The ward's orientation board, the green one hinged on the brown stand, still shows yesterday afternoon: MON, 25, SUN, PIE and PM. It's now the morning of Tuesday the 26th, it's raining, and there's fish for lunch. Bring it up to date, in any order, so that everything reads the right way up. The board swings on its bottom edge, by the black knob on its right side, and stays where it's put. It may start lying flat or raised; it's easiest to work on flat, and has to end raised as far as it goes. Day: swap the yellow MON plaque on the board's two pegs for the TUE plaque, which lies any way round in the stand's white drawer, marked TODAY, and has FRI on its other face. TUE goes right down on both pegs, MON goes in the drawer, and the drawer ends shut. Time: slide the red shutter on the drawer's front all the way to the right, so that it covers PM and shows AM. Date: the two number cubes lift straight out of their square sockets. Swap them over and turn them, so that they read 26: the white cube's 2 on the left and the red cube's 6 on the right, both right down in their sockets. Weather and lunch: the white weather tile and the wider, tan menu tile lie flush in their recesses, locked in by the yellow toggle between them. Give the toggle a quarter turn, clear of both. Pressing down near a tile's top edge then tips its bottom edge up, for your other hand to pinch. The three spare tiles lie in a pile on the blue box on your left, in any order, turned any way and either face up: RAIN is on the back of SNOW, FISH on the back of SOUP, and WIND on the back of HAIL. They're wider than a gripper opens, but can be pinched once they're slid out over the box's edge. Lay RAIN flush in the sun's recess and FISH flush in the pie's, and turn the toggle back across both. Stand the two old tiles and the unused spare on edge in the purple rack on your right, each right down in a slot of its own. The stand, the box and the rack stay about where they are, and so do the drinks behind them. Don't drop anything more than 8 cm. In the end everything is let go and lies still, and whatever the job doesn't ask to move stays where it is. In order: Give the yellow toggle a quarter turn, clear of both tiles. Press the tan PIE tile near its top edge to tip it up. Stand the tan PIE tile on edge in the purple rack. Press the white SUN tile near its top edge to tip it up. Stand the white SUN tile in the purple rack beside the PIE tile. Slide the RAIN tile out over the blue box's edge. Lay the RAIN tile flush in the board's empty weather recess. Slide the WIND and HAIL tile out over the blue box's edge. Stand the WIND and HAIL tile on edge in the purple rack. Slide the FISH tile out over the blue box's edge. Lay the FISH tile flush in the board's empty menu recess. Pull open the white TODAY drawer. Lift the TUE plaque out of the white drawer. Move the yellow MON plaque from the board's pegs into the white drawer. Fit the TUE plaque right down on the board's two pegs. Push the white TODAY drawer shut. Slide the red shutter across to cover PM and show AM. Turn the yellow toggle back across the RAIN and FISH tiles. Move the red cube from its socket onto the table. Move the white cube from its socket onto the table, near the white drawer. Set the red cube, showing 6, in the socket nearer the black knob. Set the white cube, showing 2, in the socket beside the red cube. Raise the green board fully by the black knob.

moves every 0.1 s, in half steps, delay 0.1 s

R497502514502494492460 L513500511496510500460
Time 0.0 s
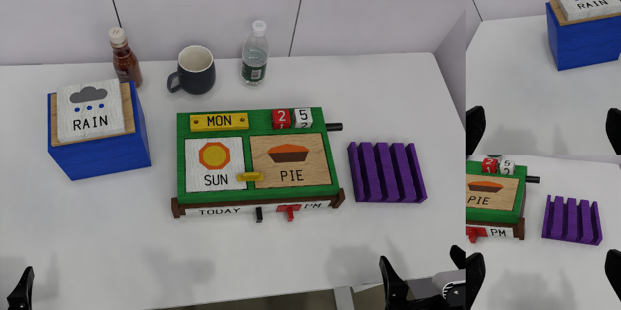C561 R573637285494550586599491512100 L419638278494550586600510502100

R494504530505486484460 L527500524490520499460
R491506550511478477460 L544500536484534501460
R489506561514474469460 L556494545484542499466
R486506565516472465473 L565488550486546499480
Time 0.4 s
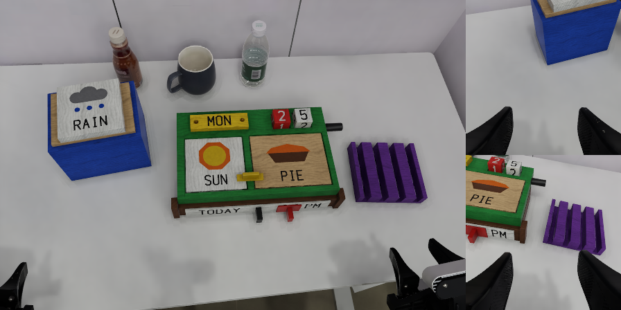C561 R572638290491549587597484519044 L423640281503557582599510490046

R482504565518472463490 L569484554486546499493
R479504563518474463500 L573484554488546501500
R477504561520474461500 L577484554488548499500
R473504555520474463500 L581486555490546501500
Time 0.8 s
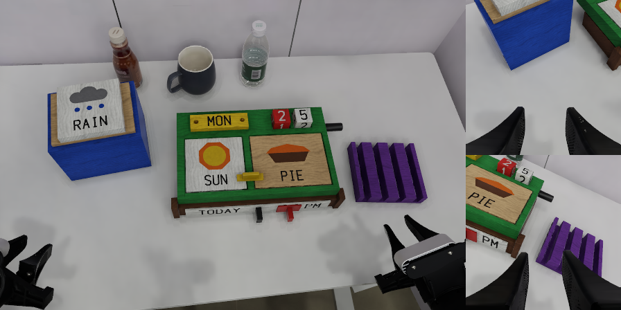C561 R569640299486544589588464532026 L433640289523566571593507464033

R471504550518474463500 L581488555490542501500
R478502537513482475500 L558488543494528500500
R478502533513482477500 L556488541494526500500
R474502533513480475500 L570490542494532500500
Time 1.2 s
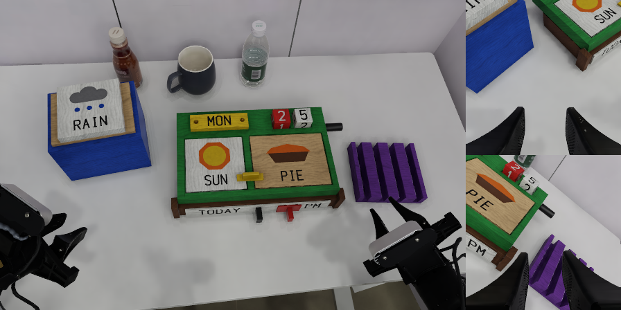C561 R565641307483540590575446538026 L444640297536572559582505443033

R474502529513482477500 L566490540496528500500
R474502527513480477500 L570492540496530500500
R472504527513480475500 L576494542496532500500
R474504527511482475500 L576494542496532500500
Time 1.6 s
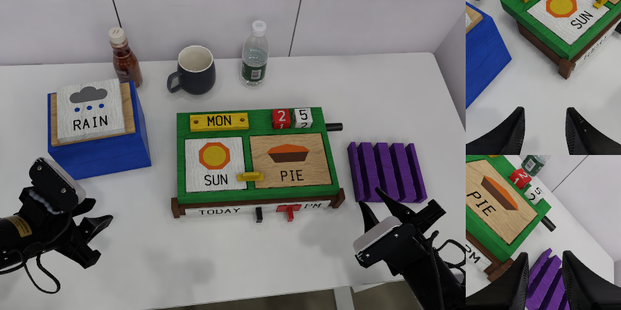C561 R561642311479537591564435541026 L453641303544576548572503431033

R475504525511482475500 L580496540498532500500
R475504523511482477500 L584498541498532500500
R475506523511480477500 L588500543498532500500
R481504515509486482500 L562494529500522498500
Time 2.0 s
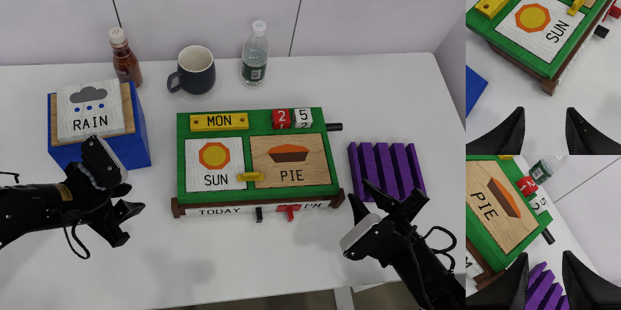C561 R557643315475535590550425543026 L465643310550579536558500419033

R481502513509486482500 L563496527500520498500
R479504515507484482500 L570498532500524498500
R477506519509482478500 L584502537500528498500
R481504513507486484500 L567500528500522498500
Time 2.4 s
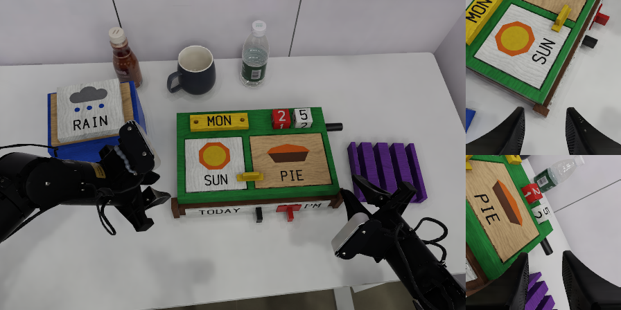C561 R555644317471534590539419543026 L475644315553580528547499412033

R481500513507484484500 L569502524500522498500
R479502515507484482500 L575504526500526498500
R477500517509480480500 L587508529500530498500
R481496515509484484500 L565506520498524498500
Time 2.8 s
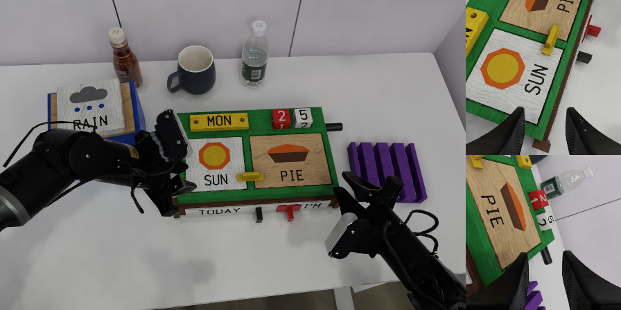C561 R552646319467535588527414544026 L486646321556580521535500406033

R481492515509484486500 L567506518498524498500
R479492517509482486500 L573510518498526496500
R477492519509480484500 L585512521500528496500
R481492513509484488500 L565510514500522496500
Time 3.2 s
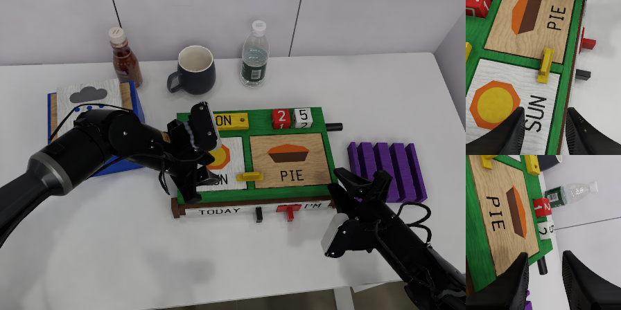C561 R549646321463535586514411543026 L497649326558580513523499403033

R481492513509484488500 L563512512500522496500
R483492515509484488500 L563514512500522496500
R483492515507484486500 L563516512500520496500
R487492511507488490500 L544508502500514496500
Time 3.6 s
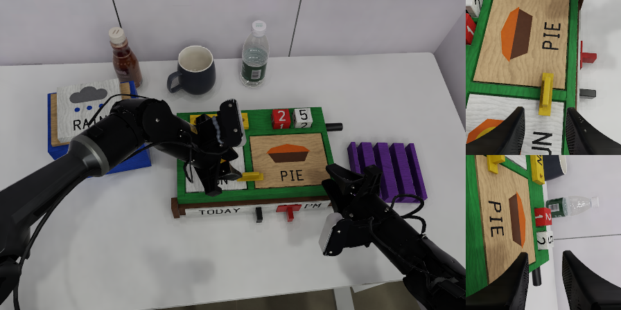C561 R547646323458535584503409540026 L506653329560580507512500401033

R492492508504492496500 L530512498500510496500
R496492506 L524516497500506496500
R496492504 L524520499500506496500
R496492504 L520512499
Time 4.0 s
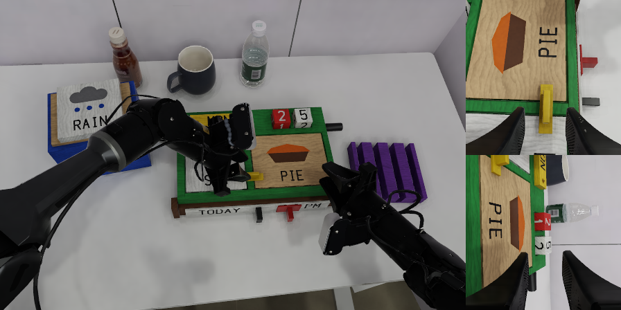C561 R546646323456536582498408539026 L510657330560580504507500400033

R498492504 L516512497
R498492504 L514510497
R498492504 L514514497
R498492504 L514518495
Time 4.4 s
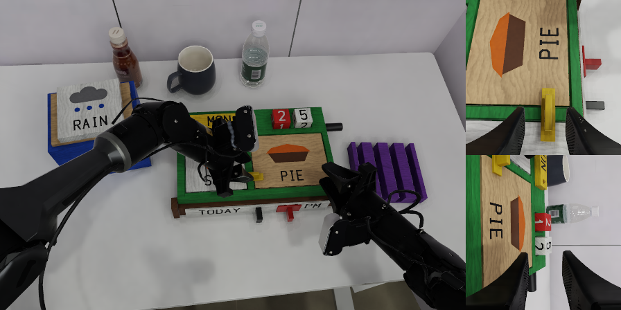C561 R546647323456536582498408539026 L512659331561579504506500400033

R498492506 L514520495
R498492506 L512518495
R498492504 L512512495
R498492504 L510506495
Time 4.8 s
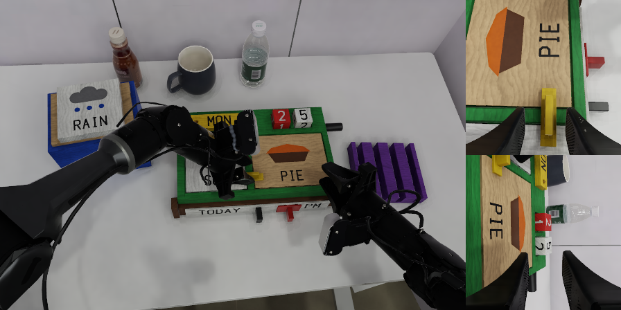C561 R546647323456536582498408539026 L512662331561579504506500400033

R498492504 L508502494
R498492504 L508500494
R498492504 L508502494
R498492504 L508500494
R498492504 L508500494
R498492504 L508500494
R498492504 L508500494
R498492504 L508500494
R498492504 L506502494
R498494504 L504502496
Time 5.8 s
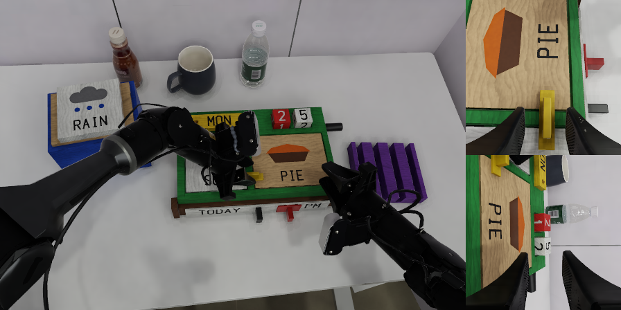C561 R546646323456536582498408539026 L513662330562579503506500400033

R498494504
R498494504
R498494504
R498494504
R498496504
R498496502
R498496502
R498496502
R498496502
R498496502
R498496502
R498496502
R498496502
R500496502
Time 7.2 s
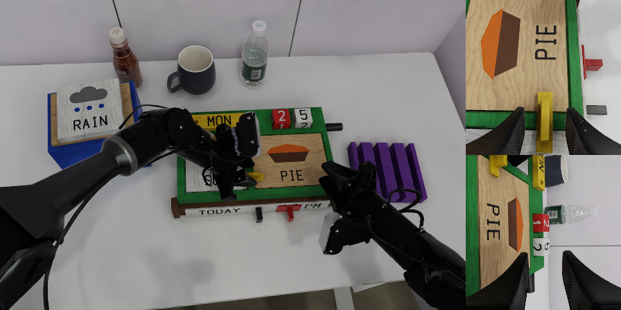C561 R546646324455535582498408538026 L513662330562578503506500400033

hold
hold
hold
hold
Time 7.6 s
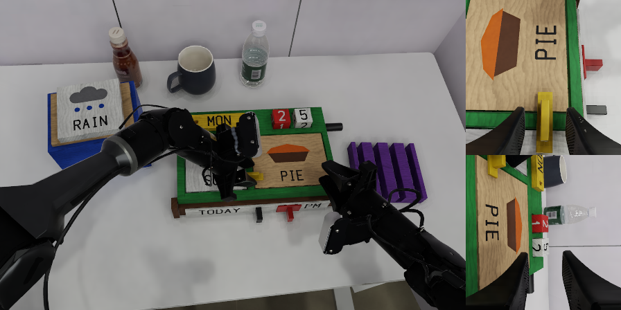C561 R545646324455535582499408538026 L513662330562578503506500400033

L500500500500500500495
L500500500500500500495
L500498500500500500492
L500500500500500500492
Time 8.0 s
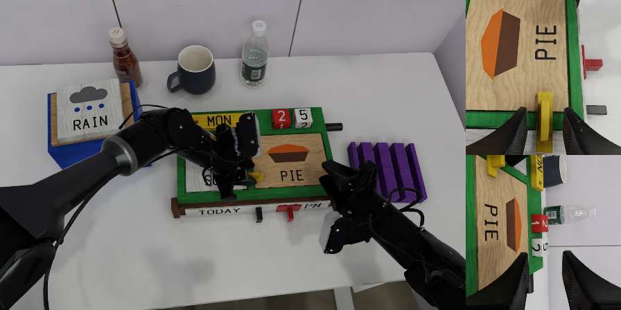C561 R546645324455535582499408538026 L513662330562578503506500400027

L500500500500500500492
L500498500500500500492
L500500500500500500492
L500500500500500500493
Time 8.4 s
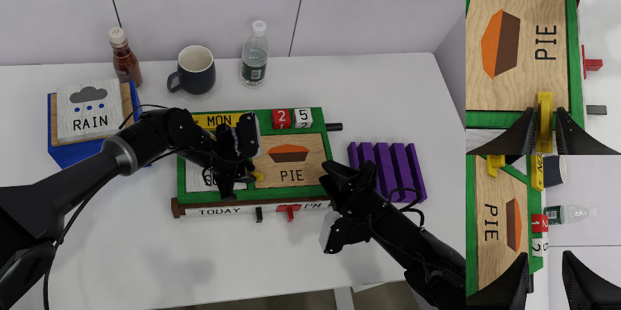C561 R546645324455535582499408538026 L513662330562578503506500400015

L500500500500500500495
L500500500500500500495
L500500500500500500495
L500500500500500500495
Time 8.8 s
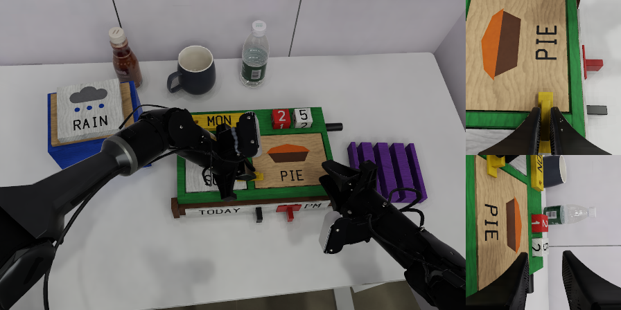C561 R546645324455535582499408538026 L513662330562578503506500400007

L500500500500500500495
L500500500500500500495
L500500500500500500506
hold
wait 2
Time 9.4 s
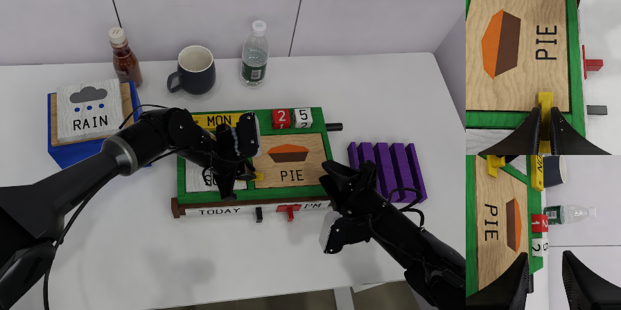C561 R546645324455535582499408538026 L513662330562578503506500400007

L502500500498488500500
L504500502498478500500
L504500504496466500500
L504500504496456498500
L504500504494452496500
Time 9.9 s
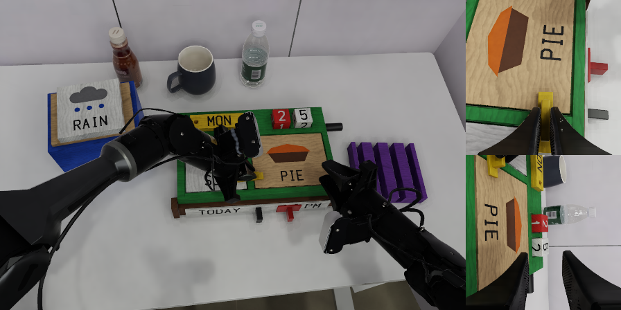C561 R546645324455535582499408538026 L513662330561579510516499401007

L504498504494448496500
L504500504492450496500
L504500506492450494500
L504500504492452494500
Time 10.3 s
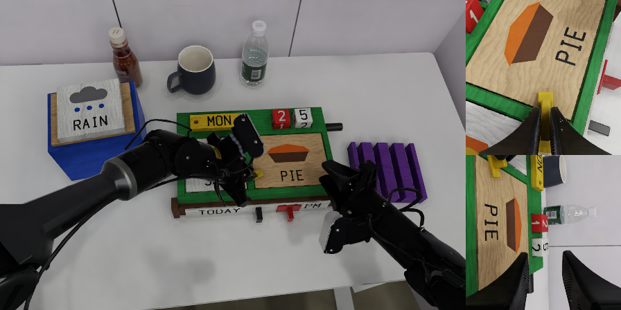C561 R546645324455535582499408538026 L513662330557579523540498408007

L504500506492454494500
L504498506492456492500
L504498506494458492500
L502500506494460492500
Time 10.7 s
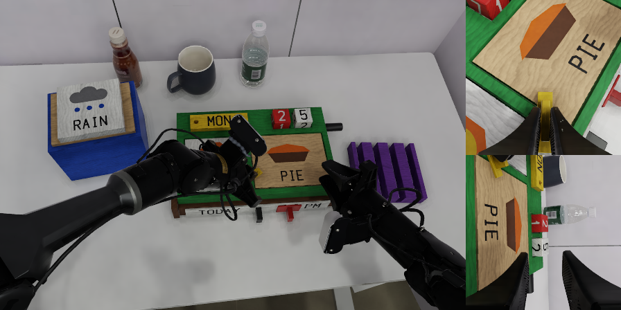C561 R546645324455535582499408538026 L513662329551579534560496420007

L502500506496460492500
L502500506496460492500
L502500506496460492500
L502498506496458492500
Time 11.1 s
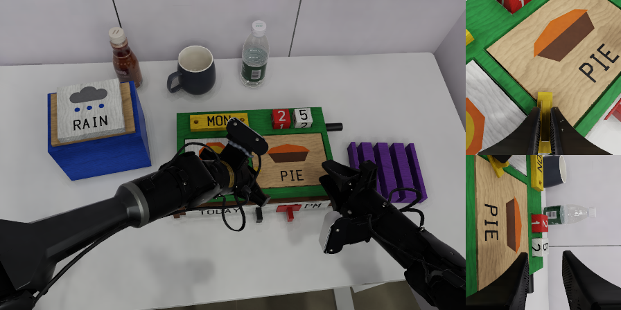C561 R546645324455535582499408538026 L513662329544579543574494433007

L502500508494458492500
L502498508495454490500
L500498508495452490500
L500498508497448490500
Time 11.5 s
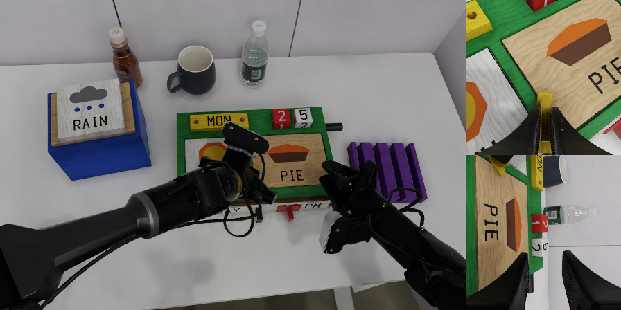C561 R546645324455535582499408538026 L513662329537578550586492450008

L500498508497446490500
L500498508497446490500
L500498508497446490500
L498498508499446488500
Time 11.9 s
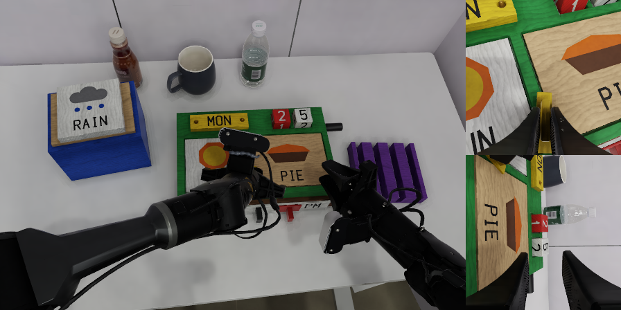C561 R546645324455535582499408538026 L514662329524578558596490474008

L498498508499444488500
L498498508499448490500
L498498508501454490506
L498498508500468492500
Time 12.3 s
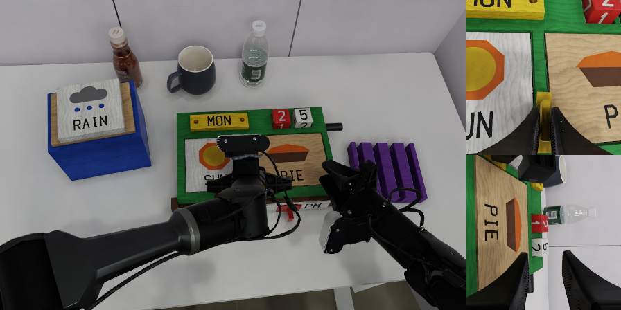C561 R546645324455535582499408538026 L514662328511578562599487500008

L500498508500480494500
L500498508502488496500
L500498508502490494500
L500498508502492494500
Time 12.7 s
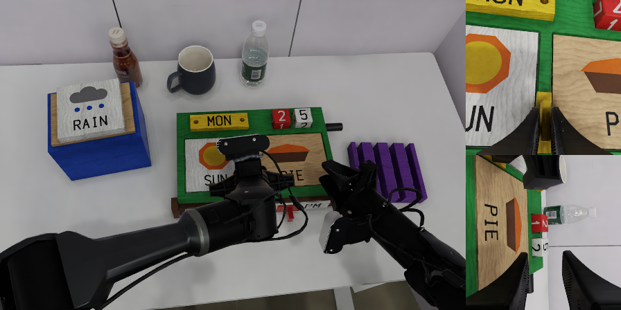C561 R546645324455535582499408538026 L514662328507578562599486507008

L500498508500492494500
L500498508500492494500
L500498508502492494500
L500498508502492494500
L500498508500492494500
L500498508500492494500
L500498508502492494500
L500498508502492494500
L500498508502492494500
L500498508500492494500
L500498506500492494500
L500498508502492494500
L500498508502492494500
L500498508500492494500
L500498506500492494500
L500498508502492494500
L500498508502492494500
L500498508500492494500
L500498508500492494500
L500498508502492494500
R498518504494500498500 L500498508502492494516
R498534506486500497500 L500498508500492494516
R500548506482500497500 L500498508502494496509
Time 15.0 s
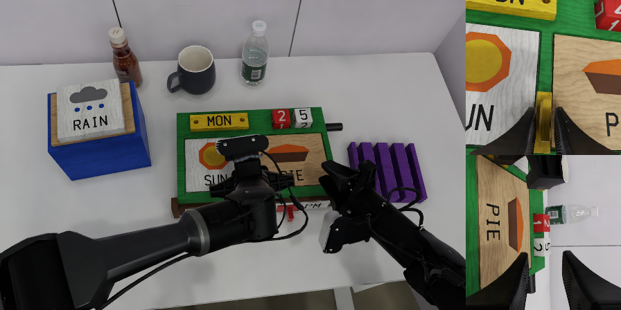C561 R546647324455537582498408540026 L514663328506578562598485509018

R500552506480502497500 L500494508
R500536504486500497500 L498468504
R500520500492500498500 L496444500
R500508500 L502434504502506500500
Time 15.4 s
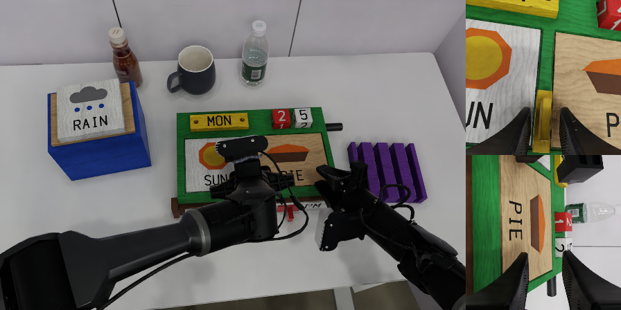C561 R545654325456544578497412548026 L514662328506578562598484510023

L503430510502514502500
L509446523500526506500
L510460535499536510500
L512470543499540510500
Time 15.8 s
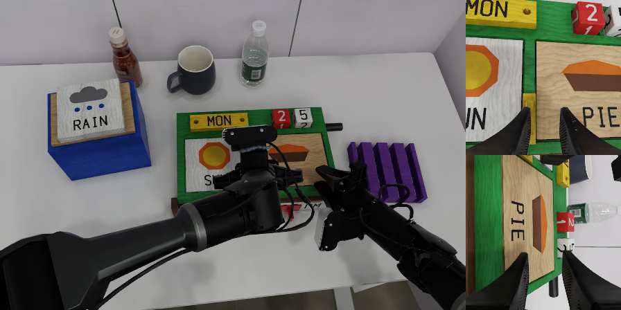C561 R545654325456545578497413549026 L517655328512579560599486499023

L513478547499544510500
L520484545502546508500
L522488543504546506500
L522490543504546504500
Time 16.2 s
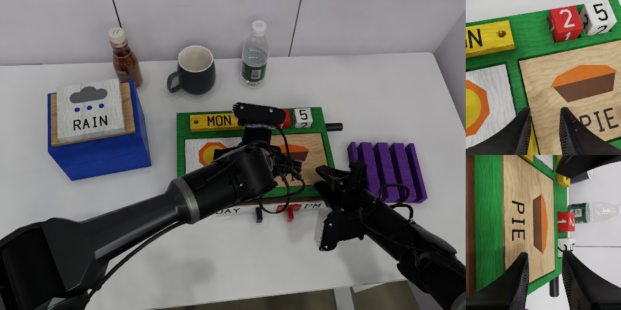C561 R545654325456545578497413549026 L518654334521582553597491476023

L522490545506546504500
L520492545506548504500
L520492545508548502500
L518494543510548503500
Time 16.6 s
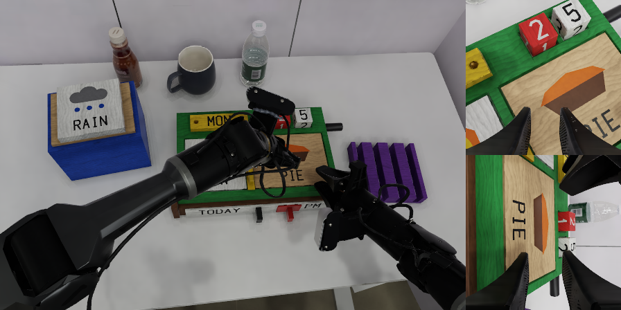C561 R545654325456546577497413549026 L521655340531583545587494450023

L518494543510546501500
L518496541510546501500
L516498543512546499500
L512500539512542497500
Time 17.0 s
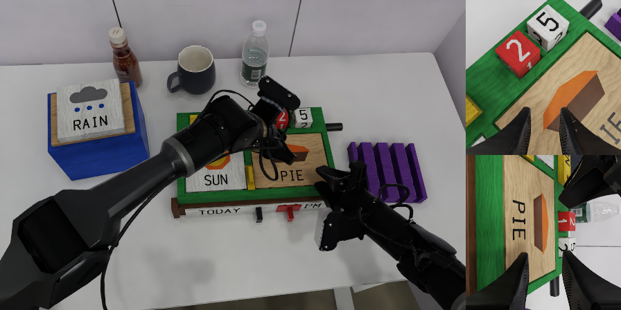C561 R545654325456546577497413549026 L524657346542583536570496428023

L510502533512534497500
L506498528510524497500
L505496522508514496500
L501496518506506496500
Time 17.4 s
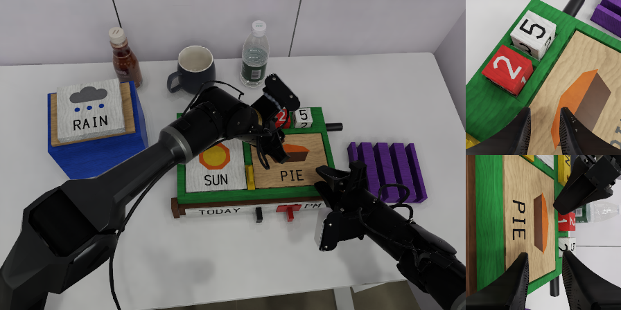C561 R545654325456546577497413549026 L526660349549582530554498416023

L499498518506502496500
L499502518506500496500
L497506516
L495506514
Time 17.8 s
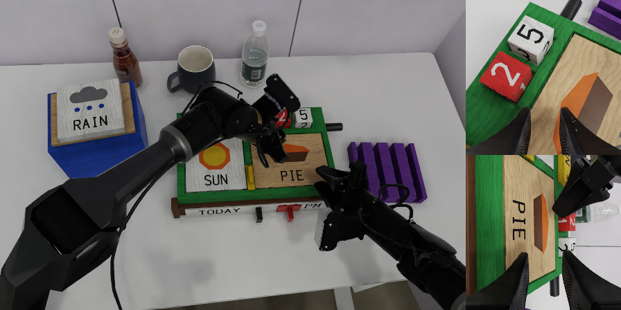C561 R545654325456546577497413549026 L527661350551581530552499414023

L493502512
L493496512
L493494512
L493494512
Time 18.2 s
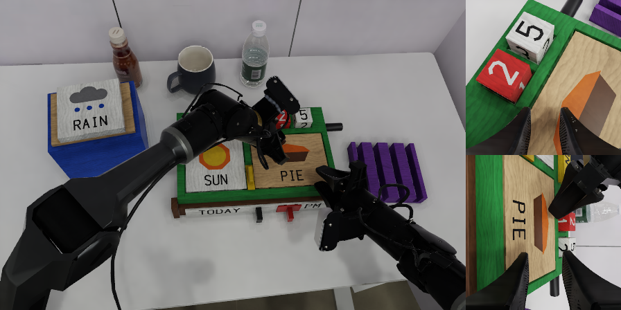C561 R545654325456546577497413549026 L527662350551581530552499414023

L493494512
L493494512
L493494512
L493494512
L493494510
L496494506
L498496504
L498496502
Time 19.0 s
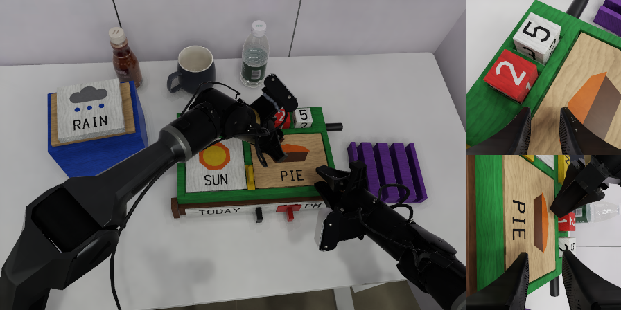C561 R545654325456546577497413549026 L526662351551581531552500415023

L500496502
L498496502
L500496502
L500496502
L498496502
L498496502
L500496502
L500496502
L500496502
L500494502
L500494502
L500496502
L500502502500502500477
L500510502500502500477
L500516502500500500491
L500520502
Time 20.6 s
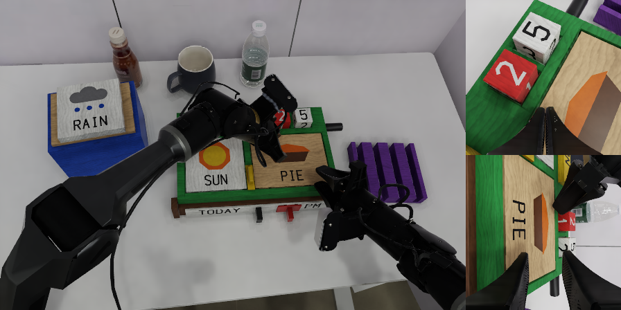C561 R545654325456546577497413549026 L526663351551580531552500414000

L500522502
L500520500
L500516500
L498520498
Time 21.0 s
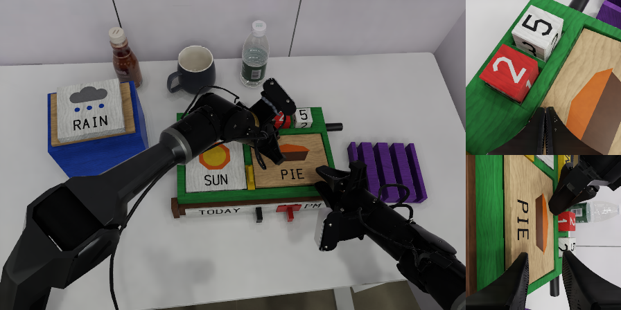C561 R545654325456546577497413549026 L526665352551580531552500415000

L498522498
L498522498
L498516498
L498514496
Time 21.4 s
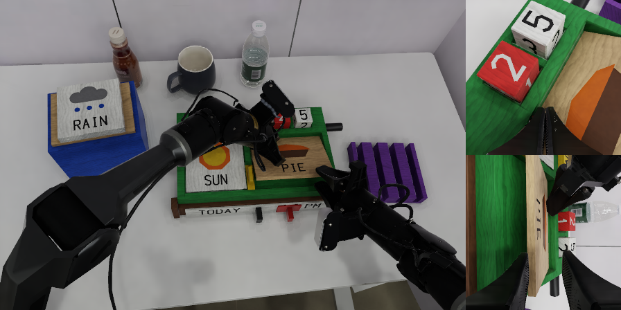C561 R545654325456546577497413549026 L526667352551580532552500415000

L498512498
L498512498
L498512496
L498510496
L498510498
L498510496
L498510496
L498510496
L498510496
L498510496
L498508498
L498508498
L498506498
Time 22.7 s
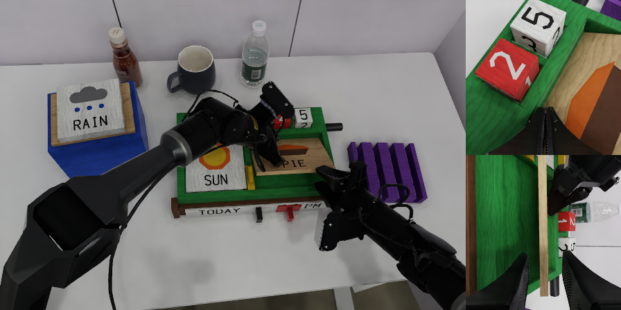C561 R545654325456546577497413549026 L526668352551580532552500415000

L498506498
L498506498
L498508498
L498506498
L498506498
L498506498
L498506498
L498506498
L498506498
L498506498
R496502504 L498506498
R493506510 L500506498
R489510517502502500500 L498506498
R489512523 L498504498
R489510525 L500506498
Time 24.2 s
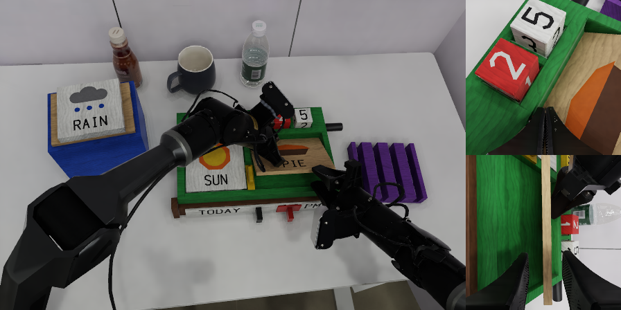C561 R544656327456546577496413550026 L526668352551580532552500415000

R489508525 L500506498
R487504521 L498506498
R491496514506498504500 L498506498
R491496514506498504500 L498506498
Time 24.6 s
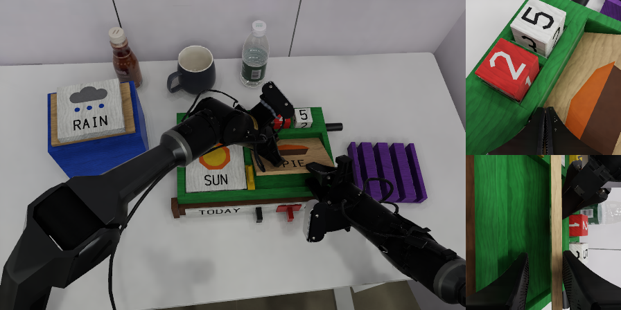C561 R542660330457548576496415552026 L526668352551580532552500415000

R489496513506498502500 L498504498
R491498516 L498506498
R491498518 L500506498
R491494514 L500504498
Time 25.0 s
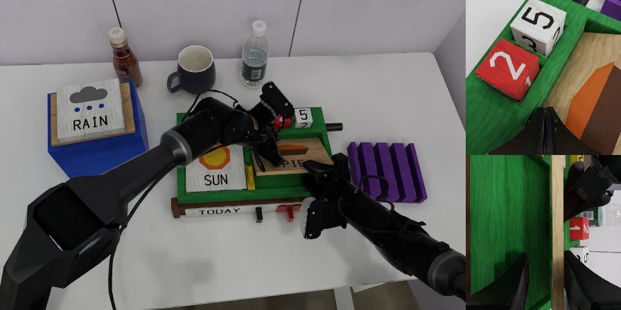C561 R541661332457548576495414551026 L526668352551580532552500415000

R494492508 L498504498
R496490504 L498504498
R498492504 L498506498
R498492504 L500504498
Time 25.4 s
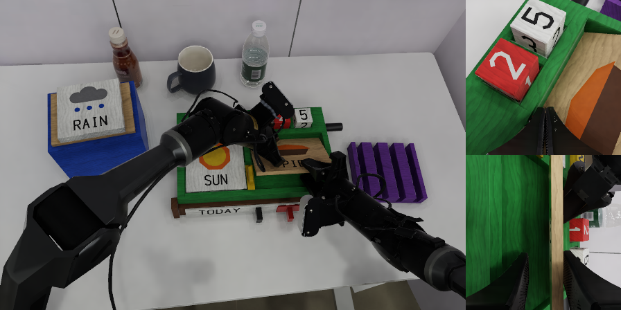C561 R541661333457548576496414551026 L526668352551580532552500415000

R498492502 L500506498
R498492502 L498506498
R498492502 L498504498
R498492502 L498504498
R498492502 L500504498
R498492502 L500506498
R498492502 L500504498
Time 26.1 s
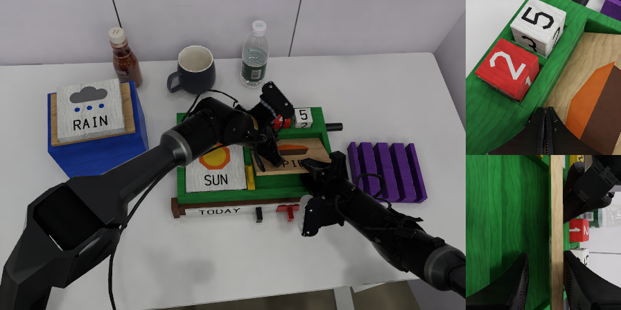C561 R541661333457548577496414551026 L526668352551580532552500415000

R498492502 L500504498
R500496502 L498506498
L498504498
L500504498
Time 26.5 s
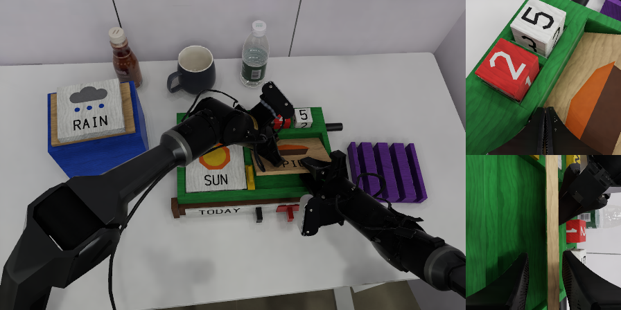C561 R540661333456546577496413550026 L526668352551580532552500415000

L500506498
L498504498
L498504498
L500506498
L498506498
L500504498
L500506498
L498504498
L498504498
R500500500500500500473 L500506498
R500500500500500500473 L500506498
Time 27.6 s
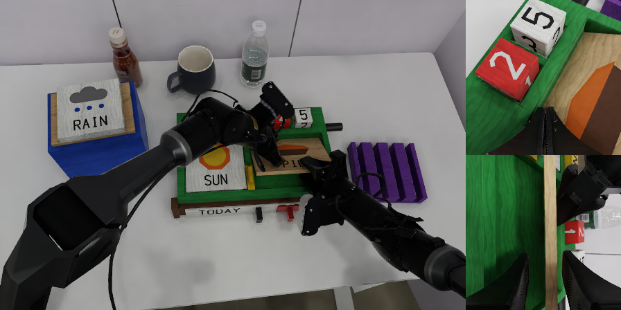C561 R540660333456546577496413550019 L526668352551580532552500415000

R500500500500500500488 L498504498
R500504498498502500492 L498506496
R500504496496502500492 L500506496
R502504498496502500492 L500506498
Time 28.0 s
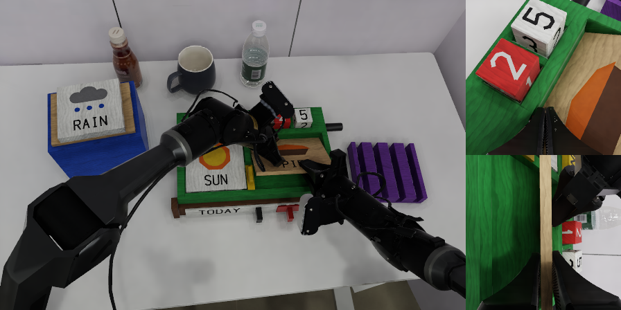C561 R540660333456545578496413549008 L526668352551580532552500415000

R502504498 L500504496
R502504498 L500504496
R502504498 L500506496
R504504498 L500504496
R504504498 L500504496
R504504498 L500504496
R502504498 L500504496
R502504498 L500504496
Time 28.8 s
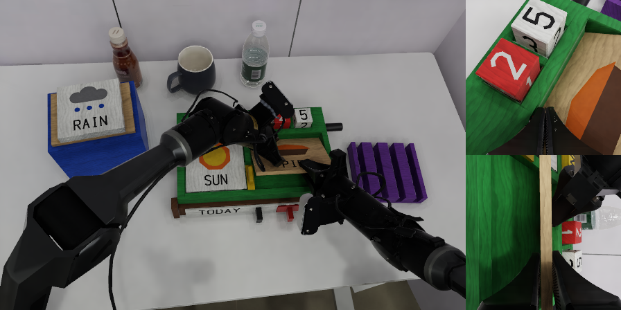C561 R540660333456545578496413549008 L526668352551580532552500415000

R502504498 L500504496
R502504498 L500504496
R504504498 L500504498
R504504498
R502504498
R502504498
R502504498
R502506498
R504506498
R502504498
R502506496
R502506498
R502506498
R502504496
R502504498
R502506498
R502506498
R502504498 L498476498
R502504498 L496452496
R502506496 L485432489
R502506496 L479416487
R502506498 L454416491504500494500
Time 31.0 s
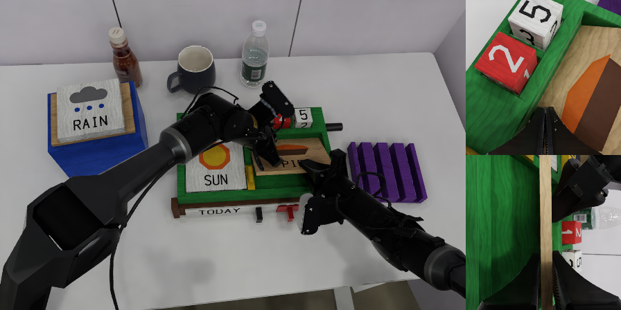C561 R540660333456545578496413549008 L525666350549583528551499414000

R502506498 L436420500506500492500
R502506496 L440436507506498492500
R503492490498500500492 L429450514506498492500
R501480482 L421458514508496492500
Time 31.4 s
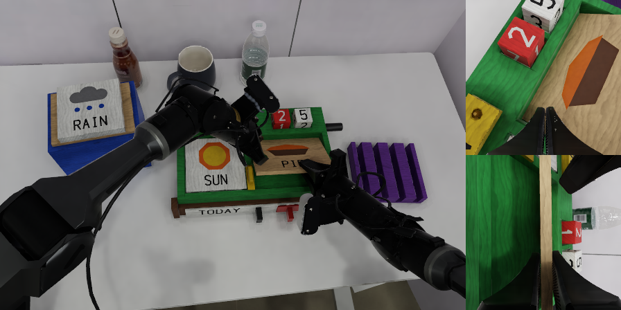C561 R540659333456545578497413549008 L516660348548584526550498414000

R501470476 L415460511508498492500
R501474482 L441456517511496491500
R499466486 L441458519513496489500
R499456488 L433462516515496489500
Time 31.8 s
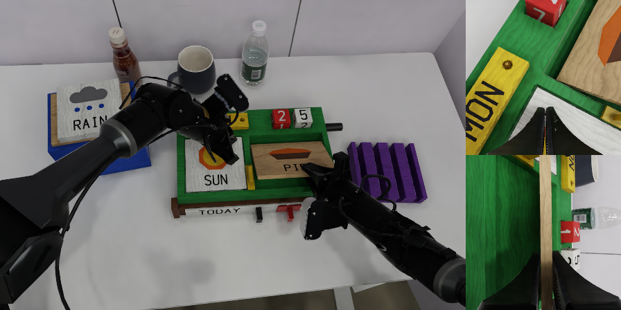C561 R540657330456547577496414550008 L503660347547585524550497414000

R498456492 L437464517515496491500
R500456492 L453476519515496491500
R500456492 L471488520515494491500
R518460503500514508492 L485484517513496491500
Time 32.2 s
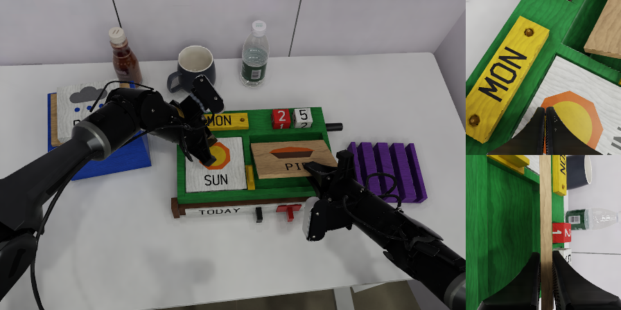C561 R540652328456547577496414551008 L494662347548584525550497414000

R535466514495528512492 L493472520513496491500
R551472523493540518492 L497462520513494491500
R557474525491546520492 L497462520512494493500
R559476523489546521492 L497462520512494493500
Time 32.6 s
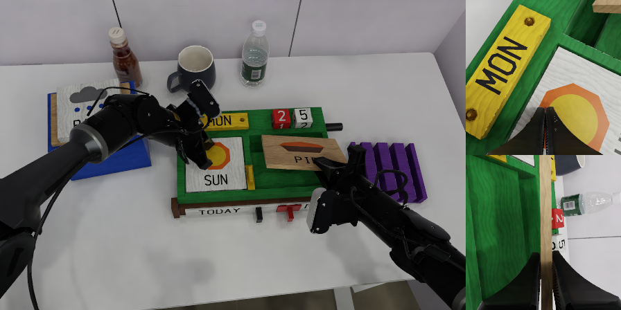C561 R545649330464548580507416553008 L493664347549584525550497413000

R559478523489546521492 L497462520512494493500
R559480521487546521492 L497462520512494493500
R561482519487546521492 L497462518512494493500
R561484517485544521492 L497462518512494493500
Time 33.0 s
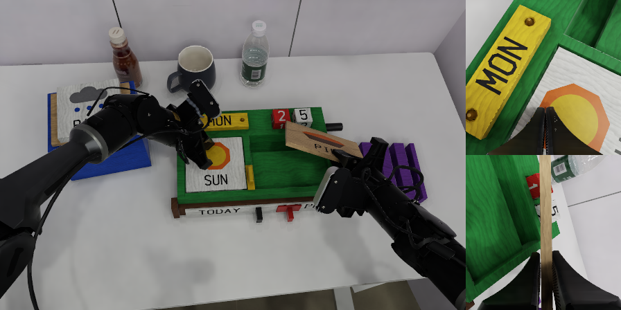C561 R553647333479551583528422556008 L493664347549584525550497413000

R561490515483544521492 L497462518512494493500
R557492511481540521492 L497462518512494493500
R558496509479540521492 L497462518512494493500
R556496507479538521492 L497468516510496493500
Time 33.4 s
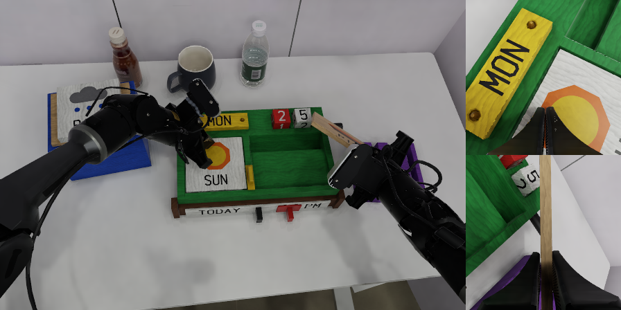C561 R562646335492558581550432553008 L493662347549583527550498413000

R554496507479538521492 L497482512506498496500
R554494505479538521492 L500492506
R552492503481538521492 L500496502
R552492501481538523492 L498496504
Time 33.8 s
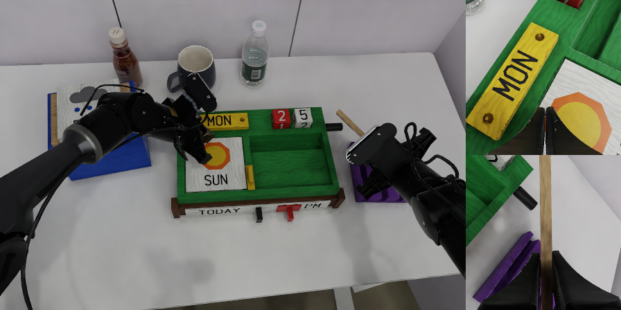C561 R571646337502567574568445548008 L493660349551581530551500414000

R552492501481538525492 L500496502
R552494499479536525492 L500496502
R552494499479534525492 L500496502
R552494497479534525492 L500496504
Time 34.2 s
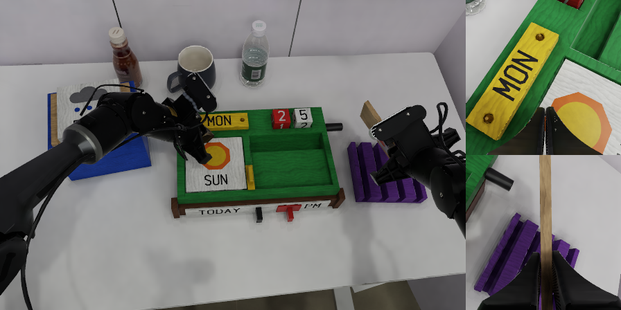C561 R580646337508576564584460536008 L493660349551581530551500414000

R552492497480534527492 L500496504
R552492495480534527492 L500496502
R550494493480532527492 L500496502
R551496491480532527492 L500496502
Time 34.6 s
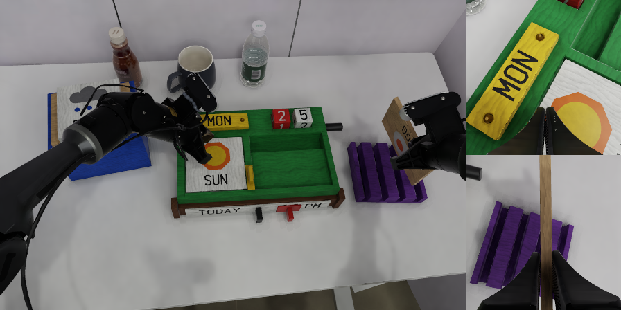C561 R589645337509584553595476522008 L493660349551581530551500414000

R549498491482528527492 L500496504
R532498494489520519492 L500496502
R526498495491516518492 L500496502
R522500495491514516492 L500496502
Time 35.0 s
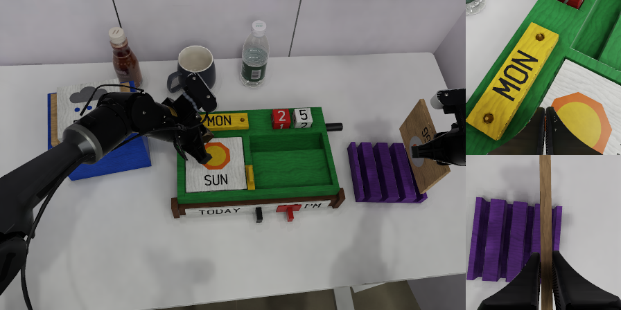C561 R597646336506590544599490507008 L493660349551581530551500414000

R522500495491514516492 L500496502
R516500495493510512492 L500496502
R510502497496506508492 L500496502
R504506496498504506492 L500496502
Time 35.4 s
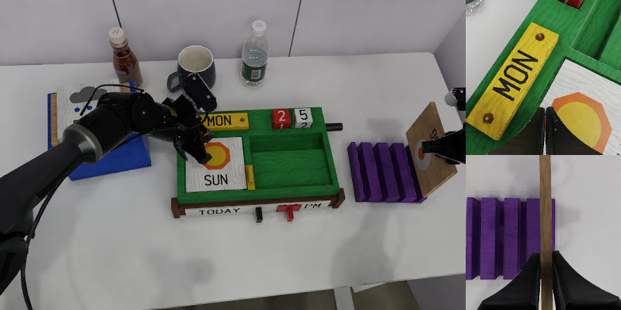C561 R601647336503592539600497500008 L493660349551581530551500414000

R502508498500504506492 L500496502
R502510498
R502510498
R502508498
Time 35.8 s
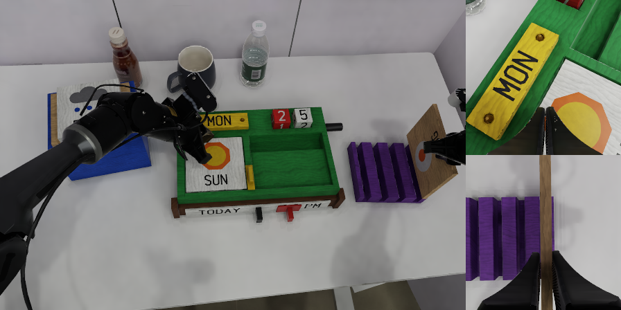C561 R602648336501592539600499498008 L493659349551581530551500414000

hold
hold
hold
hold
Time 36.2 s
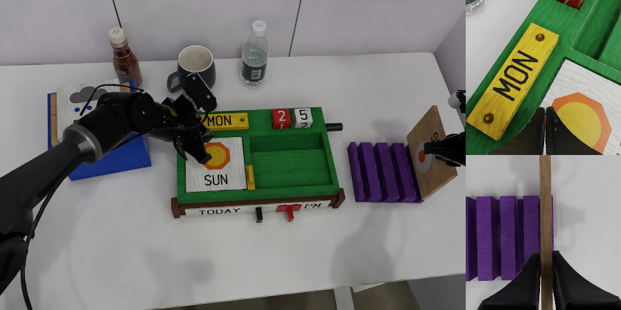C561 R602649336501592539600500498008 L493659349551581530551500414000

hold
hold
hold
hold
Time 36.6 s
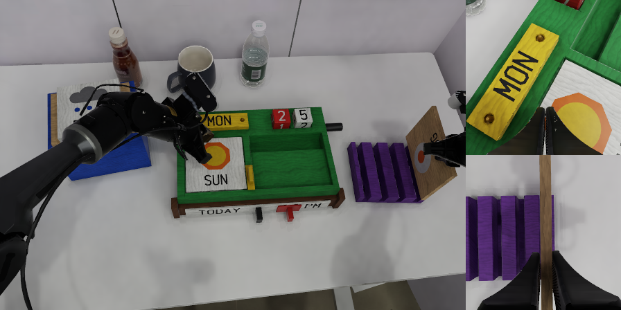C561 R602649336501592539600500498008 L493659349551581530551500414000

R500504500
R502510500
R504512500
R502514500
R502516500
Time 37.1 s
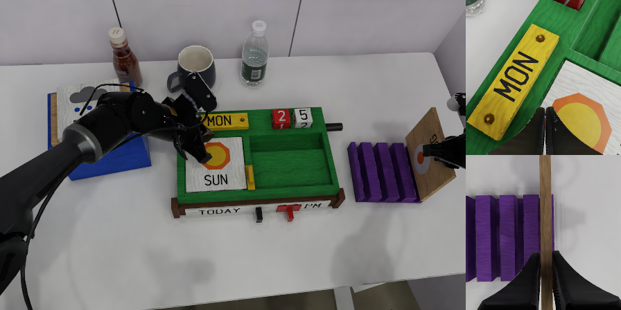C561 R602650336501592539600500498008 L493659349551581530551500414000

R500520500
R500518500
R500518502
R502518502
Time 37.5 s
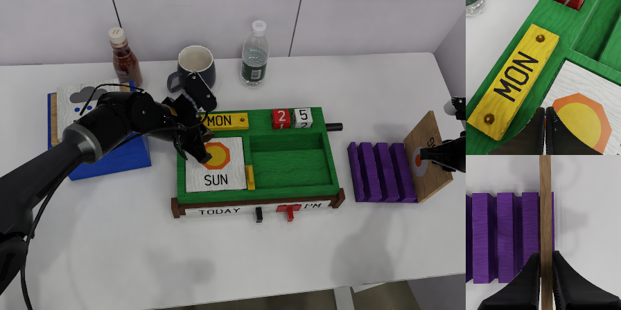C561 R602653335501592539600500498008 L493659349551581530551500414000

R502518502
R500520502
R500516502
R500516500
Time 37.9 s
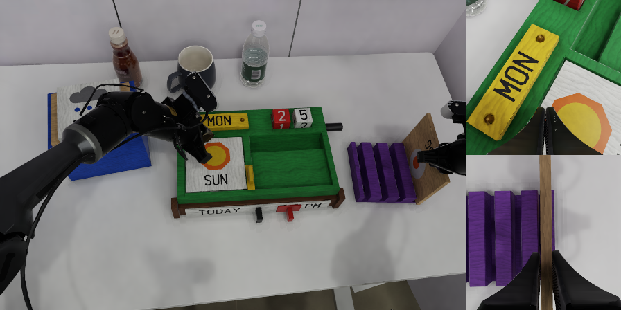C561 R603656335501592539600500498008 L493659349551581530551500414000

R500518500
R500520500
R500520502
R500520500
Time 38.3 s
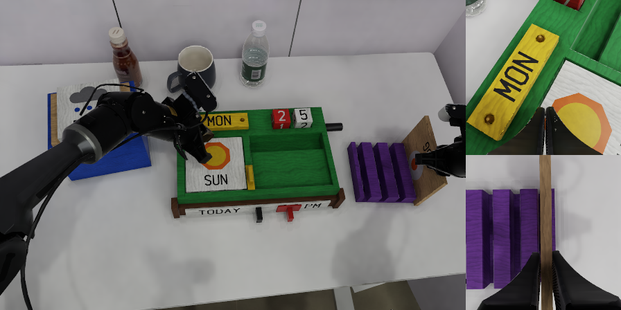C561 R603657335501592540600500498008 L493659349551581530551500414000

R500500500
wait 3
R500502500500500500518 L498514502498498500500
R500502500500500500518 L498528504
R500502500500500500513 L500534504
L500542500
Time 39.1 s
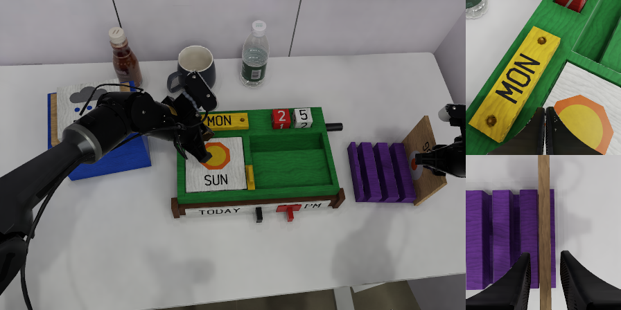C561 R603657336501592540600500498024 L493659350551580532551501414000

R499480488 L498548496
R497460478 L498548494
R492444471500496500500 L498548494
R486436471502494498500 L498546494
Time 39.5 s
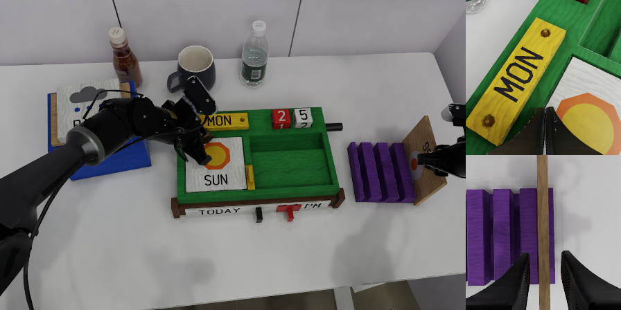C561 R603655334501592540600500498024 L493663350551580532552501414000

R461454478506482492500 L498538494
R439472485511472487500 L498530494
R422490492515464483500 L498526494
R418500495517460483500 L498526492494500502500
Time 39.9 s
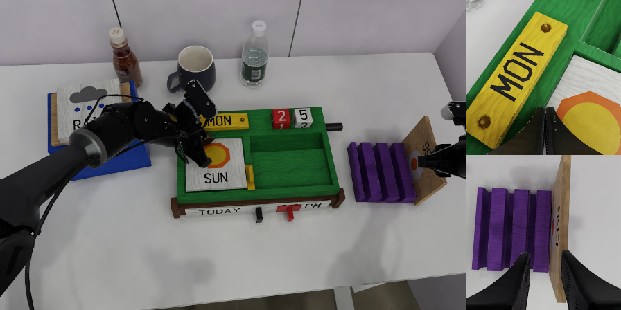C561 R596648331500589545600496507024 L493665350551579532552501415000

R420502500519460481500 L498526492494500502500
R422502502521460481500 L498526492494500502500
R424502502521460481500 L496526492494500502500
R426502502523460481500 L496526492494500502500
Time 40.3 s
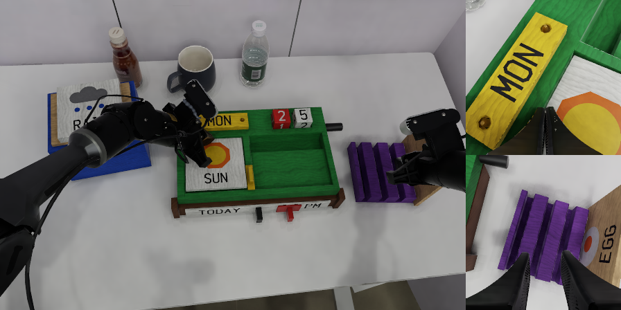C561 R582649331496584553595486528024 L493665351552579532552501414000

R426502500523460481500 L496526492494498502500
R426500500523460481500 L498526492494498502500
R426500498523460483500 L496526492494498502500
R428500498525460483500 L496526492494500504500
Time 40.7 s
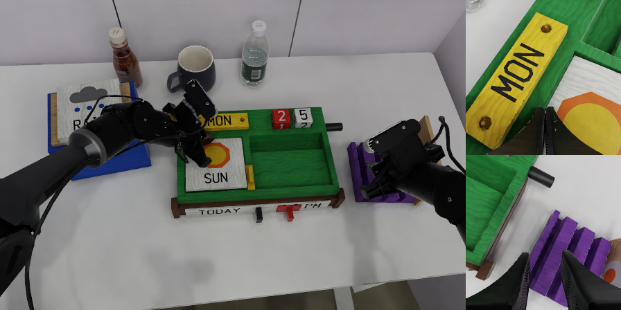C561 R570650331491578562585474546024 L493666351552579533552501414000

R428500496527460483500 L499526490494500504500
R428500496527462483500 L499526490492500502500
R428498496527462485500 L497526490494500504500
R428498494527462485500 L497526490494500504500
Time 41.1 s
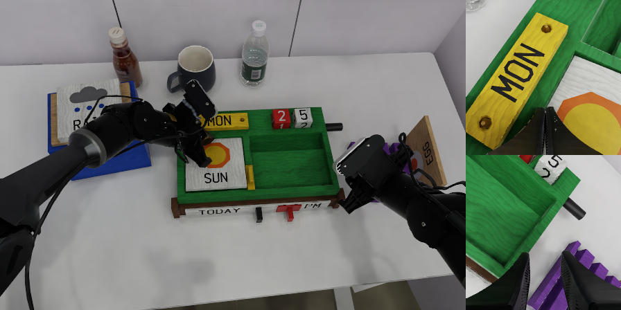C561 R558651330482571568570460560024 L493666351552579533552501414000

R428496492527460487500 L499526490492500504500
R428496492527460487500 L499526490494500504500
R428498492527460485500 L497526490494500504500
R426500490527462487500 L499526490494500504500
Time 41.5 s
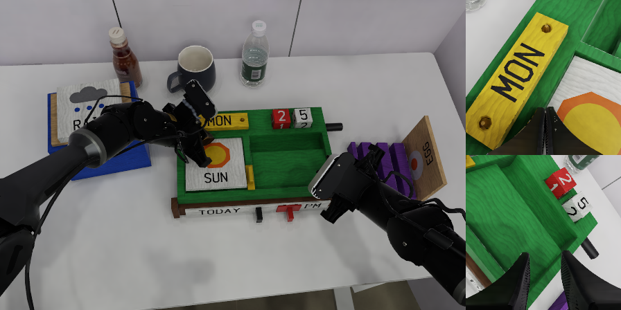C561 R546651329471562573552446567024 L493666351552579533552501414000

R425504488527462487500 L499526490494500504500
R425504486527460487500 L497526490494500504500
R425504486527460487500 L499524490494500504500
R425504484527460487500 L499526490494500504500
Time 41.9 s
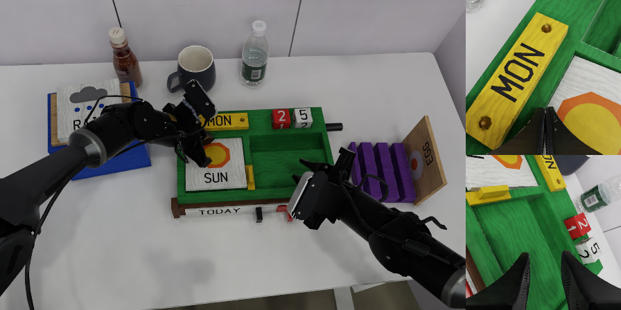C561 R535652328458554573534434567024 L493666351552579533552501414000

R425504484529460488500 L497526490494500504500
R425504482527462487500 L499524490494500504500
R447502487519472491500 L499524490494500504500
R455504489516476493500 L499526490494500504500
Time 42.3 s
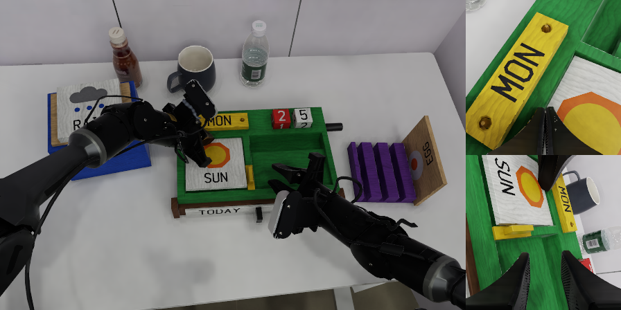C561 R523653326446546571516423562024 L493666351552579533552501414000

R457506490514478495500 L499526490494500504500
R455506489516478495500 L499524490494500504500
R462506490514482495500 L499526490494500504500
R468508490510484497500 L497526490494500504500
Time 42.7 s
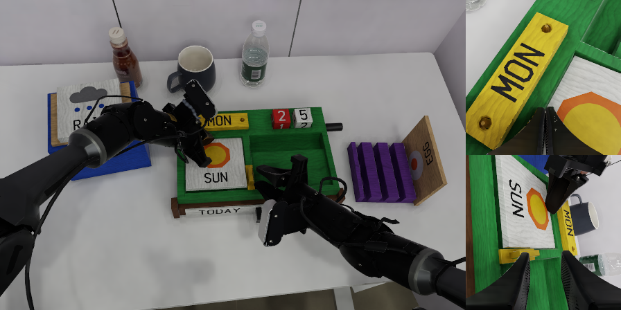C561 R517654325440542568507418557024 L493666351552579533552501414000

R474508493508486496500 L499524490494500504500
R476508493506488496500 L499524490494500504500
R476508493506488496500 L499526490494500504500
R476506495506488498500 L499526490494500504500
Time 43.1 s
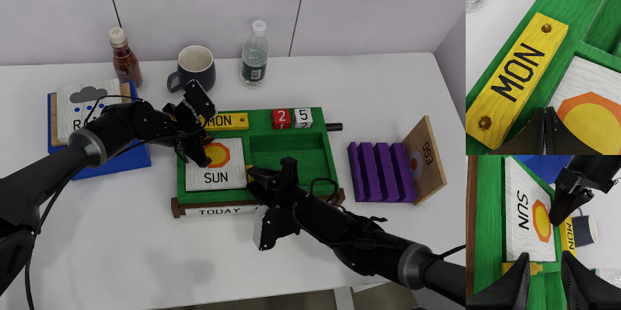C561 R514655325437541566501416554024 L493666351552579533552501414000

R476504495508488498500 L499524490494500504500
R478500495506490498500 L499524490494500504500
R484498495504494500500 L499526490494500504500
R488496497 L499524490494500504500
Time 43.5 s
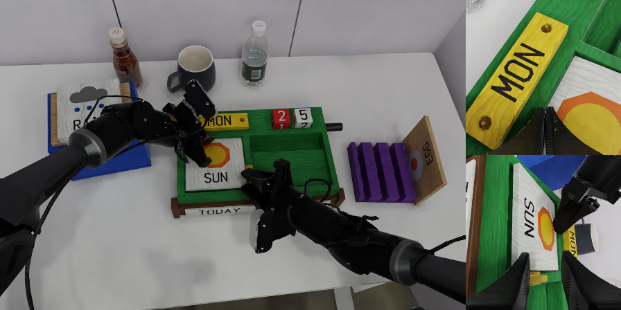C561 R511656324435540564498414551024 L493666351552579533552501414000

R490494497 L497526490494500504500
R492494498 L497526490494500504500
R492494498 L499526490494500504500
R492494498 L499526490494500504500
R492494498 L499524490494500504500
R492494498 L499524490494500504500
R492494498 L499526490494500504500
R492496498 L499524490494500504500
R494496500 L499524490494500504500
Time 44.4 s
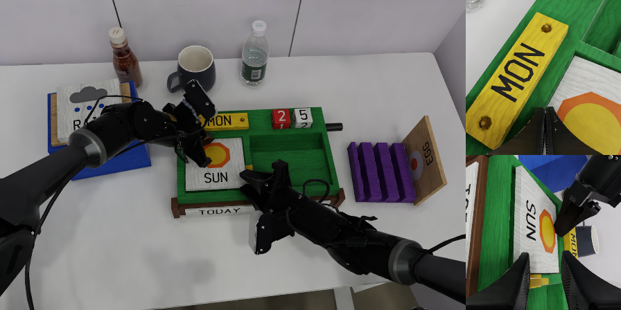C561 R511656324434540564497414551024 L493666351552579533552501414000

R496496500 L499524490494500502500
R496496500 L499526490494500504500
R496496500 L499526490494500504500
R496496500 L499526490494500502500
R496496502 L499524490494500504500
R498496502 L499524490494500504500
R498498502 L499526490492500502500
L499526490494500504500
L497524490494500504500
L499524490494500502500
L499524490494500504500
R498496500 L497526490494500504500
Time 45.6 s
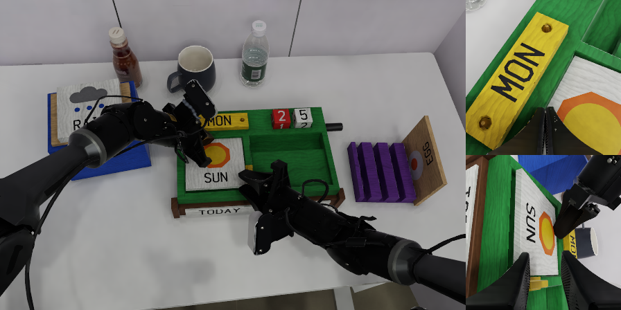C561 R510656324434539564497414551024 L493666351552579533552501414000

L499526490492500504500
L499524490494500504500
L499524490494500504500
L499516490494500504500
L499506490494500504500
L499496490494500502500
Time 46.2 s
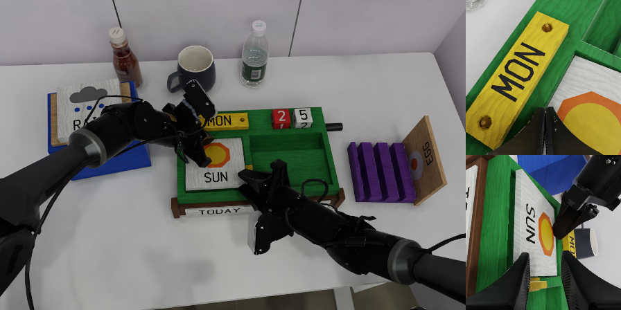C561 R510656324433539564497414550024 L493666351552579533552501415000

L499488490494500502500
L499484488494502502500
L499480490
L500488492
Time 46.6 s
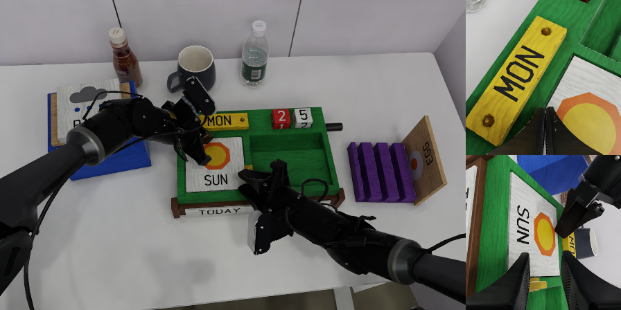C561 R510656324433539564498414550024 L493663350552580532552500414000

L500496494
L498502494
L498504492
L498504494
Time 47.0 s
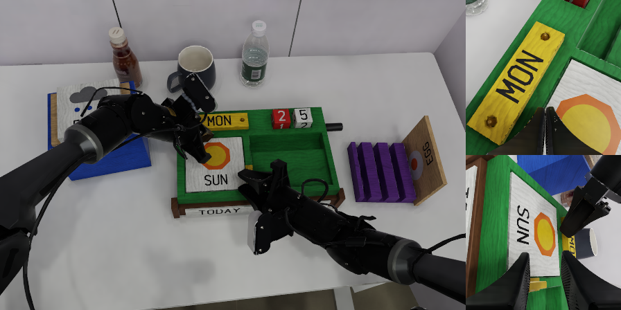C561 R510656324433539564498414550024 L493662350552580531551500414000

L498504494
L498504494
L498504494
L500506494
L500504494
L500504496
L500502496
L500502496
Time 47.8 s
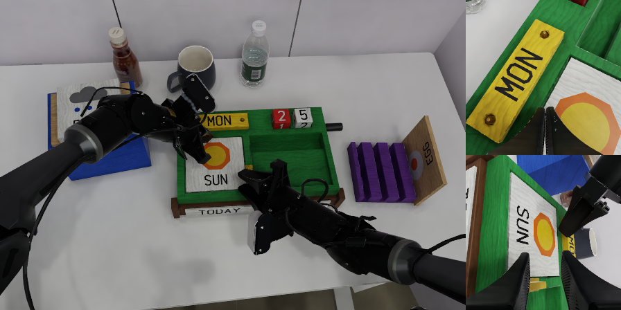C561 R510656324433539564498414550024 L492662350551580530552499414000

L500502496
L500502496
L500502496
L500504498
L500504498
hold
L502504498
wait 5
L500510498
L500516498
L500522498
L502526500
L502528502
L502528502
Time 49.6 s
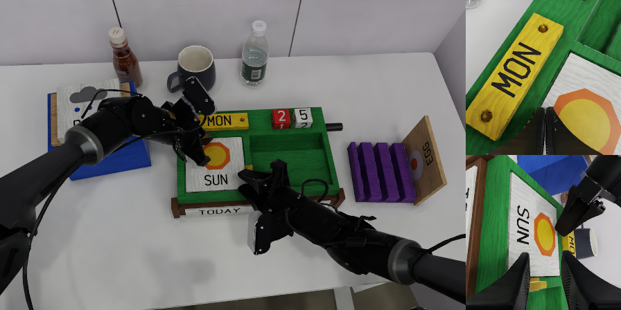C561 R510656324433539564497414550024 L492664349551581530552499414000

L502524502
L502524502
L502528500
L500528500
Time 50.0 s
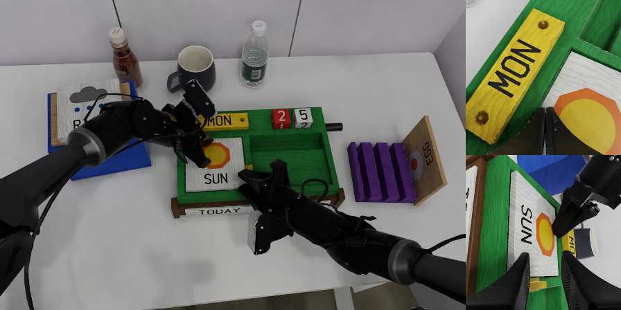C561 R510656324433539564497414550024 L492665350551580531552500414000

L500524498
L500518498
L500516498
L500516498
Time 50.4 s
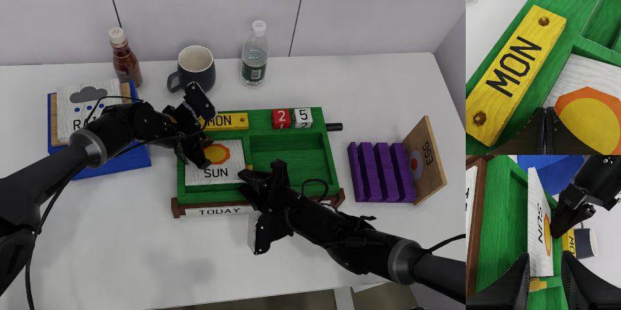C561 R510656324433539564497414550024 L492667350551580531552500414000

L500516498
L500516498
L498514498
L498508498
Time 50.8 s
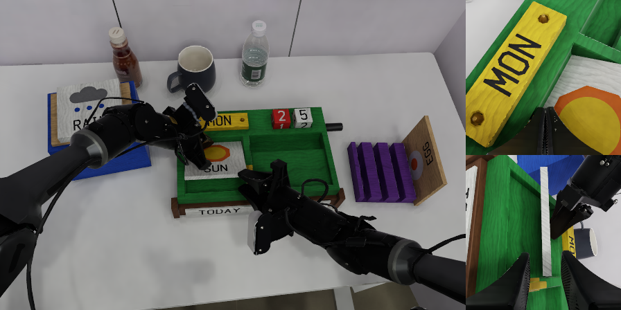C561 R510656324433539564497414551024 L493668350551580531552500414000

L498506498
L498506498
L498506498
L498506498
L498506498
L498506498
L498506498
L498506498
L498506498
L498504498
L498504498
L498504498
L498504498
L498504498
L498504498
L498504498
L498504498
R487504511502498500500 L500504498
R477508519504498500500 L498504498
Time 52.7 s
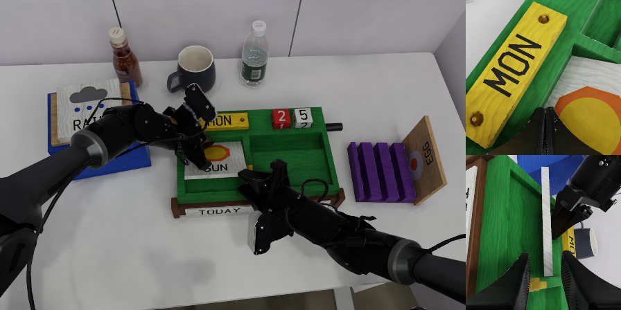C561 R510656324433539564498414550024 L493668350552580531552500414000

R477508521 L498504498
R477508519 L500504498
R481508517 L500504498
R483508517 L498504498
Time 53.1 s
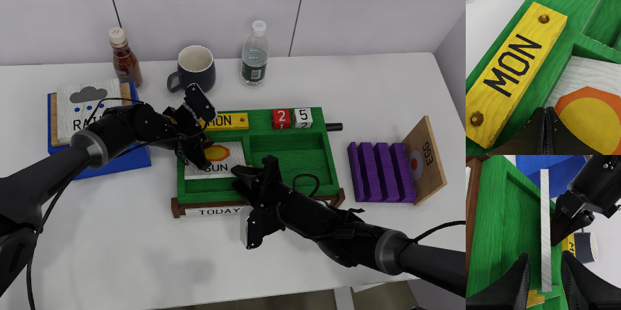C561 R507657327433539563496413550024 L493668350552580531552500415000

R487506511 L500504498
R487504511 L500504498
R487506511 L498504498
R487508513 L498504498
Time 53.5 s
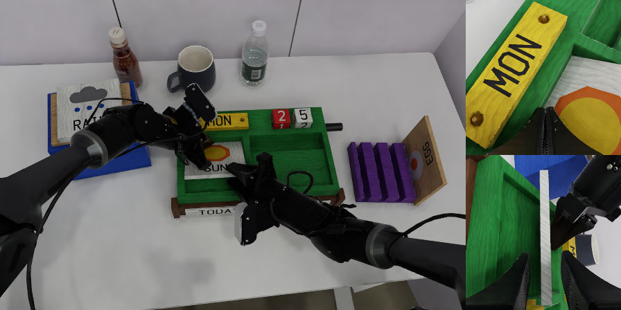C561 R505658328433539563497413550024 L493668350552580531552500415000

R487508513 L498504498
R489504509 L498504498
R494502508 L500504498
R496502504 L500504498
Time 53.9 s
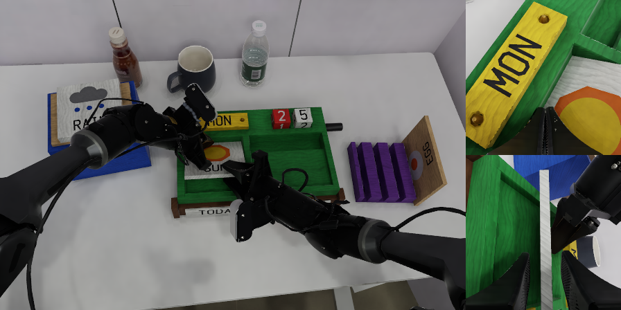C561 R503659330433539563497413550024 L493668350552580531552499415000

R498502504
R498502504 L498504498
R498502504
R498502502
hold
R498502502
R498502502
R498502502
hold
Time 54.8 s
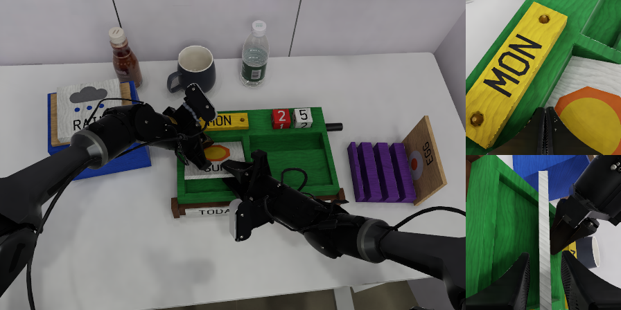C561 R503659330433539563497413549024 L493668350552580531552499415000

hold
hold
hold
hold
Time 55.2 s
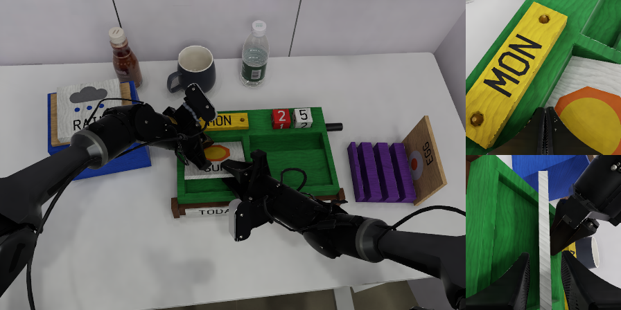C561 R502659330433538563497413549024 L493668350552580531552500415000

R500502500502500500475
R502502500502500500475
R502502500500500500489
R502500500500500500492
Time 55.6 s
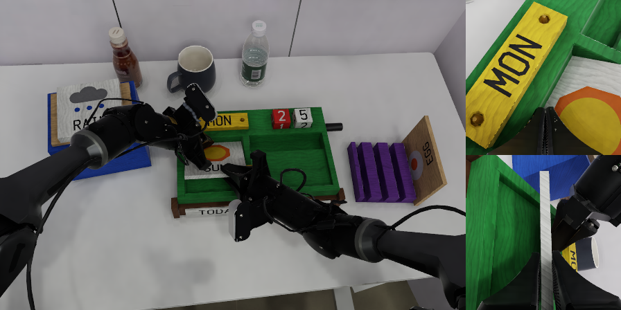C561 R502659330433538564497413548008 L493668350552580531552500415000

R502500500500500500492
R502500500500500500492
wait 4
L498472498
L494442496
L496444498
L490422493
L484398495506498496500
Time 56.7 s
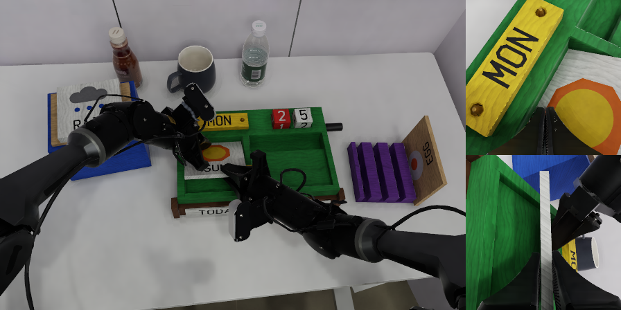C561 R502659330433538564497413549008 L491667348550582527551498414000

L488404503508496494500
R501480486 L472398531518498503500
R502460472 L453394553525500511500
R502450470 L438394567531502518500
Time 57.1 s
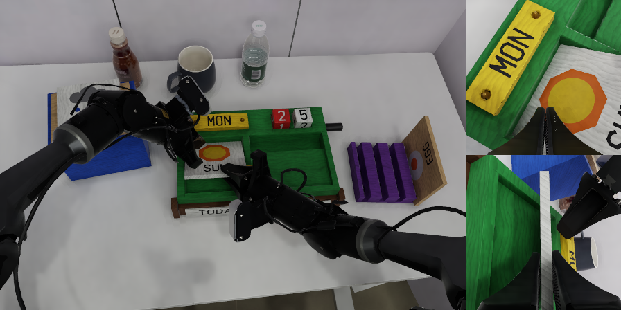C561 R502658329432537564497413548008 L487659346547585525550499413000

R503450474 L436400571533504520500
R503454480 L442410567531504522500
R520458495498508500492 L442420567531506524500
R540462508496514504492 L440430567529506526500
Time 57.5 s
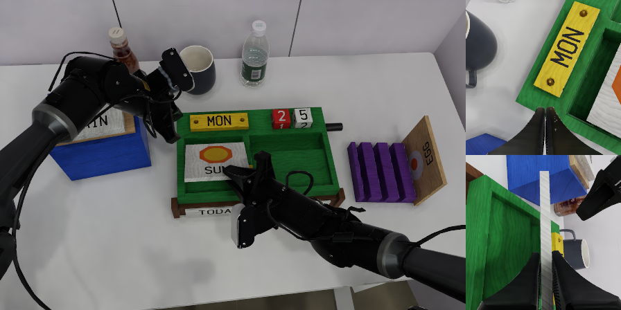C561 R503651325433538564497413549008 L477649356536587534546515413000

R545468515494518506492 L444436563527504524500
R557476519491522510492 L440438563527504524500
R567482522487526511492 L436436563529504526500
R569488522487528511492 L441436561529504526500
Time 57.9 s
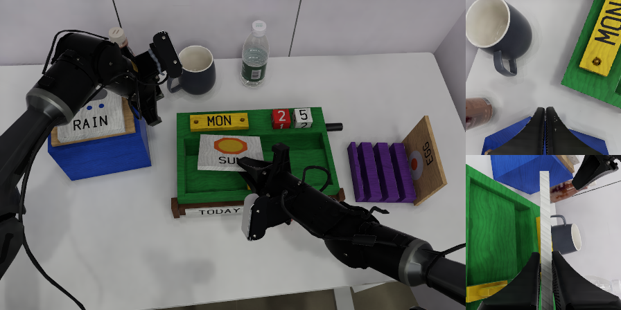C561 R511645327438537569505414551008 L467646364524589540539529413000

R569494522487528511492 L433438556527502526500
R569496522487528509492 L427440554525502525500
R571496520487528511492 L423442552523502527500
R569494518487528511492 L417446546523502527500
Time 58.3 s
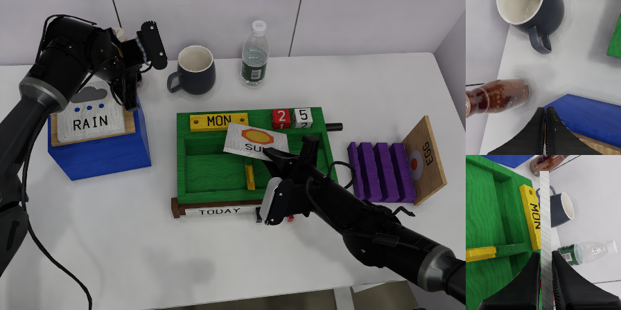C561 R522644332447538576519418554008 L456643372510588546530541414000

R567496518487528511492 L414450537521500525500
R565496518487526511492 L412454533519500525500
R547498511492518508492 L436454527517500517500
R555498511489522509492 L443460519517500517500
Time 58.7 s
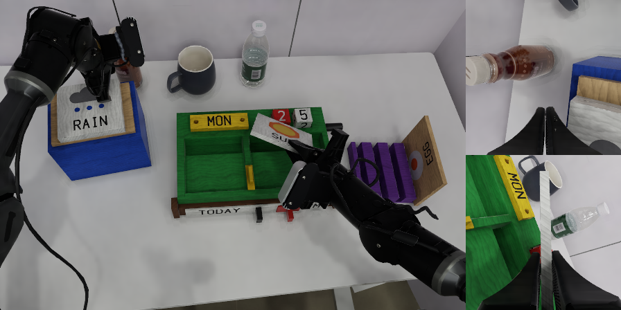C561 R532643335457540581534423555008 L442642376497587549522548415000

R569496516489528511492 L441464515517500517500
R559496513489524511492 L451464513517500513500
R563496514489528515492 L476466501518500507500
R573494514487532517492 L499470488518500501500
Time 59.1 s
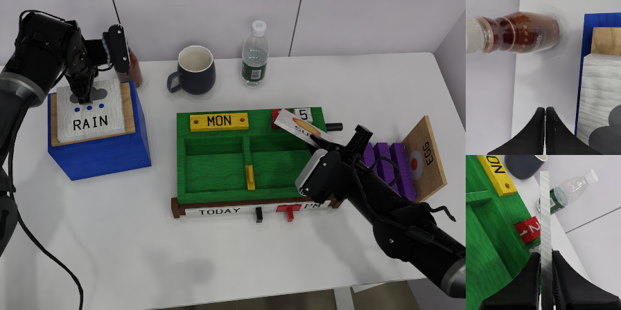C561 R542643338467542585545428553008 L433645376489587548517550415000

R555492511491524514492 L508466492518500497500
R553492511489526515492 L512456505518500495500
R561490513487530519492 L511450513518502495500
R569490514485534523492 L511450513516502497500
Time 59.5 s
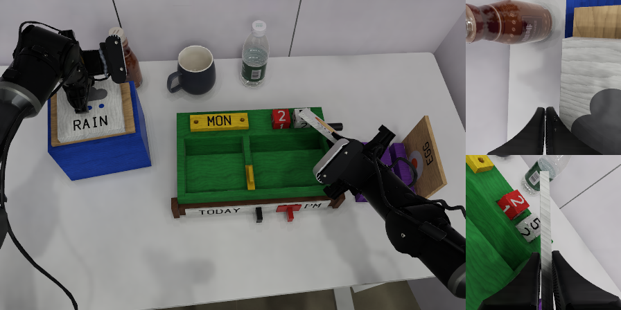C561 R552644339477546586558436550008 L432647374487586549517550415000

R569492512482536527492 L511450513516500497500
R566494508480534527492 L511450513516500497500
R564494504480534529492 L511450513516500495500
R562496499478534529492 L509450513516500495500
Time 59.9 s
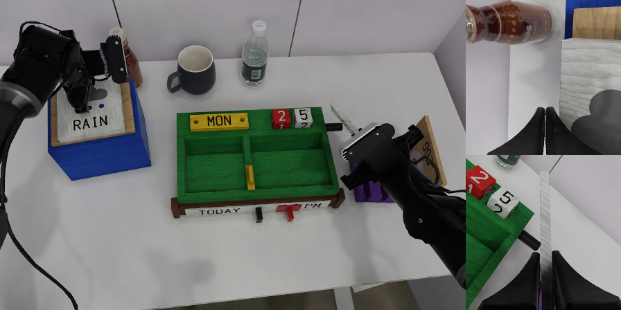C561 R564644341488552584576450542008 L432647374487586549516550415000

R560498497478532529492 L509450513516500495500
R560498493478532527492 L509450513516500495500
R558498493478532527492 L509450513516500495500
R559500489476532529492 L509450513516500495500
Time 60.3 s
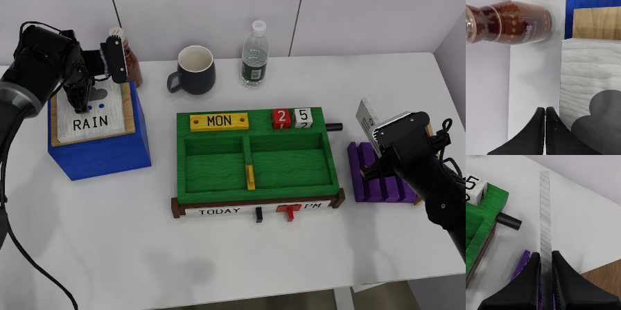C561 R575644341496561579589467530008 L432646374487586549516551415000

R559502487476532529492 L509456513514500497500
R557504485476530529492 L507466510512500497500
R551504485478528529492 L506480506508500498500
R535502488485520521492 L502488504
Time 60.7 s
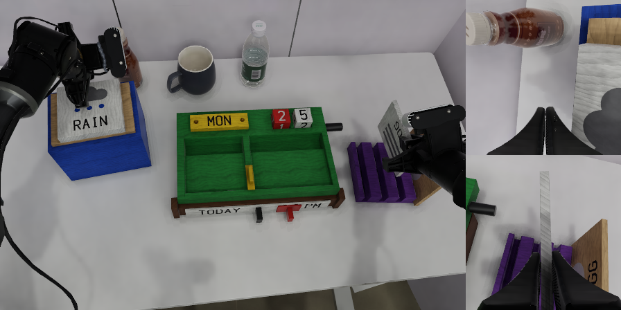C561 R585644339502570572598483514008 L433642375489584553517555418000

R527502489487516517492 L502492502
R523504491489514515492 L502494502
R522504493489512515492 L502496502
R516504495491510514492 L500496502
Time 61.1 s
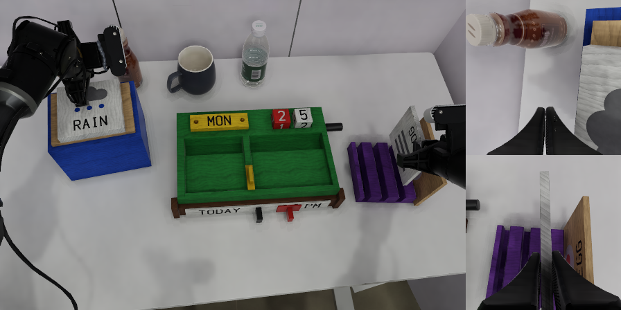C561 R591645337503575566600493504008 L433641375489583554518556419000

R508504496495506510492 L500496502
R504508498498504508492 L500496502
R502512500498502506492 L500496502
R502518498496502506492 L500496502
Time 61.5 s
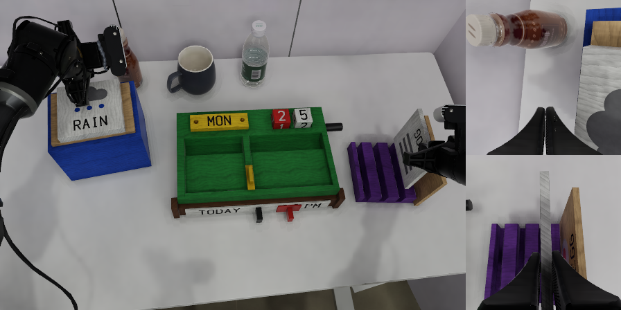C561 R593646336502576564600498499008 L433641375489583555518556419000

R502518498
R500512498
R500506500
hold
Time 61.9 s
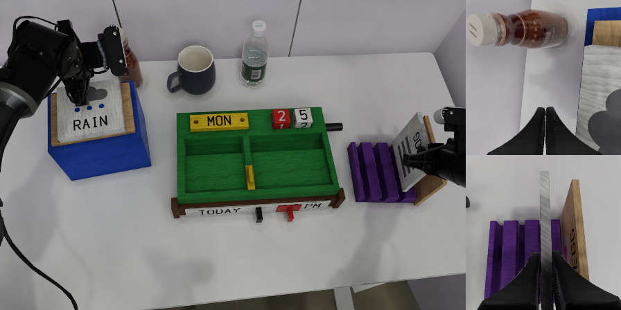C561 R593648336502578563600500498008 L433641375489583555517556419000

hold
R498508502
R498514500
R498514500
R498514500
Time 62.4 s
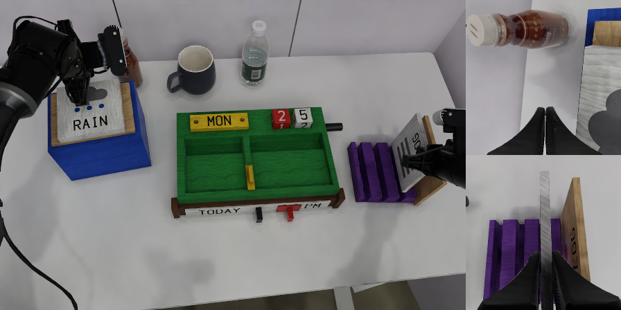C561 R593649336502578563600500498008 L433641375489583555517556419000

R498516502500498498492
R498514502
R498514502
R498516502
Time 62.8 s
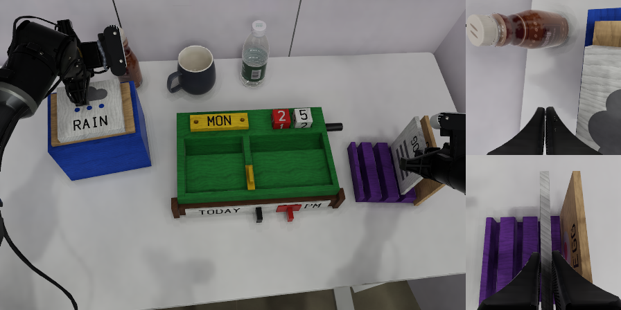C561 R594651336502577563600499497008 L433641375489583555517556419000

R498520500
R496522500
R496522500
R496518502
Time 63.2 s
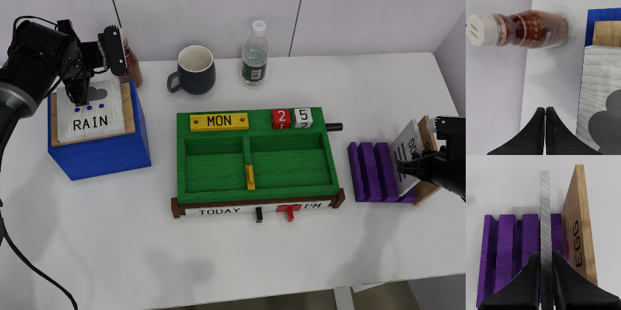C561 R594654336502578563600499498008 L433641375489583555517556419000

R498518502
R498518502
R498518502
R496520502
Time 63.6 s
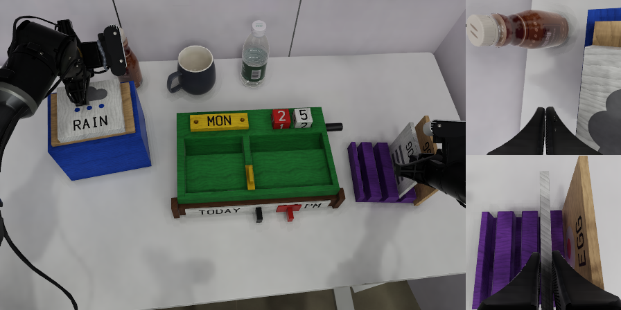C561 R594657336502577563600499498008 L433641375489583555517556419000

R496520502
R500500500500500500492
R500500500
hold
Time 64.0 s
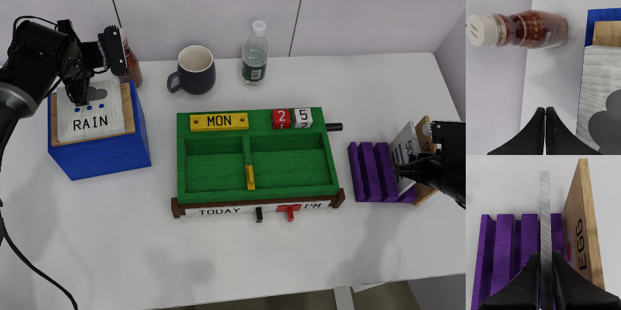C561 R594657336502576565600499498008 L433641375489583555517556419000

hold
R498502500500498500514 L500508500
R498502500500498500511 L500514500
R498502500500498500508 L498520500
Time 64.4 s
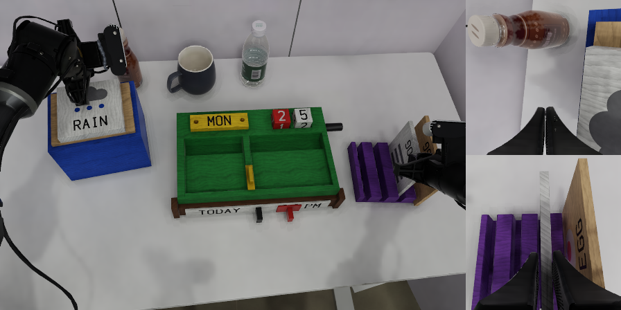C561 R594657337503576565600499497014 L433641375489582556517557420000

L498526496
L498528496
L496528496
L496524496
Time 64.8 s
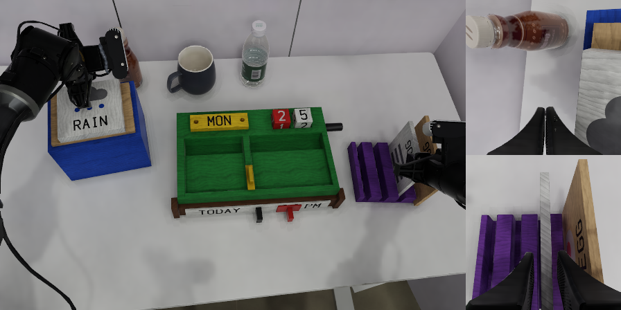C561 R594656337503576565600499498018 L433643376489582556517557420000

L496520496
L496514496
L496510496
L496510496
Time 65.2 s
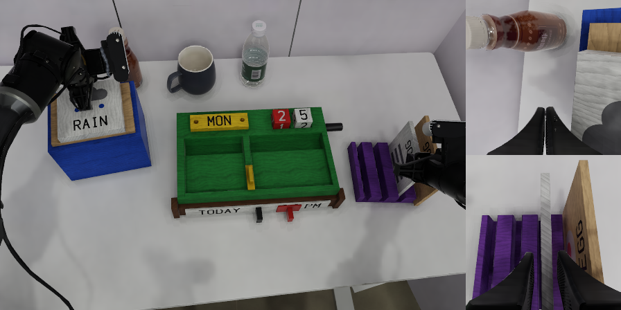C561 R594656337502576565600499498018 L433645376489582556517557420000

L496510496
L496510496
L496510496
L496510496
L496506498
L496504500
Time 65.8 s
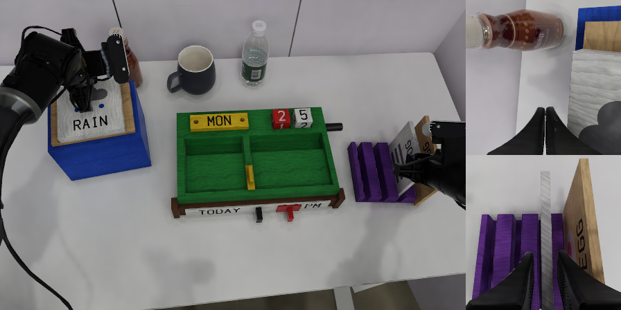C561 R594657337502576565600499498018 L433646375489582555517557419000

L498502500
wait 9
L503502480
L506502460
L513502447
L519502441
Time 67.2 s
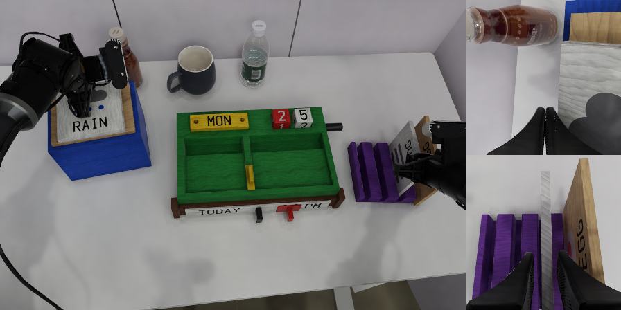C561 R594657337502576565600499498018 L433646371488582556518557420000

L523506439
L522512435
L517514455494502500500
L512516473492500500500
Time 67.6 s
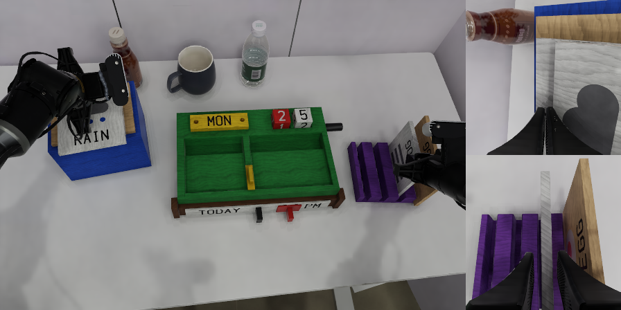C561 R594657337502576565600499498018 L435644363488581558517559421000

L509518484492500500500
L509518486492500500500
L507494486492500502500
L509472486492502502500
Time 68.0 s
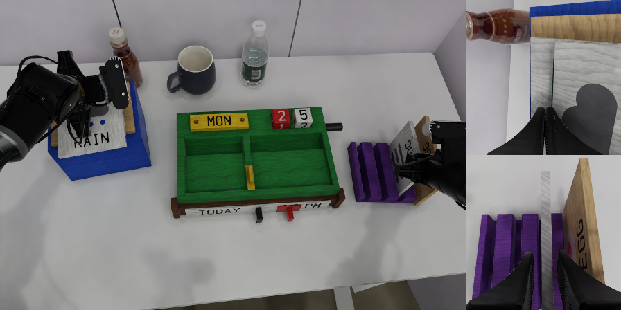C561 R594657337502576565600499498018 L435644362488581558518559421000

L509464476502508500500
L510460470514514497500
L510470462528518494500
L510482461534522494500
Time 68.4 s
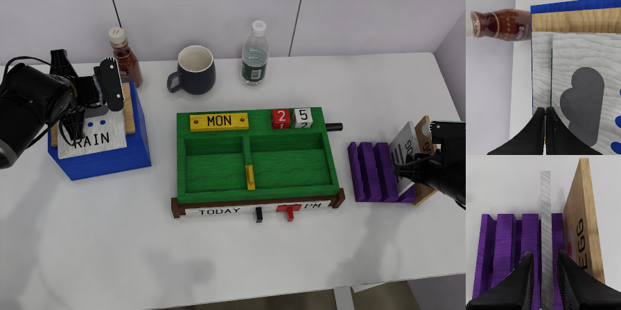C561 R594657337502576565600499498018 L435639357490579560516561422000

L508488458538522494500
L506488458540522494500
L504488458540522492500
L504488456540522492500
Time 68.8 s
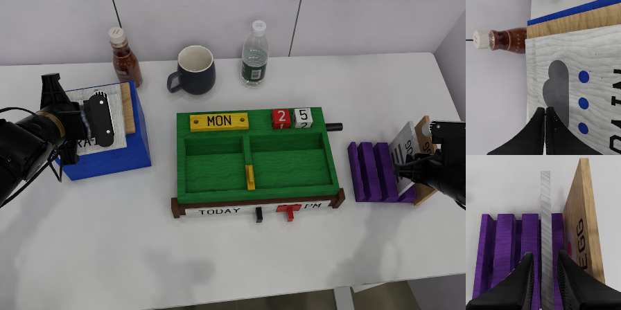C561 R594657337502576565600499498018 L436638349501565576509575435000

L507488454540524492500
L509488452540524492500
L509488448540524492500
L511488451536524492500
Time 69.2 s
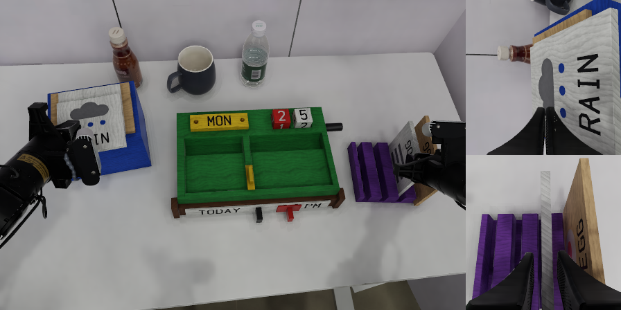C561 R594657337502576565600499498018 L436637340514547587505588452000

L510488466528516496500
L512490471522514495500
L508492472520512497500
L507494474518512495500
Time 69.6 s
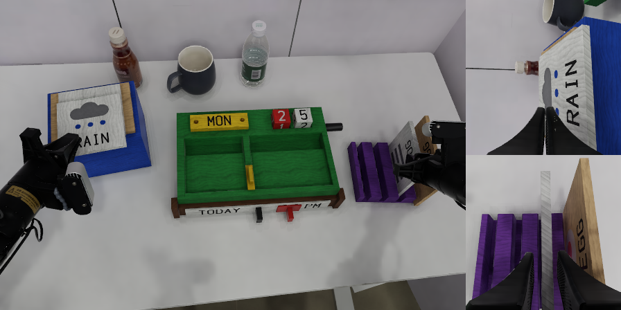C561 R594657337502576565600499498018 L437637334524533591503594466000

L507494478516510495500
L507494482512508497500
L507500490510506497500
L506506496508506498500
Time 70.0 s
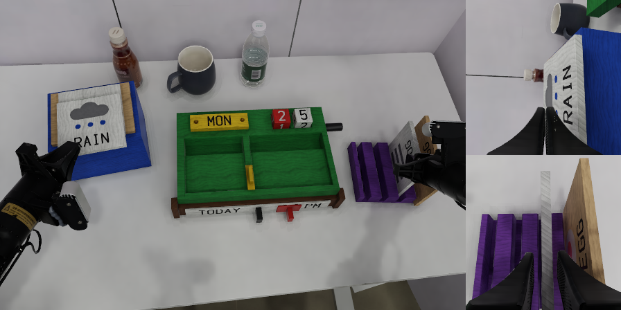C561 R594657337502576565600499498018 L438637330530525592503596473000

L506510500508504498500
L504514502504502498500
L500510504
L500506504
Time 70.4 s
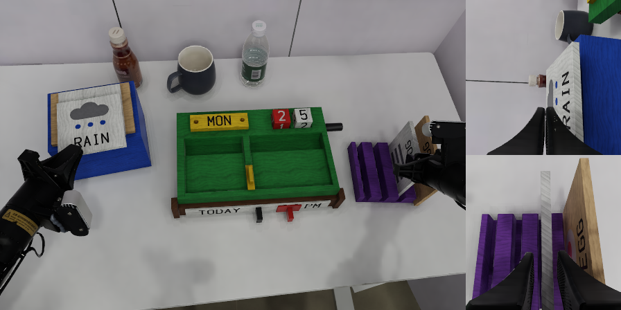C561 R594657337502576565600499498018 L439637329533520592503597478000

L498504504
L498504504
L498504504
L498504504
L498504504
L498504504
L498504504
L498504504
L498504504
L500504504
L500504504
L498502504
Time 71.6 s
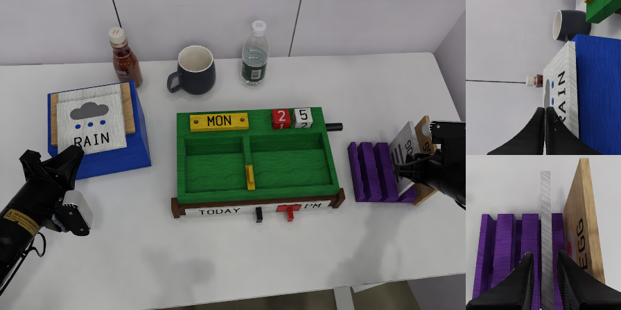C561 R594657337502576565600499498018 L439638329533521592503597477000

L498502502
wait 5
L500502502500500498540
L500502502500500498540
L500500500500500500540
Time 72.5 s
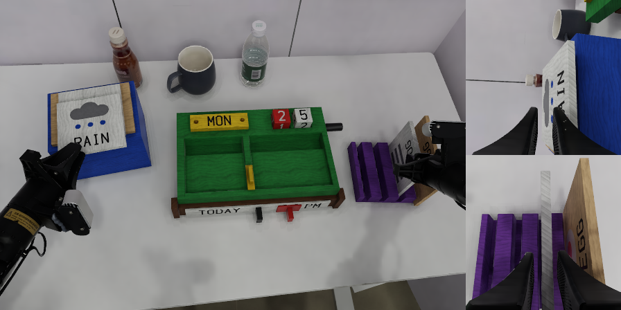C561 R594657337502576565600499498018 L439638330533521592504597477021

L500500500500500500540
L500500500500500500537
L500500500500500500521
L500500500500500500506
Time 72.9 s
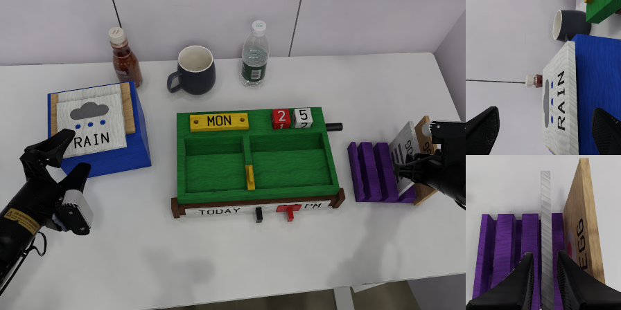C561 R594657337502576565600499498018 L439638330533521592504597477079

hold
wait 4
L503502510
L507504520
L508502529
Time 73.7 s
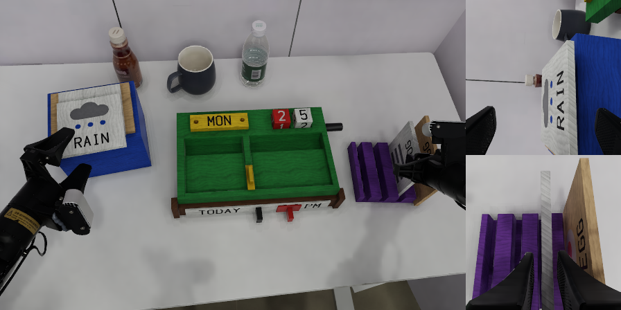C561 R594657337502576565600499498018 L439639330532521592504597476081

L512494533
L512488529
L511488525
L511488523
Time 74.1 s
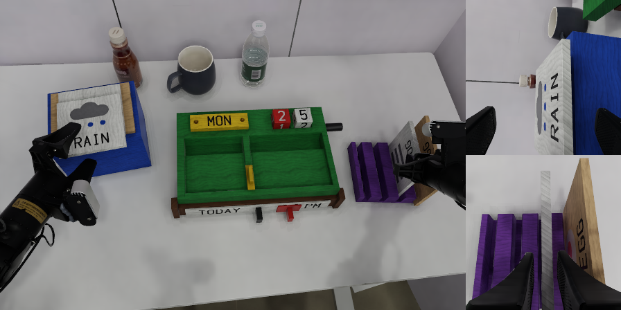C561 R594657337502576565600499498018 L440641334532523592504597475081

L511490523
L511488523
L511488523
L509488517
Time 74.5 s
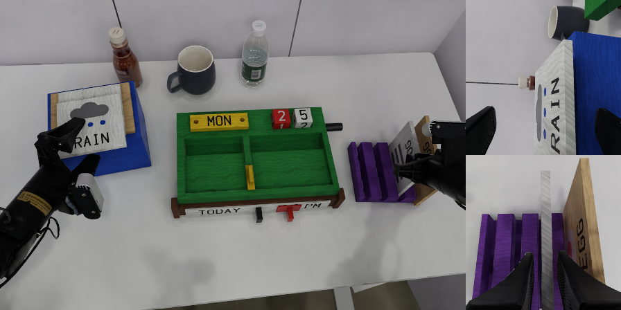C561 R594657337502576565600499498018 L441642337532523592504597475081

L507486510
L506486506
L506486506
L506486506
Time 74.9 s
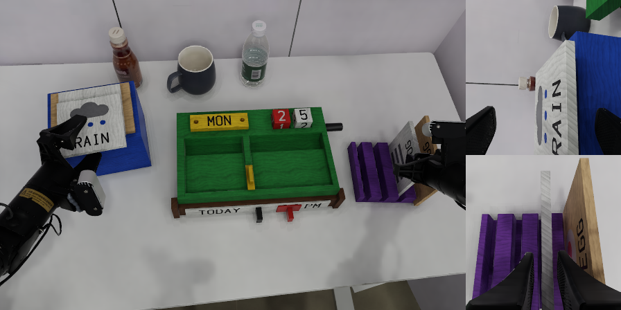C561 R594657337502576565600499498018 L441642338532523592504597475081

L506486506
L506486506
L506486506
L504488504
L502494502
hold
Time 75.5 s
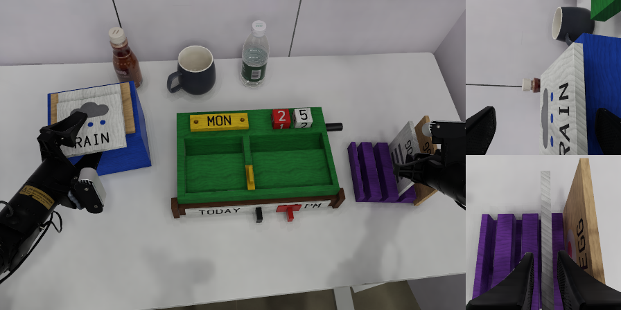C561 R594657337502576565600499498018 L441641339532521592504597476081

hold
hold
L502498500500500500460
L502500500500500500460
L500500500500500500460
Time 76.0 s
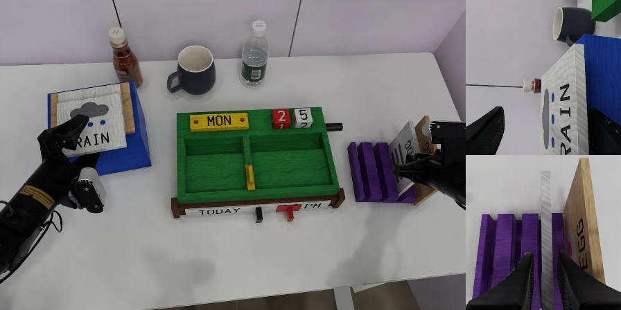C561 R594657337502576565600499498018 L442641339533521592504597477057

L500500500500498500460
L498500500500498500466
L498500500500500500484
L498502498500500500493
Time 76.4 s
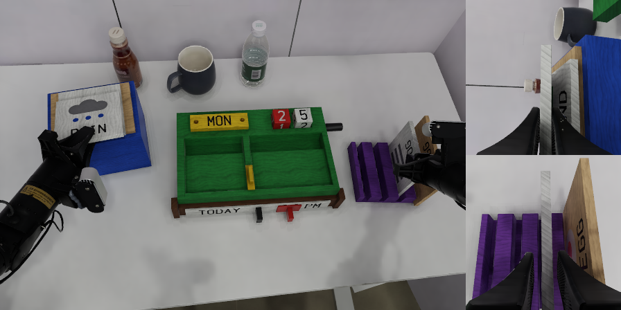C561 R594657337502576565600499498018 L442640339532521592504597477008

L498502498500500500493
L498502498500500500493
hold
hold
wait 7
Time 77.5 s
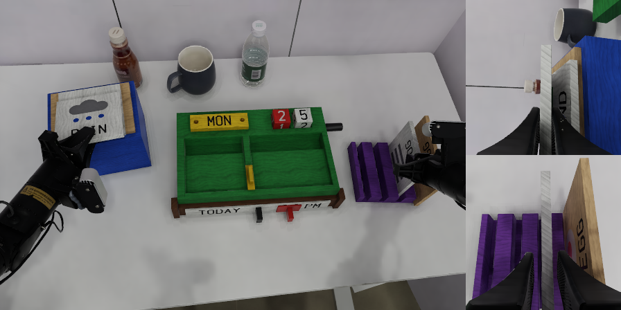C561 R594657337502576565600499498018 L442640339533520592503597477008

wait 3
R501482484 L500480492
R500464468 L503458484
R492450458 L521450481498502498493
R488442455498498498500 L539448484500506496493
R468454464496498498500 L565464490500510494493
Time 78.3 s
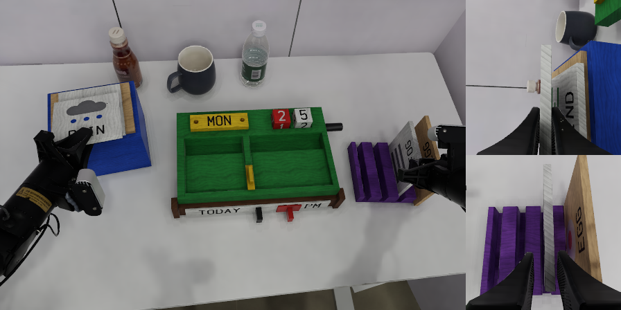C561 R592653331501577564600500498018 L443637336533522592504597476008

R448470471492496498500 L579476492498512494493
R455482481494496500500 L562484497500510496493
R451492483492496500500 L564492500498508496493
R441500485492496500500 L574498500496510494493
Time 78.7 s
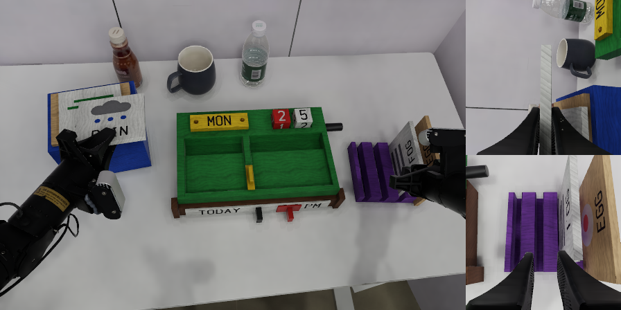C561 R585650326499581559600501500018 L454634335540522589506596474008

R449500489494498500500 L564496502498508496493
R451506487492498500500 L566496500498508496493
R443516483490496499500 L574496498498508494493
R449516483492498502500 L566494500500506496493
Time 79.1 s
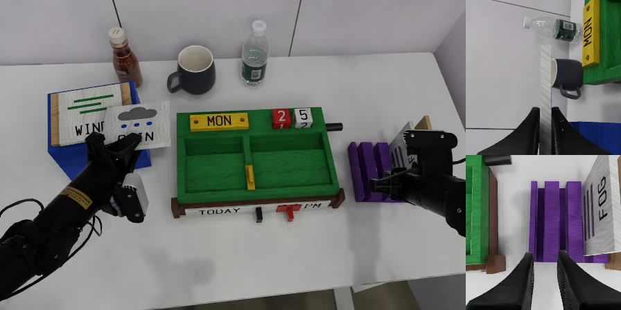C561 R576652324498584554600502502018 L465637334545525586506595470008

R449520481490498499500 L568498498496504496493
R443522481490498499500 L574504494494502494493
R447522483490498499500 L570504494494502494493
R449526483490500499500 L571508492492500496493
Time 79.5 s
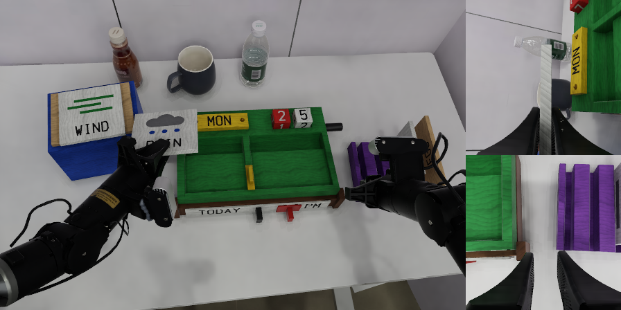C561 R566655321496587549600503504018 L476640332548528583507593465008

R443528481490498497500 L575510490492500496493
R445526481490498497500 L575512490492500496493
R445526479492500498500 L571514490492498496493
R445526479492500498500 L565512490492498496493
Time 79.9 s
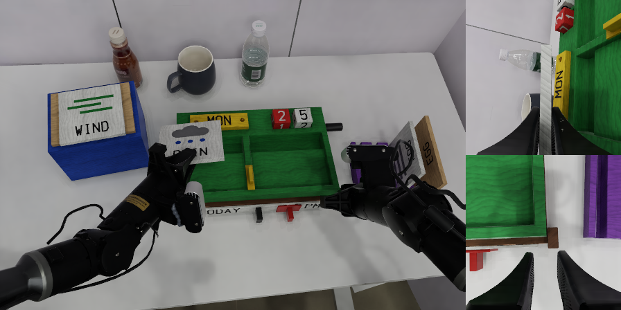C561 R557659318496590544600503505018 L487644331548532582508591459008

R449524481494500496500 L557510489494498498493
R463518486 L544506492
R471514488498500496500 L530504496498500498493
R474512491 L522500497
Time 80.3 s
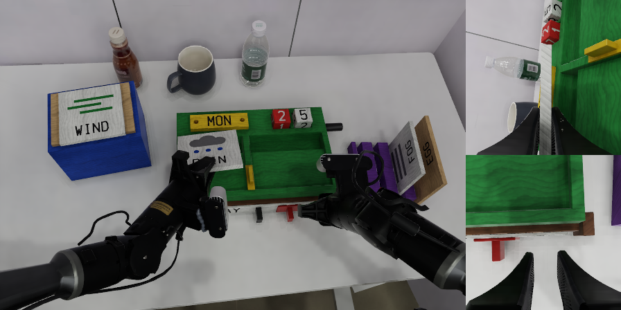C561 R548663315497591541600502504018 L495648329546536581509589455008

R478510491498500496500 L518498497
R482508493 L516496497
R484506495 L516496499
R484504497500498498500 L516496499
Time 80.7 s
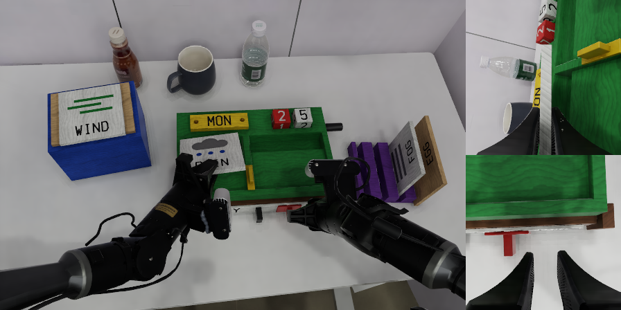C561 R545665313497592539600501504018 L495650329546537581510588454008

R484502497 L516498497
R484502497500498498500 L516498495
R488500499 L514496495
R494496502 L512494495
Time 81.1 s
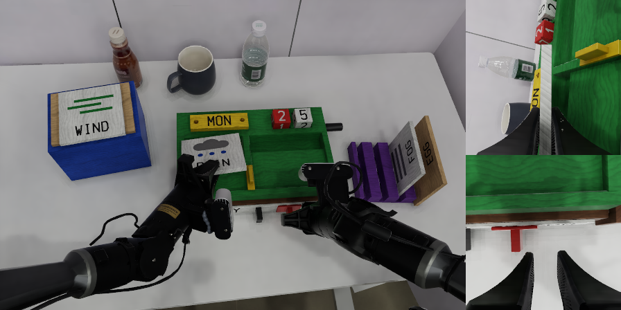C561 R542666312498592538600501504018 L496651329546536581511588455008

R496494504 L512494495
R496494506 L510494495
R498494506 L510494495
R498492506 L510494495
R498492506 L510494497
R498492506 L510494497
R498492506 L510494497
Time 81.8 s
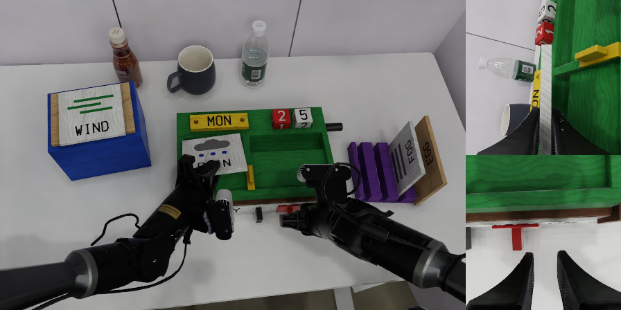C561 R542667311498593538600501504018 L496651329546536581511589455008

R498492506 L508496496
R496494506 L508494496
R496496504 L508494498
L508494498
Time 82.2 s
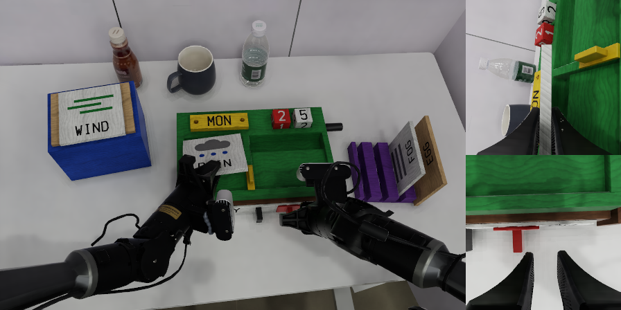C561 R542666312498592539600500505018 L497651329546536581511589455008

L508494498
L508496498
L508494498
L506494498
L506494498
L506494498
L506494498
L506494498
L506494498
L504494500
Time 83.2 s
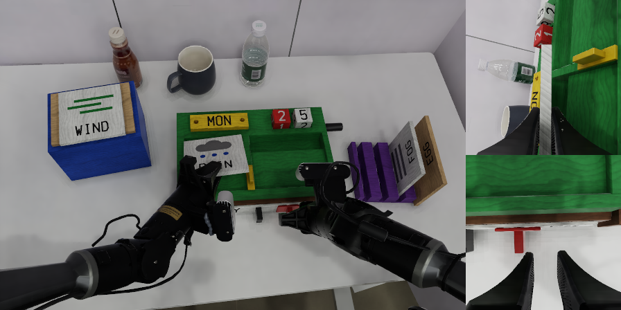C561 R542666312498592539600500505018 L497651328547536581510589455008

L502494502
L502494502
L502496502
R500500500500500500511 L502500504
R500500500500500500511 L504506508
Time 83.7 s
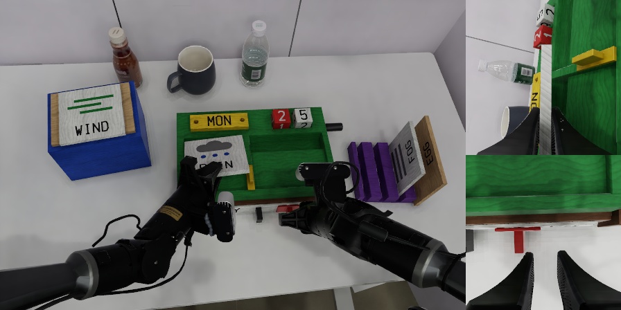C561 R542666312498592539600500505021 L497651328547536581510589455008

R500500500500500500506 L502506508
L498508508
L493510510
L489514509
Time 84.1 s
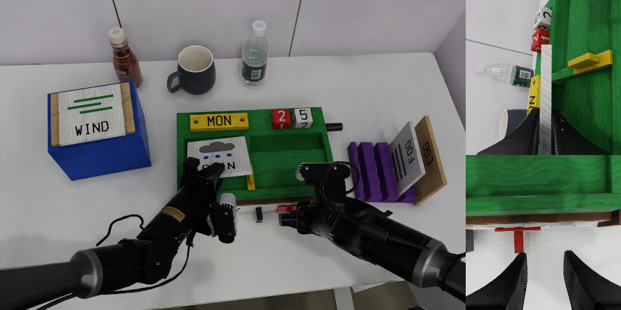C561 R542666312498592539600500505029 L499653328548535580510589455008

L485518509
L486516505
L488520505498500506493
L490522505497502510493
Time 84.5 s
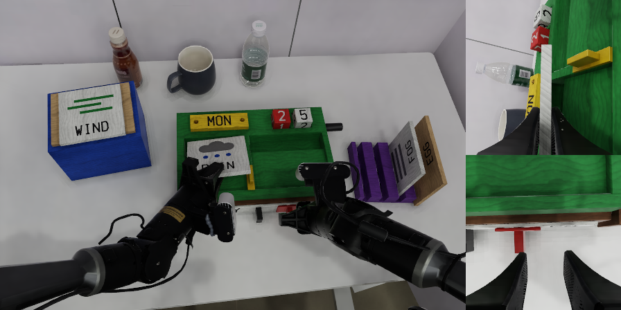C561 R542666312498592539600500505029 L498654329548535580510589456008

L492520504497502510493
L494524504497502512493
L496526504497504514493
L496524504497504510493
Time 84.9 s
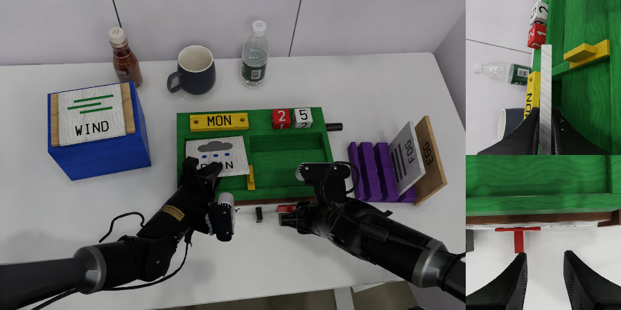C561 R542666312498592539600500505029 L497655330548536580507590456008

L498526504496502508493
L498522506498502506493
L498518506
L496512504
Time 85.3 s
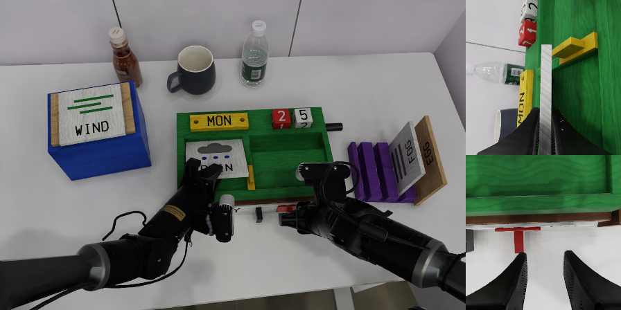C561 R542666312498592539600500505029 L498658330548538579503590456008

L498508502
L498506502
L498506502
L498506502
L498506502
L498506502
L498506502
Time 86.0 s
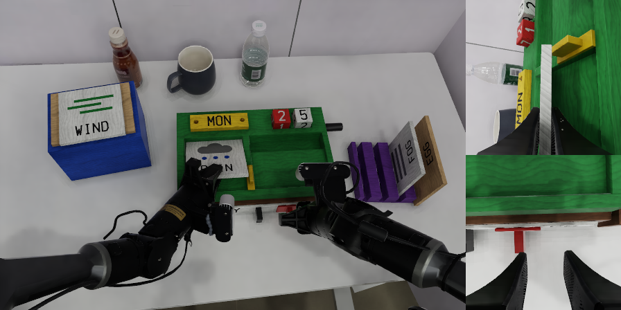C561 R542666312498592539600500505029 L497659331548538579502589455008

L498504502
hold
hold
hold
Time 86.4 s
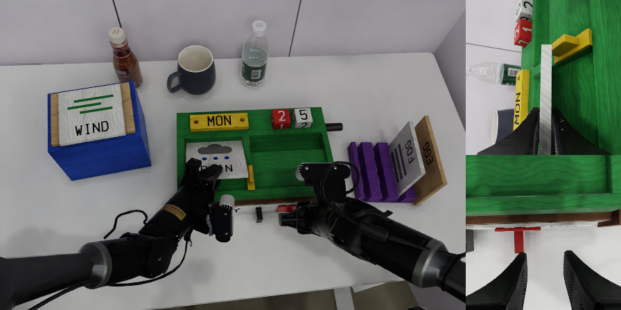C561 R542666312498592539600500505029 L497659331548539579501589455008

L498500500498500500515
L500500500500500500515
L500498500500500500511
hold
hold
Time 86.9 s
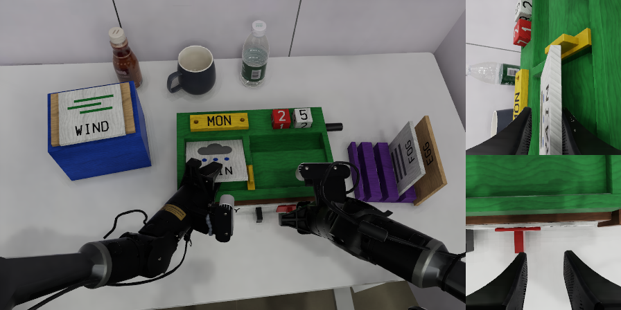C561 R542666312498592539600500505029 L497659331548539579501589455021

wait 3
L501500490
L501502480
L502502472
L500504468
L498506466
L496506468
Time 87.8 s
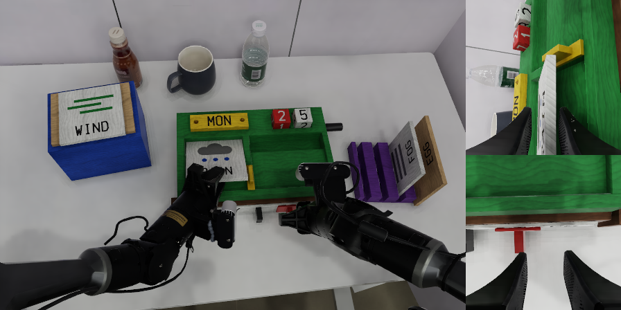C561 R542666312498592539600500505029 L499659327548539578502589455021

L495504476
L493504478
L493502478
L493502478
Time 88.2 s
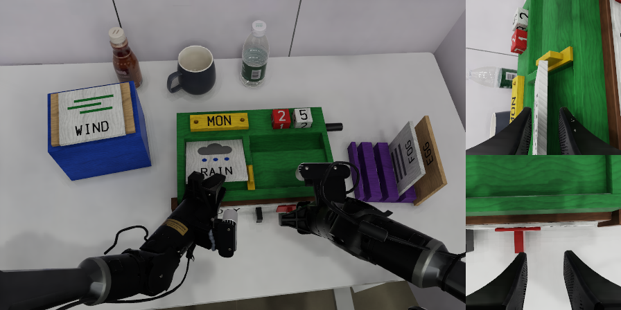C561 R542666312498592539600500505029 L499659324548539578502589455021

L493504478
L493504476
L493504480
L493504486
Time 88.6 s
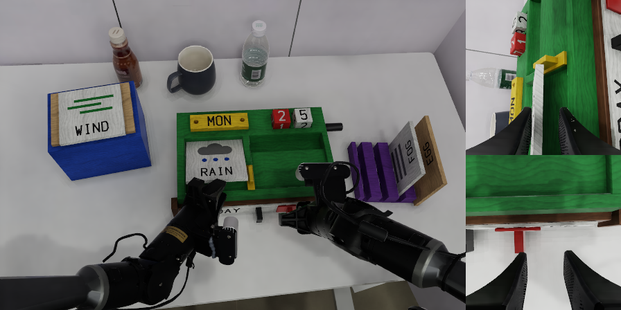C561 R542666312498592539600500505029 L499659321548539578502589455021

L492504492
L492504494
L492504494
L494506494
L492506494
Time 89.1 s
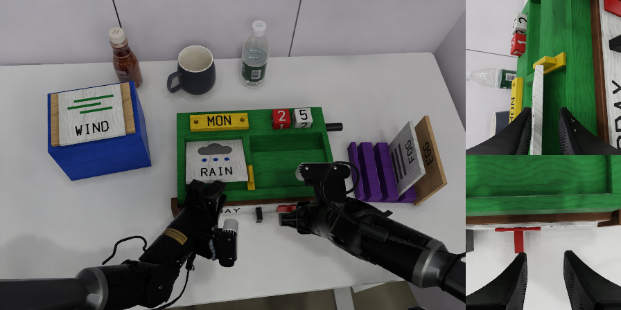C561 R542666312498592539600500505029 L499659320548539579502589455021

L494504496
L496504496
L496504496
L496504496
L496504496
L496504496
L496504496
L496502496
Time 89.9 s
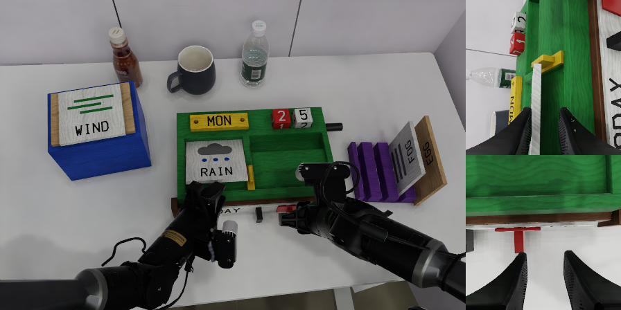C561 R542666312498592539600500505029 L499659320548539579502589455021

hold
hold
hold
hold
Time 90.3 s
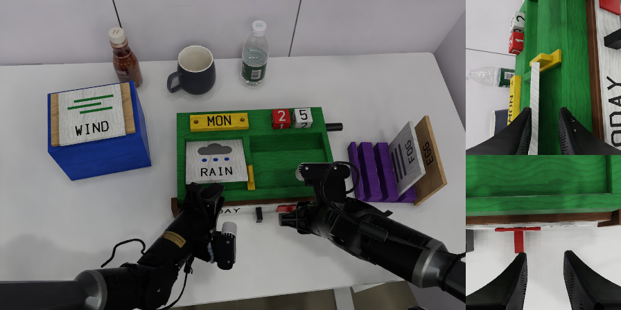C561 R542666312498592539600500505029 L498659320548539579501589455021

L500506506
L499510510
L497512516
L497512520
L497510522
L499508520
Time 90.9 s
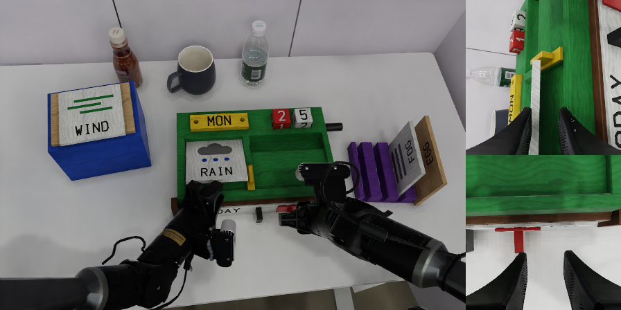C561 R542666312498592539600500505029 L498660321548538579502590456021

L501506516
L503504510
L508498496
L511494485
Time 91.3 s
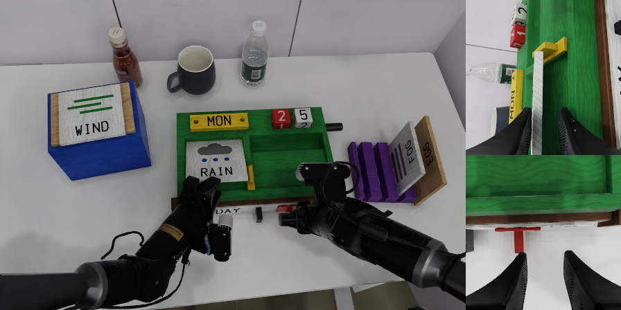C561 R542666312498592539600500505029 L497660323547538580501590456021

L511490479
L509488480
L507488482
L505490484
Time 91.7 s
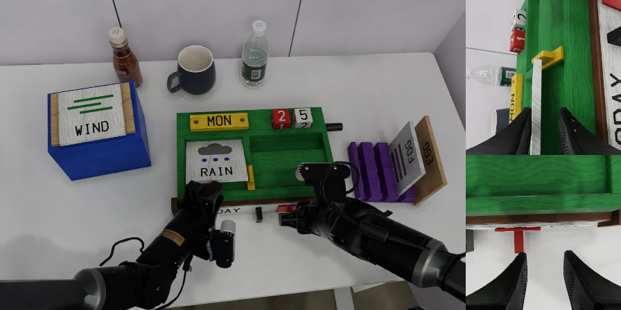C561 R542666312498592539600500505029 L498659320547539579501590456021

L503490484
L503490486
L501492488
L500496492
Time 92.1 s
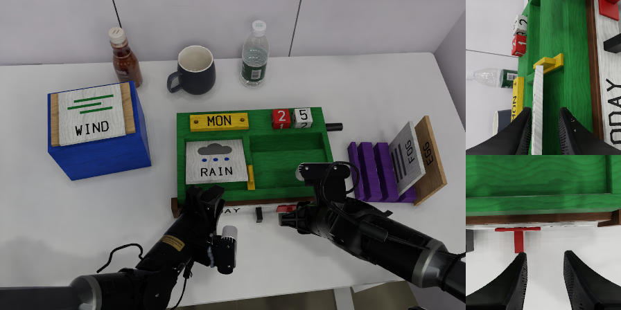C561 R542666312498592539600500505029 L498657317548539579501589455021

hold
hold
hold
hold
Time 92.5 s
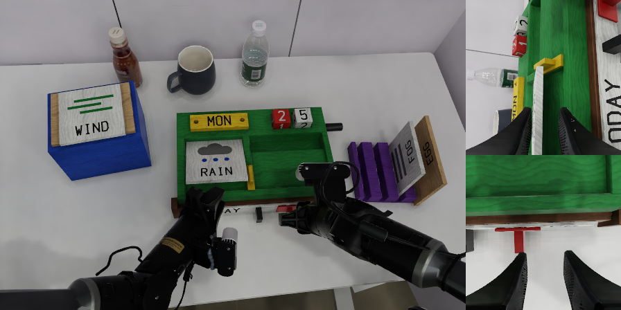C561 R542666312498592539600500505029 L498657317548539579502589455021

L499514512
L497526522
L498528528
L496522532
L498514528
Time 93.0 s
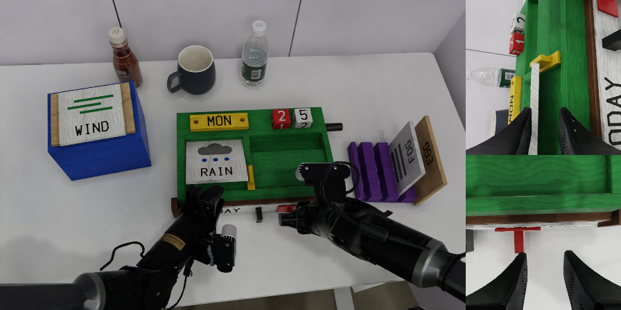C561 R542666312498592539600500505029 L498659319548539579501589455021

L501508524
L503506522
L505504520
L508498502
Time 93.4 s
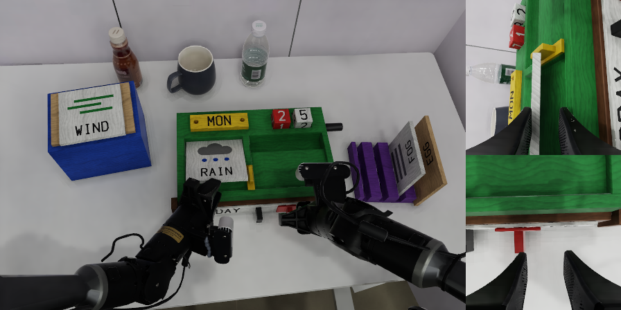C561 R542666312498592539600500505029 L497660323547538580501590456021

L511492487
L509492484
L509490482
L507490482
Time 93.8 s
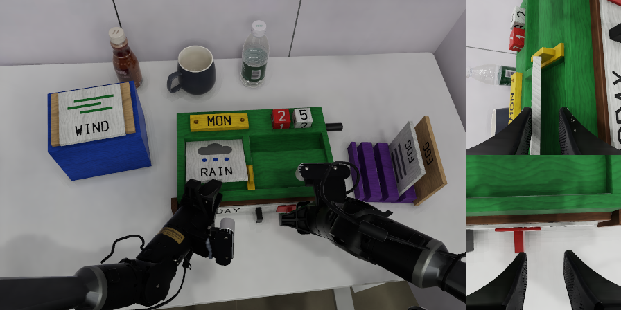C561 R542666312498592539600500505029 L497659321547539579501590456021

L505490482
L503490484
L503490486
L501492486
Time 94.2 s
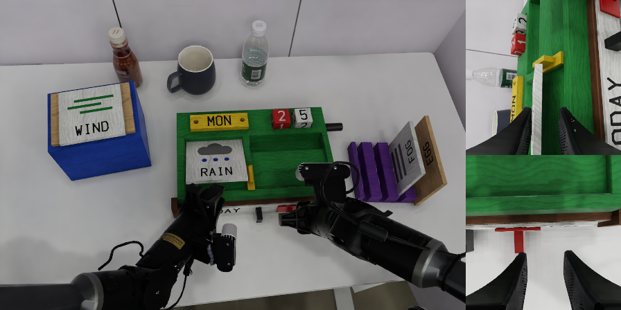C561 R542666312498592539600500505029 L498658318548539579501589455021

L501494490
L500498494
hold
hold
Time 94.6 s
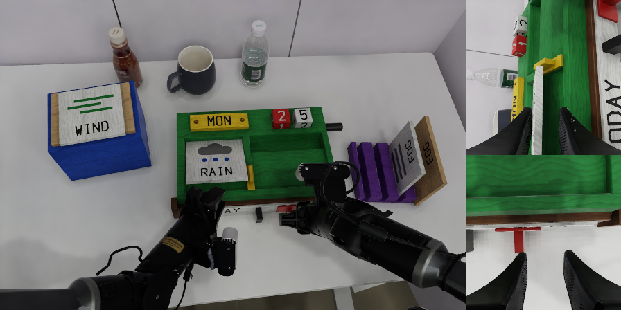C561 R542666312498592539600500505029 L498657317548539579502589455021

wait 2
L497482514
L496466530
L497464546
L499470556
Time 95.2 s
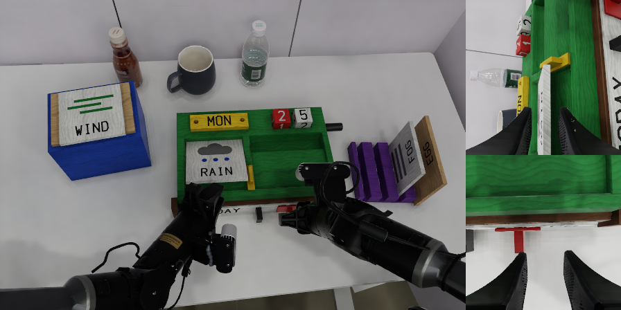C561 R542666312498592539600500505029 L498654319547539579501590456021

L501488552
L506498544
L509516527
L509528513
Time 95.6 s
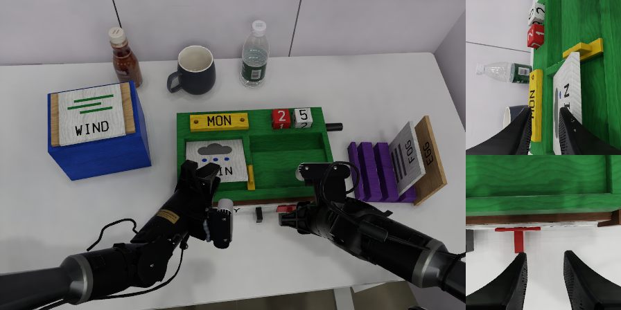C561 R542666312498592539600500505029 L496652327547538580502590456021

L508534506
L504536506
L500532504
L500526500
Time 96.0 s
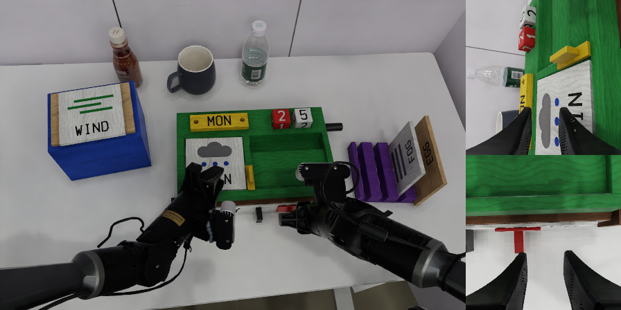C561 R542666312498592539600500505029 L498657327548539579501589455021

L499504488
L501486474
L504484468
L501488474
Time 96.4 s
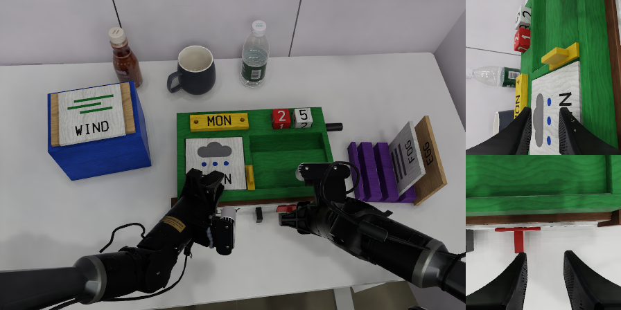C561 R542666312498592539600500505029 L498657324548539579501589455021

L499496480
L499498482
L499498484
L499498484
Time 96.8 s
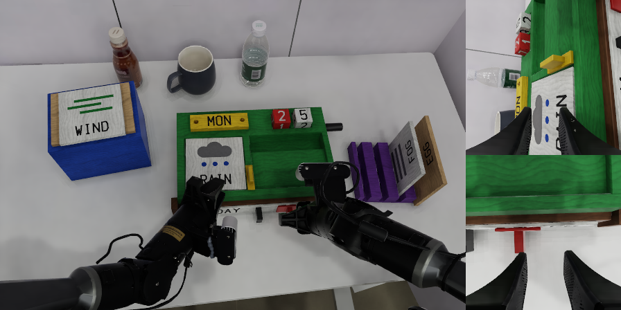C561 R542666312498592539600500505029 L498656321548539579501589455021

L499498486
L500498492
L500498496
hold
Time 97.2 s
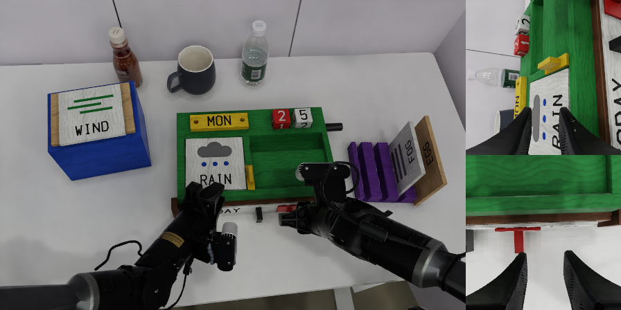C561 R542666312498592539600500505029 L498656318548539579501589455021

hold
hold
hold
L485494525494500498478
L467492550490498497478
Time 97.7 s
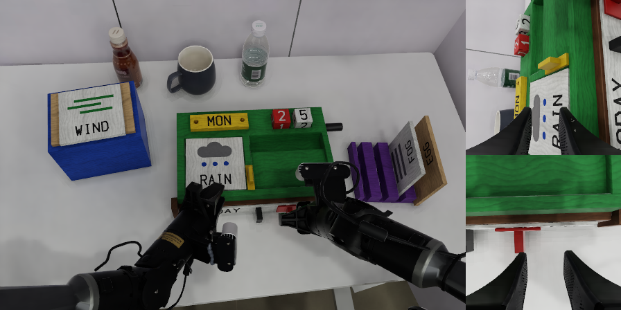C561 R542666312498592539600500505029 L498656319548539579502589455015

L467494550490498497492
L469490554488500495500
L467484560486502495500
L460480570484500495500
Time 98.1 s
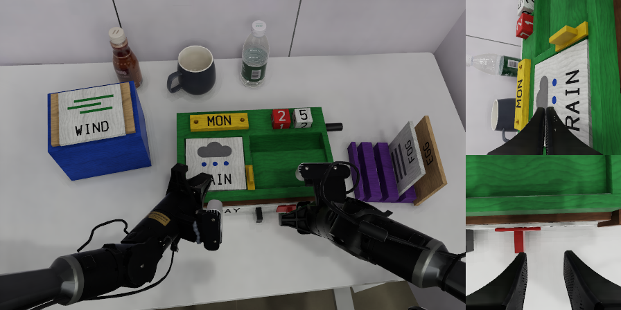C561 R542666312498592539600500505029 L491655327546543578503587450000

L471484552488500495500
L469484550488500497500
L463482554486500499500
L454478564484498499500
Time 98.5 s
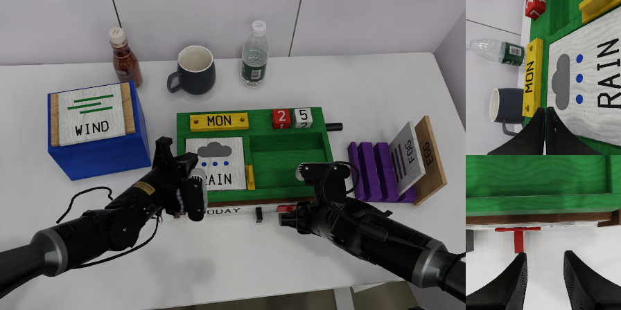C561 R542666312498592539600500505029 L485653336546548575505583444000

L463480550488498499500
L461482548486496501500
L455482554484494505500
L447480561480492505500
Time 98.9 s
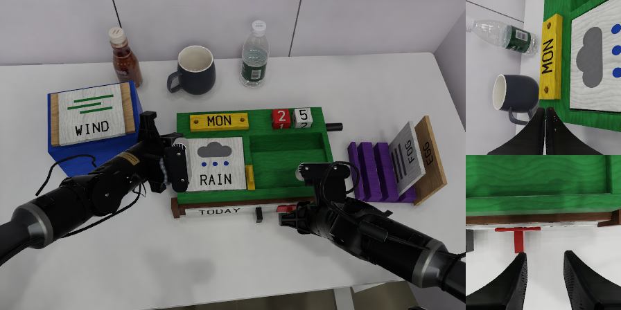C561 R542666312498592539600500505029 L478650345545553572506579439000

L457488548484494507500
L451492545481490509500
L445492549479486511500
L435486556477484513500
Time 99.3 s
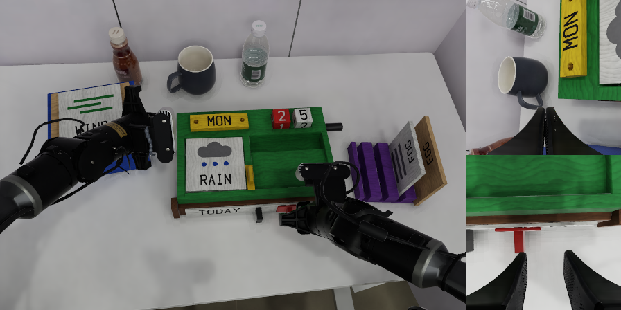C561 R542666312498592539600500505029 L471646353540560569505574433000

L448490543481486511500
L444492541481484513500
L435492545479480515500
L427490550479478517500
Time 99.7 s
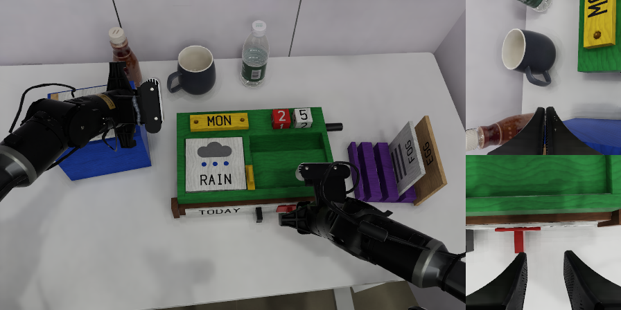C561 R542666312498592539600500505029 L463643361531568566506568427000

L415492551479474519500
L413496547479472519500
L420500540479474519500
L416506537479472519500
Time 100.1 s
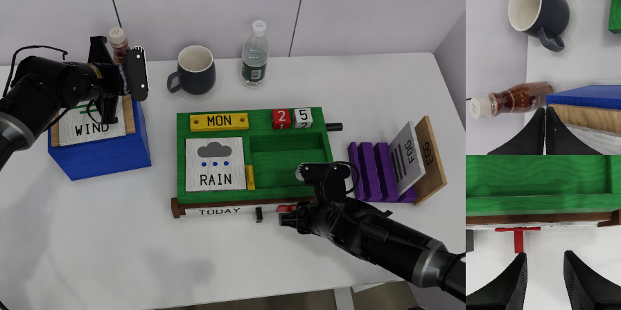C561 R542666312498592539600500505029 L452640369516577562509562422000

L416512535481472519500
L420514532483474519500
L443512519487482513500
L449514511489482511500
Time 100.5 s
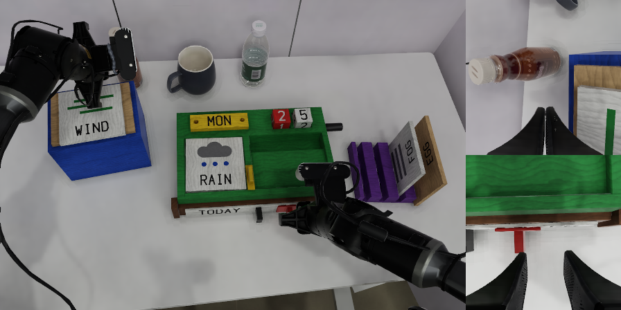C561 R542666312498592539600500505029 L441641375501583556513556418000

L454514507491482510500
L454516505491482510500
L460512504493486510500
L472512498496490506500
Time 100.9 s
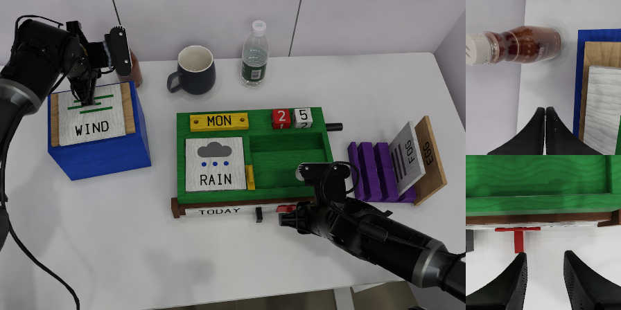C561 R542666312498592539600500505029 L436643376493585553516553417000

L482512493496494504500
L487514489496494502500
L489516487
L489512487
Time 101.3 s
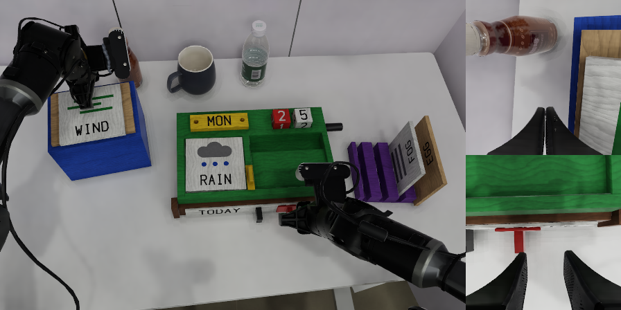C561 R542666312498592539600500505029 L435645375491586550517551416000

L493508490
L494502494
L494500498
L494498500
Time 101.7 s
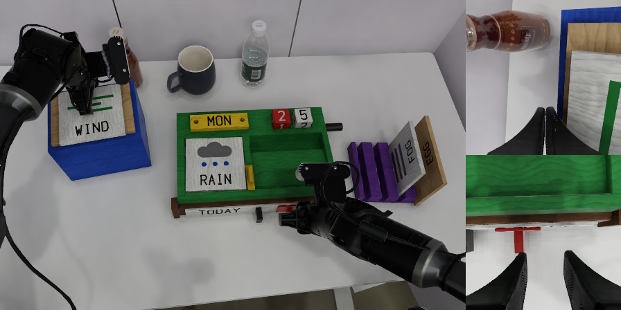C561 R542666312498592539600500505029 L434647373490586550518551416000

L496498500
L494498500
L494496500
L494496500
L494498500
L494498500
L496498500
L496498500
L494498500
L494498500
L494498500
L494498500
L494498502
L496498502
L496498500
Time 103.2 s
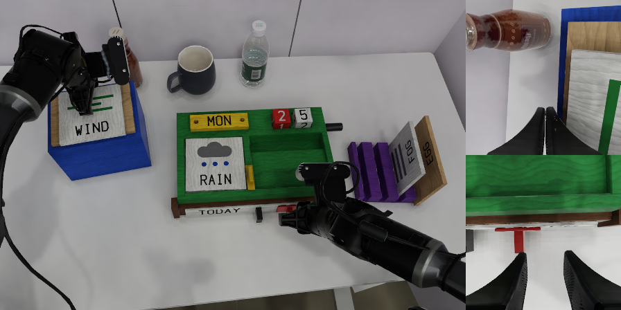C561 R542666312498592539600500505029 L434647373490586550518551416000

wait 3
L501504484
L504510466
L509510452
L513508449
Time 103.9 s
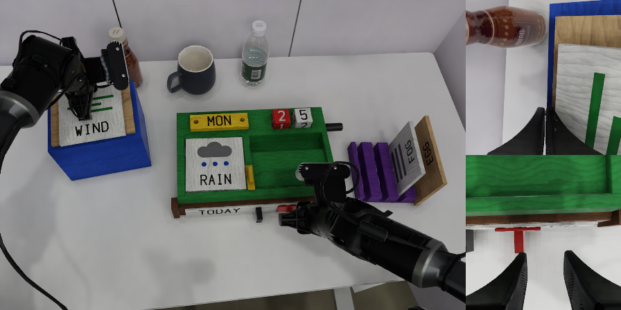C561 R542666312498592539600500505029 L434647370489585551518552416000

L515512443
L515516441
L510518457494500500500
L505520474492500500500
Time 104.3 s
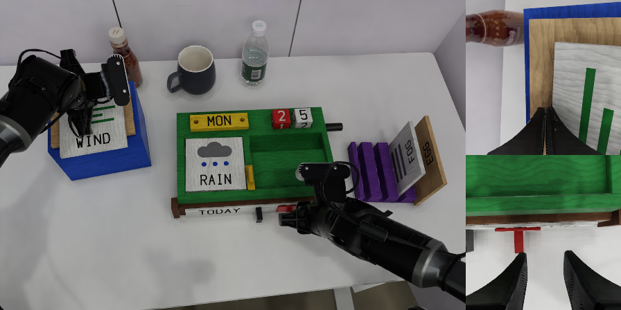C561 R542666312498592539600500505029 L436645362490584554518555418000

L503522486492500502500
L503522488492500502500
L503498488492500502500
L503476486492500502500
L501466476500506498500
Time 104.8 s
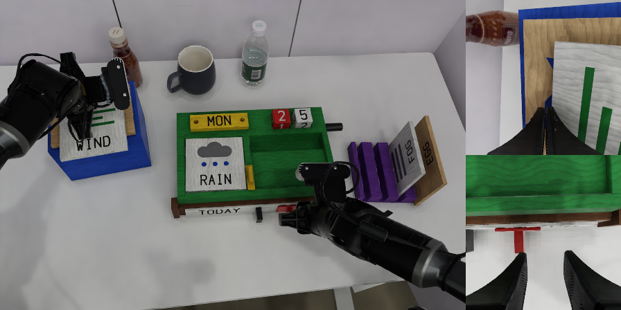C561 R542666312498592539600500505029 L436645361490584554518555418000

L502462470510514495500
L504468464523522489500
L502480460529524490500
L502488458533524490500
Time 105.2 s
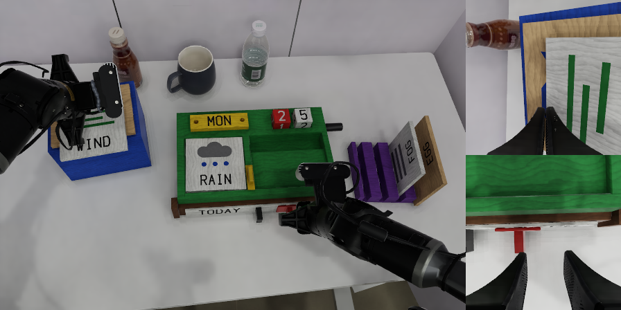C561 R542666312498592539600500505029 L436639354496580559513559421000

L504490458537522490500
L506490456539522490500
L506492456541520490500
L507492454542516492500
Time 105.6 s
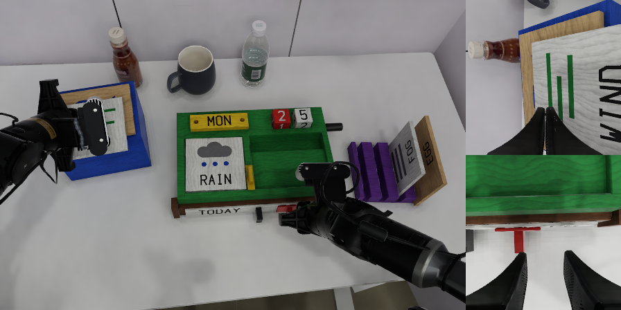C561 R542666312498592539600500505029 L437638346510567574507574433000

L507490454544514494500
L507490454544512494500
L506490456542510498500
L504492470532506500500
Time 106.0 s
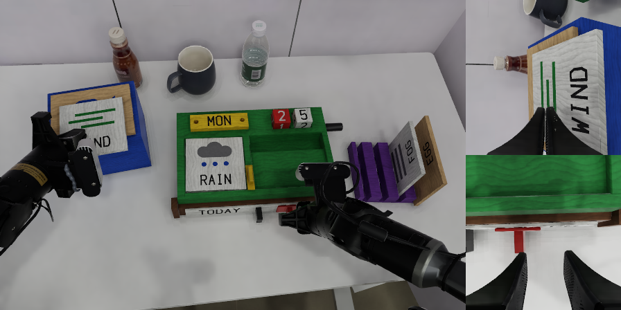C561 R542666312498592539600500505029 L439638337519547586505587451000

L501494476528502500500
L501496478524498499500
L501496478524498499500
L501496482520498499500
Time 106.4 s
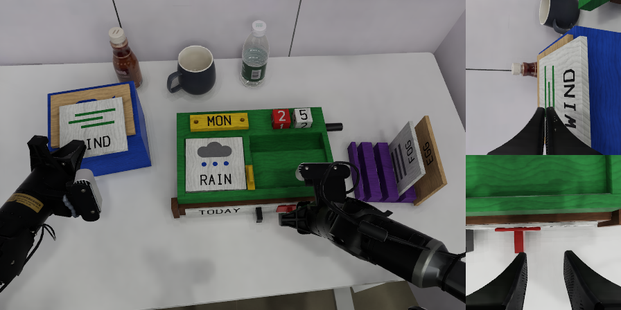C561 R542666312498592539600500505029 L439638331522533592504594465000

L499496490514498499500
L500502496510500501500
L500508500508500500500
L502514502508500500500
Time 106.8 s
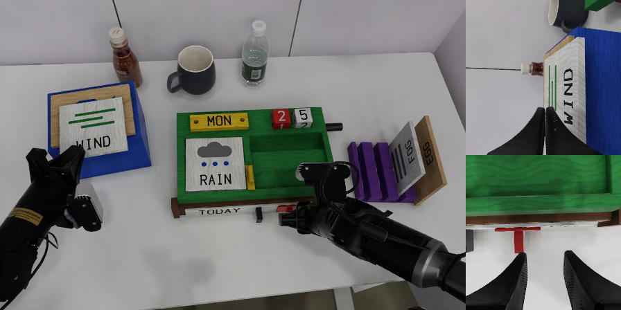C561 R542666312498592539600500505029 L439638329521526594504596473000

L504518502506500498500
L504514504
L504510504
L504508504
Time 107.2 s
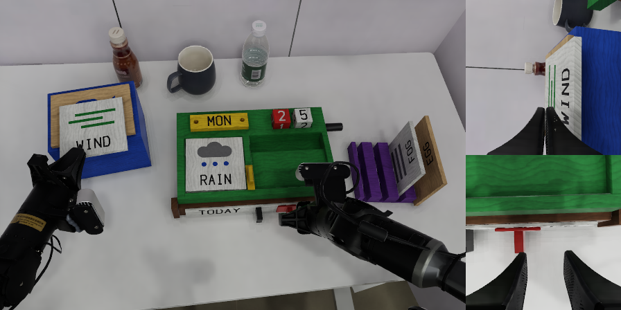C561 R542666312498592539600500505029 L439640329521522595505597477000

L502506502
L502506502
L502506502
L502506502
L502506504
L502506504
L500506504
L500506502
L500506504
L500506504
L500506504
L500506504
L500506504
L500506504
L500506504
L500506504
L500506504
L500506504
L500506504
L500506504
L500506504
L500506504
L500506504
L500506504498500500540
L500506504498500500540
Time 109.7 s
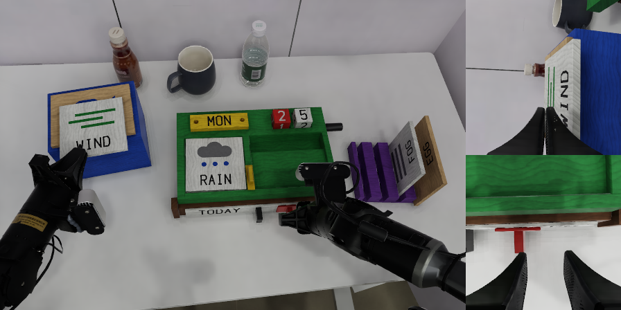C561 R542666312498592539600500505029 L440640329522521595505597477006

L500506504498498500540
L498506504498498500540
L498506504498498502537
L498506504498498502521
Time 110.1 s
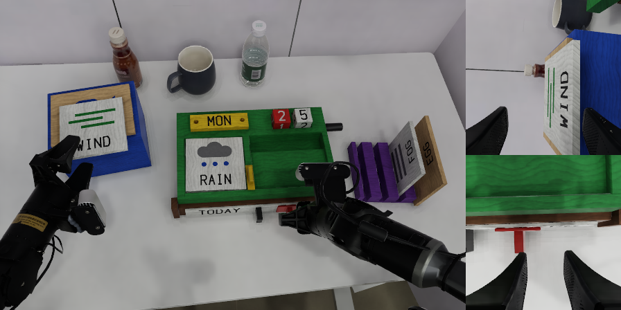C561 R542666312498592539600500505029 L440640329522521595504597477068

L498506504498500502506
L500506504
L500506504
L498506504
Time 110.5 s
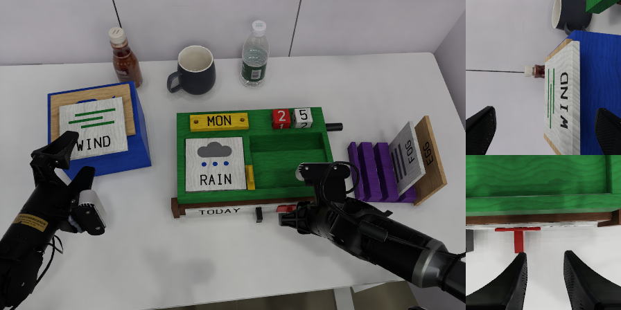C561 R542666312498592539600500505029 L440640329522521595504597477081

L498506504
L498506504
L501508514
L503510522
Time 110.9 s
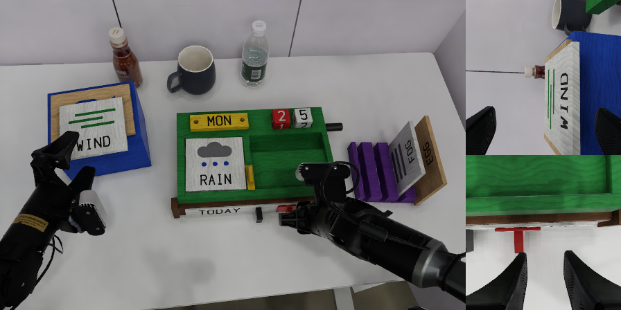C561 R542666312498592539600500505029 L440640329523521595504597477081

L504508532
L504502536
L504500534
L502496530
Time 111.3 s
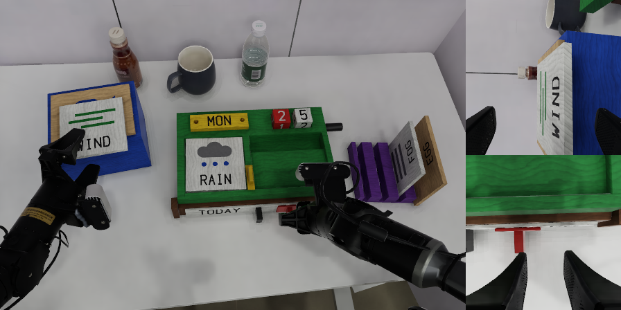C561 R542666312498592539600500505029 L441642332522524595503597475081

L500496528
L500496528
L500496528
L500496528
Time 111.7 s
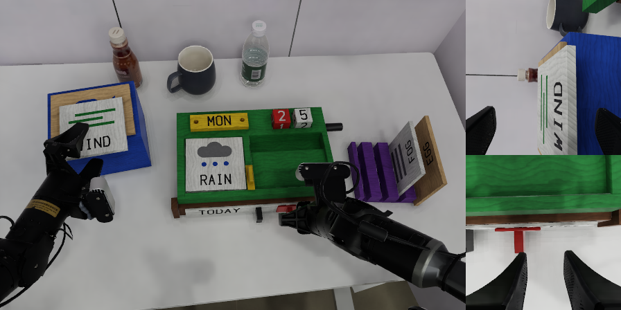C561 R542666312498592539600500505029 L442643335523524595503597475081

L499496522
L497496516
L497494512
L495494512
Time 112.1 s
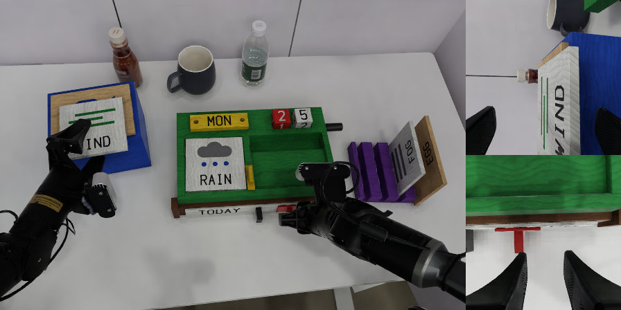C561 R542666312498592539600500505029 L442643337523523595503597475081

L497494512
L497494512
L497494512
L497496510
L497496510
L497496510
L497496510
L497496510
L497496510
L498496508
L498496506
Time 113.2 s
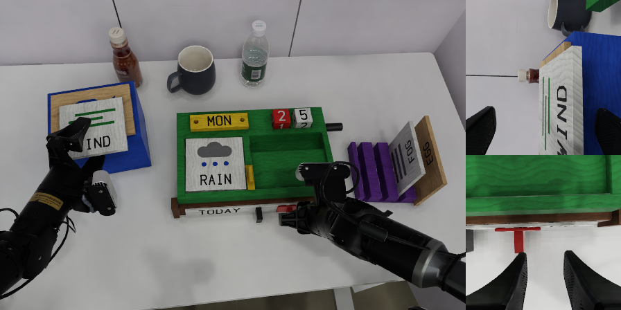C561 R542666312498592539600500505029 L442643338522523595503597476081

L498498504
hold
hold
hold
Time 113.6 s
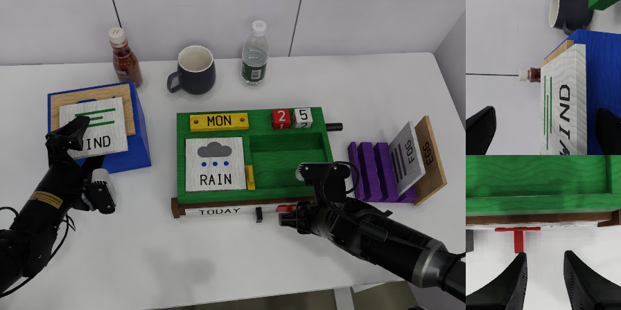C561 R542666312498592539600500505029 L442643338522523595504597476081

L500500500502498498460
L500500500502498498460
L500500500500500500460
L500502498500500502460
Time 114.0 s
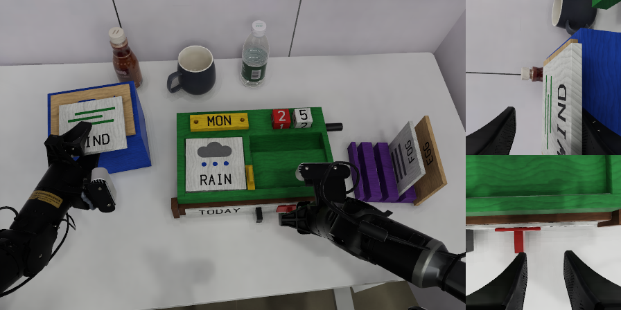C561 R542666312498592539600500505029 L442642339521522595504597477041

L500504498500500502466
L500504498498500502484
L500504498498500500493
L500504498498500500493
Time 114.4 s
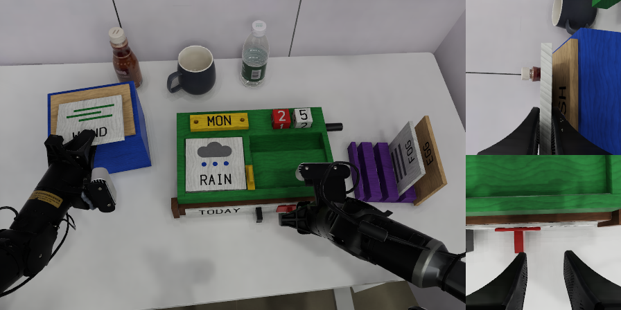C561 R542666312498592539600500505029 L442642339521521595504597477008

L500504498498500500493
L500504498
hold
L500504498
L500504498
hold
L502504498
L502504498
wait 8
R498496502506492500500 L503480490
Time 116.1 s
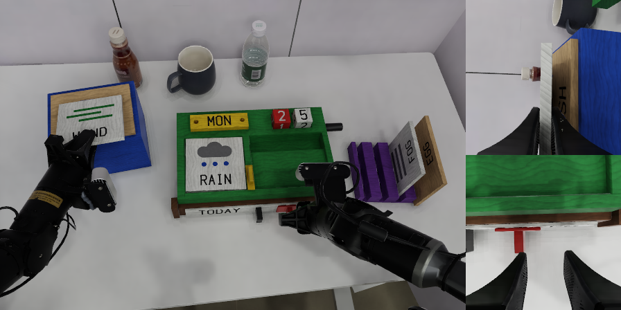C561 R542666312498592539600500505029 L442642339521521595504597477008

R496492502514482503500 L505458480
R496488504522472503500 L524452473500508498493
R490484503528464506500 L540446472504516494493
R486482503532460506500 L562458471507526488493
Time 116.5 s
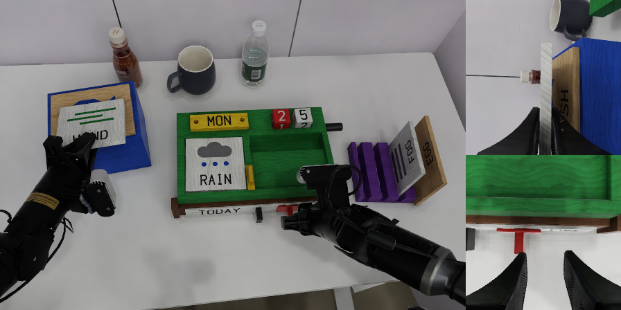C561 R542665312494589545599500513029 L444639335524525594505596473008

R484482503532460506500 L576470470505532484493
R488486501524470503500 L561476477505526488493
R486484501524470503500 L563482475505528488493
R486482499528468504500 L570484474503532486493
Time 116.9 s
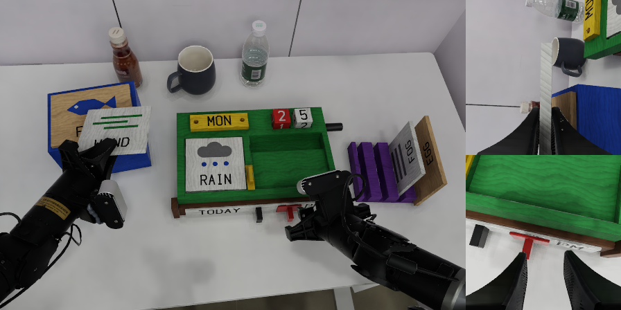C561 R540663313483582555595499531029 L454637331539524589507596471008

R488486499522474503500 L557484479505526486493
R486486497524472503500 L563486475501530486493
R484482495528468504500 L572488470499536484493
R482478493532462502500 L580492464493542482493
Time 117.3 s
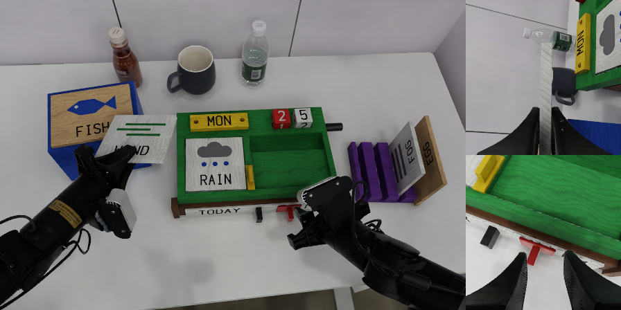C561 R539660313473574562589495544029 L463637328553523582509594468008

R482474493536460502500 L584492461491544481493
R481472489536460502500 L580494458487544481493
R479472487536460502500 L577494456485544483493
R477470483536460500500 L575490454483544483493
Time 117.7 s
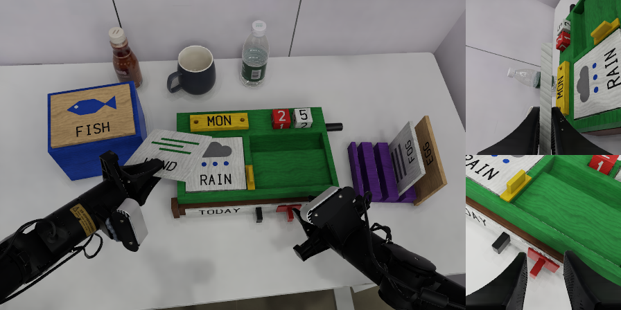C561 R537657312460562567579486560029 L475639322571525566508590458008

R475470481536462500500 L571490454481544485493
R475468477536462498500 L567490454481542487493
R475466475536462498500 L565492451479542489493
R473464472536460498500 L561490451476542491493
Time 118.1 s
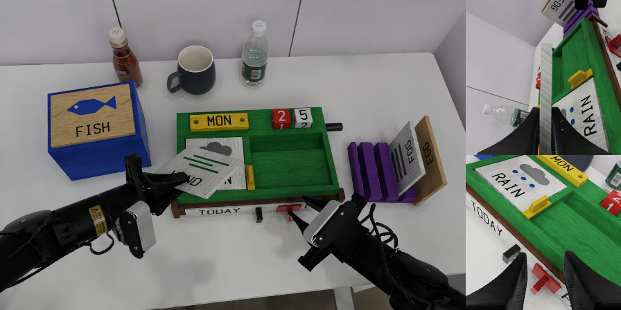C561 R533652309446549569565472571029 L486640316584526547504584446008

R472464468536460496500 L557490451474544493493
R470466464532458496500 L549490453476540493493
R468466462532460496500 L543492454478536495493
R468464462532460496500 L528492467486524495493
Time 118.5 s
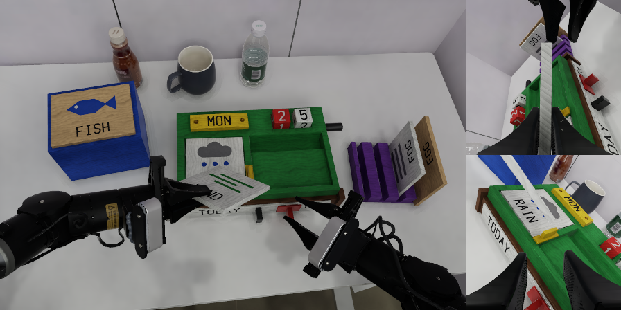C561 R529646306433536565549455575029 L494640311593529525494576435008

R466462462532460494500 L515492481494516496493
R468460462532458494500 L507492488498508498493
R468454464530460494500 L504490492500506498493
R475464473522470495500 L504490494
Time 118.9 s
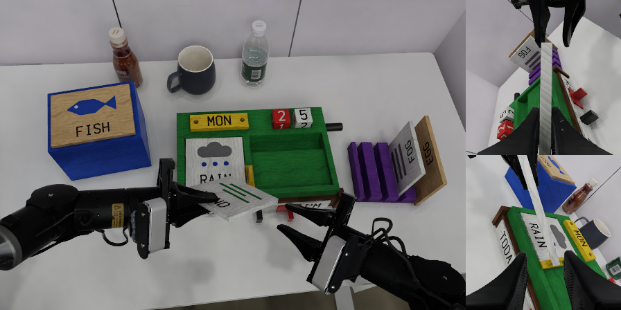C561 R525640301422529555530440575029 L497640308594529517490573432008

R479470477518474497500 L504490494
R483474481516478497500 L504490494
R483474483516478499500 L502490494
R485478485514482499500 L502490494
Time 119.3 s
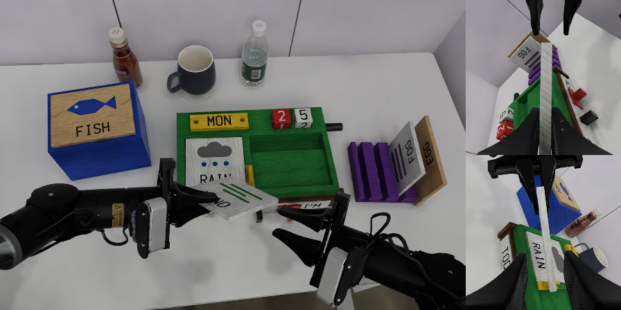C561 R522636298415526546517431571029 L497640308594529517490573432008

R484484491508486500500 L502492494
R482490497504490500500 L504490494
R480494499504492502500 L504490494
R478494501504494502500 L502490494
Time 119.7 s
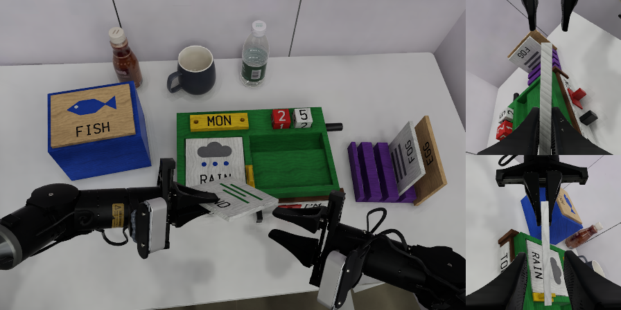C561 R520634296412526541511428568029 L497640308594530517489573432008

R484492505 L502490494
R492492508 L502490494
R496492506 L502490494
R498494504 L502490494
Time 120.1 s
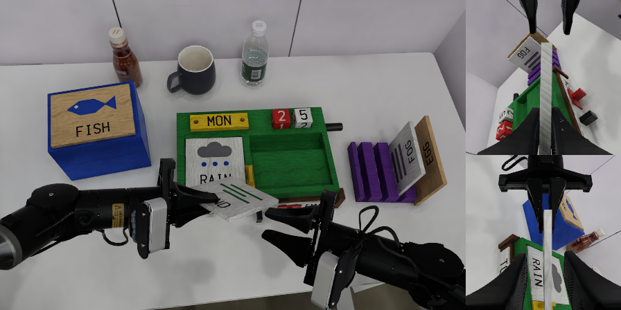C561 R517634296412525540509426567029 L497640308594530517489573432008

R498494504 L502490496
R498494504 L502492496
R498494504 L500496498
R500494504
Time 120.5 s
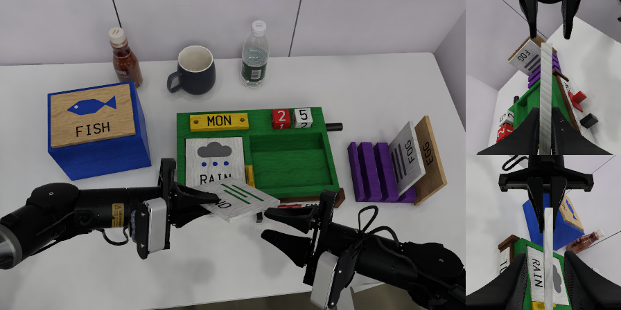C561 R517634296412525540509426567029 L497640308594529516489573432008

R500494504
R500494504
R498494502
R498494502
R500494502
R500494504
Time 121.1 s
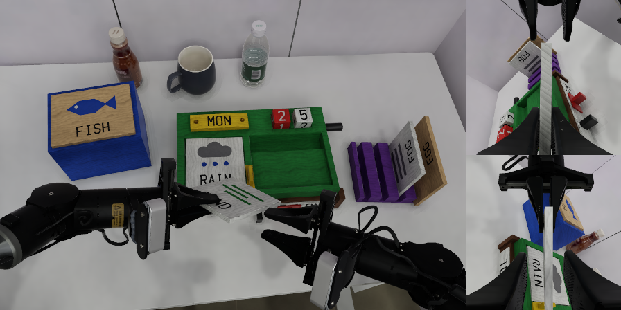C561 R517634296412525540509426567029 L497639307595528515489573432008

R500494504
R498494502
R498494502
R500494502
R500494504
R500494504
R498494502
R498494502
R498494502
R500494504
R500494504
R500494504
R483496511
R469500516
R473498517
R475498519500504504500
R473498517498502506500
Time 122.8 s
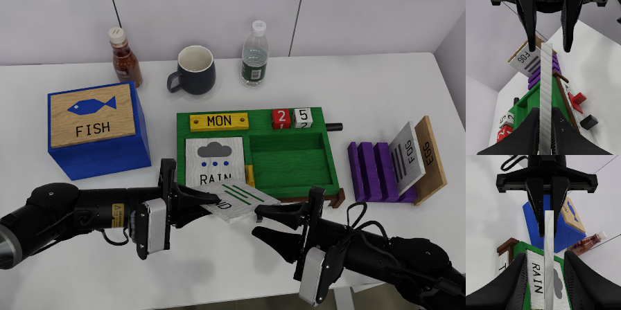C561 R513635298412525539509427567029 L497639307595528515489573432008

R473498515
R481496513
R485494511
R485496509
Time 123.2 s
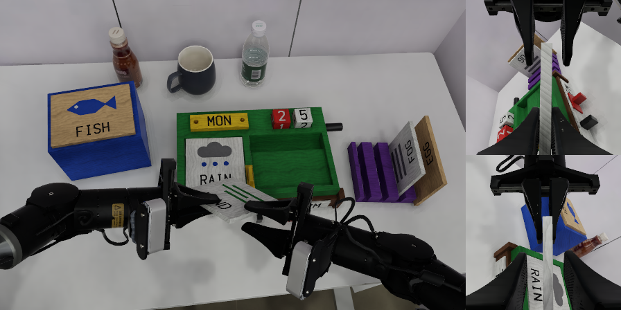C561 R510636300411525539510427568029 L497639307595528515489573432008

R483496509
R483498511
R483496511
R488496507
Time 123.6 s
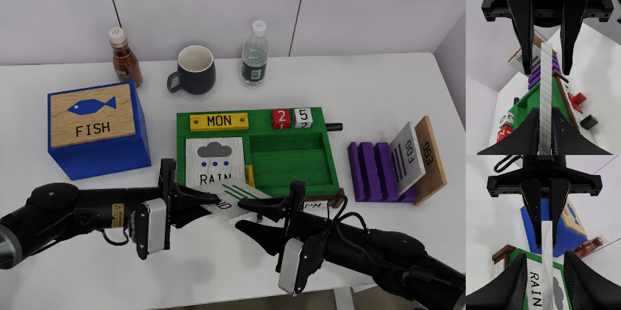C561 R507636301411525539509427568029 L497639307595528515489573432008

R494494506
R498494504
R498494502
R498494502
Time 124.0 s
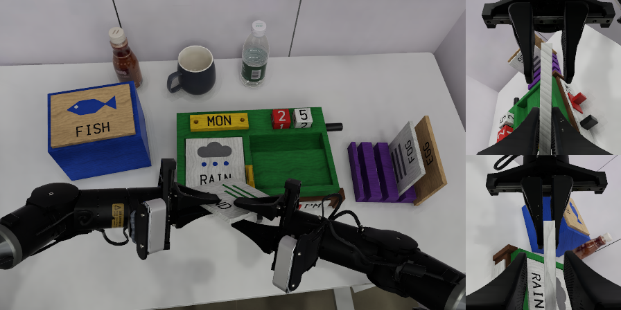C561 R506637302412526539509428568029 L497639307595528515489573432008

R498494502
R498494502
R498494502
R498494502
R498494502
R498494502
R498494502
R498494502
R498494502
R500494502
R500494502
R498494502
R498494502
R500494502
R500494502
R498494502
R498494502
R500494502
R500494502
R500494502
R498494502500502504470
R498494502500502504470
R500494502500502504485
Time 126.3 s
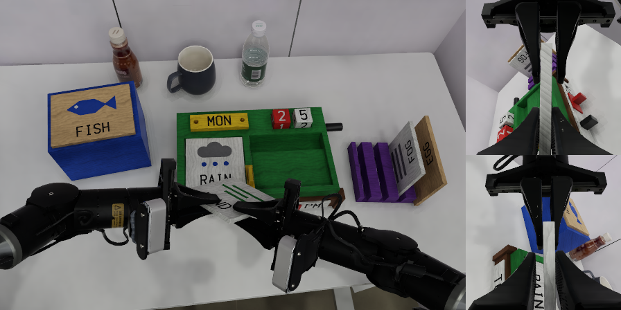C561 R506637302412526540510427568011 L497639307595528515489573432008

R500498500500500502492
R500498500498500502492
R500498500498500504493
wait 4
L502498500500500500515
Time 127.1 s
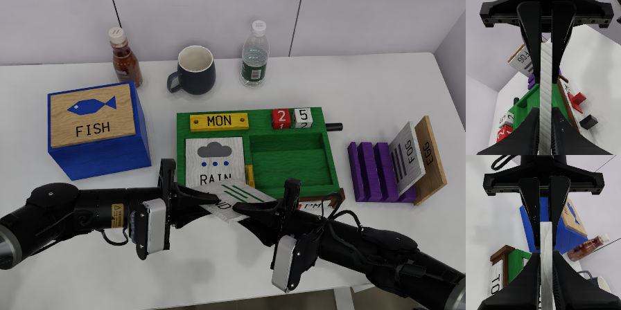C561 R506637302412525540510427568008 L497639307595528515489573432008

L502498500500500500515
L500500500500500500511
L500500500
hold
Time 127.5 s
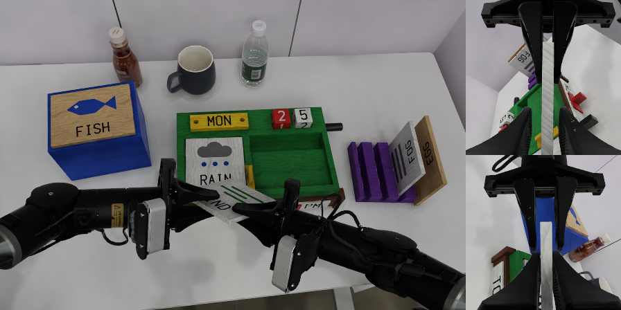C561 R506637302411525539510428568008 L497639307595528515489573433021

hold
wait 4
R513496517500512498493 L476494497500500500540
R528492536500522498493 L450486495500500500540
R545490555498534496492 L438492497500494502540
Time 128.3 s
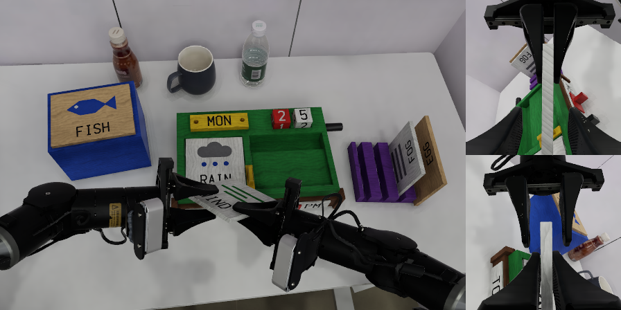C561 R507637303412525541512428569008 L495638308595527516490574434046

R556488567496542494493 L438506497500490506540
R543488552498532496493 L458516496498492506531
R545486555496534498493 L463528510501482510514
R551486561494536498493 L461536526505472514500
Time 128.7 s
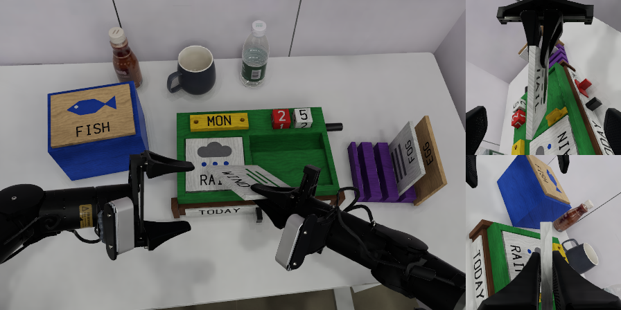C561 R514637311422529556523430568008 L486636308594528521492576435098

R541486548498528498493 L469534526505474514500
R547488551496532496493 L464536536507468514500
R553488557492536496492 L458540542507462516500
R566488566488542495493 L447544551509456521500
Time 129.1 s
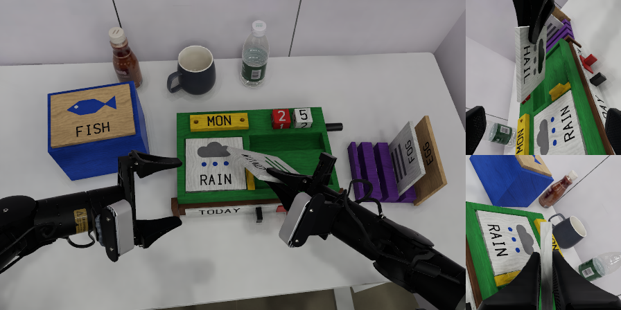C561 R521637319434532567535433566008 L481639312588532536496579438099

R570490566486544495493 L445544553509454525500
R571494560484544497492 L441544551507456526500
R571496558480544497492 L437542549507456526500
R569500554478544499493 L433540546502458528500
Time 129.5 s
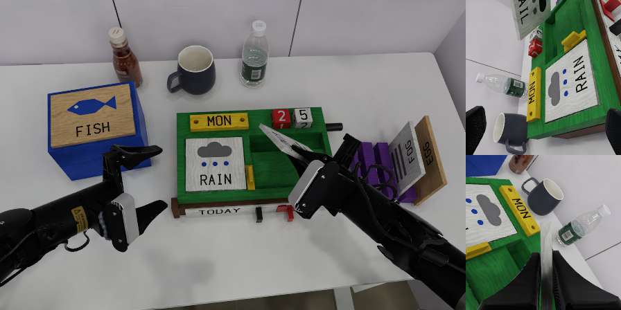C561 R531636329452539578549438561008 L472644321572539558502582443099

R569502550476542501492 L431538544500458530500
R568504546476542503492 L428534542496458532500
R566504542476540503492 L424528542494460534500
R564506538474538505492 L422518542490462536500
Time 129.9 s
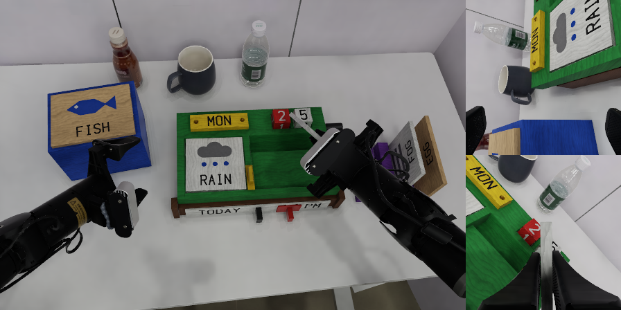C561 R542637337470550582564447555008 L461648328549548573501583445099

R564506534474538507492 L422514542488462535500
R561508527471536508492 L418514540482466535500
R559508523472534506493 L414514537476468535500
R539504514482522503492 L443514523480480527500
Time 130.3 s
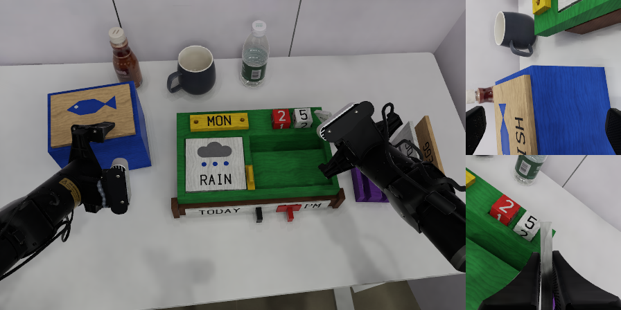C561 R552638343485561578579460546008 L449648335524558578498581441099

R539504510482522503492 L447520519479482521500
R545506513478524505492 L445522521479484521500
R555506513473530509492 L455532526483488517500
R555508511471532512492 L469544524487492509500
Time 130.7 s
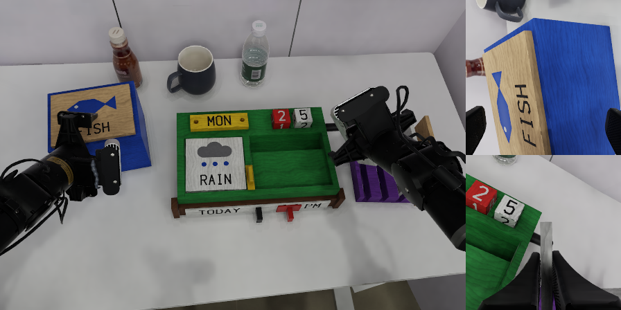C561 R559640345494569572587468538008 L441649339509567574496574433099

R558508507469532512492 L485538515492496506500
R558508505469530512492 L494522508
R558508501469530512492 L496510504
R558508497469528512492 L498508502
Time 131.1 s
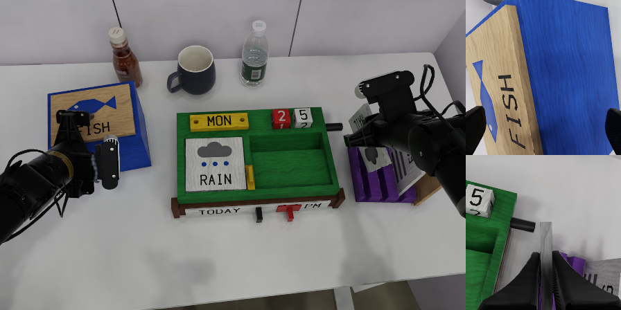C561 R569642347500580560596482523008 L438653341505570571495571430099

R558508495467528512492 L498508502
R554510495469526512492 L498508502
R538506494477518509492 L498508502
R531508492482514507492 L498508502
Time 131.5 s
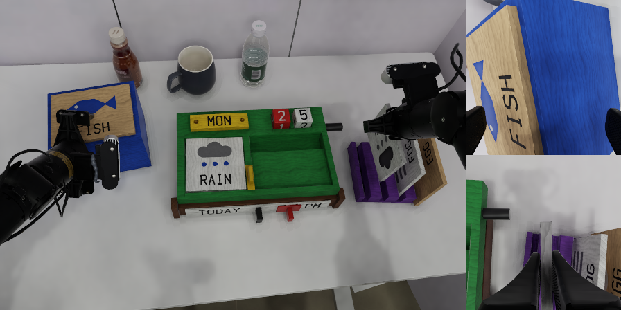C561 R578643347503589546599493509008 L438653342505570571495571430099

R528508494484512507492 L498508502
R526508493484512507492 L498506502
R522506495488508505492
R514506495490506503492
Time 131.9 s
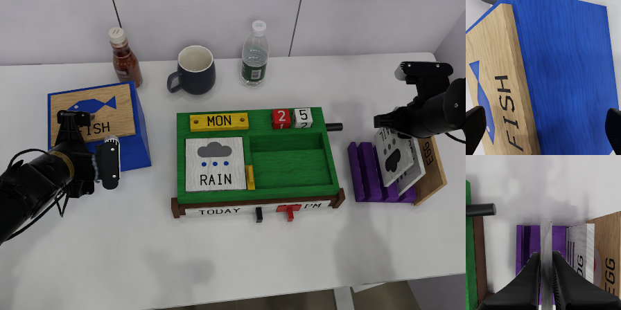C561 R583645347502592539600498501008 L438654342505571571495571430099

R508508494494502502492
R506512496494502500492
R506514496
R506516496
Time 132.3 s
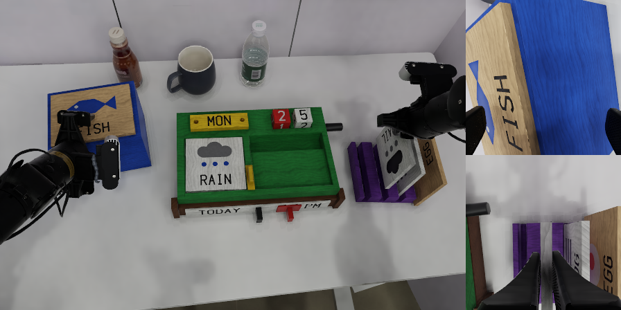C561 R584647347501593536600500498008 L438654342505571571495571430099

R504512494
R504506496
R502504496
R502502498
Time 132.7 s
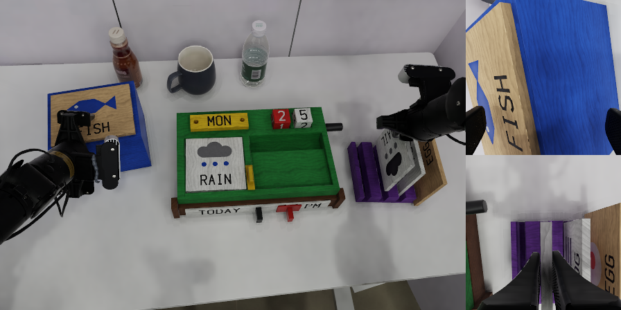C561 R584648347501594535600500498008 L438654342505571571495571430099

R502502498
R502502498
R502502498
R502502498
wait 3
R502506498
R502512498498500500492
R502514498
R502518498
R504518500500500498492
R504518500
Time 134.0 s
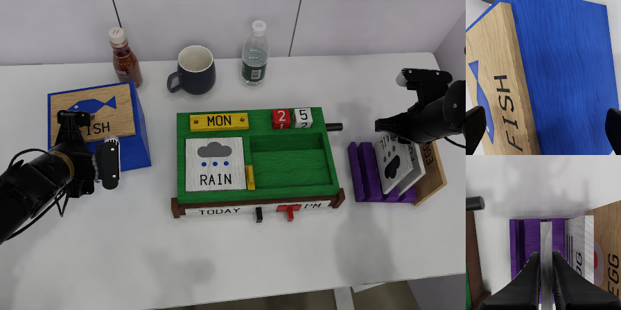C561 R584651346501594534600500498008 L438654342505571571495571430099

R504516502
R502516502
R502516502
R502518502
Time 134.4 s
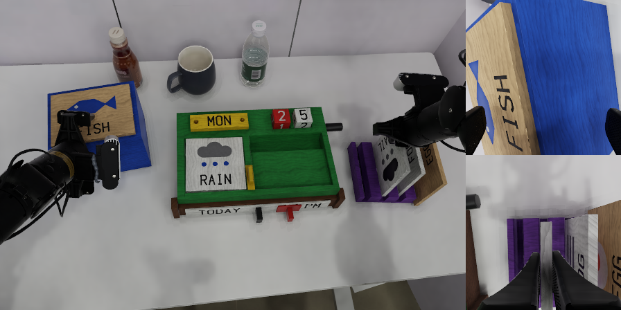C561 R584653346501594534600500498008 L438654342505571571495571430099

R502518502
R502516502
R502516500
R502516500
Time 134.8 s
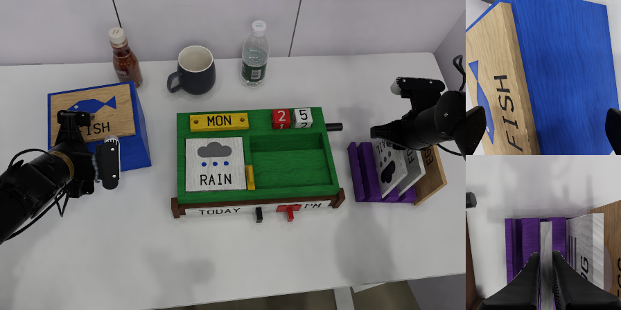C561 R584656346501594534600499498008 L438654342505571571495571430099

R502518500
R502518502
R502518502
R500500500
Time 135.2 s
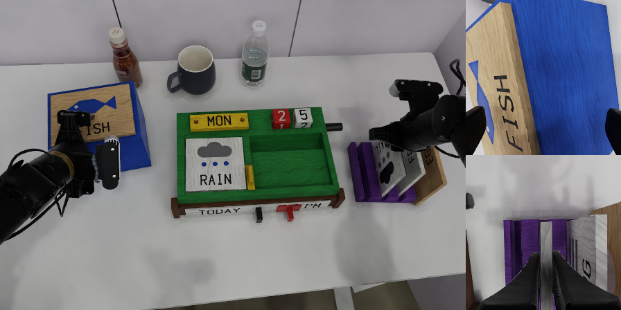C561 R584658347502594535600499497008 L438654342505571571495571430099

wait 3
R500502500500500500514 L500508498
R500502500500500500511 L500518498
R500502500500500500508 L500530498
L500544494
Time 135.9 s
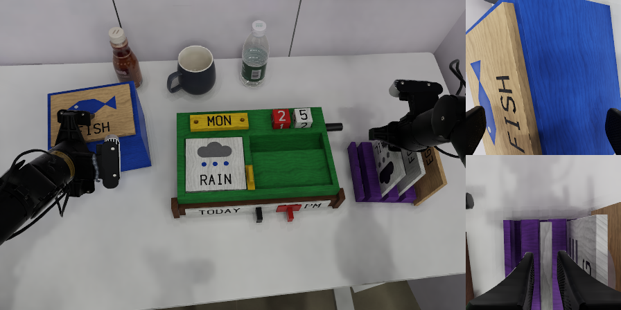C561 R584658347501594535600499497018 L438654342505570572495572430099

L500544492
L501540490
L501540478
L502538468494502502500
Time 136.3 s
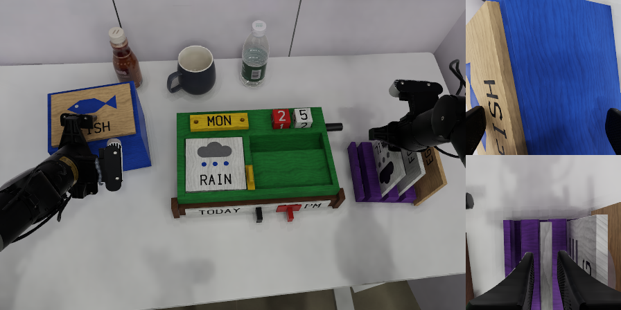C561 R584658347501594535600499497018 L438657343506567574496574433099

L504538456492502504500
L507538444490500503500
L505536442488500503500
L501536444488500505500
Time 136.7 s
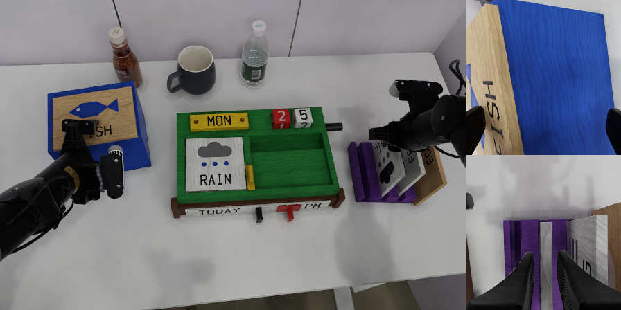C561 R584658347502594535600499497018 L440657340508566575496575434100

L499536450490500505500
L496536460490498505500
L494536462490498505500
L494536462490498507500
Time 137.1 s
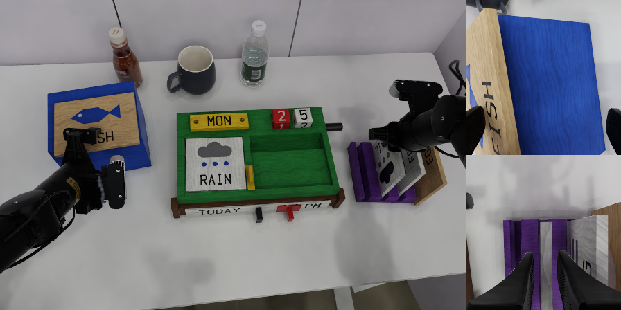C561 R584658347502594535600499497018 L441657336509566575496575434100

L494536460488498507500
L494536458488498507500
L492536462490498507500
L492536467490498505500
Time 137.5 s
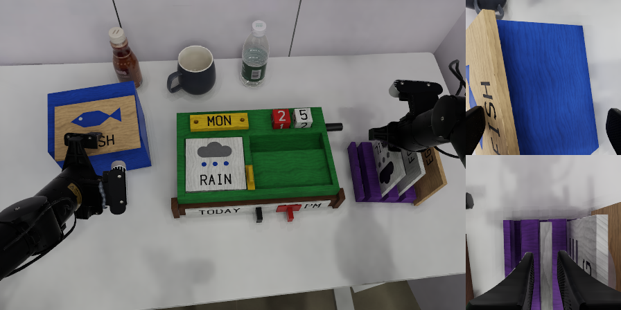C561 R584658347502594535600499497018 L442657334508566575496575434100

L490536471490498505500
L489536473490498505500
L489536475488498505500
L489536475488498505500
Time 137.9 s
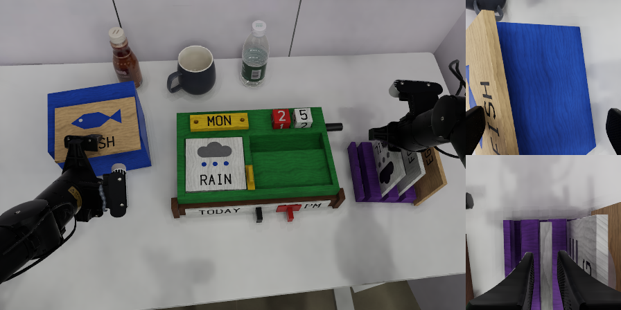C561 R584658347502594535600499497018 L442657333508566575496575434100

L489536475490498507500
L489536477490498505500
L489536477490498505500
L489536477490498505500
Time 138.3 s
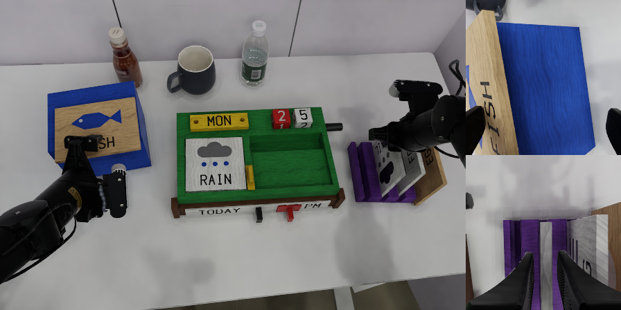C561 R584658347502594535600499497018 L442657333509566575496575434100

L487536477488498505500
L487536477488498505500
L487524479490498507500
L485512483490496505500
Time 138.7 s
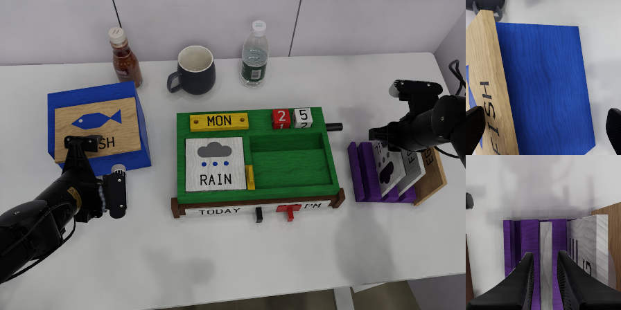C561 R584658347502594535600499497018 L442657332509566575495575434100

L485492487490496505500
L484474493492496506500
L489470509500504500500
L499472526512510495500
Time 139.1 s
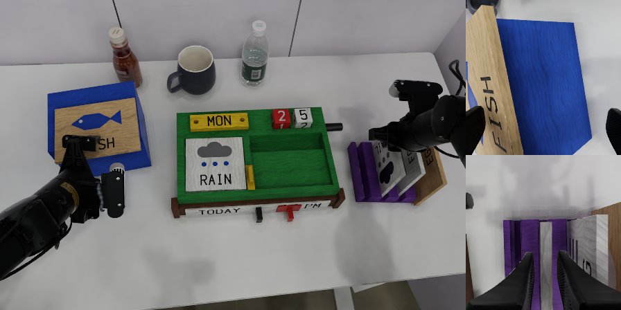C561 R584658347502594535600499497018 L441656332507569572494572431100

L508480536523520489500
L516484539529526486500
L518494531531530486500
L519496523531530486500
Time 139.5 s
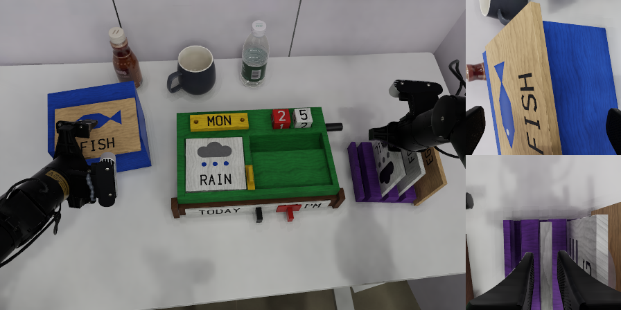C561 R584658347502594535600499497018 L441651338518559579494581441100

L515490513533530484500
L514484507533528480500
L512478497533526480500
L511476489533526480500
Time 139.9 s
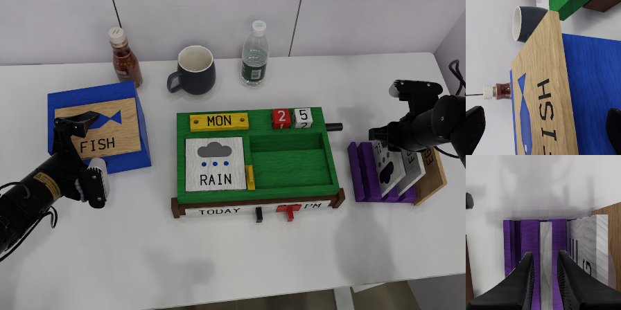C561 R584658347502594535600499497018 L443649342536540584496591458100

L507472482531522482500
L505472478529520482500
L505484482519512489500
L505496486508506494500
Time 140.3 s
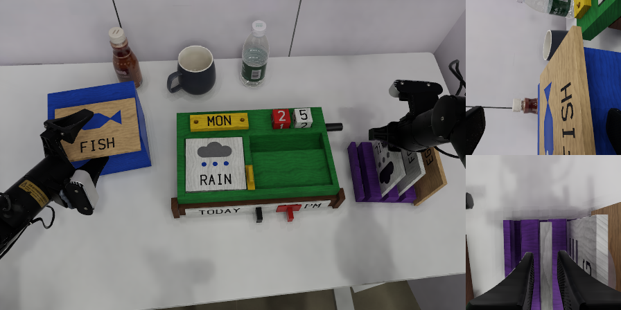C561 R584658347502594535600499497018 L443644340549520585503597475100

L502504492
L500508494
L500508494
L500508494
L500510494
L500510494
L500508494
L500508494
L500510494
L500510494
L500508494
L500508494
L500510494
L500510494
L500510494
L500508494
L500508494
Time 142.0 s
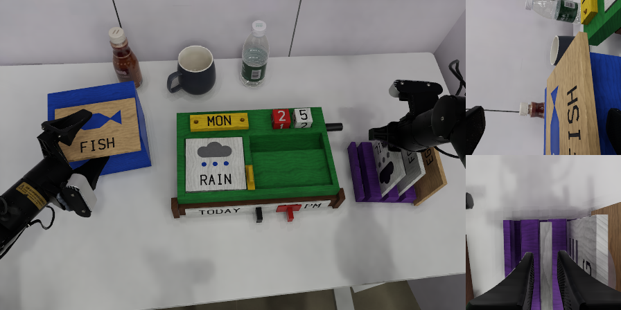C561 R584658347502594535600499497018 L444643340551517584504597478100

L500506496
L500506496
L500506496
L500506496
L500504496
L500504496
L500504498
hold
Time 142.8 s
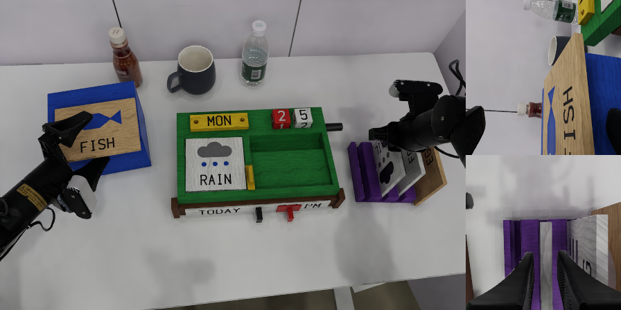C561 R584658347502594535600499497018 L444644339551518584503597477100

hold
L500502500500500500460
L498502500500500500460
L498502500500500500460
L498502500500500500460
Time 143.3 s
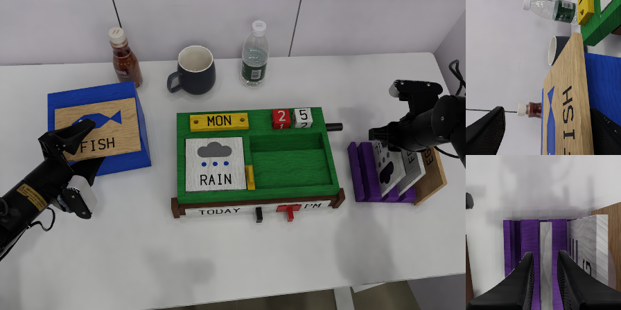C561 R584658347502594535600499497018 L444644339551518584503597477059

L500500500500500500460
L500500500500500500464
L502498500500500500480
L502500500500500500493
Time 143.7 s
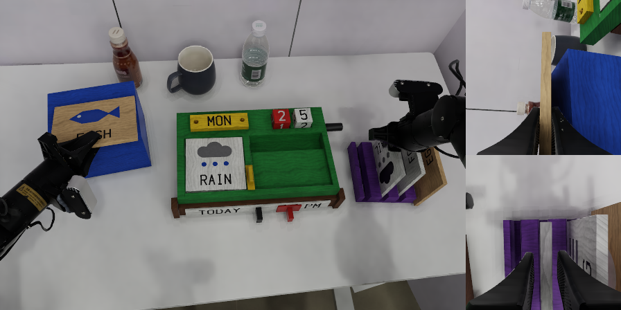C561 R584658347502594535600499497018 L443644339551518584503597477008

L500500500500500500493
L498500500500500500493
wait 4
R501476490500500500511 L505478490
R499454480500500500511 L507456482
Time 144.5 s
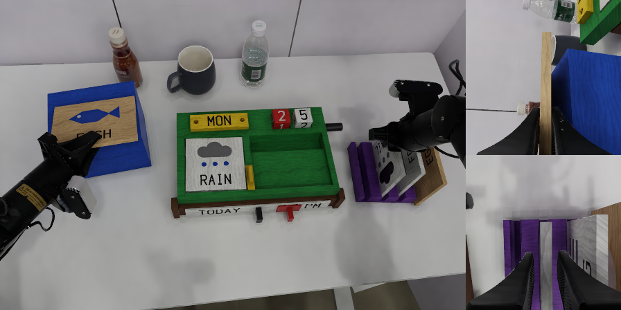C561 R584658347502594535600499497021 L443644339551518584503597477008

R492438471502502500506 L531448482500502498493
R486430471504506502500 L553448487500506496493
R469446476508512504500 L574462496500508496493
R455464479510518507500 L582472505500508494493
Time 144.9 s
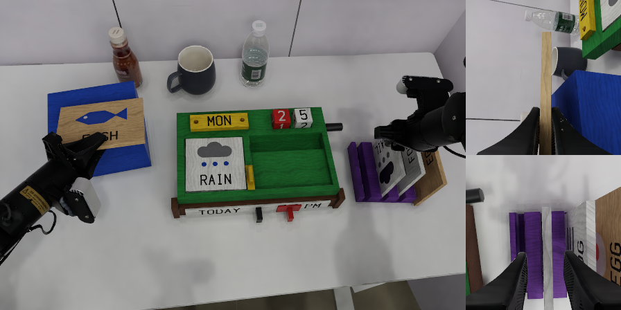C561 R583650343502593536600500495029 L449640336554520582503597475008

R447476483512520507500 L584480509502506494493
R447488483512522509500 L584486511502504494493
R449490485514522509500 L584490511500504494493
R451490487515522511500 L584490511498504496493
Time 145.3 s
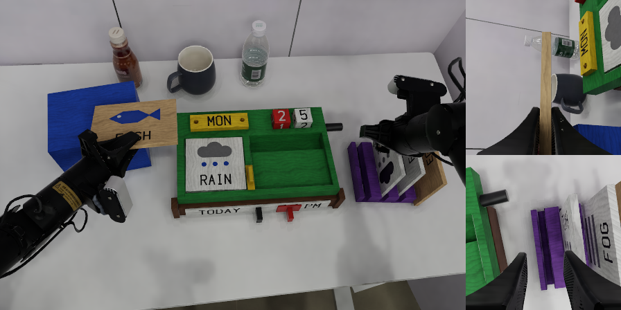C561 R575646340503591541599504485029 L464639336559519579504596473008

R457490490515518511500 L586490509498504496493
R460490492514516509500 L588490507498504496493
R464490494514514509500 L586490505498504496493
R478492497510510507500 L586490503498502496493
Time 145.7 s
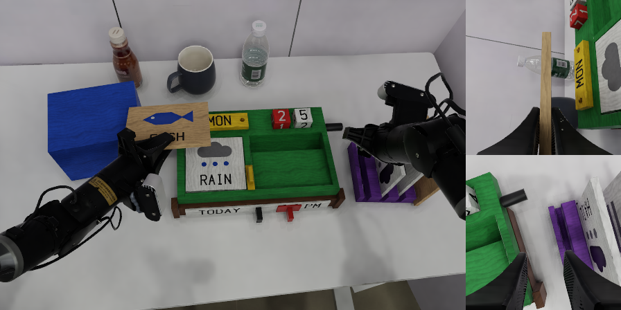C561 R567646338503588547596510475029 L478641337562521576504595470008

R490494499506506504500 L588490499496502496493
R496494500 L586490499496500496493
R498494500 L586490497494500496493
R498496500 L588490495494500496493
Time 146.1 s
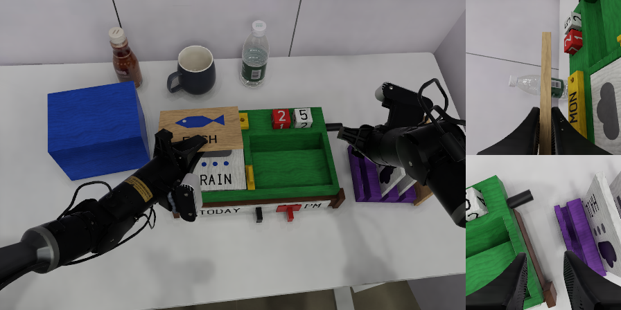C561 R565645338503587549595513472029 L492642336563523574504594467008

R500496500 L589490493494500496493
R500496500 L589490491496500496493
R498494500 L591490489494500496493
R498494500 L591490487494500496493
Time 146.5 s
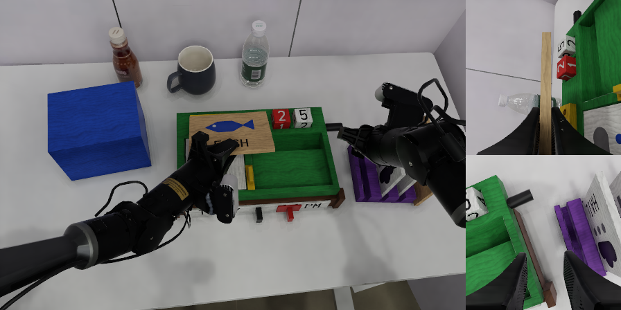C561 R565645337503587549595513472029 L506644335563526573505593463008

R500496500 L591490485494500496493
R500496500 L591492483494500496493
R500494500 L589494483494500496493
R500494500 L563490485
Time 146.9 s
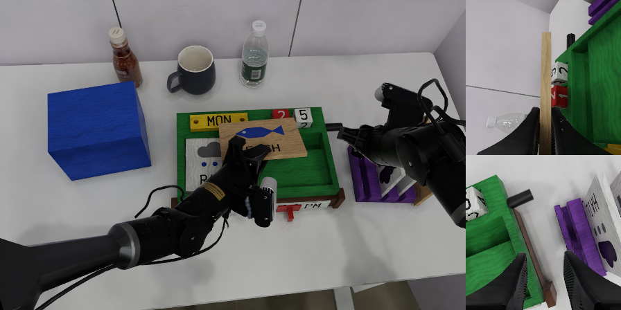C561 R565645337503587549595513472029 L520646334562529573506591459008

R500494500 L555490487496502496493
R500496500 L551490489496502496493
R500496500 L553490487
R500496500 L547490485498502496493
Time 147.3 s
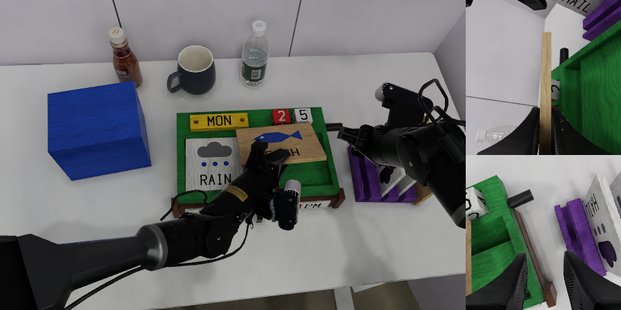C561 R565645337503587549595513472029 L528648333562531573507590456008

L541488486
L531482490
L523484491500502496493
L516486493
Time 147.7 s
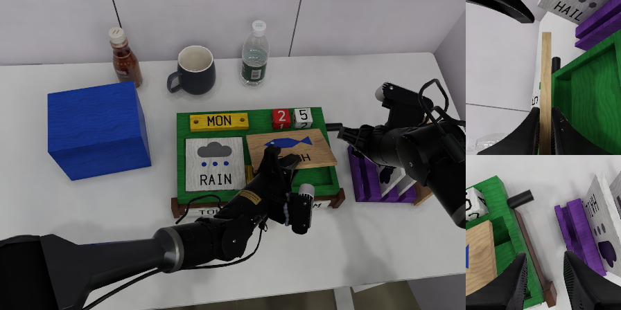C561 R565645337503587550595513472029 L533650332561532572507589455008

L516490493
L518492493
L518492493502502494493
L518484493502502494493
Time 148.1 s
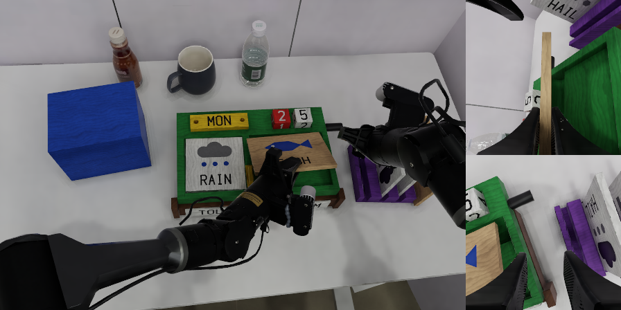C561 R565645337503587550595513472029 L533653331561534572506588454008

L516478493502502492493
L514478493502502492493
L512478493502502494493
L514480493502502494493
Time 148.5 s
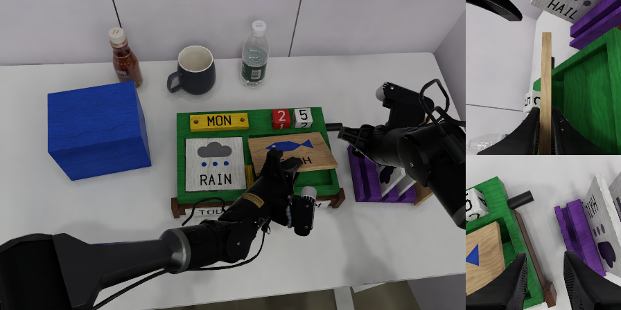C561 R565645337503587550595513472029 L534653332561533572507589454008

L512480493
L512480493502502494493
L512480493
L512480493
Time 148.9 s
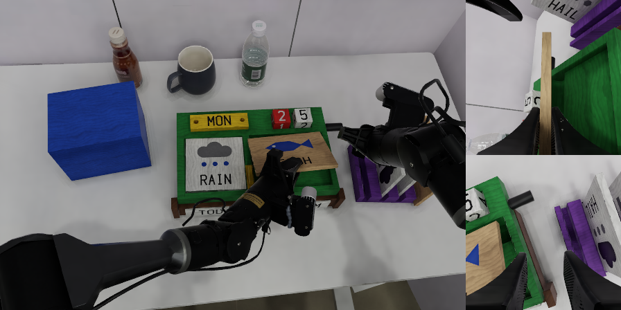C561 R565645337503587550595513472029 L534653332561533573507589454008

L512480493
L513480491
L512480493
L508484496
L504486500
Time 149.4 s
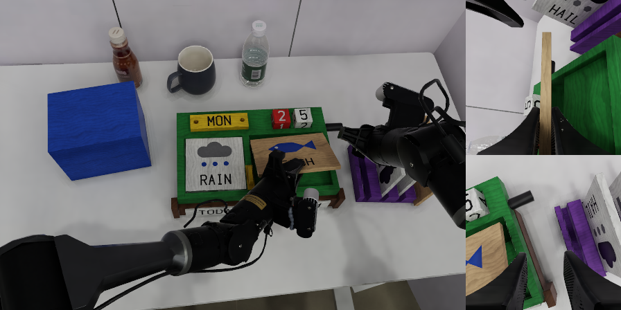C561 R565645337503587550595513472029 L535652331562532572508589454008

L504486500
L504488500
L504488500
L504488500
L504488500
L504488500
L502490500
L502492498
L500494498
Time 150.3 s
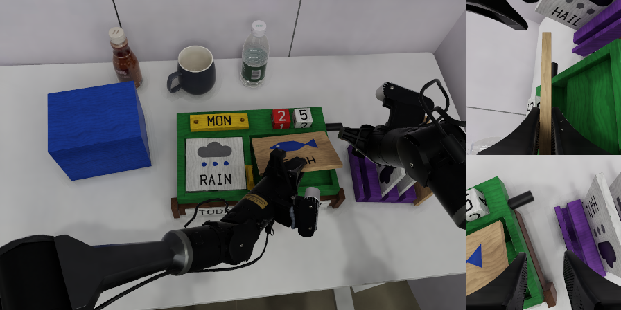C561 R565645337503587550595513472029 L536651331562531572508589455008

L500494498
L500494498
L500494498
L500500502
L502506504
L502506504
L498512506
L494514508500498502493
L491510510
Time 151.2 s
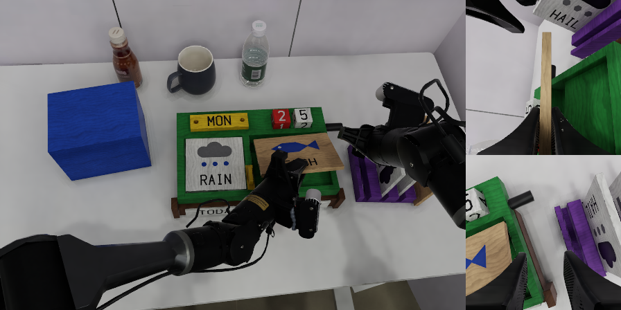C561 R565645337503587550595513472029 L536652330563531572508589455008

L487514509
L485518509
L485518509
L487524509500498506493
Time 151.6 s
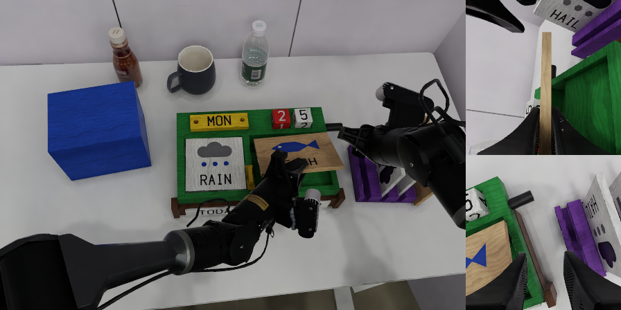C561 R565645337503587550595513472029 L536652331563530572508589455008

L489528509500500508493
L490526507500500508493
L492526508499500510493
L492528508499502512493
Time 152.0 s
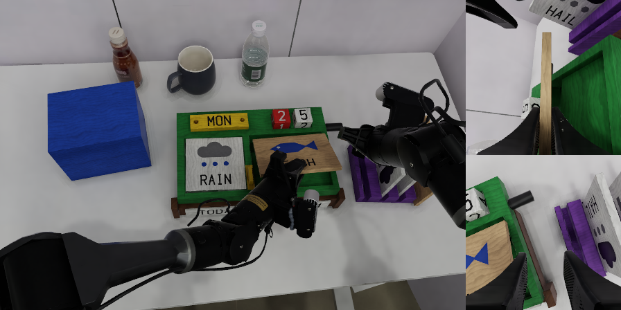C561 R565645337503587550595513472029 L536654331563531571507589455008

L492526508499502510493
L493528510498500508493
L493534510496500508493
L493532510496500508493
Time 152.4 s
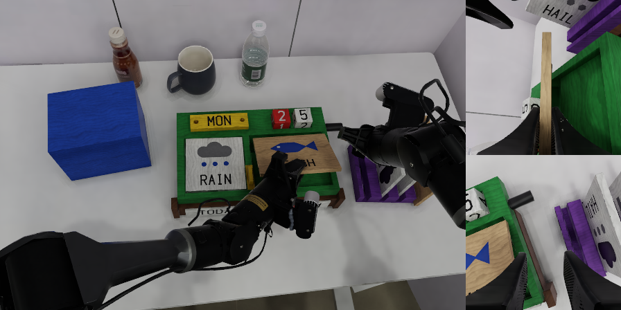C561 R565645337503587550595513472029 L536655332563531571505590457008

L492532508494500508493
L492532506494500506493
L492532504494500506493
L492532504494500506493
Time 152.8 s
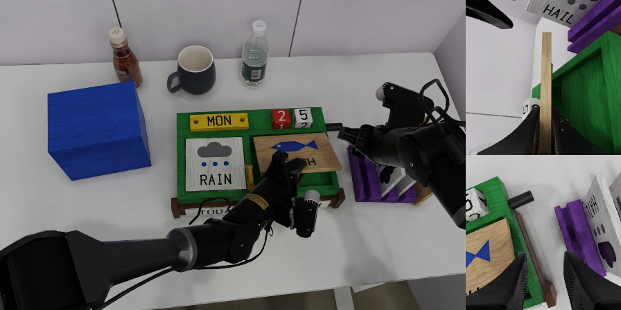C561 R565645337503587550595513472029 L536655332563531571504590458008

L492532504494500506493
L492532504494500506493
L490532503494500506493
L490532503492498508493
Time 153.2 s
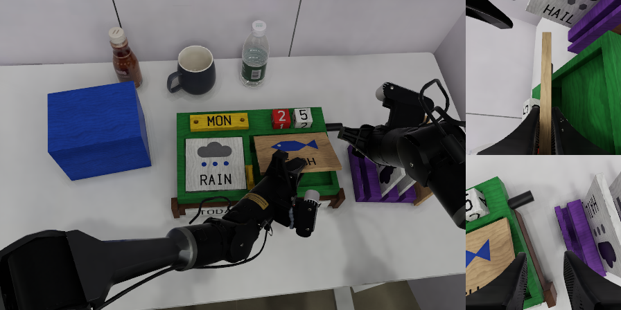C561 R565645337503587550595513472029 L536655332563530571504591458008

L490532503492498508493
L490530503494500508493
L490530503492498506493
L490530503492498506493
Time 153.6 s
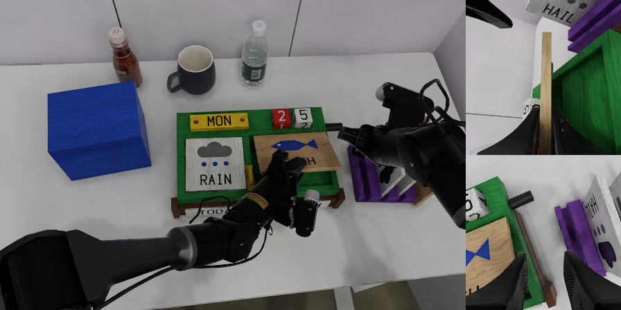C561 R565645337503587550595513472029 L536655333563530571504591458008

L492530502492500506493
L490530503492500506493
L490530503492498506493
L490532501492498506493
L492532502492500506493
L490530503492500506493
L490530503492498506493
L492532502492498506493
L492532502492500506493
L490530503492500506493
L490530503492498506493
L492532502492498506493
L492532502492500506493
L492522500494500506493
L496512498496500504493
L496506496
L498498494498500502493
L498490494
L498482492496498498493
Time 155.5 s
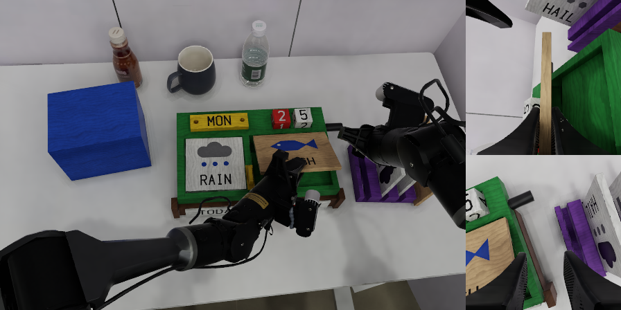C561 R565645337503587550595513472029 L536655332563531572503591458008

L497476490494496494493
L495472490492494492493
L494478494494496494493
L496486496
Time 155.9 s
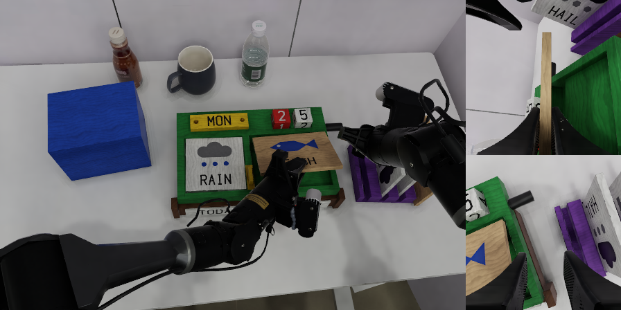C561 R565645337503587550595513472029 L536652331562531572507589456008

L498492498
L500494498
L500494498
L500494498
L498494498
L498494498
L498494498
L500494498
L500494498
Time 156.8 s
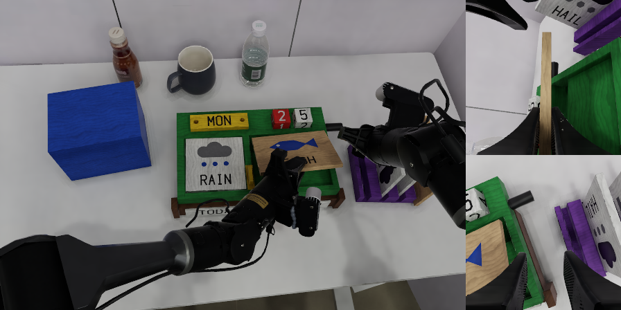C561 R565645337503587550595513472029 L536651331561531573508589455008

L500496498
hold
hold
hold
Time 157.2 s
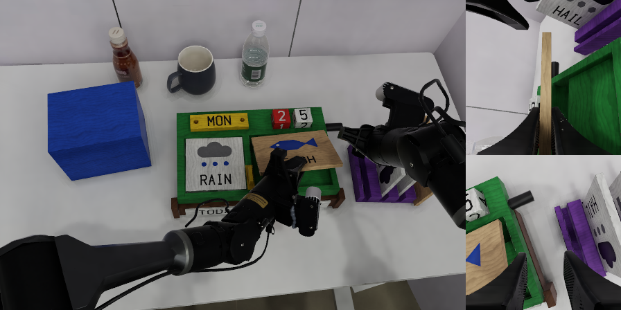C561 R565645337503587550595513472029 L535651331561531573508589455008

hold
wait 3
L500506502
L500512504
L500512504
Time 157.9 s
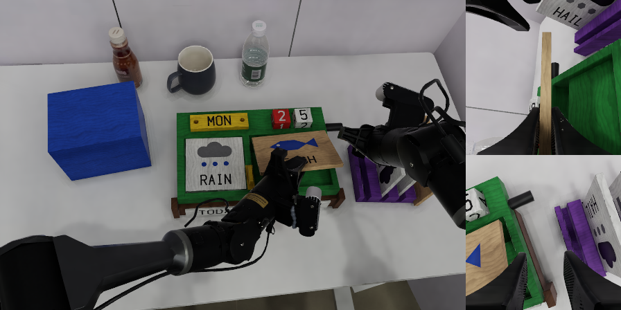C561 R565645337503587550595513472029 L536651331562531572508589455008

L498518504
L496524506
L494524508
L489528509
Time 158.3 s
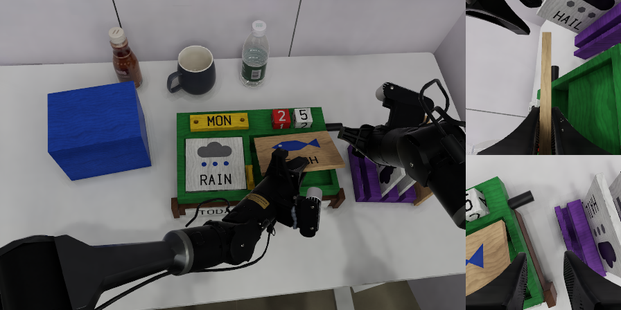C561 R565645337503587550595513472029 L536651331563530572509589455008

L483532509
L481530511
L485532511502496506493
L489532511502498508493
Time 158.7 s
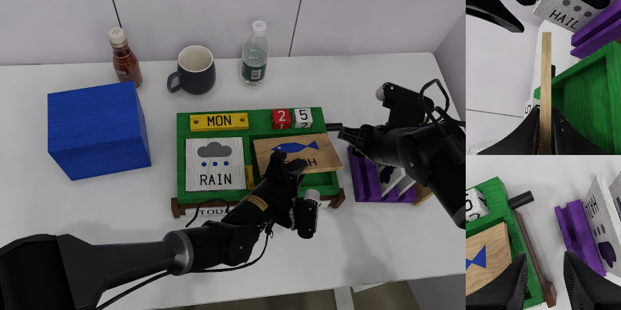C561 R565645337503587550595513472029 L536652330563531571508589455008

L489530511502498508493
L491530512501500510493
L491532514501502512493
L493530512501502512493
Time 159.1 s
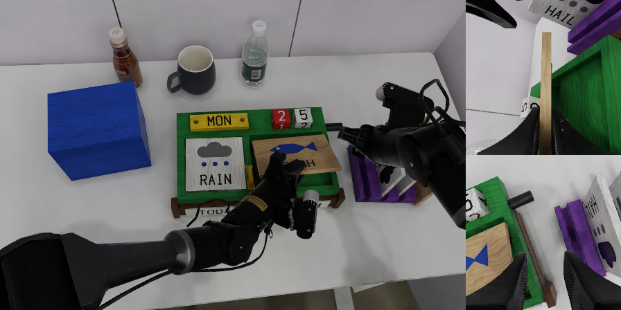C561 R565645337503587550595513472029 L536654331563532571507589455008

L493532512499500510493
L493538514498500508493
L493538512498500506493
L493536510496500506493
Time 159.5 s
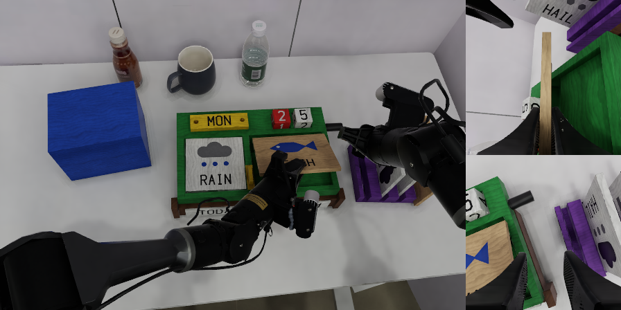C561 R565645337503587550595513472029 L536654332563531571504590457008

L494536508496500506493
L492536508494498506493
L494536506494498506493
L494536506494498506493
L492536506496498506493
L492536508496498506493
L492536508494498506493
L490536507494498506493
L490536507494498506493
L492536506494498506493
L492536506494498506493
L492536506494498506493
L490536507494498506493
L492536508496498506493
L492534504496498506493
L492534504494498506493
L492532504494498506493
L494534504496500506493
L492534504496500506493
L492534504494498506493
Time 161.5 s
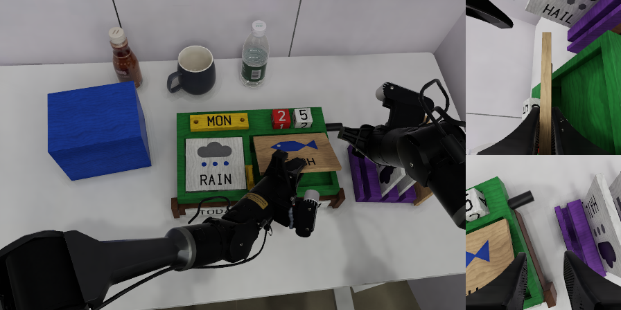C561 R565645337503587550595513472029 L536655332563531571504590457008

L492534504494498506493
L492534504494498506493
L492532504496498506493
L492532504496498506493
L494524500496500506493
L496514500
L496506498498500504493
L496498498
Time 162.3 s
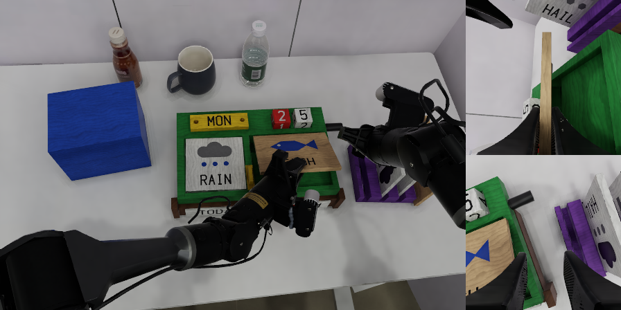C561 R565645337503587550595513472029 L536655332563531571503590458008

L496490496498498498493
L498482494
L496476492498496494493
L497468490496494492493
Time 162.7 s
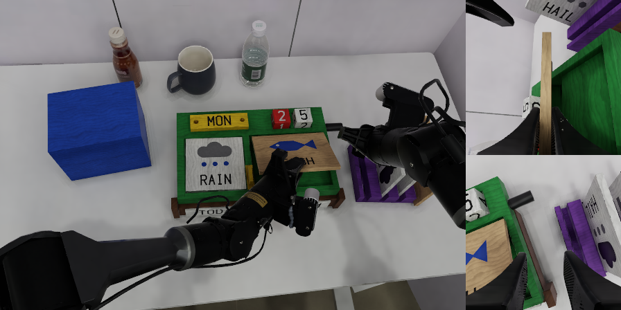C561 R565645337503587550595513472029 L536654332562532571504590456008

L496474494498494492493
L498480496
L498484500
L500484500
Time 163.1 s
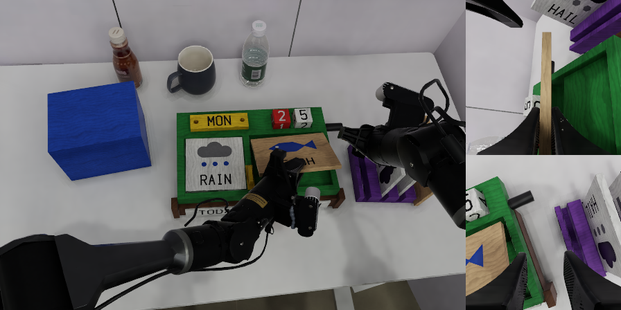C561 R565645337503587550595513472029 L535652331561533572507588454008

L500484500
L498484502
L498484502
L500484502
L498484502
L498484502
L498484502
L500484502
L498484502
L498484502
L500484502
L500486502
L498486502
L498484502
L500486502
L498486502
L498486502
L500486502
L500486502
L498484502
L498484502
L500490504
L502496506
L502496504
L498500506
L496504508
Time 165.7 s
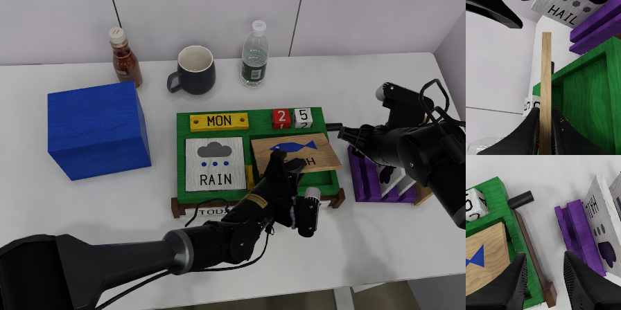C561 R565645337503587550595513472029 L536652331561533572507588454008

L492508508
L489514509504498502493
L489520509502498506493
L489524509502500508493
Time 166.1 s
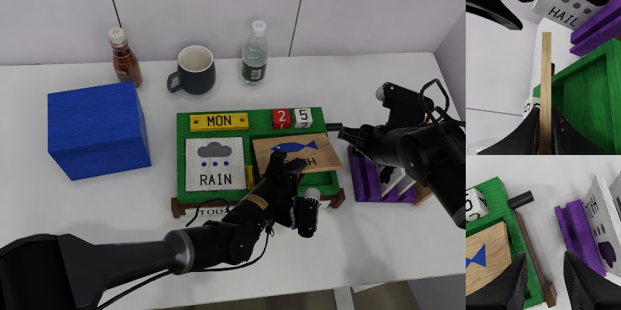C561 R565645337503587550595513472029 L536653331562532572508589454008

L492520508504500506493
L494520508502502508493
L496524508501502510493
L495524510502502508493
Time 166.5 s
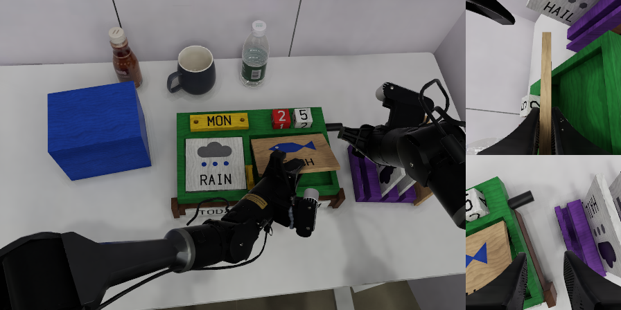C561 R565645337503587550595513472029 L535655332562533572505589455008

L497526510502502506493
L498516508
L496508506
L496504506
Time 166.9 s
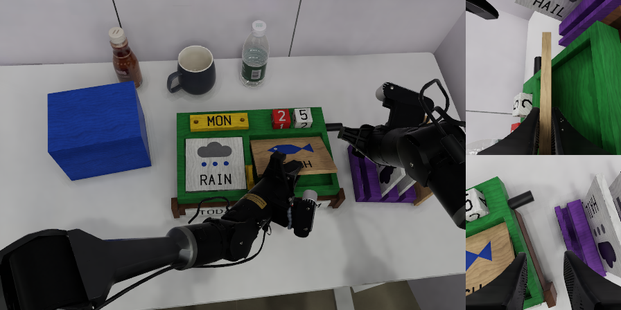C561 R565645337503587550595513472029 L535658333562535571502589455008

L496504506
L496504504
L496504504
L496504504
L496504504
L496504504
L496504504
L496504504
L496504504
L496504504
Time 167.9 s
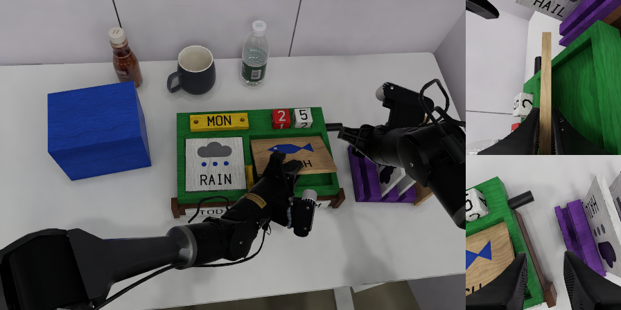C561 R565645337503587550595513472029 L535658333562534571502589455008

L496504504
L496504502
L496502502
hold
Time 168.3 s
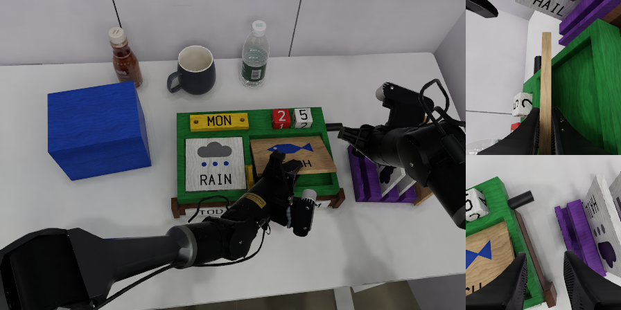C561 R565645337503587550595513472029 L535658333562534571502589455008

hold
hold
L498500502500498502515
L498500502500498502515
L498500500500500500511
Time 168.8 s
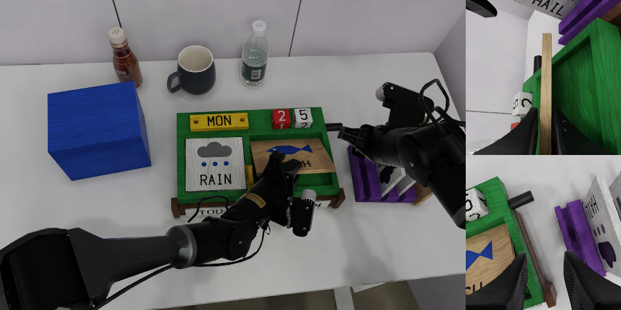C561 R565645337503587550595513472029 L535658333562535571501589455016

hold
hold
hold
hold
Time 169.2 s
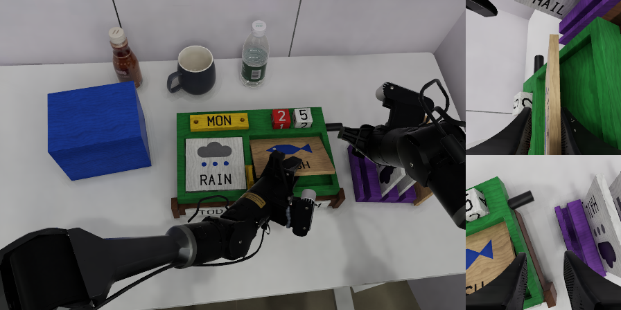C561 R565645337503587550595513472029 L535658333562534571502589455021

hold
L501502490
L503502480
L504502472
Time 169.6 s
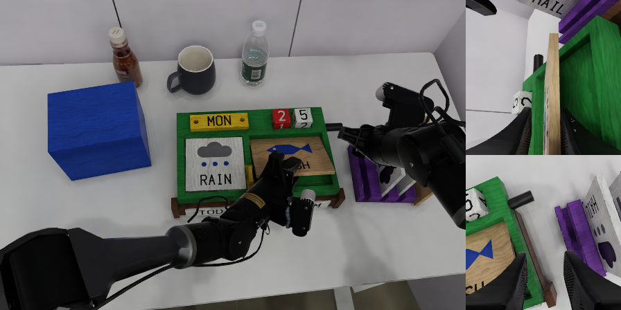C561 R565645337503587550595513472029 L535658333561534571502589455021

L506500464
L506500464
L506498466
L503498474
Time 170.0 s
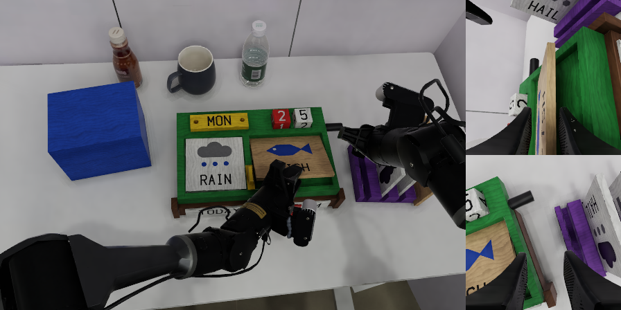C561 R565645337503587550595513472029 L535659329561534571502589455021

L503498476
L503498478
L503498476
L503498476
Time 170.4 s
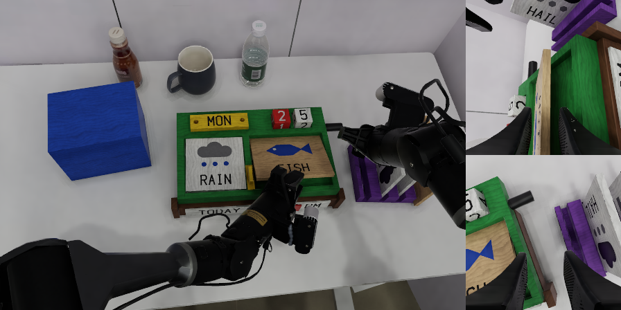C561 R565645337503587550595513472029 L535658326561534571502589455021

L503498474
L503498478
L503500484
L503500490
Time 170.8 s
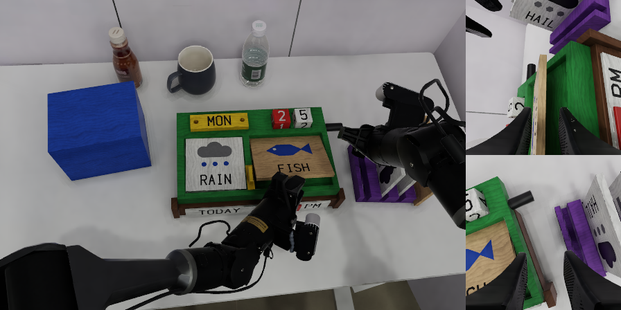C561 R565645337503587550595513472029 L536658323561534571502589455021

L502500492
L502500492
L502500492
L502500492
L502500494
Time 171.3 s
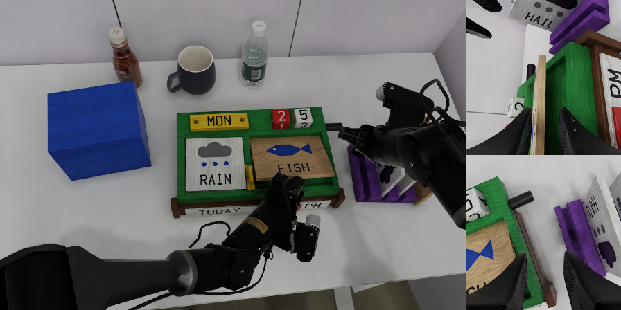C561 R565645337503587550595513472029 L536658323561534571502589455021

L502500496
hold
hold
hold
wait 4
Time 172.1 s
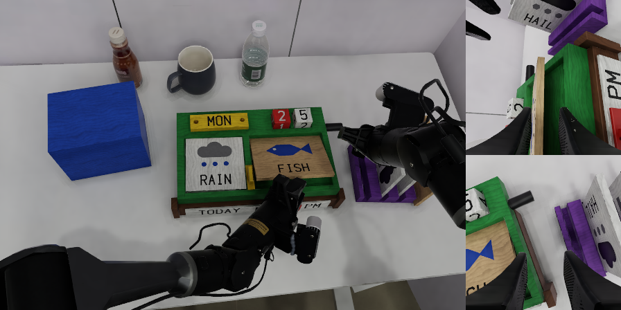C561 R565645337503587550595513472029 L536658322561534571502589455021

hold
L498480506
L497458512
L498458528
L498466544
L497486550
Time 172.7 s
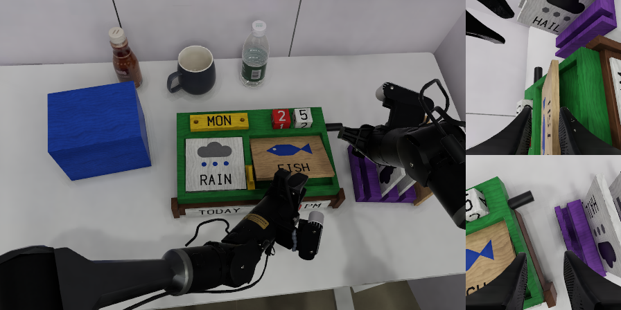C561 R565645337503587550595513472029 L536653324562534571501590455021

L495500546
L500514530
L505530514
L506540506
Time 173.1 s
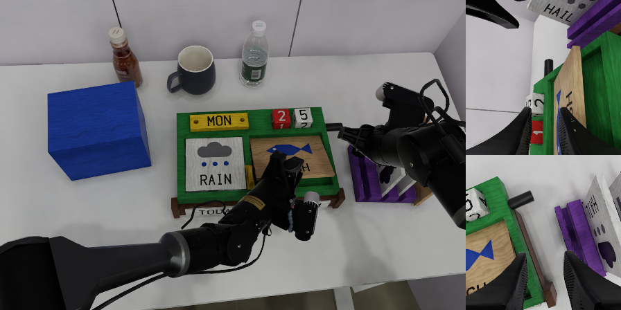C561 R565645337503587550595513472029 L535653330561534572502590456021

L504542506
L500534506
L496530504
L497508488
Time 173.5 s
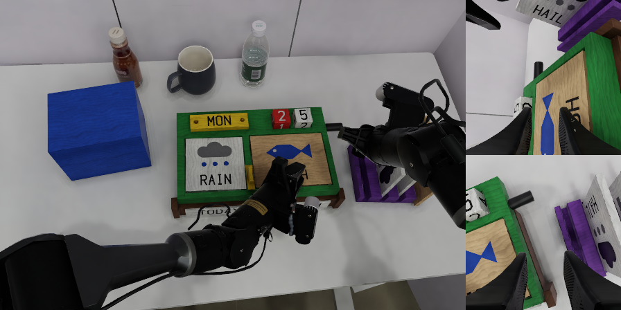C561 R565645337503587550595513472029 L536657329562534570502589455021

L497490474
L500490468
L499490474
L499498480
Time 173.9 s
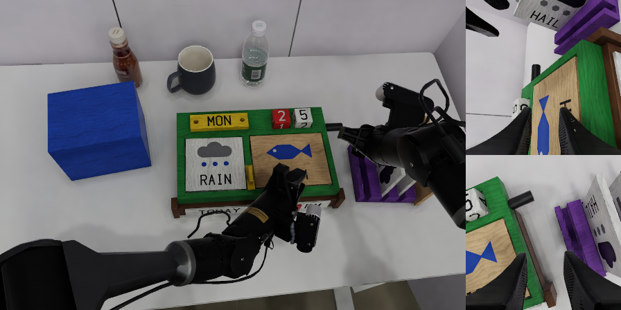C561 R565645337503587550595513472029 L536656325562534570502589455021

L497500484
L497500484
L497500484
L499500488
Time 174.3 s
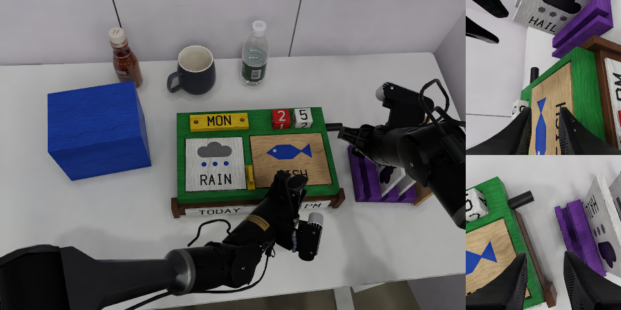C561 R565645337503587550595513472029 L536656322562534571502589455021

L498500494
hold
L496502500
hold
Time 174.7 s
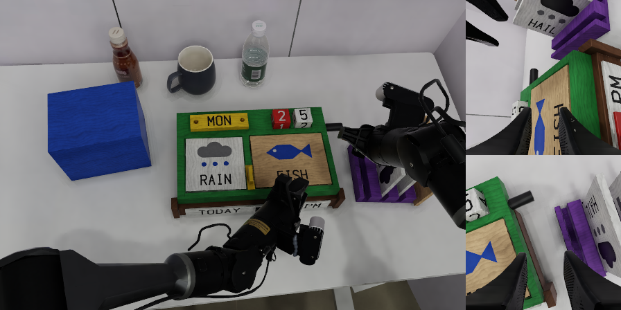C561 R565645337503587550595513472029 L536655321562534571502589455021

hold
hold
hold
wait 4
L489492517488502497526
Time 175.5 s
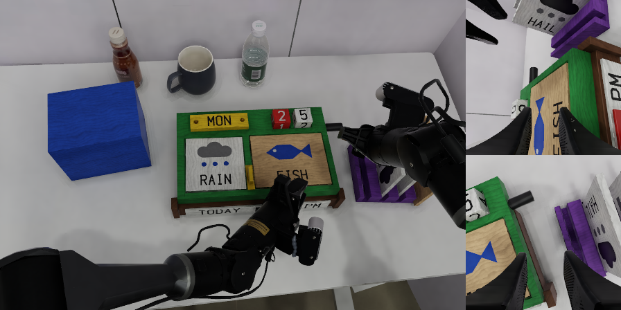C561 R565645337503587550595513472029 L536656321562534571502589455021

L476486535478502495526
L463486554466504492513
L454488566458506492500
L452488567455508489500
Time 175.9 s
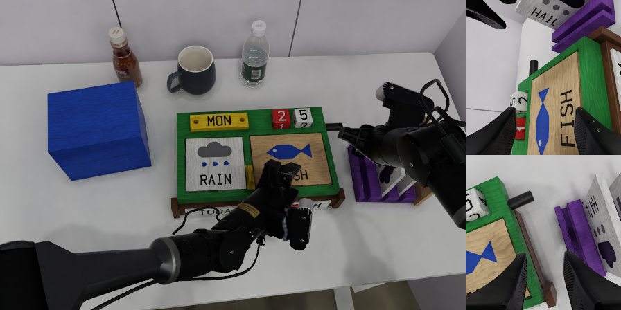C561 R565645337503587550595513472029 L531654326563541566504583445047

L452486563455510489500
R475512487496494498500 L453486559455508489500
R449522473492488496500 L453488553456508492500
R453524473490490497500 L466490538468508494500
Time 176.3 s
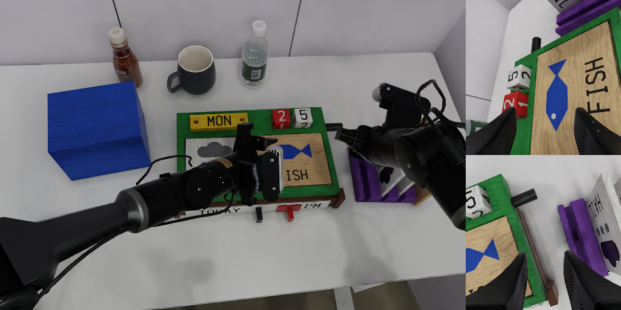C561 R563645337502587550596512475029 L522653338567553553507566425047

R452528467488490495500 L468492532472508492500
R446534461486488495500 L468494530472508494500
R436542456484486493500 L466496534470506494500
R456536466486490493500 L474500527476504497500
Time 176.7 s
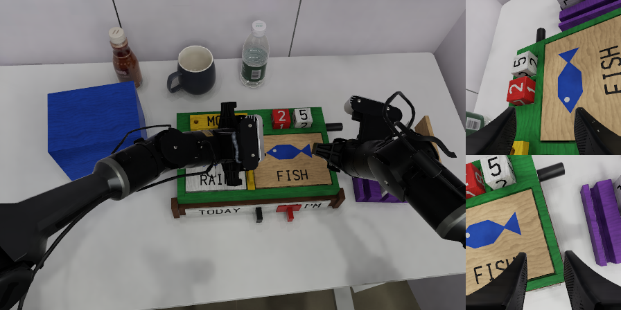C561 R553648332499588547598511482029 L517651344571557542507553415047

R456536466488490493500 L471504526476504497500
R450538461488488493500 L468506528474506497500
R440544455486486491500 L462504534472508494500
R458536464488492491500 L469504526476506497500
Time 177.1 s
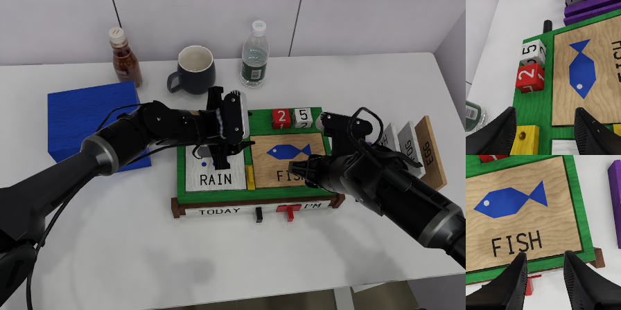C561 R543653326497590543599508490029 L511650349573560534508542410047

R458536464488492491500 L467504524476506495500
R452538461488490491500 L467502524472506494500
R442544455486488491500 L458502530470506494500
R460536464490492491500 L467504522474504495500
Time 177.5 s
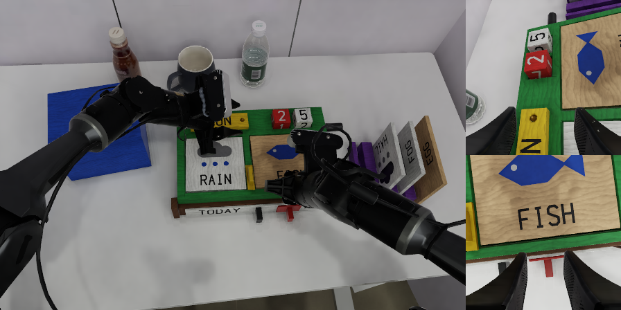C561 R533657320496592538600506497029 L506650354575561525508530405047

R460538466491492489500 L465508522476506495500
R454542463493490490500 L463512522474506495500
R452544461493490490500 L463510522474506495500
R459544474494492492500 L471520520478504495500
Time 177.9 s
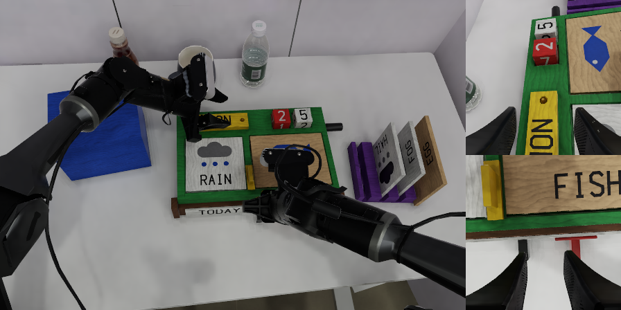C561 R525663314497594534600503503029 L500651359577562516507517402047

R469546488496494494500 L483528515482504495500
R480534497 L494524506488504495500
R490534505 L498512500492504498500
R498536508
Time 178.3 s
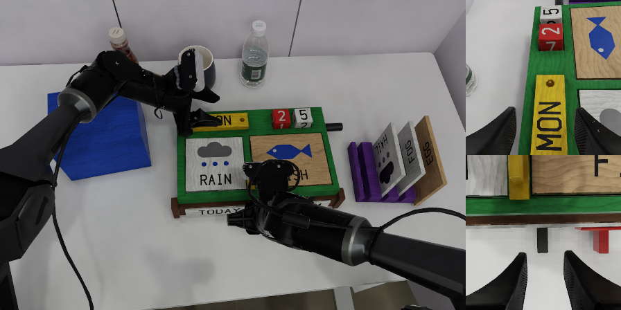C561 R520668312498595533600500506029 L497655361578562511507509401047

R501538510
R504528508
R506526508
R506524508
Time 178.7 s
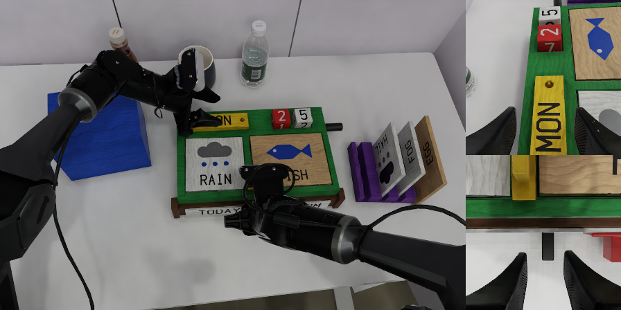C561 R519672312497594533600501508029 L497655361578562510506508401047

R508526508
R508526508
R506526508
R506526508
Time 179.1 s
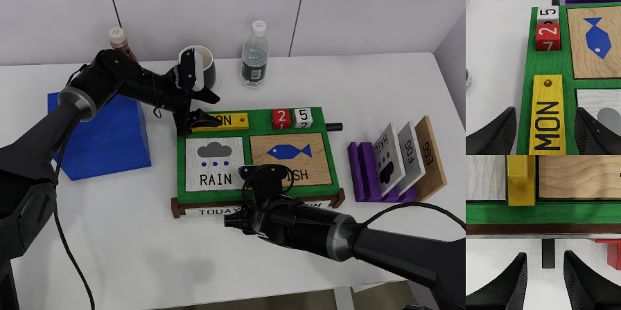C561 R519675313497594533600501508029 L497655361578562509506507400047

R508520504
R508514502
R508510502
R508510502
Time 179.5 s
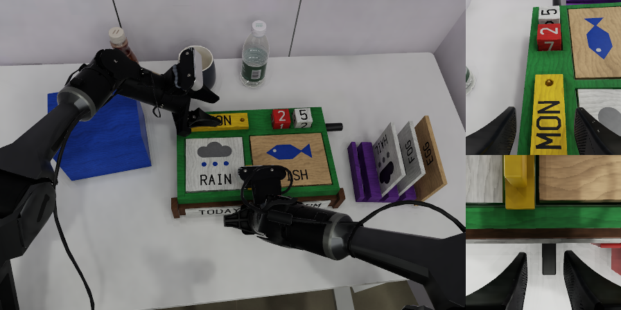C561 R519677314497594533600500507029 L497655361578561509506507400047

R508510502
R508510502
R508510500
R506508500
R504506500
R502504500
hold
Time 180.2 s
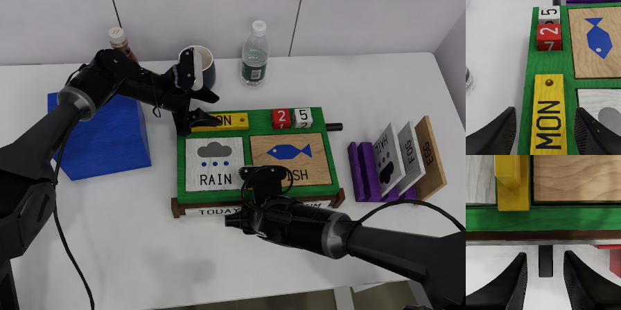C561 R519678314498595532600500507029 L497655361578561509506507400047

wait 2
R502502500500500500492
R502502500500500500492
R502502500500500500485
R502500500500500500486
R502500500500500500489
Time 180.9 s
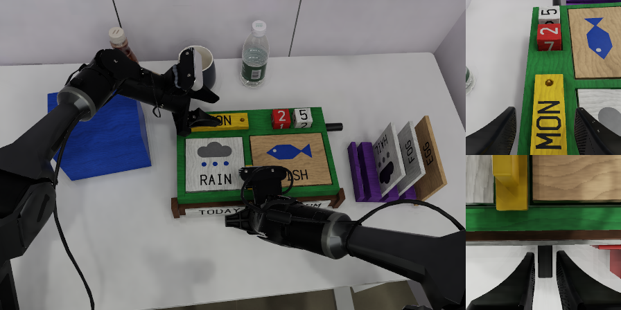C561 R519678314498595532600500507014 L497655361578561509506507400047

R502500500498502500492
R502500500498502500495
R502500500500502500495
hold
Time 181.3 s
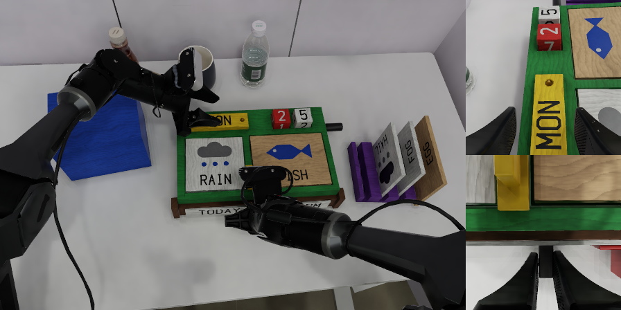C561 R519678314498595532600500507011 L497655361578561509506507400047

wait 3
R503502480
R504502458
R507504442
R510504432
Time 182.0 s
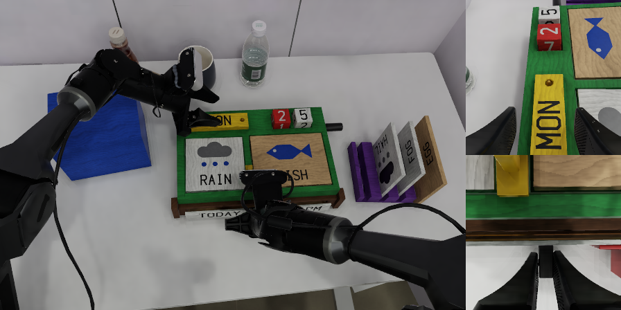C561 R519678311498594533600500507011 L497655361578561509506507400047

R507504452
R507504454496502498490
R506504456
R507504452
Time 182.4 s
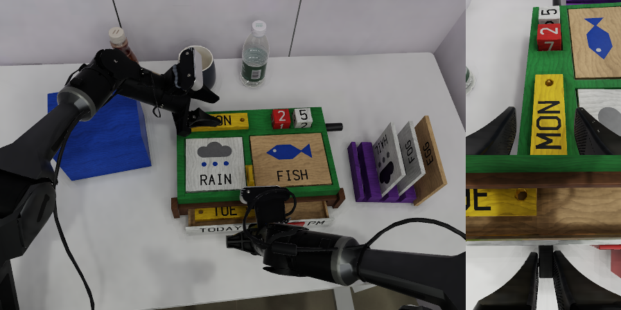C561 R520678304498594533600500507011 L497655361578561509506507400047

R504504462
R504504466
R504504468
R504504468
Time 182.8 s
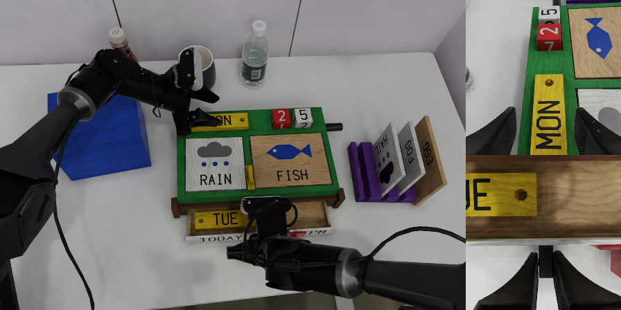C561 R520678300498594533600500507011 L497655361578561509506507400047

R504504468
R504504470
R504504470
R504506472
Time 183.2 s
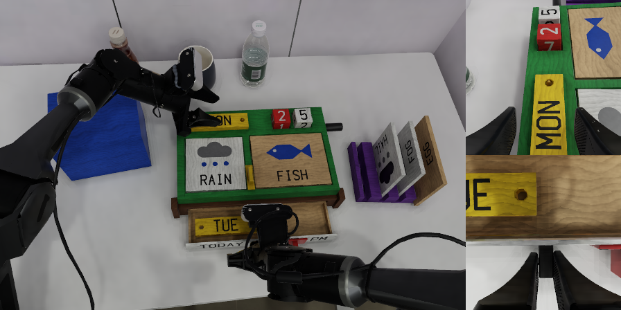C561 R520678297498594533600500507011 L497655361578561509506507400047

R503504478
R505504484
R505504488
R505504488
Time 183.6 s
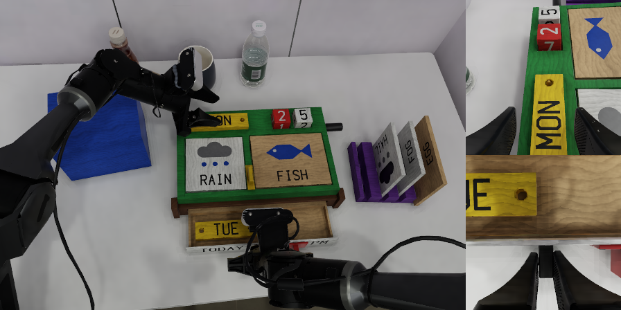C561 R520678295498594533600500507011 L497655361578561509506507400047

R505504488
R505504488
R505504488
R505504488
R503504490
R502504492
R502504494
R502504494
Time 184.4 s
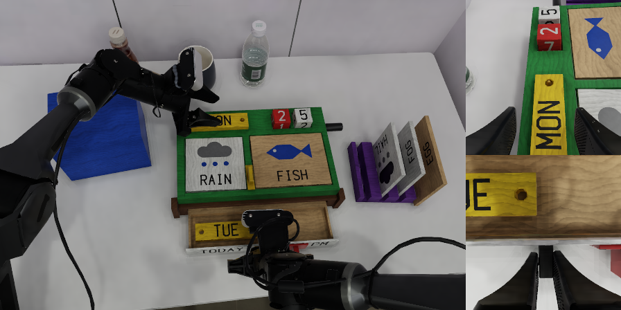C561 R520678295498594533600500507011 L497655361578561509506507400047

R502504494
R502504494498500500532
R504504496498500500532
R502502498500500500523
R496496504502498500505
R494494506
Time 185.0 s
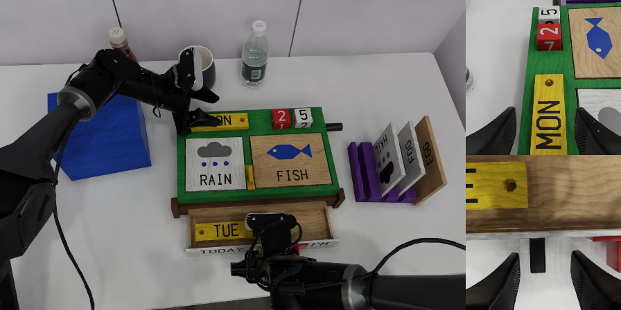C561 R522679293500595531600499505041 L497655361578561509506507400047

R494494506
R492494506
R492494506
R492494506
R494470498
R495448490
R495436490500490502500
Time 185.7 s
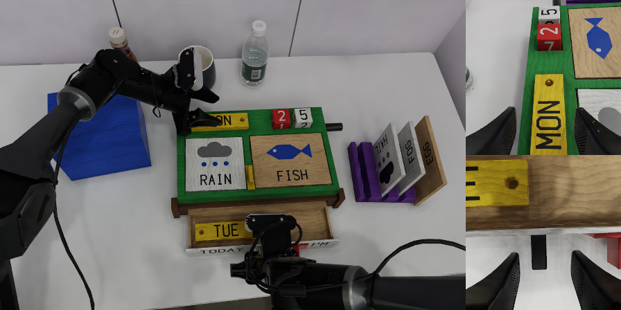C561 R522678292499595532600499505041 L497655361578561509506507400047

R494436494500484500500
R492450504498470500500
R489460511498460500500
R489470517498452500500
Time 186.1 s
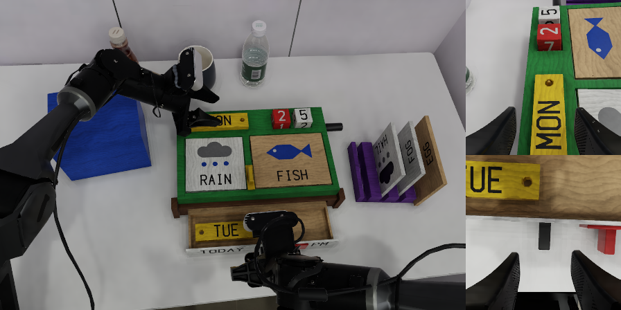C561 R521670291496595530599500515041 L497655361578561509506507400047

R487472523498450502500
R483474525500450504500
R478474527502448508500
R476476529502448508500
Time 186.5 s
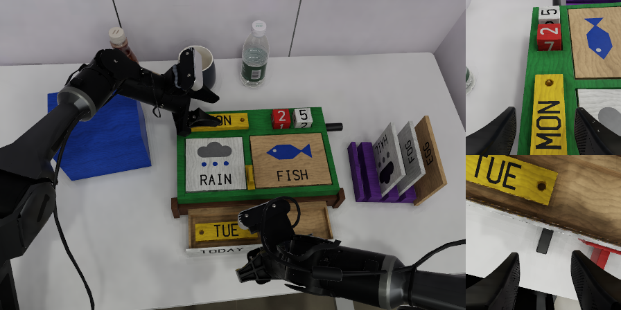C561 R521668293491597524592499540041 L497655361578561509506507400047

R476476529504448508500
R476476529506448508500
R478476529505448510500
R478476531507448510500
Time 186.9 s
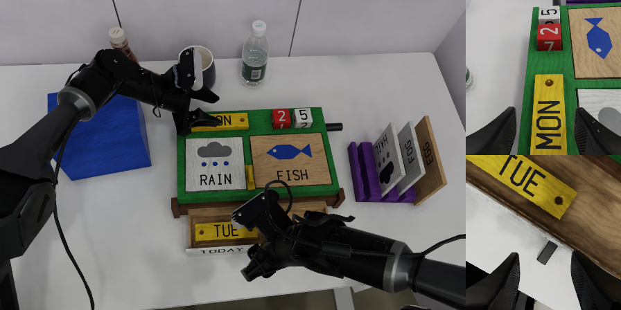C561 R520667296483597518577502564041 L497655361578561509506507400047

R478478531507450510500
R478478531509450511500
R480482531509450511500
R482484531509450511500
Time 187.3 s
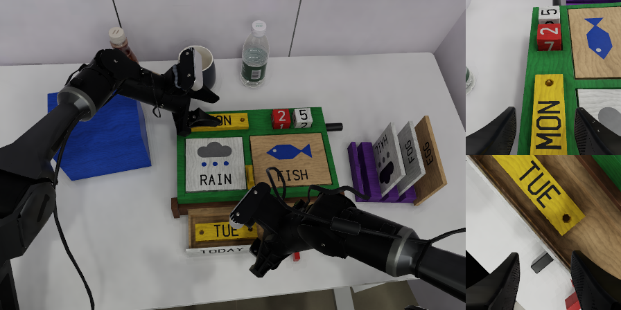C561 R518666298474596513557504582041 L497655361578561509506507400047

R482486531509450511500
R482486531511450511500
R484488531511450511500
R486490529511450511500
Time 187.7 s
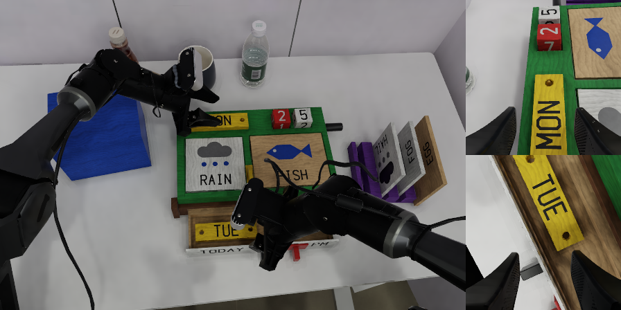C561 R517665301467594507532504595041 L497655361578561509506507400047

R488494529509450511500
R491498526509454511500
R491502522507458510500
R493500518506470508500
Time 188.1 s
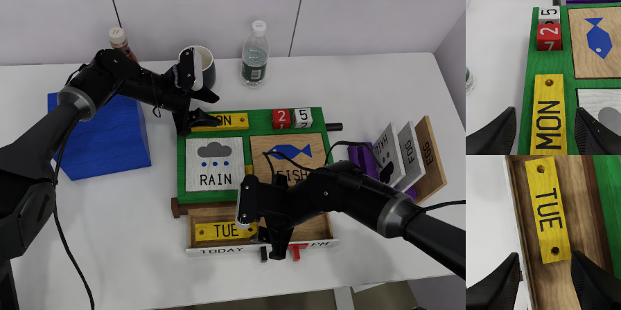C561 R516666305460592501507501600041 L497655361578561509506507400047

R493500514504482506500
R495502512504490504500
R495506512504492504500
R497510512504494504500
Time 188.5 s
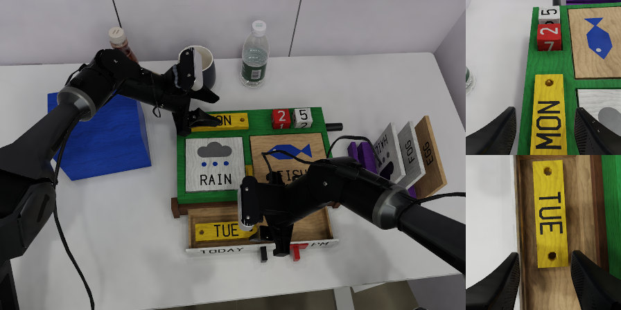C561 R515668306458591498496501600041 L497655361578561509506507400047

R497510510502496502500
R499506510
R499502510
R499498510
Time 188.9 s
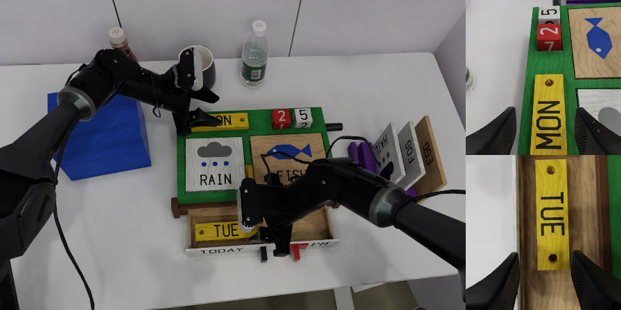C561 R515669306458591497494501600041 L497655361578561509506507400047

R499498510
R499498510
R499498510
R499500510
R499498510
R500498508
R498498506
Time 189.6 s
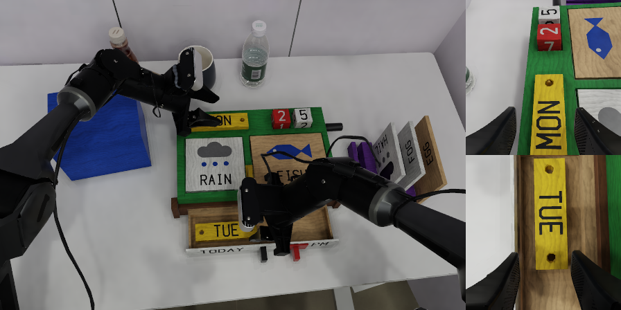C561 R515669306458591497494501600041 L497655361578561509506507400047

R498498506
R498498506
R498498504
R498496504
R498498504
R498498504
R498496504
R498496504
R498498504
R498496504
R498496504
R498498504
R498496504
R498496504
R498496504
R498512508 L506518500
R497524510 L512532499
R500526508 L514534497500502500500
R500526504 L512536497
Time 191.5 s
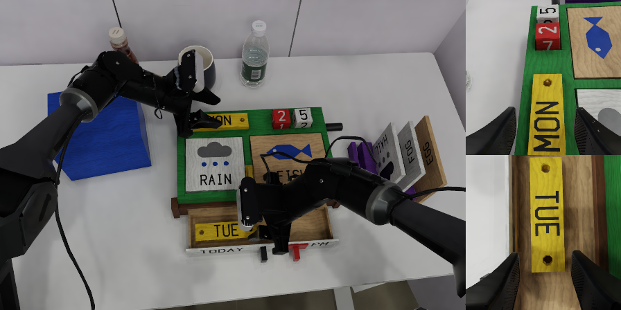C561 R515671307457590497494500600041 L498657361579561508506506400047

R500524502 L510534499
R502522502 L508532500
R502518502 L506528500
R502516502 L504518498
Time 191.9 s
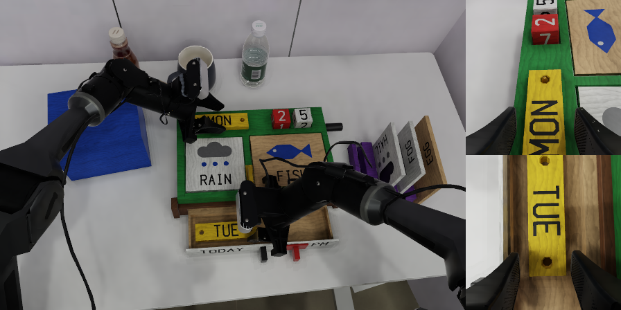C561 R515675307457590497494500600041 L499662361579561508505506400047

R500518502 L502512498
R500520500 L500508498
R502520500 L500508498
R502514500 L500508498
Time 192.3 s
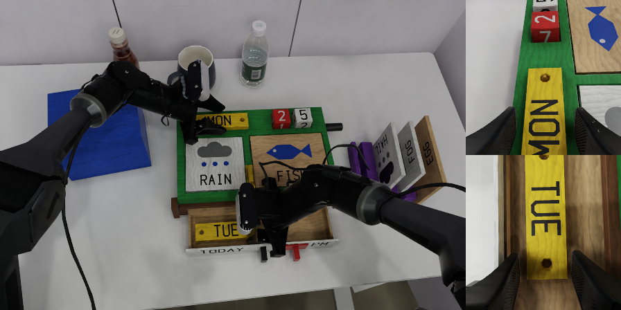C561 R515678307457590497494500600041 L500663361579561508505506400047

R502508500 L500508498
R502504500 L500508498
L500506498
L500504498
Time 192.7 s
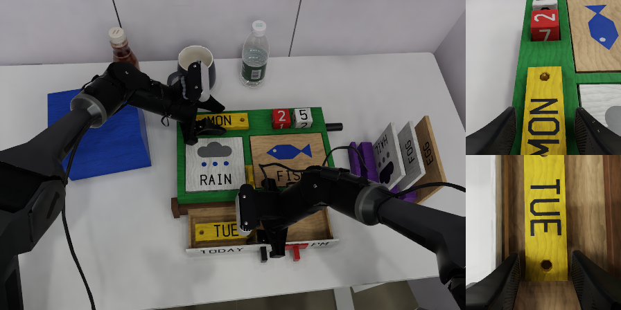C561 R514679308457590498494500600041 L499663361579561508505506400047

hold
hold
hold
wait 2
R500500498500500500460 L500500500500500500460
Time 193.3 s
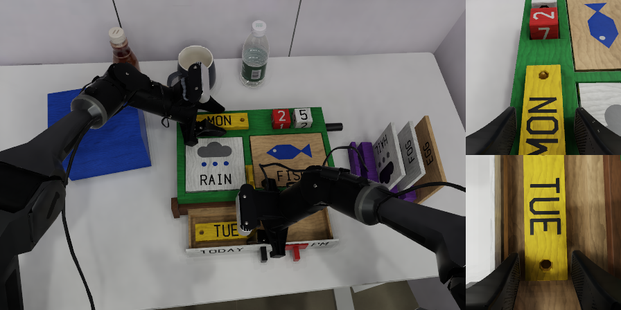C561 R515679308457590498494500600041 L499664361579561508505506400047

R500500498500500500460 L500500500500500500460
R500500500500500500467 L500498498500502500467
R500500500500500500467 L500500498500502500467
R500500500500500500467 L500500498500502500467
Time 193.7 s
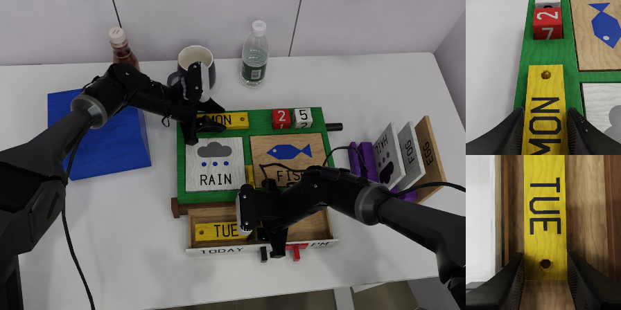C561 R515679308457590498494500600033 L499664362579561509506507400034

hold
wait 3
R500478500
R500456498
R500436500 L500478498
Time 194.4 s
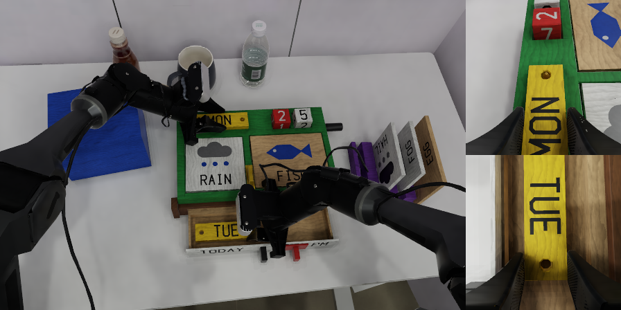C561 R515678308457590497494500600033 L499664361579561509505508400034

R498422502 L500458498
R511418517506504504490 L502438492
R522418531510510507490 L505424484500496500490
R535428550514518509490 L512416467
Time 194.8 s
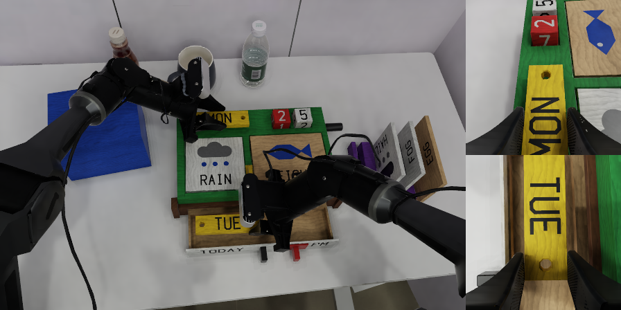C561 R516668309456590499496499600033 L500659360579562507505506400034

R539436558516522509490 L517414453
R539444560516522509490 L519422447502496498490
R541448562516522509490 L518442437
R541450562516522509490 L518454431500494502490
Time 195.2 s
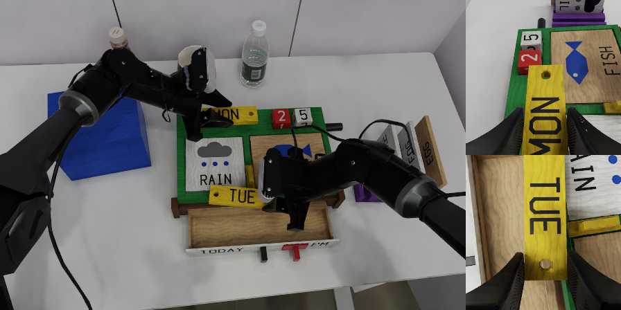C561 R523661318453588511509492599033 L503647353579561508505507400034

R541450564517522511490 L518462427500494504490
R538450568519522511490 L518476427500494504490
R533454562520520509490 L516490427500494504490
R529456558518518509490 L514500427500496506490
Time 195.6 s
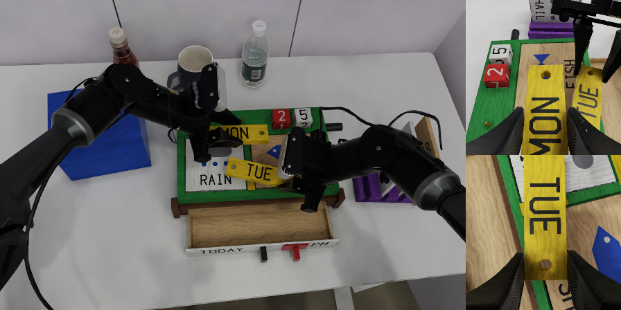C561 R530657327452585521521488597033 L507642339578563506504504400034

R518462541516512507490 L514516431500496506490
R509468525512506505490 L514528435500494508490
R499474514510502503490 L511538439500494508490
R497476512508500502490 L506524464502494506490
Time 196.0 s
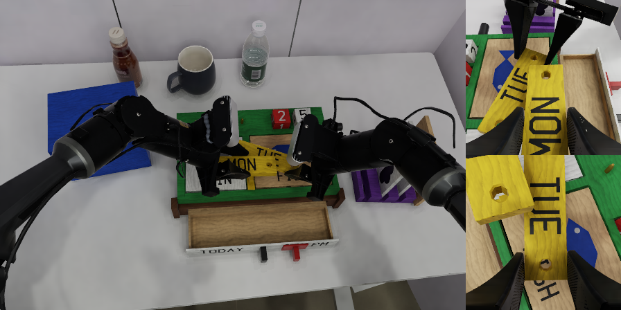C561 R533655331452583527527485595033 L510646325575566503503502400034

R497476512508500502490 L506530468502494506490
R497476510508500502490 L506540466502494506490
R497478510508502502490 L506552458500494508490
R497478510508502502490 L504536472502494506490
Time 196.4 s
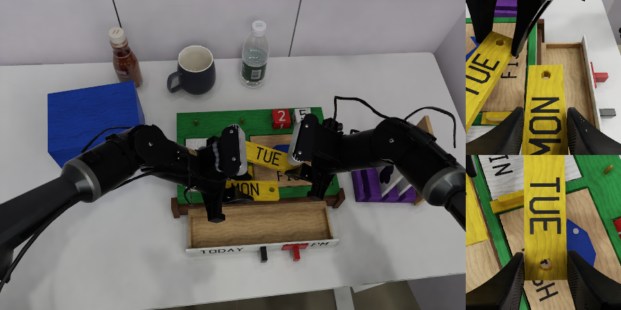C561 R533654332452583527527485595033 L511653317572570502503500400034

R497478510508502502490 L503530480502494504490
R498478508506502502490 L503526484502494504490
R498478508506500502490 L503528484502494504490
R498480508 L505524486502494502490
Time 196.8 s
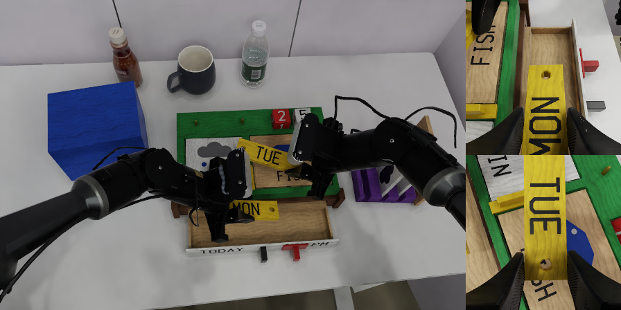C561 R533654332451583528527484595033 L512660311569573501503499400034

R498484506 L502520492502494502490
R498486504 L502516498
R498486504 L502516502
R498486504 L502518504
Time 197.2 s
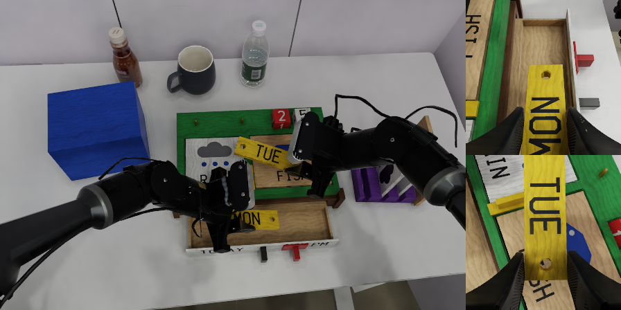C561 R533653332451583528528484595033 L512664308567574501503499400034

R498486504 L500518504
R498486504 L500518504
R498486504 L500518504
R498488502 L500512504
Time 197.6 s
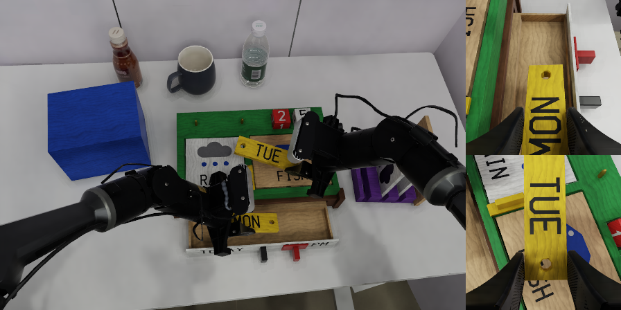C561 R533653333451582529528483595033 L512667308568574501504498400034

R500492500 L500506506
L500502506
L500502506
L500502506
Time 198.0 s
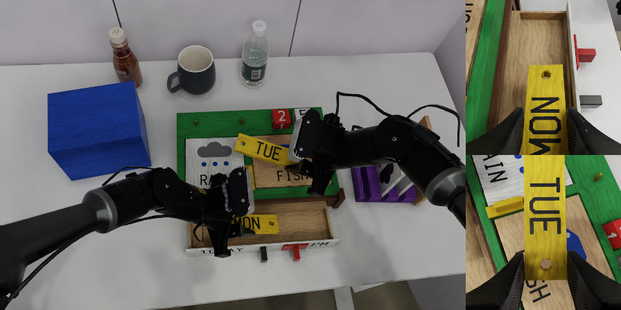C561 R533652333451582530528482594033 L512667307568574502504498400034

L500502506
L500502506
L500502506
L500500504
hold
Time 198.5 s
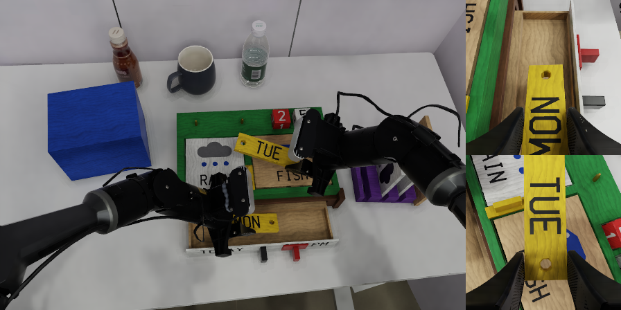C561 R533652333451582530528482594033 L512668308568574503505500400034

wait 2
L500514502
L500526504
L500524504
L500524504
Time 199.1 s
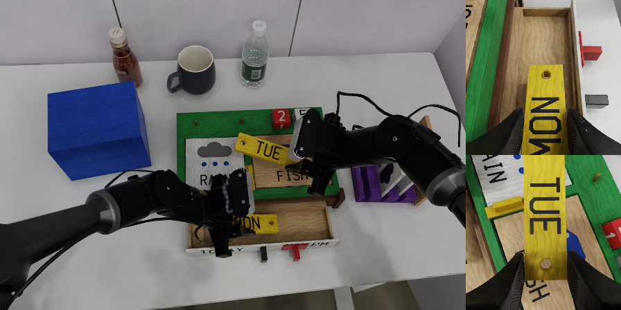C561 R533652333451582530528482594033 L513670308568574503505499400034

L500520504
L498520504
L498512504
L498512504
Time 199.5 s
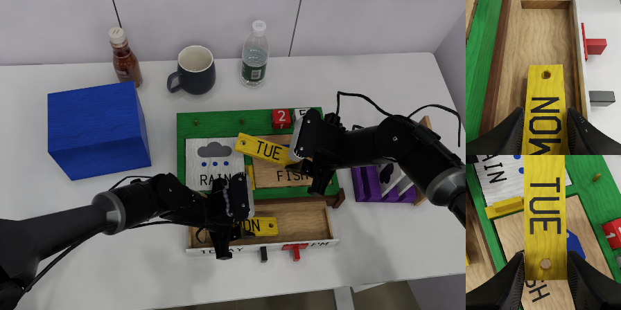C561 R533652333451582530528482594033 L513673308568574503505500400034

L498514504
L496518504
L496518504
L496510504
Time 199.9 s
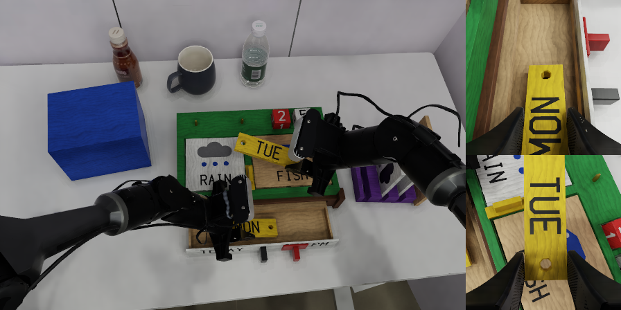C561 R533652333451582530528482594033 L513676308568574503505500400034

L496504504
L496502504
L496502504
L496502504
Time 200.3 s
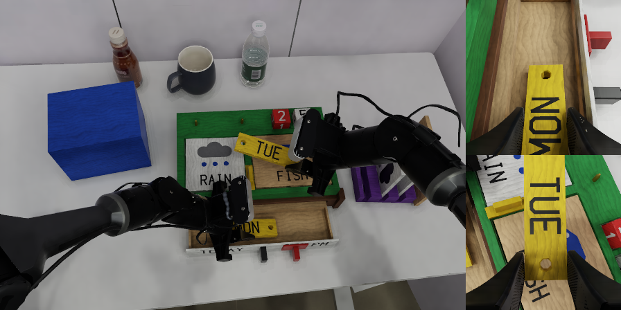C561 R533652333451582530528482594033 L513676308568573504505500400034

L496502504
L496502504
L496502504
L496502504
L496502504
L496502504
L496502504
L498502502
hold
L498502502
L498502502
L498502502
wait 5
L498502502500500498514
L498502502500500498511
L500502500500500500508
hold
L502496500
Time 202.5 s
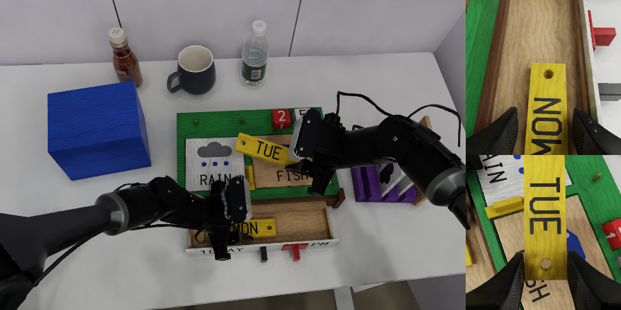C561 R533652333451582530528482594033 L512677309568573504506500400044

L502496500
L502496500
L502496500
hold
L502496500
L502476500
L502456500
L502436500
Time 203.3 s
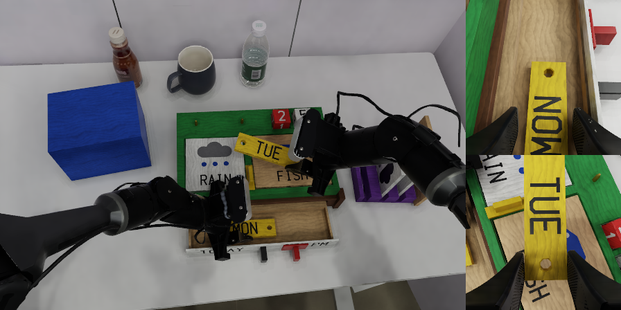C561 R533652333451582530528482594033 L512677309567574504506500400044

L506418500
L490412507504504492500
L469416512504506492500
L463430512506508492500
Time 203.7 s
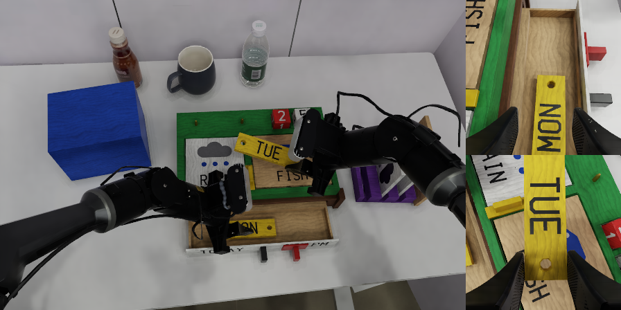C561 R533652333451582530528482594033 L511666310568573505507500400044

L457430516508508492500
L453428515509508490500
L453426513511510491500
L451426515513510491500
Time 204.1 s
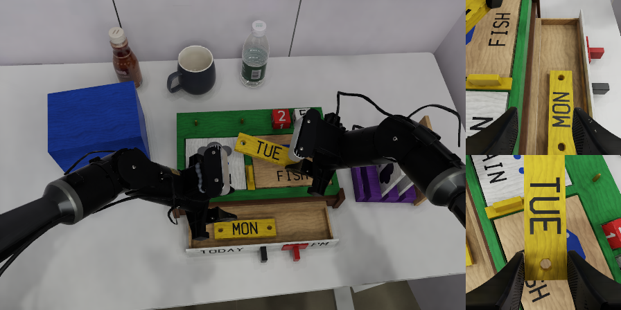C561 R533652333451582530528482594033 L502657314570571506506502400044

L449424515513510491500
L449428513512510493500
R473496486498490500490 L449426513513510491500
R447494473496480500490 L447426515515510491500
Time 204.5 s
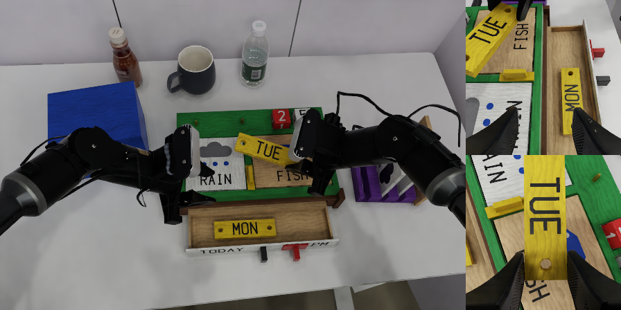C561 R533651333451582530528482594033 L493647317573568508505507400044

R430492460496474500490 L471448508512508493500
R430498458494472500490 L496468502508508494500
R438504463492476498490 L512484497504506494500
R452506469492480498490 L514488497504506494500
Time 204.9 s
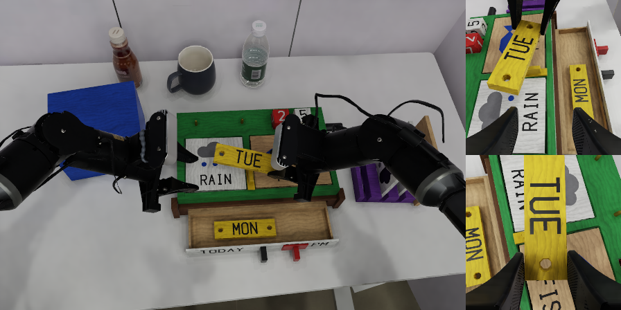C561 R522649328446581523514482597033 L488641320575566510503512401044

R461506474494484498490 L514488497502506496500
R469508478494488498490 L512490497502506496500
R473508480496490496490 L512490495502506496500
R477508485496492496490 L510488495502506496500
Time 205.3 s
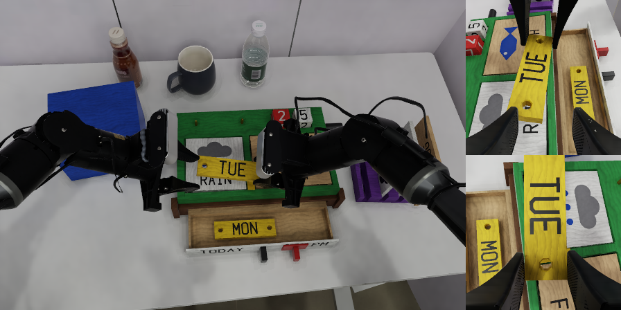C561 R516648324444581517506484599033 L488641320575565510503512401044

R481510487496492496490 L510488495502504496500
R483510489496492498490 L510488495502504496500
R483510489496494498490 L510488495502504496500
R483510487496494498490 L510488495502504496500
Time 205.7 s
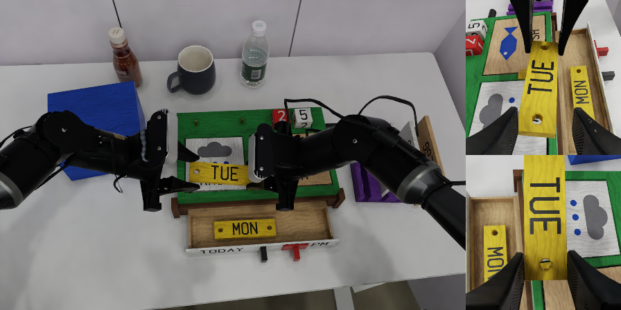C561 R513647322444582514502484599033 L488641321575565510503512401044

R485508489496494498490 L510488495502504496500
R490510493496496498490 L510490495
R494510496 L508490496
R496510496 L508490496
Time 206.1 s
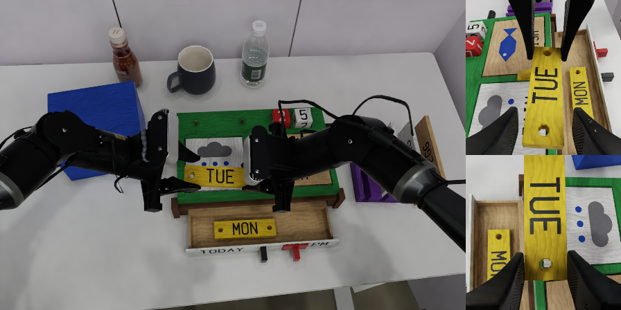C561 R511647321443582512499485599033 L489641320575565510502512401044

R496510496 L506490496
R496510496 L506490496
R496510498 L506490496
R496510498 L506490496
R498508498 L506490496
R498506498 L506492496
R498506498 L504492498
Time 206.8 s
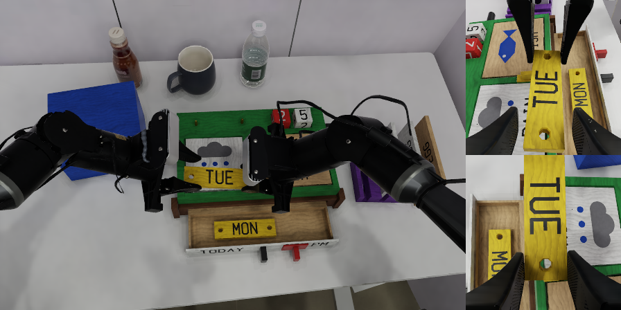C561 R511648321444582512499485599033 L489641320576564509502512401044

R498506498 L502494498
R498506498 L502496500
R498506498 L502496498
R498506500
R500504500
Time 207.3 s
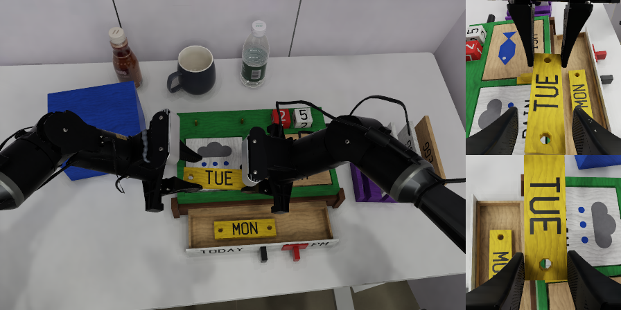C561 R511648321444582511499486599033 L489640320576564509502512401044

hold
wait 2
L516508501500502498508
L528518502500504498508
L528520504500502498505
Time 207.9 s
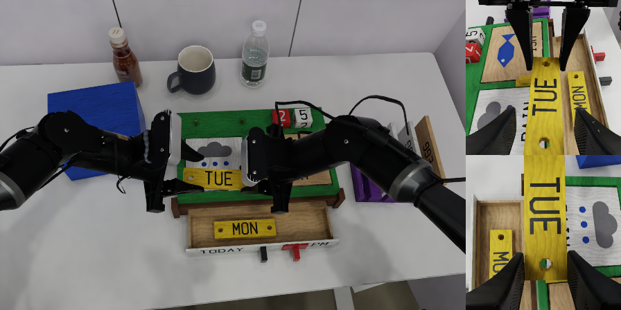C561 R511648321444582511499486599033 L491640319577564508500513401049

L526524507
L522524509
L520526509
L512522509
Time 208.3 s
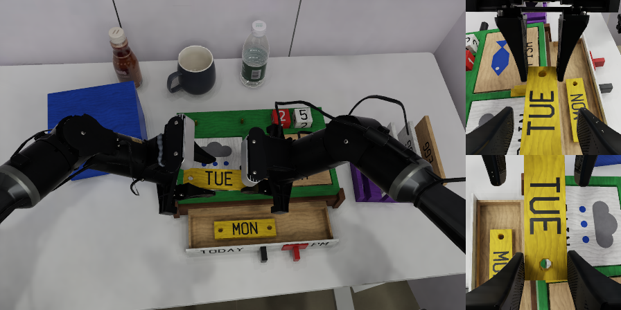C561 R511648321444582511499486599033 L495642319578563507499513401051

L510520507
L510520507
L512522505
L514522507
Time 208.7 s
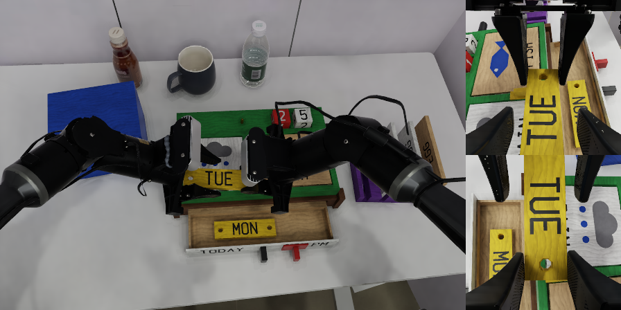C561 R511648321444582511499486599033 L497644320578563507499513401051

L510522505
L506518504
L502514504
L500514504
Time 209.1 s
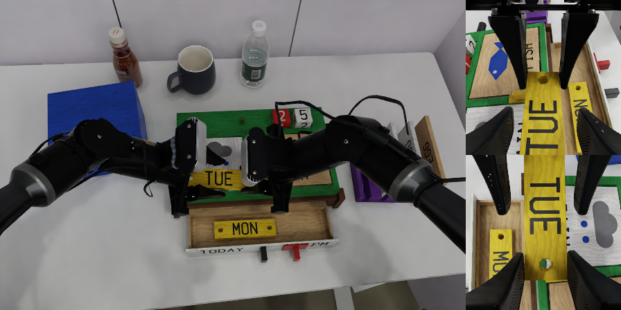C561 R511648321444582511499486599033 L499645320578562507499513401051

L498514504
L498512504
L498512504
L498512504
L498512504
L498512504
L498512502
L498508502
L498506500
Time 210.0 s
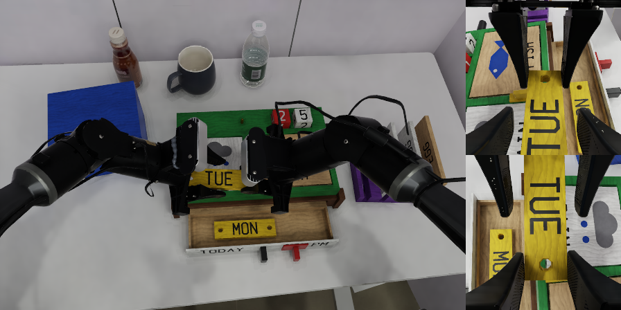C561 R511648321444582511499486599033 L499646321577563508499513401051

L498506498
L498506498
L498506500
L498506500
L498506498
L498506498
L498506498
L498506498
L498506498
L498506498
L498504498
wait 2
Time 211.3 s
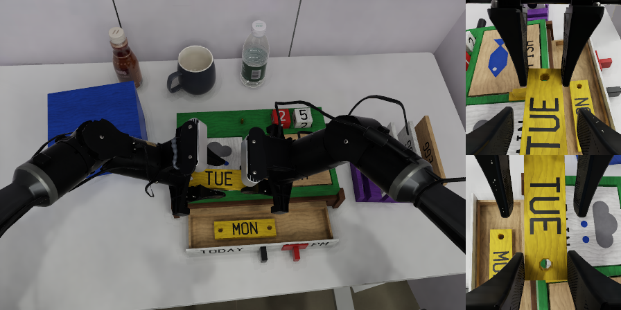C561 R511648321444582511499486599033 L499647320577563508500513401051

hold
L500502500500500500460
L500502500500500500460
L500502500500500500463
L500500500500502500467
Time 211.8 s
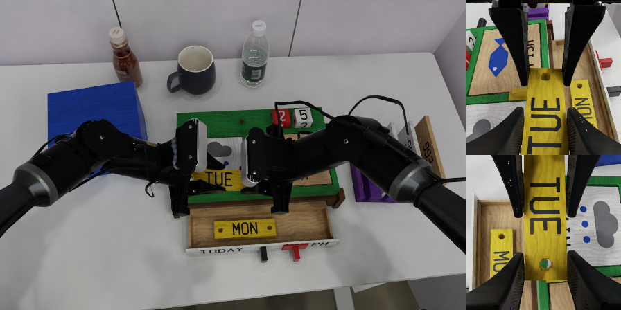C561 R511648320444582511498486599033 L499647321577563508500513401034

L500500500500502500467
L500500500500500500467
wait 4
R500500500500500500515
R500500500500500500515
R500500500500500500512
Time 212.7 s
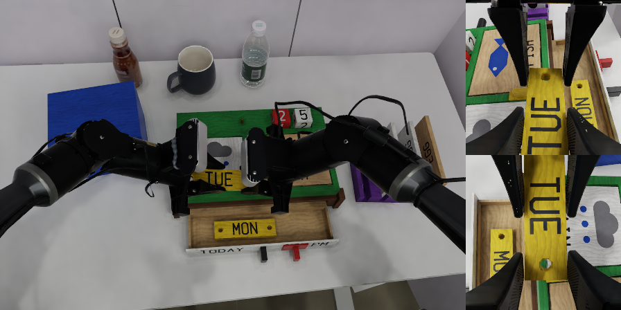C561 R511648320444582511498486599040 L499647321577563508500513401034

hold
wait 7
R514482497 L472488500498502500490
R528464494 L446476499496504500490
R524464493 L450476499
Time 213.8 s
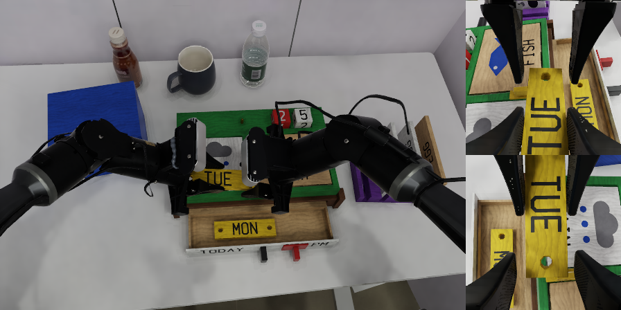C561 R511648320444582510498487599047 L497647321577563508500512401034

R524466493500504498500 L459480522498504498490
R525472491498508498500 L467486550496504496490
R525474491498510498500 L470486564496504494490
R521482487496516496500 L488496573496500492490
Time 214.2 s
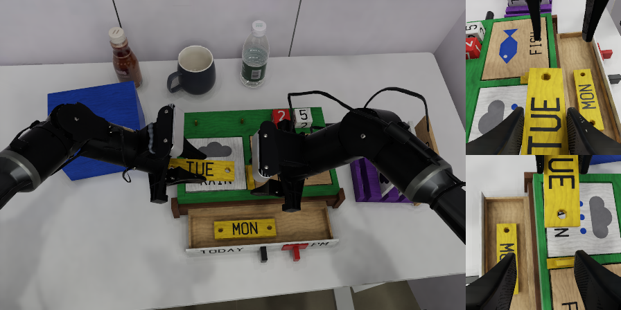C561 R515643319445583510500488599047 L490645326578563505499509400034

R517492485494524494500 L508502577496500492490
R515498485492528494500 L520508579496498492490
R513506481490528493500 L526510580497498490490
R511512481490530493500 L528512578499496490490
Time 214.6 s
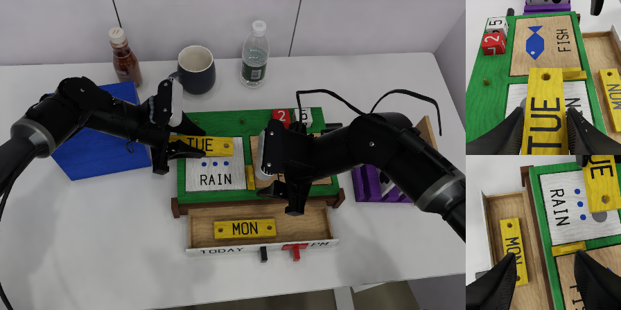C561 R518641317449585514512492599047 L491648339580560504501506400034

R509514480490532493500 L528512578499496490490
R509516482492534494500 L530514578499496490490
R509518482492536494500 L530516578499494490490
R509514486494532496500 L525514563499496490490
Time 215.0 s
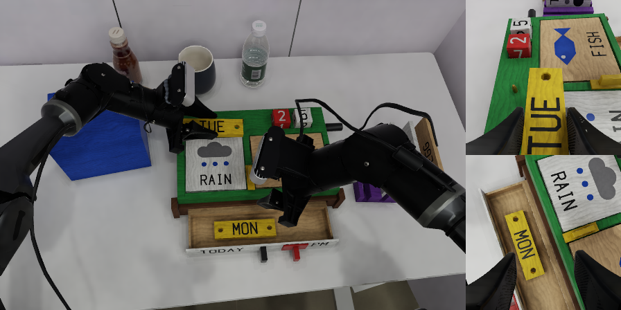C561 R519643314456589516529497596047 L496653352582557505503505400034

R509516484494536496500 L517516549498496492490
R509520480494540496500 L512520539498496492490
R511524479494544496500 L507508524500498494490
R513526479494546496500 L501496516
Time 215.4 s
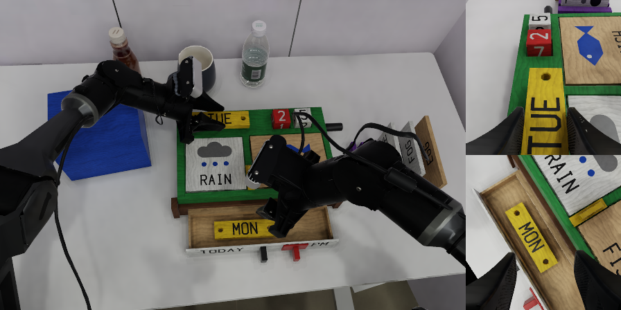C561 R520646310464591519548501588047 L499659359584554505505502400034

R513526479494548498500 L499486512
R511526477494548498500 L497486510
R511526477496548498500 L497486510
R511526477496548498500 L497486510
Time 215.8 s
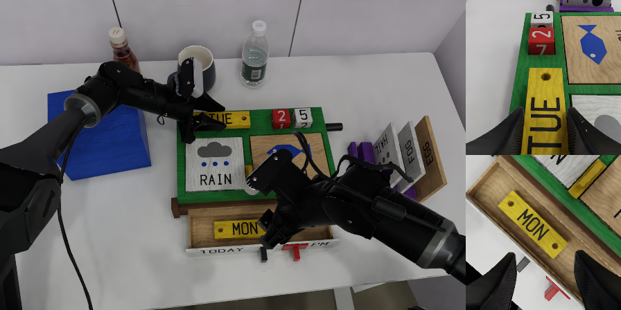C561 R522651305473594523570502571047 L500660360584554505505502400034

R513528477498548498500 L497486510
R515530475498548498500 L498486508
R518532473498548498500 L498486508
R520534473498548498500 L498486508
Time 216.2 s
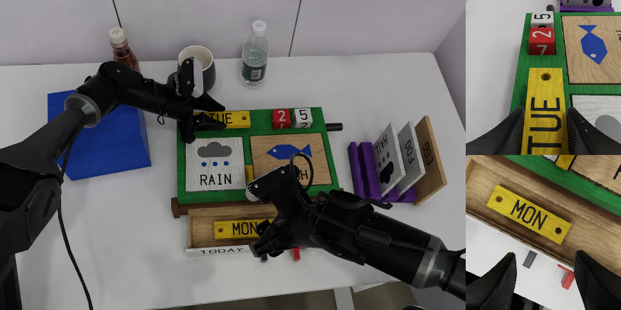C561 R523655301482595527587502550047 L500660360584554505505502400034

R522536471498548496500 L498486508
R522538471498548496500 L498486508
R517530481500532496500 L498486508
R517532485500526494500 L498488508
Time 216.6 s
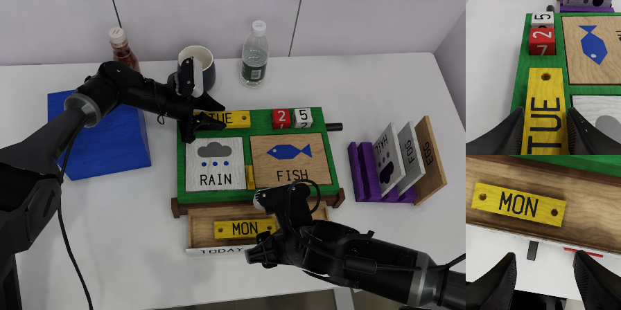C561 R524660297489595530597503525047 L500659360584554505505502400034

R515532487500522494500 L498490506
R515532487500522494500 L500494502
R515526489500516494500 L500496500
R512522493502510494500
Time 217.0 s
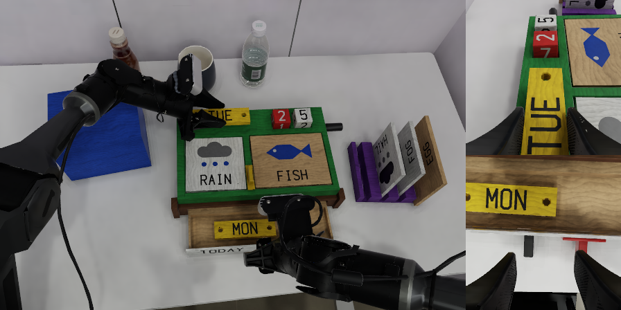C561 R525664294494595531599503511047 L499658361584553506505503400034

R512524497502504494500
R512526497502502494500
R510526499500502496500
R506524498
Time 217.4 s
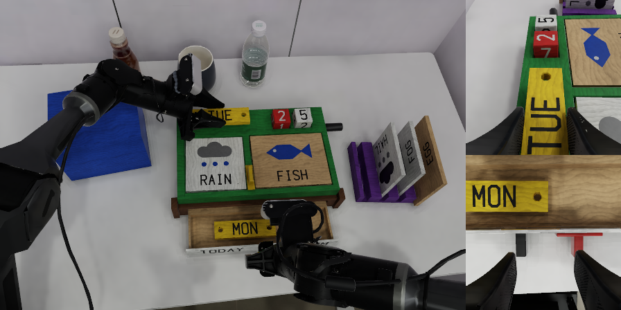C561 R527666294498595531600500507047 L499658361584553506505503400034

R502518498
R502512500
R502510500
R502508500
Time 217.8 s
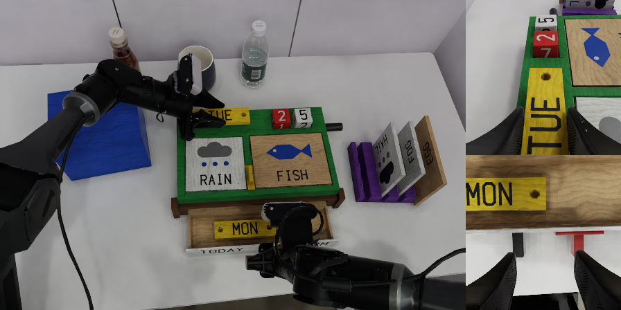C561 R527668293498595531600500505047 L499658361584553506505503400034

R502508500
R502508500
R502508500
R502508500
R502506500
R502504500
hold
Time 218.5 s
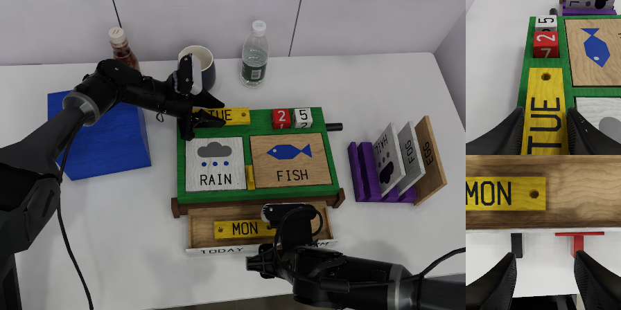C561 R527669293498595532600499506047 L499658361585553506505503400034

hold
hold
R500502500500500500460 L500506500500500498490
R500500500500500500460 L498510502500502494490
R500500500500502500468 L498516502
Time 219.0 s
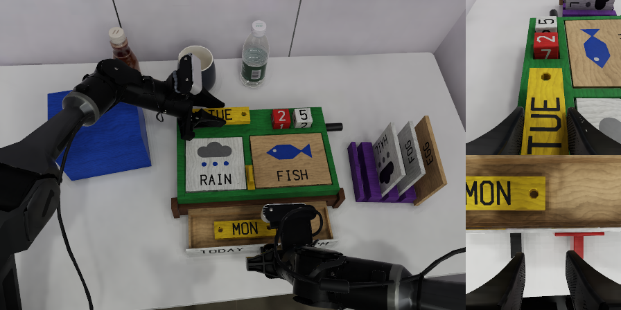C561 R528669293498595532600499507022 L500658361585552507505504400034

R500500500500502500487 L500526498
L500532494
L498536494494500502490
L500538494494500502490
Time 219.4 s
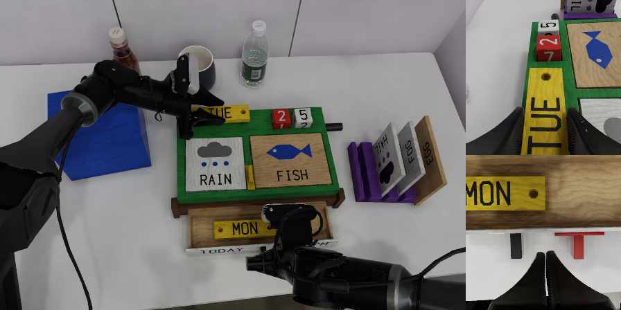C561 R528669293499595532600500506000 L499658362586550507505506400034

L500534496
L500536498
L500536500
L500538500
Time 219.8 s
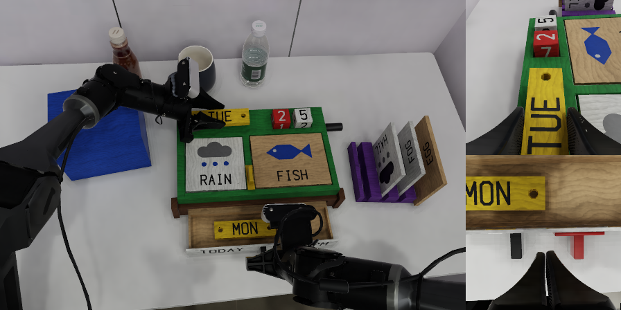C561 R528669293499595532600500506000 L499660361586550507504506400034

L498534500
L498534500
L500534500496498504490
L500534500496498504490
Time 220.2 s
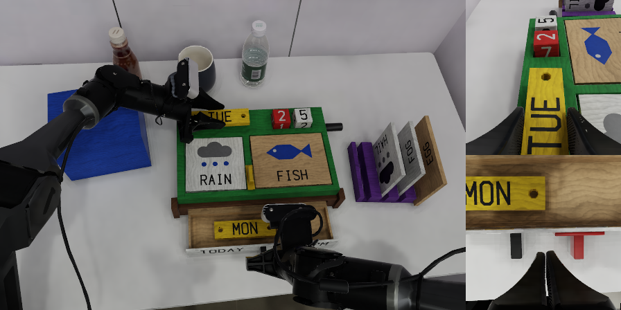C561 R528669293499595532600500506000 L499660361587549507504506400034

L498534498496498504490
L500534498496498504490
L500532498496498504490
L500528500496498504490
L500526500496500504490
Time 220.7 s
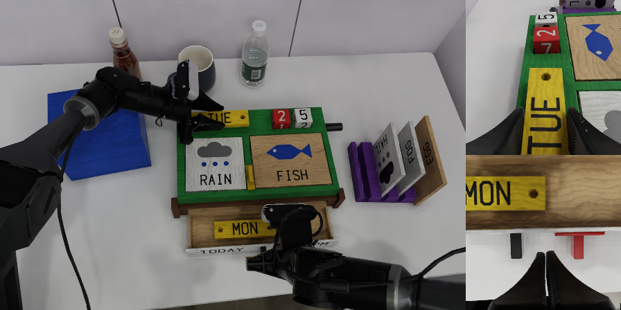C561 R528669293499595532600500506000 L499661361587550507505506400034

L500524498
L500524498
L500522500
L500520500
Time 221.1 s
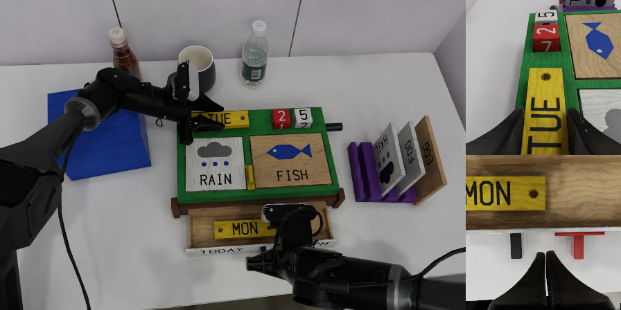C561 R528669293499595532600500506000 L499662361586550507505505400034

L500520498
L500518500
L500518500
L500516498
L500516498
L500516500
L500516500
L500516498
L500516500
L500516500
L500516498
L500516498
L500508498498500502514
L500500498496498502513
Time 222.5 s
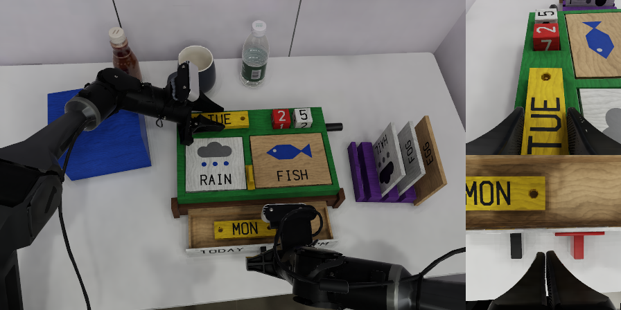C561 R528669293499595532600500506000 L499663361586550507505505400034

L500500498496498502511
hold
L500504498
L502506498
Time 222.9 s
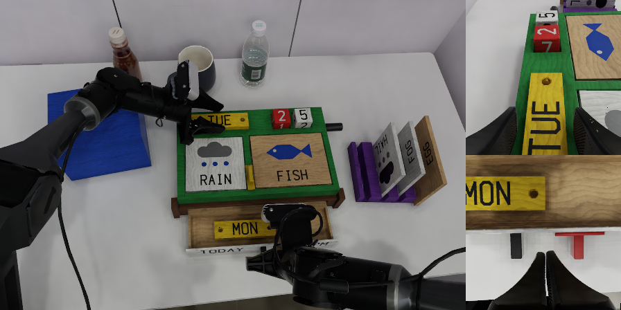C561 R528669293499595532600500506000 L499662361587550507505504400045

L502506498
L500506500
L500506498
L500506498
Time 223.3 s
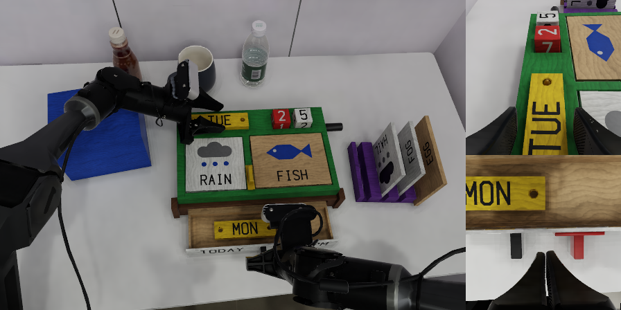C561 R528669293499595532600500506000 L499662362586550507506504400045

L502508498
L500508498
L500506498
L502506498
L500508498
L500506498
L502508498
L502508498
L500508498
L500508498
L502508498
L502508498
L500506498
L500508498
L500508498
L500508498
L500508498
L502508498
L502506498
L502506498
L502506498
R500522502 L494482498
R498546502 L486460495
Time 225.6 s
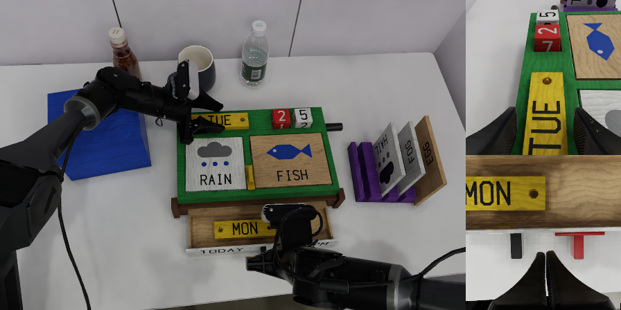C561 R527669293499595532600500506000 L499662362586550507506504400045

R498554508 L482444493498498504500
R501552514 L483438489496494506500
R503536524 L487454483491484512500
R504526532 L493468478485474515500
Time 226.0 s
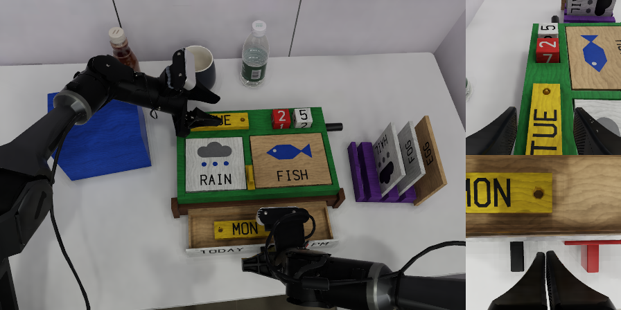C561 R526676295498595532600500506000 L497653361585552509508503400045

R505516548 L498484472483464519500
R505508562502498498500 L502496470481460519500
R500502576 L502504470483458519500
R498498580 L500506470483456517500
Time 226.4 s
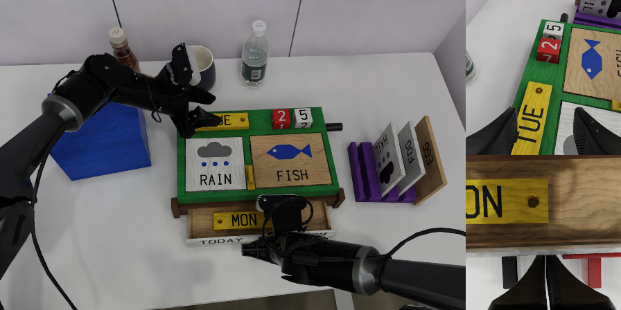C561 R527679303499595531600499505000 L496648356577561518526497403045

R498496570 L498506468485456515500
R497496558 L498508468487454513500
R497498548 L496510468489456511500
R498498544 L496510468492458508500
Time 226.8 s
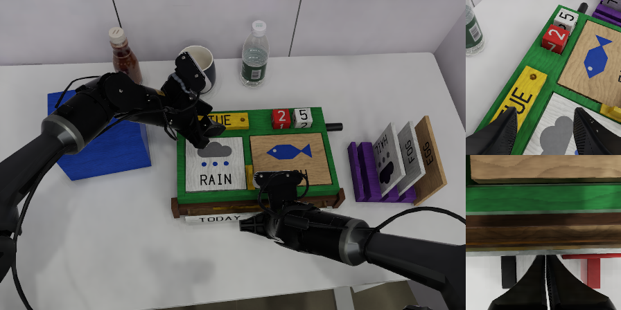C561 R526679313500595532600498506000 L496647349565570530549492413045

R498498530 L494510470494460506500
R499498516 L494510470496462504500
R499496512 L494510470496464502500
R499496512 L494510470498466500500
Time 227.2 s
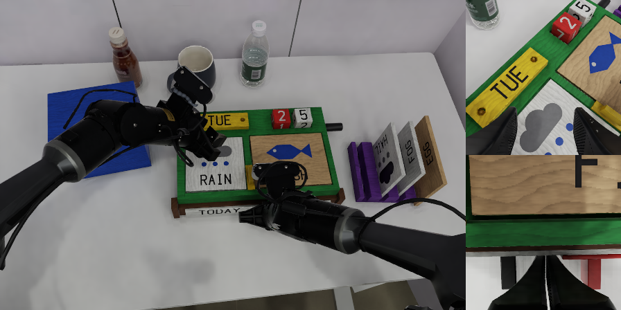C561 R526679316500595531600498506000 L495648343554574540567491426045

R500496500 L494510472498468498500
R503498488 L494510472500470498500
R511498487 L494508472500472496500
R523498487 L496508472500474496500
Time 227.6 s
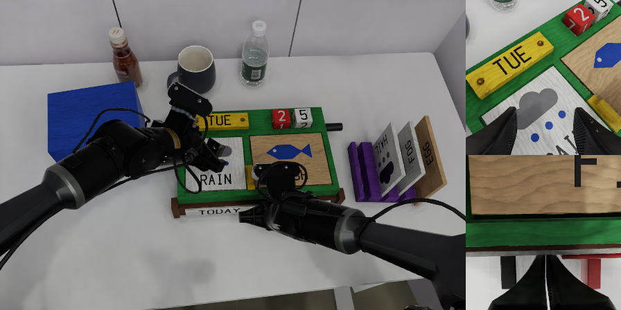C561 R526679316500595531600498506000 L494649337546575548580490440045

R519498491 L494508472500474494500
R512498495 L496510472502476494500
R508498496 L497508480502484494500
R506500498 L499506484502488494500
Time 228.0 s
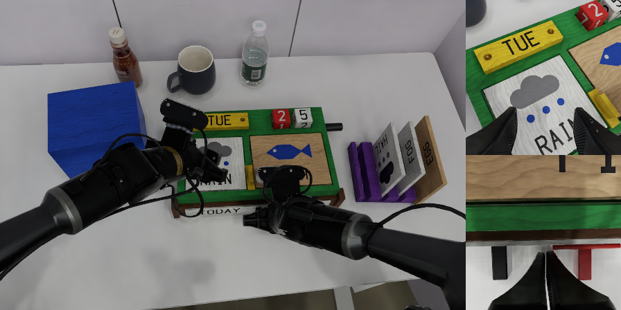C561 R528679315499595532600499506000 L492650333539574554588488454045

R506500498 L501506484502490496500
R506500498 L501506480502488496500
R506500498 L501506484502492496500
R506500498 L499508484502492498500
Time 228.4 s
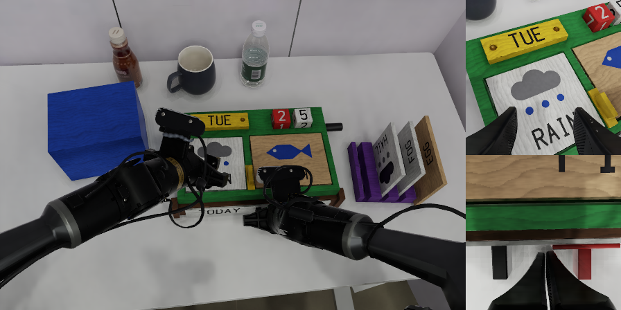C561 R528679315499595532600499506000 L492651330536573558591485461045

R506500498 L497510482502492498500
R506500498 L497512482500490498500
R504500498 L497510486
L498508492
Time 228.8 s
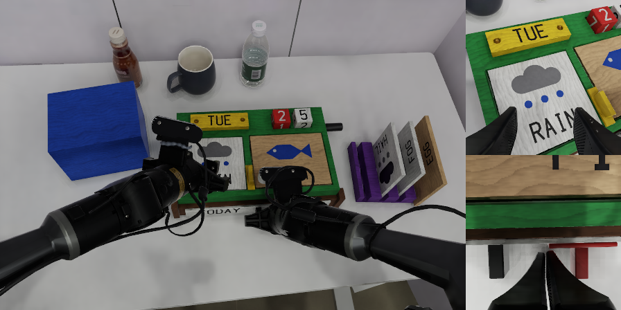C561 R528679314499595532600499506000 L491651328535572561593483467045

L498508494
L498508494
L500508494
L498508494
L500508494
L500508494
L498508494
L498508494
L500508494
L500508494
L498508494
L498508494
L498510494
L500510494
L500508494
L500508494
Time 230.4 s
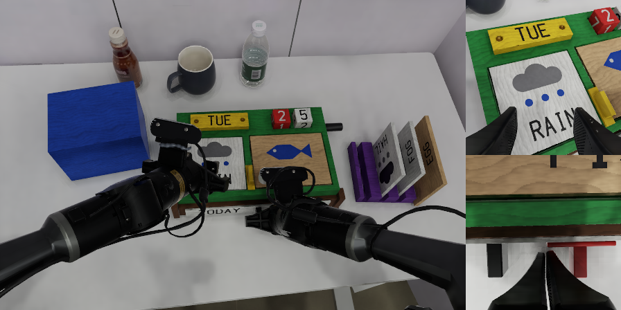C561 R528679314499595532600499506000 L491651328534572561593483468045

L500508494
L500508494
L500508494
L498508496
L498506498
hold
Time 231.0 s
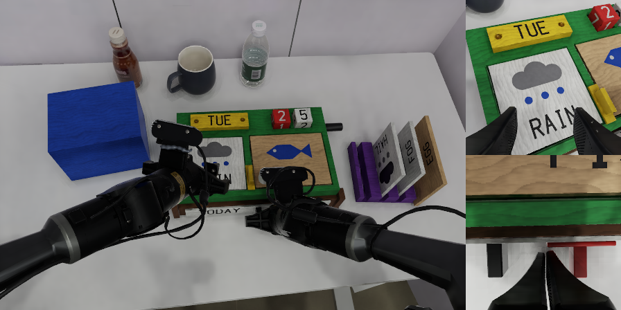C561 R528679314499595532600499506000 L491652328534572561593484467045

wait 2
R518500501
R538500502
R554500503
R560502501
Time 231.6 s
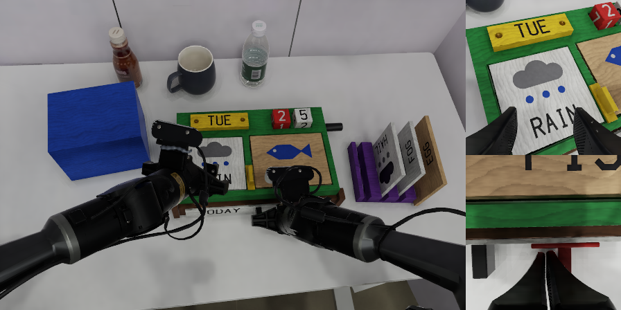C561 R532679315498595533600500506000 L491652327533572561593484467045

R564504502
R562504499
R542504498
R534504498
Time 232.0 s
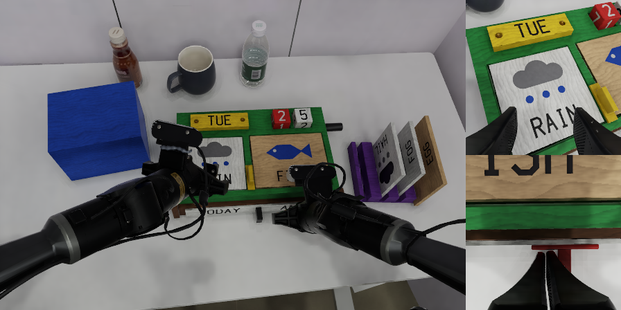C561 R541678316497594533600500507000 L491652327533572561593484467045

R534504498
R526504497
R520504495
R518506495496504494500
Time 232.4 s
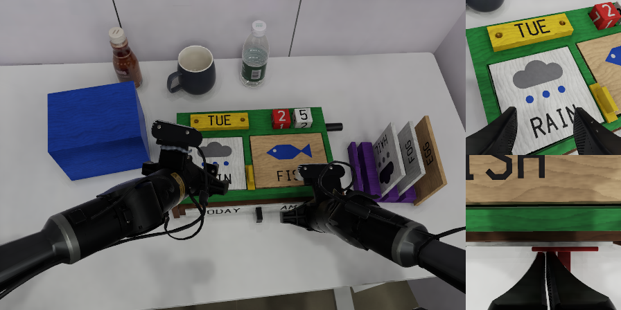C561 R544678316495594534600503508000 L491652327533572561593484467045

R518506495496504494500
R518508493496504494500
R508506492496502494500
R500506492496502494500
R497506490496502494500
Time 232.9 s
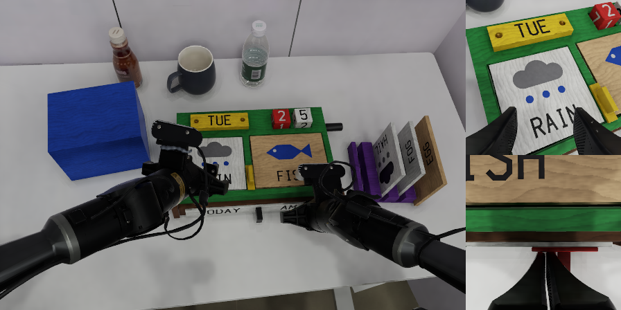C561 R544678316495594534600503508000 L491652327533572561593484467045

R495508490494502494500
R489500489494502496500
R485492489
R488490493
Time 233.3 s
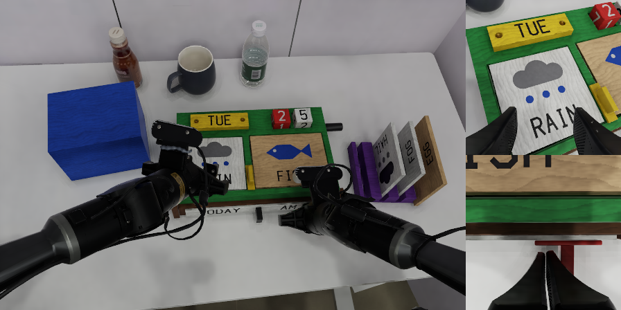C561 R543678315497594533600501508000 L491652327533572561593484467045

R492494496
R494496498
R494496500
R494496500
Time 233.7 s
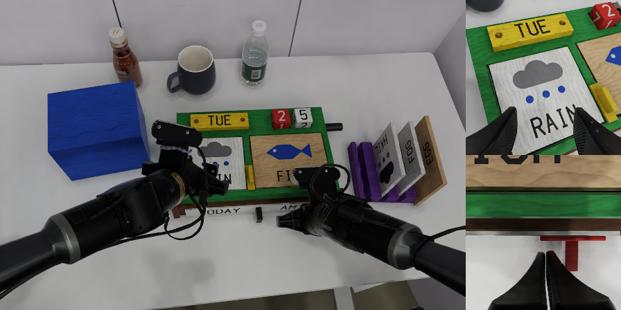C561 R542678314498595533600500508000 L491652327533572561593484467045

R494496500
R494496500
R494496500
R496496500
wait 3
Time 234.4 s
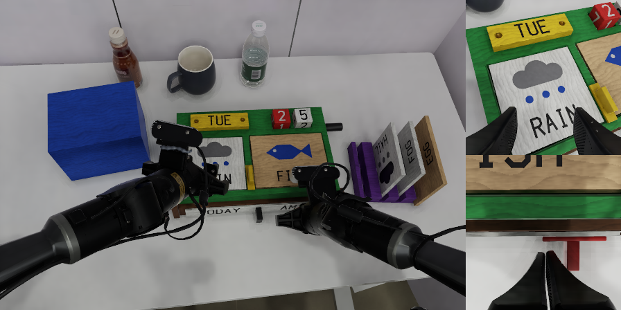C561 R542677314498595532600500508000 L491652327534572561593484467045

R498476492 L500500500500500500486
R499454484 L500500500500500500486
R496436506502502500500 L500500500500500500493
R490432530
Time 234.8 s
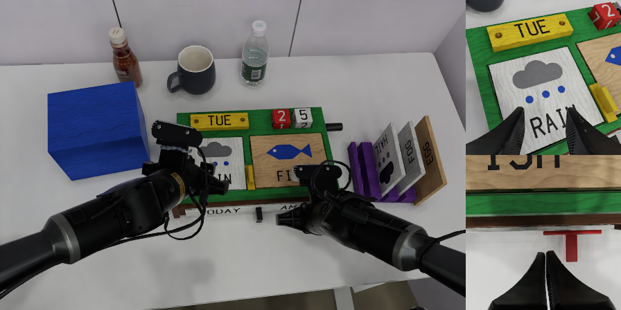C561 R541673313498595532600500506000 L491652327534572561593484467033

R490440541
R489450553502498498500
R490460564
R490464572502500496500
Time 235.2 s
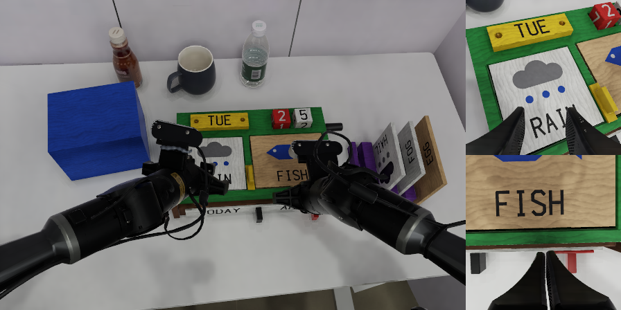C561 R539662321498594534600500506000 L491652327534572561593484467033

R495476552
R495482556
R492482566
R490478580502500498500
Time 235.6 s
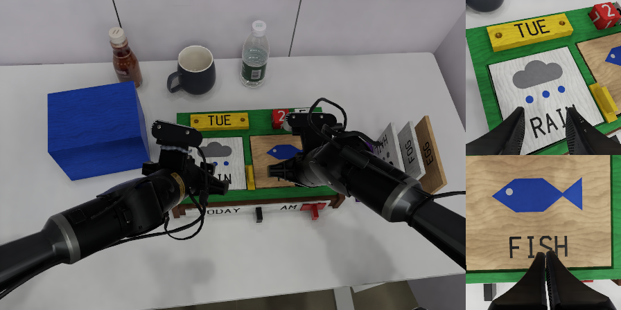C561 R536657331499594535600500505000 L491652327534572561593484467033

R493486558
R495488560 L516500501498496500500
R494488568502498498500 L534500502494490500500
R491486582 L546498505492484502500
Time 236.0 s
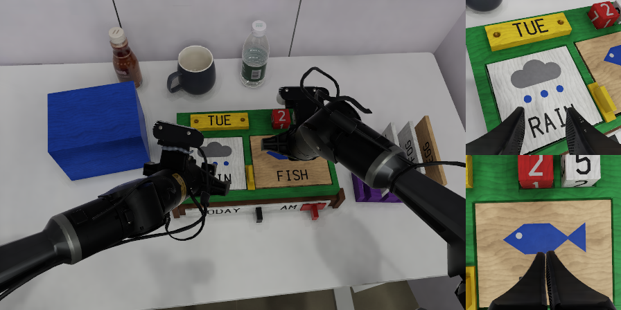C561 R534654342499593536600499505000 L492652327533572560593484467033

R497490560 L534496506494484502500
R497494560502498500500 L544498504494478502500
R496496568504500500500 L560500505492472504500
R494496568 L562500503492470504500
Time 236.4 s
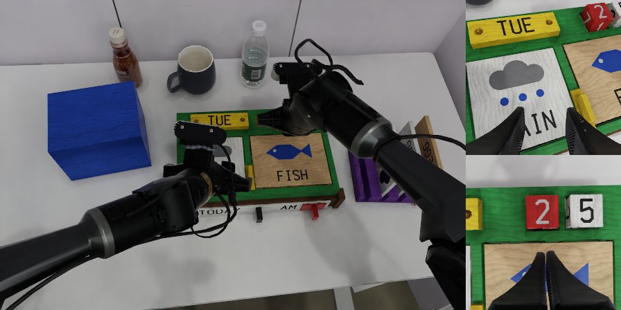C561 R532652353498593538600500506000 L501653327528575560596484476033

R497510552 L558506501494470502500
R500520534 L550510503494472502500
R503522520500498500500 L538508504496478502500
R503512514 L518516507498484502500
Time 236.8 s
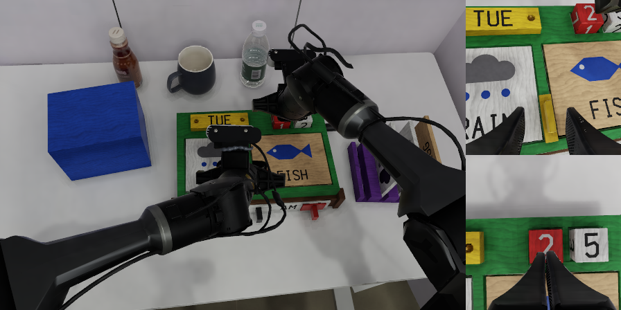C561 R531654361499593538600499505000 L512654327519577561598484490033

R501504512 L506522508500490502500
R501502510 L499524510500494500500
R501502510 L500514508
R502502508 L500514506
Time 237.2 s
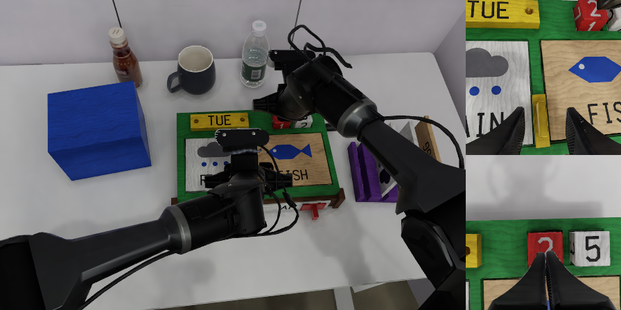C561 R531655361498593538600499506000 L514657328515578561599485494033

R502502508 L498518508
R502502508 L495522510
R502502508 L495522510
R502502508 L495522512
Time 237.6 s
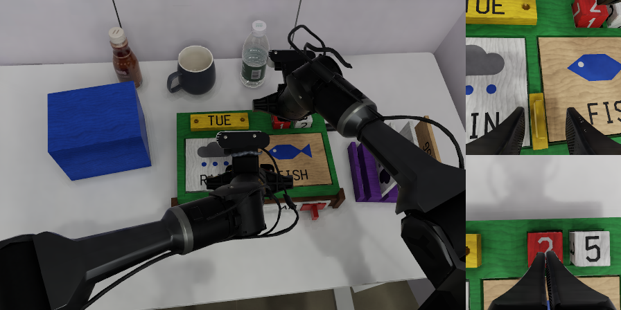C561 R531655362498593538600500506000 L515660328516578561599485494033

R502502506 L493518512
R502504504 L493512510
L494508508
L494506508
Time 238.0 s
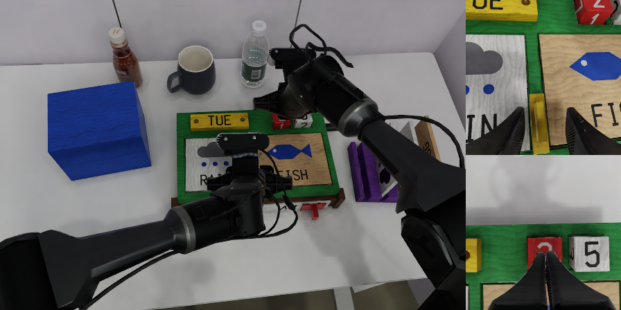C561 R531655363498592539600500506000 L515662329516578561599484494033

L494506508
L494504506
L492504506
L492504506
L494504508
L494504508
L494502508
L494504508
L494504508
L494502508
L494502508
L494504508
L494504508
L494502508
L494504508
L494504508
L494502508
L494504508
L494504508
L494502508
L494504508
L494504508
R500500500500500500540 L494502508500496502495
R500498500500500500540 L494502508500496502495
R500498500500500500528 L494502508500496502492
R500500500500500500508 L494502508500496502492
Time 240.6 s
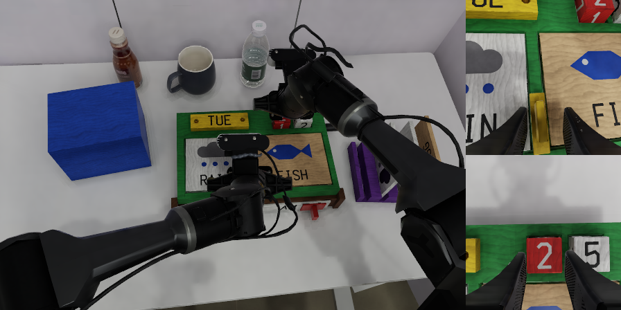C561 R532655363498592539600500506034 L515662329516578561599485494027

L494500508500496500492
L494498506500496500492
L494498506500496500492
L494498506500496500493
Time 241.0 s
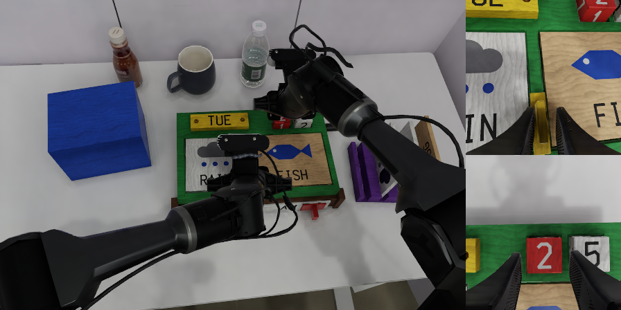C561 R532655363498592539600500506038 L515663329515578561599485494015

L496498506500496500494
L498498506500498500495
L500496506502498498495
L500496506502498498495
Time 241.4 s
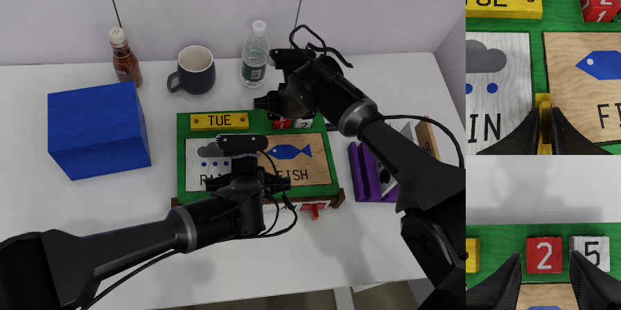C561 R532655363498592539600500506038 L514663329514578561599486495009

L500496504500498498495
L500496504500498498506
L500496506
L500496506
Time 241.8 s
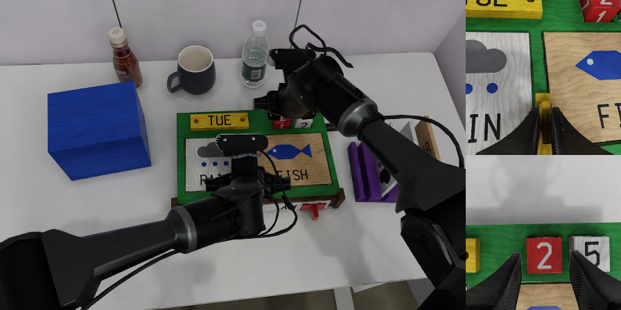C561 R532655363498592539600500506038 L514663329514578561599486495009

L500496506
L500496504
L500496504
L500496504
L500496504
L500498504
L500496504
L500496504
L500498504
L500496504
L500496504
L500496504
L502496504
L502496504
L502496502
L502496502
L502496502
L502496504
L500496504
L502498502
L502496502
L502496502
L502498502502510500500
L502498502502520502500
L504498500502534502500
L504498500502544504500
L504500500502550504500
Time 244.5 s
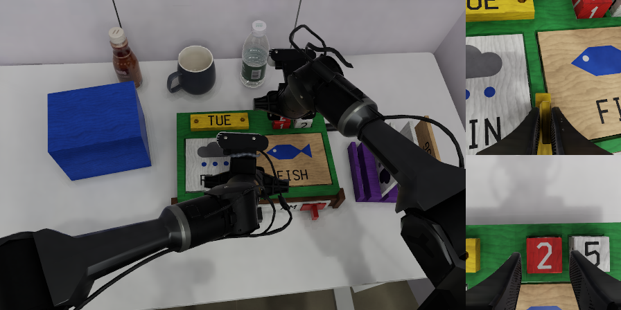C561 R532655363498592539600500506038 L514663329520578559598487484008

L504500500504550504500
L504500500504550504500
L504500500504548504500
L504498500504546502500
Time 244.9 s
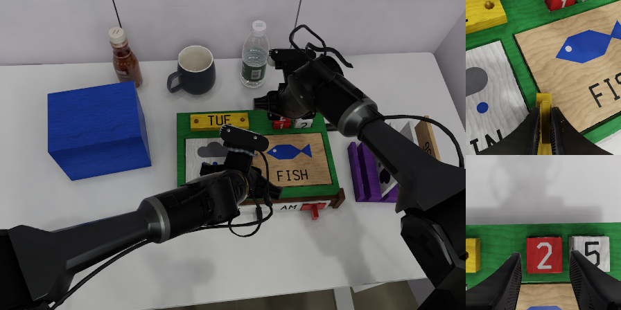C561 R532655363498592539600500506038 L514663329533579552590490459008

L504498500504542502500
L504500500504538500500
L504500500504538500500
L504498500504536500500
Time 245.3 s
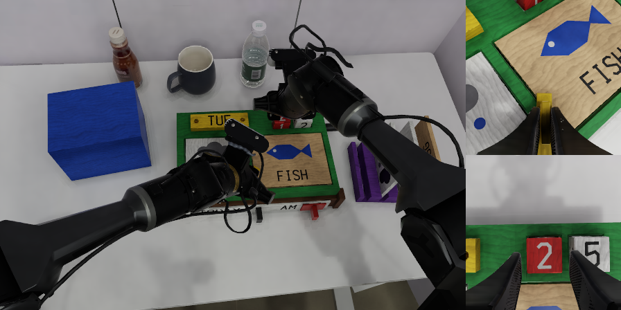C561 R532655363498592539600500506038 L514663329542579544579492439008

L502500500504536500500
L502500500504534500500
L502500500504534500500
L502500500504536500500
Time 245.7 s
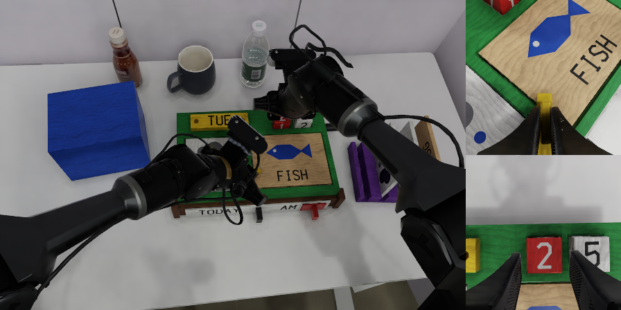C561 R532655363498592539600500506038 L514663329550579536565493424008

L502500498504538500500
L502500498504540502500
L502498498504542502500
L502498498506546502500
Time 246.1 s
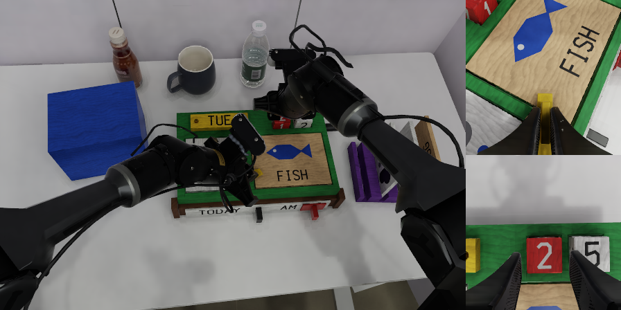C561 R532655363498592539600500506038 L514663330556579526547495412007

L502498496506548500500
L502498496506548500500
L502498496504548500500
L502498496504544500500
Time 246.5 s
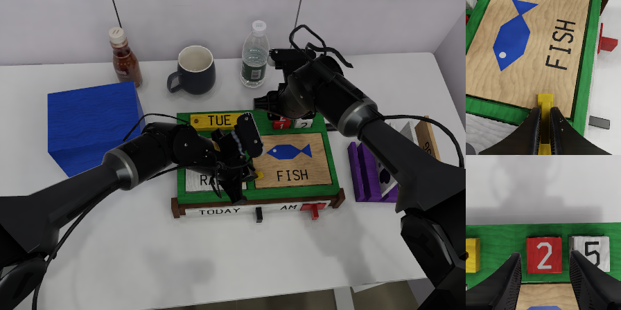C561 R532655363498592539600500506038 L514663330560579513523499403007

L502496496504540498500
L502496496502526498500
L502498498500514498500
L502496498500508498500
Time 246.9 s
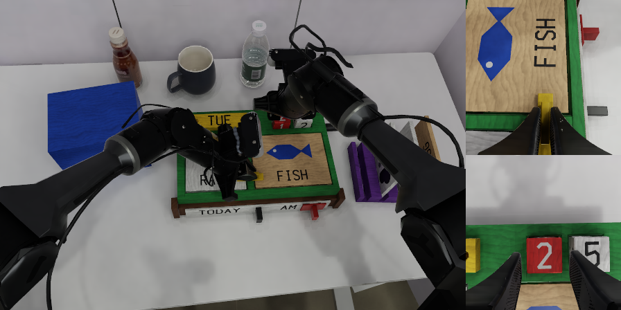C561 R532655363498592539600500506038 L514663330561579503505499400007

L502496498502506498500
L502496498502506498500
L502498498502506498500
L502498498502506498500
L502496498502506498500
L502498498502506498500
L502498498502506498500
L502496498502506498500
L502496498502506498500
L502498498502506498500
L502496498502506498500
L502496498502506498500
L502496498502506498500
L502498498502506498500
L502496498502506498500
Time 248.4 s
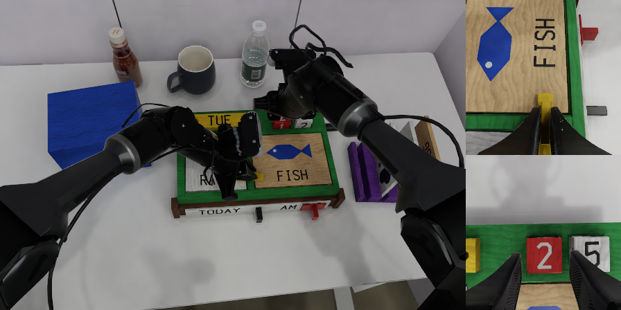C561 R532655363498592539600500506038 L514663330561579502504499400007

L502496498502506498500
L502498498502506498500
L502498498502506498500
L502498498504506500500
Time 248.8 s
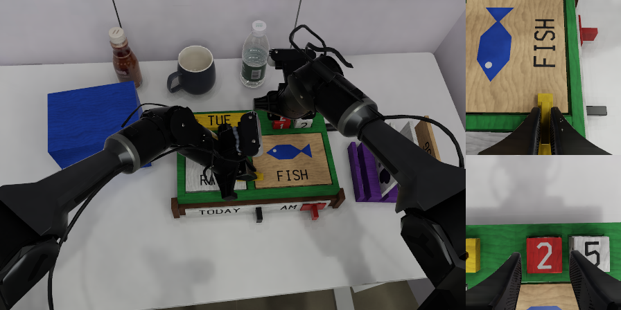C561 R532655363498592539600500506038 L514663330562579501504499400007

L502498498504506500500
L502498498
hold
R498510500 L502498500502504500517
R498520500 L502496500502504500517
R498518500 L500498498500502500509
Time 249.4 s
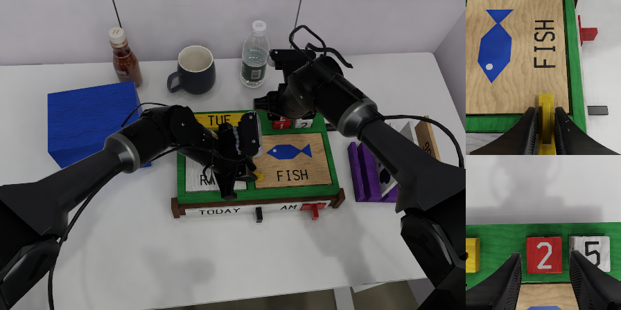C561 R532656362498592539600500506038 L514662331562578502503500400018

R498518500 L500502496
R498516502 L500504496
R500516502 L500504494
R500518504 L500502494
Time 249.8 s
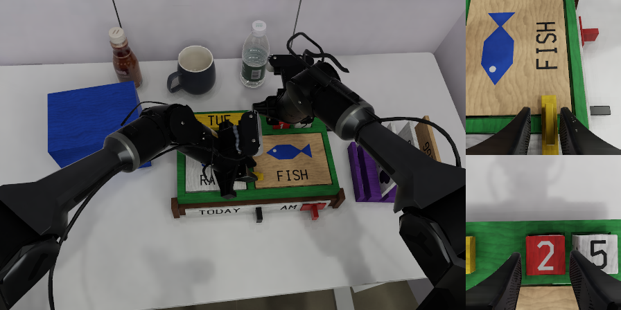C561 R531659362497592538600500506038 L514662331562578502502502400023

R500518504 L500504494
R500518504 L500504494
R502512504 L500504494
R502506502 L500504494
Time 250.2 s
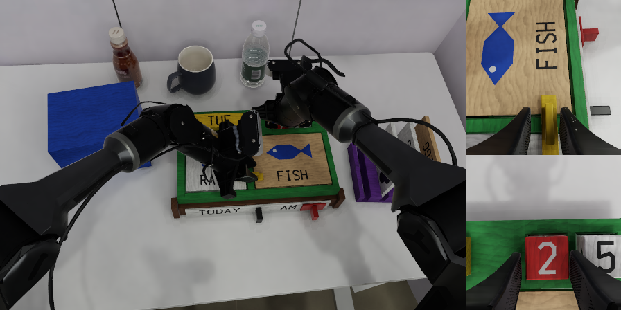C561 R531662362497593538600500506038 L514662331562578502502502400023

L500504494
L500504494
L500502496
R502498504
hold
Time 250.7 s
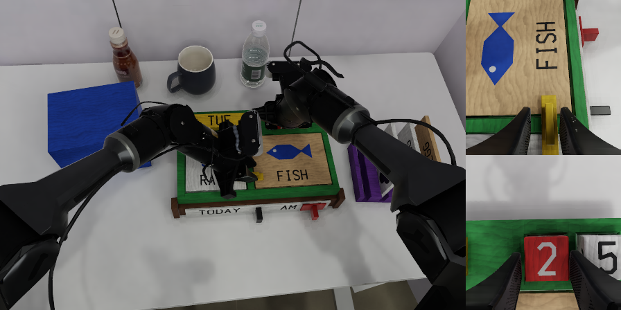C561 R531663362497592538600500506038 L514662331562578502502502400023

hold
hold
R500498502500500498461
R500498502500500500461
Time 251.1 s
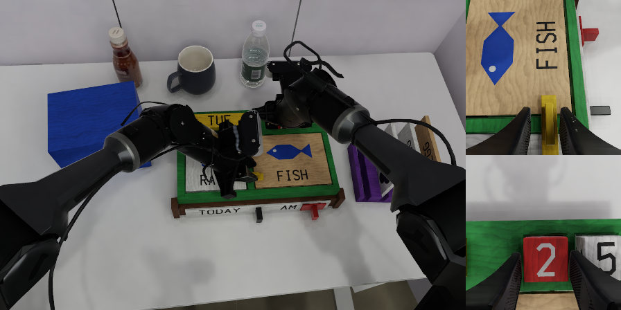C561 R531663362498592538600500507036 L514662331562578502502501400023

R498498500500500500467
R498498500500500500467
R498498500500500500467
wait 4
R500486502 L496476498500500500527
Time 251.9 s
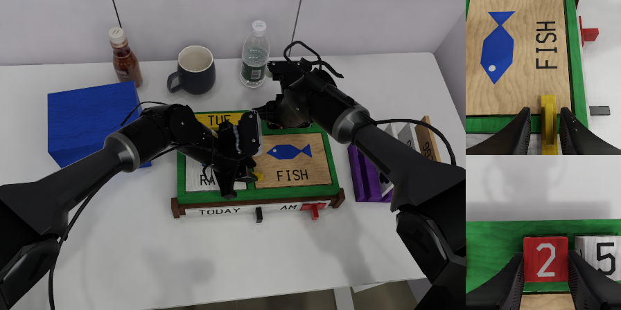C561 R531663362498592538600500506033 L514662331562578502502501400023

R500472504 L492452498500500500527
R502462502 L472438490502498502514
R500456502 L453430485506498502500
R498456502 L433442478508496504500
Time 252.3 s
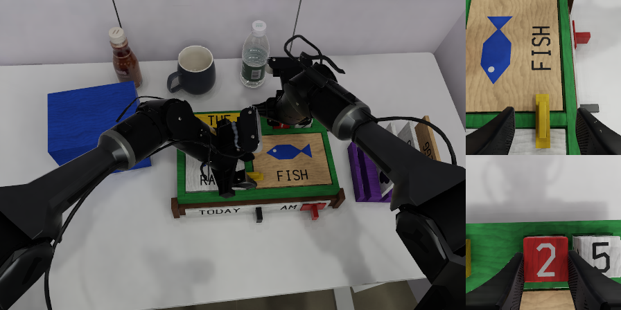C561 R531660363499593538600499506033 L512656329561579501502499400049

R498458500 L419462472508496508500
R500462496 L414478467507494510500
R500472494 L439488479506496508500
R509472484500496502490 L441490479506496506500
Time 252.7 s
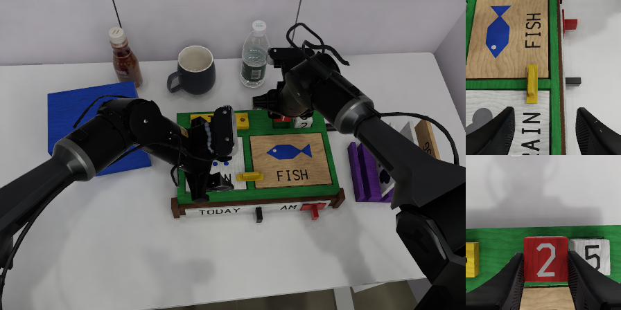C561 R531655364499592538600499506033 L501649324558581505504503400049

R519472475498494502490 L433488472508496506500
R528472467496492502490 L422488466510496509500
R524482471494494500490 L441490477508498506500
R534492460492490500490 L441490477508496506500
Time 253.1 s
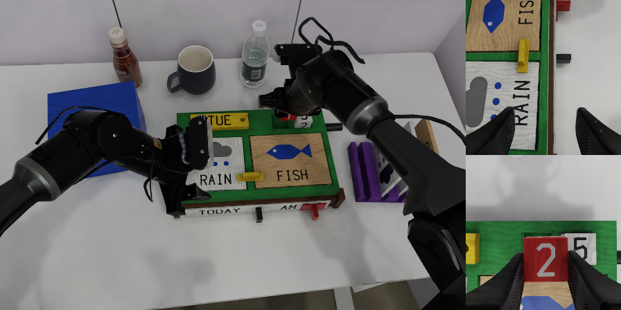C561 R534651361497592538600500508033 L491647319556583508506506400049

R547500447490486499490 L434490470510496509500
R558502437488484501490 L420490464512496509500
R541500454492488502490 L441492475510498507500
R539502452494488502490 L441494473510496507500
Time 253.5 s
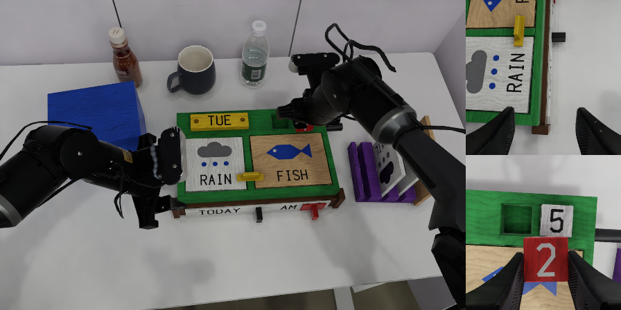C561 R542651354495594533599500514033 L481645314553584513509510401049

R545506444492486502490 L434494468510496509500
R556510437492484502490 L422494462511494511500
R538504456494488504490 L441496473510496509500
R537506454496488504490 L447498475510496507500
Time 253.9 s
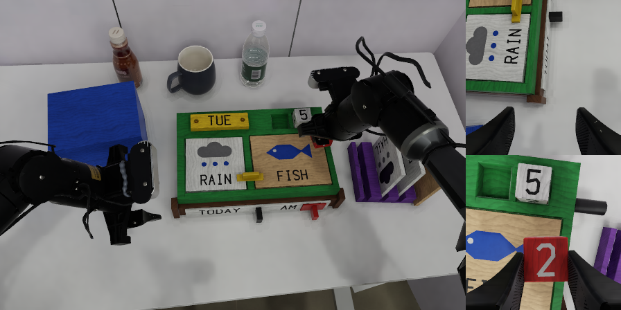C561 R550652346494596528598500521033 L471643308549585519511515402049

R543510446494486502490 L447498475510496507500
R552514435494484502490 L440496471510496509500
R535508454496488502490 L457498478508498506500
R535510452496488502490 L475502489506500504500
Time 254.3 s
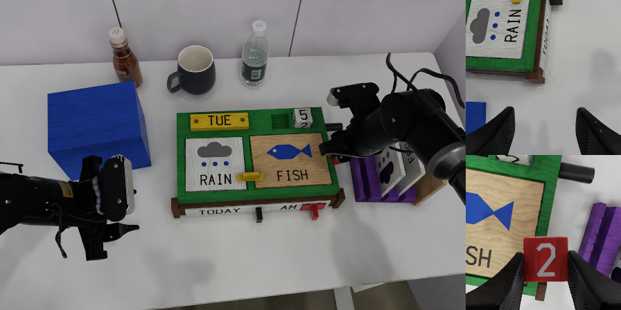C561 R558654338491597525596502527033 L463642304546585524514519403049

R541512444496488502490 L488504497
R550516433494484502490 L492504500
R533510450496488502490 L494502500
R531512448496488502490 L494502500
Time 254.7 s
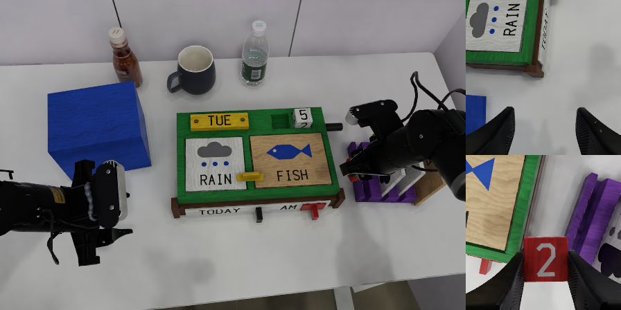C561 R566656330490597522594502533033 L461642303546586524514520403049

R535516442494488502490 L496502502
R544522430494484502490 L496502502
R529516448494488502490 L494502502
R527518445496488502490 L494502502
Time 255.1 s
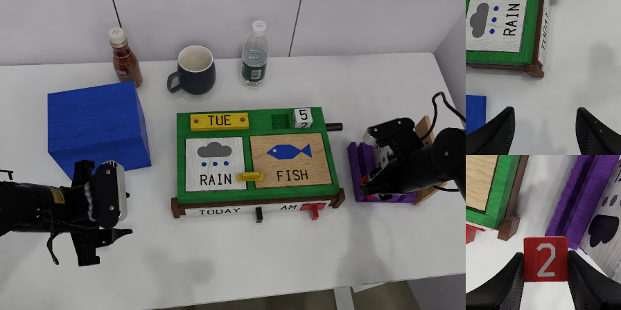C561 R573658322489597520592502538033 L461642303546586524514520403049

R533520440498488502490 L496502502
R540526430498486500490 L496502502
R525518449498488500490 L494502502
R523522449500488500490 L494502502
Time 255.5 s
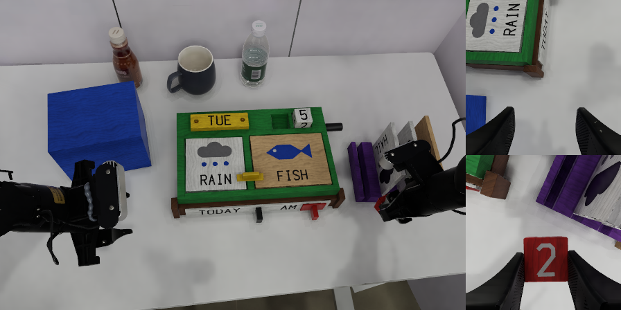C561 R580661313489598518590502543033 L461642303546586524514520403049

R527526443500488500490 L496502502
R529530438500486500490 L496502502
R525532441502486500490 L496502502
R521532449506488500490 L494502502
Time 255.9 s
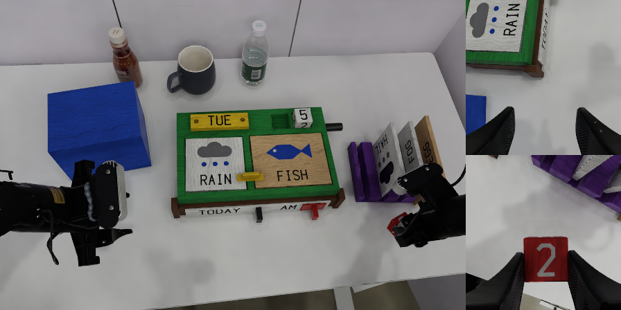C561 R586665304490598517588501548033 L461642303546586524514520403049

R514528457506490500490 L494502502
R509520474506492500490 L496502502
R503520490512496505490 L496500502
R498524500516498509490 L496500502
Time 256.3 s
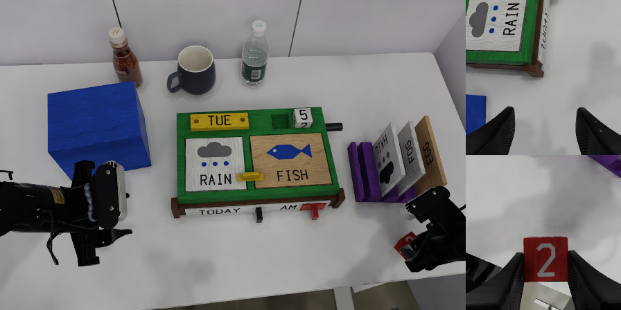C561 R589670297488598518585501552033 L461642303546586524513520403049

R494524504518498509490
R494522504516498509490 L496500502
R494516504510500507490
R494514504510500507490
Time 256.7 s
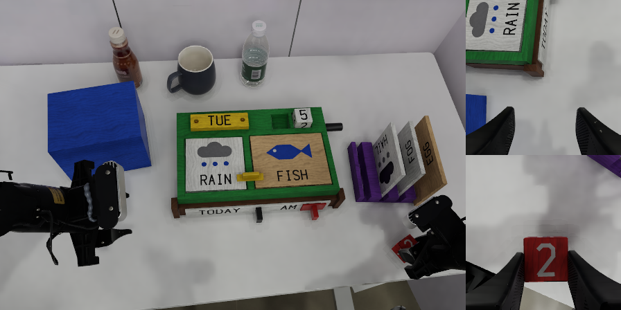C561 R589673297485595526585499553033 L461642303545586525513521403049

R494516502510500507490
R494520502512500509490
R494520504510500509490
R494514504508500506490
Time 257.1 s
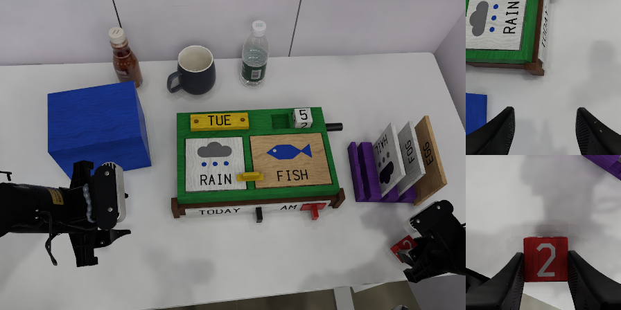C561 R589675297483594531585498553033 L461642303545586525513521403049

R494508502504500504490
R494504502
R492504500
R492504500
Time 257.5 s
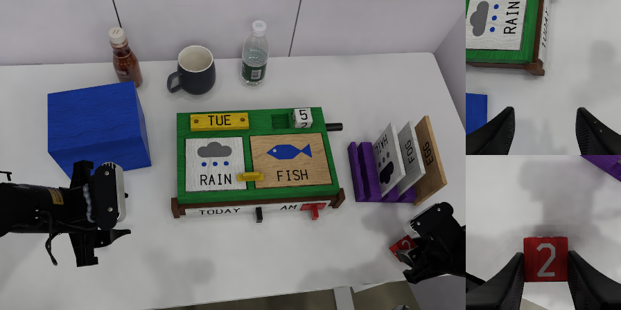C561 R589676297482593533585498553033 L461642303545586525513521403049

R492504500
R492504500
R492504500
R494504502
R498502502
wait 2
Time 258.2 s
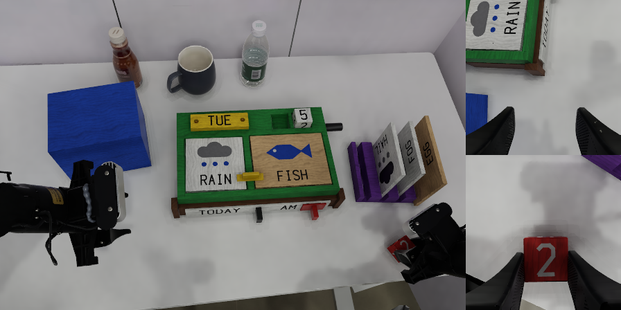C561 R589676297481593533585499553033 L461642303545586525513522403049

hold
R500500500500500500515
R500500500502500500515
R500500500500500500512
hold
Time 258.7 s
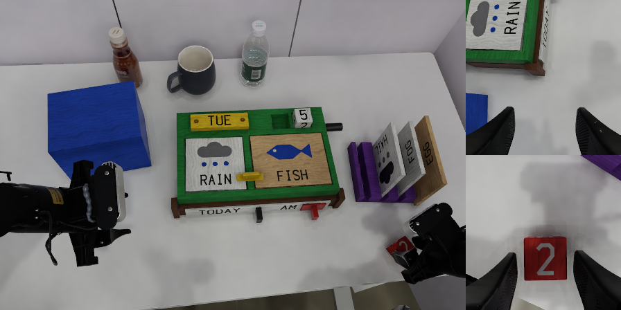C561 R589676297481592533585499553046 L461642303545586525513522403049

hold
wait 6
R500490500494500498500
R500480500490500493500
R502466500483500487500
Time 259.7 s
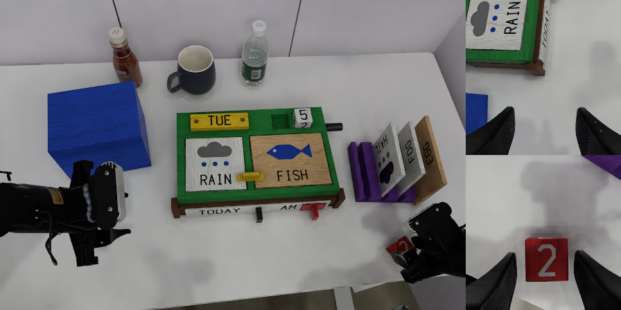C561 R588676297481593532585500552046 L461642303545586525513522403049

R502456498477500485500
R491446514483504487500
R480444531491508489500
R467452550506512498500
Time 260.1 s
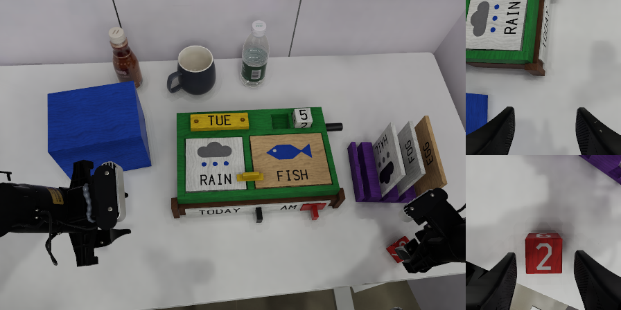C561 R588670299488597521585499553046 L461642303545586525513522403049

R458460564520512505500
R456466568526512507500
R456466578532512510500
R455464584536514510500
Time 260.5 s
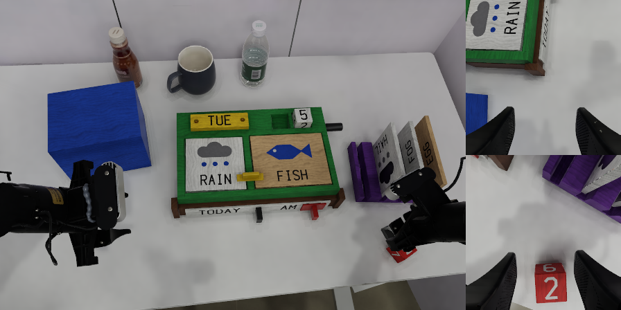C561 R581666307488596527588498548046 L461642303545586525513522403049

R460466578534514510500
R460468580533514512500
R457470582535514514500
R462472574531512514500
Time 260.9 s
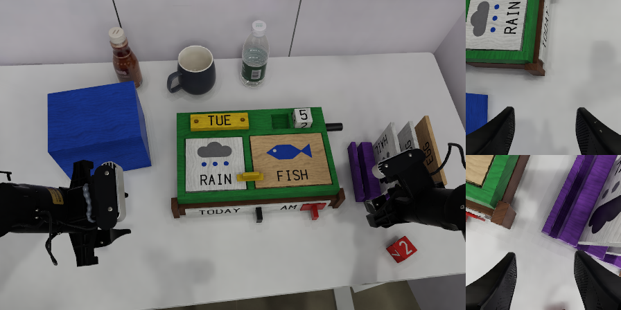C561 R574662319485589543591495542046 L461642303545586525513522403049

R462474574531512514500
R458478574531514514500
R462480568529514512500
R462480570529514514500
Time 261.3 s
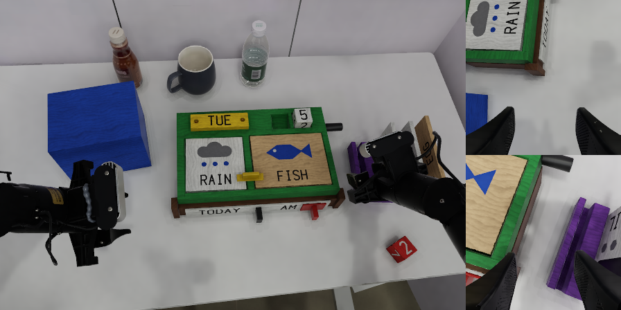C561 R566659331482579559593495536046 L461642303545586525513522403049

R458478572531514514500
R462480566527514512500
R462478566529516512500
R458476570531518512500
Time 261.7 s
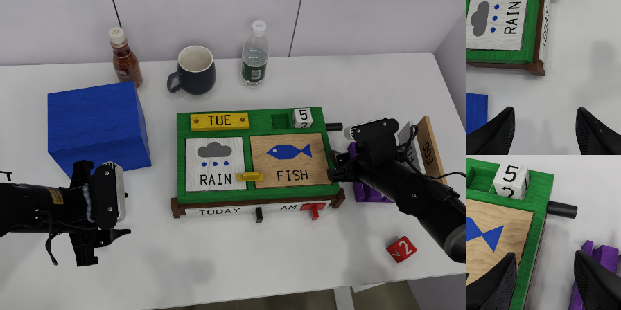C561 R559657342482568571596497528046 L461642303545586525513522403049

R464476564530514510500
R462474564530518508500
R462470564532520508500
R465468562530518506500
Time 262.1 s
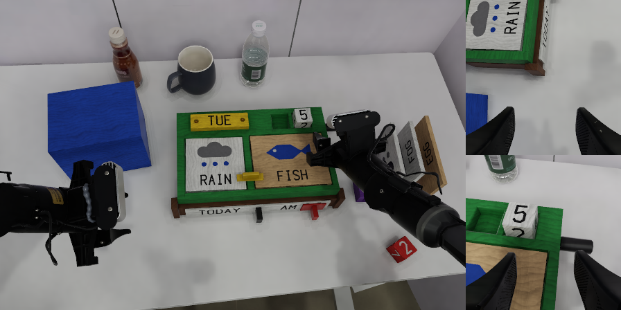C561 R552657351484557581598498520046 L461642303545586525513522403049

R471470554528518506500
R475474547524514505500
R480476539522512507500
R482478533518510505500
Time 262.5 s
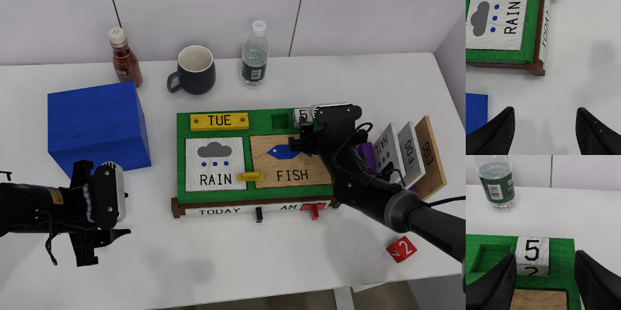C561 R546656359491547588599498512046 L461642303545586525513522403049

R486478527516508505500
R491484520514506503500
R495492516512506503500
R495496514510504503500
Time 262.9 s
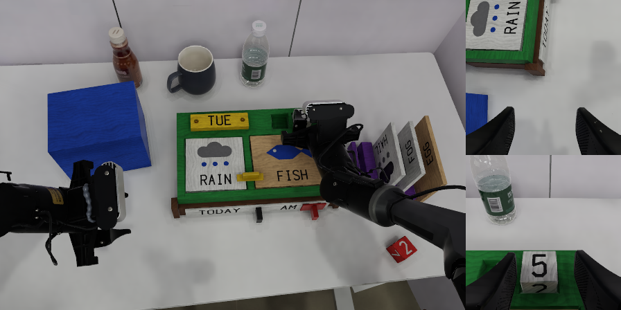C561 R544656362494542591600499507046 L461642303545586525513522403049

R493498512508502500500
R493496510508500500500
R496492508506500500500
R498488506506500500500
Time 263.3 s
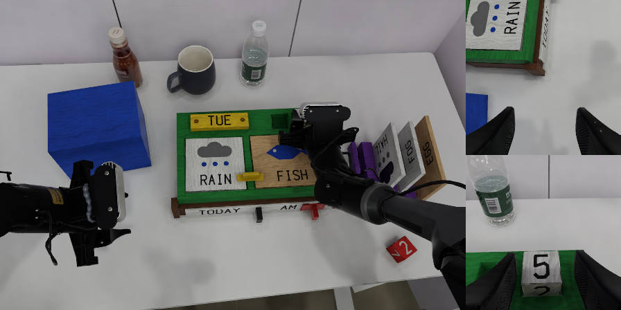C561 R544658363495540591600500506046 L461642303545586525513522403049

R498488506
R498488506
R498488504
R498486504
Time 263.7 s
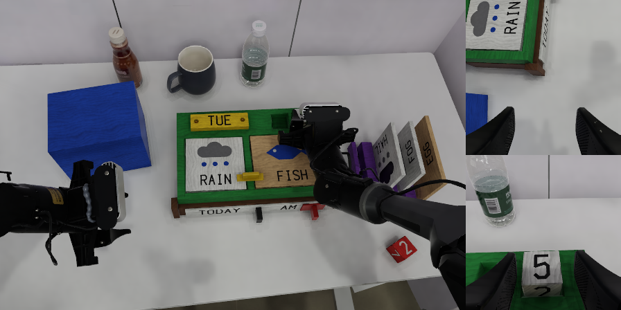C561 R544658363495540591600500506046 L461642303545586525513522403049

R498486504
R498486504
R498486504
R500486504
R500486504
R500486504
R500486504
R500486504
R500488504
R500490504
R500492504
R500492502
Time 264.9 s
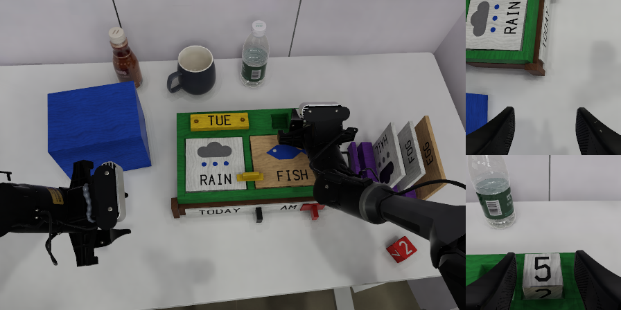C561 R543657363495539592600500506046 L461642303545586525513522403050

R500492502
R500492502
R500492502
R500492502
R500492502
R500492502
R500494502
R500494502
R500494502
R498504504
R494512504
R494512504
R496520502
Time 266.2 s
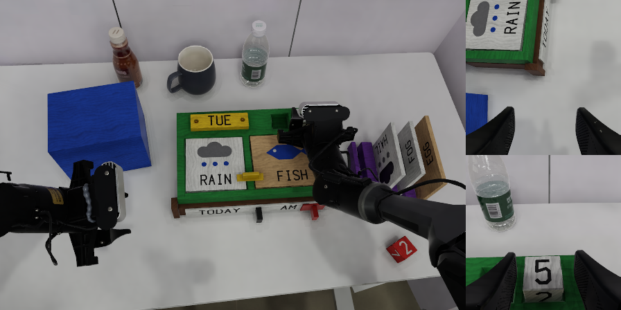C561 R543657364495538592600500506046 L461642303545586525513522403050

R498522502
R498524500
R498526498
R500530498
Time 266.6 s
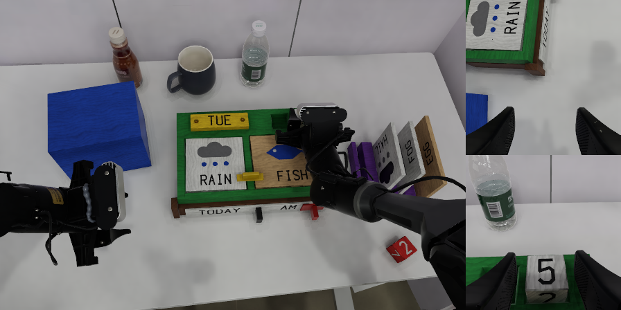C561 R543658365495537593600501506046 L461642303545586525513522403050

R500532496
R500526494
R502520494
R502518494
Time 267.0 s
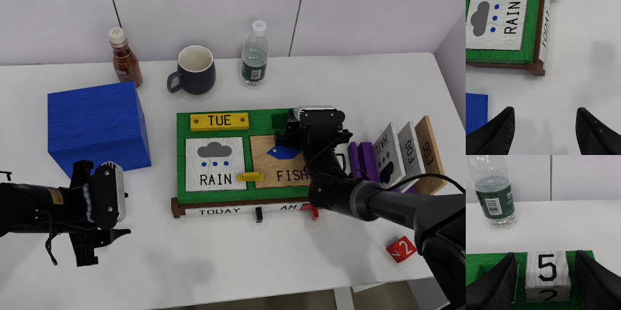C561 R542660365495536593600501505046 L461642303545586525513522403050

R502518494
R502518494
R502516494
R502516494
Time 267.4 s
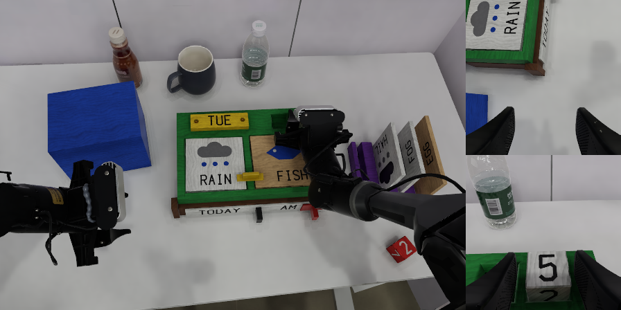C561 R542661365495536593600501506046 L461642303545586525513522403050

R502514494
R502512496
R502512496
R502512496
R502510496
R502510496
R502510496
R502510496
R502510496
R502508498
R500508498
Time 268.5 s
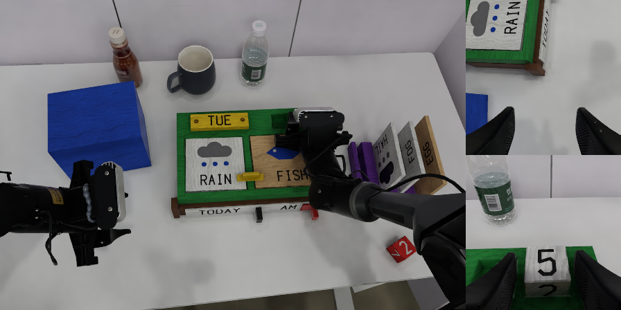C561 R543662364495537593600500506046 L461642303545586525513522403050

R500508498
R502508498
R502506498
R502506498
R502506498
R502506498
R502506498
R502506498
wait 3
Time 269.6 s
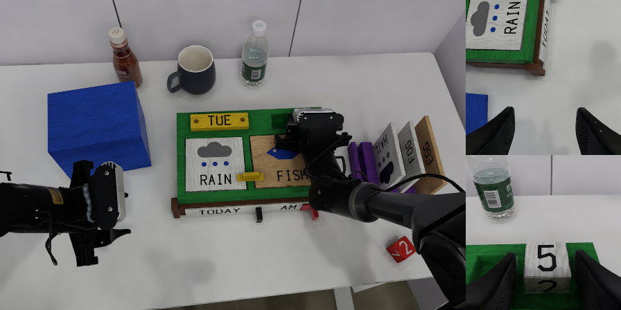C561 R543663364494538592600500506046 L461642303545586525513522403050

hold
R500500500500500500460
R500500500500500500460
R500500500500500500466
R500500500500500500467
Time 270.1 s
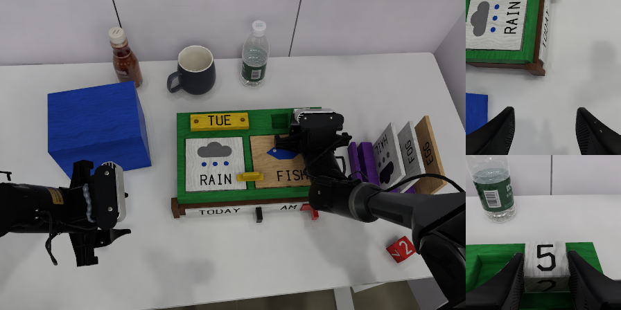C561 R543663364495538592600500506033 L461642303545586525513522403050

R500500500500500500467
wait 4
R500486500
R500472500
R500460500
R500452500
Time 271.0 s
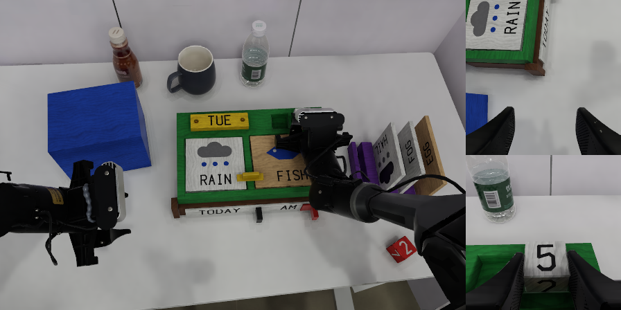C561 R543662364495538592600499506033 L461642303545586525513522403050

R498448500
R498446500
R503456484494494506490
R506466464487486509490
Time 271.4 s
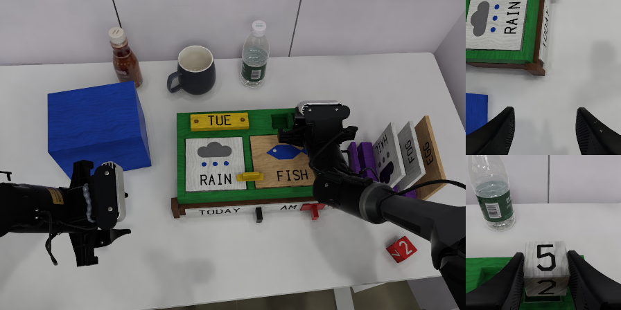C561 R543655363495539592600499506033 L461642303545586525513522403050

R509480440477480513490
R514496423471478514490
R510504434475480511490
R508506430473484511490
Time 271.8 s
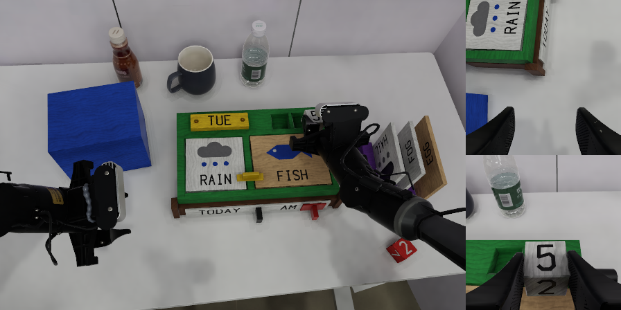C561 R546652354484548586599507514033 L461642303545586525513522403050

R510506424469484508490
R510504428472486506490
R508506422470488506490
R509506416466490504490
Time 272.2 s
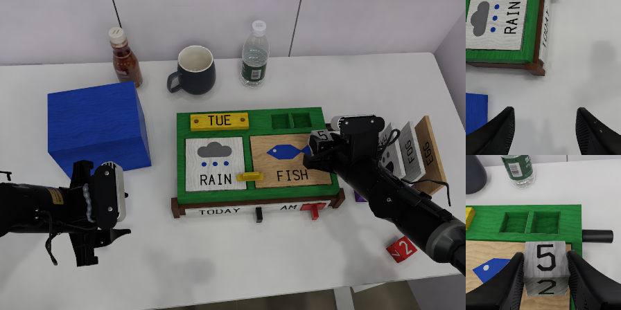C561 R548652343475559577597515520033 L461642303545586525513522403050

R512508423468494500490
R516512421466496496490
R517512417462498496490
R514508431468500496490
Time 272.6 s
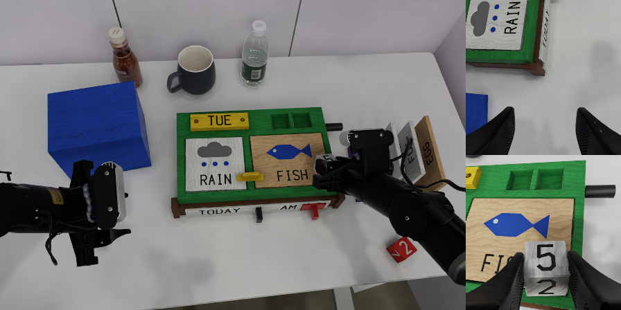C561 R550654331472572564596519521033 L461642303545586525513522403050

R514510433466500494490
R514512433462502492490
R516520431459504488490
R516524433457506486490
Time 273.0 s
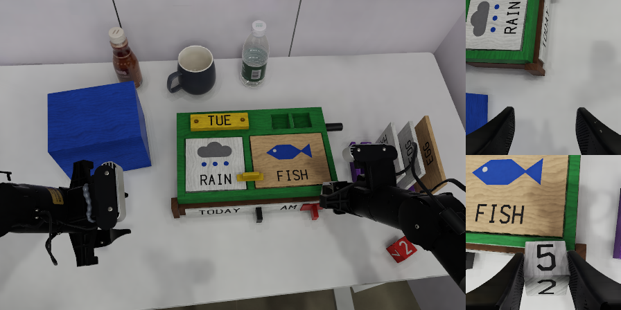C561 R553658319476585547597518516033 L461642303545586525513522403050

R515526439457506484490
R515528443455506483490
R515532447455506481490
R513534449455504481490
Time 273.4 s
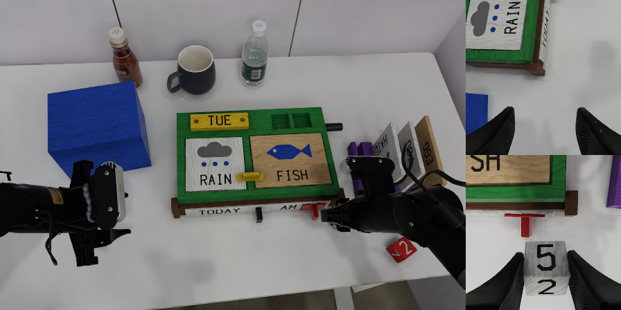C561 R555663309486595526599513509033 L461642303545586525513522403050

R513534451455506479490
R513530455457506480490
R508518468469504486490
R505518478472502490490
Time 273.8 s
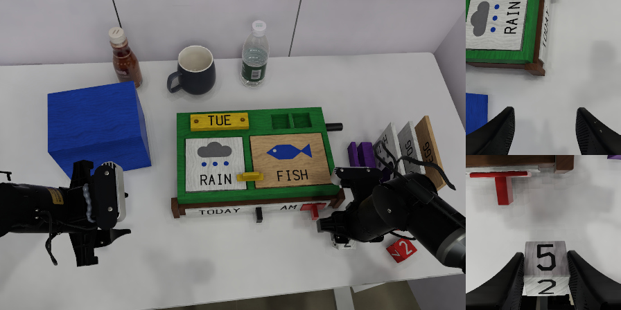C561 R557669302497600504600503504033 L461642303545586525513522403050

R503520484474502495490
R503522486474500495490
R501512490480500497490
R500508494484500499490
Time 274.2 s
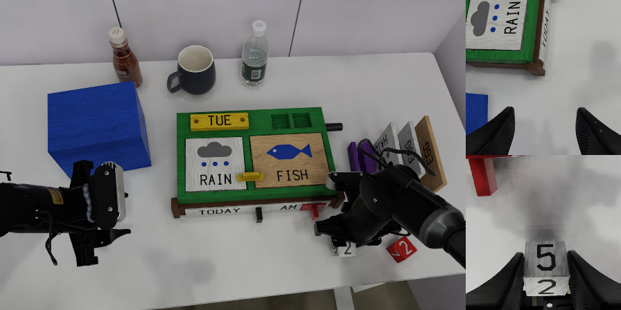C561 R558674300501600491600499503033 L461642303545586525513522403050

R498508494484500501490
R496510494484500501490
R496510494484500501490
R496510494484500501490
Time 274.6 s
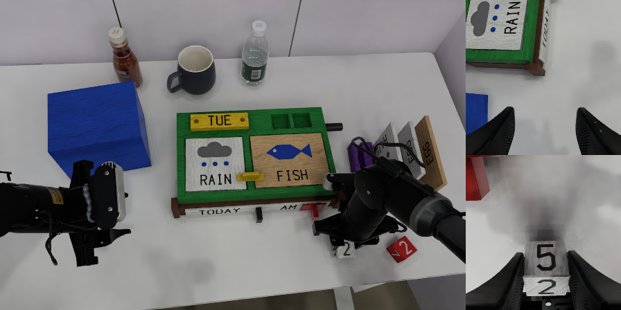C561 R559677300502599484600498504033 L461642303545586525513522403050

R496508494486500501490
R496502494490500501490
R496500494492502502490
R498498494494502502490
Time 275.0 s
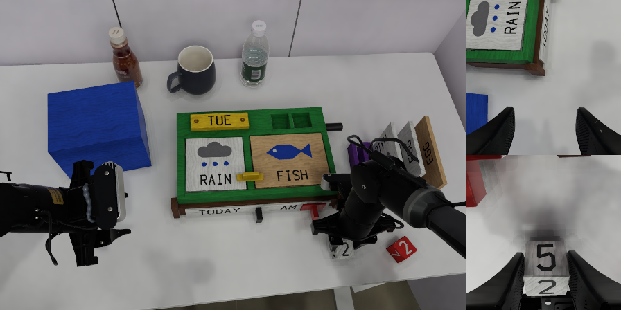C561 R559678300503598480600498504033 L461642303545586525513522403050

R498498494494502502490
R496498494494500502490
R496498494
R496498494
R496498494
R496498494
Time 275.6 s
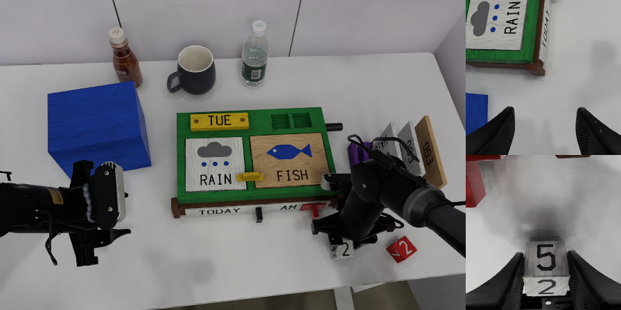C561 R559678300502598480600498504033 L461642303545586525513522403050

R498498494
R498498496
hold
hold
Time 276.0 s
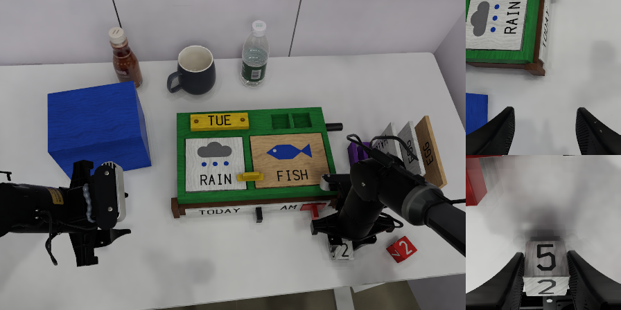C561 R558678300502597478600499504033 L461642303545586525513522403050

hold
hold
hold
R500498500500500500515
R500498500500500500515
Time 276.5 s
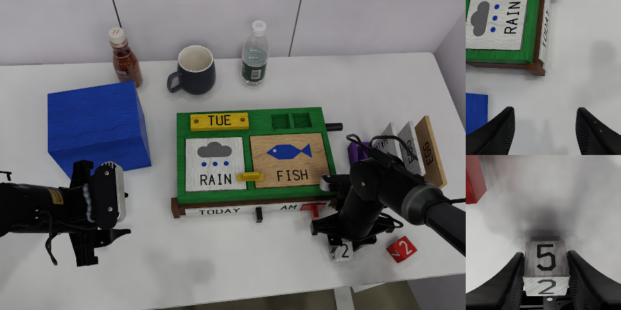C561 R558678299502597477600499504034 L461642303545586525513522403050

R500498502502500500512
hold
hold
hold
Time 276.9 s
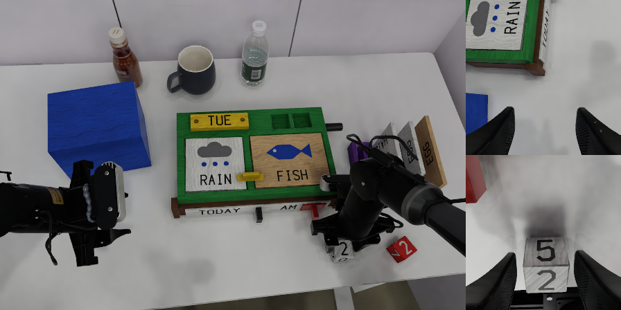C561 R558678299502597477600499504046 L461642303545586525513522403050

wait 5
R500486502510500501500
R500472502520500501500
R500456502530500502500
R502450498534500500500
R528466498524488497500
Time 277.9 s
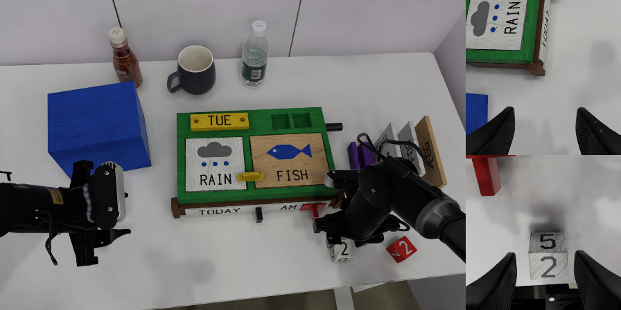C561 R557672301499599490600501503046 L461642303545586525513522403050

R552482499510476495500
R568498496498464492500
R576506494492460492500
R579510492490458491500
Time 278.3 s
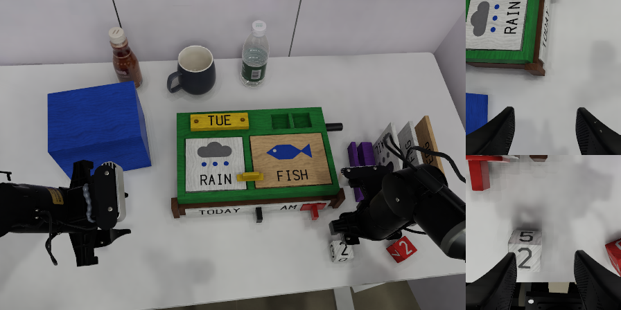C561 R565668302501600498599500514046 L461642303545586525513522403050

R577510492488458493500
R553510489490470493500
R545510488488474495500
R543510490488478495500
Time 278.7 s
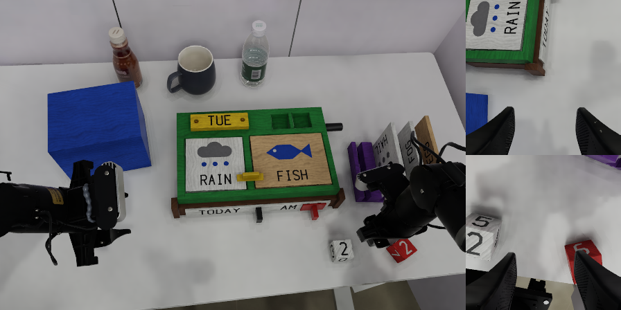C561 R575668302504600496594498533046 L461642303545586525513522403050

R545510490488476495500
R536508494490478497500
R530506496492482498500
R526504497494486498500
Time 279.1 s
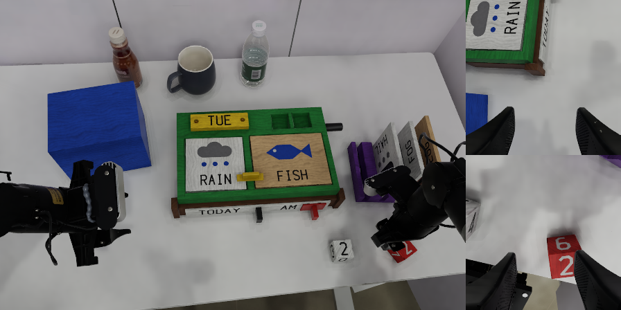C561 R581669301505600493590498543046 L461642303545586525513522403050

R524502497494488498500
R522502497494488498500
R522504497494488498500
R522504497494488500500
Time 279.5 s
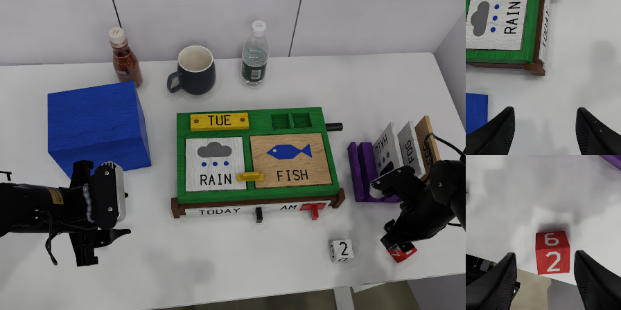C561 R584669301506599492587498549046 L461642303545586525513522403050

R516504499494492500500
R510502499496494500500
R504502498
R504504498
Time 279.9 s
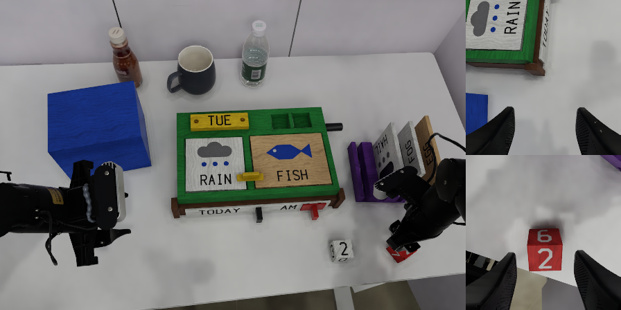C561 R586669301506599491585499552046 L461642303545586525513522403050

R504504498
R504502498
R504502498
R504504498
R502504498
R502502498
R502504498
R502504498
R502504498
R502502498
R502504498
R502502498
R502502498
R502502498
R502502498
R502502498
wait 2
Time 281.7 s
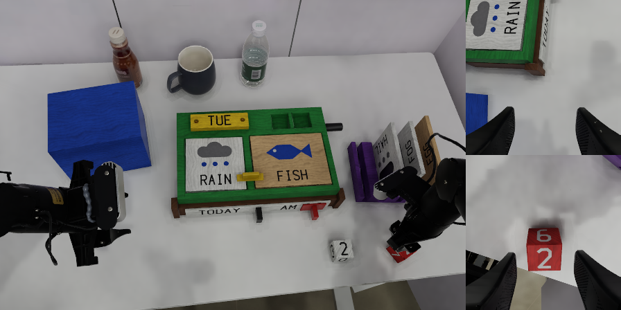C561 R587669301507599491585499553047 L461642303545586525513522403050

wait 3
R502514498494500496500
R502528496488500491500
R500526496488500493500
R500528498488502491500
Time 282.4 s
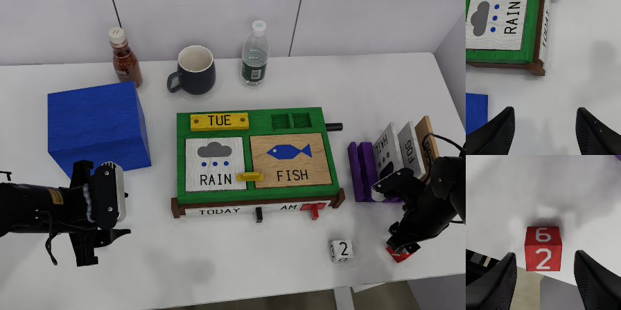C561 R587671300509599486584500554047 L461642303545586525513522403050

R498528496488502491500
R498528498490502491500
R498522498494502494500
R498522498494502496500
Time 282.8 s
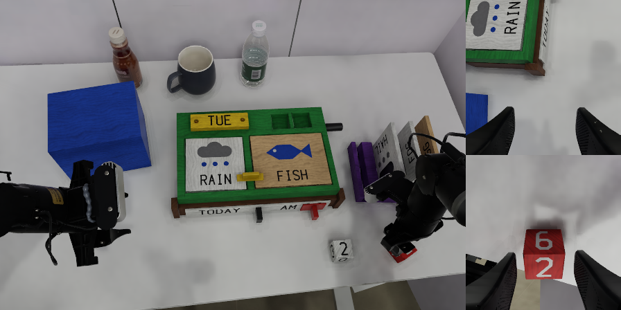C561 R587675300514597479585500553047 L461642303545586525513522403050

R498522498492502496500
R498524498490502493500
R498522498492500494500
R498516500496500496500
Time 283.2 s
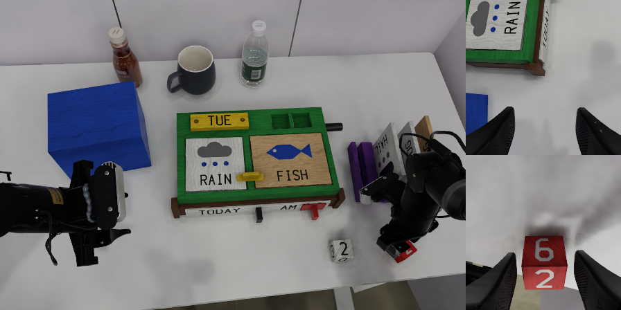C561 R587678300516595473585500553047 L461642303545586525513522403050

R498510502
R498506502
R498506502
R498504502
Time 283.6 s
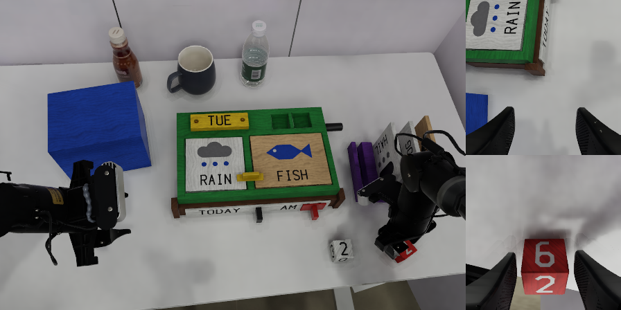C561 R587679300517594472585500553047 L461642303545586525513522403050

R498504502
R498504502
R498504502
R498504502
R498504502
R498504500
R498504498
R500502496
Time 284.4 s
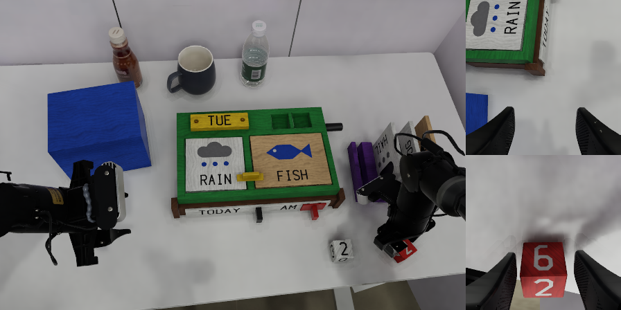C561 R587679300518595473585499553047 L461642303545586525513522403050

R500502496
R500502496
R500502496
R500502496
R500502496
R500502496
R500502496
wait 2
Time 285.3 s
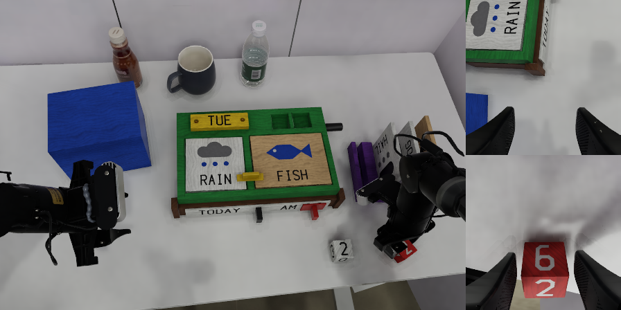C561 R587679300518595472585500553047 L461642303545586525513522403050

hold
hold
R500500500500500500460
R500500500500500500460
R500500500500500500467
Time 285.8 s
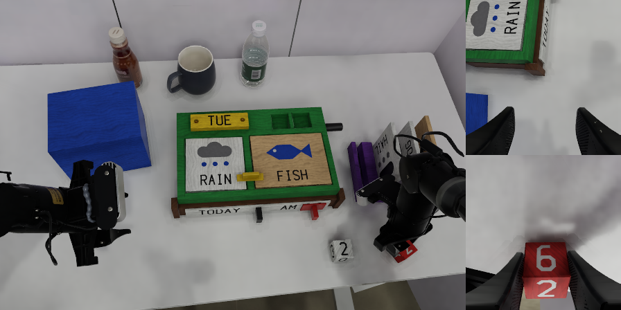C561 R587679300518595472585500553033 L461642303545586525513522403050

R500500500500500500467
R500500500500500500467
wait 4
R500484502510500505490
R500468502517502511490
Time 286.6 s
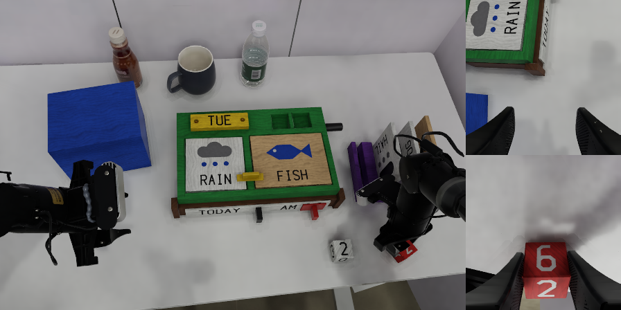C561 R587679300518595473585500553033 L461642303545586525513522403050

R489458513531502516490
R477456525537502518490
R466460540543504516490
R459464554545506517490
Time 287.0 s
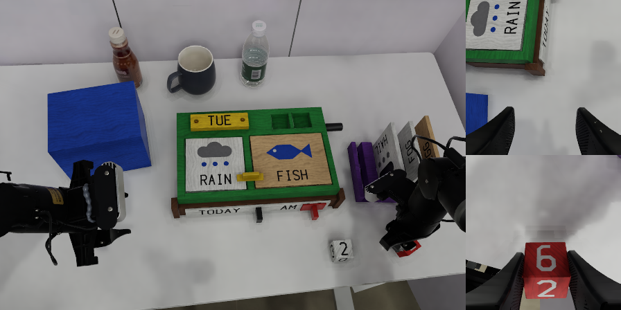C561 R586673302511599488585497552033 L461642303545586525513522403050

R457466562547508517490
R454466566547508517490
R452464567547508517490
R452464569547510517490
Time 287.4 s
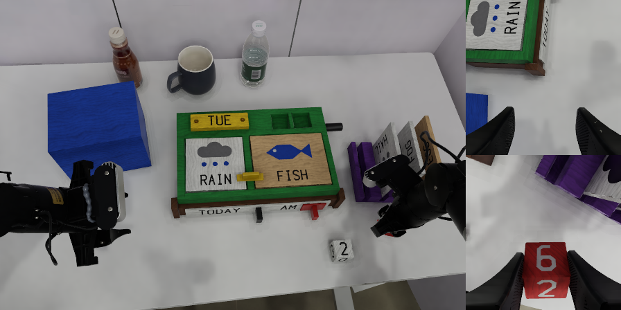C561 R580669311503599512587491548033 L461642303545586525513522403050

R454462572547510519490
R456462574547510521490
R458458576547510521490
R460456578549510521490
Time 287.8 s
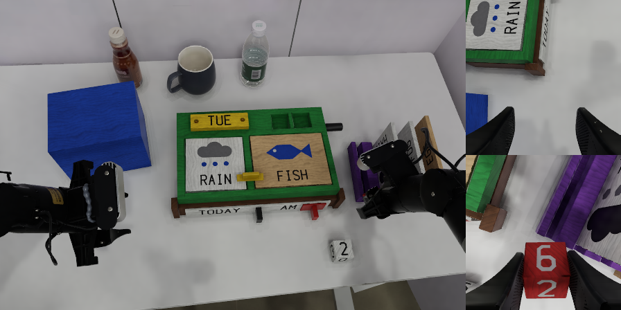C561 R573665321496594535590489541033 L461642303545586525513522403050

R460454578549510521490
R462452580549510521490
R460452580549512523490
R460454580547512523490
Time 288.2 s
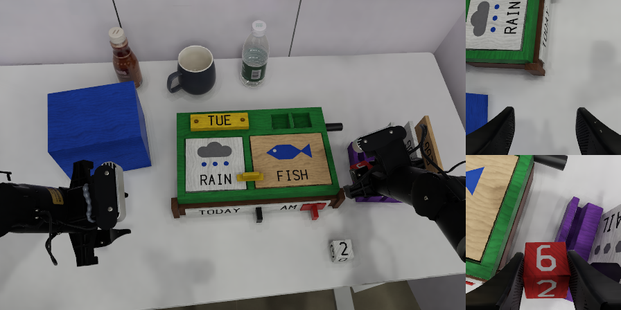C561 R567659333489581558593488534033 L461642303545586525513522403050

R454460580545512523490
R450464579543514522490
R465472558531512516490
R463474556531514516490
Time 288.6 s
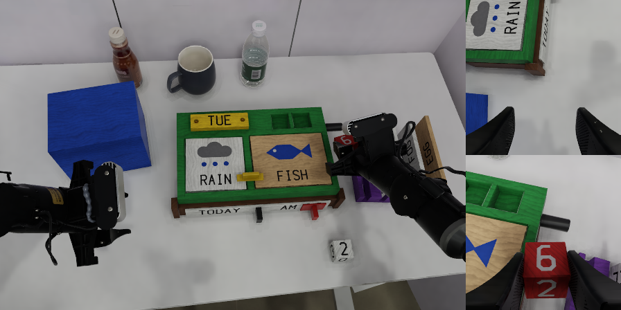C561 R560655345485564575596492527033 L461642303545586525513522403050

R455474560533516516490
R463478550527514512490
R465476550528516510490
R461476552530516510490
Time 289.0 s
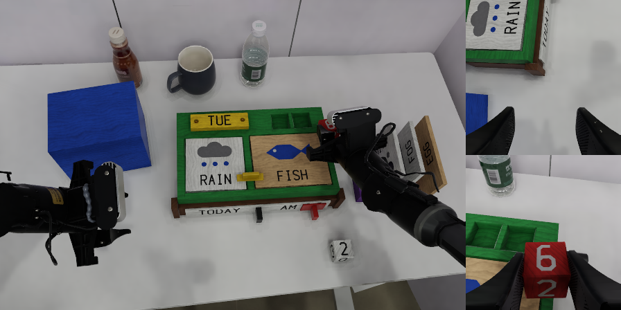C561 R552654353486552584598496519033 L461642303545586525513522403050

R461472552530516510490
R467470548528516510490
R472474541526514509490
R476478533522514509490
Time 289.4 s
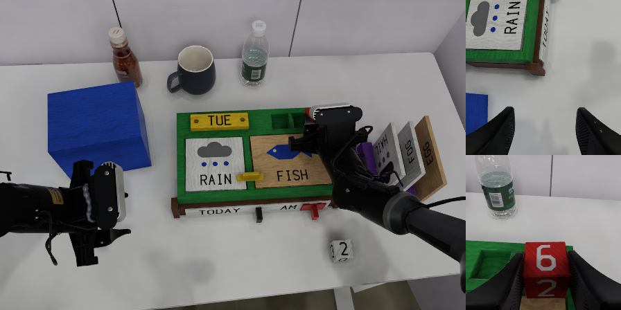C561 R546654359490542590599497512033 L461642303545586525513522403050

R483478525518512509490
R491484520512508507490
R497490514510504505490
R497494512508504504490
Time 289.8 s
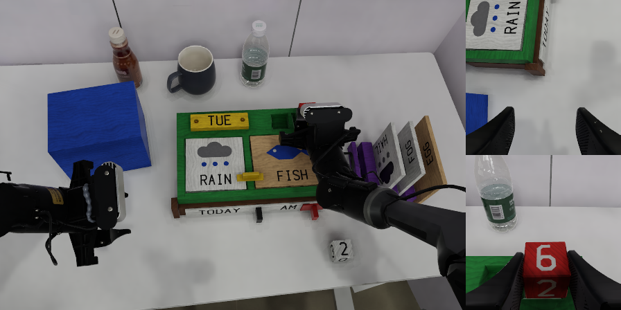C561 R544655362494536593600498507033 L461642303545586525513522403050

R497496510508502502490
R498500508506502502490
R496498506506500502490
R496496504
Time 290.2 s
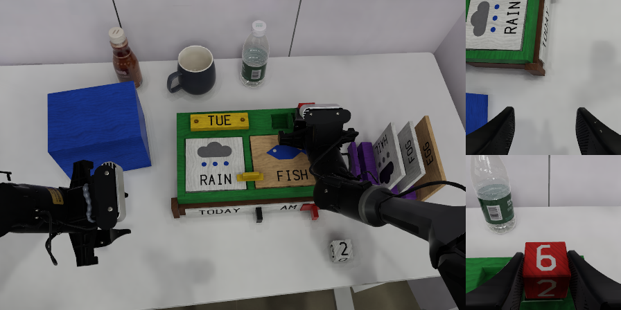C561 R544656363495535593600500506033 L461642303545586525513522403050

R498492504
R498490504
R498490504
R500490504
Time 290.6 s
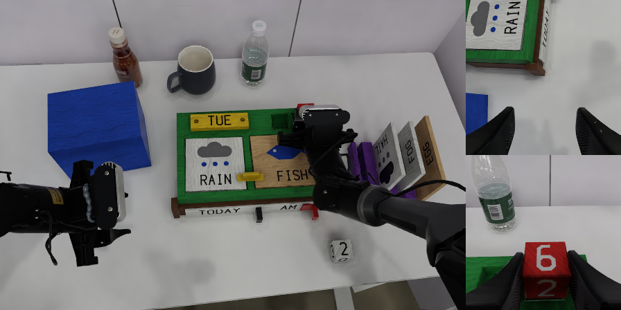C561 R543657363494535594600500506033 L461642303545586525513522403050

R500490504
R500490504
R500490504
R500490504
R500488502
R500490502
R500492502
R498494502
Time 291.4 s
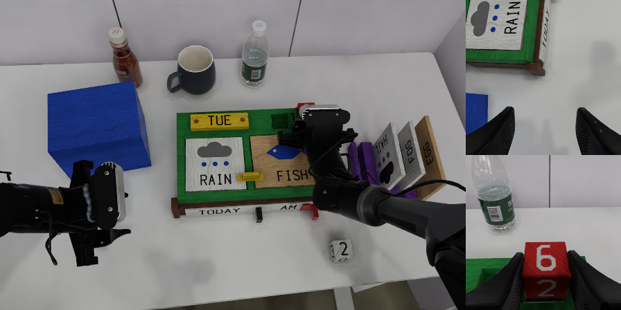C561 R543656363494534594600500506033 L461642303545586525513522403050

R498494502
R498494502
R498494502
R498494502
R498494502
R498494502
R498496502
R500496502
R500496502
R500496502
R500496502
R500496500
R500502502
R500508502500500498490
R500512502
R500516502
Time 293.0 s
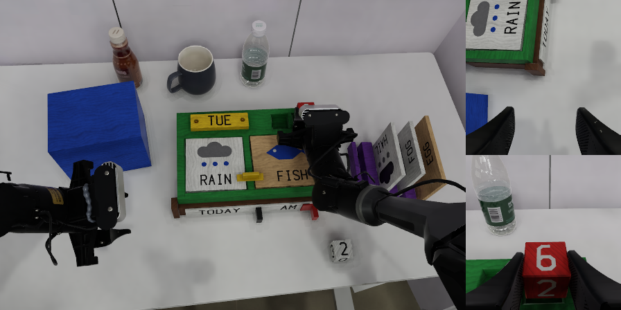C561 R543657364495533594600500506033 L461642303545586525513522403050

R500516500
R502518500
R504514498
R508510496
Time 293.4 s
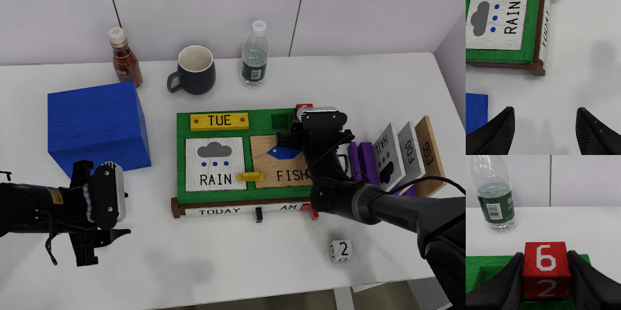C561 R543659364494533594600499506033 L461642303545586525513522403050

R508508496
R506508496
R502508498
R496508500
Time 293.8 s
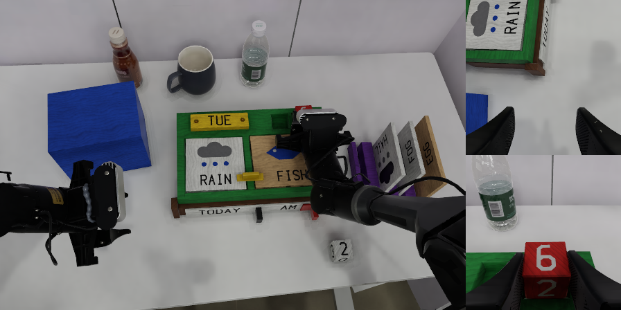C561 R543660364494533594600499507033 L461642303545586525513522403050

R496506500
R498506500
R498506500
R502510500
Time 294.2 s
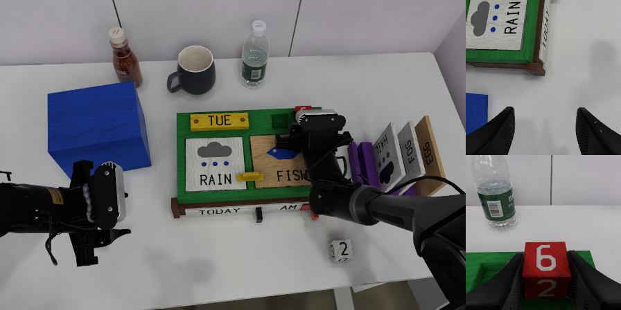C561 R543660364494532594600499506033 L461642303545586525513522403050

R506514500
R506516502
R504518500
R504516500
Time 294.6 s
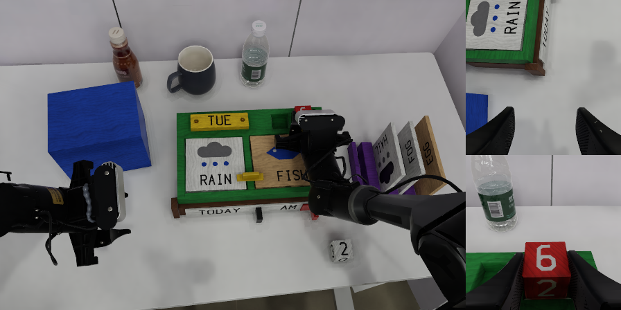C561 R543660364494532595600499506033 L461642303545586525513522403050

R504512498
R504508498
R504508498
R504508498
R504508498
R504506498
R504506498
R504506498
R504506498
R504506498
R502506498
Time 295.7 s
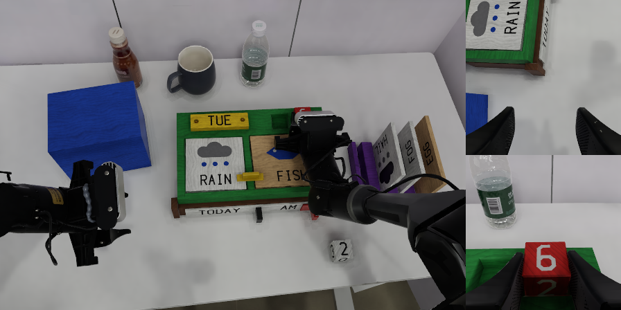C561 R543662364494533594600499507033 L461642303545586525513522403050

R502504498
R502504498
R502504498
R502504498
R502504498
R502504498
R502504498
R502504498
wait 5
R500502500498500500519
R500502500498500500519
R500502500500500500515
R498496502
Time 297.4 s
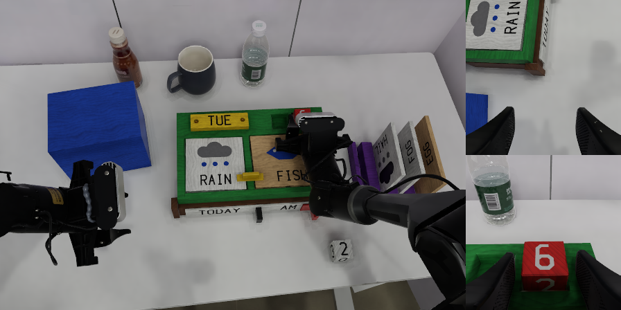C561 R543663364494534594600499506050 L461642303545586525513522403050

R498494504
R496492506
R496490506
R496488506
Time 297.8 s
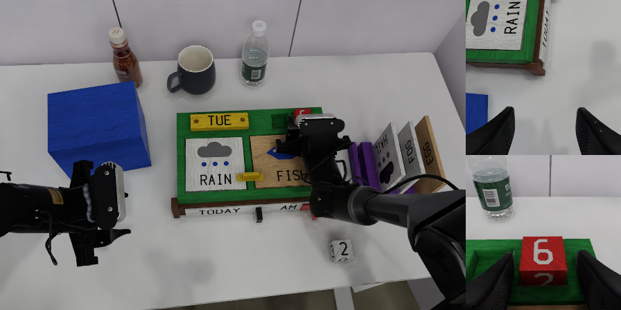C561 R543664363495535594600499506050 L461642303545586525513522403050

R496488506
R496488506
R496488506
R496464506
R496442506
R501436490498496506500
R503440476492490508500
R509466450481484511500
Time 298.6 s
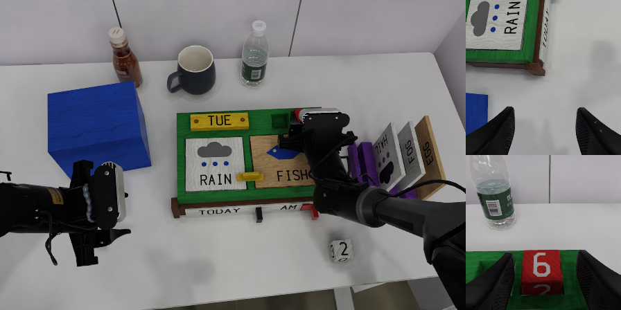C561 R544657362493535593600500507050 L461642303545586525513522403050

R514492429473480513500
R507506438475482509500
R506512434473484509500
R508510428474484507500
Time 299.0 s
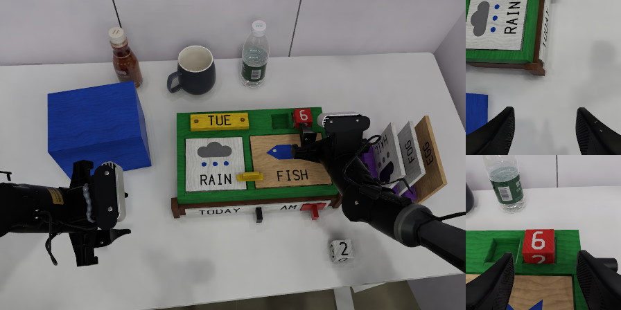C561 R547655353483546587599508515050 L461642303545586525513522403050

R510510428474486507500
R510512424472490504500
R510512420470492500500
R510512422472494498500
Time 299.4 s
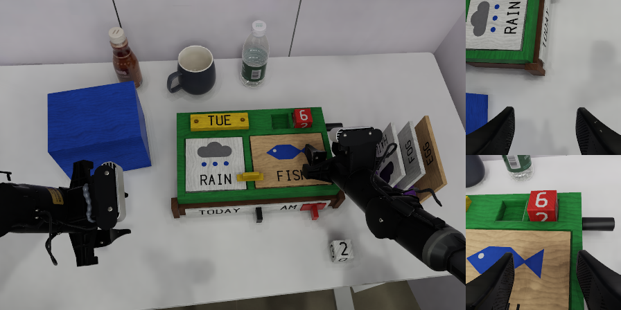C561 R549657341476558578597514520050 L461642303545586525513522403050

R511514418470498496500
R513516415468502492500
R516516419470504490500
R518518419471506488500
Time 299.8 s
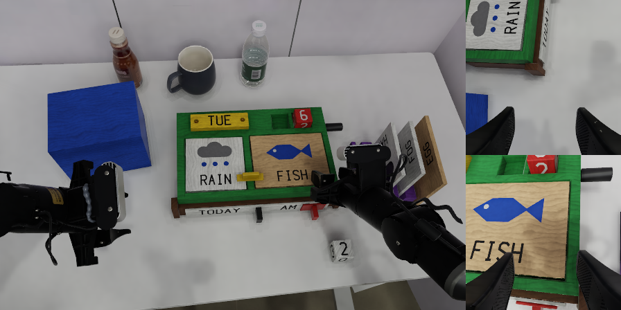C561 R551659327476571566597515518050 L461642303545586525513522403050

R517520417471506486500
R516520421473508486500
R520520423475510487500
R522520429477510487500
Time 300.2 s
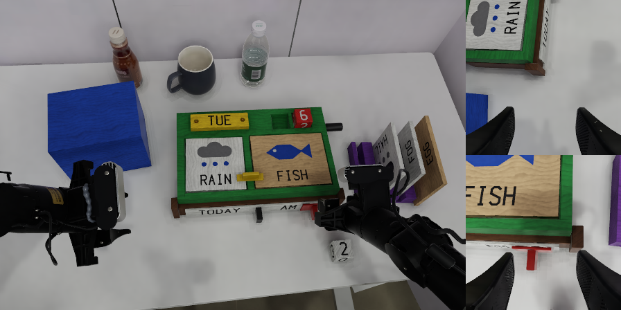C561 R553662314484582555599511513050 L461642303545586525513522403050

R519518437479510487500
R517514449483508489500
R514510459487506489500
R514506465488506491500
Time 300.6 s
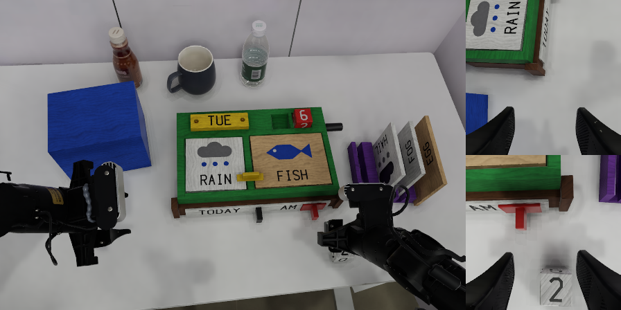C561 R556665305492589546600506507050 L461642303545586525513522403050

R512506471490504491500
R511504477492504494500
R509502478494504496500
R509502480496504496500
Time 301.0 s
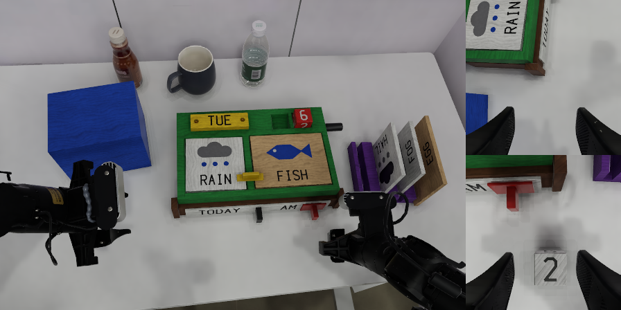C561 R557666300496591541600502505050 L461642303545586525513522403050

R509502480496502494500
R509502482494502494500
R507500486496502496500
R506498492
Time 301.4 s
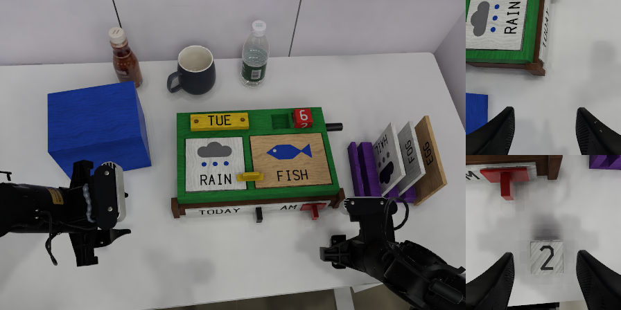C561 R558667298499592539600500503050 L461642303545586525513522403050

R504498496
R502498496
R502498496
R502498498
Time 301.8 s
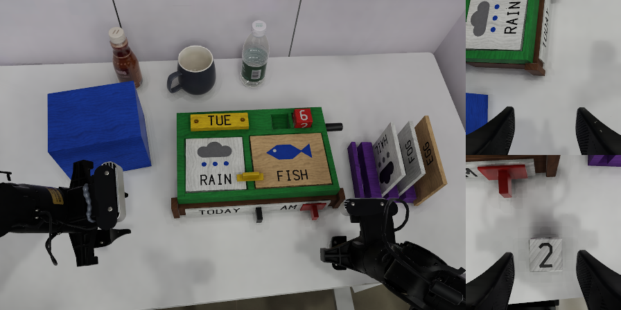C561 R558667297499592538600500503050 L461642303545586525513522403050

R504496498
R504496498
R504496498
R502498498
R502498498
R502496498
R504496498
R504496498
R504496498
R502498498
R502498498
R502496498
R504496498
R504496498
R502496498
R502498498
R502498498
R504496498
R504496498
R504512498500496498500
R504524498
R502522500
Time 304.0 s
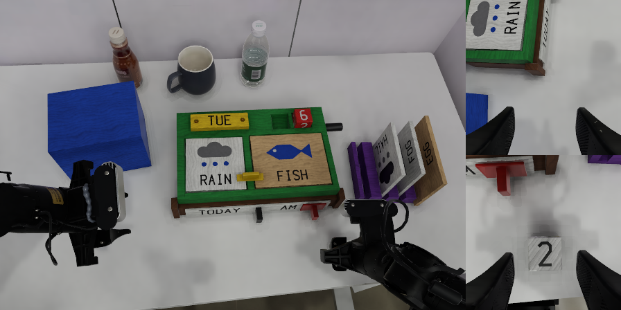C561 R558669297499593538600500503051 L461642303545586525513522403050

R498518504504496500500
R498516506
R498518506
R498512504
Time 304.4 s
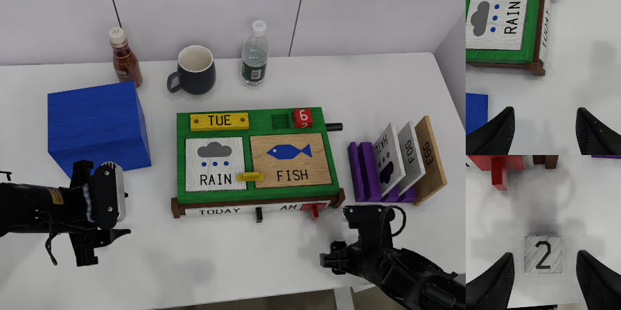C561 R559672297499592539600500505051 L461642303545586525513522403050

R498512504
R498512504
R498516504
R498516504
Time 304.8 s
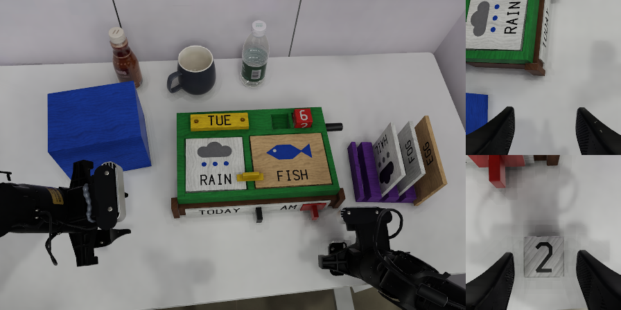C561 R559675297498592539600500505051 L461642303545586525513522403050

R498512504
R500506502
R500502502
hold
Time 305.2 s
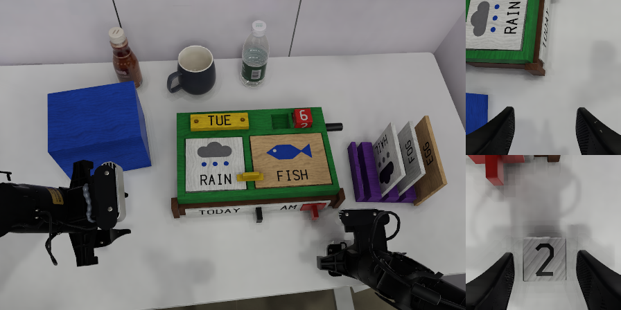C561 R559677297498592539600500505051 L461642303545586525513522403050

hold
R498498504
hold
hold
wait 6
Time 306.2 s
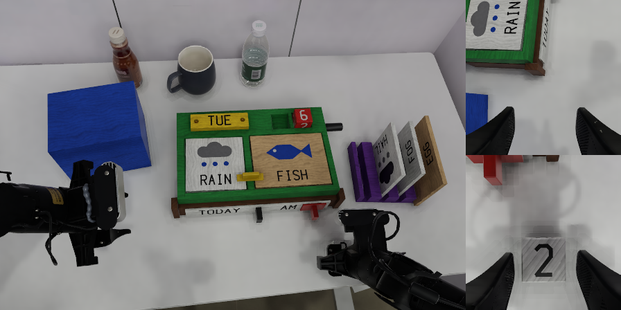C561 R559677297499592539600499505051 L461642303545586525513522403050

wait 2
R498498502500498502460
R500498502500498502460
R500498500500498500464
R498500498500500500467
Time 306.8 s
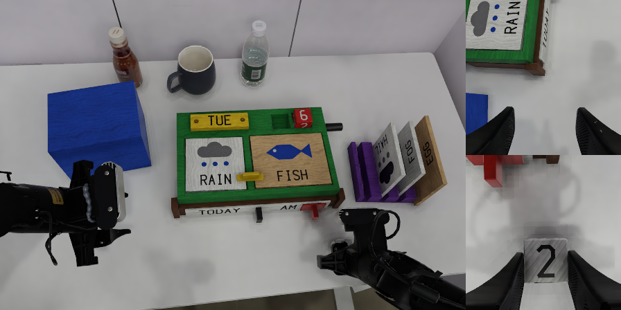C561 R559677297498592539600499505033 L461642303545586525513522403050

R498498498500500502467
R500498498500500502467
hold
hold
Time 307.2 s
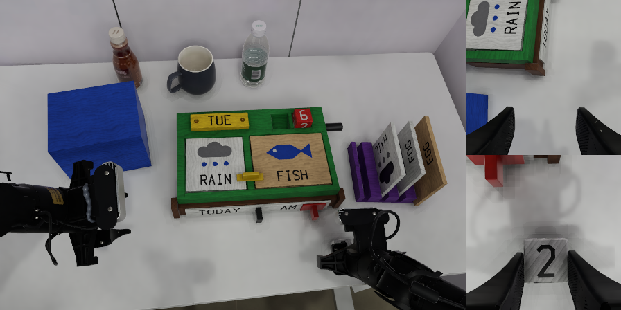C561 R559677297498592539600499506033 L461642303545586525513522403050

hold
hold
R498476500
R498452502
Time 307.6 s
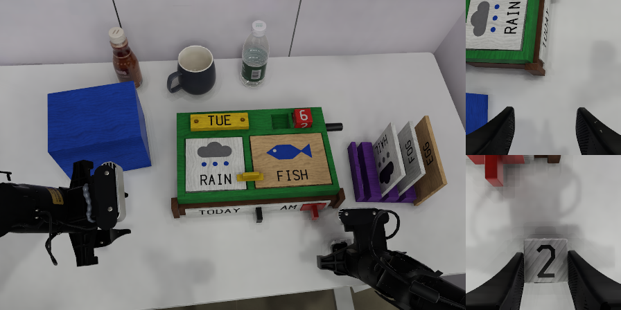C561 R558676297498592539600500506033 L461642303545586525513522403050

R486432529500502498490
R477426555498504494490
R466424580500502496490
R461430592500502496490
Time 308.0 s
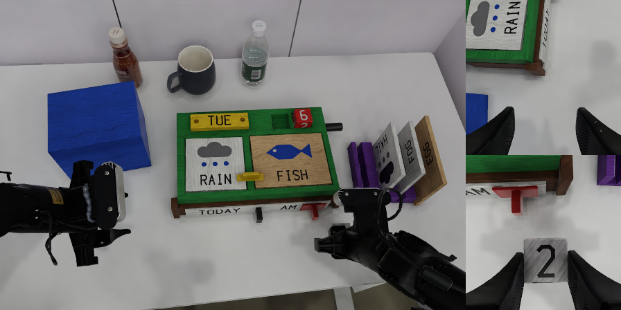C561 R554665304497591541600501505033 L461642303545586525513522403050

R467446586
R472460577
R474472571496500494490
R483482545
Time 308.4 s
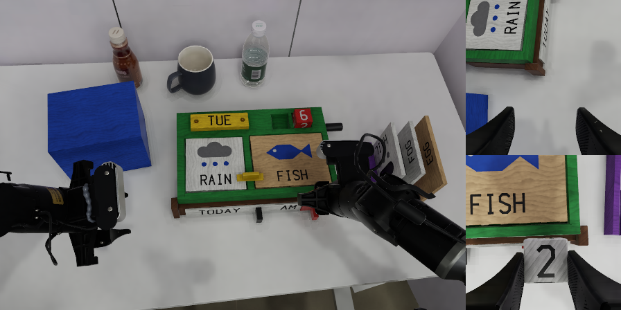C561 R548655319498591541600500505033 L461642303545586525513522403050

R483488547
R483490557
R476488571
R483492549
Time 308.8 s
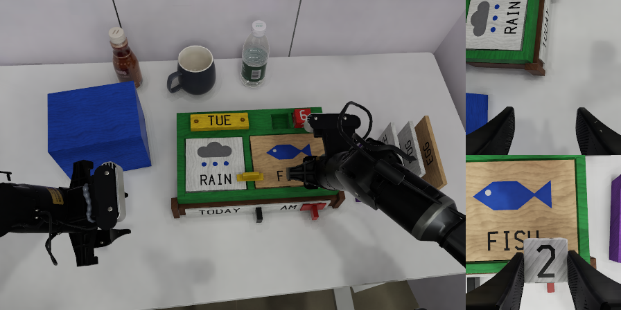C561 R543652329499591541600499505033 L461642303545586525513522403050

R483494549
R481496557
R476494571
R483498549
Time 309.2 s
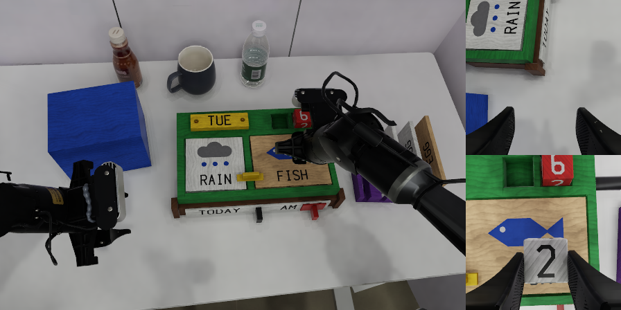C561 R539651340499591541600499505033 L461642303545586525513522403050

R485500551496500500490
R483500559
R478500567
R483502547496498498490
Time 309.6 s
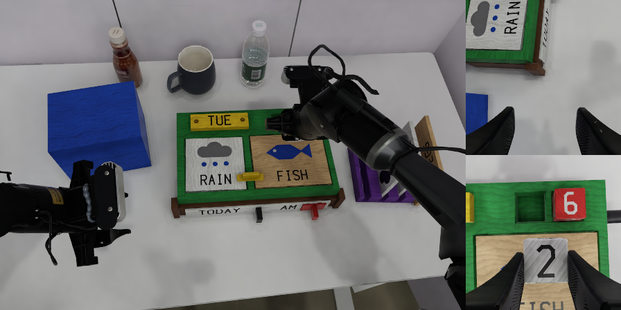C561 R535650351499591541600499505033 L461642303545586525513522403050

R488506539
R490508536
R490508534498500500490
R492508528
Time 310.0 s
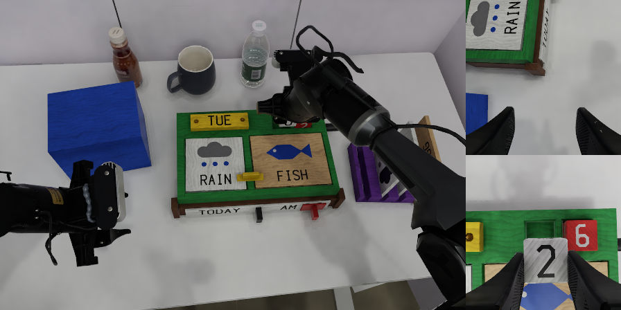C561 R532651359498592540600499506033 L461642303545586525513522403050

R495508520
R497512510
R500516504
R500518502
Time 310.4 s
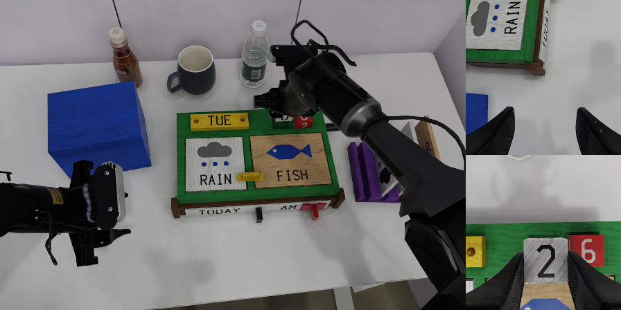C561 R531652362498592540600500506033 L461642303545586525513522403050

R500520502
R500524502
R502522500
R502518498
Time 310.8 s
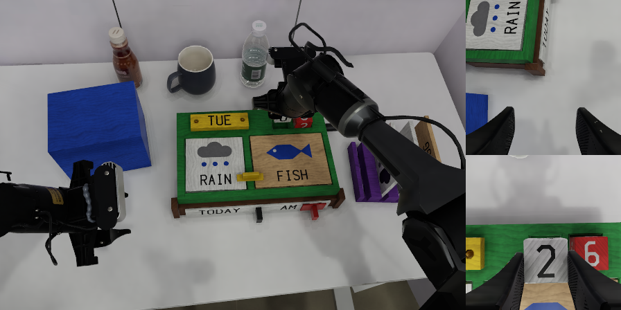C561 R531654362498592540600500506033 L461642303545586525513522403050

R502512498
R502510498
R502510498
R502510498
R504510498
R504508498
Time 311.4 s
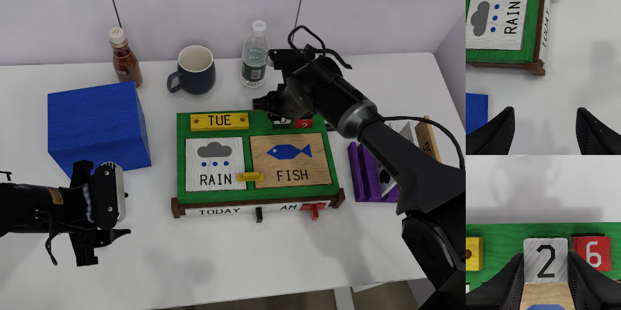C561 R531655362498592540600500507033 L461642303545586525513522403050

R502506500
R502506500
R502504500
R502504500
R502504500
R502504500
R502504500
R502504500
hold
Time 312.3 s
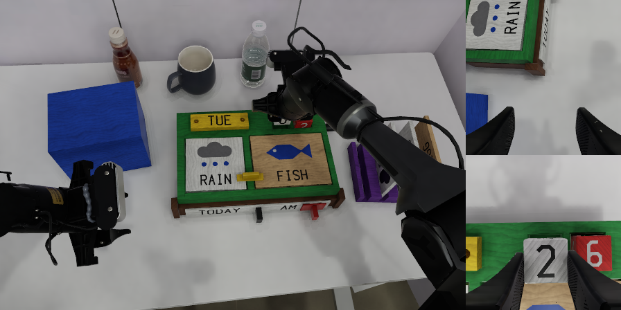C561 R531656362498592539600500506033 L460642303545586525513522403050

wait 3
R502508500
R502516500498500500490
R502520500
R502518500
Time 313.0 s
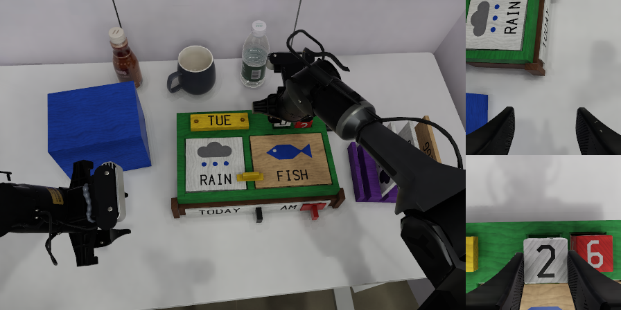C561 R531657362498592539600499506033 L460642303545586525513522403050

R500516500
R500514500
R502510500
R504510498
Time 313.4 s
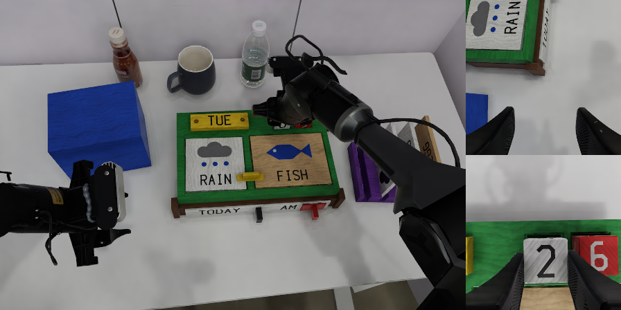C561 R532660362498592539600499506033 L460642303545586525513522403050

R504508498
R504508496
R498506496
R492506496
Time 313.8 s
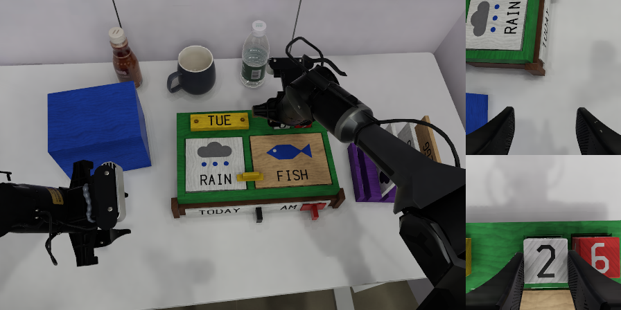C561 R532660362498592539600500506033 L460642303545586525513522403050

R494506496
R496506498
R500508498
R502510500
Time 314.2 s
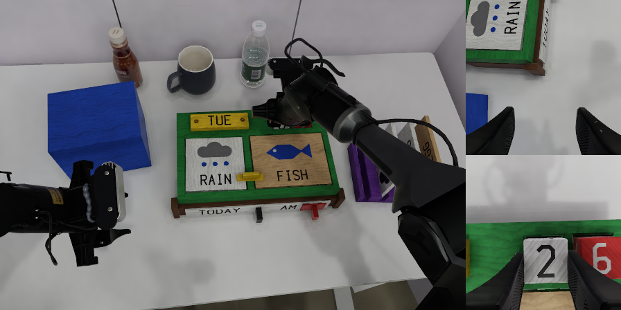C561 R532661362498592539600500505033 L460642303545586525513522403050

R502510500
R500510500
R500506498
R500504498
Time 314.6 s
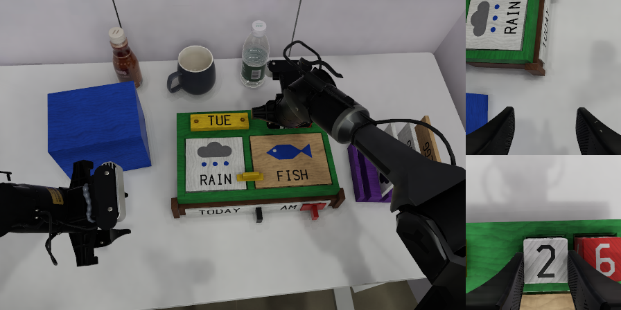C561 R531663363498592539600500506033 L460642303545586525513522403050

R500504498
R500504498
R500504498
R500504498
R500504498
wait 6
R500502498500498498514
R500502498500500498507
hold
hold
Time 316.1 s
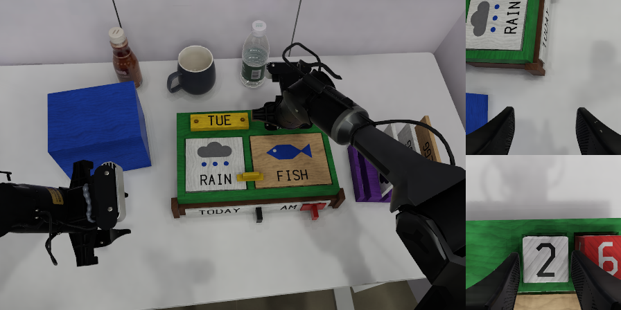C561 R532664362499592538600499506041 L460642303545586525513522403050

R500494502
R500494502
R500494502
R500494502
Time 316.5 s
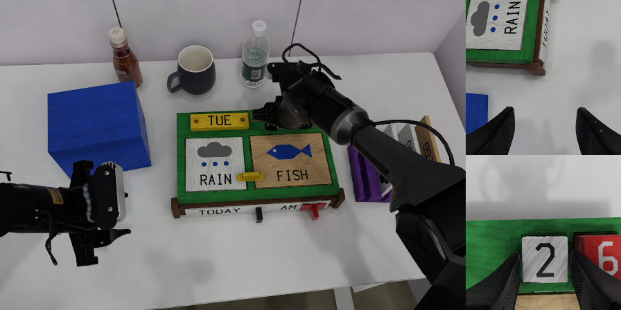C561 R532664362499592539600499506040 L460642303545586525513522403050

R500496502
R500496502
R500496502
R500472500
R500446500
R506442498500492498500
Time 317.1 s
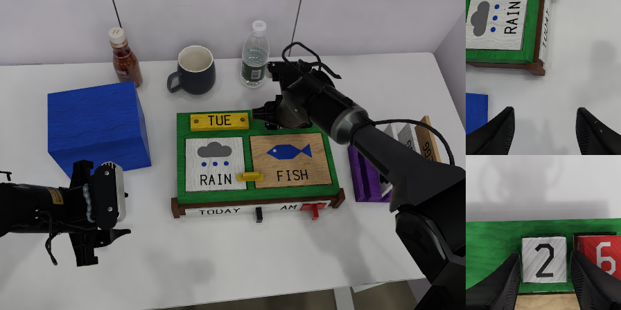C561 R532662363500592539600498505040 L460642303545586525513522403050

R512446497500482494500
R518462493499470490500
R524474493499462488500
R528482494499458486500
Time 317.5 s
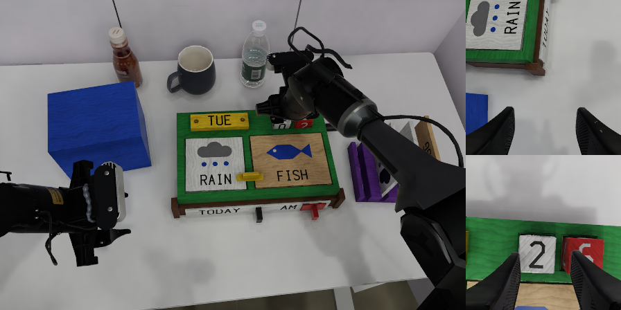C561 R534656362500593538598493516040 L460642303545586525513522403050

R528488494499456484500
R531494490499456482500
R531498488499456482500
R531498488499456484500
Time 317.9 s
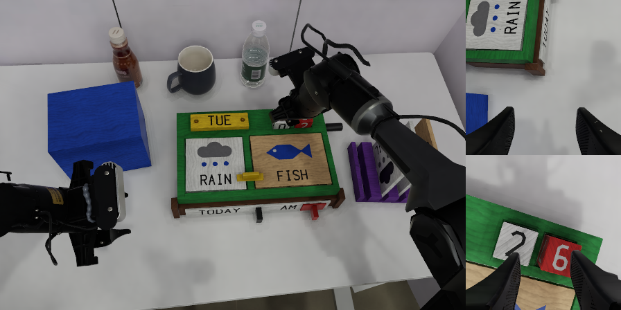C561 R539656362500593537590484540040 L460642303545586525513522403050

R529496490499456486500
R527494491501454486500
R526494493501454486500
R526494493503454486500
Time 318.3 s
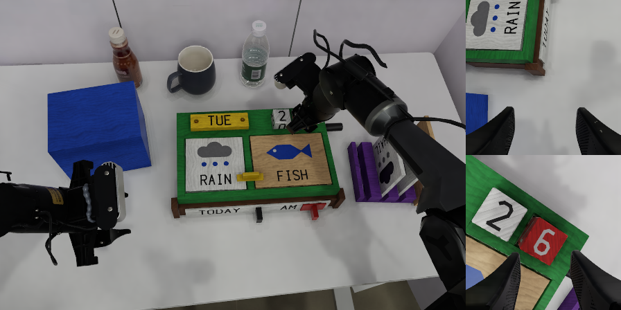C561 R545656360501594535575476562040 L460642303545586525513522403050

R526494493503456486500
R526494493503456486500
R524494495503454486500
R526496495503454486500
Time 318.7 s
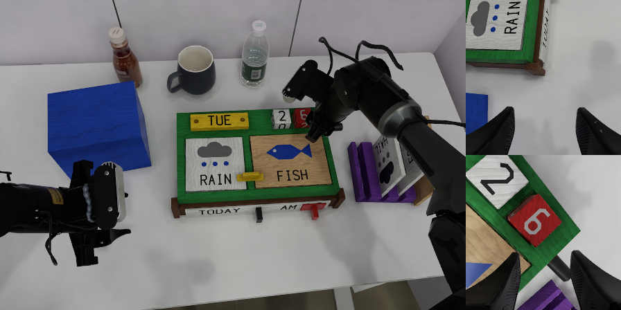C561 R551657359502594534554471579040 L460642303545586525513522403050

R526496493503454486500
R526496493503456486500
R524496495503456486500
R524498495503456486500
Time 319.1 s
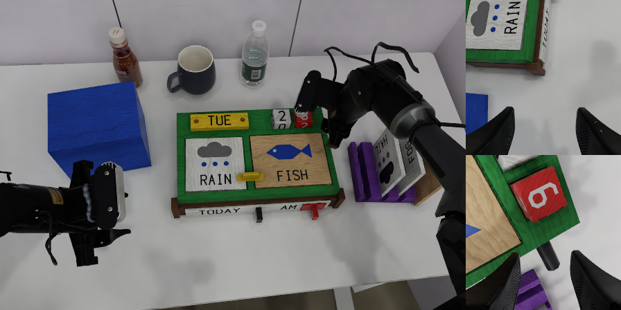C561 R556658358502594533529468590040 L460642303545586525513522403050

R524500495503456486500
R522504497503458488500
R520506499503462490500
R512514505504474494500
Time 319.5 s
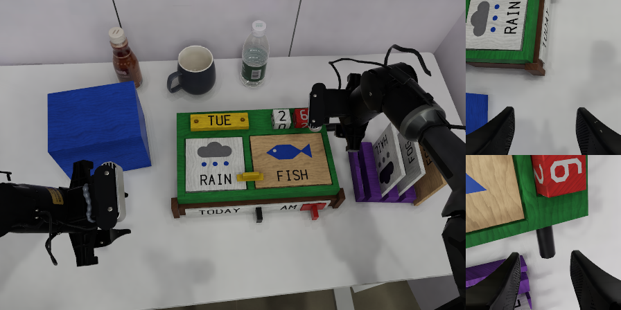C561 R561659358502594533503467594040 L460642303545586525513522403050

R505522510504484498500
R499530514504494502500
R495534514
R495532512
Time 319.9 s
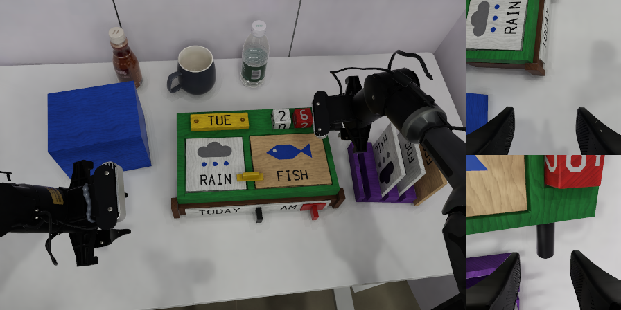C561 R563663359501594535493466594040 L460642303545586525513522403050

R496520508
R496518508
R496516506
R496520506
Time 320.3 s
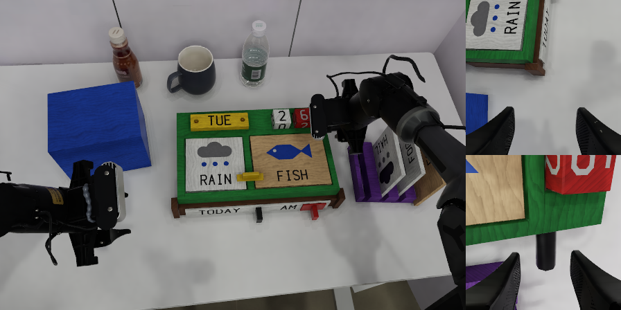C561 R562666360501594535493466594040 L460642303545586525513522403050

R498520506
R498520506
R498516506
R498510504
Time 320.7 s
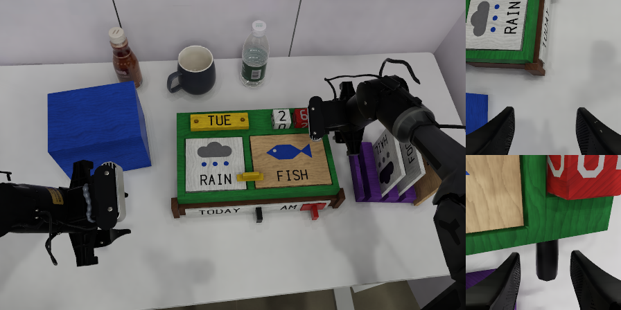C561 R562669361501594535493466594040 L460642303545586525513522403050

R498506502
hold
hold
hold
hold
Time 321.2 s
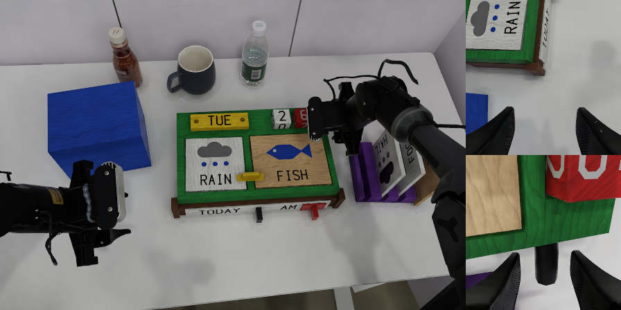C561 R562670362501594535493465594040 L460642303545586525513522403050

hold
hold
hold
hold
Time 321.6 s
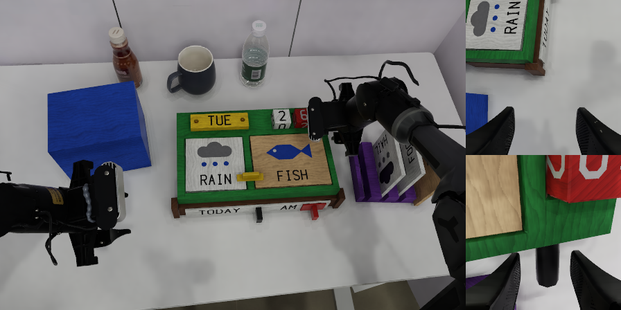C561 R562670362500594535494465594040 L460642303545586525513522403050

hold
R500500500500500500495
R500500500500500500495
R500498500500500500490
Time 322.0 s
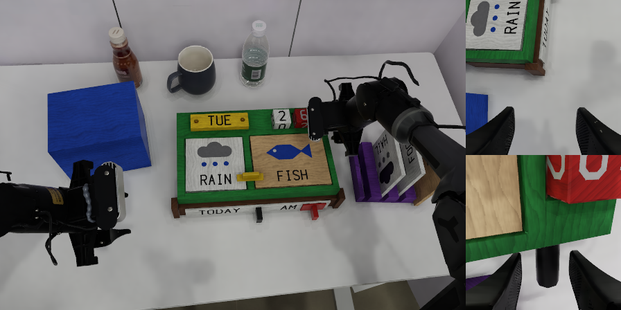C561 R562670362500594535494465594037 L460642303545586525513522403050

R500498500500500500490
R500500500500500500490
R500500500500500500490
R500500500500500500490
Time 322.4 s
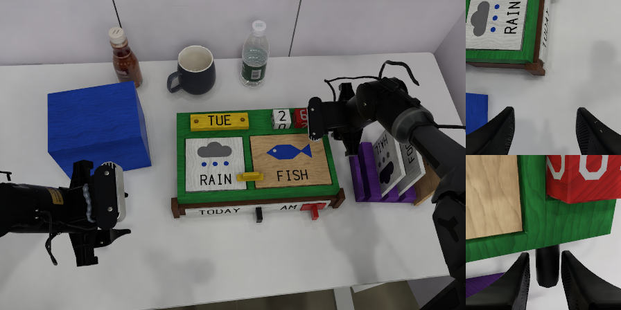C561 R562670362500594535494465594023 L460642303545586525513522403050

R500498500500500500490
R500500498500500500491
R500500498500500500495
R500500498498500500495
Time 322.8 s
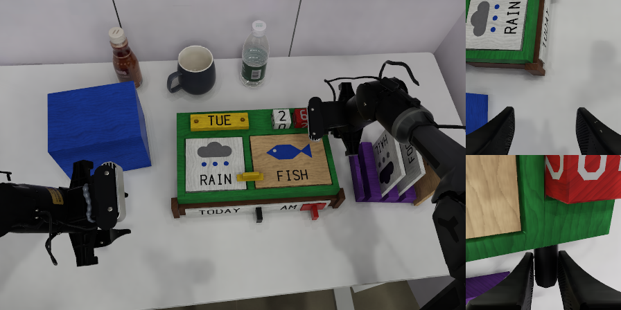C561 R562670362500594535493465593018 L460642303545586525513522403050

R500500498498500500495
R500500498500500500505
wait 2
R500470494508500500500
R501440488516500501500
R501414476524500501500
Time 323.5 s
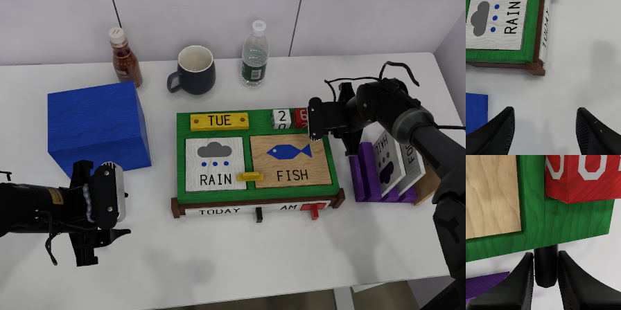C561 R562670362499593537493463593018 L460642303545586525513522403050

R502386466528500502500
R505368446530502502500
R506370432530502502500
R507384418528502502500
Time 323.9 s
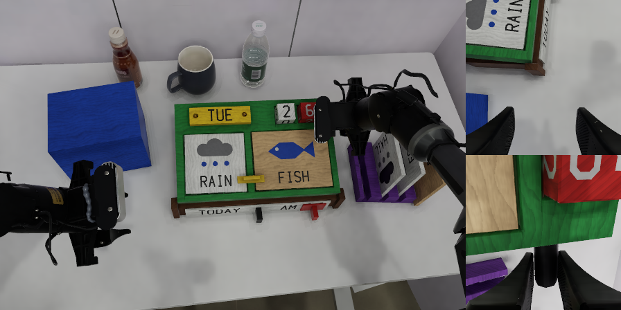C561 R562658359498586551494449586018 L460642303545586525513522403050

R505400410526502501500
R505424414522502501500
R506446426516502501500
R503464438510502501500
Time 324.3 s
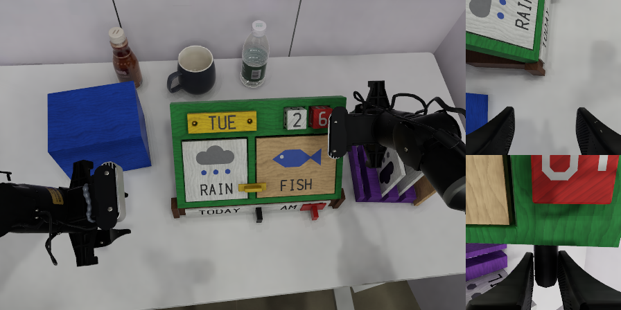C561 R563644349497577564494436576018 L460642303545586525513522403050

R503474450506502500500
R503480454504502500500
R502484460
R502486462502502500500
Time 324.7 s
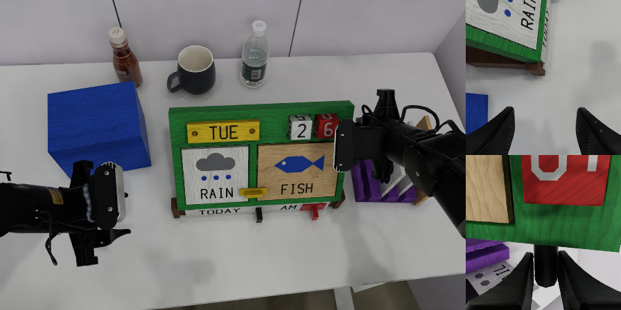C561 R563640343497573569495431573018 L460642303545586525513522403050

R502488464
R502488464502502500500
R502490464
R502492468500502500500
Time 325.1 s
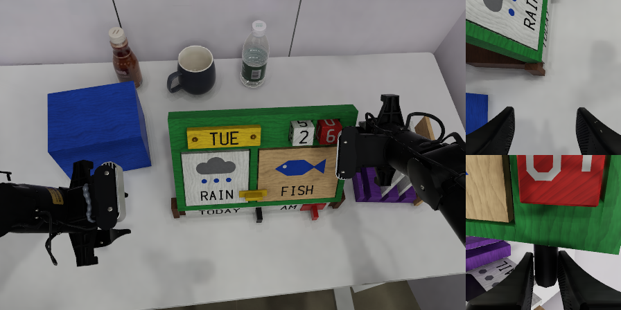C561 R563638340497571571495429571018 L460642303545586525513522403050

R501494474
R501494474
R501494474
R501494474
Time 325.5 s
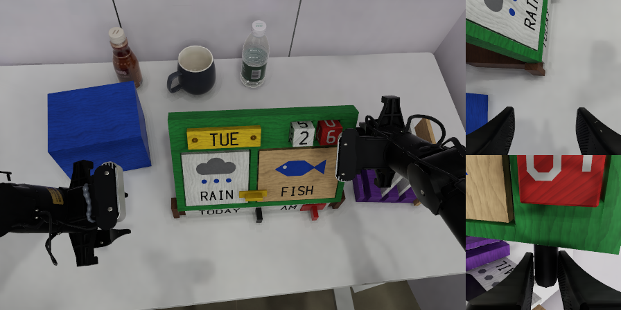C561 R563638340497570572495428570018 L460642303545586525513522403050

R501494474
R501494474
R501494474
R501494474
R501496480496500500518
R503496486496500500518
R500500496498500498510
R498500508
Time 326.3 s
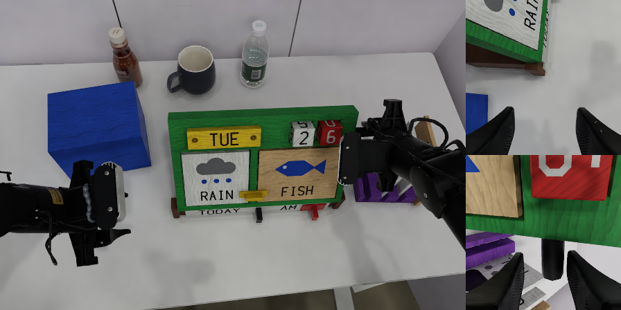C561 R564638338497571570495430571034 L460642303545586525513522403050

R497500510
R499498510
R498496508
R498494506
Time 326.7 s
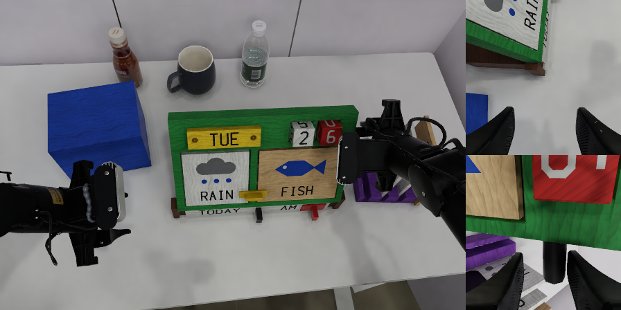C561 R564639338497572570495430571035 L460642303545586525513522403050

R498494506
R498494506
R498494506
R498494506
R498494506
R498494506
R498494506
R498494506
R500494506
R500494504
R498494504
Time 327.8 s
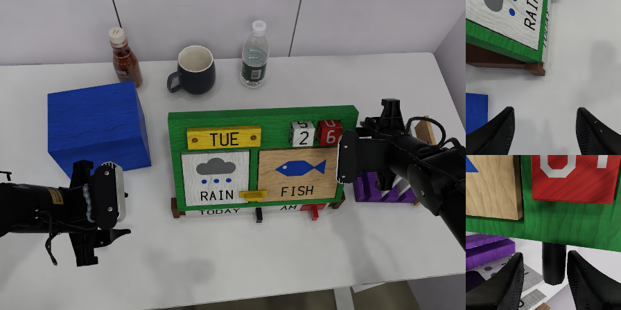C561 R564639339498572570495430571035 L460642303545586525513522403050

R498494502
R500494502
R498494502
R498494502
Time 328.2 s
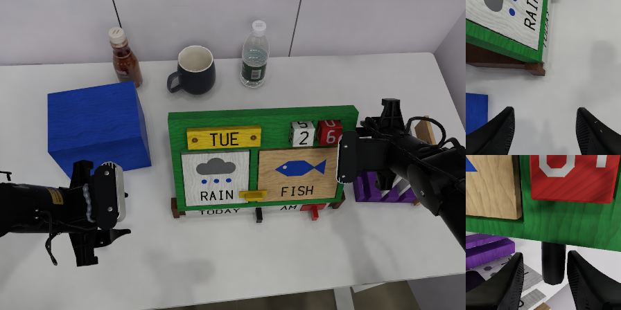C561 R564639339498571570495430571035 L460642303545586525513522403050

R498494502
R498494502
R498494502
R498494502
R498494502
R498494502
R498494502
R498494502
R500496502
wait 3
R501484484
R500468470
R505460454
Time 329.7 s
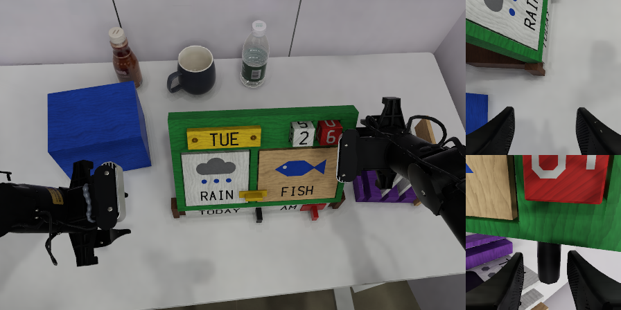C561 R563637339498571571495429570035 L460642303545586525513522403050

R509458446
R517466439
R521472439
R523480443
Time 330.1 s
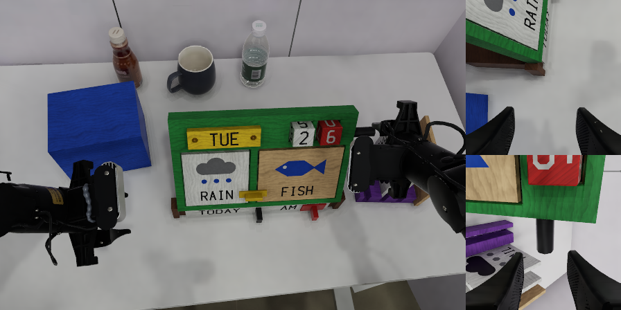C561 R565630331498570572495428570035 L460642303545586525513522403050

R518488457
R516490463494502500500
R514492467
R514492469
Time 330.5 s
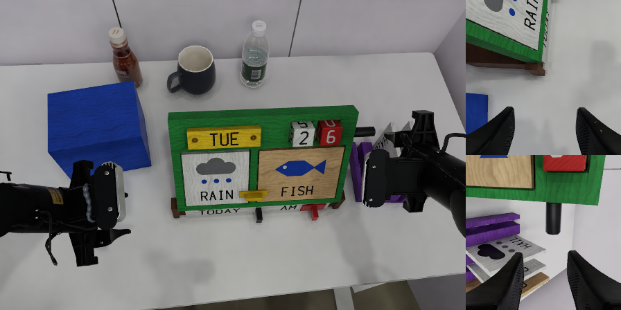C561 R568628325498570571494429570035 L460642303545586525513522403050

R514494473
R511494475
R509494474
R507494476
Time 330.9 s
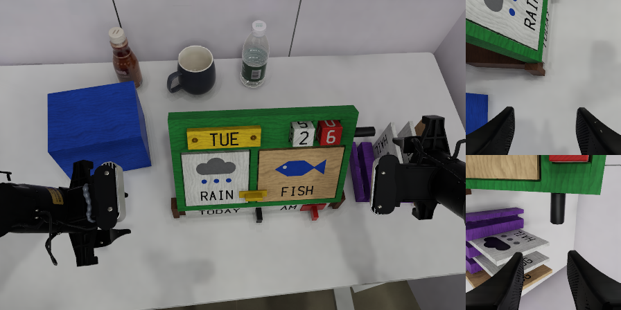C561 R570626322498571571494429571035 L460642303545586525513522403050

R507494476
R507496482
R505500486
R503502488
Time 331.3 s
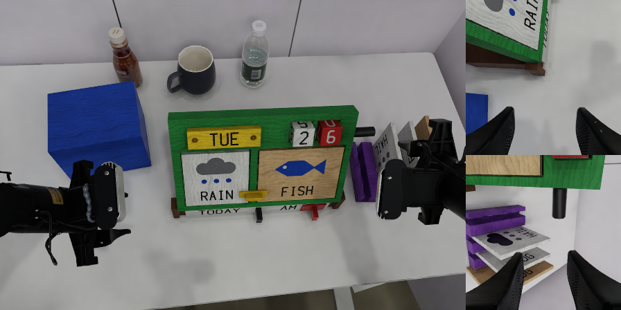C561 R571625320498571571494429571035 L460642303545586525513522403050

R501502490
R501502490
R501502490
R501502490
R501502490
R500502492
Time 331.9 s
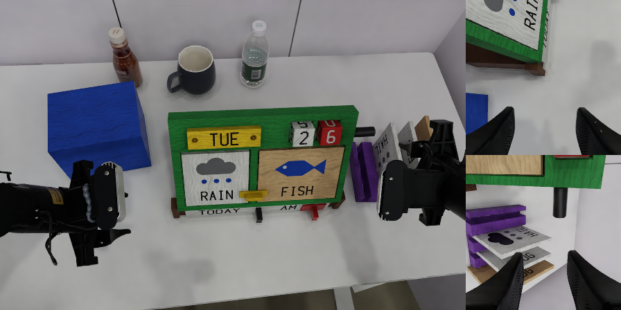C561 R571625320498571570494430571035 L460642303545586525513522403050

R500502496
hold
hold
hold
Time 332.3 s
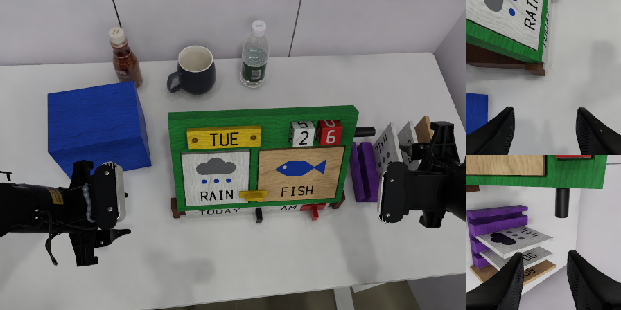C561 R571625319498571570495430571035 L460642303545586525513522403050

hold
hold
hold
hold
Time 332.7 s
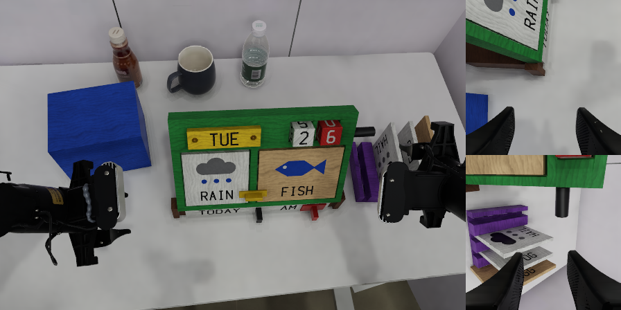C561 R571625319498571570495430571035 L460642303545586525513522403050

hold
hold
hold
hold
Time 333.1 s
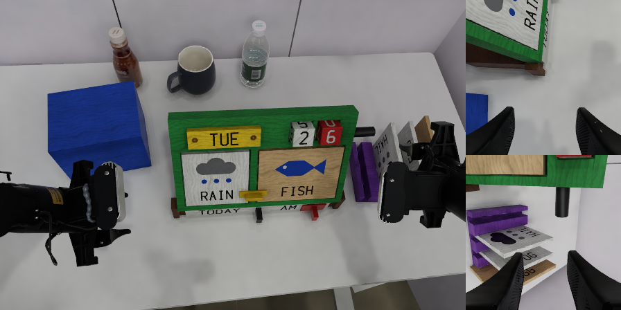C561 R571625319498571570495430571035 L460642303545586525513522403050

hold
hold
hold
hold
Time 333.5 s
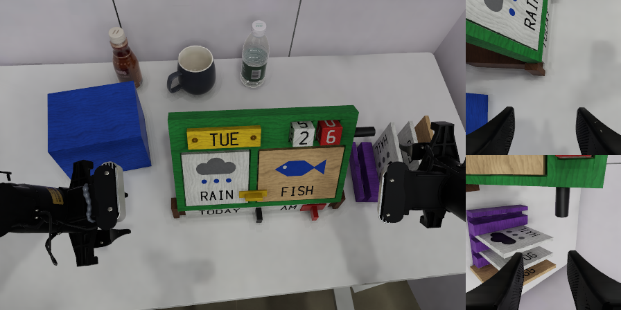C561 R571625319498571570495430571035 L460642303545586525513522403050

done
